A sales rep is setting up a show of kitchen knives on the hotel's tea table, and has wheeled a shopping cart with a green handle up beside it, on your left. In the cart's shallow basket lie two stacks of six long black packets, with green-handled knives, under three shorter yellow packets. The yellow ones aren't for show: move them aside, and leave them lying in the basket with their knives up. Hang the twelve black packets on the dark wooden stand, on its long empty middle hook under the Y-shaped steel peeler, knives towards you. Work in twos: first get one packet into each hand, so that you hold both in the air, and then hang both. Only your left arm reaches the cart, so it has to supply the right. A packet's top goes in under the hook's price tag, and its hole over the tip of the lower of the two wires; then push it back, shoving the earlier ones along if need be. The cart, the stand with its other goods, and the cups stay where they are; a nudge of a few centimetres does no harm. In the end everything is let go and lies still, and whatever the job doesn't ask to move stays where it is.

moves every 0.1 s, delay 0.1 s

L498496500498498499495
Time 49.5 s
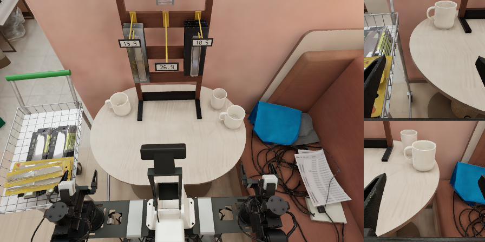C555 R570693335499504600600497501101 L406697329494509599600502506101

L497493501496497497495
L492485502493493494492
L490480503490491492494
L488477504489488491492
L486478506488487491495
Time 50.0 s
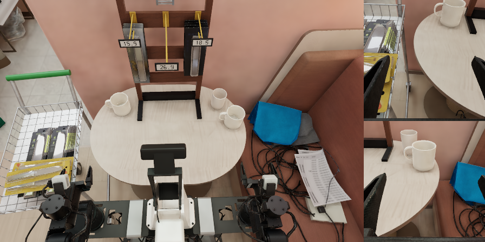C555 R570693335499504600600497501101 L403691330485520597598494516091

L485481508488487491493
L486483509489487491495
L484487509489486491493
L481489509489484490495
L481492510490486489494
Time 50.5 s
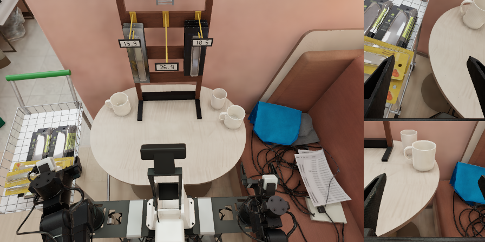C555 R570693335499504600600497501101 L395683333469541585590483541080

L490495507494490494500
L492497507494491495500
L493498509493491493495
L490498513491491492495
L482500508491485491494
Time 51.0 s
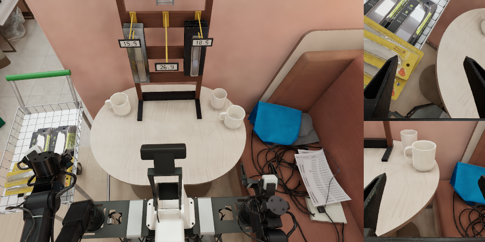C555 R570693335499504600600497501101 L388681336459556572576477561073

L480501507491484491500
L480503507491485491495
L480505506492484491500
L479506504492483491494
L479507503492484492500
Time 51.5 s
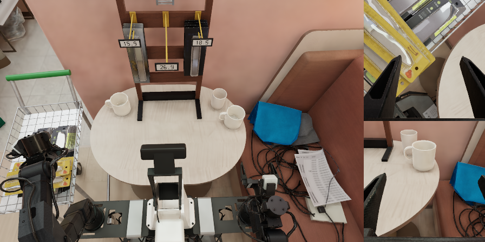C555 R570693335499504600600497501101 L377683339452573548549477584064

L479508501492483493494
L479509500492483493500
L479510498492484492495
L479511497493483492500
L479512496493482493495
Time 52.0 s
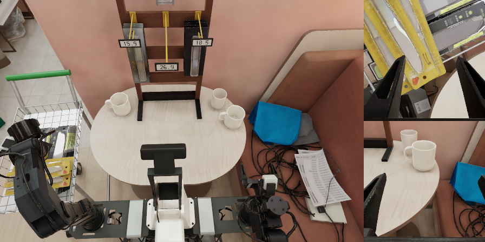C555 R570693335499504600600497501101 L368687338452583527522482596057

L480513495492483493500
L481513493493484493495
L483511492494485495500
L488508494495489496500
L491507495496491497500
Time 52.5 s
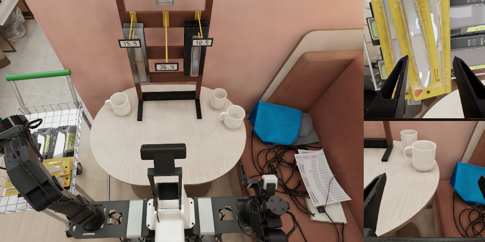C555 R570693335499504600600497501101 L358693335458591503492492599050

L492506495497492497500
L493506495497493497500
L494505496497494498500
L495505497497495498500
L495505497498495498500
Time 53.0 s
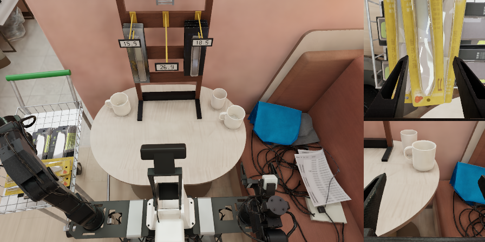C555 R570693335499504600600497501101 L355695333461592495481497598050

L494504497498495498500
L496503497498496499500
L498502498
hold
hold
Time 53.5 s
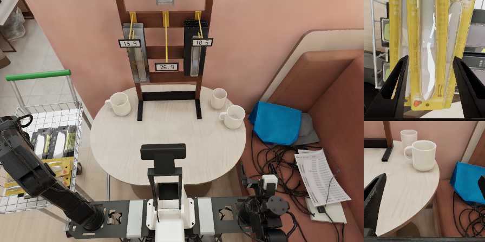C555 R570693335499504600600497501101 L353697332463593491475500597050

hold
L499503499501500497500
L499506499501500494500
L498508499501499493500
L498508500501500493500
L498507500502500493500
L498507500502500493500
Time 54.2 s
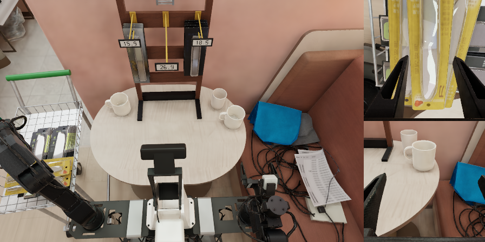C555 R570693335499504600600497501101 L353700331473596493475500597050

L498507500502500493500
L498508500501500493500
L498508499501500493500
L499508500502500493500
L499507500502500493500
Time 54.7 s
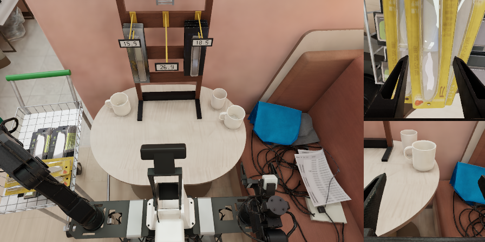C555 R570693335499504600600497501101 L352703330483598495475501597050

L498507500502500493500
L498507499502500493500
L498507499501500493500
L499506500501500494500
L499507501501500495500
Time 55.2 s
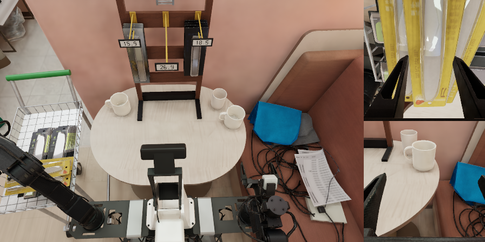C555 R570693335499504600600497501101 L351707330494600498475501597050

L499507500501500496500
L499508500501500497500
L500506501
L501506501
L501507501
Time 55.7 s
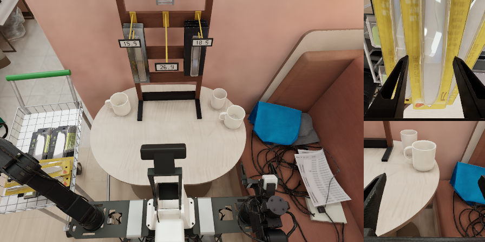C555 R570693335499504600600497501101 L350710330499600499475501597050

L501507501
L501508501
L502509501
L502508501
L502508501
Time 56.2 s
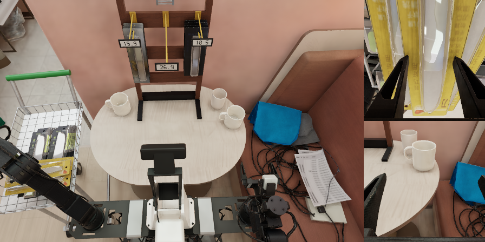C555 R570693335499504600600497501101 L350713330499600499475501597050

L500500500
L500500500500500500500
hold
hold
L501501501500500500460
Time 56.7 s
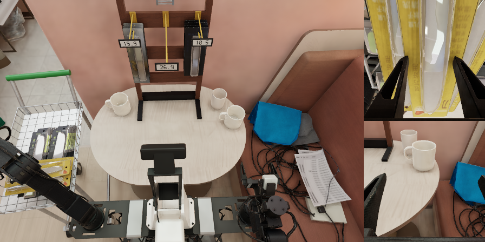C555 R570693335499504600600497501101 L350713330498600499475500597050

L501501501500500500460
L500501501500500500465
L501501500500500499472
L501501500500500499472
L500501500500500500472
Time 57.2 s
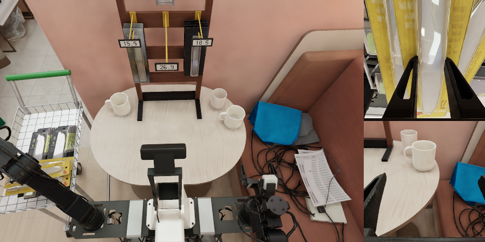C555 R570693335499504600600497501101 L350713330498600499475500597029

L500497500
L501494499
L501488500
L499482501
L497483502
L497486502
L498491501
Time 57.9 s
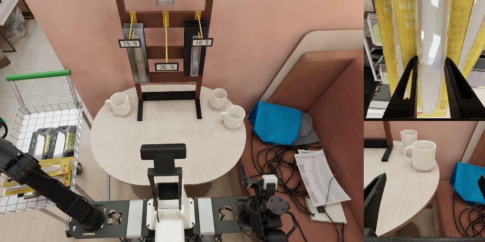C555 R570693335499504600600497501101 L351709330500600498474501597029

L498495501
L499496501
L499496501
L499497501
L499497501
L499497501
L499498500
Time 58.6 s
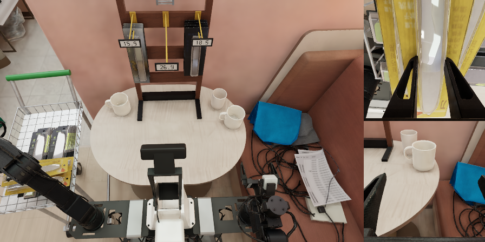C555 R570693335499504600600497501101 L351707330499600499475501597029

hold
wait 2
L498500501500497500490
L495500502500494500490
L490499505500489500490
L487500506500484499490
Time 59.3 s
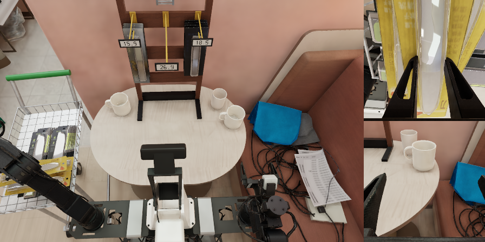C555 R570693335499504600600497501101 L349706330498600500469500595029

L484500508500482499490
L483499508500481500490
L482499508500481500490
L483499508500481500490
L483500508500480500490
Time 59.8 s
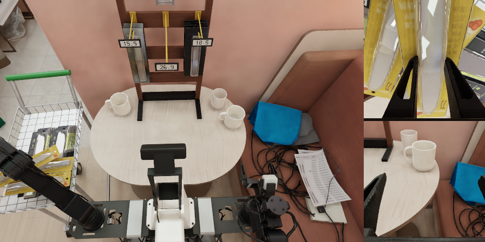C555 R570693335499504600600497501101 L341705334499600499436500577029

L483500508500480500490
L483500508500481500490
L483500509500481500490
L483501509500481500490
L483501508501481500490
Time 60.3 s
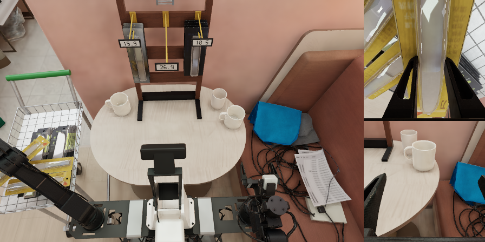C555 R570693335499504600600497501101 L333705338499600499413500549029

L483502508501481500490
L483503508500480500490
L483503509500481500490
L483503509500481500490
L483503509501481500490
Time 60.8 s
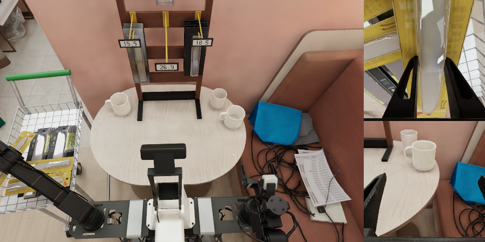C555 R570693335499504600600497501101 L325706341500600499401500515029

L483503509501481500490
L484506508500482500490
L487509507501484501490
L493507504501491500490
L497503501
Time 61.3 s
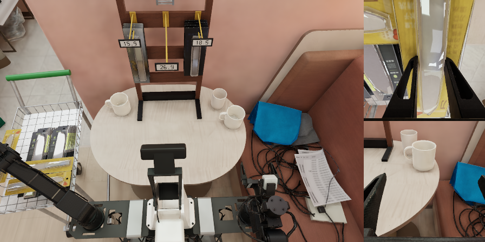C555 R570693335499504600600497501101 L319709344498600500401498487029

hold
hold
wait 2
L497502505501500501490
L495503509502500503490
L490507517503500505490
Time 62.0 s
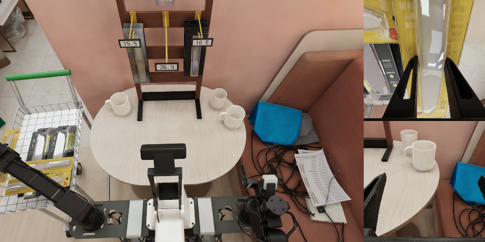C555 R570693335499504600600497501101 L318709344497600501401497486029

L488512524504501506490
L489517528503502504490
L493522526502501502490
L497529522499501499490
L501533518497501496490
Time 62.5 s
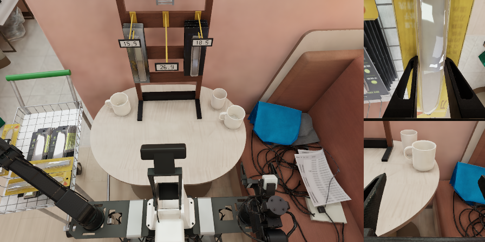C555 R570693335499504600600497501101 L312716354490599506401491486029

L504533514497501495490
L504533511497501495490
L504523506498501496490
L503518505499501498490
L503516504499500499490
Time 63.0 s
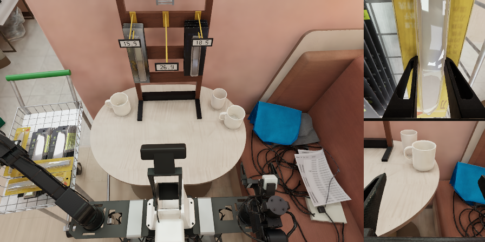C555 R570693335499504600600497501101 L313730359497600502401498486029

L504516504498500498490
L504514504
L502509503
L502508502
L502508501499501499490
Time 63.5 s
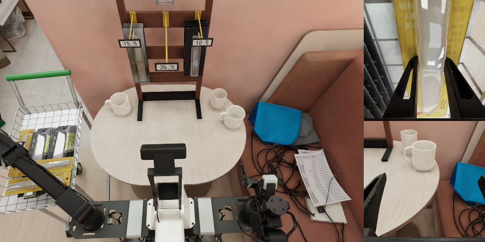C555 R570693335499504600600497501101 L313736360499600500401499486029

L502508502
L501509502
L501507502
L502506501
L502505501
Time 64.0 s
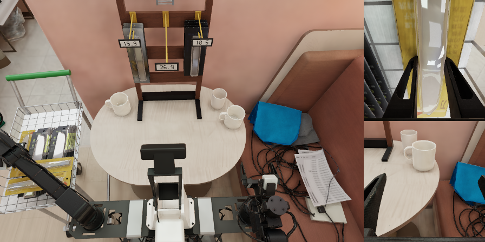C555 R570693335499504600600497501101 L313738360500600500401500486029

L502504501499501499514
L502502501499501500514
L501501502500500500512
L502502502
L501502501
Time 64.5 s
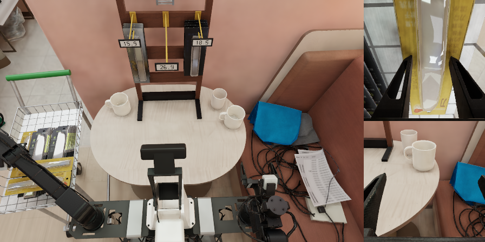C555 R570693335499504600600497501101 L314739361500600500401500486042

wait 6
L500492499500500501500
L500484499501501502500
L503469498501504503500
L506456496501507505500
L509452495499512507500
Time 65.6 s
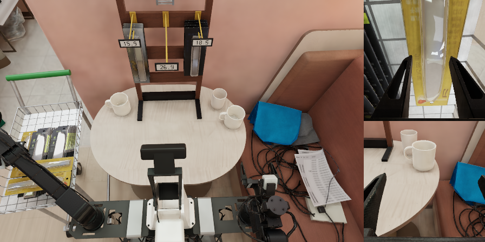C555 R570693335499504600600497501101 L315732360498600501401498490042

L513453494498516508500
L518459494496517506500
L520462492496517506500
L523472491495518505500
L526481488494518504500
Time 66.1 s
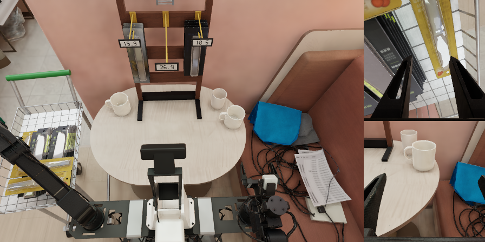C555 R570693335499504600600497501101 L323710357485599497404486522042

L529488487493518502500
L530492485493518502500
L530494486493518502500
L531493485493518502500
L530493485493518502500
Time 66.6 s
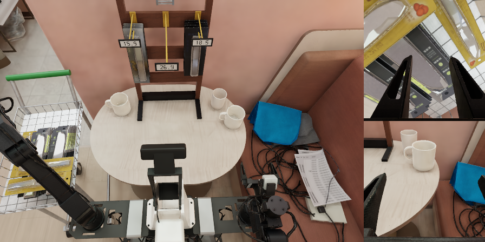C555 R570693335499504600600497501101 L335706352480598492415487551042

L530493485493518502500
L530493486493518503505
L530493486493518503505
L529494486493517502500
L525495487494515502500
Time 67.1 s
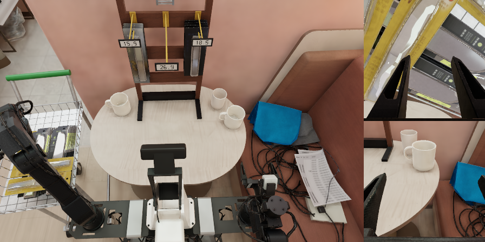C555 R570693335499504600600497501101 L351702346472595487438493578046

L519496491495511501500
L515496493496509501500
L513497493497509501500
L512498493497508501500
L510497494497506501500
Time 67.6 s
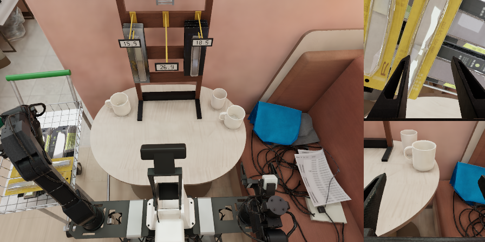C555 R570693335499504600600497501101 L358701343469594486451497587046

L508498495498505501500
L506499496498503501500
L505499496498503501500
L506499496498504500500
L507498495498505500500
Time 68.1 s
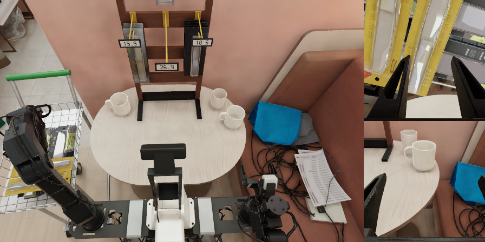C555 R570693335499504600600497501101 L362700342466593486458499591046

L505499496499503501500
L502500498
hold
hold
hold
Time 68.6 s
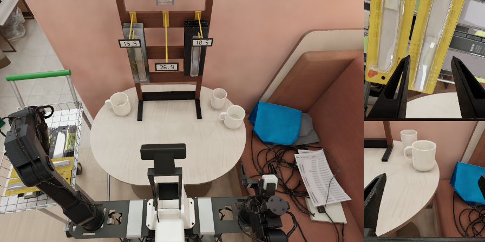C555 R570693335499504600600497501101 L363700341466593486461500592046

L499503499500503497500
L498507499501505493500
L496513498503507488500
L494517498503508485500
L493518497503508484500
L493519498503509484500
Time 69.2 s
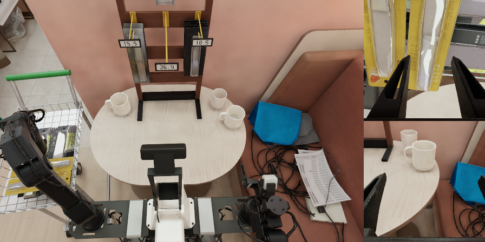C555 R570693335499504600600497501101 L362704341480598494475501597046

L493519497503507486500
L494520497503506488500
L497521498501503492500
L498521498500500497500
L500515499
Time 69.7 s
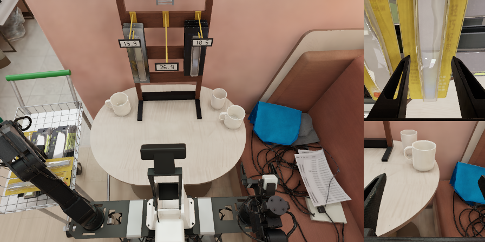C555 R570693335499504600600497501101 L360714341498600500487500599046

L501509498
L501504499500500499460
L501502499500500499460
L500502500500500499468
L500502500500500499472
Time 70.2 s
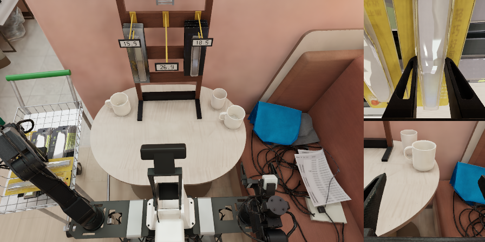C555 R570693335499504600600497501101 L360717341499600500487500599029

L500502500500500499472
L500502500500500499472
L500498500
L500495500
L500489500
L500483500
L499484501
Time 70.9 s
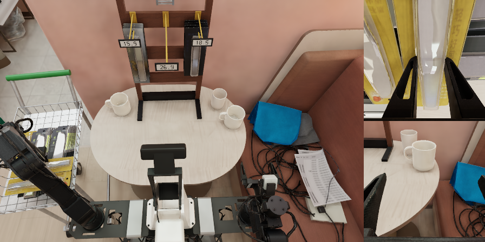C555 R570693335499504600600497501101 L360715340500600499487501599029

L499486501
L499491500
L499495500
L499497500
L499497500
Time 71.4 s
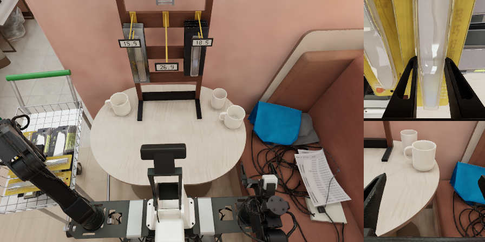C555 R570693335499504600600497501101 L360711341500600499487501599029

L499497500
L500497500
hold
hold
hold
hold
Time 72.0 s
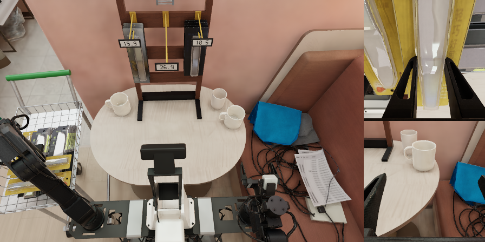C555 R570693335499504600600497501101 L360711341500600499487501599029

hold
L497500501500497500490
L494499503500494500490
L488498506500488500490
L484497507500483500490
L481497509500481500490
L480496509500481500490
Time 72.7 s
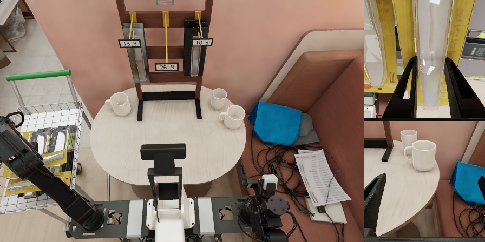C555 R570693335499504600600497501101 L355709343499600500468500595029

L479496510500481500490
L479496510500480500490
L479496510500480500490
L479496510500481500490
L479496510500481500490
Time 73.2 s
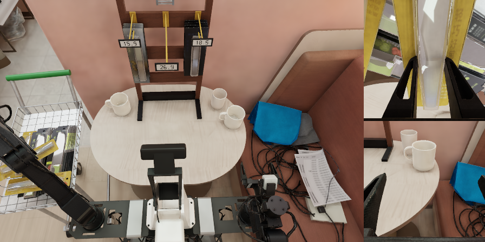C555 R570693335499504600600497501101 L345707347499600500436500577029

L479496510500480500490
L479497510500480500490
L479497510501481500490
L477499511502481501490
L476501511503481502490
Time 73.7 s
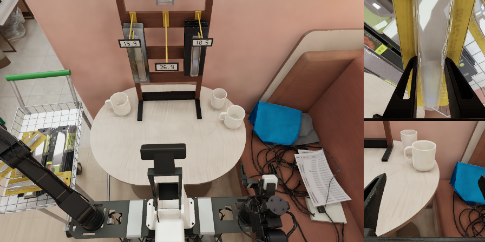C555 R570693335499504600600497501101 L334704351499600501411499546029

L475503512504482503490
L474505512505482504490
L474506513505481504490
L474506513505481505490
L473507513506482505490
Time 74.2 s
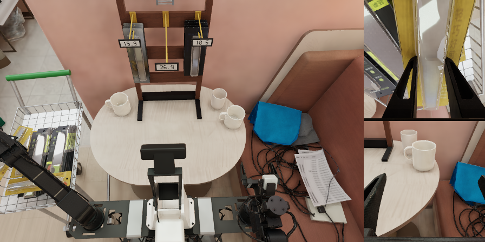C555 R570693335499504600600497501101 L323706356493600506402492516029

L473507512506482505490
L476511511504484503490
L480515511502488502490
L489526509499493499490
L495532508497497496490
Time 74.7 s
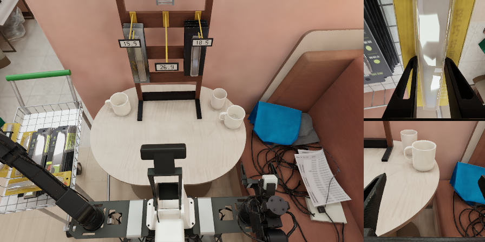C555 R570693335499504600600497501101 L313711362485598511402487488029

L501537505495499494490
L503535504495500494490
L504525503496500496490
L503520502497500497490
L502517503498500498490
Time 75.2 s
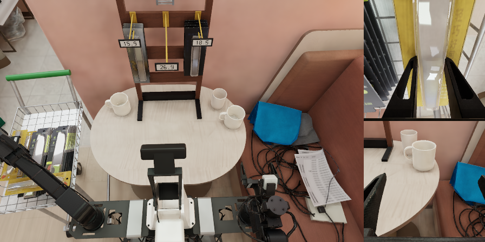C555 R570693335499504600600497501101 L313726363494600505401495486029

L502518502498500498490
L502517502498501498490
L503511501
L502508502
L502507501499500499490
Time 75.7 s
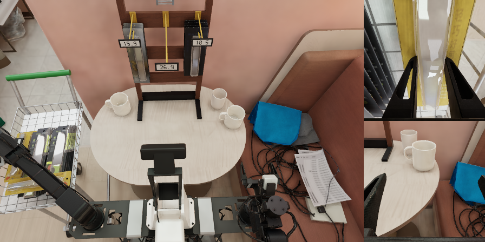C555 R570693335499504600600497501101 L313732364496600503401497486029

L502508501
L501509501
L501508501
L502506501
L501504502
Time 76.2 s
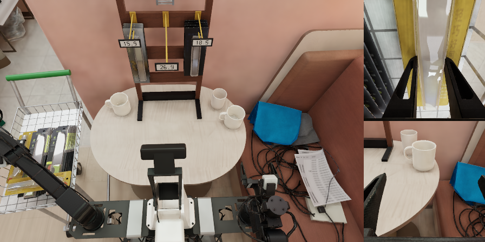C555 R570693335499504600600497501101 L313735363497600502401498486029

L501503502499500500514
L501503501499500500514
L501502502499501500512
L501502501
L501502501
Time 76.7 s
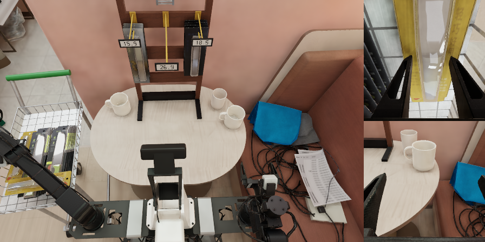C555 R570693335499504600600497501101 L313735364497600503401497486042

L501503500
L501502500
hold
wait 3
L500492499501500501500
L500484499
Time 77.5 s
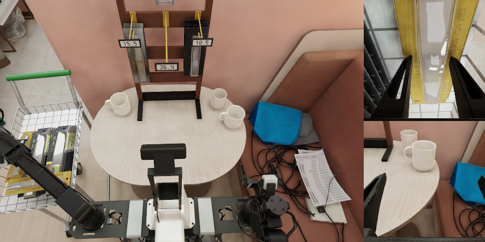C555 R570693335499504600600497501101 L313736364497600502401498487042

L502470496501503503500
L503461494501507505500
L508458490498511505500
L511459487496515505500
L513464487496517505500
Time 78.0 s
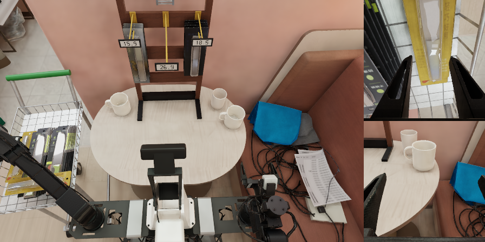C555 R570693335499504600600497501101 L316721361492600501400492500042

L516468485495517505500
L519476481495517504500
L523484479494517502500
L525490475493516502500
L526493474493517502500
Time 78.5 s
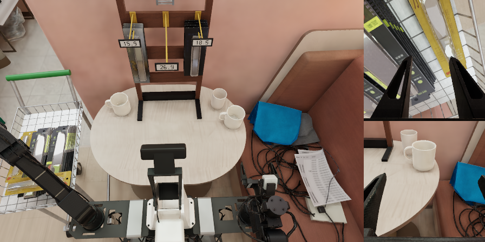C555 R570693335499504600600497501101 L324708353484599495406486532042

L527494473493517501500
L526494473493516501500
L526494474493517502500
L526494474494517502500
L526494474494517502505
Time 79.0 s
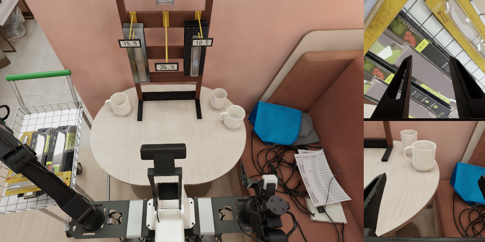C555 R570693335499504600600497501101 L337705341478597488422490561042

L525494474493517502505
L524494475494516502500
L522495478495514502500
L516496483496510502500
L513498487497508501500
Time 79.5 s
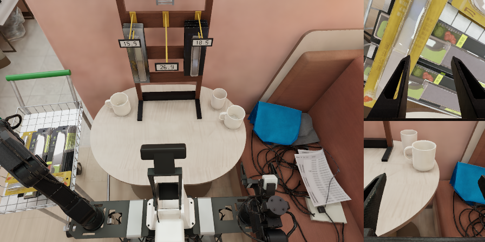C555 R570693335499504600600497501101 L348701330471595485442495582046

L511498489497507501500
L510498490497506501500
L508498492498506501500
L506499494499505501500
L505500495
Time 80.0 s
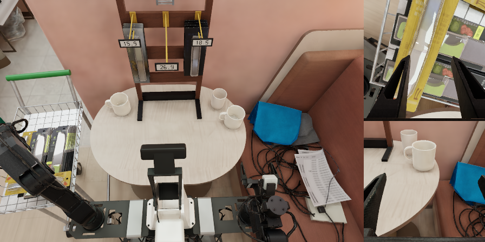C555 R570693335499504600600497501101 L353700325468593484453499588046

L505499495499503500500
L505499495498504500500
L505499494499504501500
L504500496
L502500498
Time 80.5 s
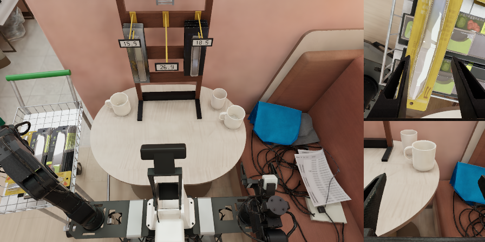C555 R570693335499504600600497501101 L355699323466593485458500591046

hold
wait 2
L500504499500502496500
L498507499501505493500
L496512499503507489500
L495516499504508485500
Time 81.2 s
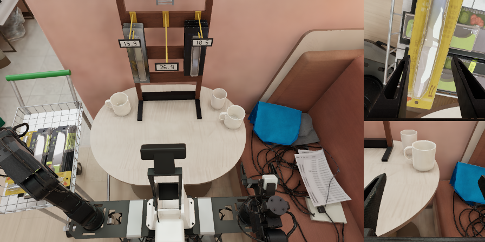C555 R570693335499504600600497501101 L355701323471595488465501594046

L494518498504508484500
L493518498504508484500
L495518497504507486500
L495519498503506487500
L497519498502503492500
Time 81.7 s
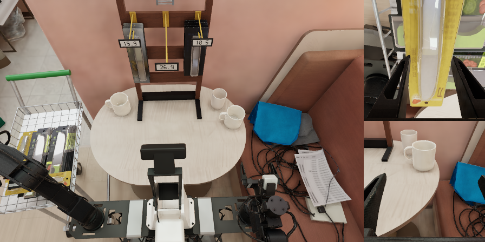C555 R570693335499504600600497501101 L353710322495600498482501598046

L498519499501500497500
L500514500
L501509500
L501504500501500499460
L501503500500500499460
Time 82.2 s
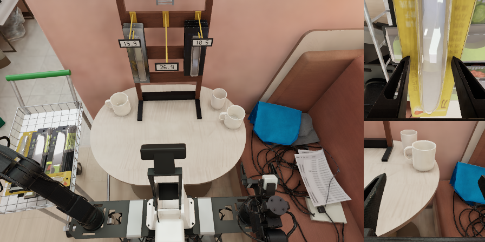C555 R570693335499504600600497501101 L352716322499600499484501599039

L501502501501500499468
L501502500500499499472
L501502500500499499472
L501502500500500499472
L501499500
L501495500
L500489500
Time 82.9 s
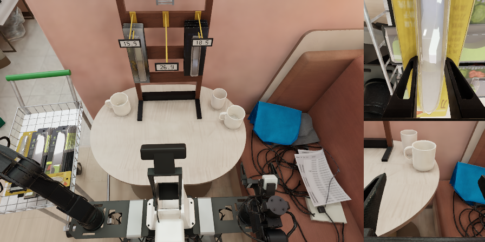C555 R570693335499504600600497501101 L352716322499600500484500599029

L500483501
L498484502
L498487501
L499491500
L499494500
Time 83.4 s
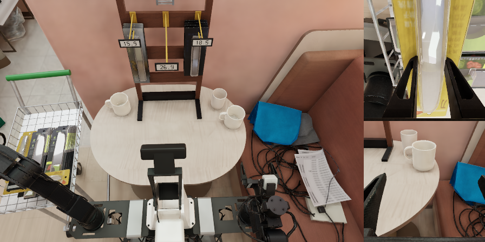C555 R570693335499504600600497501101 L353712322501600499484501599029

L499496500
L498497501
L499497500
L499498500
hold
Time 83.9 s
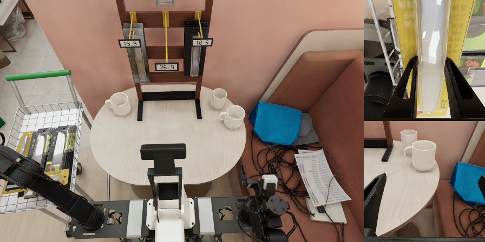C555 R570693335499504600600497501101 L353711322500600499484501599029

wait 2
L498500502500497500490
L496500504500494500490
L492499509500489500490
L488500513500485500490
L485500516500483500490
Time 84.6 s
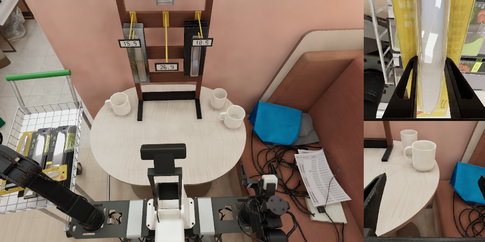C555 R570693335499504600600497501101 L350710324499600500471500596029

L485500516500482500490
L485499517500482500490
L485499517500482500490
L485500517500482500490
L485500517500482500490
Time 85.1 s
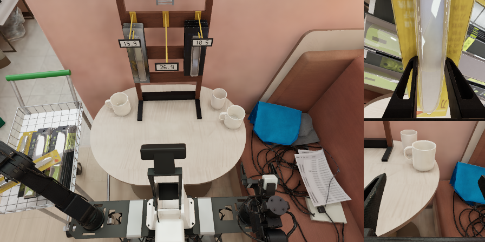C555 R570693335499504600600497501101 L342709330499600500440500580029

L485500517500482500490
L484499517500482500490
L484499517500482500490
L484500517500482500490
L484502518501482501490
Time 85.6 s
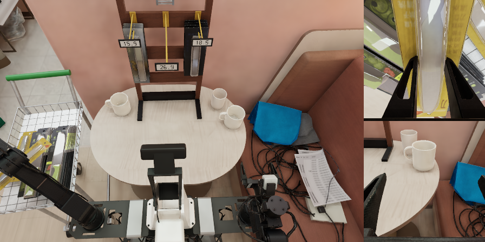C555 R570693335499504600600497501101 L334709338500600500414500551029

L483503520501482501490
L482504521502483501490
L480506522503483502490
L480507522503482502490
L480507522503482502490
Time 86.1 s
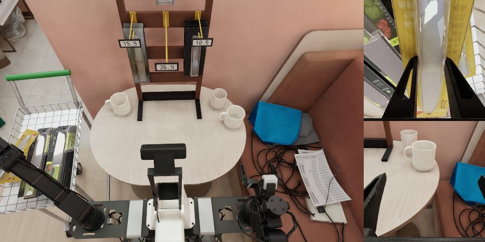C555 R570693335499504600600497501101 L324710347497600503402496518029

L480507523503482503490
L481507523503483503490
L484511522502486502490
L486516521501489502490
L491524518500494500490
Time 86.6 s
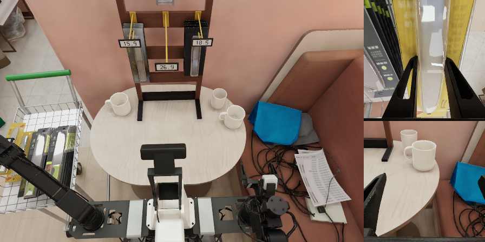C555 R570693335499504600600497501101 L315715357492599506401493488029

L495528515499498499490
L498520510
L500517507498500498490
L500516505498500498490
L499516505498500498490
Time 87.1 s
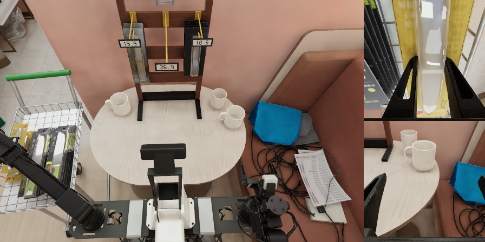C555 R570693335499504600600497501101 L314724360494600505401495486029

L501515504
L500509504
L501507503
L501507502499500500490
L502509502
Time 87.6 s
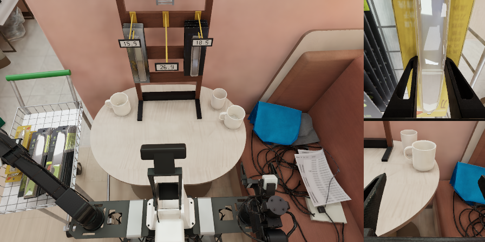C555 R570693335499504600600497501101 L313729362497600503401497486029

L501509502
L501507501499501499490
L501504501
L500504501
L500503501499500500514
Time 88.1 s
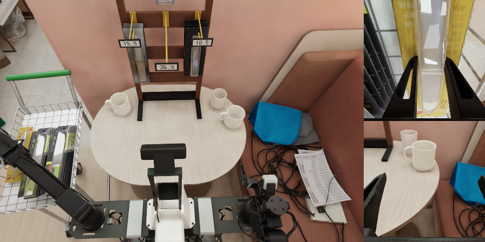C555 R570693335499504600600497501101 L314732362498600502401498487029

L501502501499500500514
L500501501500500501511
hold
hold
hold
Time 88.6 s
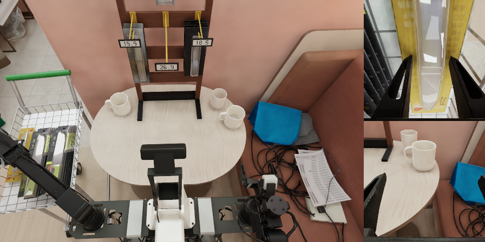C555 R570693335499504600600497501101 L313733362498600503401498487041

hold
hold
hold
hold
hold
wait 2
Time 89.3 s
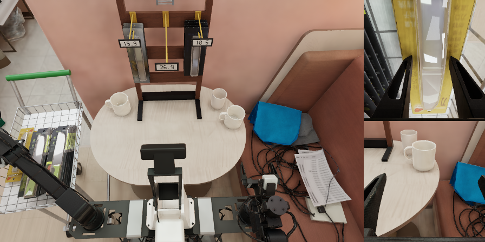C555 R570693335499504600600497501101 L314733362497600502401498487041

L501491499
L501483499501500501500
L503466496502500504500
L506454491502500506500
L512450485500500506500
L517455481499499505500
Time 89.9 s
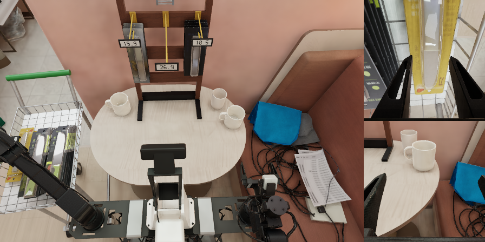C555 R570693335499504600600497501101 L315719360492600503401492487041

L523470477496499501505
L525482475495500498505
L526491474493500496506
L526495473492500496500
L526496473492500495500
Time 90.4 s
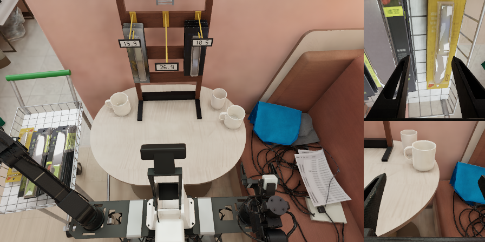C555 R570693335499504600600497501101 L327708349492600495401491486048

L527495473493500495500
L526495474493500496505
L523495476493500496505
L517497482495500497500
L514498486496500497500
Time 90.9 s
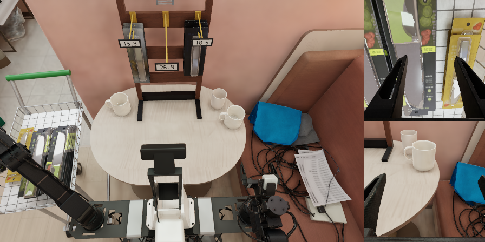C555 R570693335499504600600497501101 L339705338499599483401496487053

L512498487497500498500
L511498489497500498500
L509498490
L507499492498500498500
L505499494
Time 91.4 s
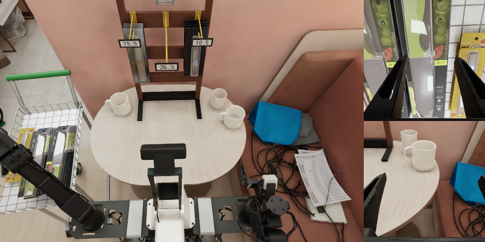C555 R570693335499504600600497501101 L344705333502598479401499487053

L504499495498500499500
L505499494
L506499493498500499500
L505499494
L502499497
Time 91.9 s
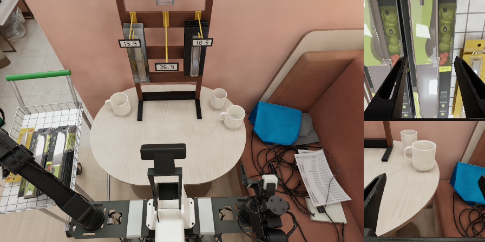C555 R570693335499504600600497501101 L347704330503597476401500487053

hold
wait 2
L501503498502499500500
L501506498504499500500
L501507497504499500500
L501507497505499500500
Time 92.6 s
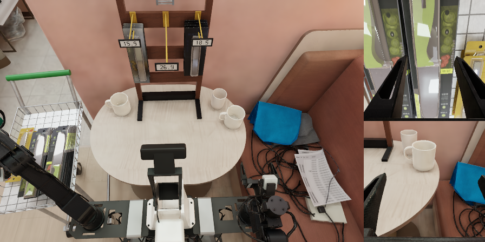C555 R570693335499504600600497501101 L347705330502598478401499487053

L501507497505498500500
L501507497505498500500
L502507497505499500500
L502507497505499500500
L502507497505499500500
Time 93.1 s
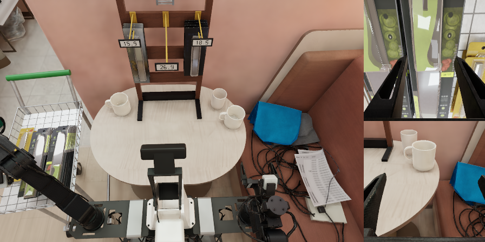C555 R570693335499504600600497501101 L348709328502599487401500485053

L501508497505498500500
L501507497505498500500
L501507497505499500500
L501507498504499500500
L501507498504499500500
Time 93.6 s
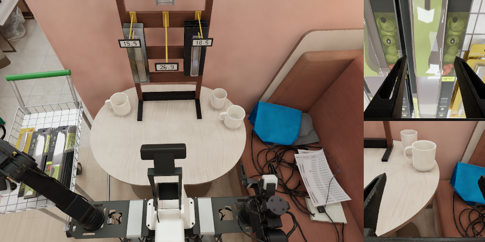C555 R570693335499504600600497501101 L348713327501600494402500483053

L501507499504499500500
L501507498504499500500
L501507498503499500500
L501507498
L501508500
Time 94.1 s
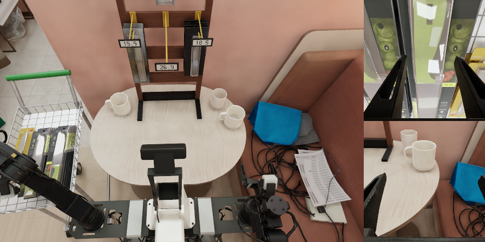C555 R570693335499504600600497501101 L348716326500600498402500482053

L500506501
L500506501
L500507501
L501507500
L501507500
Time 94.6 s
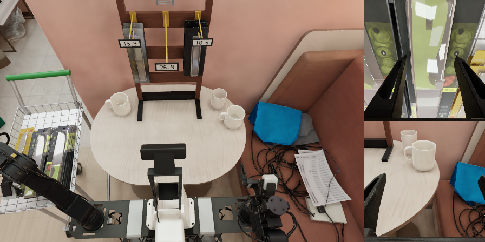C555 R570693335499504600600497501101 L348719326500600499402500482053

L501507501
L501506501
L501507501
L500508501
L500500500500500500500
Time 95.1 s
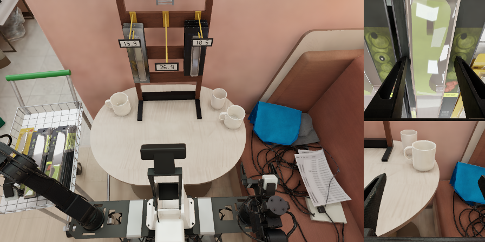C555 R570693335499504600600497501101 L348720326499600499402499482053

hold
hold
hold
L500502500500500500460
L500502500500500500460
L500501501500500500460
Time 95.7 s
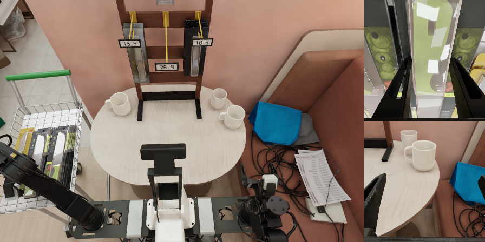C555 R570693335499504600600497501101 L348720326499600499402499482041

L500501500500500500460
L500501500500500500460
L500497500
L500492500
L501483499
L501475500
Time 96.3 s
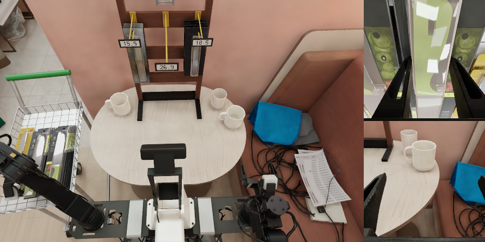C555 R570693335499504600600497501101 L349719326501600498402501481041

L503467499
L506462497
L506467496
L504474496
L502485498
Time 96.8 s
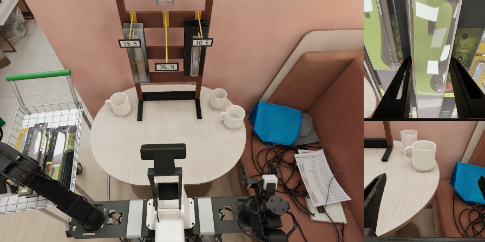C555 R570693335499504600600497501101 L351707325501600499402501482041

L500492499
L500496499
L500497499
L500497499
L501496499
L500497499
L500498500
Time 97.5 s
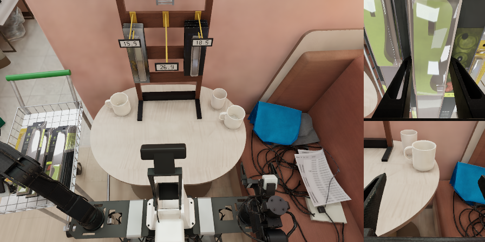C555 R570693335499504600600497501101 L352704325500600499402500482041

hold
hold
L502498503502502501490
L504496506503504502490
L509492513505509505490
L513490520507514507490
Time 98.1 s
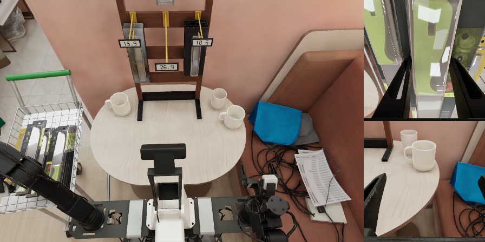C555 R570693335499504600600497501101 L352702326497600501401497485041

L516488524508516508490
L516488524508516508490
R500496503500500503494 L517487525509517508490
R501492506499500506494 L517487525510517507490
R502485513498500511491 L519487524510516507490
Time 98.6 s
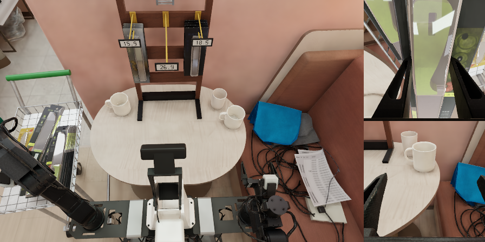C555 R571692336500504600600500500098 L358696337485598516402483511041

R500480519498499515494 L520488523510516507490
R497476524498499517492 L524489520510517507490
R495477526497499518494 L527490518510516507490
R493478528497499518492 L530490516511516507490
R491479529498499517495 L532490516512516507490
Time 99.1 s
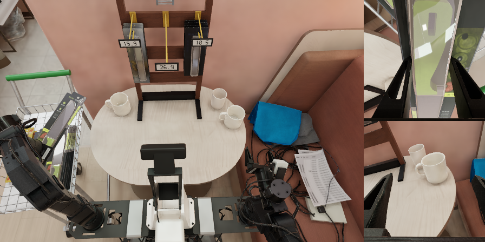C555 R570681345499505600596529500085 L368690347479591536411466532041

R489481530498500517493 L533491515512515507490
R485482530499499518495 L533491515512516507490
R478485529500497517494 L533491515512515507490
R479487528500499517500 L533491515512514507490
R473488527499498517494 L534491515512514507490
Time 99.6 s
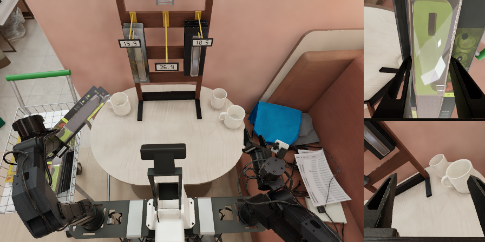C555 R564671358497505600581559499075 L383685355479578559427447544041

R472489526500499517495 L534490515512514507490
R469490523500498518494 L535490515512513506490
R467493521500498518500 L535490515512512506490
R465493519501499517494 L536491513512512506490
R464495517500499517500 L537491512512511506490
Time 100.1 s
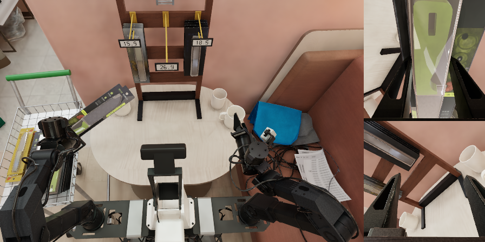C555 R550665369496503600556583500067 L398680363483562577445430545040

R462498514500498518494 L537491510512510506490
R461498511501498518500 L538492508512510506490
R460500507500498518495 L539492507512509506490
R460501505500498518500 L539492507511508507490
R459502502500498517500 L540492507511508507490
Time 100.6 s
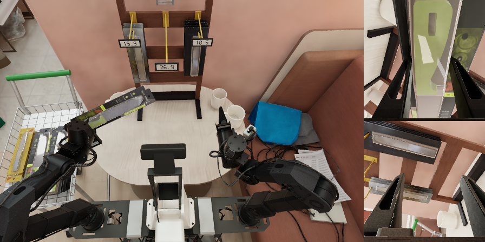C555 R531663373494501600521598501058 L416674369486540591463413533040

R459504500500498517500 L540494507511508507490
R459504499500498513500 L539494507510507507490
R460503500499499509500 L538494506510505508490
R460502501499499504500 L538493507510505508490
R459501502 L539494506510505508490
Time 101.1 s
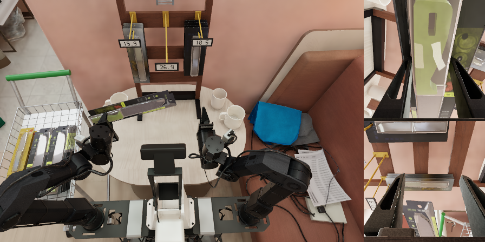C555 R515664372493500600500600500058 L431669373490523597478405520040

R461502502 L536494506509504508490
R465503502 L533495505508504507490
R474502501 L524497504506502505490
R479502501 L519497503505502503490
R482501501 L517497502504502503490
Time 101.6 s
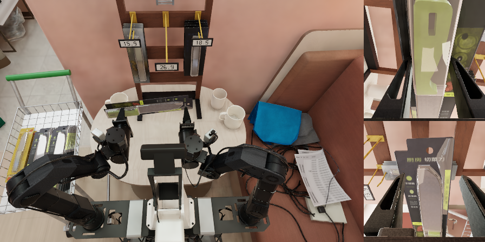C555 R499664372492500600499600500058 L446666376492508599493400507040

R484501501 L516498502504501503490
R487501500 L513498501503501502490
R489501500 L511499501502501501490
R491501500 L508498501502501501490
R492501500 L508497501502501501490
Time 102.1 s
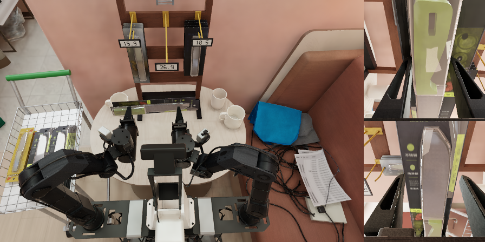C555 R494664372492500600499600500058 L451665377493504600498400503040

R492501500 L509497501502501501490
R491501500 L510497501503501501490
R492501500 L508498500
R495501500 L504500500
R498501500 L502500499
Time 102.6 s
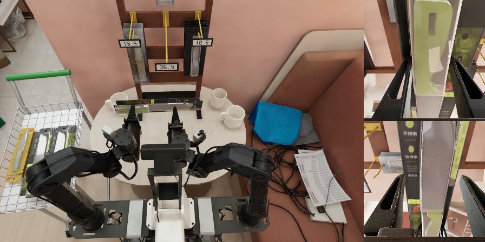C555 R491664372492500600499600500058 L454664378494500600501400500040

hold
hold
hold
hold
hold
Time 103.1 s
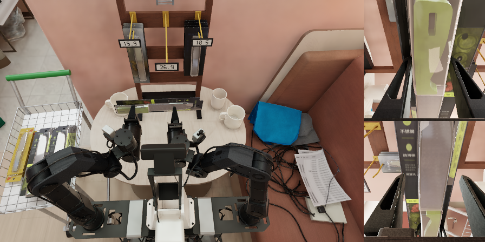C555 R491664372492500600500600500058 L454664378494500600501400500040

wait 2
R495500503
R491500505500499500500
R484500509
R482500510500498500500
R486501509
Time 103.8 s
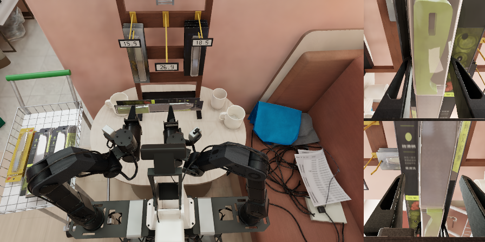C555 R486664374491500600500600500058 L455664378494500600501400500040

R491501510
R493501511500499501500
R495500511
R498500508
R499500508
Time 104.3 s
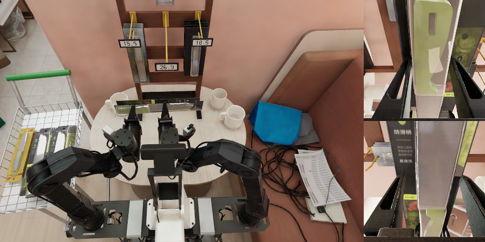C555 R482664378489500599500600500058 L455664378494500600501400500040

R500500508
R501500509
R501500507
R501500506
R502500507
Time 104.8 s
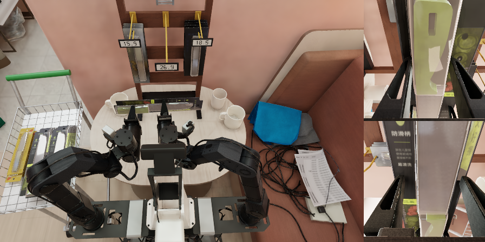C555 R481664380488500599500600500058 L454664378493500600501400500040

R502500506500501500460
R502500504500501500460
R502499503500500501460
R502499503500500501461
R502498503500500501461
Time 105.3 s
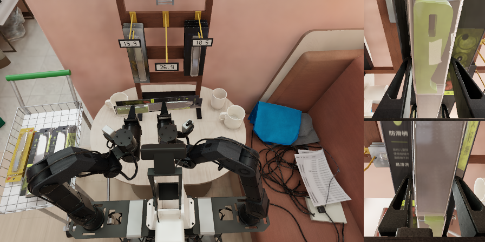C555 R481665381488501599500600499040 L454664378493500600501400500040

R503498502500501501461
R502499502
hold
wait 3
L500500500500500500516
L500500500500500500516
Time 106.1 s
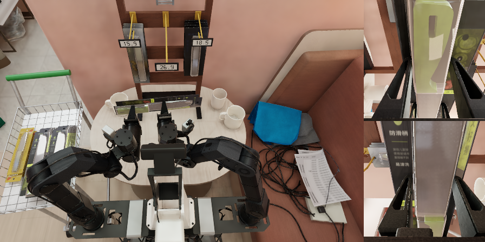C555 R481665382488501599500600499040 L454664378493500600501400500041

L500500500500500500513
R498500497
R498499497
R498499498
R499499498
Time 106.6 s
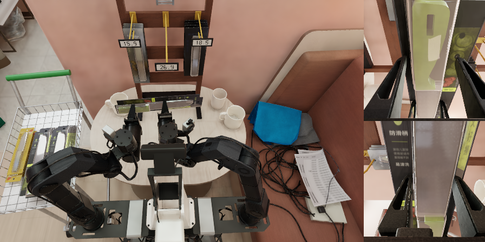C555 R481665383489501599500600499040 L455664378494500600500400500055

L497500496
L495500491
L487502487499501502500
L481503486497502504500
L472506492494504507500
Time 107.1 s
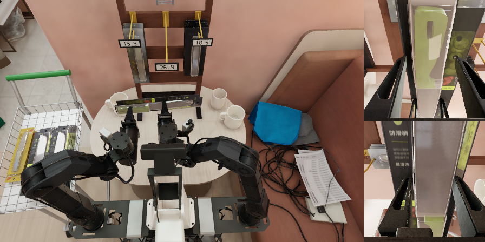C555 R481665382489501599500600499040 L450665374495502600503400502055

L468508498493506509500
R500501500501500497490 L462509503492505510500
R500501500501500495490 L461510505492505511500
R501501500500500491490 L460509506492504511500
R501501500500500487490 L459509507491504511500
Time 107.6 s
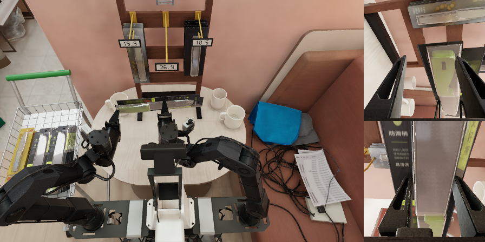C555 R481665382489501599505600500040 L437669374507515599520403513055

R501500500501500484490 L460508507491504511500
R502499500501501482490 L459507507492503510500
R502500500501501481490 L459507507492504510500
R502499500501501481490 L459508507492504511500
R502499500501501482490 L458508507492503511500
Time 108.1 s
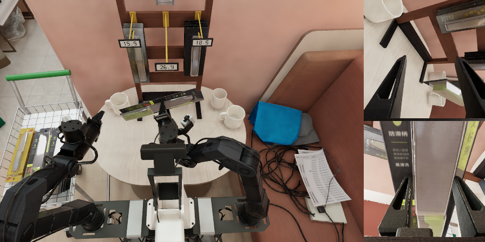C555 R482665382490502599537593502039 L420674376515533593541412525055

R502499500501501482490 L460509507491503510500
R502499499501501481490 L460510508491504510500
R502499499501501481490 L460509508491504510500
R502499500501500481490 L460509507491504510500
R503500500500500481490 L461509507491505510500
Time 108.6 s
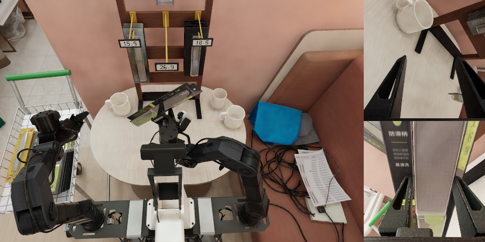C555 R483664382492501600567574504039 L402679378517550585561427531055

R503500500500501482490 L464511502490505511500
R503499500501501481490 L466513498490505511500
R503500500501501481490 L471515490490506512500
R503500500501501482490 L473517485489507512500
R503500500501501481490 L475519482488507512500
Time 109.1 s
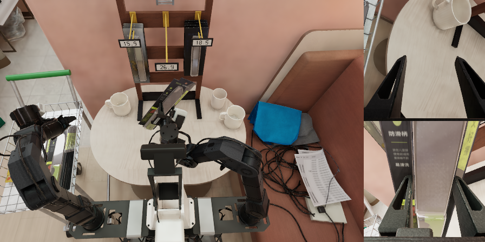C555 R484664382493502600588547505039 L387686375515568572579448533055

R502500500501501481490 L474519482488507513500
R502499500501501482490 L474519481488507513500
R502499500501501482490 L475518481489507513500
R502500500501501484490 L476518481489507513500
R502501500501500488490 L479516483490506511500
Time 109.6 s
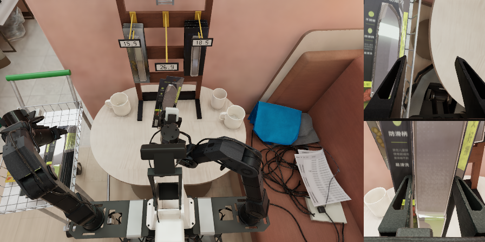C555 R485663382495501600599514505039 L375696365506584555593476527055

R501501500500500492490 L484512488493503507500
R501501501500501495490 L487509490494503506500
R501500501500501496490 L489509491495503506500
L490508492495502505500
R500500501500500498490 L492507493496502504500
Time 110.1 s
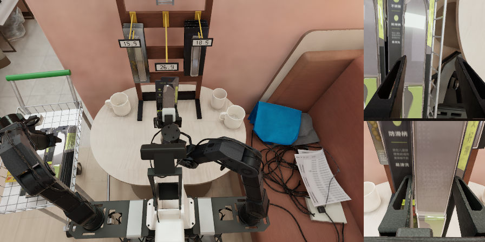C555 R486664381495500600600502505039 L369701359499590544597491521055

L493506494497502503500
L495505495497501503500
L495505496497501503500
L495505496498502503500
L494505495497502503500
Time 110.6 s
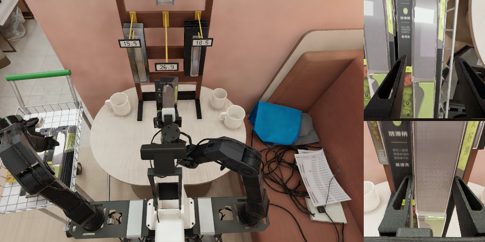C555 R486664382495500600600501505039 L366703357495592540598498518055

L495504495498500502500
L497502498
L499502499
hold
hold
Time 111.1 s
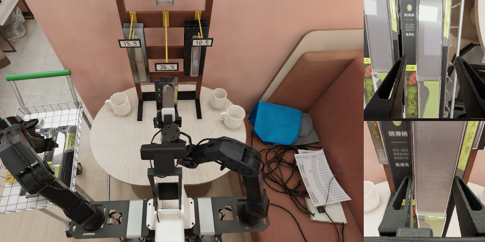C555 R486664382495500600600501505039 L365704356493592538599500517055

hold
hold
L499504500496500499500
L499508501492500499500
L499515505487500498500
L500520507485501497500
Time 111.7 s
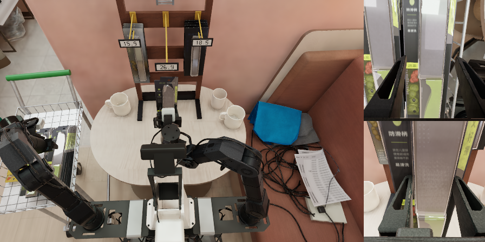C555 R486664382495500600600501505039 L364706355494595531598501518055

L500522508484501497500
L500522507483501497500
L500521506489501498500
L500521505494501499500
L501518502
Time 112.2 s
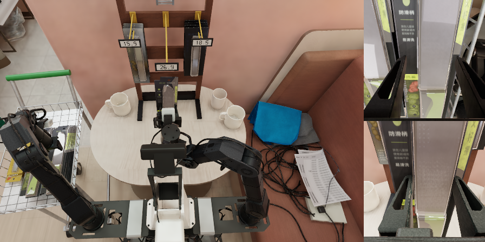C555 R486664382495500600600501505039 L363718358499600507598500517055

L502516501
L502513500
L502509499
L502505500499500499460
L502503499499500499460
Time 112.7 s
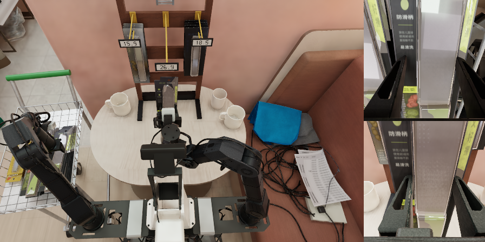C555 R486664382495500600600501505039 L363722359498600507599501517048

L501503499499500500460
L501502499499500500462
L501502498499500499462
L501502498499500499462
L501497499
L501492499
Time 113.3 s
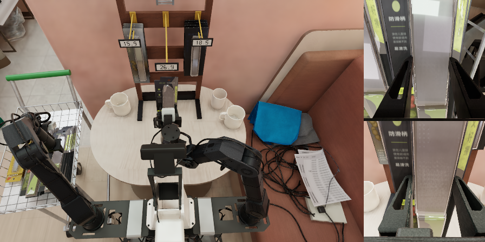C555 R486664382495500600600501505039 L363722359498600507599500517039

R499495501 L501482498
R498490503 L500472500
R498482505 L502464498
R498476506501500500490 L503459495
R500475505 L503465495
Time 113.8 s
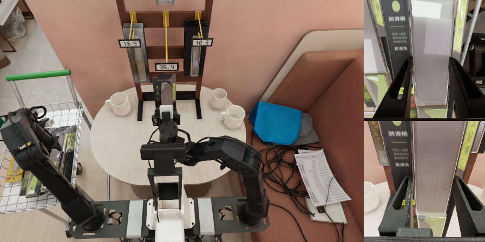C555 R484661383495501600600499505039 L365713356501600504598499517039

R501478503 L501472497502500502490
R502486502 L500484499
R502490501 L499492501
R502494501 L499496501
R501496500 L499496501
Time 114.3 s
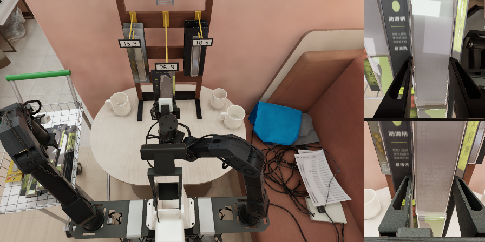C555 R484654384495500600600499505039 L366705355500600504599500517039

R502497500 L499496501
R502497500 L499496501
R502497500 L500497500
R501497500
hold
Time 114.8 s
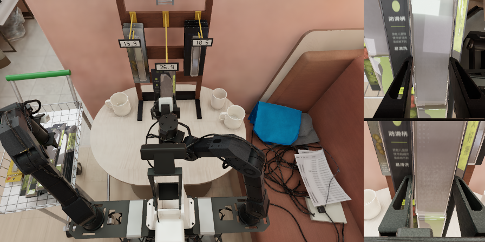C555 R484653384495500600600499505039 L366705355499600505599500517039

hold
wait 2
L504498503503500500490
L508496505505501500490
L517491511509501500490
L524488516512502500490
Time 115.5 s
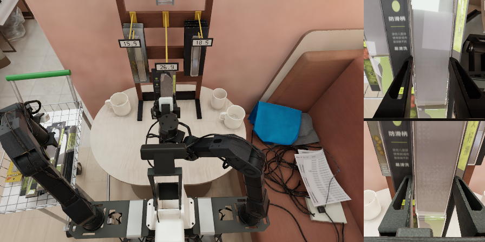C555 R484653384495500600600499505039 L367703356498600510598500518039

L529486518514503501490
L530485518514502501490
L532485519515503500490
L531485519515503500490
L531485517515503501490
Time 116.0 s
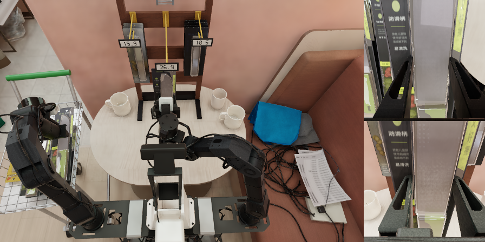C555 R484653384495500600600499505039 L380696366496594533599498516039

L532485517516503501490
L533484513518504501490
L532484508518504501490
L532484503519503501490
L533484502520503501490
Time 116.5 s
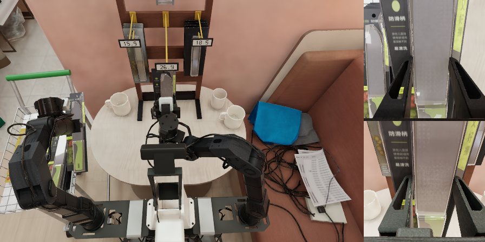C555 R484653384495500600600499505039 L396687373495578562599497512039

L534484501521504501490
L534484501521504501490
L534485501520504501490
L535485501520504500490
R501500502 L535485501520504500490
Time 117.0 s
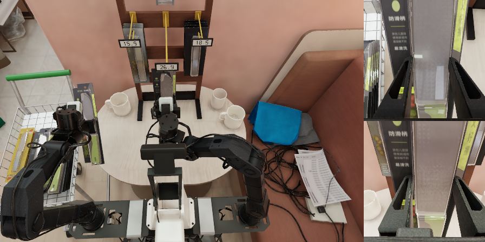C555 R484653384495500600600499505039 L409679375494555584600497509039

R501500503 L535484500521504501490
R502501506 L536484500521505500490
R502501508 L536485500520505500490
R501501509 L534486500519504501490
R499502508 L531489500516504501490
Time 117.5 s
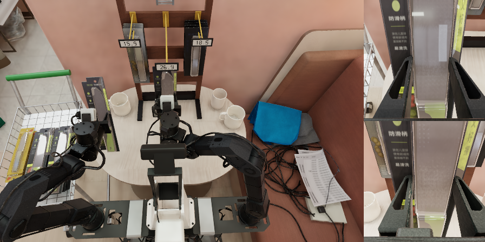C555 R485652386495500600600500505039 L424670376496520598600498504039

R499503506 L524494500511503500490
R499504506 L519495500509502500490
R499505507 L516494500509502500490
R499505507 L514494500508502500490
R499504505 L512496500506501500490
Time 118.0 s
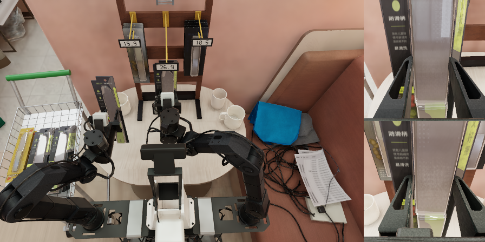C555 R485653389495500600600500505039 L434666377499501600600500501039

R499503504 L510497499505501500490
R499503503 L508498499504502500490
R499504504 L507497500504501500490
R499504504 L508497500504501500490
R499504505 L509496499505501499490
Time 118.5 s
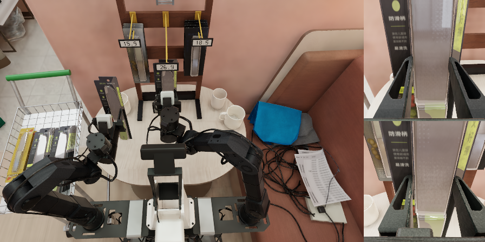C555 R485653391495500600600500505039 L437663377500493600600500500039

R499503504 L507498499503501500490
R499503502 L504500500
R499503501 L502500500
R499502501 L502499499
R499502500
R499502500
R499502500
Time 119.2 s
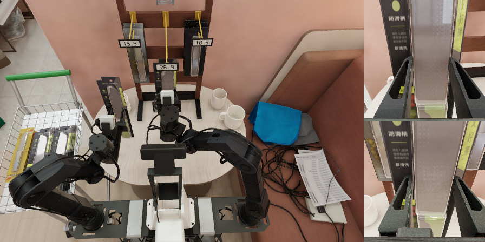C555 R485654392495500600600500505039 L439663377501490600600501499039

hold
hold
hold
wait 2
R499501505
R499501510
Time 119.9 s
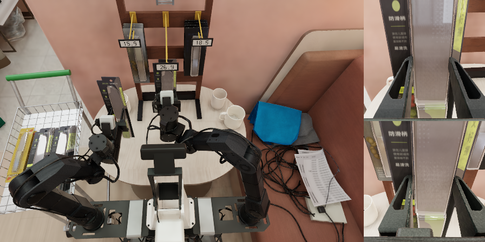C555 R485654392495500600600500505039 L440663377501490599600501499039

R499501521
R500502530
R501501535500499500490
R501501536
R501501537
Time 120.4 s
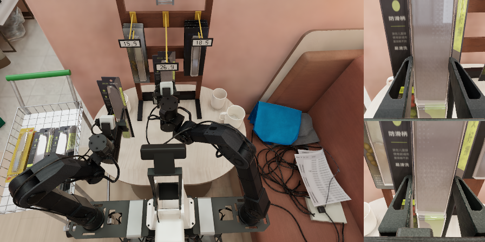C555 R483655404493500600600500507039 L440663377501490599600501499039

R500500537500499500490
R500501536
R501501536500499500490
R500500536
R501500537500500500490
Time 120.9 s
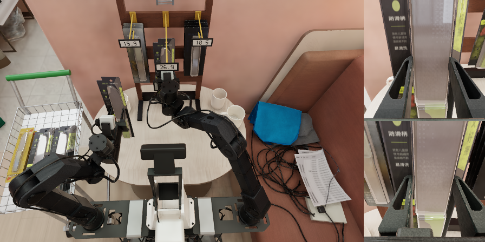C555 R482655423490500600600500510039 L440663377501490599600501499039

R501501534500499500490
R501501530
R501501524
R500500519
R500500515
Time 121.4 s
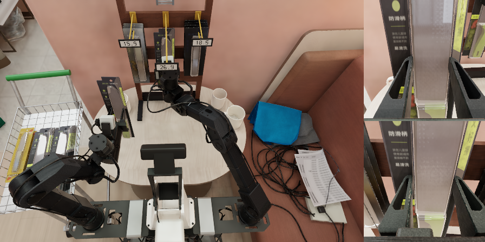C555 R482655436489500599599500511039 L440663377501490599600501499039

R500500513
R501500511500499500490
R501500509
R501499507
R501499507
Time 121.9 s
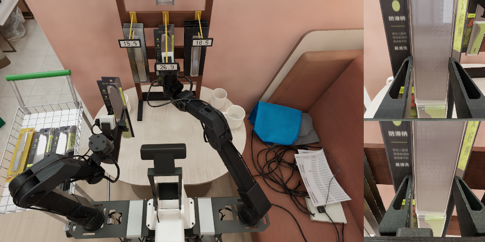C555 R482655440488500599599500512039 L440663377501490599600501499039

R500500507
R501500507
R501500504
hold
hold
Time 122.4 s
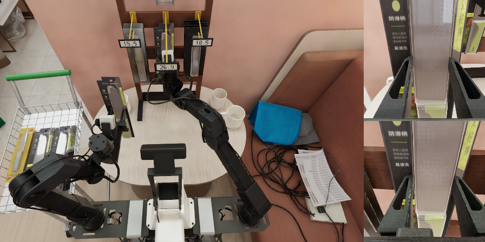C555 R481655443488500599599500512039 L440663377501490599600501499039

hold
hold
R501499500500500500517
R501499500500500500517
R501499500500500500514
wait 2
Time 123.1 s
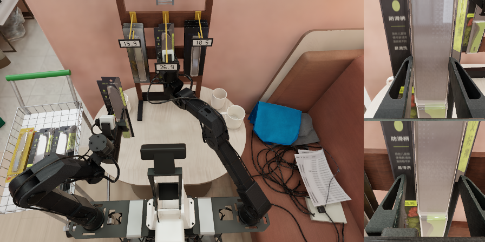C555 R482655443488500599599500512054 L440663377501490599600501499039

hold
hold
R500502495
R500502490
R500503479
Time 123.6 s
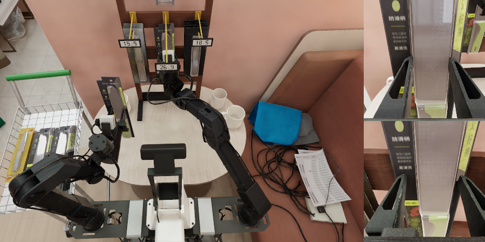C555 R482655442488499599599500512055 L440663377501490599600501499039

R499502470
R497503463
R498502461
R501503462
R504503463
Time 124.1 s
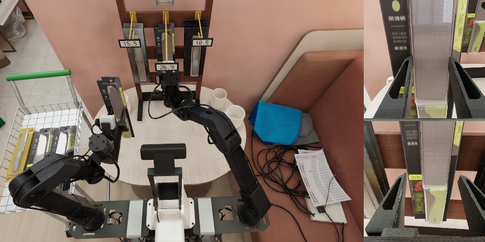C555 R483657426488499599599501512055 L440663377501490599600501499039

R512503468
R518503471
R524503474 L505500500
R528502476 L509499501
R530502477 L521497501502501499490
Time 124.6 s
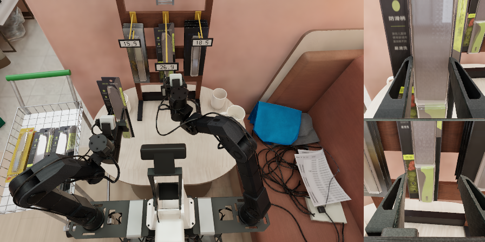C555 R492659413488500599599501512055 L441663377501490599600501499039

R531502477 L528495502
R531502477 L535496502
R531502477 L536495502502501500490
R531502477 L537494502
R531503477 L537495502
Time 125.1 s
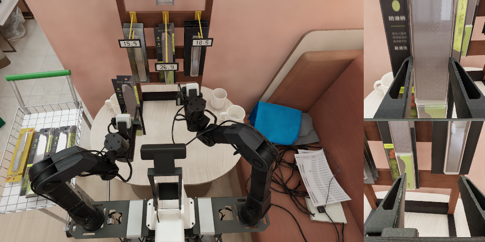C555 R507660403488500599599500512055 L455661379501487599600501500039

R530503478 L538495502502501499490
R531503478 L538494502
R531502477 L537495502
R531502477 L536495502502500500490
R530502477 L536494502
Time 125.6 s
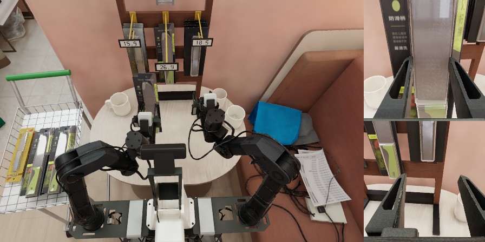C555 R521661394488500599599500512055 L473659380501485599600501500039

R528502479 L533495502
R520501486 L523496501
R516501488 L515493501501501499490
R515502489 L511491501
R514502489 L510492501
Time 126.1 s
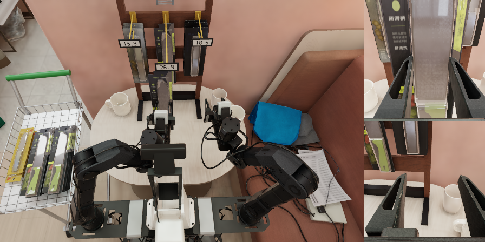C555 R531662387488500599599500512055 L483657382501483599600501499039

R512501491 L509493501
R507501494 L505495500
R506501496 L503494500
R505502496 L501493501
R506502496 L501490501
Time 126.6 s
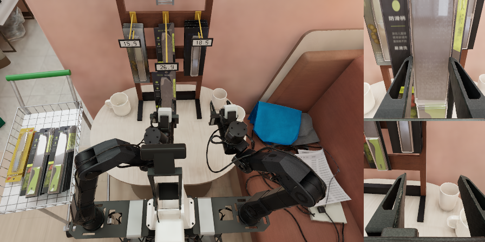C555 R535662385488499599599501512055 L486655382501484599600501499039

R505502496 L500489501
R504502497 L500491501
R502502498 L500493501
R501503499 L500494501
R500503500 L499495500
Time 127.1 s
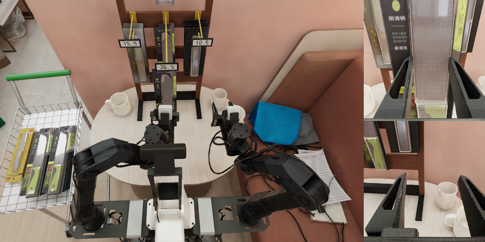C555 R536662384488499599599501512055 L486653383501484599600501499039

R500502500 L499496500
R500502500 L499497500
L500497500
L500497501
L499498501
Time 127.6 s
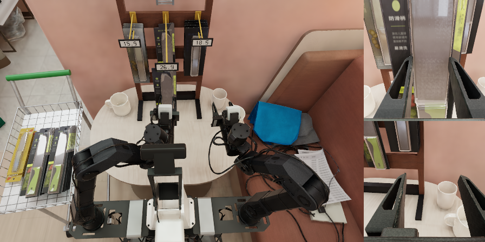C555 R536662383488499599599500512055 L486652383501484599600501499039

hold
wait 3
L501501501
L501501503
L502502506
L503502509
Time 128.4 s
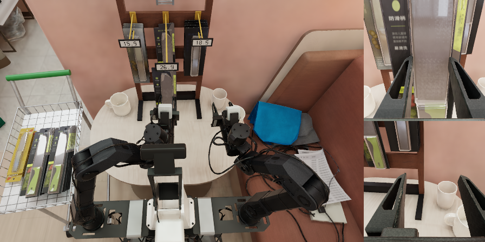C555 R537662383488499599599500512055 L486651383501484599600501499039

L502502510
L501501510
L500501510
L500502509
L500503509
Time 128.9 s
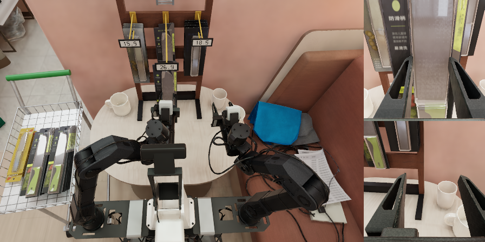C555 R537662383488499599599500512055 L486652387501484599600501499039

L501502507
L500502507
L501501507
L500501506
L500501503
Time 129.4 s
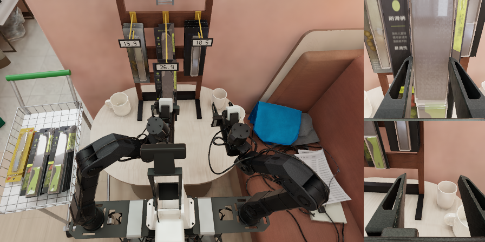C555 R537662383488499599599500512055 L486653390501484599600501499039

hold
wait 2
L500501506
L500501511
L499501523501499500490
L499500531501498500490
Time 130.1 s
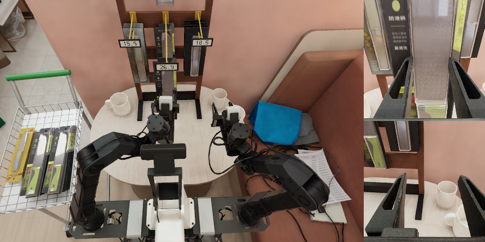C555 R537662383488499599599500512055 L486653393502483599600501499039

L498500537
L499500538500497500490
L498499538
L498498537
L498498537500498500490
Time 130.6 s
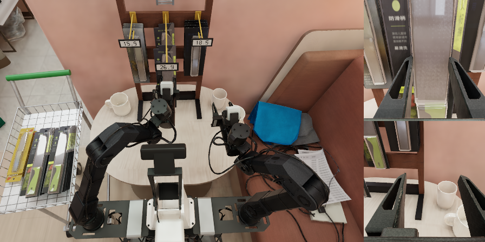C555 R537662383488499599599500512055 L485654412499483599600501501039

L498498538500497500490
L499498536
L499498531501498499490
L499498524
L500499519
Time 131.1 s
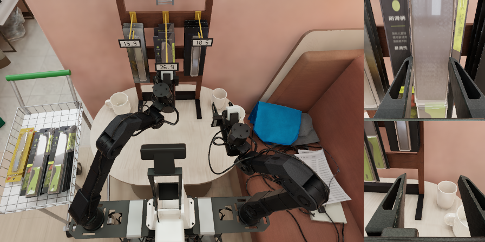C555 R537662383488499599599500512055 L484654428495483598600501505039

L499498515
L499498513500499500490
L499498510
L500499509
L499499507
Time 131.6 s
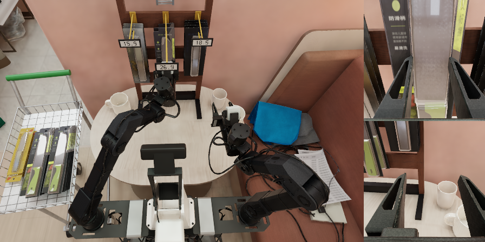C555 R537662383488499599599500512055 L484654434495483598600501505039

L499499507
L499499507
L500499507
L500499504
hold
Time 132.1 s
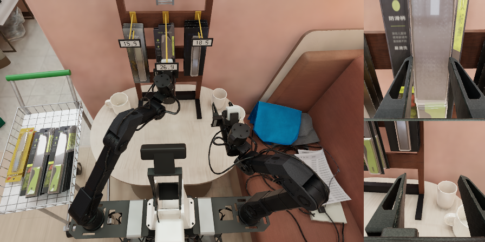C555 R537662383488499599599500512055 L483654437495483598600501506039

hold
hold
L499499500500499499517
L500499500500499499517
L500500500500500500514
L501503500
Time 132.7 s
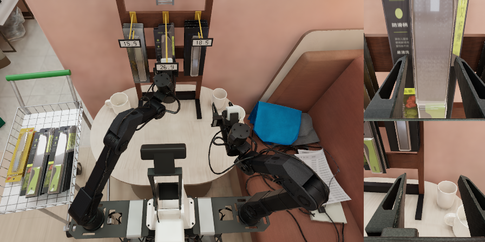C555 R537662383488499599599500512055 L483652437494482598600500506053

L500504501
L500502501
hold
L500502493
L500502485
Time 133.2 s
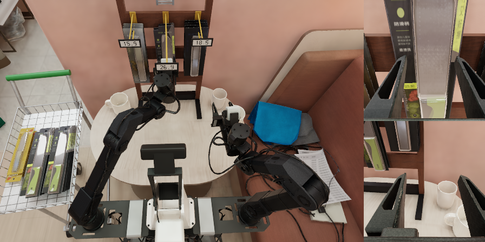C555 R537662383488499599599500512055 L483653437494483598600500506054

L500504474499497497500
L502503464499495494500
L505503469499497494500
L500505471498496493500
L493506468498493490500
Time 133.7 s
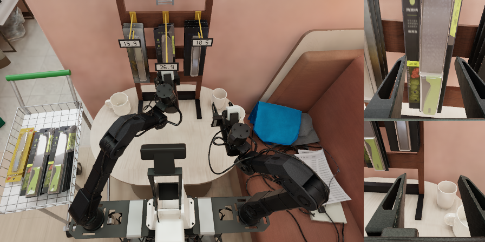C555 R537662383488499599599500512055 L483655425487485598599493512054

L493503474499495493500
L487503478498495493500
L474505481497493491500
L475503484498494493500
L473502484498493493500
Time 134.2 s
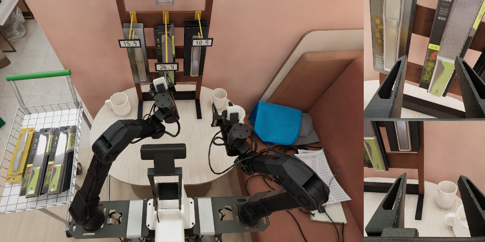C555 R537662383488499599599500512055 L474657412472491596594477525054

L470505482497492491500
L473505484497493493500
L472503484497493493500
L469505483497492492500
L473504484497493494500
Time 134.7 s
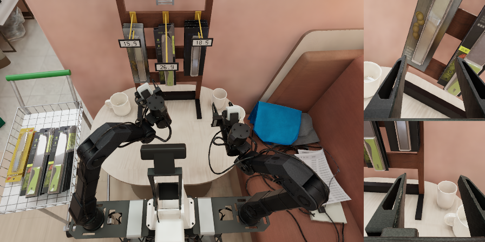C555 R537662383488499599599500512055 L462659405460499592586464537054

L471503484496492493500
L468504483496491492500
L471502485496492494500
L471502485496492494500
L468502483496491493500
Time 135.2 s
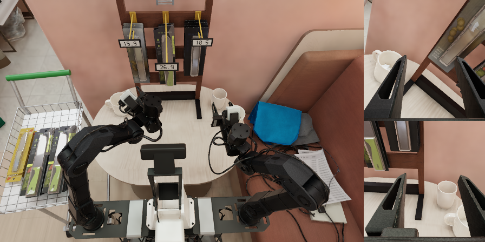C555 R537662383488499599599500512055 L448662396449511585573454550054

L471502485496492495500
L470502487496491494500
L468506487496489492500
L472505489495491495500
L473508491494492495500
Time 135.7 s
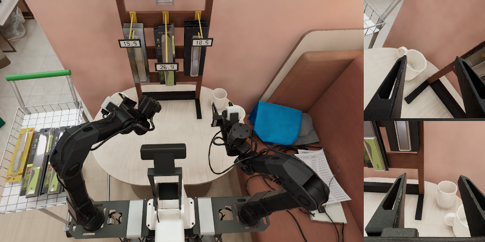C555 R537662383488499599599500512055 L433664388437523575556447563054

L469511490495490492500
L471510491496490494500
L472510491496490493500
L469512490495489491500
L472510491496490493500
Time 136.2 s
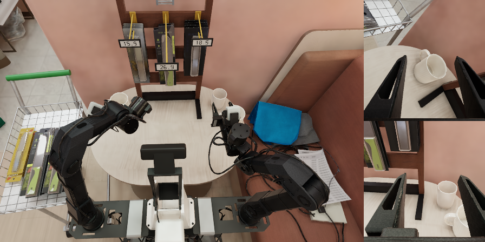C555 R537662383488499599599500512055 L420670383430537562537445575054

L471509490497490493500
L468512488496488492500
L472509490496490494500
L473509490496490494500
L470512488496488491500
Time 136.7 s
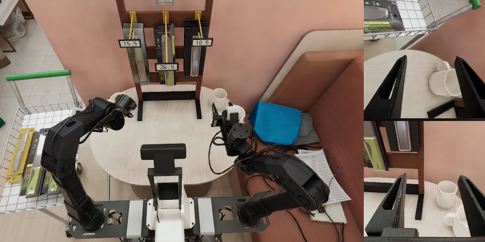C555 R537662383488499599599500512055 L406675377426549547516446583054

L474509490496489493500
L473509490497489493500
L470512489496487492500
L474508491497489494500
L474508490497489493500
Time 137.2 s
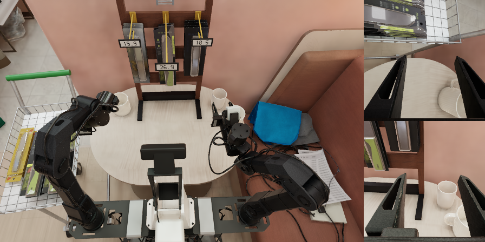C555 R537662383488499599599500512055 L392681372426562527490451586054

L471511488497487491500
L476508490498489494500
L478510487497489494500
L476513482496487491500
L480509485497489494500
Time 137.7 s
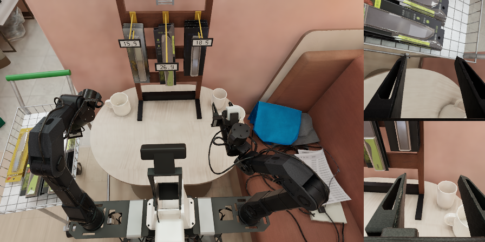C555 R537662383488499599599500512055 L382686366431572512470456585054

L481509484497489494500
L479514480497486492500
L482510483497489495500
L482510483497489494500
L479513480497486491500
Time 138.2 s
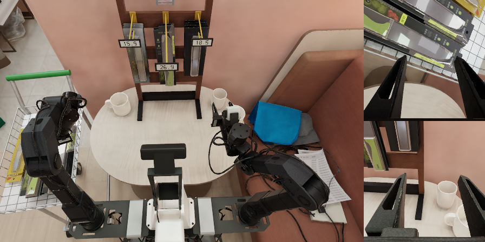C555 R537662383488499599599500512055 L373691358439579497449464578054

L483509484498489494500
L483511484497489494500
L480514480497487491500
L483510484497489494500
L484510484497489494500
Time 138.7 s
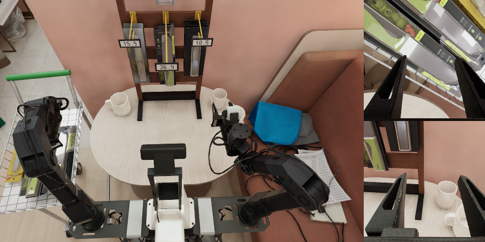C555 R537662383488499599599500512055 L364696349452586483430474566054

L480513481498486491500
L483510485498489494500
L483509485498489494500
L483511484498488492500
L483509485499489494500
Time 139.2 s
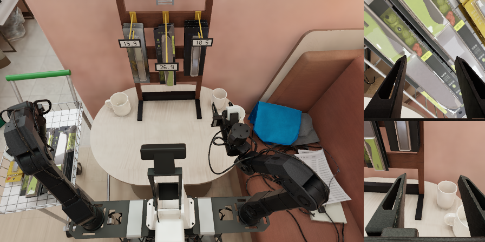C555 R537662383488499599599500512055 L355702340469591471414486550054

L487508488499491494500
L488507489499492495500
L487506489499492496500
L491507491499493495500
L493505493499495496500
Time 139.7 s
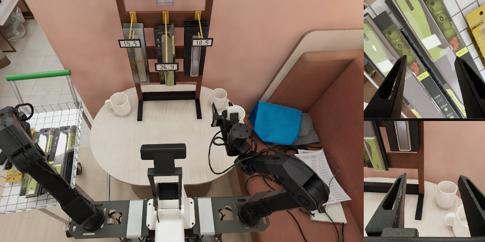C555 R537662383488499599599500512055 L350705335479592467408493539054

L494504495499496497500
L494503496500496498500
L494503496500496498500
L495503495500496497500
L495503496500497497500
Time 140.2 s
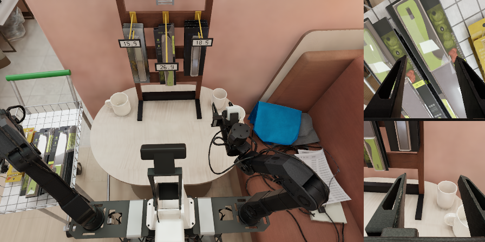C555 R537662383488499599599500512055 L348707332486593465405498532054

L497502497
hold
hold
hold
L500503500503496499500
L500506499505493499500
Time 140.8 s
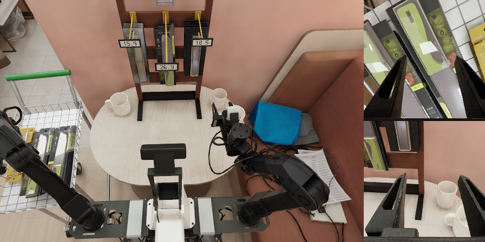C555 R537662383488499599599500512055 L347707331489593465404500530054

L499510496509488499500
L500513495512485499500
L500513494512484499500
L501513494512484499500
L501514494512484499500
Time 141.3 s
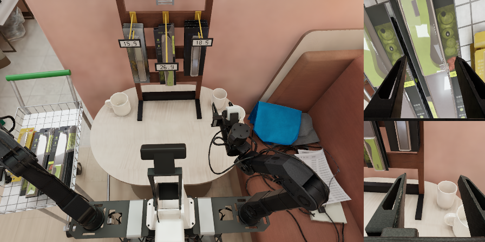C555 R537662383488499599599500512055 L347713330497598481400498507054

L501514494512484499500
L500515495511486499500
L500517495509489499500
L501519496504494499500
L502520498
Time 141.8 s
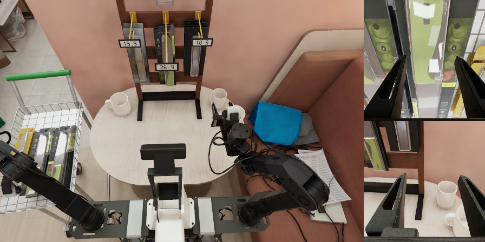C555 R537662383488499599599500512055 L347721328499600500401499484054

L501516500
L501512500
L501506500500499500460
L501506500500499499460
L500506500500500499460
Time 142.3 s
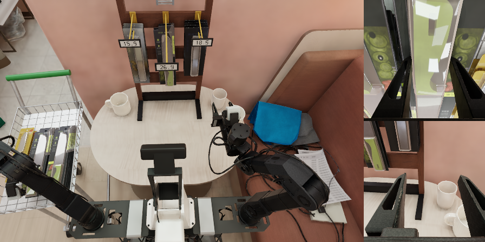C555 R537662383488499599599500512055 L347724328499600501402499483040

L500506500499500499460
L500506499499500500460
L500506500499500499460
L500501500
L500496500
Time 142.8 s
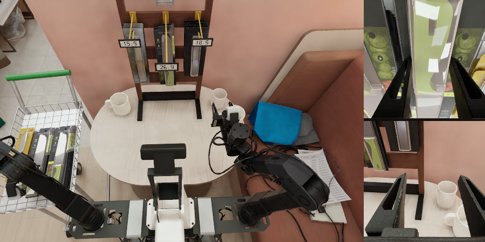C555 R537662383488499599599500512055 L347724328499600501402499483040

L501485499
L502476499
L503467498
L505463496
L504468496
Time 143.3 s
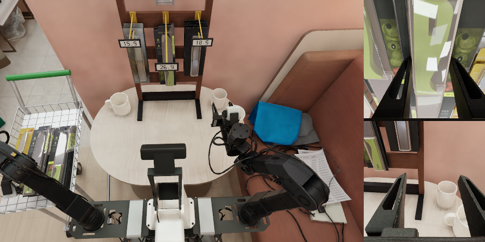C555 R537662383488499599599500512055 L349716327502600500402502482040

L502476497
L500487499
L499495499
hold
hold
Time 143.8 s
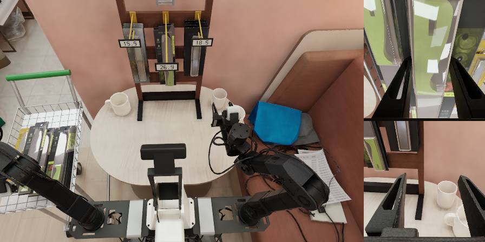C555 R537662383488499599599500512055 L351708327501600500402501482040

hold
L502496502501503502490
L504494506503505503490
L509490513505509506490
L512487518507513507490
L516483521508516508490
L516482522509516509490
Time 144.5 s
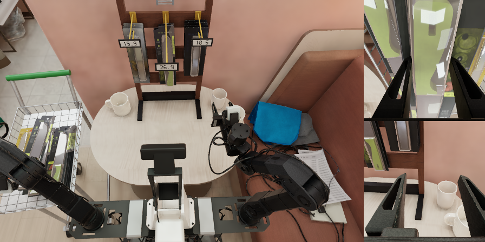C555 R537662383488499599599500512055 L353704331493600507400494496040

L517482524510516509490
L517482524510516508490
R499500499500500503500 L518483523510516508490
R498500498500500506500 L518483522510516508490
R495501497499500511500 L523484520511516508490
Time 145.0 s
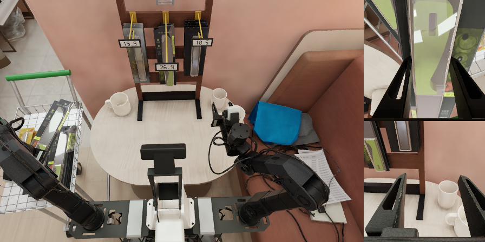C555 R536662383488499599599503512055 L361695342483595525405477521040

R492501496499500516500 L526486519511516508490
R490501495499500518500 L530488517511516508490
R490502495499500519500 L532489516512516507490
R490502495498500519500 L533489515512516507490
R490502496498500519500 L533489514512516507490
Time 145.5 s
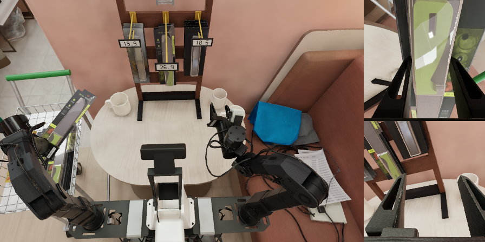C555 R533662381490499599592538510055 L375688352479585548419457540040

R489501496499499519500 L534489514512515508490
R489501496499500519500 L534489514512514507490
R489501495499500519500 L534489515513513507490
R489501495499500519500 L534489515513513507490
R489500496499500519500 L535489514512513507490
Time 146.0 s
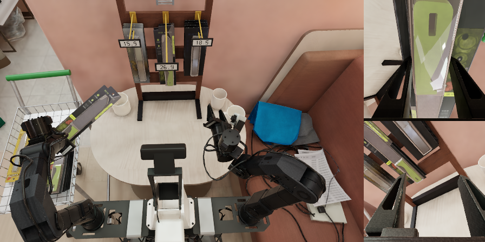C555 R529664378491499600576565507055 L389683359481572567435440546040

R489500496499499519500 L535489514512512506490
R489499496499499520500 L536489514513511506490
R490499495499500520500 L537489512513511506490
R489500495499500519500 L538489509512510506490
R489500495499500519500 L538490508512509506490
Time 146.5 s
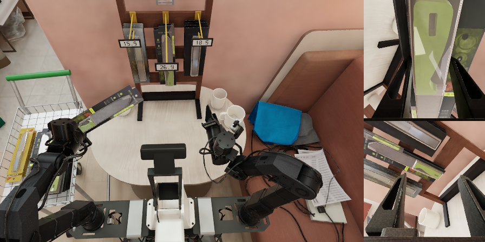C555 R525664376491500600548588504055 L404678366485555582452423542040

R489500496499500519500 L540490508512509506490
R489500496500500520500 L539491507512508506490
R488500496499500519500 L539491507512508507490
R488501495499500519500 L539492507511507507490
R483500497499500515500 L539492507510506507490
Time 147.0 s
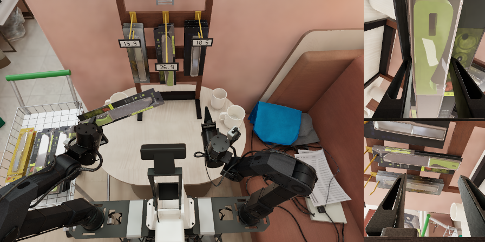C555 R521664373492500600513599501055 L421673370488534593468410529040

R478501498499500511500 L539491507511505507490
R469500500500499505500 L539491507511505507490
R463500501 L539493506510504508490
R461501502 L536493506509503508490
R464501502 L533494505508503506490
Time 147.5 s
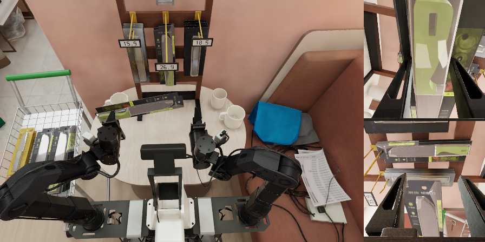C555 R508664372492500600500600500055 L438668374490516598485402514040

R473501502 L524496504506503504490
R478501501 L520496503505502503490
R482501501 L517495502505501503490
R483501501 L516496502504501502490
R486501501 L513497502503501502490
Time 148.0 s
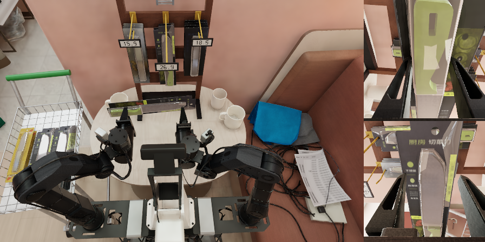C555 R497664372492500600500600500055 L449666377492505600496400505040

R488500500 L510496501503501501490
R491500500 L508495501
R492500500 L508496501502501500490
R492500500 L508496501503501501490
R491500500 L509496501503500501490
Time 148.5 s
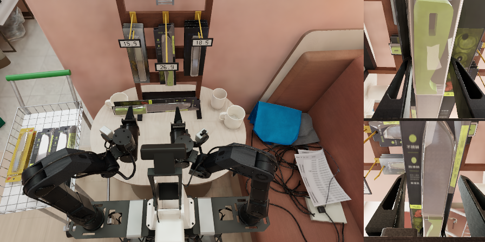C555 R493664372492500600500600500055 L452665378493502600500400502040

R492500500 L507498500
R495501500 L505498500
R498500500 L502497499
L502497499
L502498499
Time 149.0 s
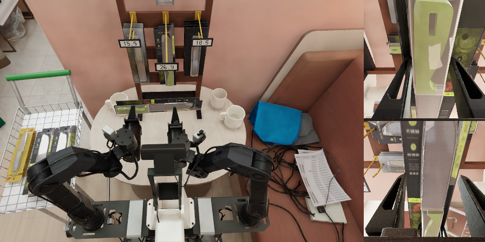C555 R491664372492500600500600500055 L454665378493501600502400501040

L501498499
hold
hold
hold
R495501503
R490501506500499501500
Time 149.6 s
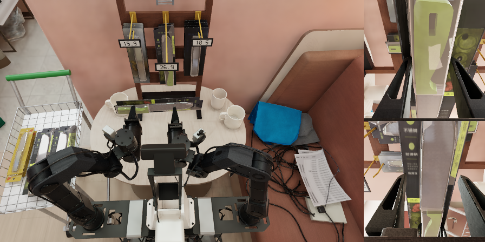C555 R491664372492500600500600500055 L454664378493500600501400500040

R484503510500497501500
R482503512500497501500
R487502510
R491502511499499500500
R493501511
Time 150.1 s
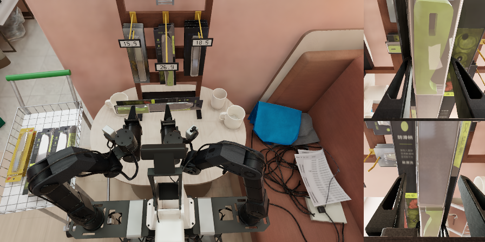C555 R483665376488500599499600500055 L454664378493500600501400500040

R495500511500499500500
R496501508
R499501508
R500500508
R501500509
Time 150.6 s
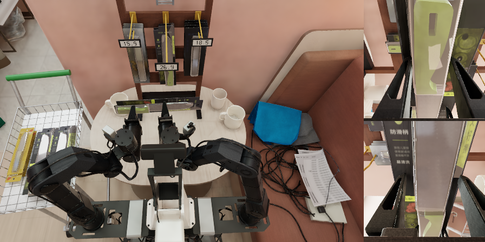C555 R481665380487500599499600499055 L454664378493500600501400500040

R500500507
R501501506
R502501507
R502500506500501501460
R502500505500501501460
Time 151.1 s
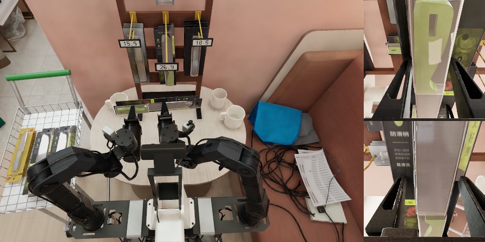C555 R481665381486500599499600500048 L454664378492500600501400500040

R502499503500501501460
R502500503500501500462
R502500503500500500462
R502500503500500501462
R502500503
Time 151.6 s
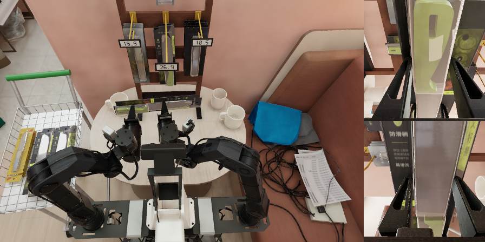C555 R480665382486501599499600499039 L454664378492500600501400500040

R502500502
R502500501
R502500501
hold
L501500500500501500516
L501500500500501500516
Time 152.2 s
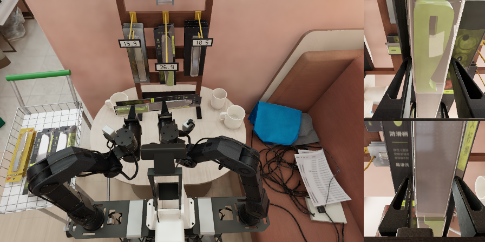C555 R481665382486501599499600499039 L454664378492500600501400500041

L500500500500500500513
R497499497 L497502501
R497499497 L498502501
R498500498 L499501501
R498500498
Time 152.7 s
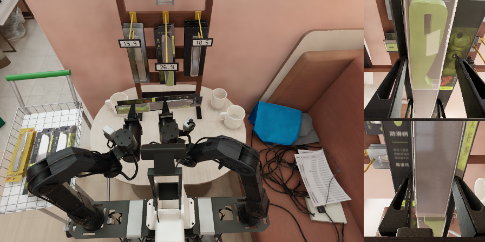C555 R481666383487501599499600499039 L455664378494500600500400500055

L496501496
L494500491
L487502487499501502500
L481503486498502504500
L473507492495504507500
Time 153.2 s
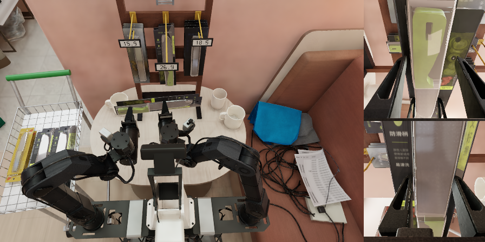C555 R481666383486501599499600499039 L451664374494501600501400501055

L469509498492506509500
R500500500500500497490 L463510503491506510500
R500500500501501495490 L461510505492506511500
R501500500501501491490 L460511506492505512500
R501500500501501488490 L460511506491504511500
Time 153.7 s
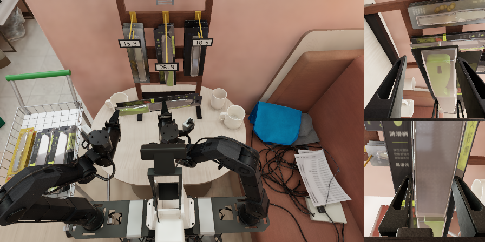C555 R481666383487501599507600500039 L436670374508517598522404515055

R502499500501501484490 L460510506491504511500
R502499500500501482490 L460508507492504510500
R502498500500501482490 L459508507492503510500
R502495500501501482490 L459509507492503511500
R503494500502501482490 L460509507492504511500
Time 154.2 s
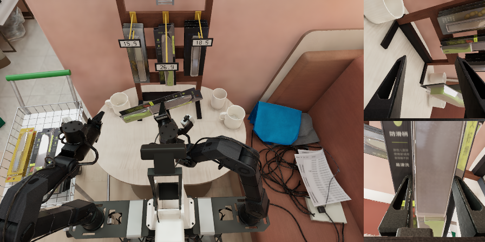C555 R482667383489503599536593502039 L420675376514533593541412525055

R502495499502501482490 L460509507492504510500
R502496499501501482490 L460511508491504510500
R502496500501500482490 L460511508491504510500
R503496500501501482490 L461510507490504510500
R503496500502501482490 L461511507490504510500
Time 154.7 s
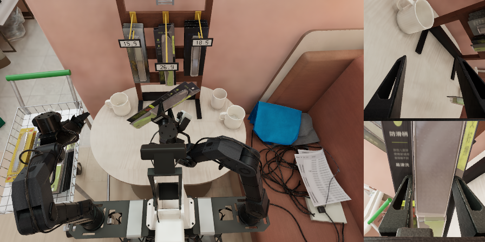C555 R483666383491503600569572505039 L400682378516552584562429532055

R503496500502501482490 L464512503491506511500
R502497500501501482490 L467514498490506511500
R503498500501501482490 L470517491489506511500
R502498500501501482490 L473518487489507512500
R502497499501501482490 L474520484488507512500
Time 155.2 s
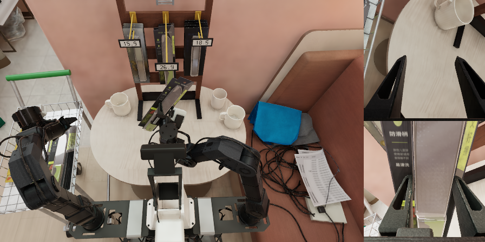C555 R483665383493502600588546506039 L387688376514568572579448533055

R502497499501501481490 L475520483488507513500
R502497499501501482490 L474521483488507513500
R503497500502501482490 L475521483489508513500
R502498500502501485490 L475520483489507512500
R502499500501501489490 L479517485490506511500
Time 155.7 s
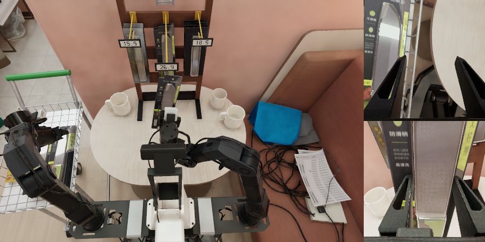C555 R484664382494500600599514505039 L375699367506583555593475527055

R501501500500501491490 L484512489493504508500
R501501500500500494490 L488510491494503506500
R500501500500500497490 L488510491495503506500
R500501500500500498490 L490509492495503505500
R500501500500500498490 L492508493496502504500
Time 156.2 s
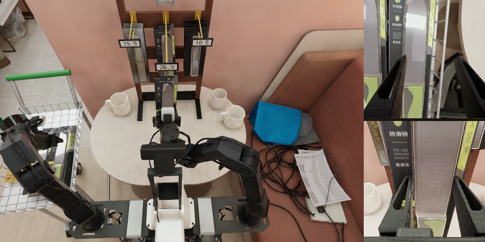C555 R485664382495500600600502505039 L368705361498590544598493521055

L494507495497502503500
R500501500500500498490 L495505496497501502500
L495505496497501502500
L494505496498501503500
L494505496498501503500
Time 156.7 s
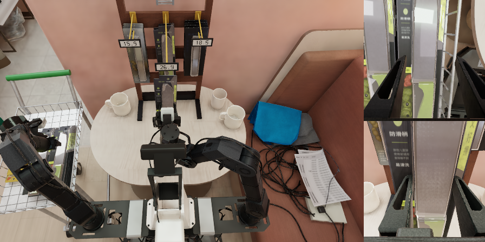C555 R485664382495500600600501505039 L366707359495592540598497518055

L496504496498501502500
L497502498
L498501499
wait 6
L500505501496500500500
L500509502493500499500
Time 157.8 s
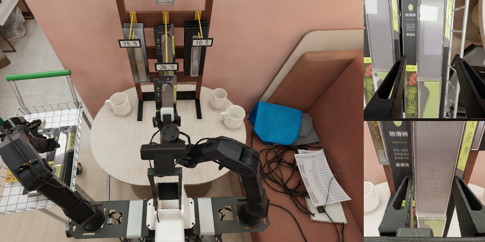C555 R485664382495500600600500505039 L364708358493593537598501517055

L501515504488501498500
L501519505484501497500
L501521507483501497500
L500521507484501497500
L501520506489501498500
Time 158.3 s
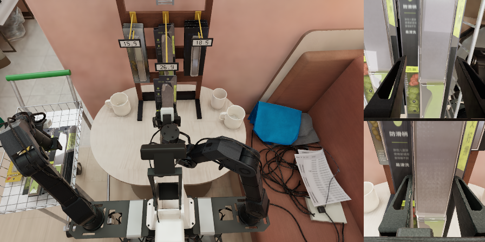C555 R485664382495500600600500505039 L363717359497599514599501517055

L501521505494501499500
L502519502
L502516501
L502512500
L502509500
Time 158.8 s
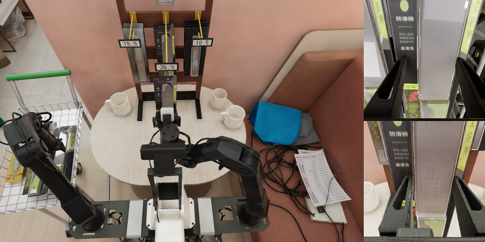C555 R485664382495500600600500505039 L363725360498600507599501516055

L503505500499500499460
L503503499499500499460
L501503499499500500460
L501503498499500500462
L502503498499500499462
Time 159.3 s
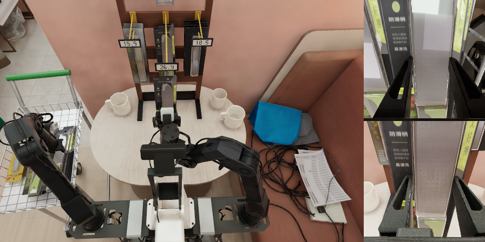C555 R485664382495500600600500505039 L363726361498600507599501516039

L502503498499500499462
L502497498
L501492498
R500494500 L502482498
R500489500 L501473500
R500480501 L502464498
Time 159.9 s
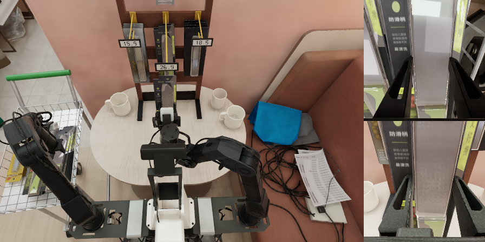C555 R485664382495500600600499505039 L364723359501600504599499516039

R500471501 L503459496
R501472501 L503465496
R502476502 L502473497
R501485501 L501485498
R501489501 L499492500
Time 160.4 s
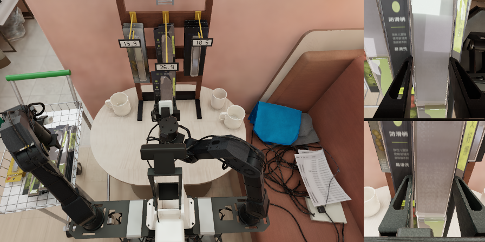C555 R484655383495500600600499505039 L366710357500600505599499516039

R501493501 L499496501
R501495500 L499497501
R502496500 L499497501
R502496500 L499497501
R502496500 L499497501
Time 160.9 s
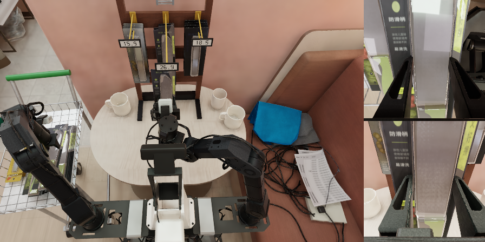C555 R484654383495500600600499505039 L366709357500600505599499516039

R502497500 L500498500
R501498500
hold
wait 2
L505497501502500500490
L509495503504500500490
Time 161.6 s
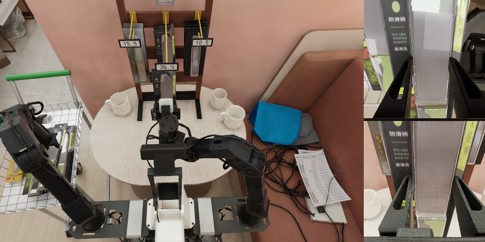C555 R485653383495500600600499505039 L366708357499600506599500516039

L518489505508501501490
L526485508512502500490
L532481508514502500490
L532480508515502501490
R500499503 L533481508515503501490
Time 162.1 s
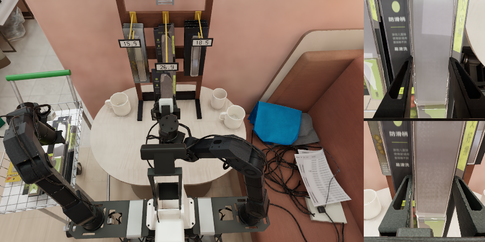C555 R485653383495500600600499505039 L375701360497597523599499516039

R501499505 L533481508515502501490
R501500508 L534481508515502500490
R500501509 L534481508515503500490
R499502511 L533481507517504501490
R498505512 L533482507519504501490
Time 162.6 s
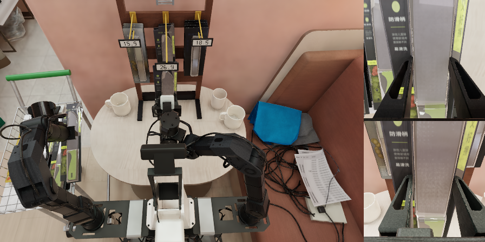C555 R485652386495499600600501505039 L391692365496588547599497513039

R499507516 L533483505520503501490
R499508519 L533484505520503501490
R500507525 L533483505520504501490
R499506529 L533483505521504500490
R499504534 L534484505521504500490
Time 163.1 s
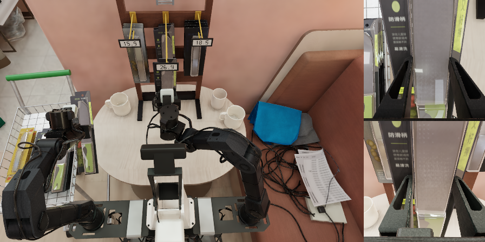C555 R485654395495500600600500505039 L405683369495567574600497509039

R500502536 L534484504521504500490
R499503537 L535484504520504500490
R499503537 L535484504520504500490
R499503537 L535484504520504500490
R499503537 L534484504520504500490
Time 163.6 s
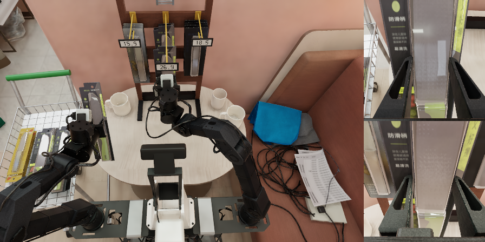C555 R484654412495500600600500505039 L420674372496535594600498506039

R498503536 L533486504519504501490
R498503532 L530490503516504501490
R498503524 L523493502512503500490
R499503519 L519494502510502499490
R498503516 L516494502509502499490
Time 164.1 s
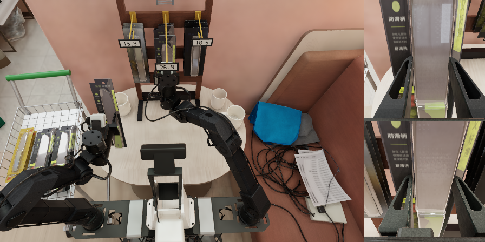C555 R483654426495500600600500505039 L432667375499507600600500501039

R499503514 L514495501508502500490
R499503511 L511496501506501500490
R499503509 L510497501505501500490
R498503507 L508497501504501500490
R498504506 L507497500504501499490
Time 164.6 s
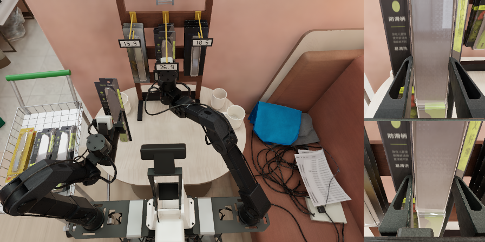C555 R483654432496500600600500504039 L438664376501495600600501499039

R499504506 L508496500504500499490
R499504507 L509496500504501500490
R499503506 L507498500503501500490
R498503503 L504500500
R499503501 L503500500
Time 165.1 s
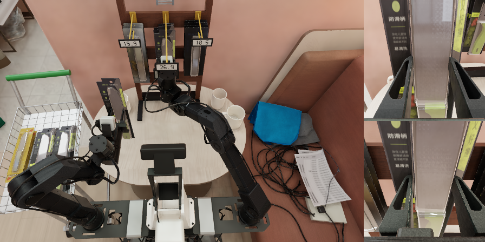C555 R483654434496500600600500504039 L440663376501490600600501500039

R499503501 L502499500
R499503501 L501498499
R499503501 L501498499
R499502500
hold
hold
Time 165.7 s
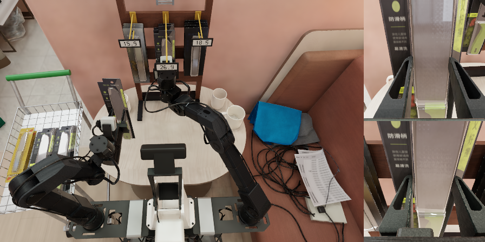C555 R482654434495500600600500505039 L440663376501490599600501499039

hold
R500500500500500500517
R500500500500500500517
R500500500500500500515
hold
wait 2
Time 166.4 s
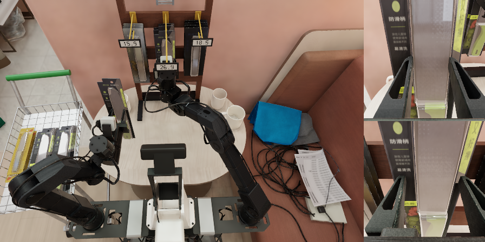C555 R482654434495500600600500505055 L440663376501490599600501499039

hold
R500501495
R500501490
R500503479
R499504470
R501504466
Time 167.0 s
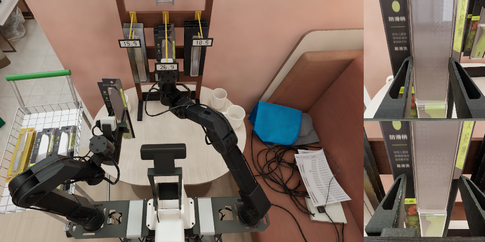C555 R483655429496499600600500504055 L440663376501490599600501499039

R505503465
R514503469
R520503472
R526503475 L505500501
R529502477 L510499501
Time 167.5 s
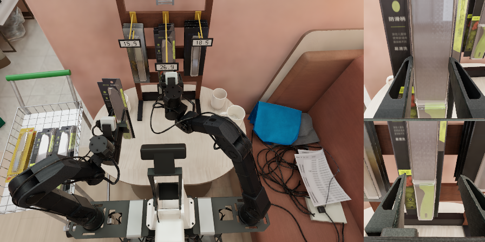C555 R488657415495500600600501505055 L441663376501490599600501499039

R530503477 L521498502501501500490
R532503478 L528498503
R531503478 L534498503501501500490
R531503478 L536498503
R531503478 L537497503502501500490
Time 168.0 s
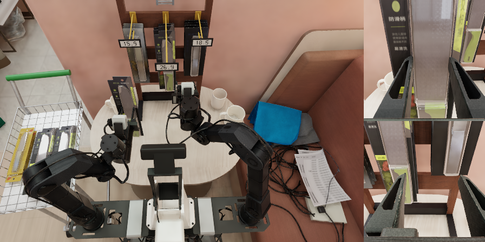C555 R503659405495500600600500505055 L451661377500488599600500500039

R531503478 L537497503
R531503478 L537497503
R531503478 L537497503501501500490
R531503478 L536497504
R531504478 L536497504502501500490
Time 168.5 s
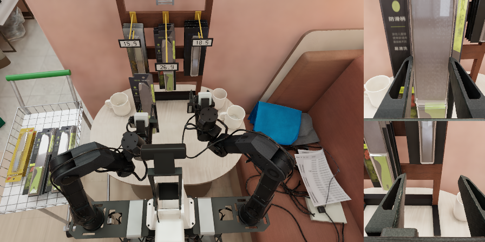C555 R519660394495500600600500505055 L470659379501485599600500499039

R531504477 L536497503
R529503479 L533497503
R520501486 L522499502501500500490
R516501489 L514496502
R515502489 L511495502
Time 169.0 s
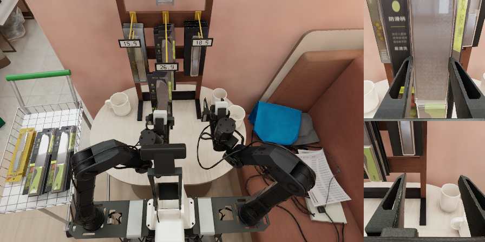C555 R529661387495500600600500505055 L482657381501483599600501499039

R515503489 L510494502
R513502491 L508495501
R508501495 L505499501
R506501496 L503497501
R505502496 L502496502
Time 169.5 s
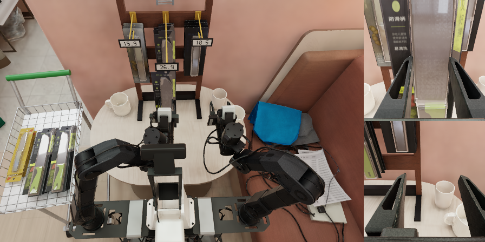C555 R535662384495499600600500505055 L485655382501483599600500499039

R506502496 L502493502
R506502496 L501492501
R504502497 L500495501
R502502499 L500496501
R501502500 L500496502
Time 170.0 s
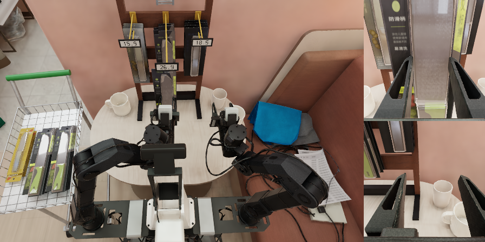C555 R537662382495499600600500505055 L486652382501483599600501499039

R501502500 L500497501
R501502500
R501502499
R500502499
hold
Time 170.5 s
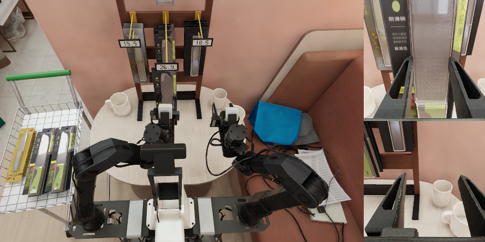C555 R537662382495499600600500505055 L486651382501483599600501499039

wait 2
L500501502
L500501504
L501502507
L501503510
L501503512
L500503512
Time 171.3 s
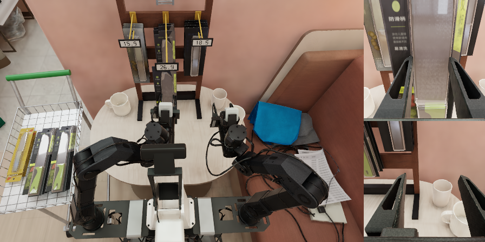C555 R537662382495499600600500505055 L486652385501483599600501499039

L499503514
L500504515
L500504520
L500504524
L499503530500498500490
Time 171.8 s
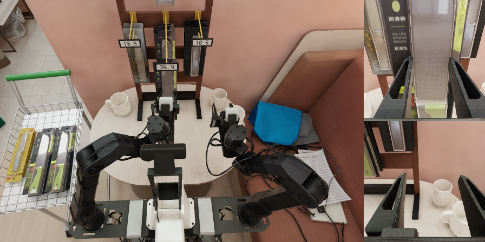C555 R537662382495499600600500505055 L486653392501483599600501499039

L499501534
L499500535501498500490
L498499536501497500490
L499500536
L499500536500498499490
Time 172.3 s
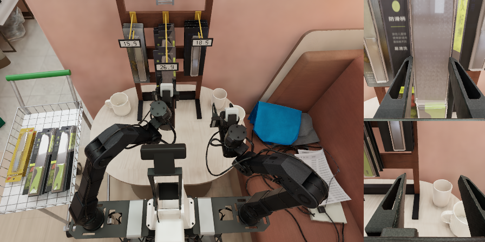C555 R537662382495499600600500505055 L485653408498483599600501502039

L498499534
L499499529500498500490
L498499523
L500499518
L499499515501499499490
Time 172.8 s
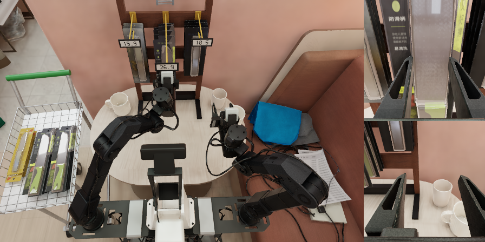C555 R537662382495499600600500505055 L484654423495484599600501505039

L499499512
L500500510
L500500509
L500500507
L499501508
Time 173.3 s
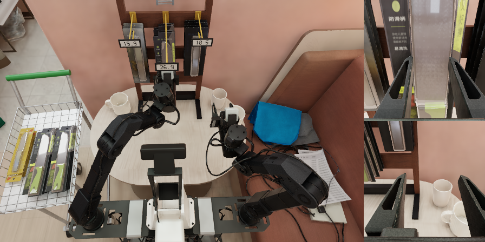C555 R537662382495499600600500505055 L484653427494483598600501506039

L499500508
L499500507
L500500504
L500500502
hold
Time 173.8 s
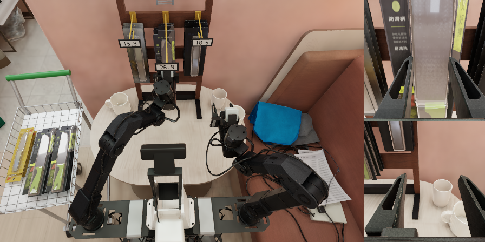C555 R537662382495499600600500505055 L484653429494483598600501506039

hold
hold
L499500501500500500517
L499500501500500500517
L499501501500500500514
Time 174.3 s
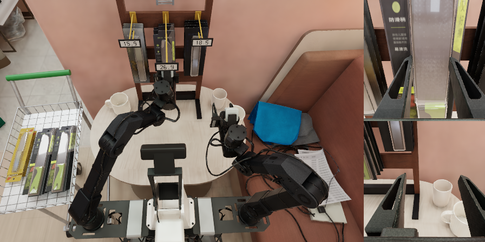C555 R537662382495499600600500505055 L484653429494483598600500506046

hold
L501502500
hold
hold
L501502492
L501503485
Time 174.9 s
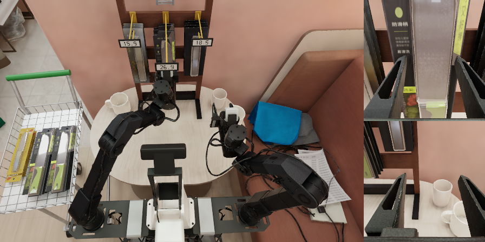C555 R537662382495499600600500505055 L483653429494482598600500506054

L498504473499498496500
L496505464498496493500
L498504471498498495500
L489505477498498494500
L477506478497496491500
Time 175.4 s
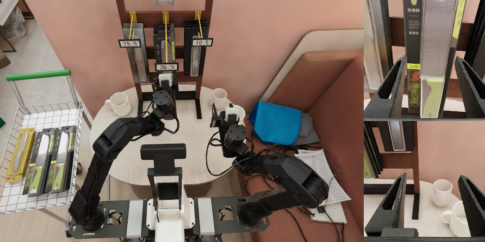C555 R537662382495499600600500505055 L482655417490484598599492509054

L476506480497495492500
L474504480497495493500
L473507478497495492500
L474507479497495493500
L474506479496495492500
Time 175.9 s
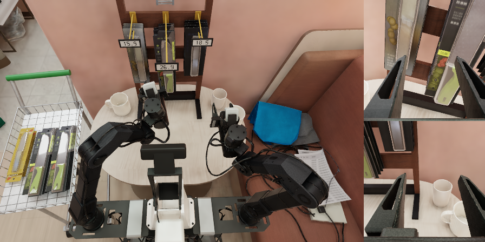C555 R537662382495499600600500505055 L469658408478491597595477519054

L472507478496495492500
L474505480496495493500
L474506480495495493500
L472507478495494493500
L474505479496494494500
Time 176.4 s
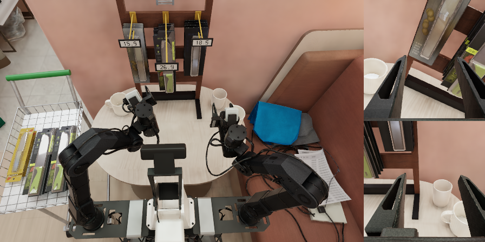C555 R537662382495499600600500505055 L456661398469501595588463529054

L473507482496494493500
L469509484495493492500
L471508486494493494500
L469507488494492495500
L466509489495491494500
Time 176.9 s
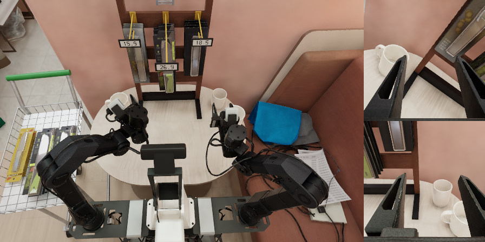C555 R537662382495499600600500505055 L442666388459515590577453543054

L467508491495491494500
L467508491495491494500
L466509490494490493500
L469507491495491493500
L469507491495490494500
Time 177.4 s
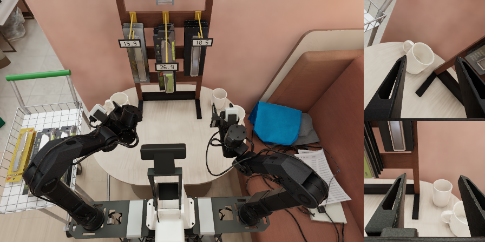C555 R537662382495499600600500505055 L425671383447528580561448559054

L467509490494489493500
L469509491494490494500
L469508491495489493500
L466509490494488492500
L472507492495490494500
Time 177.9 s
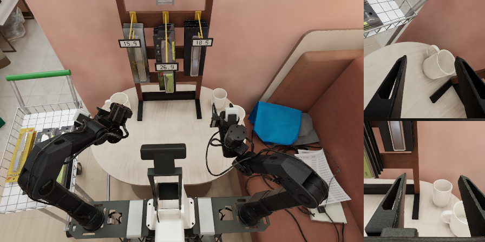C555 R537662382495499600600500505055 L412676378439542568543446572054

L471507492496489494500
L469510490495487493500
L473507492496489495500
L473506492495489494500
L469509491495487492500
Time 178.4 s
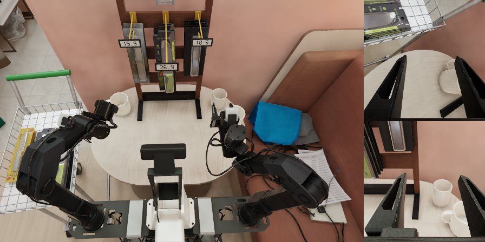C555 R537662382495499600600500505055 L398680373434554552522448582054

L474507492496489495500
L474508491496488494500
L471510490495486492500
L476507493496489495500
L479509489496488495500
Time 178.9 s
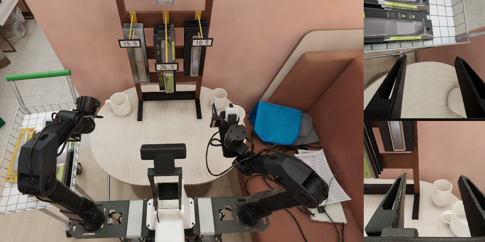C555 R537662382495499600600500505055 L385685368432565534497452588054

L476513484495485492500
L471516480494482492500
L471516479495482492500
L473516479495482491500
L473515479495481491500
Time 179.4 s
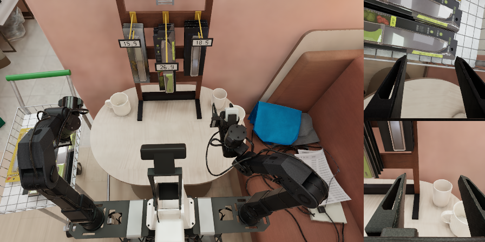C555 R537662382495499600600500505055 L373692359437577511468461586054

L474515480495481491500
L474516480495482491500
L474516480496482491500
L474515479496481491500
L474515479496481491500
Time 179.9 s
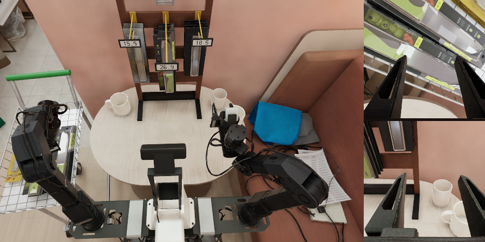C555 R537662382495499600600500505055 L361699349451586488437474573054

L474515480496481491500
L475515481497481491500
L477514483497483492500
L485509488498489495500
L488507491498491496500
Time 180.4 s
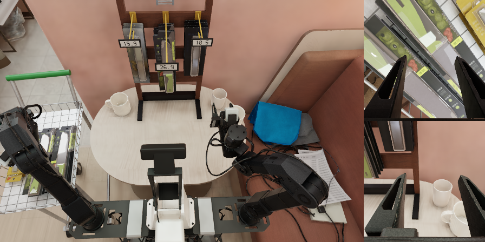C555 R537662382495499600600500505055 L350707339471591471415489551054

L489507491499491495500
L488507491499491496500
L490506492498492496500
L493504495499494497500
L494504496499496498500
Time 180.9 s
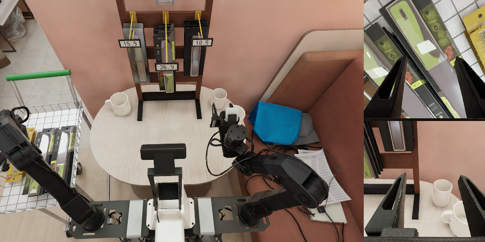C555 R537662382495499600600500505055 L345710335482592466408496538054

L495503496499496498500
L494504496499496497500
L494504495500496498500
L495503496500496498500
L498501498
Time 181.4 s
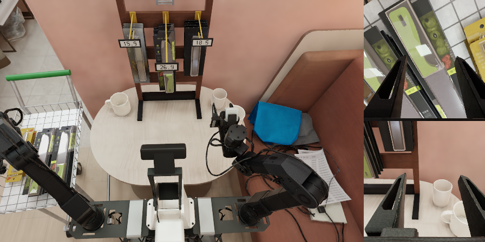C555 R537662382495499600600500505055 L343711333487593465405499532054

hold
hold
hold
L501503500502498500500
L501505499504495500500
L502508497507490499500
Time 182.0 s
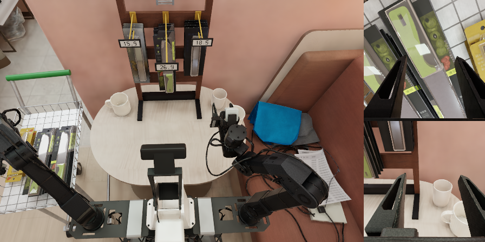C555 R537662382495499600600500505055 L343713333490594467404499528054

L503510496510487499500
L504511496511487499500
L504511495511487498500
L504511495511486498500
L503512495510486499500
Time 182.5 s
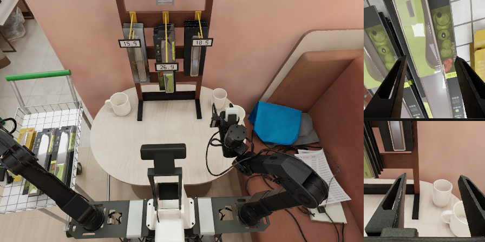C555 R537662382495499600600500505055 L345718332497598483400498507054

L504512496510487499500
L504512496510487499500
L503514496507490499500
L503516496505494499500
L502518498502497499500
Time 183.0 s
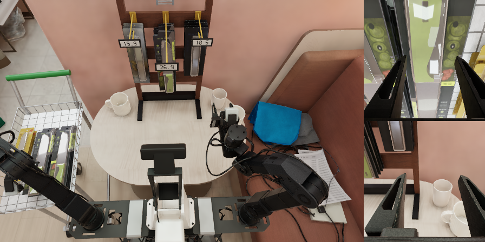C555 R537662382495499600600500505055 L346724331500600499401499486054

L502518498
L501514499
L502509499
L501507499500500500460
L501506499500500499460
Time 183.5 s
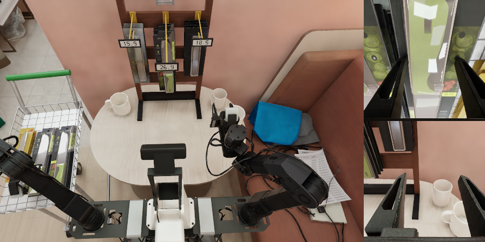C555 R537662382495499600600500505055 L346728331499600501401499484048

L500506499499500499460
L500506499499500499460
L500506499499500499460
L500506499499500499460
L500501499
L500497499
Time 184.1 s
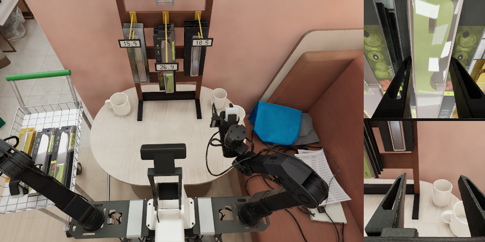C555 R537662382495499600600500505055 L346728331499600502401500484041

L501486498
L502476498
L503467497
L504463496
L505469496
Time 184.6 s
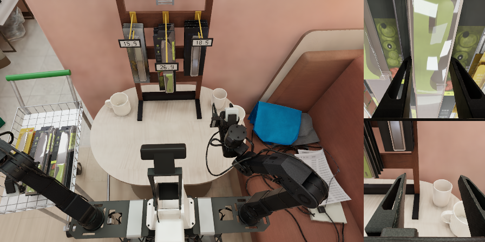C555 R537662382495499600600500505055 L349720330502600500401502483041

L503476497
L501487498
L499494499
L498498499
L498499499
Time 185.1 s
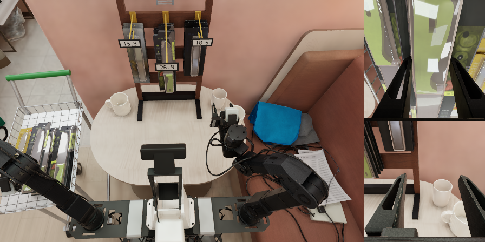C555 R537662382495499600600500505055 L350712329501600501401502483041

hold
hold
hold
L502496503501503502490
L504494505502505503490
L509488511505509505490
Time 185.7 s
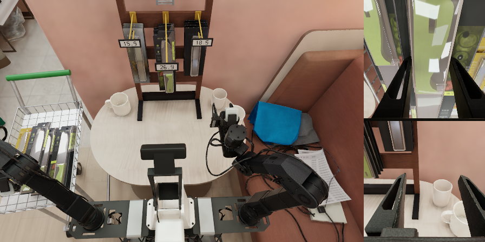C555 R537662382495499600600500505055 L350711329500600501401500485041

L514485516507513507490
L517482519508516508490
L518481520509517508490
L517480521509516508490
L518480521510516508490
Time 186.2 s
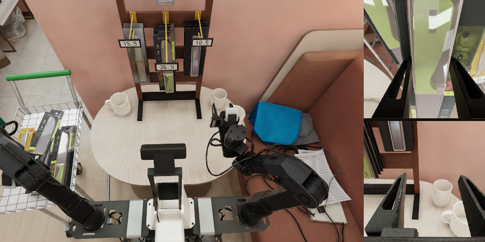C555 R537662382495499600600500505055 L356703337488598513401487508041

R499500500500500503500 L518480522510516508490
R498500499500500506500 L519480521510516508490
R495500498500500512500 L522481520511516508490
R493501497500500516500 L525483518511516507490
R491501496499499518500 L530487516511516507490
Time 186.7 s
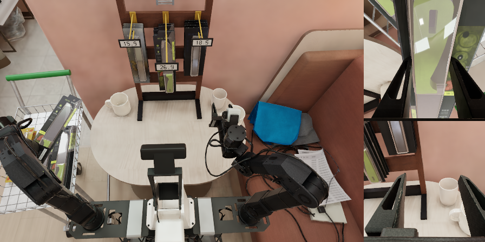C555 R536662382496499600599513505055 L364693347479592534410469530041

R490502496499499519500 L532489515512516507490
R490501496499499519500 L535490514512516507490
R489501496499499519500 L535490514512515507490
R490500496500500519500 L535490514512515507490
R489500496500500519500 L535490513512514507490
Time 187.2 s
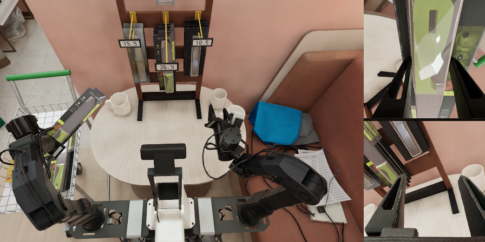C555 R532663379495500600588547504055 L379687355479580556425450544041

R489501496500499519500 L535490513512513507490
R489500496499499519500 L535490513512513506490
R490500496499499519500 L536490513512513506490
R489500496500499519500 L536490513512512506490
R490501497500500519500 L537490512512511506490
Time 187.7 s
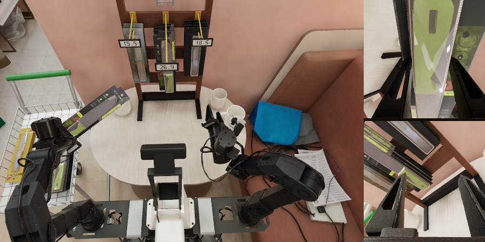C555 R527663377494501600565575504055 L394681362482565574443432546041

R490502497499499519500 L537490511512510506490
R490501496499499519500 L539491509511510506490
R490500496500500520500 L539491508511509506490
R489500496500500520500 L540492507512509506490
R489501496499499519500 L540492507511508506490
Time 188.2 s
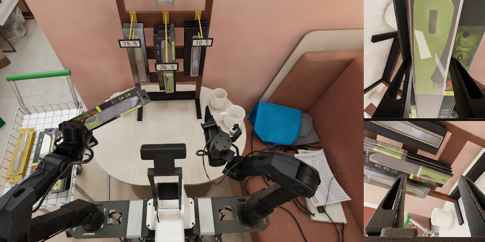C555 R523664374493500600531595502055 L412675368486543589460415535041

R489500496500499519500 L540493507510508507490
R489500496500499519500 L540494508510507508490
R483501498499499515500 L539494507511506507490
R478500499499500510500 L539494506510506507490
R469500500500500505500 L539494506510505508490
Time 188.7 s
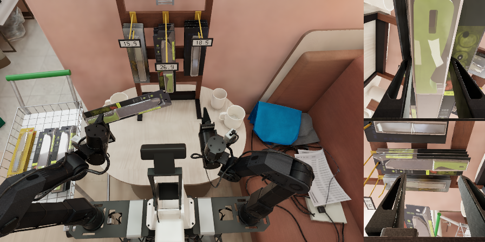C555 R516664372493500600501600500055 L430670372489525596477405522041

R463501502 L539493506510504508490
R461502503 L537494506509504507490
R465501502 L533495505508503507490
R473501502 L524497504506502505490
R478500502 L520498503504502503490
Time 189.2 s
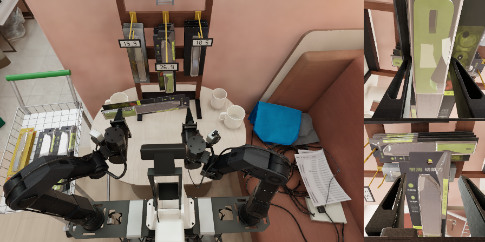C555 R501664372492500600500600500055 L445666376491509599492401508040

R482500501 L517497502504501503490
R484501501 L516497502504501503490
R487501501 L514497501503501502490
R489501501 L511498501502501501490
R491500500 L508497501502501500490
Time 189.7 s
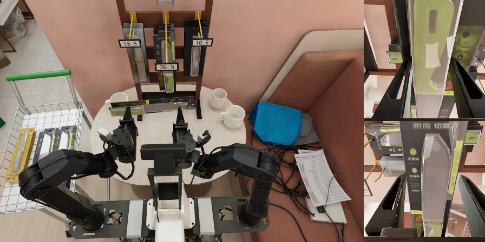C555 R495664372492500600499600500055 L450666377491504600498400504040

R492500500 L508498501502501501490
R492500501 L509497500502501501490
R491500501 L509497500503501501490
R493501501 L508498500
R495501500 L505500500
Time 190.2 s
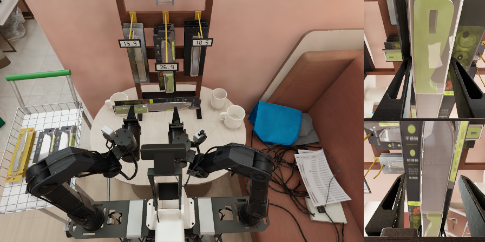C555 R491664372492500600499600500055 L454664378492500600501400500040

R498500500 L503501500
hold
hold
L501499499
hold
hold
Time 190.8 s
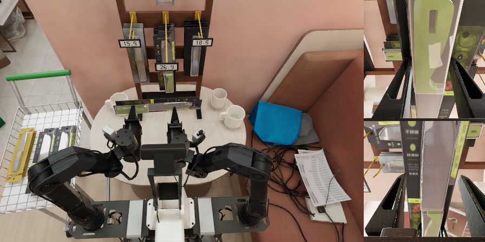C555 R491664372492500600500600500055 L454664378492500600501400500040

hold
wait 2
R495501503500499501500
R490501506500498501500
R484502510500497501500
R482502512500497501500
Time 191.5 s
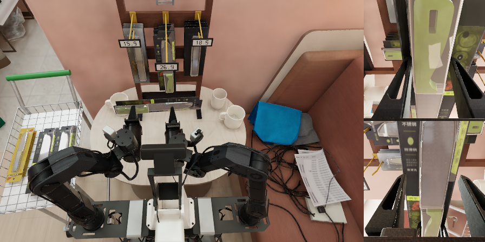C555 R488664373490500600499600500055 L454664378492500600501400500040

R486502511500498500500
R491502511500498500500
R493501511
R495500511
R496500508
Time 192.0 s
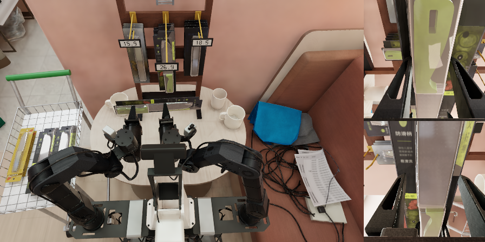C555 R482665378486500599499600500055 L454664378492500600501400500040

R498500508
R499500509
R500501509
R501501507
R501500506
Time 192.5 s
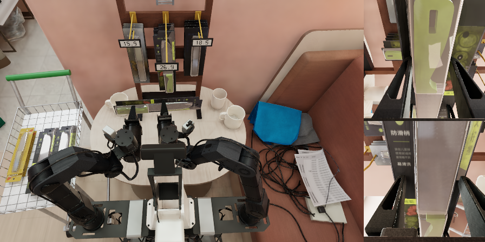C555 R480665381486500599499600500055 L454664378492500600501400500040

R502500507
R502500507500500501460
R502501505500500501460
R503499503501501501460
R503500503500501500462
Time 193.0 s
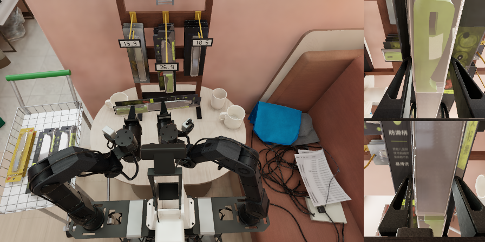C555 R480665382485500599499600500039 L454664378491500600501400500041

R502500503500500501462
R502499503500500501462
R503499502
R503499502
R502500501
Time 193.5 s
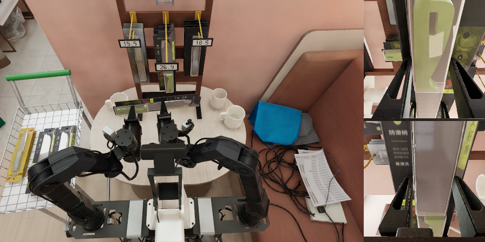C555 R479665382485500599499600500039 L454664378491500600501400500041

hold
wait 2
L501500500500500500516
L501500500500500500516
L500500500500500500513
R496499497 L498500501
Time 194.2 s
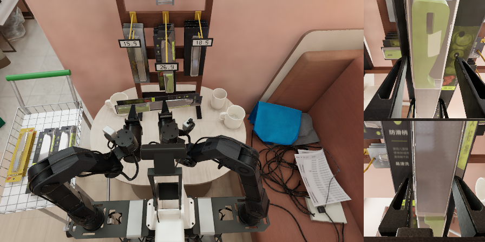C555 R481666384487500599499600500039 L455664378493500600501400500055

R496499498 L498500501
R497499498
R498500499
L497500496
L494501491
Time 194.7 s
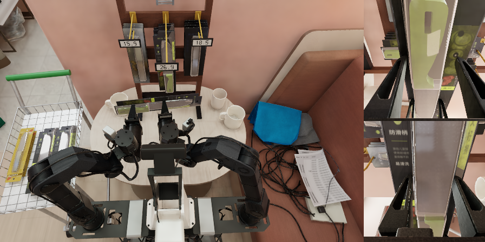C555 R480666383486500599499600500039 L455664378493500600500400500055

L486503487498501502500
L481505485497502504500
L473507492495504507500
L469511499492507510500
R500499499501500498490 L462512504491505511500
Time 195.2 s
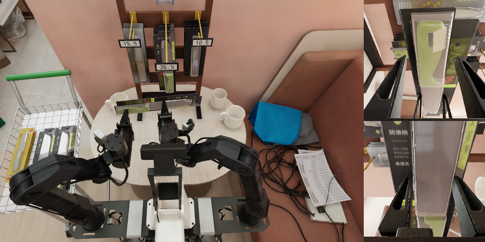C555 R480666383486500599499600500039 L447666373498505600508400505055

R500499499501501495490 L461511505492505511500
R501500499500501491490 L461512505491505511500
R502499500501501487490 L459514506491504511500
R503498500501501484490 L459512506491504511500
R504497499501501482490 L459510507492504511500
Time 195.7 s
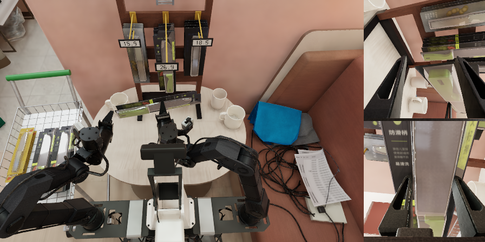C555 R480666383486501599518598501039 L429673375511524597530407520055

R504496499501501481490 L459510507492504511500
R504495499502502481490 L459511507491504511500
R504496499502502481490 L459511507491504511500
R504497499501501482490 L459510507491503511500
R503497499501501481490 L460512507491503511500
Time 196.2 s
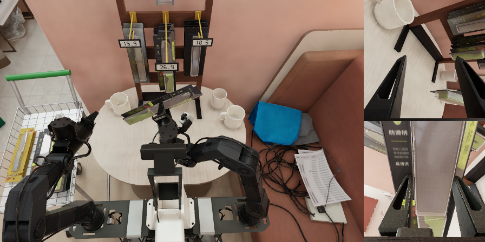C555 R481666383488502599548587504039 L413677377516539591549417527055

R504496499502501481490 L461512508491504510500
R504496499502501481490 L461513507490505510500
R504497498501502481490 L461513507490505510500
R504498498501502481490 L463514503490505510500
R503498498501501481490 L466517499489505511500
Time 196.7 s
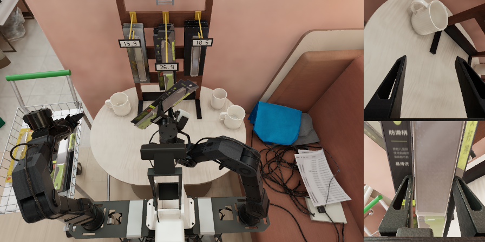C555 R483665382491502600579562505039 L393684378516558580570436532055

R504497499501501481490 L470520492489506512500
R504497499502501481490 L473522488489507512500
R504497499502501481490 L474524485488508512500
R504499499501502481490 L474524484488508513500
R504500499501502481490 L474525484488507513500
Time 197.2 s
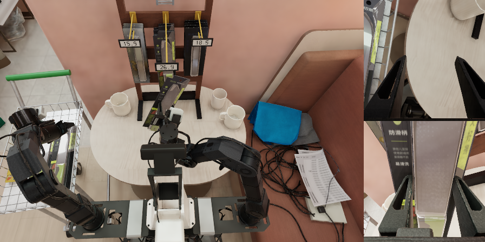C555 R484664382493501600594534506039 L382694373513574566586459530055

R503500498501501481490 L475524484488507513500
R503500498501501483490 L476524484488507512500
R502501499500501487490 L478521486489506510500
R502500500500501491490 L484516489492504508500
R502501500500500493490 L487513491494503506500
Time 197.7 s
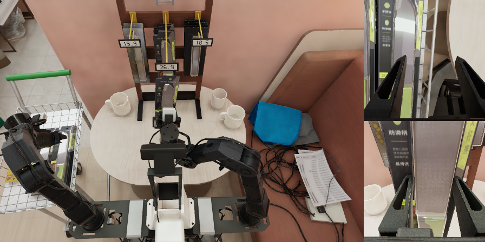C555 R485664382495500600600507505039 L371705365503587549596484523055

R502500499500500496490 L489512492495503506500
R502500500 L490511492495503505500
R502500500500501497490 L492510493495502504500
R502500499500501497490 L493508494496501503500
R502500499 L496506496497501502500
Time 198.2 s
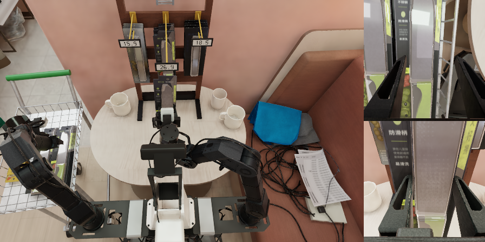C555 R485664382495500600600502505039 L366709362497591542598495519055

L495506496497501502500
L495507496497502503500
L494507495497502503500
L496506495498501502500
L497504497
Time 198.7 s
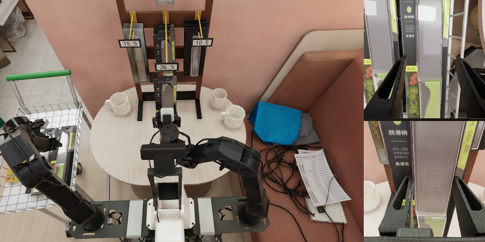C555 R485664381495500600600501505039 L364711360494592539599500516055

L499503498
L499502498
L499502498
L499502498
hold
hold
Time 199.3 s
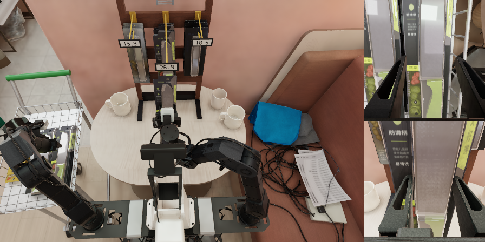C555 R485664381495500600600501505039 L364712360494592538599500516055

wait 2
L500504501496500499500
L500508503493500499500
L500515506488500498500
L502518508484500498500
L502521509483500497500
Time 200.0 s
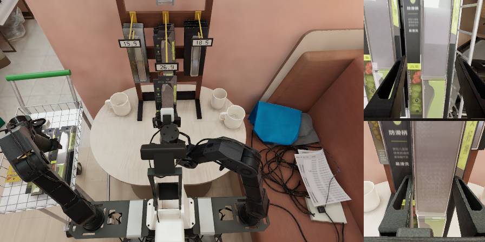C555 R485664381495500600600501505039 L363716360495596526598501517055

L502520509484500497500
L501520507489500498500
L502520505494501499500
L502518502
L502516502
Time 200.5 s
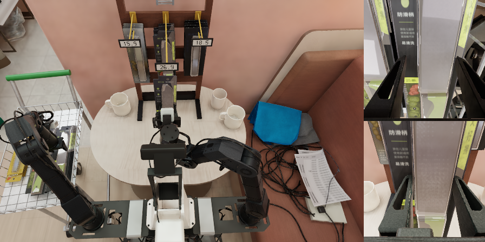C555 R485664381495500600600501505039 L363727362499600506598500517055

L502511501
L502508500
L502504500500500500460
L502503499500500499460
L501503499499500499460
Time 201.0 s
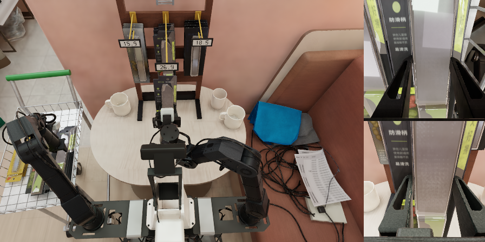C555 R485664381495500600600501505039 L363730363498600507599501517040

L502503499499500499462
L502503499499500499462
L502503499499500499462
L502497499
L502492499
R500495502 L502482498
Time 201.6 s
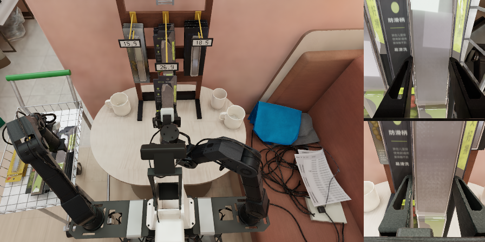C555 R485664381495500600600501505039 L363730363499600506599500517039

R500490503 L501472499
R500482504 L502463498
R500476504 L503459496503500502490
R501477504 L503465496
R501480504 L501472497
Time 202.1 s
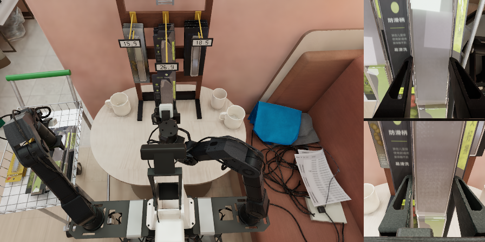C555 R485658382496501600600499504039 L366718360500600505599499517039

R501487504 L500483499
R501492503 L499491500
R501496502 L499495500
R500498501 L499496500
R500498501 L499496500
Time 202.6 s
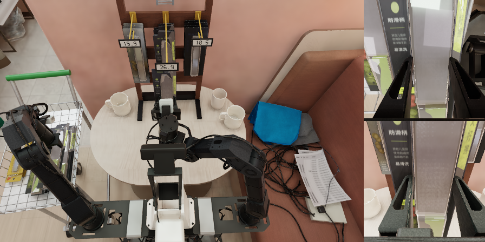C555 R485654383496501600600500504039 L366713360500600505599499517039

L499497500
L499498500
hold
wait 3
L504498502502500500490
L509495504504500500490
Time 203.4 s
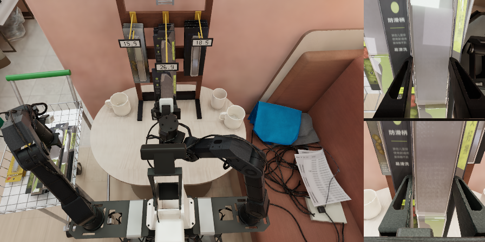C555 R485653383496500600600500504039 L366712360499600506599500517039

L519491508508500500490
L527488512511501500490
L532485514514502501490
L533484514514502501490
L534484513514503501490
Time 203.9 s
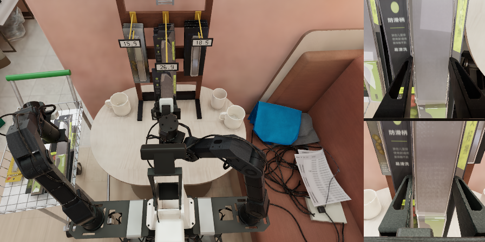C555 R485653383496500600600500504039 L375706365496597522598500518039

L534485513514503500490
R500500503 L534484513515503500490
R500500505 L534484512515503501490
R500501507 L533483509517503501490
R499502509 L533482506518503501490
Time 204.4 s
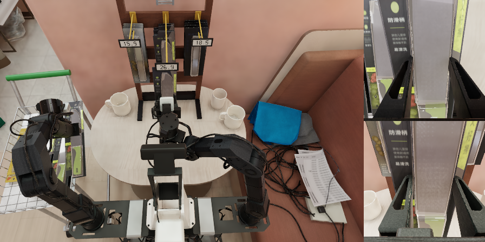C555 R485653384496500600600501504039 L390698372494588547599498516039

R499504512 L533481503519502501490
R499505513 L534480501520503501490
R499507515 L534480500520503501490
R499507516 L534480500520503501490
R500506523 L534481500520504501490
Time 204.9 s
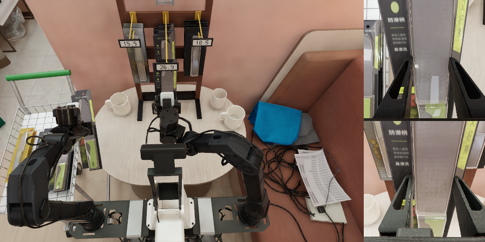C555 R485653390495500600600501505039 L404687374491567573599498514039

R500505528 L535481499521504501490
R500503533 L535480499521503501490
R499503535 L536481499520504501490
R499503536 L536481499520504501490
R499504537 L535481499520504501490
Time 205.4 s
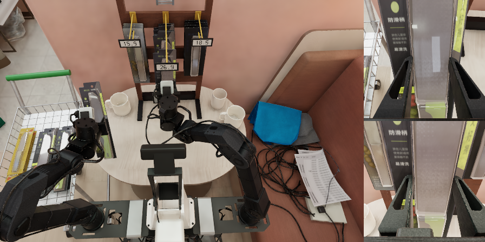C555 R484654406495500600600500505039 L421675375490533594599499511039

R499504535 L534483499519504501490
R499504531 L531486499516504501490
R499503523 L524491499511503500490
R499503518 L519493499509502500490
R499503515 L516493499509502500490
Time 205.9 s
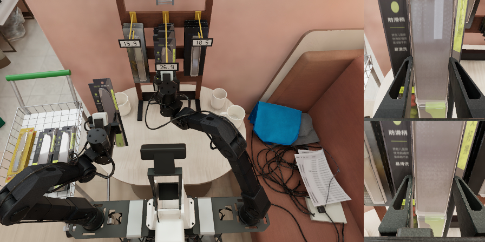C555 R483654418496500600600500504039 L432668376492509599600500508039

R499503514 L515494500508502500490
R499503511 L512496500506501500490
R499503509 L511497499505501500490
R499503506 L508497499503502500490
R499503506 L508498499503502500490
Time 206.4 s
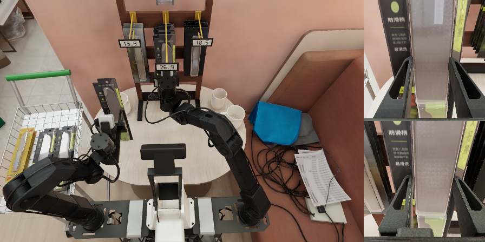C555 R483654424496500600600500504039 L437665376493497600600501507039

R499503506 L508496499504501500490
R499502506 L509496499505501500490
R499502505 L507498500503501500490
R499502503 L505500500
R499503502 L503500499
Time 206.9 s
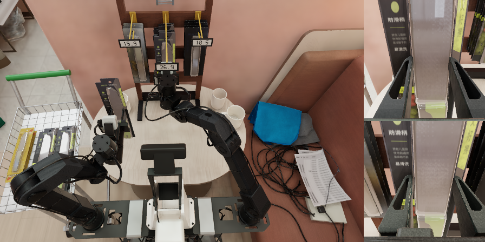C555 R483654426496500600600500504039 L440663376494492599600501507039

R499503501 L502500499
R499502501
R499502500
R499502500
R499502500
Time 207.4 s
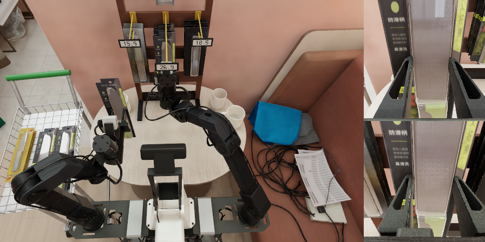C555 R483655426496500600600500504039 L440663376494491599600501506039

R499502500
hold
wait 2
R500500500501500500517
R500501500501500500517
R500501500500500499514
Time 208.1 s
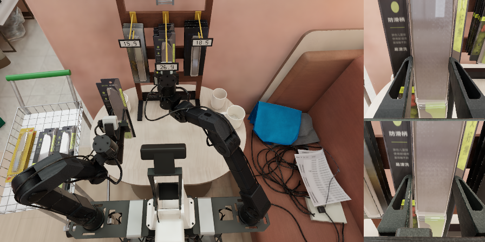C555 R483654426496499600600501504047 L440663376494491599600501506039

R500503500
hold
hold
hold
R500501495
R500501490
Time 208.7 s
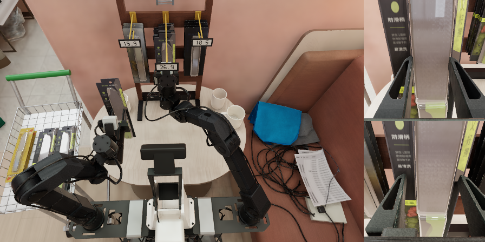C555 R483655426496500600600500504054 L440663376494491599600501506039

R503501481
R506501474
R514501473
R521501474
R527500476 L505499500
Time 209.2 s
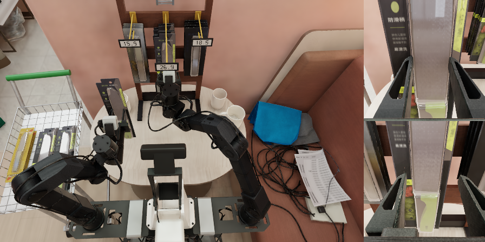C555 R486657417495500600600500505054 L440663376494491599600501506039

R530500477 L510498501501501500490
R530501478 L520497502
R531501479 L527497503502501500490
R531501479 L534495504502502500490
R531501478 L536495504502502500490
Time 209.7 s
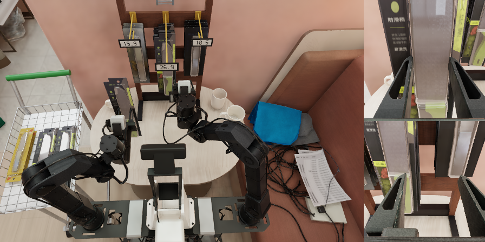C555 R500659407496500600600500504054 L448662377495489599600501505039

R531501478 L536495504502502499490
R531501478 L536495504502502499490
R531501479 L536495504502502500490
R531501479 L535495504502501499490
R530502479 L535495504502501499490
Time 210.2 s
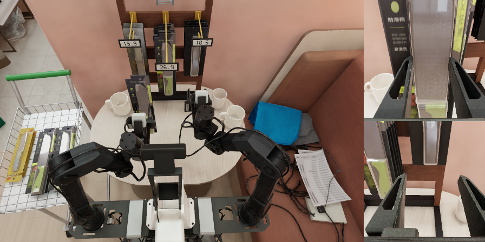C555 R515660397495500600600499505054 L466660379498486599600501502039

R530502478 L536495504503502499490
R530502478 L535494504503502499490
R529501480 L532495503
R520499486 L521496502
R516499489 L514494502
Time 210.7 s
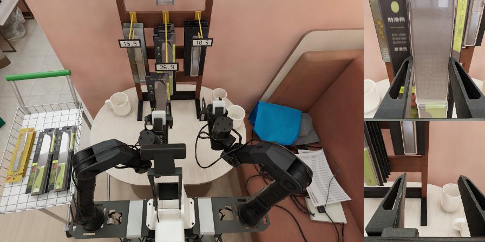C555 R528662388496500600600499504054 L481659382501483599600501499039

R515500490 L510492502501500500490
R515501490 L510491502
R512500491 L508493502
R507499495 L505496501
R505499497 L502494501
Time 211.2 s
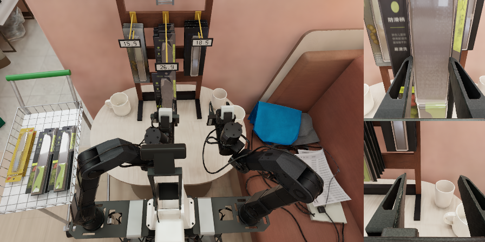C555 R534663384496500600600499504054 L486656383501482598600500499039

R505500497 L501493501
R506500496 L500490501
R506500496 L500489501
R504499498 L499492501
R502500499 L499493501
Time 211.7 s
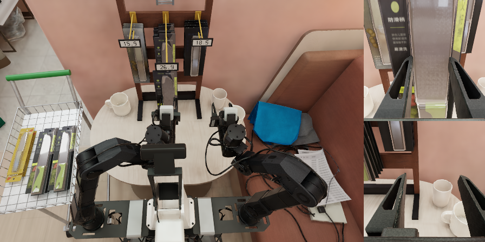C555 R537662383496500600600500504054 L487653383501482598600501499039

L499493501
L499494501
L499496501
L499498501
L499498501
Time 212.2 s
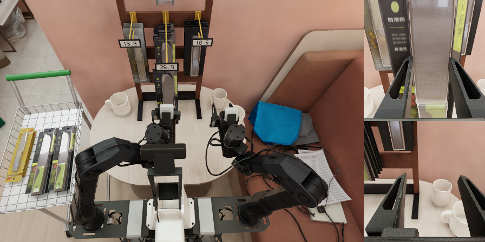C555 R537663383496500600600500504054 L487652383501482598600501499039

L499498501
L498498501
L499498500
hold
hold
hold
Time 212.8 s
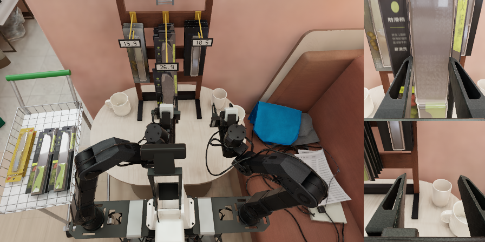C555 R537663383496500600600500504054 L487651383501482598600501499039

hold
L499500502
L499500504
L499501507
L499501510
L499502511
L500503512
L500504514
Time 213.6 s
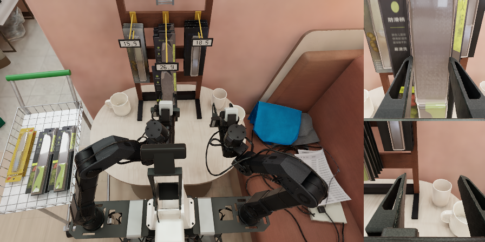C555 R537663383496500600600500504054 L486652387501482598600501499039

L500505515
L500505519
L501504523
L500503529500499500490
L499502532500498500490
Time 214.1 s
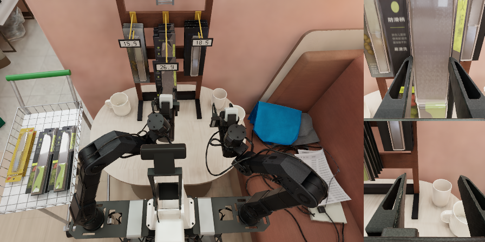C555 R537663383496500600600500504054 L486653396501482598600501499039

L499501535500497500490
L499500535500497500490
L499500533501497500490
L499500528
L500501523500498499490
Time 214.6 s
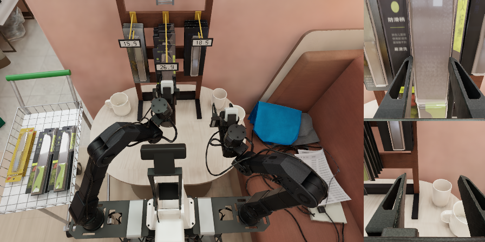C555 R537663383496500600600500504054 L485653411497482598600502504039

L500501518
L500500514
L500500512
L500500510
L500501509
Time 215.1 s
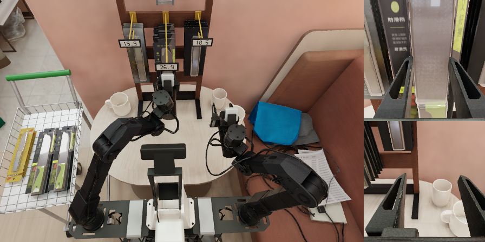C555 R537663383496500600600500504054 L485653419495482598600501505039

L500501507
L500501507
L500501508
L499501507
L500501504
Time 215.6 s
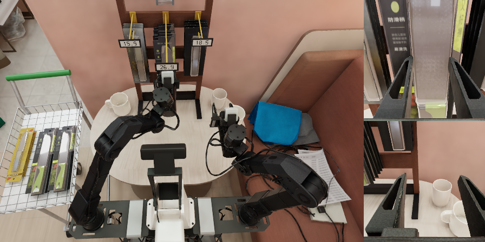C555 R537663383496500600600500504054 L484653422495482598600501505039

hold
hold
hold
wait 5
L499500500500499500517
L500501500500499500517
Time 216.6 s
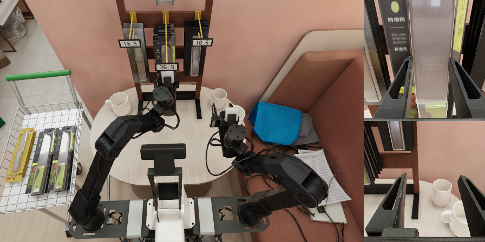C555 R537663383496500600600500504054 L485653422495482598600501505039

L500500500500499500514
L500502500
hold
L500502500
L500502500
L500502493
L500503486
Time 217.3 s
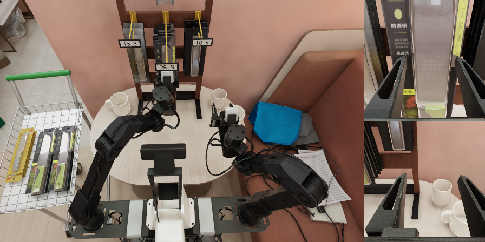C555 R537663383496500600600500504054 L484653422494482598600500506054

L492505476499499496500
L483505470498497492500
L486503480499498494500
L482503485499498494500
L473506486497496491500
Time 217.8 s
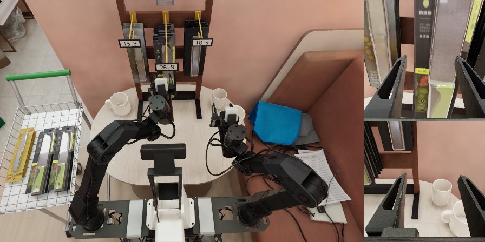C555 R537663383496500600600500504054 L478655412488484598599490510054

L472507486497496492500
L470503485498495492500
L467505484497494491500
L469505486497495492500
L469504486496495492500
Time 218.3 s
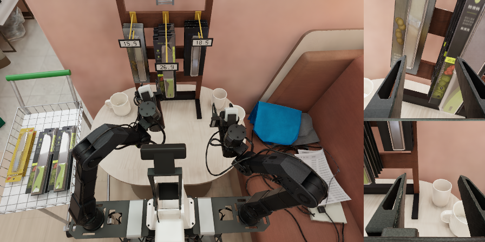C555 R537663383496500600600500504054 L466657405479490597595476518054

L467507485495494492500
L469505486496494493500
L468505486496494493500
L467506485495494492500
L469505486496494493500
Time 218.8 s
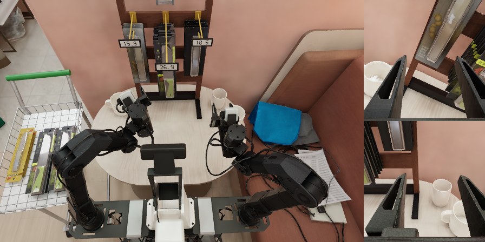C555 R537663383496500600600500504054 L451660397469501595588463529054

L468505486496493493500
L466508486495492492500
L469507487495493493500
L469507488495492493500
L467510488494491492500
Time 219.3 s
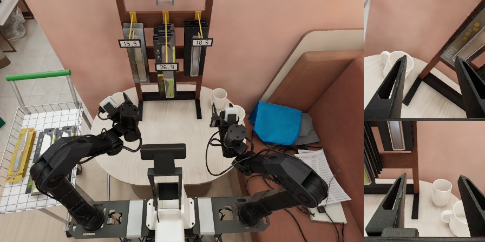C555 R537663383496500600600500504054 L436664390459513590578453542054

L470509490495492493500
L470508490495491493500
L467511489494490492500
L471509490495491494500
L471509490495490493500
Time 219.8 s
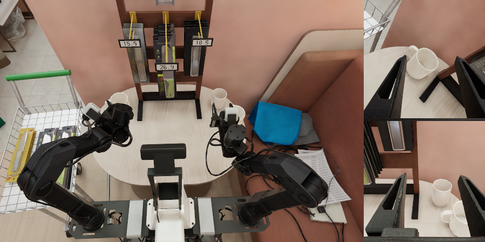C555 R537663383496500600600500504054 L421670384447527581562448558054

L469511489494489492500
L471509490494491494500
L471509490495490493500
L468511489495487491500
L475509491496490494500
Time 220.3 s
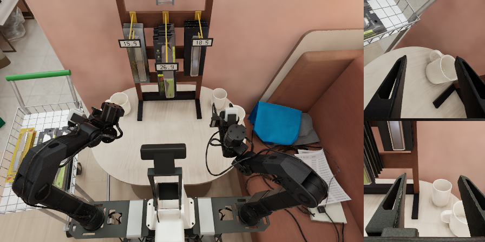C555 R537663383496500600600500504054 L407676378439542567543446572054

L475508491496490494500
L470511489495487491500
L475508491495489493500
L475508492496489494500
L471511490495487492500
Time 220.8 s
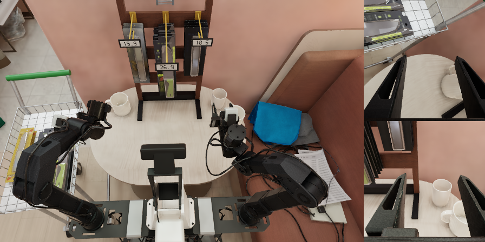C555 R537663383496500600600500504054 L393681372433555551520448583054

L476509491496489494500
L477510490496488494500
L473513488495485491500
L479509491496489494500
L482510490497489495500
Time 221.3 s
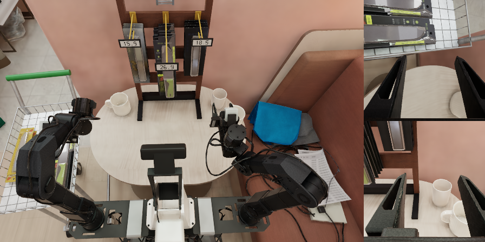C555 R537663383496500600600500504054 L382686367432565533497453588054

L480516485496486492500
L473519481494482491500
L473519481494481491500
L474518482495482491500
L474518482496482490500
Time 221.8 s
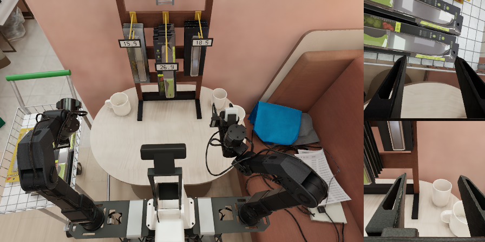C555 R537663383496500600600500504054 L371694358436576510468461587054

L475517482496481491500
L475517482496481491500
L476518483496482490500
L475517482496481491500
L475517483496481491500
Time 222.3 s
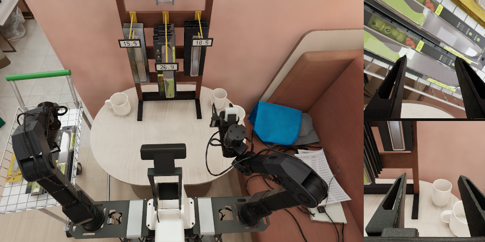C555 R537663383496500600600500504054 L360702349450586487437474574054

L476517483497481490500
L476517483498481491500
L478515484498482492500
L486510490498488494500
L488508492499491495500
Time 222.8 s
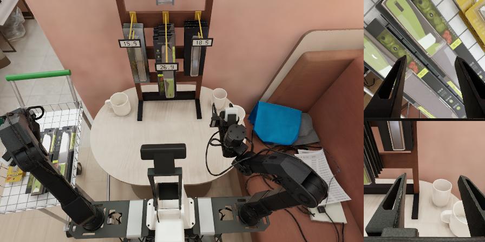C555 R537663383496500600600500504054 L349710340470591471415489552054

L489508493500491495500
L489507492499490496500
L491507494499492496500
L493506496500494497500
L494505496500495498500
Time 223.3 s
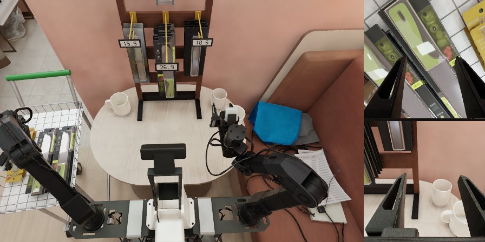C555 R537663383496500600600500504054 L345713337481592466409495540054

L495504496500495497500
L495504497500495497500
L494504497500495498500
L496503498500496498500
L498502499
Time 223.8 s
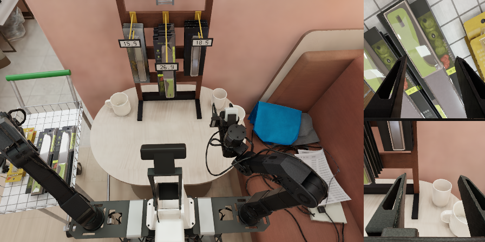C555 R537663383496500600600500504054 L342715335486593465406499533054

hold
hold
hold
L501503499503497500500
L502505499505494500500
L503508497507490499500
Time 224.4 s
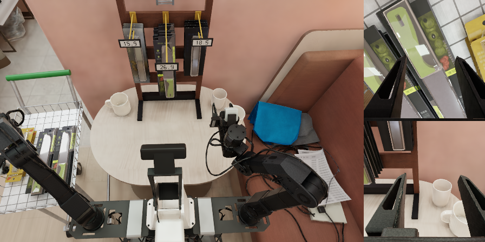C555 R537663383496500600600500504054 L343717335489594467404499528054

L503510497510488498500
L504511496511486498500
L504511495511486499500
L504511495510486499500
L504512495510486499500
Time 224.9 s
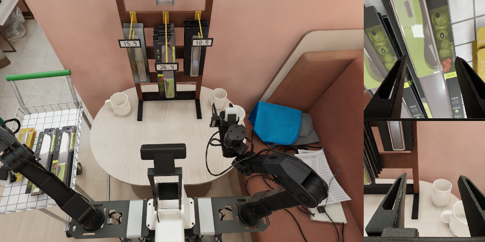C555 R537663383496500600600500504054 L344721334496598482400498507054

L504512496511487499500
L505512496511487499500
L504514496508490499500
L503517496505493499500
L502517498502496499500
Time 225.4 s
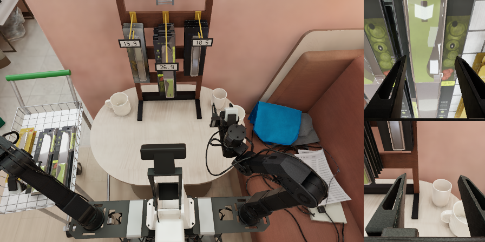C555 R537663383496500600600500504054 L346728333499600499401499486054

L502517499
L501514500
L502510499
L501507500500500499460
L502506500500500499460
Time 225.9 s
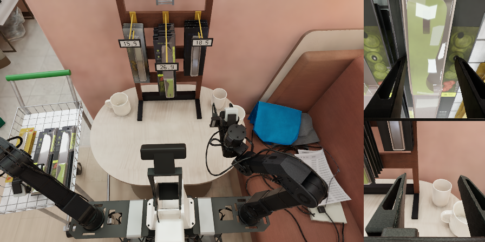C555 R537663383496500600600500504054 L346732333499600501401499483048

L500506499499501500460
L500506499499501500460
L500506499499500500460
L500506499499500500460
L500501499
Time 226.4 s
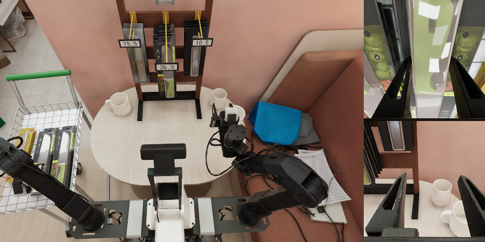C555 R537663383496500600600500504054 L346732333499600502401500483041

L500495499
L501482498
L502470498
L502460498
L504456497
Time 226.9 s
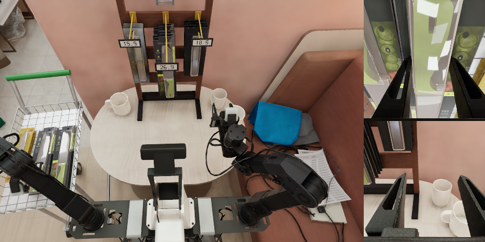C555 R537663383496500600600500504054 L348725332502600500401502483041

L503463497
L502471497
L500485498
L499494499
L499498500
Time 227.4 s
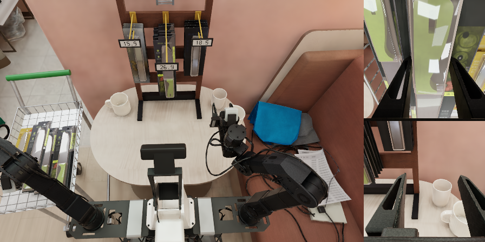C555 R537663383496500600600500504054 L350712331501600500401501483041

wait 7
L502498503501503501490
L504495505502505502490
L509489510505509505490
L514485515507513507490
L517481518508515508490
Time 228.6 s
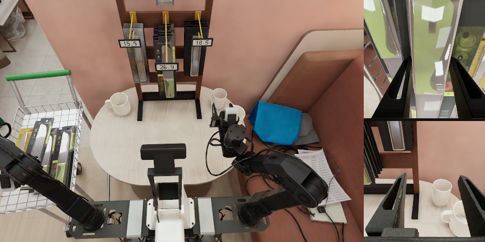C555 R537663383496500600600500504054 L351709333495600504400495492041

L518481519509516508490
L519481520509516508490
L519480519510516507490
R499500499500500503500 L519480520510516507490
R498500499500500506500 L519480520510515508490
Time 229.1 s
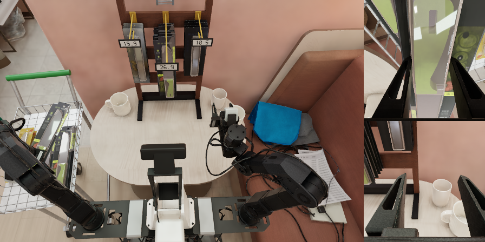C555 R537663383496500600600501504054 L359699342484596521404480517041

R495500498500499512500 L522482519511516508490
R492501496499499516500 L525483518511516507490
R490501496499499518500 L529486515511516507490
R489501496499499519500 L532488514511516507490
R489500496500499519500 L534489513511515507490
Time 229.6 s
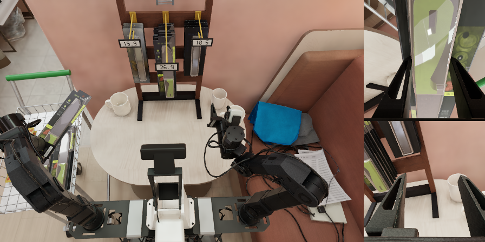C555 R535663381495500600596527505054 L369690351478588542415461537041

R489501496500499519500 L535490513512515507490
R489501496499499519500 L535490512512515507490
R489502496499499519500 L535490511512514506490
R488501496499499519500 L534490512512513506490
R488501496499499519500 L535490512512513507490
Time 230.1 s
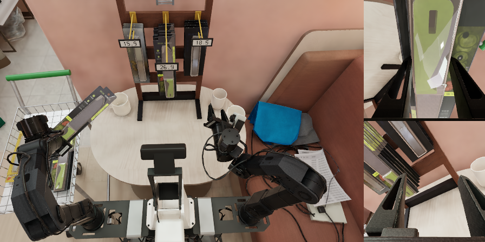C555 R530663378494500600578563504054 L387684359480573565434441546041

R488501496500500519500 L536490512512512506490
R488501496500500519500 L536490512512512506490
R488502496499499518500 L536490512512511506490
R489501496499499518500 L537490511512510506490
R489500496500499519500 L539491509511510506490
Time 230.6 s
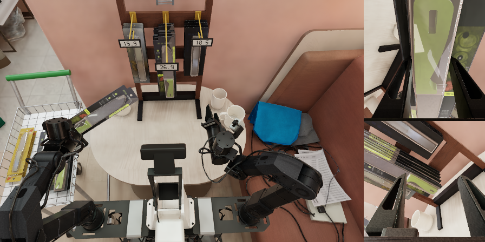C555 R526664376494500600554584503054 L401679365483558580449425543041

R488501496499499519500 L539492508511510506490
R488502496499499519500 L539492507511509506490
R488501496500499519500 L539493507511508507490
R488502496500499519500 L540493507511507507490
R488502496499499518500 L540494507510507507490
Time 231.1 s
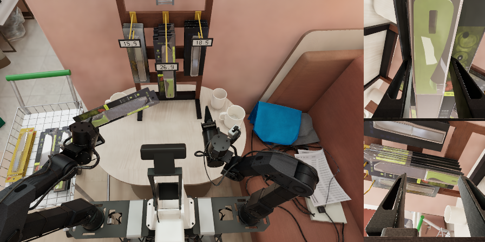C555 R521664373493500600516599501054 L419672370487536592467411530041

R482502497499499514500 L539494506510506507490
R477500498500499511500 L538494507510505507490
R468501500500499506500 L539494507510505508490
R463501502 L538494506510504508490
R460502502 L536495506509504507490
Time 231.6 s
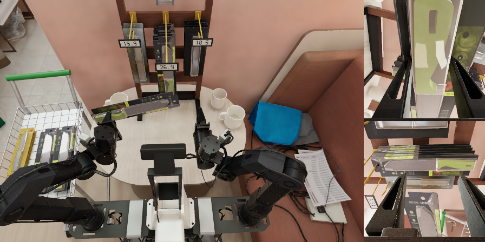C555 R512664372493500600500600500054 L435668374489519598482403517041

R464502502 L533496505507503507490
R472502501 L524498504505502505490
R477502501 L520497503505502503490
R480502501 L517496502505501503490
R483501501 L516498502504501503490
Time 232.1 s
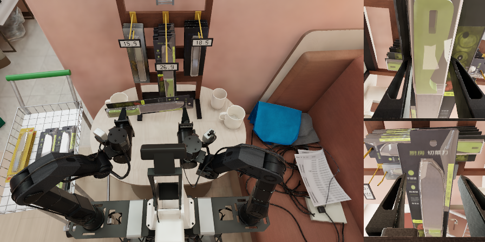C555 R498664372492500600499600500054 L448665376491506599495400505040

R486501501 L513500502503501502490
R488501500 L510500501502501502490
R490502500 L507499500
R491502500 L507499500502501501490
R491501500 L508498501
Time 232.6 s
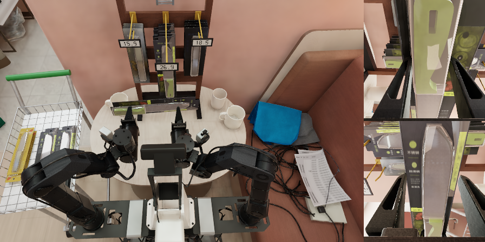C555 R494664373492500600499600500054 L452665377491503600499400502040

R490501500 L509499501502501501490
R491501500 L508499501
R494501500 L505499500
R497501499 L503499500
R498501499
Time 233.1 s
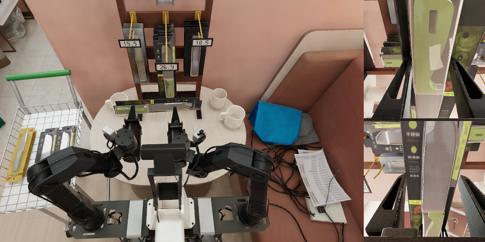C555 R491664373492500600499600500054 L454665378492501600501400501040

R498501499
hold
hold
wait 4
R495500503
R491501506500499500500
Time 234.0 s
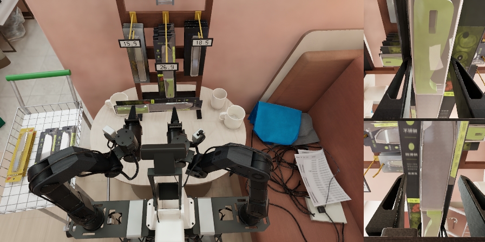C555 R490664372492500600499600500054 L455664378492500600501400500040

R484502510500497500500
R482503512500496501500
R486502510
R491502511
R492502511500499500500
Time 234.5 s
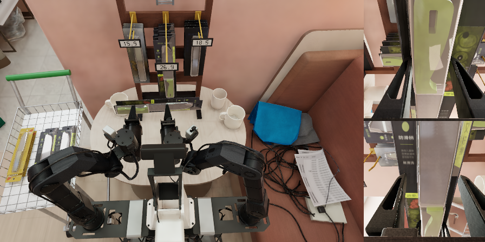C555 R483665376488500599499600500054 L455664378492500600501400500040

R494502511
R497502508
R499501508
R500500508
R500500509
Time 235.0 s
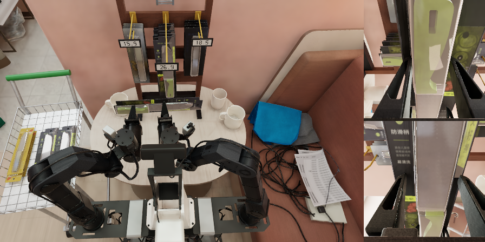C555 R481665380487500599499600500054 L455664378492500600501400500040

R500500507
R500501506
R502501507
R502500506500500500460
R502500505499500500460
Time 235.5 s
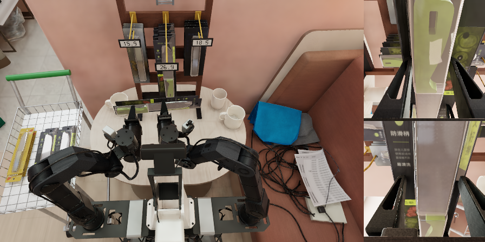C555 R480665382486500599499600500041 L454664378491500600500400500040

R502500503500500501460
R502499503500500500462
R502499502500501500462
R502499502500501501462
R502499502
R502500502
R502500502
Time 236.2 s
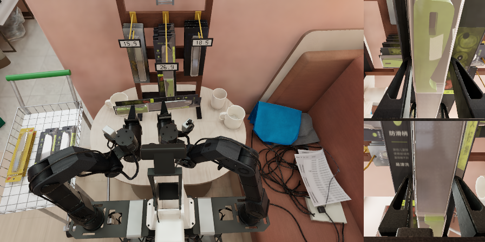C555 R480665382486500599499600500039 L454664378491500600501400500040

hold
hold
hold
L499500499500500500516
L499500499500500500516
L499500500500499500513
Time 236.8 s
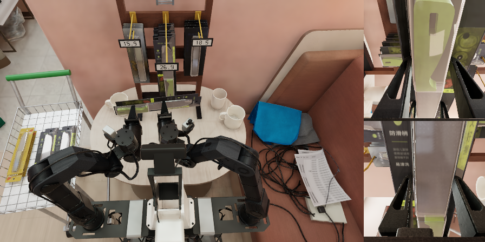C555 R481665383487500599499600500039 L455664378492500600500400500047

R497499497 L498502501
R497499497 L498502501
R498499498 L499501501
R499499498
R499499499 L497501496
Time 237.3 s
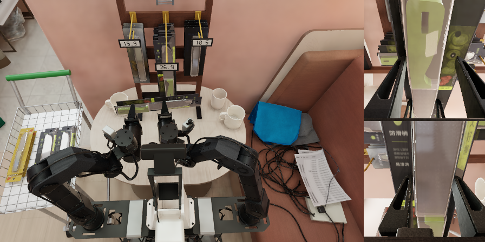C555 R481666383487500599499600499039 L455664378492500600500400500055

L495500492
L488502487499502502500
L482502485498503503500
L475506491495504506500
L471509498493506509500
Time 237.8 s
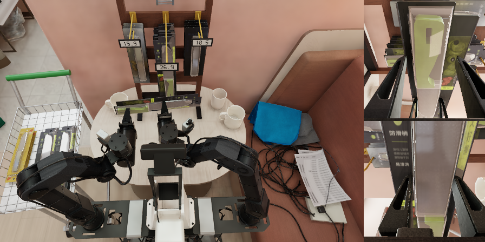C555 R480666383487500599499600499039 L450665373494502600504400503055

R500499500500500497490 L465510503492505510500
R501500500500500495490 L463509504492505510500
R501499500501500491490 L463510505492505510500
R502498499501500488490 L462510506492504510500
R503498499501501485490 L462510506492504510500
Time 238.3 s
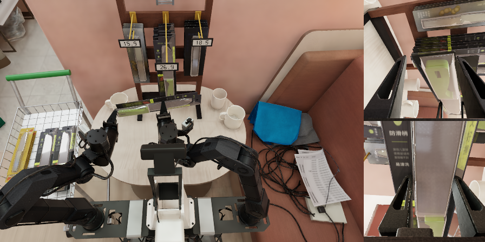C555 R480666383487501599512599501039 L433672374507519598524404517055

R503499499501501482490 L462509506492504510500
R503499499501501481490 L462508506493504510500
R503498499501501481490 L462508506492504510500
R503498499501501482490 L461508506492504510500
R503498499501501482490 L461508507492504510500
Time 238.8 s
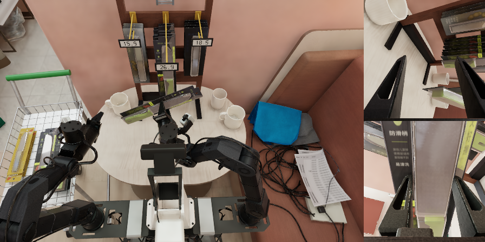C555 R482666383489502599543590503039 L419676376514534593542413526055

R503498499501501481490 L462509508492503510500
R502498499501501482490 L463510507491503510500
R502498499501501482490 L463510507491504510500
R503498499501501481490 L463510507492505509500
R503498500501501481490 L464511506492505509500
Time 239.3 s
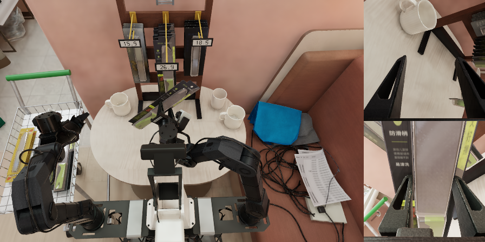C555 R483666382491502600572570505039 L402681378516550585561427532055

R503498500501501482490 L465512504491505510500
R503498499501501482490 L469515499490506510500
R503498499501501482490 L472518495490506510500
R503498499502501482490 L475522491490506511500
R503499499502501481490 L476524489489507512500
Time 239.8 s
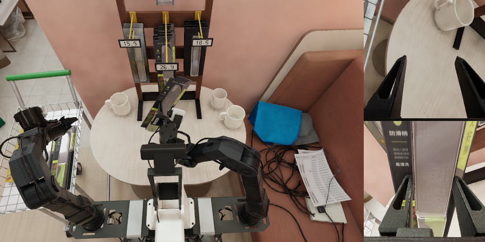C555 R484665382493502600591540506039 L387690377514567573578447534055

R503501499501501481490 L477525488489507512500
R502502499500501481490 L476525488489507512500
R502501499500501483490 L477525487489507512500
R502501499501501485490 L477524487489507511500
R502501499501500490490 L478523487490506511500
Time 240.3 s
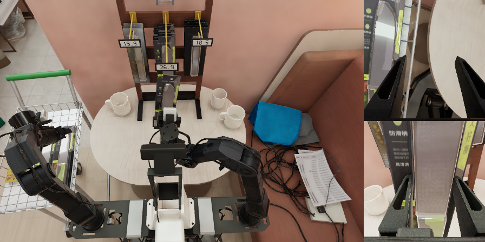C555 R485664382495500600600508505039 L376702370507582557592472529055

R501502500500500495490 L480521489491505510500
R501503500499500496490 L486516492493504507500
R501503500 L489513493494504506500
L489512494495503506500
L491510494496502505500
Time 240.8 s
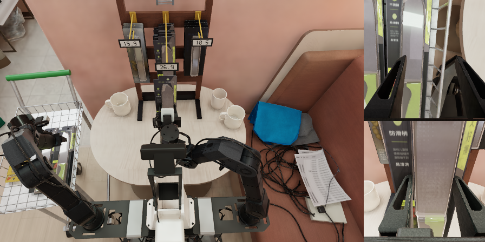C555 R485664382495500600600501505039 L368711365498590544597491522055

L493509495496502503500
L494507496497502503500
L495505497498501502500
L495505497498501502500
L495506497498502503500
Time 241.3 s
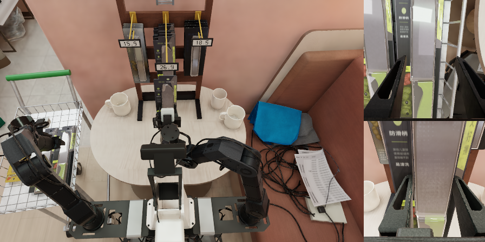C555 R485664382495500600600501505039 L365714364495591540598497519055

L495506496497502503500
L496505497
L497503498
L499501499
hold
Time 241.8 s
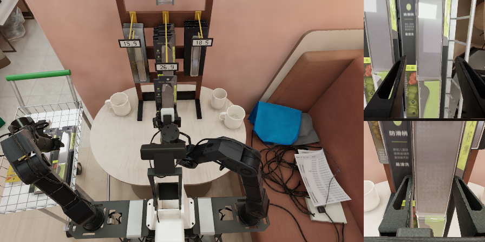C555 R485664382495500600600500505039 L364716363494592538598500517055

hold
L499505501496500500500
L499509502493500499500
L499515504488500498500
L499519506484500498500
L500521508484500497500
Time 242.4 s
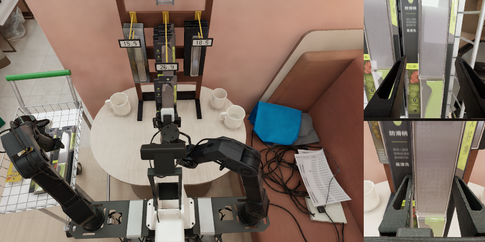C555 R485664382495500600600500505039 L363720362494597525598501518055

L500521508484500497500
L499520506489500498500
L500521505494501499500
L500519502
L501516501
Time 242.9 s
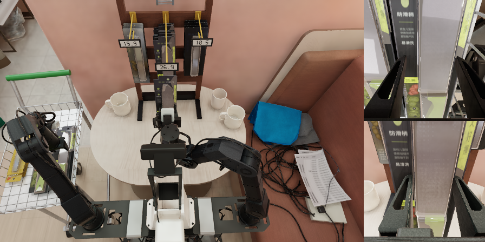C555 R485664382495500600600500505039 L362730365499600506598500518055

L501512500
L502509500
L502505500499500499460
L502504500499500499460
L501504498499500500460
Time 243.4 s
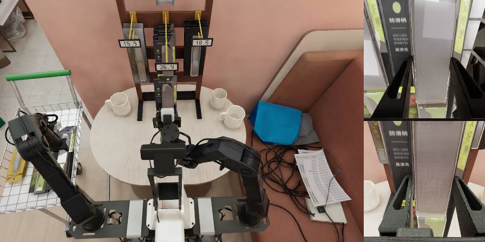C555 R485664382495500600600500505039 L362733365498600507598500518040

L501504498499500500462
L501504498499500499462
L501504498499500499462
L501498498
L501492499
R499494500 L502479498
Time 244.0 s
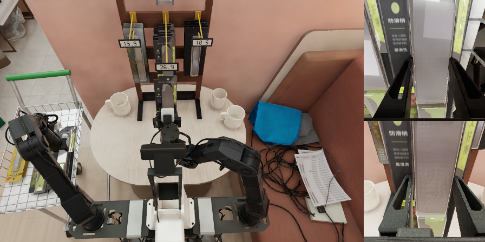C555 R485664382495500600600500505039 L363733365499600507598500518039

R499489501 L502467498
R499479502 L502457497
R500473503 L502452496
R500474503 L502460495
R501479503 L500469497
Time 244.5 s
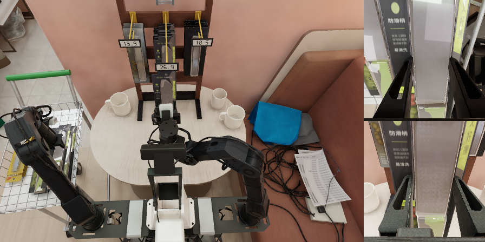C555 R485657382495501600600499505039 L365716362500600505598499518039

R500486502 L500483498
R500491502 L499492500
R500495501 L499496500
R500497501 L499496500
R500498501 L499497500
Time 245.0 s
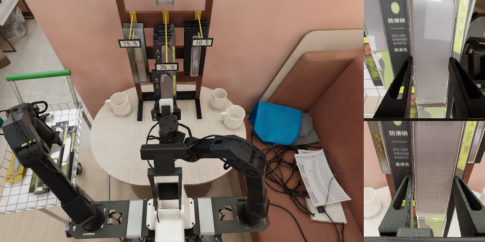C555 R485654383495501600600499505039 L365713362500600505598499518039

R500498501 L499497500
R500498501 L499497500
L499498500
hold
hold
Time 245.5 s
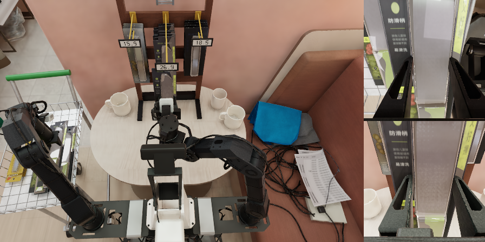C555 R485653383495501600600500505039 L365712362499600506598500518039

hold
L505498502502500501490
L509495503504500501490
L519491506508501500490
L527488509511501500490
L533485511513502501490
L535484511514502501490
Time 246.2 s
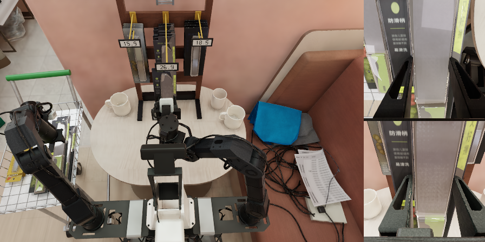C555 R485653383495501600600500505039 L371708365496598517598500519039

L535484511514502500490
L535485511514502500490
L535484511515503501490
L535484510515503501490
R500500502 L534483507516503501490
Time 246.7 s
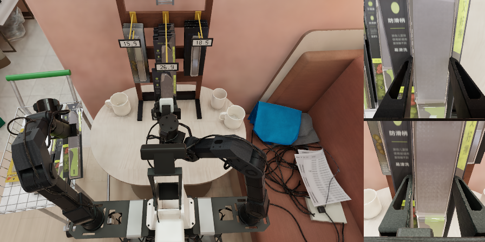C555 R485653383495501600600500505039 L387700371494591541599499517039

R500500504 L533482506517503501490
R500500507 L533481503519503501490
R499501509 L533480502520503502490
R499503511 L534480500520503502490
R499505512 L535479500521503501490
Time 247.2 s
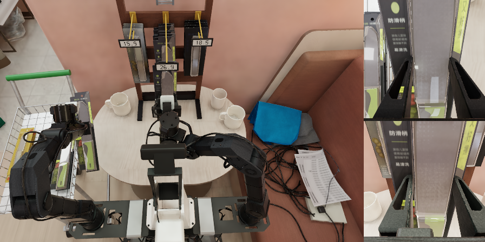C555 R485652386495500600600501505039 L403689375491570570599499514039

R500506515 L535480500521504501490
R500506517 L534480500520504501490
R500505522 L534481500520504501490
R499504526 L535480500520504501490
R500503532 L536480500520504500490
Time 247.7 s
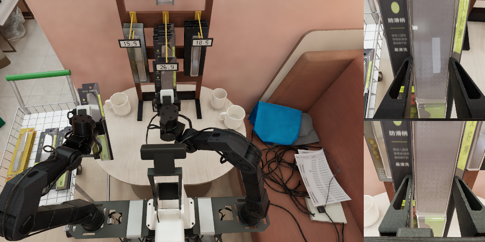C555 R484654395495500600600500505039 L418678376489540591599500512039

R500503534 L536480500520504500490
R500502534 L534482500519504501490
R499502530 L531486500517504501490
R499502523 L523491499512503500490
R499503517 L519493499509502500490
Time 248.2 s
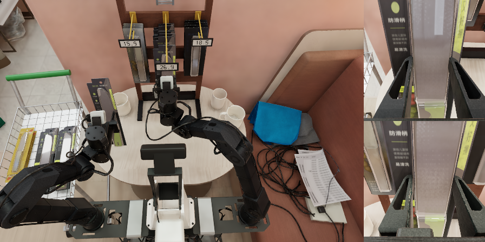C555 R484654410495500600600500505039 L431668377492510599600500508039

R499502514 L516493500508501501490
R499502512 L515493500508502500490
R500501510 L512495500506502500490
R499502508 L510497499505501500490
R499502506 L508498499504501500490
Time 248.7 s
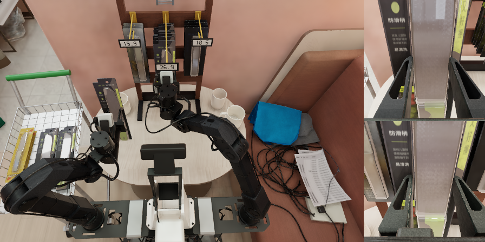C555 R483654415495500600600500505039 L436665377493499600600501507039

R499502506 L508497500504501499490
R500502506 L508496500504501500490
R500501506 L509496500504501500490
R500501505 L507498499503501500490
R499501503 L505500499
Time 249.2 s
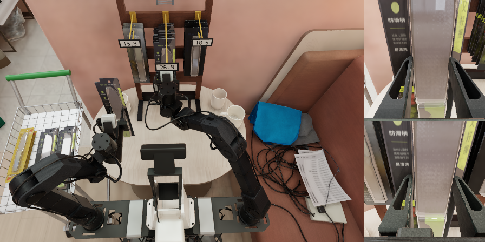C555 R483654417495501600600500505039 L439662377493492599600501507039

R499502501 L503500500
L502499500
L502499500
L502499500
hold
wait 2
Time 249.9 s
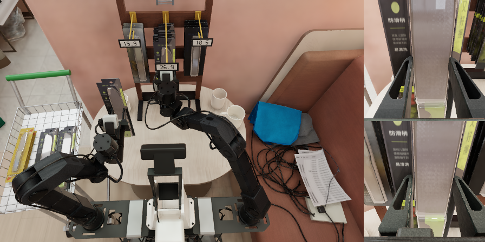C555 R483655418495501600600500505039 L440663377494492599600501507039

hold
R500500500501500500517
R500500500501500500517
R500501500500500499514
R500503500
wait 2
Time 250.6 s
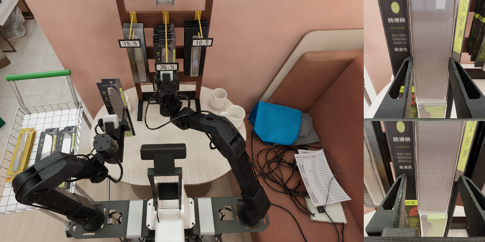C555 R483654418495499600600501505054 L440663377494491599600501507039

hold
R500501495
R500501490
R504501481
R508501474
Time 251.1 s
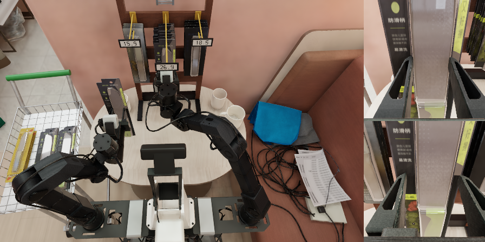C555 R484656416495500600600499505054 L440663377494491599600501507039

R517501474 L505500500
R525501476 L509499500
R531500479 L519498502501501500490
R533500480 L527497503
R534501481 L534497503
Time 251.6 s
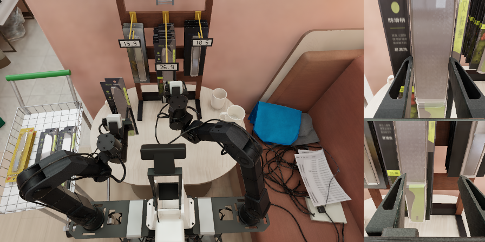C555 R493658405495500600600499505054 L445662377494490599600500506039

R534501481 L535496503501500500490
R534502481 L536496503502500500490
R535501481 L536497503
R534501481 L536497503502501500490
R534501480 L535496503
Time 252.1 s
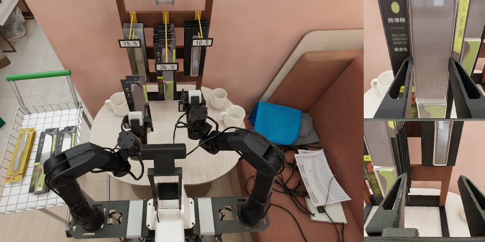C555 R509660397495500600600499505054 L462660380494488599600501506039

R534501480 L535496503
R534501481 L535495503501500500490
R534501481 L535496503
R531501482 L531497503502500500490
R522500488 L521497502
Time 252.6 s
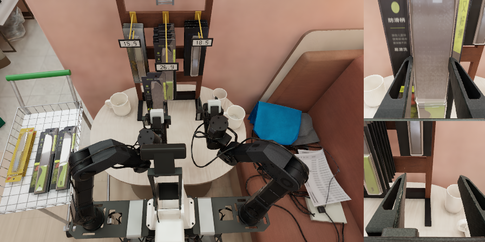C555 R525662388495500600600499505054 L479658382494486599600501506039

R518499490 L513495502
R517500491 L509492502
R516500491 L509493501
R513500493 L508495501
R508499495 L505497501
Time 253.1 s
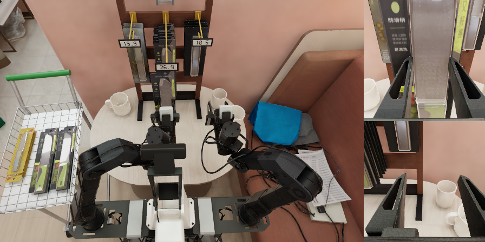C555 R533662384495500600600499505054 L485656383494485599600501506039

R507499496 L502496501
R506499497 L500494501
R507499497 L500492501
R506499497 L499491501
R505499498 L499493501
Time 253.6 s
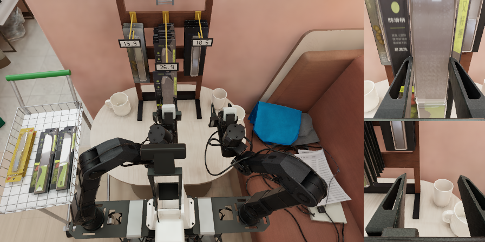C555 R536662382495500600600499505054 L487653383495485599600501506039

R502499499 L499494501
L499495501
L498496501
L498497501
L499499501
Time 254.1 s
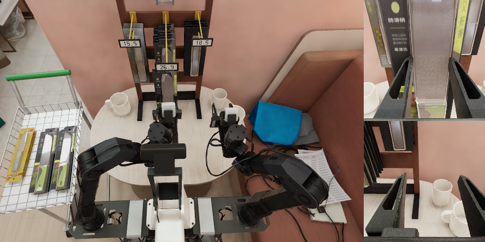C555 R537662382495500600600500505054 L487651384495485599600501506039

hold
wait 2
L498500503
L498500505
L498500508
L498500510
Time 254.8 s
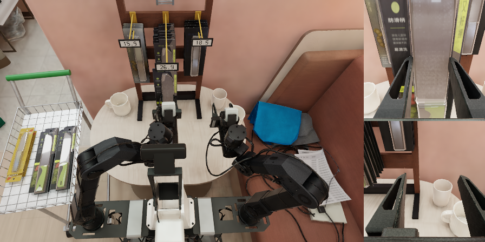C555 R537662382495500600600500505054 L486651384494485599600501506039

L499501512
L500503514
L500504517
L499505519
L499504526
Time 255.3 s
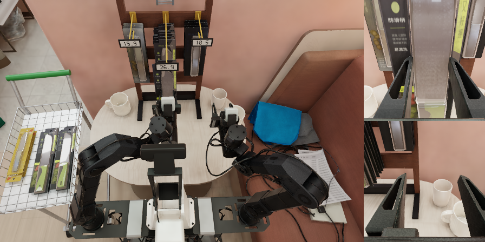C555 R537662382495500600600500505054 L486652392494485599600501506039

L499503531
L498501534
L498500530
L499499525
L499499520
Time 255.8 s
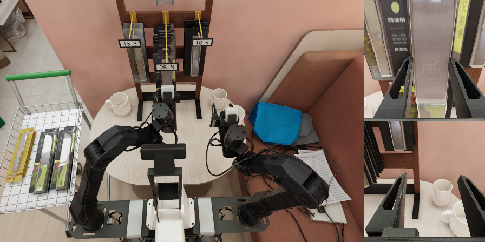C555 R537662382495500600600500505054 L485653404494485599600502506039

L499500516
L499500513
L500500511
L500500510
L499500508
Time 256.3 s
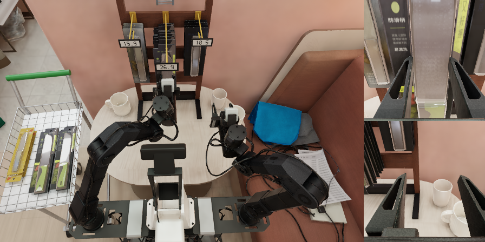C555 R537662382495500600600500505054 L485653411494485599600501506039

L499500508
L499501508
L499501508
L500501505
L500500502
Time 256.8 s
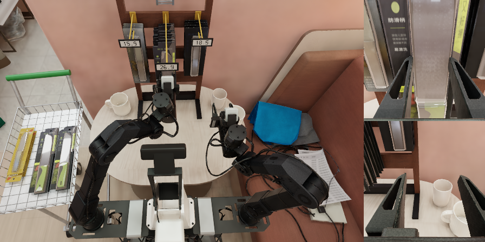C555 R537662382495500600600500505054 L484653414494485599600501506039

hold
hold
L500500501500500499517
L500500501500500499517
L500500501500500500514
hold
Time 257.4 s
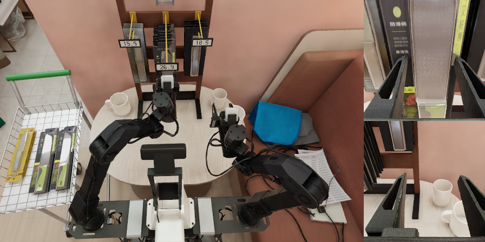C555 R537662382495500600600500505054 L484653414494485599600500506053

hold
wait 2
L500502493
L500502485
L490504477499498496500
L482505472498497492500
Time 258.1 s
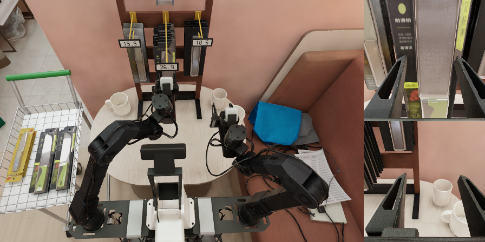C555 R537662382495500600600500505054 L483654412493485599600499507054

L472506477498496490500
L467507483497495490500
L469507489497495492500
L468506490497495493500
L465507489496494492500
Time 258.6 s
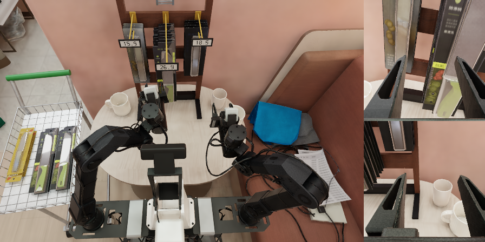C555 R537662382495500600600500505054 L471656402484490598597482514054

L468506490496494493500
L468506490496494493500
L465507489496493491500
L467506489496494493500
L467505489496494493500
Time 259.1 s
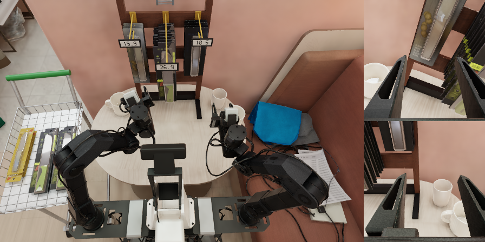C555 R537662382495500600600500505054 L455659397474499597592468524054

L464506489495493492500
L467505490495493493500
L467506489495492493500
L466509488495491493500
L469509489495492494500
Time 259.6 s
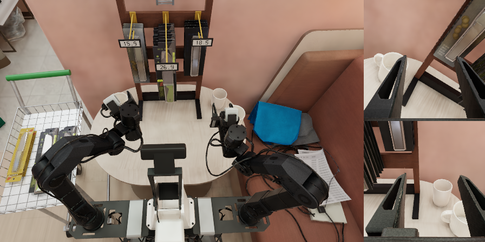C555 R537662382495500600600500505054 L439662392464511593582456537054

L469510489495492494500
L467512488494491493500
L470510489495491494500
L470509489495490494500
L468511488494489492500
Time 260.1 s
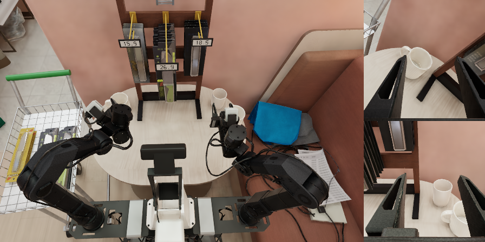C555 R537662382495500600600500505054 L423669385451525584567449554054

L471509490495491494500
L471509490495491494500
L469512488494489492500
L472509489495490494500
L472509490495489494500
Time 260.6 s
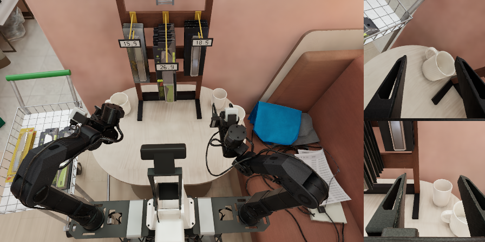C555 R537662382495500600600500505054 L410674379443538572551447568054

L469511489494487492500
L475508491495490494500
L475508491496489494500
L471511489495487493500
L476508491496490495500
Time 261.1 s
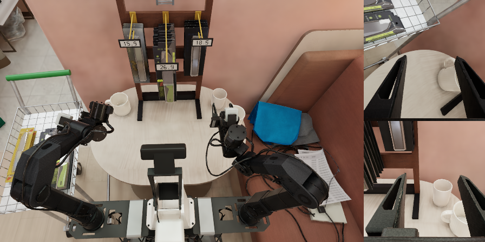C555 R537662382495500600600500505054 L395680373435553555526448581054

L476508491496489495500
L471512489495486492500
L477509492495489495500
L478510491496488495500
L476515488495486492500
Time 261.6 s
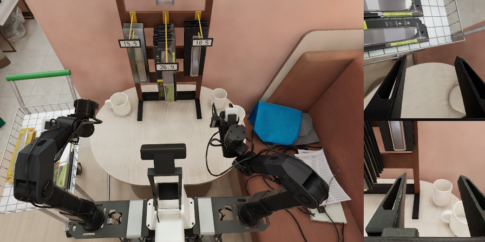C555 R537662382495500600600500505054 L385684369433562540507451587054

L471519483494483491500
L472519483494482492500
L474520483494482492500
L474520483494482491500
L475519483495482491500
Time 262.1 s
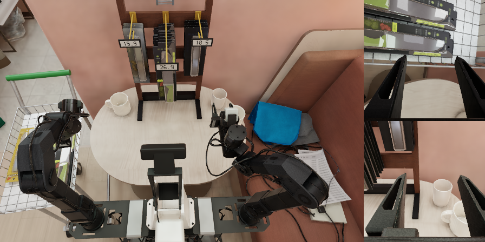C555 R537662382495500600600500505054 L373694360436575515474460588054

L475519483495481492500
L476519484495482492500
L476519484495482491500
L476519484496481491500
L476519484496481492500
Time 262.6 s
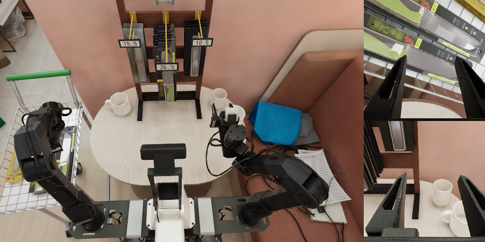C555 R537662382495500600600500505054 L360704351450586489439474575054

L476519484496482491500
L477518484496482491500
L477517485497481491500
L479517486497483492500
L485511491498489495500
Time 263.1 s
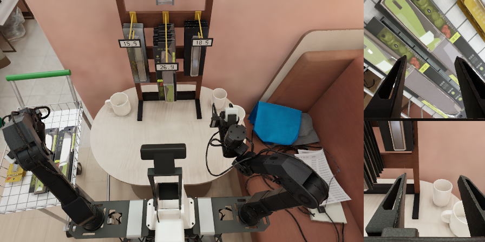C555 R537662382495500600600500505054 L350713343470591472416488553054

L489509493499491496500
L490508493499491496500
L489507493499492496500
L491508494498493496500
L493506496499494497500
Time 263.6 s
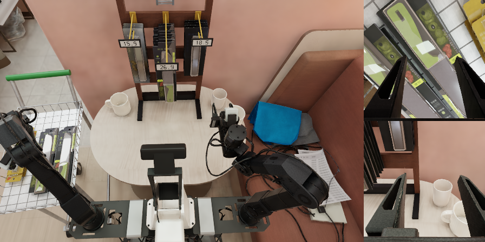C555 R537662382495500600600500505054 L345717340479592467409494541054

L494505497499495498500
L495504496499496498500
L495504496499496498500
L495504496499496498500
L496503498500497498500
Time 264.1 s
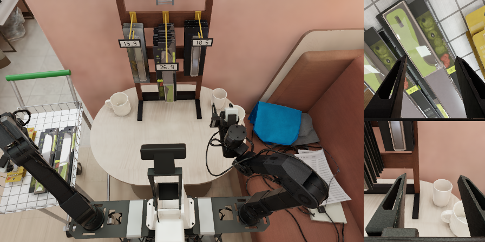C555 R537662382495500600600500505054 L343719338486592465406498534054

L498502499
hold
hold
hold
L501503500502497500500
L502505499504494499500
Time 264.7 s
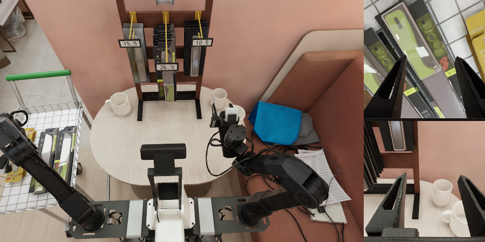C555 R537662382495500600600500505054 L342720337488593465405499531054

L504508497507490499500
L504510497510487499500
L505511496511486499500
L504511495510485499500
L505511495510486499500
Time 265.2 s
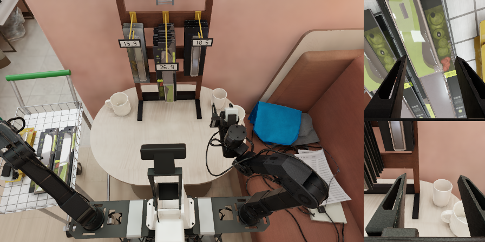C555 R537662382495500600600500505054 L344724337495598478401498511054

L504511495510486499500
L505511495510486499500
L505511495511486499500
L504514496508489499500
L503516496505493499500
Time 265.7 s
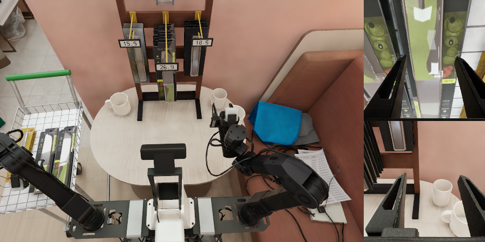C555 R537662382495500600600500505054 L345730336499600497401499486054

L503517498502497499500
L502518498
L501515499
L501510499
L502507499500500500460
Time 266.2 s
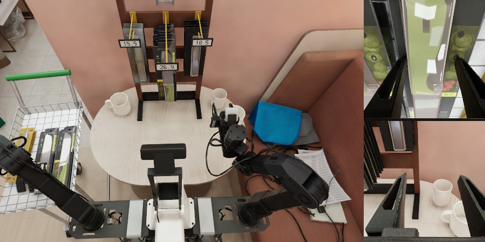C555 R537662382495500600600500505054 L346736335499600500402499482054

L502507499500500500460
L500507499499500500460
L500507499498500499460
L500507499498500499460
L500507499498500499460
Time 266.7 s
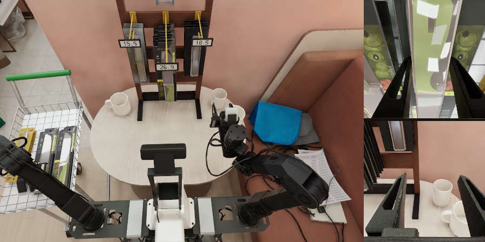C555 R537662382495500600600500505054 L346736336499600502402500482041

L500500499
L500494498
L502478497
L503464497
L502452498
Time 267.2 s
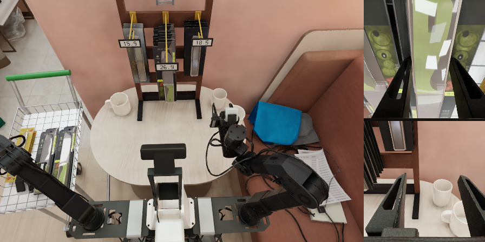C555 R537662382495500600600500505054 L348732335503600499402503481041

L503449496
L503457496
L501467498
L500483499
L499493499
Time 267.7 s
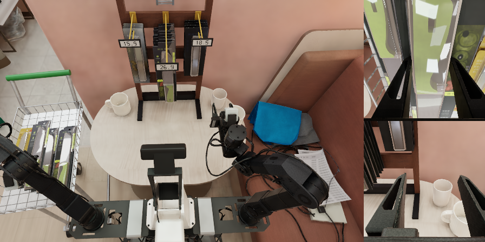C555 R537662382495500600600500505054 L350713333502600500402502481041

L499498499
L499499499
L499499500
L499498499
hold
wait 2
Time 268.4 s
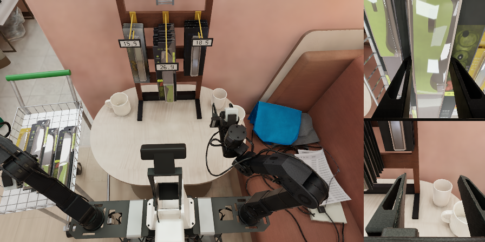C555 R537662382495500600600500505054 L350712333501600500402501481041

hold
L502498503502502502490
L504495505503504503490
L510489510505509505490
L515485514506513506490
L518482517508516508490
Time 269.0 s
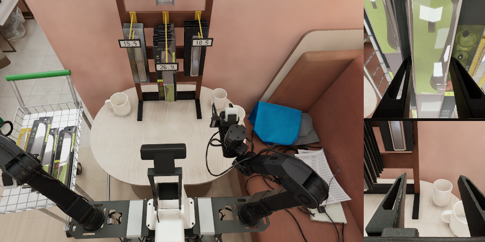C555 R537662382495500600600500505054 L352708336494600505401494492041

L519482518509516508490
L520481519509516508490
L520481519509516508490
R499500499500500503500 L520480519510516508490
R498500499500500506500 L520480519510516508490
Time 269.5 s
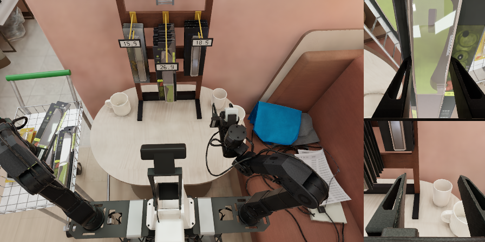C555 R537662382495500600600501505054 L359699344483596520403480515041

R495501498500500512500 L522481518510516507490
R493501497499500516500 L524483518511516507490
R490502496499499518500 L528486515511516507490
R489502496499499518500 L531487513511516507490
R489502496499499519500 L533489512512516507490
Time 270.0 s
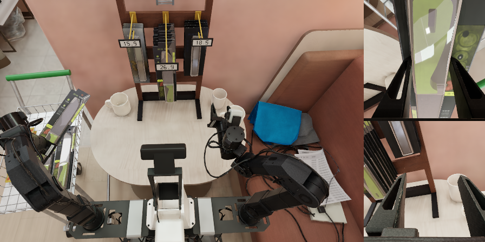C555 R535663380495500600596527505054 L370691352478588541414462535041

R489501496500499519500 L534489513512516507490
R489501497500499519500 L536490512512515507490
R489502497499499519500 L535489511512514507490
R489502497499499519500 L535489511512513507490
R489501496499499519500 L535489511512513507490
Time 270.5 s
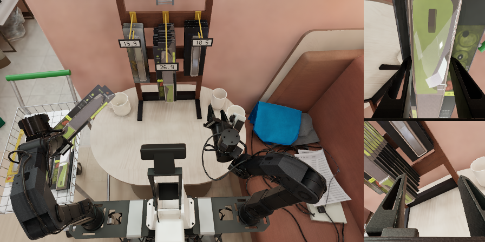C555 R530663378494500600580560504054 L385685359479575563431444545041

R489501496499500519500 L536489512512513507490
R489500497500500519500 L536489511512512506490
R488501497500499519500 L537490511512512506490
R488502497499499519500 L537490510512511506490
R489501496499499519500 L538491508512510506490
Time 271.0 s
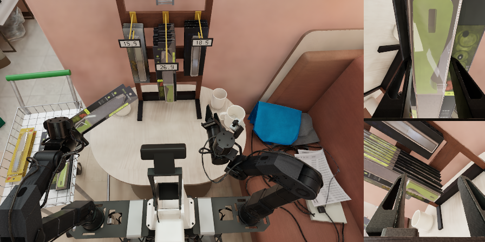C555 R526664376494500600553585503054 L401679365483558579448426543041

R489501496500499519500 L539492507512509506490
R489501496500499519500 L540492507511509506490
R489502496499499519500 L540492507511508507490
R488502496499499518500 L539492507511507507490
R488501497499499518500 L540494507510507507490
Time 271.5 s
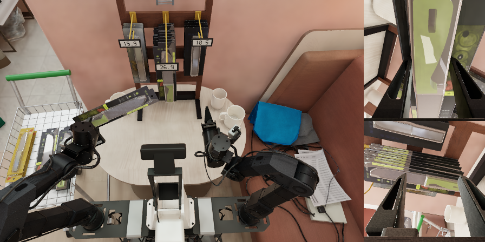C555 R521664373493500600517599501054 L419672370486536592466411529041

R482501498499499515500 L539494507510507508490
R477500499500500511500 L539494507510506508490
R468501500500500505500 L538494506510505508490
R463502502 L539494506510504508490
R461502503 L537494506509504507490
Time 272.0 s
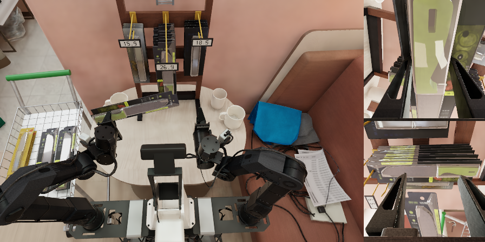C555 R512664372493500600500600500054 L435668374488519597482403516041

R464502502 L533495505507503507490
R472502501 L524497504505502505490
R478502501 L520497503505502503490
R481501502 L517496502505501503490
R483501501 L516498502504501503490
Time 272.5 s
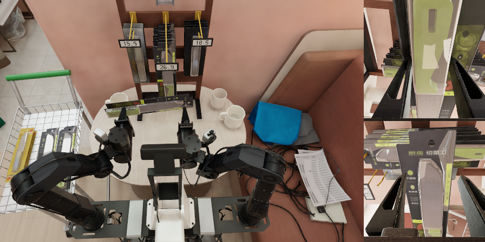C555 R498664372493500600499600500054 L448665377490506599494400505041

R486502501 L514500501503502502490
R488502500 L510500501502501502490
R491502501 L508499500
R491501500 L508499500501501501490
R491501500 L509497501502501501490
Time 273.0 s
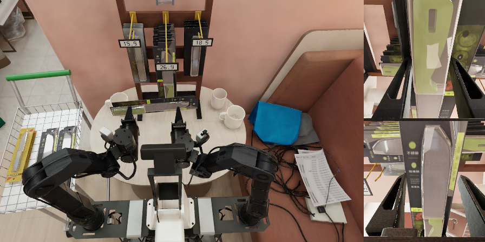C555 R493664373493500600499600500054 L452665378490503599499400503041

R490501500 L509498501503501501490
R492501501 L508498501
R495501500 L505500500
R497501500 L503500499
R498501500 L502499499
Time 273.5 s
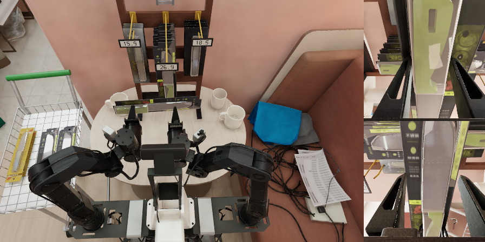C555 R491664372492500600499600500054 L454665378491500600501400501041

R498501500 L502499499
R498501500 L502499499
R498501500 L502499499
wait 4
R495500503500499500500
R491501506500498500500
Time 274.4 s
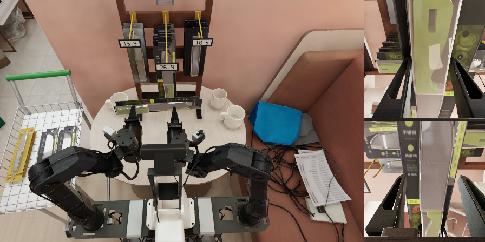C555 R490664373492500600500600500054 L454664378491500600501400500041

R484502510500496500500
R481502512500496500500
R486502510
R490501510
R493501511500499500500
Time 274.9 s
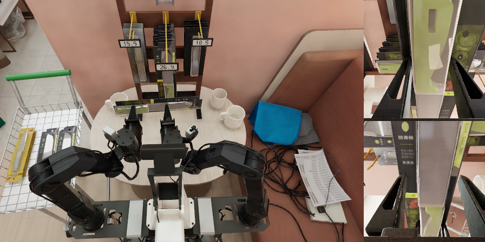C555 R483665376487500599500600500054 L454664378491500600501400500041

R494500512
R497501509
R498500507
R499500508
R500500509
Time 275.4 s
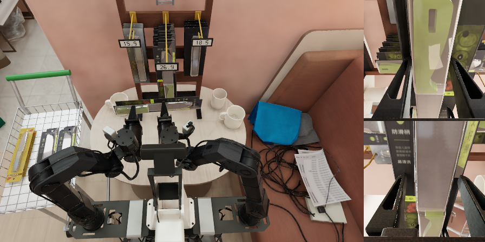C555 R480665380486500599501600500054 L454664378491500600501400500041

R501500508
R501500506
R501500507
R502501506500500501460
R502501505500500501460
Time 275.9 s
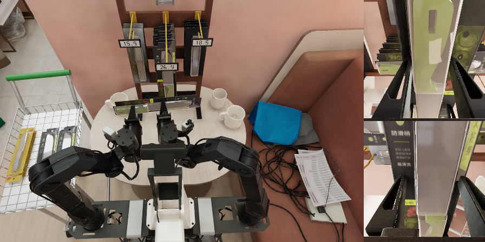C555 R480665382486500599501600500041 L454664378490500600500400500041

R502500503500500501460
R502500503500500501462
R503500503500500500462
R503500503500501500462
R503499502
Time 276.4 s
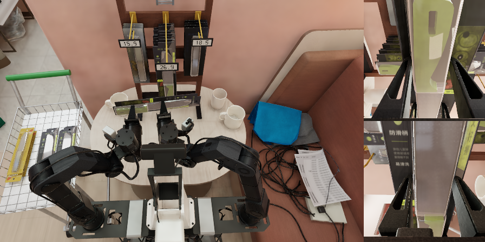C555 R479665382485500599501600500039 L454664378490500599501400500041

R502499502
R502500501
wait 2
L500500500500500500516
L500500500500500500516
L500500500500500500513
R496499497 L498501501
R497499497 L498501501
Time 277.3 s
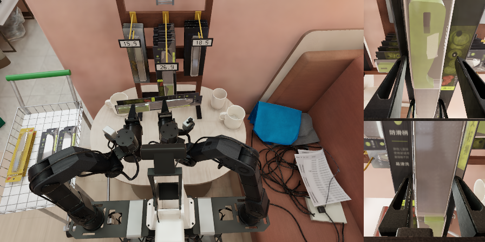C555 R481665384487501599501600499039 L455664378492500600500400500055

R498499498 L498501501
R498499499
L497501496
L495500492
L487502488499501502500
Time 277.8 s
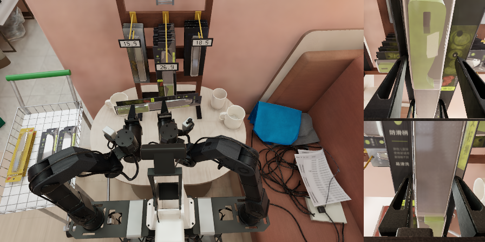C555 R480666383486501599501600499039 L454664377491500600500400500055

L482503485497502504500
L474506491495504507500
L470508498493506508500
R500499500500500498490 L463510503492505510500
R501500499500500496490 L462511504491505511500
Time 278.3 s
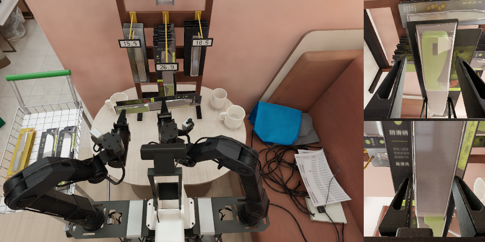C555 R480665383486501599502600500039 L444667373499508600510401508055

R501500499501500491490 L462511505491505511500
R502499499501500488490 L461511506492505511500
R503499499501501485490 L461510507492504510500
R504499499501501481490 L460509506492503510500
R503498499501501481490 L461508506492504511500
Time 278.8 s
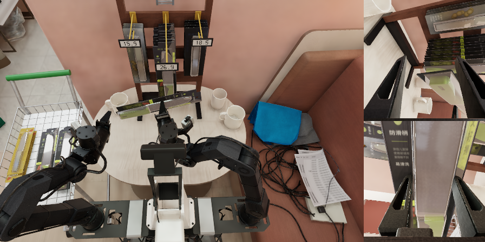C555 R480666383486501599523597502039 L428674375510525596531407521055

R504497499501501482490 L461508506492504510500
R503497498501501482490 L460509507492503510500
R504497498502502481490 L460510507492503510500
R503497499502501481490 L461511507491504510500
R503498499501501482490 L461511507491504510500
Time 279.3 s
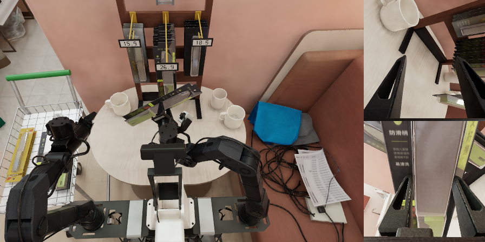C555 R482665382489502599556583504039 L411678377515541590550419529055

R503499499501501481490 L461510508491504510500
R504498499501501481490 L462510507491504510500
R504497498501501482490 L464512505490505510500
R504497498501501482490 L466514503490505510500
R503498498501501481490 L470519499490505510500
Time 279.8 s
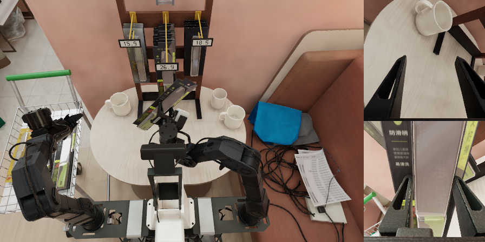C555 R483665382491502600583556506039 L392686378515560579570438535055

R503499499502502481490 L473522495490506511500
R503499499502501481490 L476525491489507511500
R503501499501501481490 L476527490489507511500
R503502499500501480490 L476528489489507511500
R503501498501501481490 L476528489489506512500
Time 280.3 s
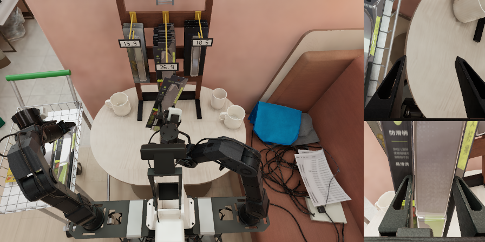C555 R484664382494501600597524506039 L381698374511576564586460532055

R503501498501501483490 L477527489489506512500
R503501499501501486490 L477527489489507511500
R502501499500501490490 L478526489490507511500
R501501500500501494490 L480524490491505510500
R501502500500500495490 L486518493493504507500
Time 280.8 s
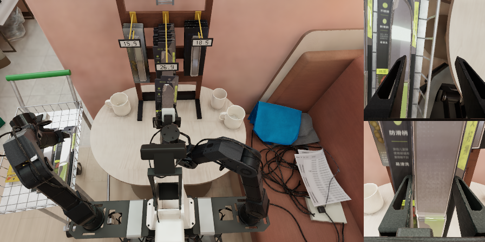C555 R485663381495500600600503505039 L371709369502587550595483526055

L489515494494503505500
R501502500 L489513494495503505500
L490511495496503505500
L492510495496502504500
L494508496497502503500
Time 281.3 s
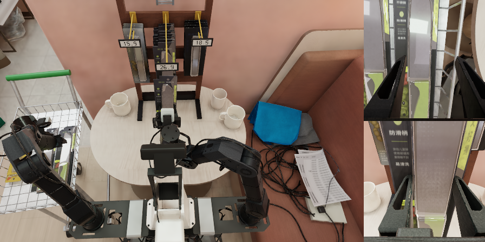C555 R485663381495500600600501505039 L366716366496591542597494521055

L496506497498501502500
L495506497498501502500
L495506497497501502500
L494507496497501503500
L496505497498501502500
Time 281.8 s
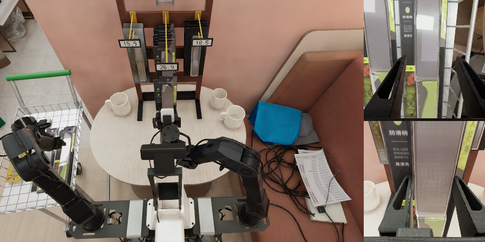C555 R485664381495500600600500505039 L363719365493592539598499519055

L498503498
L498502498
L498501498
L499501499
hold
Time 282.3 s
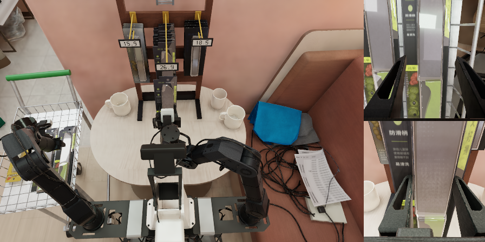C555 R485664381495500600600500505039 L363719365493592538598500519055

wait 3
L500505501496500500500
L500509502493500499500
L500515505488500498500
L499519507485500497500
L500521508484500497500
L500521508484500497500
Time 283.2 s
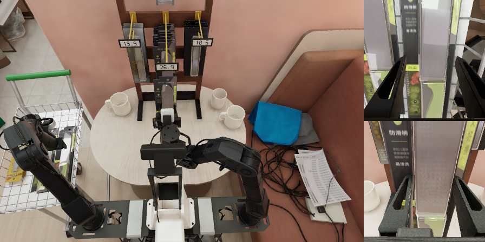C555 R485664381495500600600500505039 L362726365496598520598500520055

L501521507489500498500
L500521506494500499500
L500518503
L500515502
L501511501
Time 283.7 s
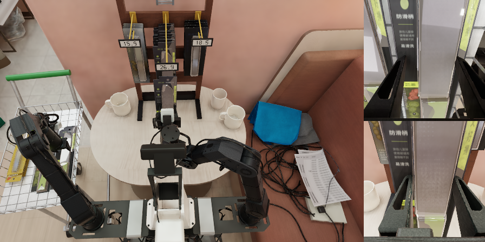C555 R485664381495500600600500505039 L361737367498600506598500520055

L502508500
L502508500500500500460
L502507500499500499460
L501508498498500499460
L501507498498500499462
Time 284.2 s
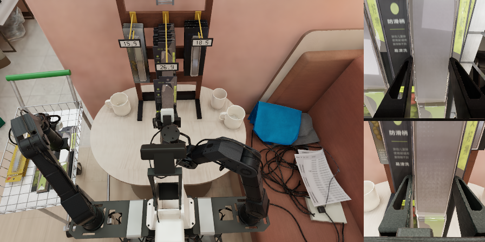C555 R485664381495500600600500505039 L362737368498600508598501519039

L501507498498499499462
L501507498498499499462
L501502498
L501497498
R500495502 L501486498
R500490503501500500490 L501476497
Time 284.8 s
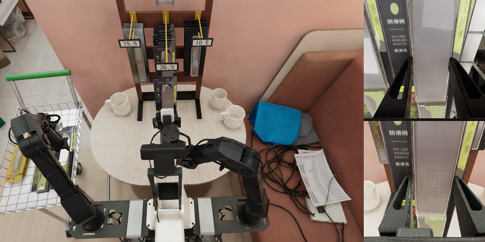C555 R485664381495500600600499505039 L363736367499600505598500519039

R499481505 L501466498
R499475506502500502490 L501460498
R500478505 L501464497
R501485503 L500472498
R500490502 L500479499
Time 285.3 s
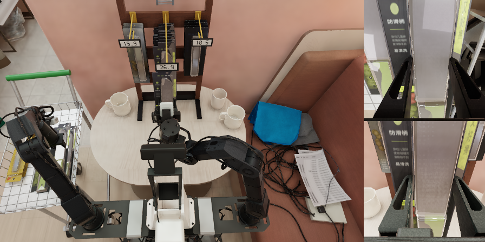C555 R485657383495499600600500505039 L364722365500600505598500520039

R500492501 L500482499
R500493501 L500485499
R500495501 L500488500
R500496501 L500489500
R500496501 L500490499
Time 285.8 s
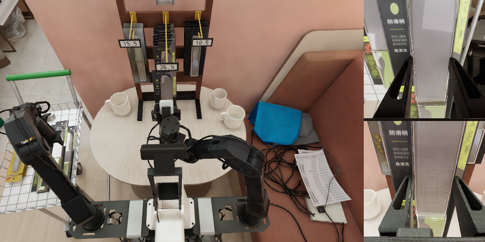C555 R485655383495499600600499505039 L364716364499600505598500520039

R500496501 L500489499
R500496501 L499489499
R500496501 L499492500
R500497501 L499495501
R500497501 L500497500
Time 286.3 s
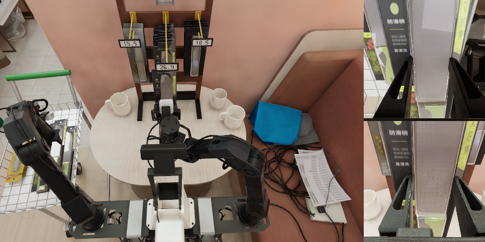C555 R485654383495499600600499505039 L364713364499600505598500520039

R500498501 L500498500
R500498501 L500498500
L499498501
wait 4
L504497501502500500490
L508494502504501500490
L518488504508501500490
L525484507510501500490
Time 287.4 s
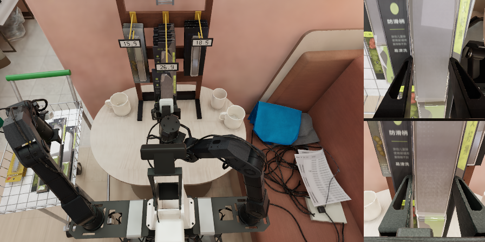C555 R485653383495498600600500505039 L365710364498600509598500520039

L530480508512503500490
L531480509513503501490
L532480508513502501490
L532480508513503500490
L532480508513503500490
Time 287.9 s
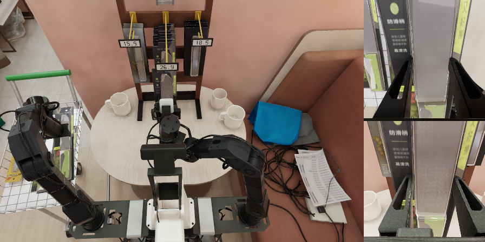C555 R485653383495498600600500505039 L380700369495595531598499518039

L532480508513503500490
L532480507514503500490
L531480507515503501490
L531482504516503501490
L531483503518504501490
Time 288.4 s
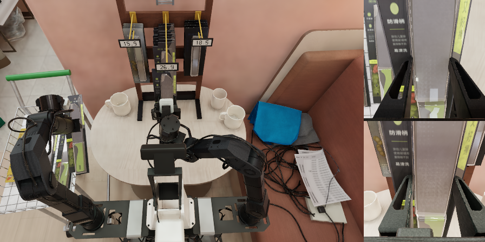C555 R485653383495498600600500505039 L393691373495586551599497516039

R500500502 L531484501519504501490
R500500504 L531484501520504501490
R500500507 L531484500520504501490
R500501510 L531484500520504501490
R500503511 L532484500520504501490
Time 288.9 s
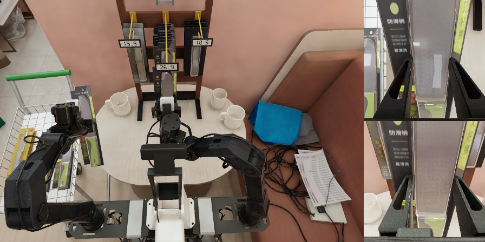C555 R485652385495498600600501505039 L406682375494564577599497511039

R499505512 L532485500520504500490
R499506513 L533485499520505500490
R500506516 L532485499520504501490
R500506521 L533484499520504500490
R500505525 L533485499519505500490
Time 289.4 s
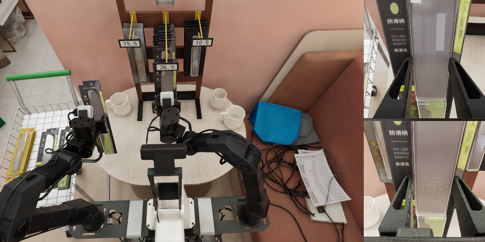C555 R484654393494498600600501506039 L422672376495530595600497506039

R500503528 L531487500518505501490
R500502527 L528489500516504501490
R500503522 L522494499511503500490
R499503518 L518495499509503500490
R499503515 L515494500509502501490
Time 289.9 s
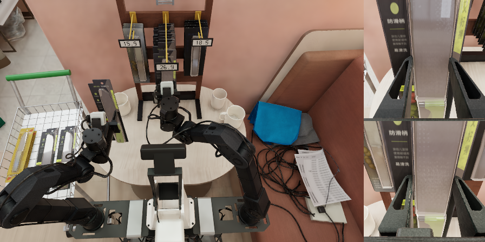C555 R484654404495498600600500505039 L433666377499505600600499501039

R499503512 L513494500508501500490
R500503510 L511496500506502500490
R499502508 L510497500505502500490
R500502506 L508498499503501500490
R500502505 L508498499504501500490
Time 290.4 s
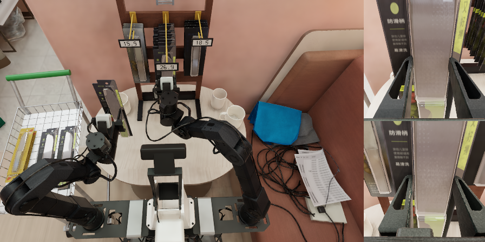C555 R484654409495498600600501505039 L437664377500495600600500500039

R500502506 L508496499505502500490
R499502506 L508496500505502500490
R499502504 L506499500
R499503502 L504500499
R500502501 L502499499
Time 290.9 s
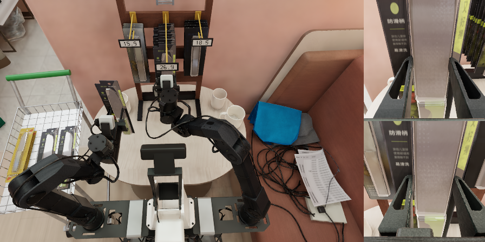C555 R483654411495498600600500505039 L439663377501489599600501499039

L502499499
L502499499
L501499499
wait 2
R500501500500501500517
R499501500500500500517
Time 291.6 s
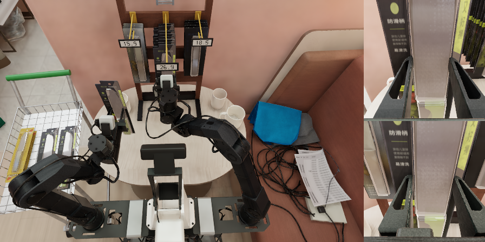C555 R484655411495498600600500505040 L439663377501489599600501499039

R499501500500500500514
hold
hold
hold
hold
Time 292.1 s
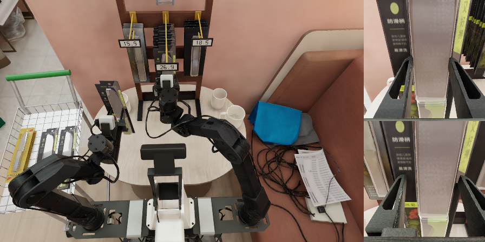C555 R483654411495498600600501505054 L439662377501489599600501499039

R500501495
R500501490
R503504482
R507503476
R516502476 L505499500
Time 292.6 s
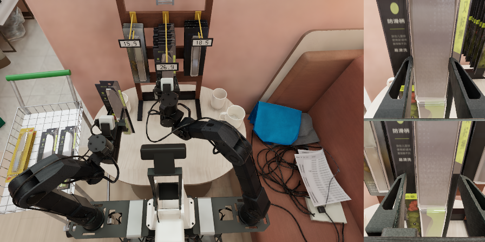C555 R484656407496498600600501504054 L439662377501489599600501499039

R524502479 L510499501
R530502482 L521498502500499500490
R533502484 L529498503500498500490
R535503486 L536497503
R535503486 L537496504500499499490
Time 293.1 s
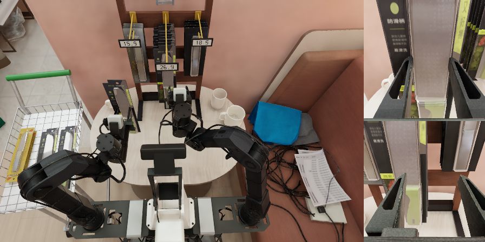C555 R498658398495498600600501505054 L449661378500488599600501500039

R534503485 L537496504
R534503485 L538495504500499500490
R534503485 L537496503
R535503485 L538496503500499499490
R534503485 L537497503
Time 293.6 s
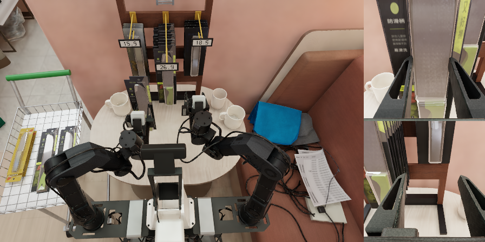C555 R512660392495498600600500505054 L465659380498488599600501502039

R534503485 L537496503500498500490
R534503485 L536496503
R532503486 L535497503
R522501490 L523498502
R518501492 L515496502
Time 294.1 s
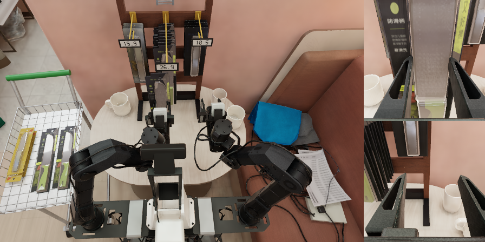C555 R528661386496498600600500504054 L482658382496488599600501504039

R517502493 L511493502499498500490
R518502493 L510493502
R514501494 L509495501
R510501495 L505494501
R508501496 L503493501
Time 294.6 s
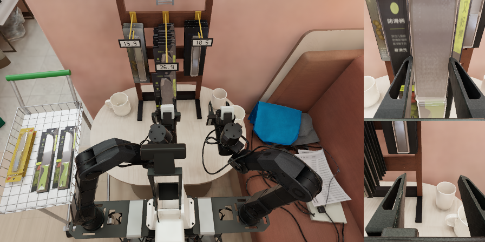C555 R534662384495498600600500505054 L486655383495489599600501505039

R507501497 L501492501
R507501497 L501492501
R505501498 L500494501
R503500498 L500495501
L500495501
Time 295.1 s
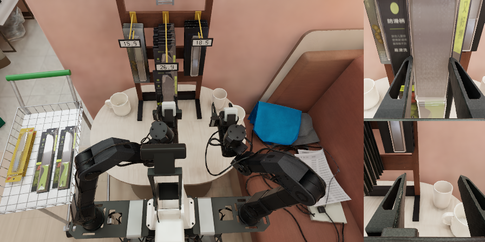C555 R536662383496498600600501504054 L487652383495489599600501505039

L499496501
L499498500
hold
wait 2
L499500503
L498500505
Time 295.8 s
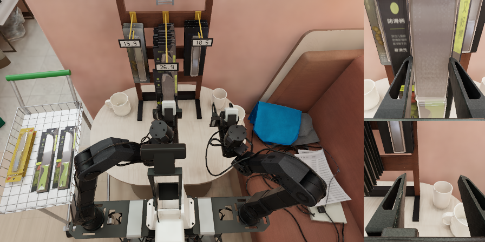C555 R537662383496498600600501504054 L487651384495489599600501505039

L498500508
L497501511
L498502513
L499503514
L500504516
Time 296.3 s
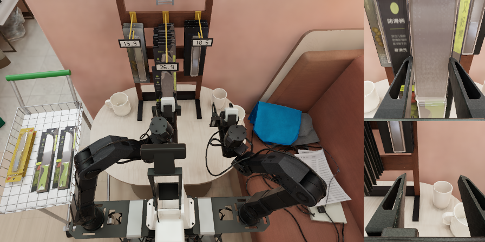C555 R537662383496498600600501504054 L486651387494489599600501506039

L500505519
L499505524
L499504527
L498502522
L498501518
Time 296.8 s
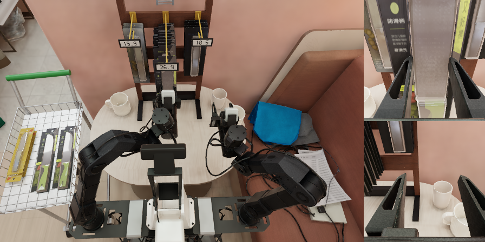C555 R537662383496498600600501504054 L486653397495489599600501506039

L499500515
L499501514
L500501512
L500501510
L500500508
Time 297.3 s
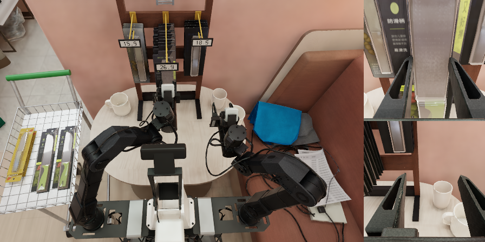C555 R537662383496498600600501504054 L485653403494489599600501506039

L499501508
L499501509
L499501509
L500501506
L500500503
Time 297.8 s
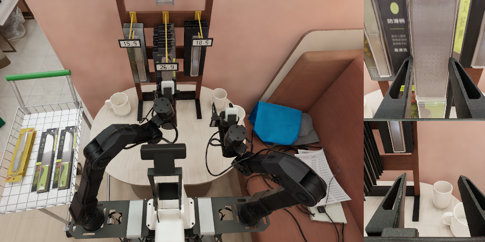C555 R537662383496498600600501504054 L485653406494489599600501506039

hold
hold
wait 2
L499501501500500499517
L500501501500500500517
L500501500500500500514
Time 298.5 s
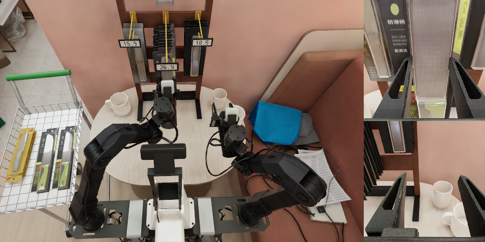C555 R537662383496498600600501504054 L485653407494489599600500506046

hold
hold
hold
hold
L500502493
L500502485
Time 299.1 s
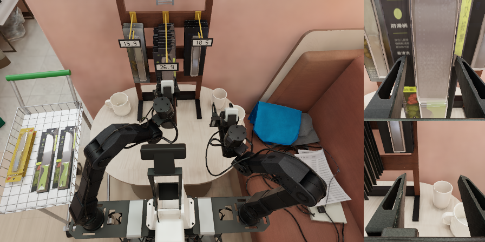C555 R537662383496498600600501504054 L485653407494489599600500506054

L490504478499498496500
L481505474498496492500
L471506481498495491500
L466506488498495491500
L468506492497495492500
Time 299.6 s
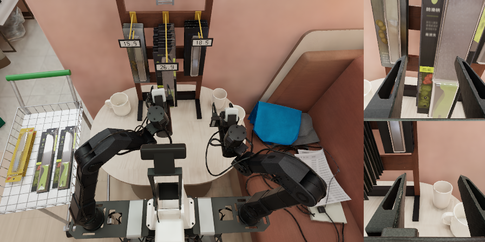C555 R537662383496498600600501504054 L477655398488491599599489511054

L466506494497494492500
L464506493497494491500
L467506494496494493500
L466506493496494493500
L464506493496493492500
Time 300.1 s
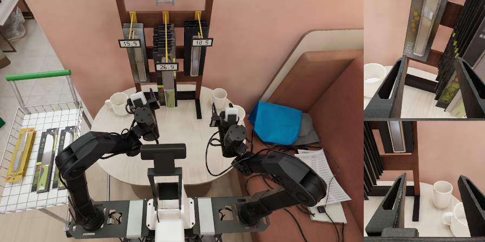C555 R537662383496498600600501504054 L460658394477499597594472522054

L466506493496493493500
L467505493496493493500
L464506493495493492500
L466505493496493493500
L467506492496493494500
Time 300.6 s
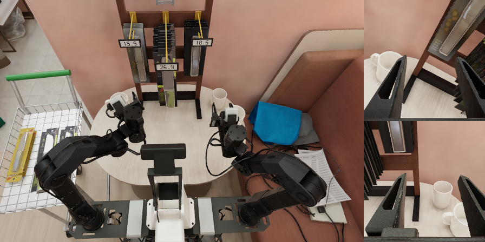C555 R537662383496498600600501504054 L445661390468509594586461533054

L466510491495492493500
L468510491495492494500
L469510490495491493500
L467512490494490492500
L470510491495491494500
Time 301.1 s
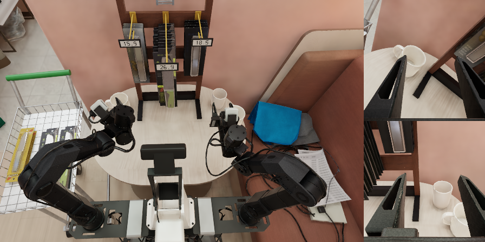C555 R537662383496498600600501504054 L429667385457522588574453548054

L470508490495491494500
L469511489494490492500
L471509491495490493500
L471509491495490494500
L469512490495489493500
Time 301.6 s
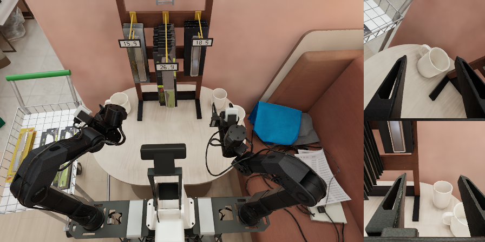C555 R537662383496498600600501504054 L414672380446535577558449564054

L472510491496490494500
L472510491495489493500
L469511490495487492500
L475507492496489495500
L475508492495489494500
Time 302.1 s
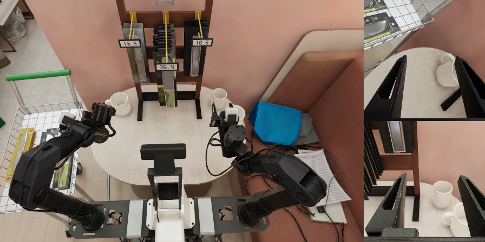C555 R537662383496498600600501504054 L400678375438548562537448577054

L471511490495487492500
L476508492496489495500
L476510492496489494500
L471513491495486492500
L476509492496489495500
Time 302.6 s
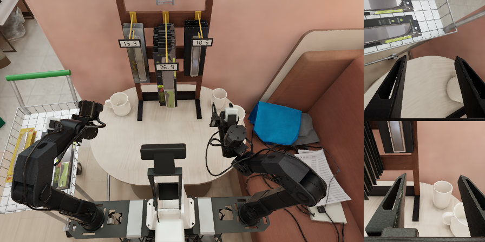C555 R537662383496498600600501504054 L388683370434560546515450585054

L479511491496488495500
L477516488495485492500
L473521485494482491500
L474522485495482492500
L475522484494482492500
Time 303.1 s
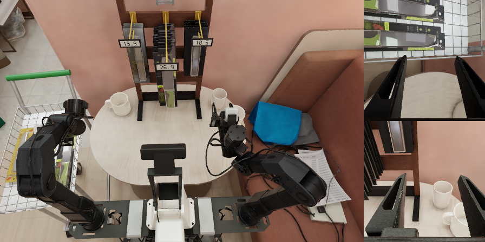C555 R537662383496498600600501504054 L376691364434571524486456589054

L475522484494482491500
L475521485495482491500
L476520486496482492500
L477520485496481492500
L477521485496481491500
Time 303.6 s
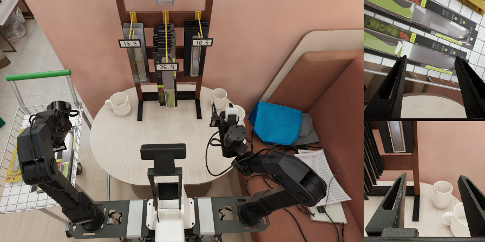C555 R537662383496498600600501504054 L365702356442582499453467582054

L477521486495482491500
L477520486496482491500
L477520486496481491500
L477519486497481491500
L478520487497481491500
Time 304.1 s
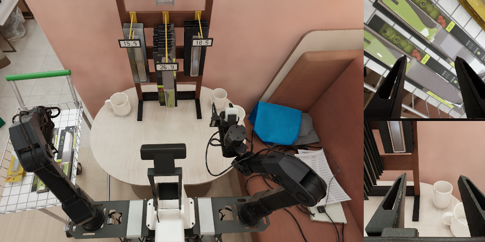C555 R537662383496498600600501504054 L353713347462590477423483561054

L479518487497483492500
L486512492498489495500
L489509494499491496500
L491508494499491496500
L490508494499491496500
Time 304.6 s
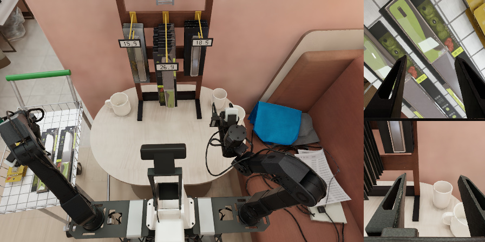C555 R537662383496498600600501504054 L347719343476592469411492545054

L492508495499493496500
L493506496499494497500
L494505497499495498500
L495505497500495498500
L495505497500495498500
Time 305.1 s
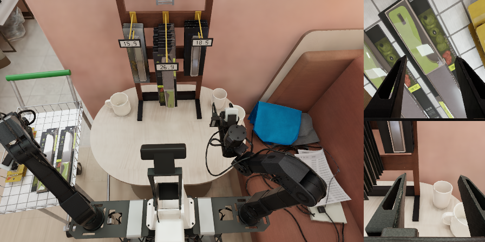C555 R537662383496498600600501504054 L343722340484592465406497535054

L495504497499495498500
L497503498499497498500
L498502499
hold
hold
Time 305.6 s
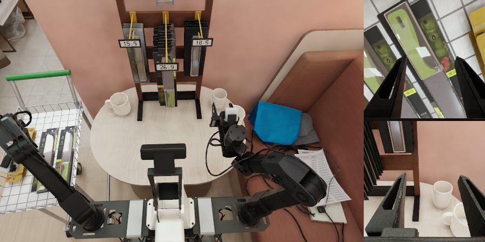C555 R537662383496498600600501504054 L342724339488593464404499530054

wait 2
L501502500503497500500
L502504500505494500500
L503508497508490499500
L504510497510488499500
L504511495510486499500
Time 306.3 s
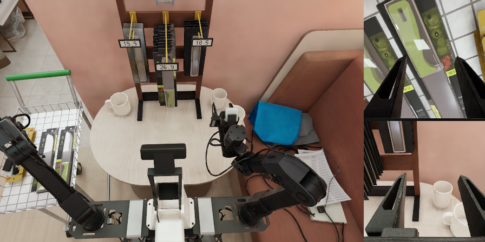C555 R537662383496498600600501504054 L343727339493596473402498517054

L504511495510486499500
L504511495511486499500
L504511495511486499500
L504511495510486499500
L504511496510486499500
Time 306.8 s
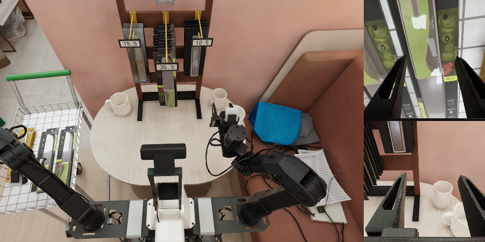C555 R537662383496498600600501504054 L345732338499600492400499492054

L503514497508490499500
L503517497505493500500
L502518497502497500500
L502518498
L501514499
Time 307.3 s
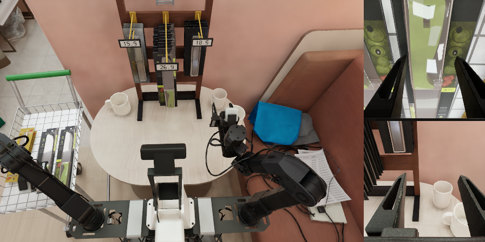C555 R537662383496498600600501504054 L345739338499600500402499481054

L502509499
L502507499499500499460
L502507499499500499460
L500507499499500500460
L500507499499500500460
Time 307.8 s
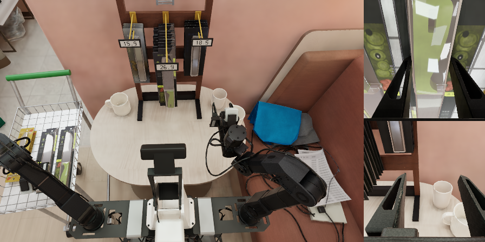C555 R537662383496498600600501504054 L346740338500600501402500481041

L500507499499500500460
L500507499
L500502499
L500496499
L501484498
L501472498
L501461498
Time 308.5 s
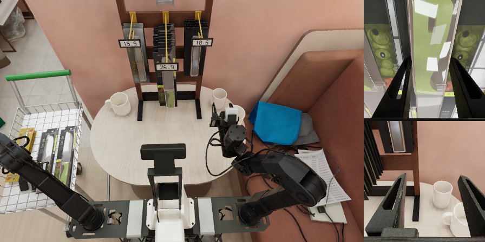C555 R537662383496498600600501504054 L347737337502600500402502481041

L501456498
L502455497
L502455497
L501464498
L500472499
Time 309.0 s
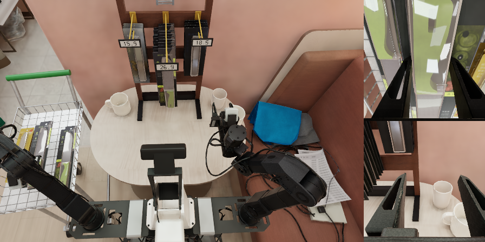C555 R537662383496498600600501504054 L349718336502600500402502481041

L499485499
L499493499
L499498499
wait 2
L502497502501502502490
L505495505502505503490
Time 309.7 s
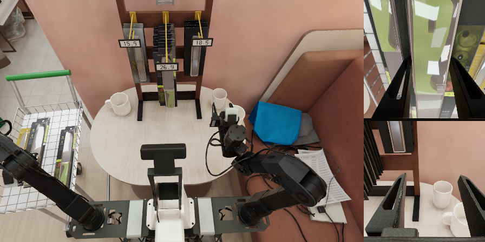C555 R537662383496498600600501504054 L349712335500600501402501481041

L512491511505510505490
L517488516507514507490
L521485518508516509490
L522485519509517509490
R499500500500500503500 L523484520510517509490
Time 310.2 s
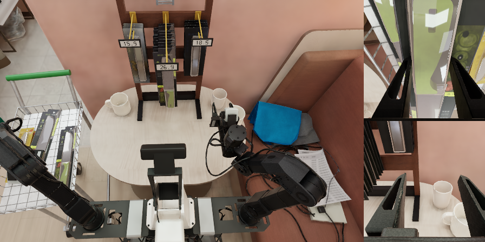C555 R537662383496498600600501504055 L356706342488599512401488503041

R497500499500500506500 L523484520510517509490
R494501498500499511500 L525484520510517509490
R491501496500499516500 L525485520511517508490
R490502496499499518500 L528486518511517508490
R489503496499499518500 L530487515511516508490
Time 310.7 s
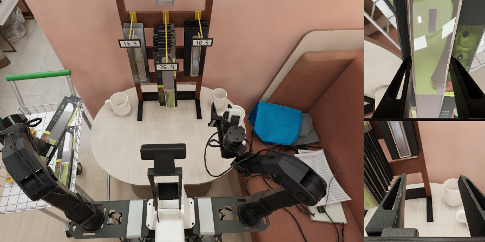C555 R535662381496498600597524505055 L366699352479592532409470527041

R489502496499499518500 L533487512512517508490
R488502496499498519500 L533487511512516508490
R489501496499499519500 L535488510512516508490
R489501496499499519500 L535488511512516508490
R488501496499499519500 L536488510513515508490
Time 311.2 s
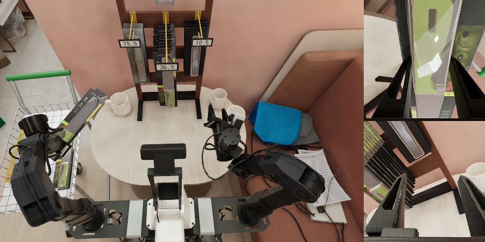C555 R531663379495499600584554505055 L381693358478582553422453542041

R489501496499499519500 L536487511513514507490
R488501496499498519500 L537487511513514507490
R488501496499499519500 L537487511513513507490
R489502496499499518500 L538487510514513507490
R488502496499499518500 L538487509513512507490
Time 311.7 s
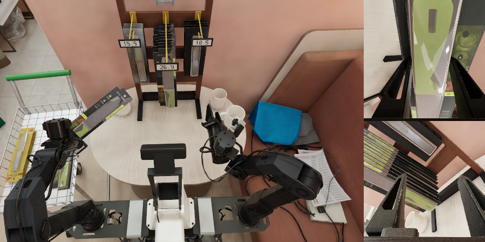C555 R527663377494500600559581504055 L397687364481566573441433545041

R489501495499499519500 L538487508513511507490
R488500495500499519500 L539486508513510507490
R488501496500499519500 L539486507513509507490
R488502496499498519500 L540486507512509507490
R488501496499499519500 L540487508512509507490
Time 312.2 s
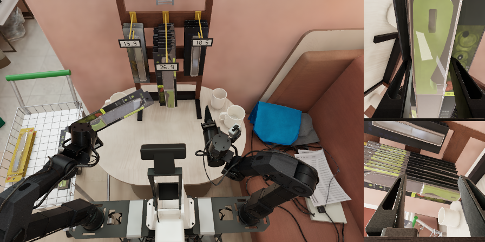C555 R522664374493500600523597502055 L415679368484543589460415535041

R488500496499499519500 L540488508512508507490
R482501497499499514500 L539488507512506507490
R477501498500499510500 L539488506511506508490
R468501500500499506500 L539488506511505508490
R463502502 L538488506511504508490
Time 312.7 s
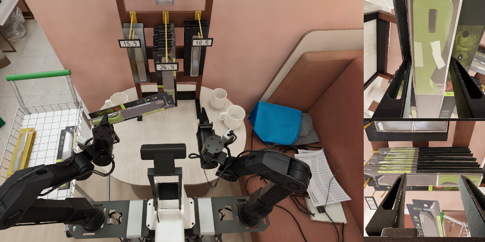C555 R515664372493500600501600500055 L431673373487525596476405521041

R460501502 L537489506510504508490
R464502502 L533490505508504507490
R472502501 L525493504506503505490
R477502501 L519493503506501503490
R480502501 L517493503505501503490
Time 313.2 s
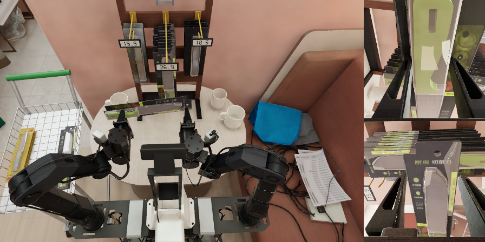C555 R501664372492500600499600500055 L445668376489510599492401509041

R483502500 L516495502504501503490
R486502500 L513494502504501502490
R488501500 L511495501503501501490
R490501500 L508496500
R491501500 L508496500502501500490
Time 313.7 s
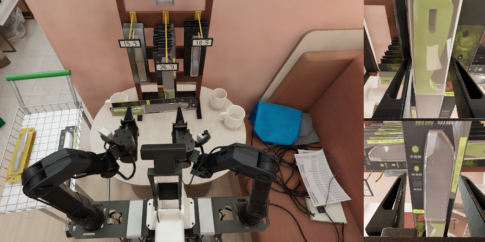C555 R494664372492500600499600500055 L451666377490504599499400504041

R491501500 L508495501503501501490
R490501500 L509496501503501501490
R491501500 L508497500
R494502500 L505497500
R497501500 L502497500
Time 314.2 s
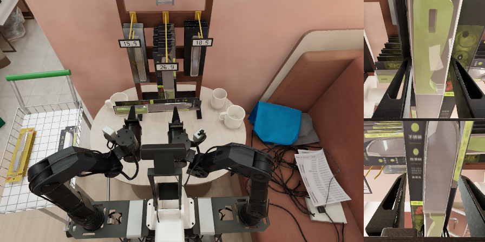C555 R491664373492500600499600500055 L454665378491501600502400501041

R498501499 L501498499
R498501499 L501498499
R498501499 L501498499
L501498499
hold
hold
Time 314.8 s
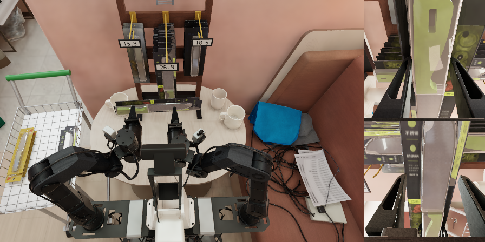C555 R491664372492500600499600500055 L454665378491501600501400501041

hold
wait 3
R495500503
R490500506500498500500
R483501510500497500500
R482502512500497500500
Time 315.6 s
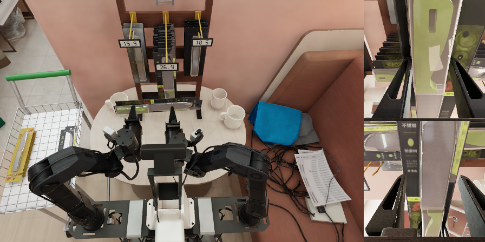C555 R487664374490500599499600500055 L454664378491500600501400501041

R486502510
R490502510500498500500
R492501511
R495501511
R496501508
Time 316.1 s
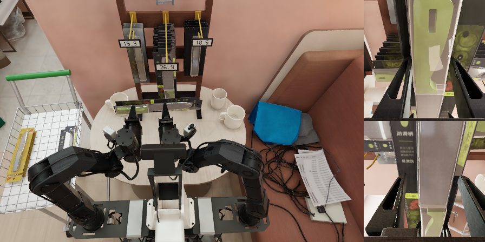C555 R481664377487500599499600500055 L454664378491500600501400501041

R498501507
R500501508
R501501509
R501501508
R500501507
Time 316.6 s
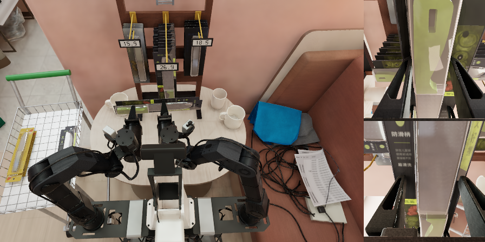C555 R480665380486500599499600500055 L454664378491500600501400501041

R501501507
R502501506499500500460
R502501504499500500460
R502498503500501501460
R502499503500501500462
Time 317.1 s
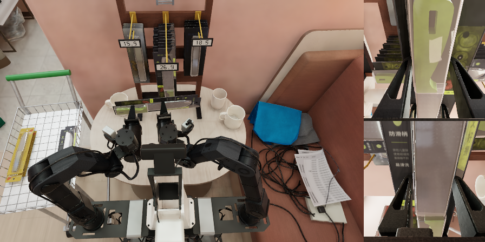C555 R480665382486501599499600499039 L454664378490500600501400500041

R502499502500500500462
R502499502500500500462
R503499502
R502500502
hold
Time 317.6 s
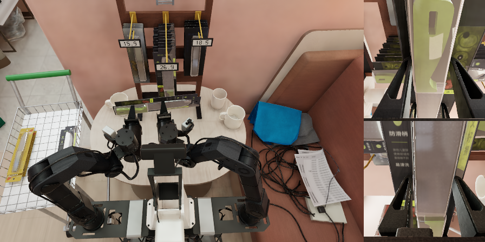C555 R480665382485501599500600499039 L454664378490500600501400500041

hold
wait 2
L500501500500500500516
L500500500500500500516
L500500500500500500513
R498499497 L498501501
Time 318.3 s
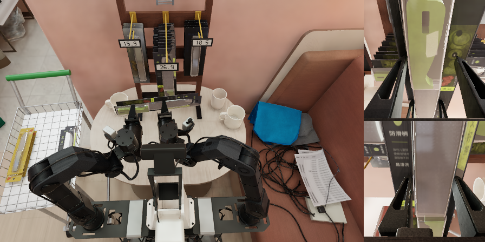C555 R481666383487501599501600499039 L455664378492500600500400500055

R498498497 L498501501
R498499498 L498501501
R498499498
L497500496
L494500491
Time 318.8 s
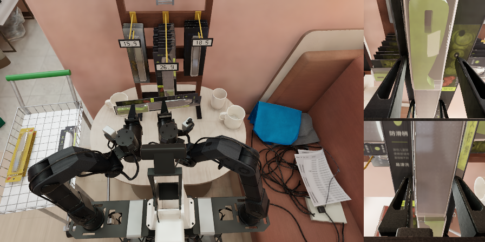C555 R480665383486501599500600499039 L454664378492500600500400500055

L487502487499501502500
L481504485497502504500
L474507492495504507500
L469509499493506509500
R500500500500500498490 L463511504491505510500
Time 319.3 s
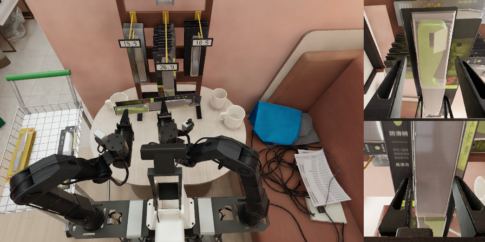C555 R480665383486501599500600499039 L447666373497505600507400505055

R501500500501500496490 L461511505491505510500
R502500500501501492490 L460511506491504511500
R502499500501501488490 L459512506491504511500
R502498500501501484490 L460511506491504511500
R502498499501501482490 L460509507492504511500
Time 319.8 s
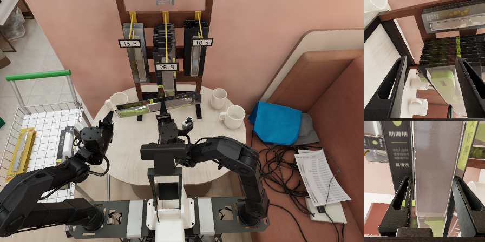C555 R481666383487501599516599501039 L430673375508523597527406520055

R502497499501501482490 L461509507492504510500
R502497500501501481490 L460509507492503510500
R502497500501501481490 L459509507492504511500
R502496499502501481490 L460509507491504511500
R503496499502501481490 L459511507490503510500
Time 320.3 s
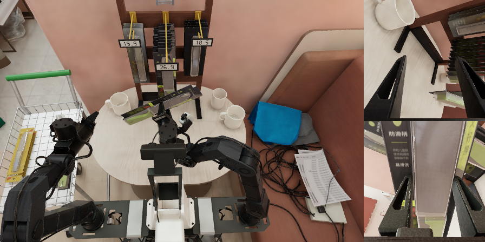C555 R482666383489503599549587503039 L413678376514539591548417528055

R502497499501501482490 L461511508491504510500
R503498500501501482490 L461511508491504510500
R502498500501501481490 L462512507491505510500
R503497500501501481490 L464514505490505510500
R502497499501501481490 L466517502490505510500
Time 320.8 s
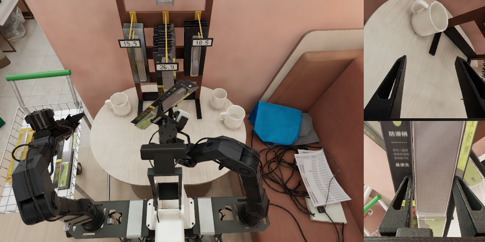C555 R483666382491503600576564505039 L396684378514556581566434534055

R502497499502501482490 L471522498490506510500
R502497499502500482490 L474527495490506510500
R503499500501501481490 L477529493489506510500
R503500500501501480490 L477530492489506511500
R503499500501501481490 L476530492490506511500
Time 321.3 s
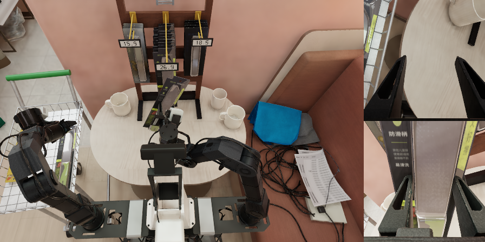C555 R484664382494501600595530506039 L382697375511574567584457534055

R502499499501501482490 L477530491490506511500
R502500499501501483490 L477530491489506511500
R502500499501501485490 L478530491489507511500
R502501500500500490490 L478530491489507510500
R501501500500500494490 L480526492491505509500
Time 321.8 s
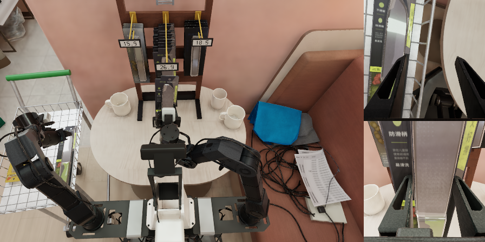C555 R485664382495500600600505505039 L372710371503585553593479529055

R501501500500500495490 L485519494493503507500
L489516495495503506500
L490514496495503505500
L491513496495503504500
L492511497497502503500
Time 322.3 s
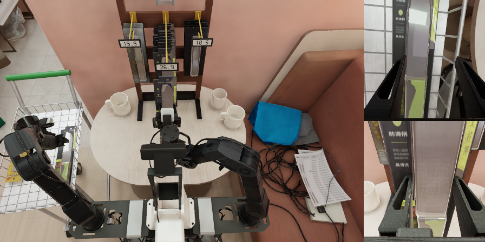C555 R485664382495500600600501505039 L366719368497590543597492523055

L493508497498501503500
L495507497498501503500
L496507497497501502500
L495507497497502502500
L495507498497502502500
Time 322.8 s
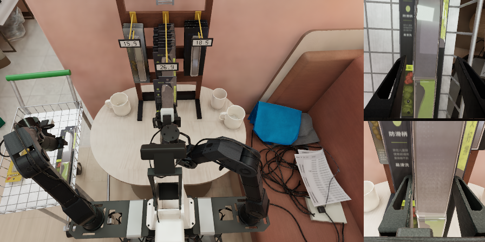C555 R485664382495500600600500505039 L364722367494592539598497521055

L495506498
L497503499
L497501499
L498501499
hold
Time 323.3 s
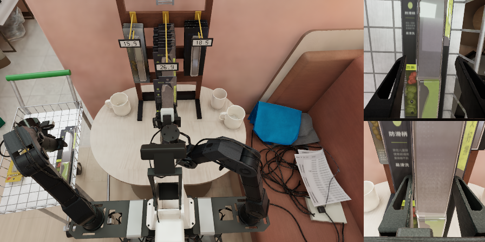C555 R485664382495500600600500505039 L363724367494592538598499520055

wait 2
L499505501496500501500
L499508502493501500500
L501514505488502498500
L500518507484501497500
L501521509483502497500
L501521508484502497500
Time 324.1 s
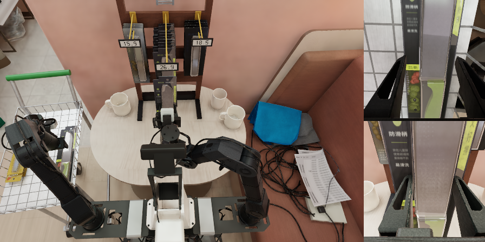C555 R485664382495500600600500505039 L361730367496598520598500519055

L501520506489501498500
L501520505494501499500
L501518502
L501516502
L501512500
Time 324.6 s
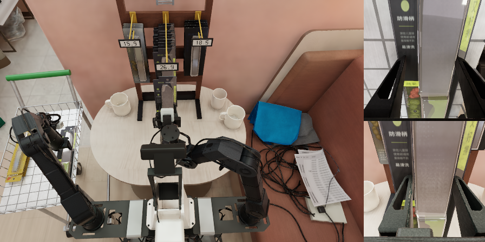C555 R485664382495500600600500505039 L361739370499600506598500518055

L502509499
L502508499499500500460
L502508499499500499460
L503507497498500499460
L503506497498500499462
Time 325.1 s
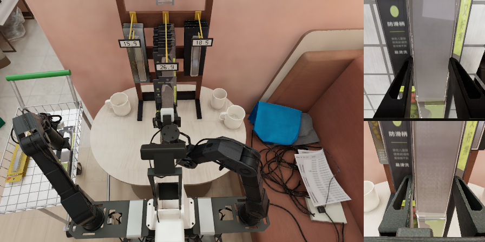C555 R485664382495500600600500505039 L361740370498600508599500517039

L503507497498500499462
L502507497498500499462
L502501497
L502495497
R500494501 L502483497
R500489502 L502471497
R500480503 L502461498
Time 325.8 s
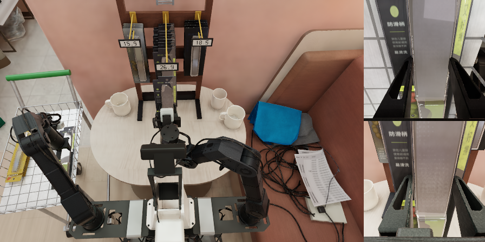C555 R485664382495501600600498505039 L362737369500600505599499517039

R500473504 L502455498
R501477504 L502461497
R501484503 L501470498
R501491502 L501478498
R500493501 L500482498
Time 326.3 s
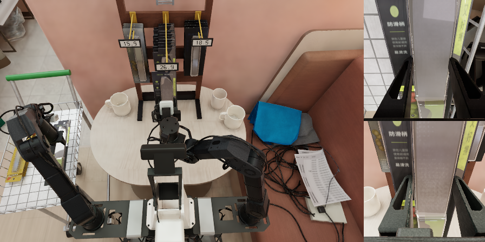C555 R485656383495500600600499505039 L364721367500600505599499517039

R501493501 L500485498
R501494501 L500487499
R500495501 L500489499
R500496502 L500490499
R500496502 L500490498
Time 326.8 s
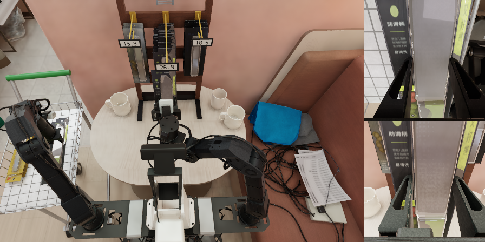C555 R485654383495500600600499505039 L364715367500600505599499517039

R501497501 L500490498
R501497501 L500491499
R500497501 L500495500
R500498501 L500497500
hold
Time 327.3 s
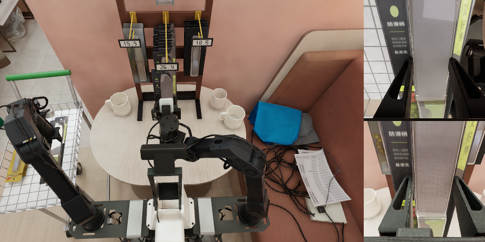C555 R485653383495500600600499505039 L364712366500600506599499517039

L500498500
hold
hold
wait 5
L504497499501500501490
L508493499503500501490
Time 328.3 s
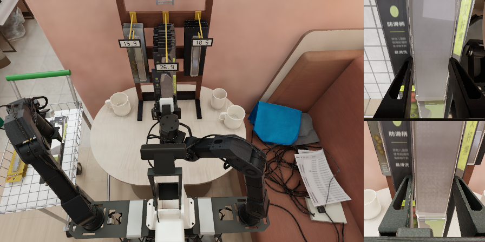C555 R485653383495500600600499505039 L364712366499600506598500517039

L517486499507500500490
L524482499509501500490
L528478499510501500490
L530477499511501500490
L530477499512502501490
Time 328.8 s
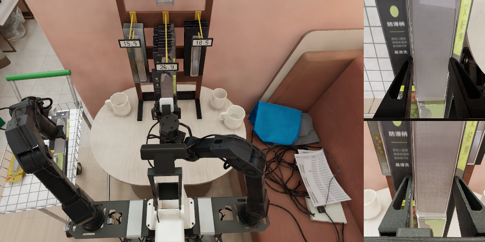C555 R485653383495500600600500505039 L373703366497598518598500518039

L530476498512502501490
L531476499511502500490
L531476499511502500490
L530477500512502500490
L530477499512502501490
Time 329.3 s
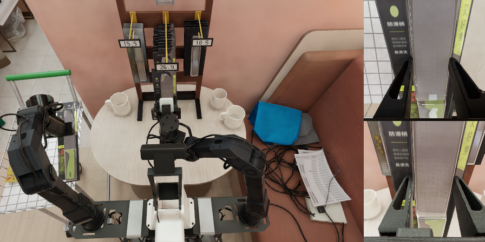C555 R485653383495500600600499505039 L387691366495593537599499517039

L530479500514502501490
L531480502516503501490
L531483504518503502490
L531486506519503502490
R500500502 L532488505520503501490
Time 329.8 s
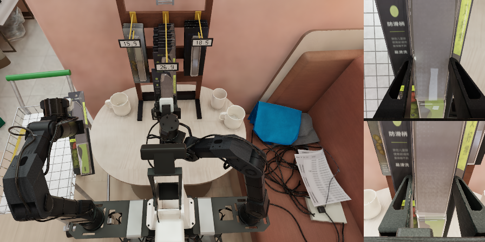C555 R485653383495500600600499505039 L402680368492577563599498515039

R500500504 L532488505520503501490
R500500507 L533487505520504501490
R500501508 L533487505520504501490
R500502510 L533488505520504501490
R500503511 L533488505520504501490
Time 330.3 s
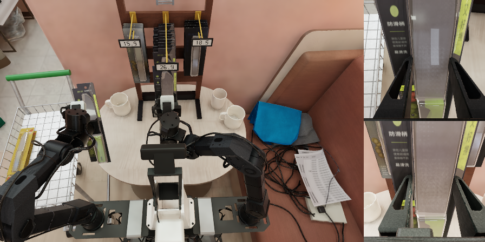C555 R485652386495500600600501505039 L415673372490553584599499513039

R500505513 L533488504520504501490
R500505514 L533488504520504501490
R500505518 L532490504519503501490
R500504519 L529492504516503501490
R500503515 L522496503511503501490
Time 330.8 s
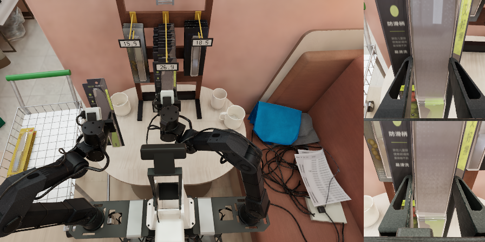C555 R485654394495500600600500505039 L430665375492517598600499508039

R500502513 L517496502510502501490
R499501512 L514496502509501500490
R500501511 L514497502507501500490
R500501509 L511498502506501501490
R500501507 L510498501505501500490
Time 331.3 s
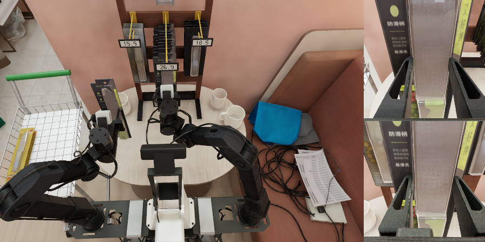C555 R484655399495500600600500505039 L436663376493504600600500507039

R500501505 L507499501504501500490
R500501505 L507498501504501500490
R499501505 L508498501504501500490
R499501506 L509498501505501500490
R500501504 L506499500503501500490
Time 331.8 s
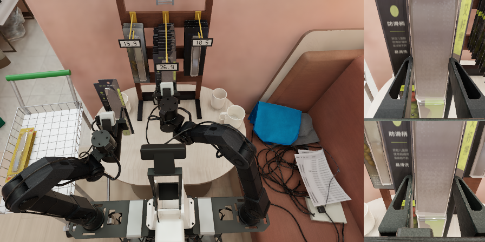C555 R484655402495500600600500505039 L439661377493496600600500507039

R500502502 L503501500
hold
hold
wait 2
R500500499500500500517
R500500499500500500517
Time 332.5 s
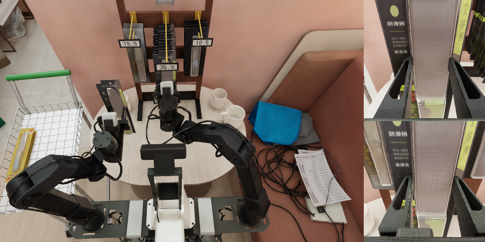C555 R484655403495500600600500505040 L440662377494495600600500506039

R500500499500500500514
hold
hold
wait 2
R500501495
R500502490
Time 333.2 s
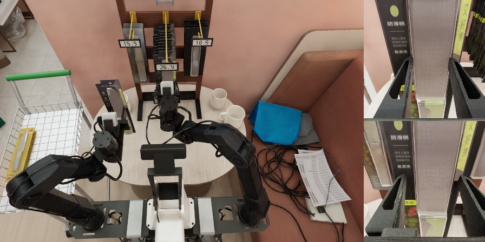C555 R484655403495500600600500505054 L440661377494495600600500506039

R504504482 L505500500
R508505477 L510500501
R519504479 L520498502
R527504483 L527496503
R534504487 L534495503
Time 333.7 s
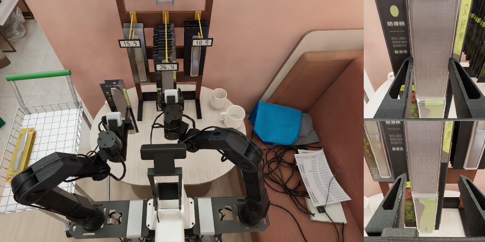C555 R491657394495500600600501505054 L446661378494495600600500506039

R537504489 L535495503
R539504489 L537495503
R538504489 L536495503
R538504489 L536495503
R538505489 L536495503
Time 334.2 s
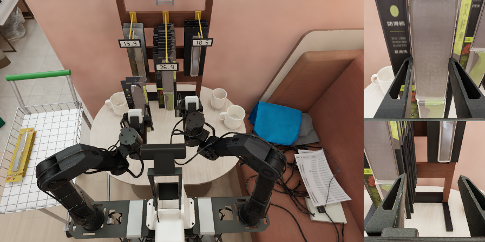C555 R508659389495500600600500505054 L464660380494495600600500506039

R538505489 L536495503
R538504490 L536495503
R538504490 L535495503
R535504490 L532495503
R524503492 L521496502
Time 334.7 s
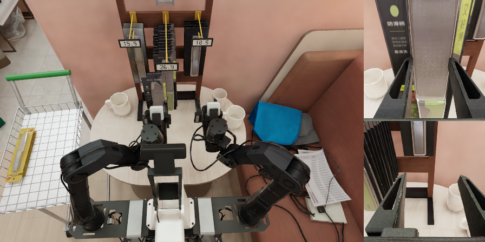C555 R525661385495500600600500505054 L480658382494495600600501506039

R520502494 L514494502
R518502495 L510492502
R518503495 L509492502
R515503496 L507493501
R510502497 L504495501
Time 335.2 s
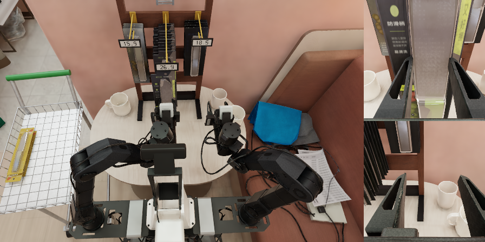C555 R533662384495499600600500505054 L485656383495494600600500505039

R507501498 L502494501
R506501498 L501493501
R507502498 L500491501
R507502498 L500490501
R505502499 L499492501
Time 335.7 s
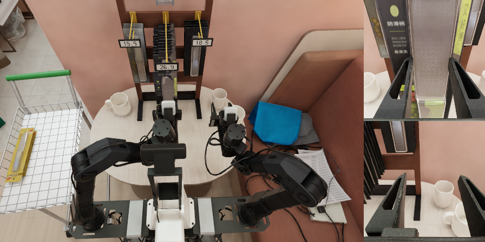C555 R536662383495499600600501505055 L487653383495495600600501505039

R503502500 L499493501
R501502500 L499493501
R500502500 L498494501
R500502500 L498496501
R500502500 L498498501
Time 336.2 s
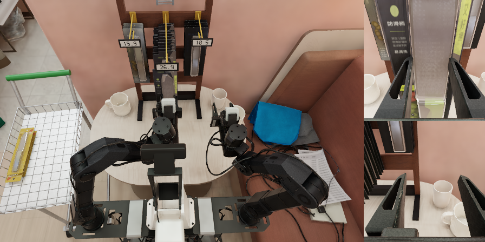C555 R537662383495499600600501505055 L487651383495495600600500505039

R500502500 L499498501
L499498501
L499498501
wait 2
L499499502
L498500504
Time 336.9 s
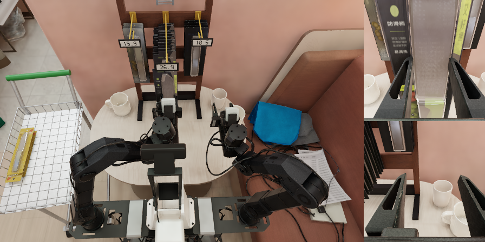C555 R537662383495499600600500505055 L487651383495495600600500505039

L498500507
L498500510
L499501512
L500504514
L500505516
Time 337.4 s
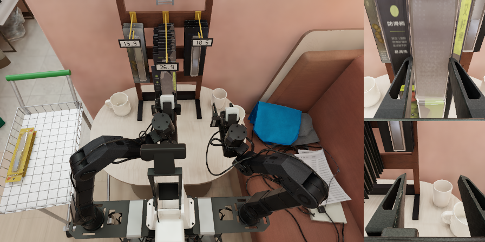C555 R537662383495499600600500505055 L486650387494494600600500506039

L500506517
L500505512
L500503511
L501502511
L499502511
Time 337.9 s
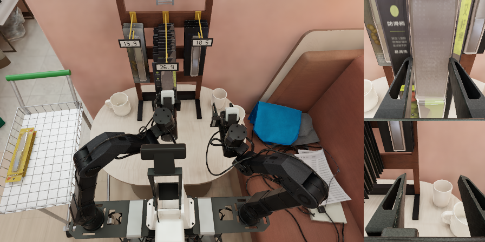C555 R537662383495499600600500505055 L486652393494495600600501506039

L500502510
L500502509
L500502509
L500502508
L500501507
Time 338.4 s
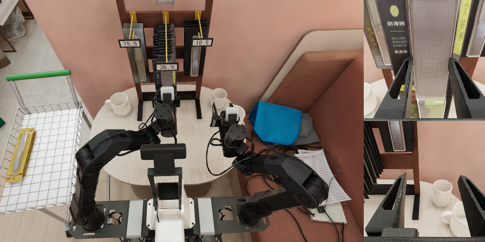C555 R537662383495499600600500505055 L485653397494495600600501506039

L501501504
L501501503
L501501502
hold
hold
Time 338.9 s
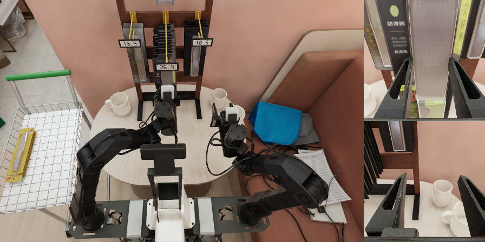C555 R537662383495499600600500505055 L485653399494495600600501506039

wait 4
L500500500500500500517
L500500500500500500517
L500500500500500500514
hold
hold
hold
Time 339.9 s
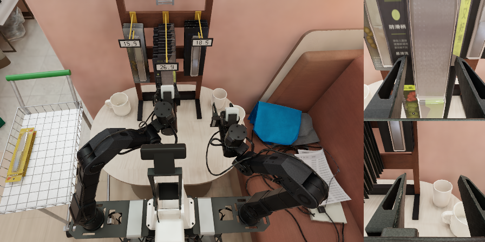C555 R537662383495499600600500505055 L485653399494494600600500506054

hold
L500501495
L500502491
L498503482
L496505475
L490506474
L484507476
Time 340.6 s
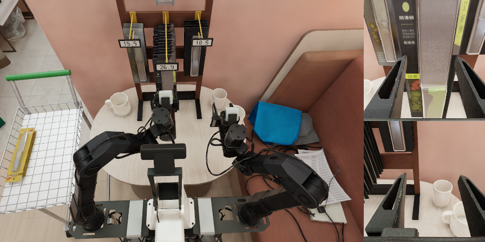C555 R537662383495499600600500505055 L484653392494494600600499506054

L478507478
L476508479
L475508480
L478507482
L484506487
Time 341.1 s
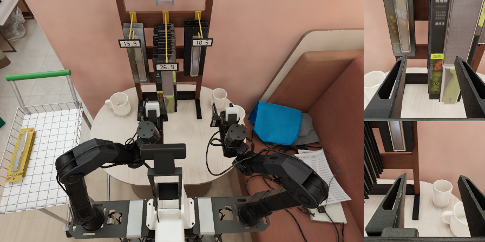C555 R537662383495499600600500505055 L473656382494494600600499506054

L488505489
L489505490
L490504491
L492503493
L494503494
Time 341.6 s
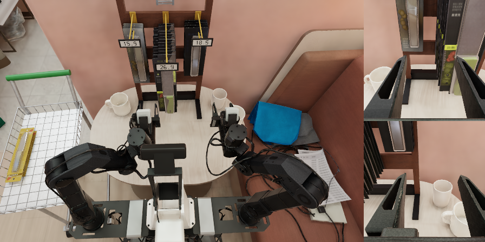C555 R537662383495499600600500505055 L467658378494494600600499506054

L496502495
L496502495
L495502494
L494502494
L496502496
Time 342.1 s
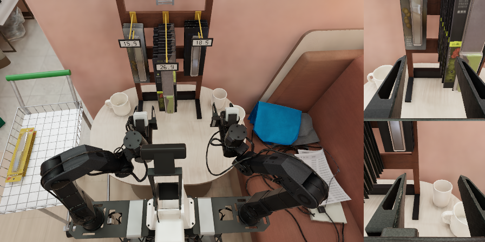C555 R537662383495499600600500505055 L465658376494494600600499506054

L499502498
L500501498
hold
hold
hold
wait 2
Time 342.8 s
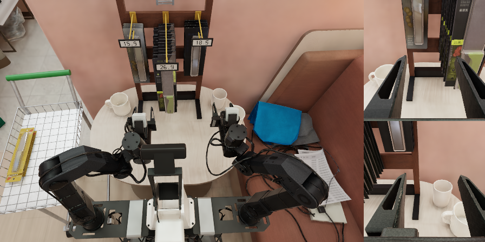C555 R537662383495499600600500505055 L464659375494494600600500506054

hold
hold
hold
hold
hold
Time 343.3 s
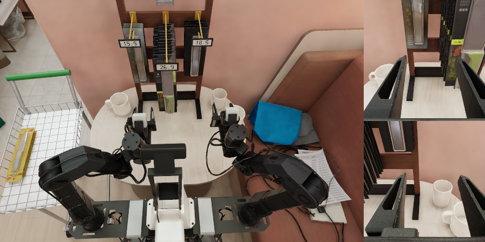C555 R537662383495499600600500505055 L464659375494494600600500506054

hold
hold
hold
hold
hold
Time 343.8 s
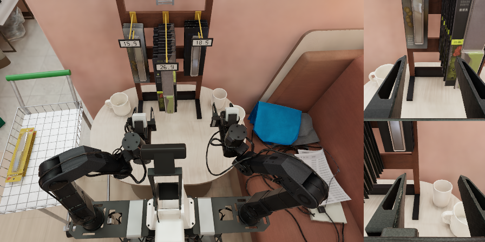C555 R537662383495499600600500505055 L464659375494494600600500506054

done
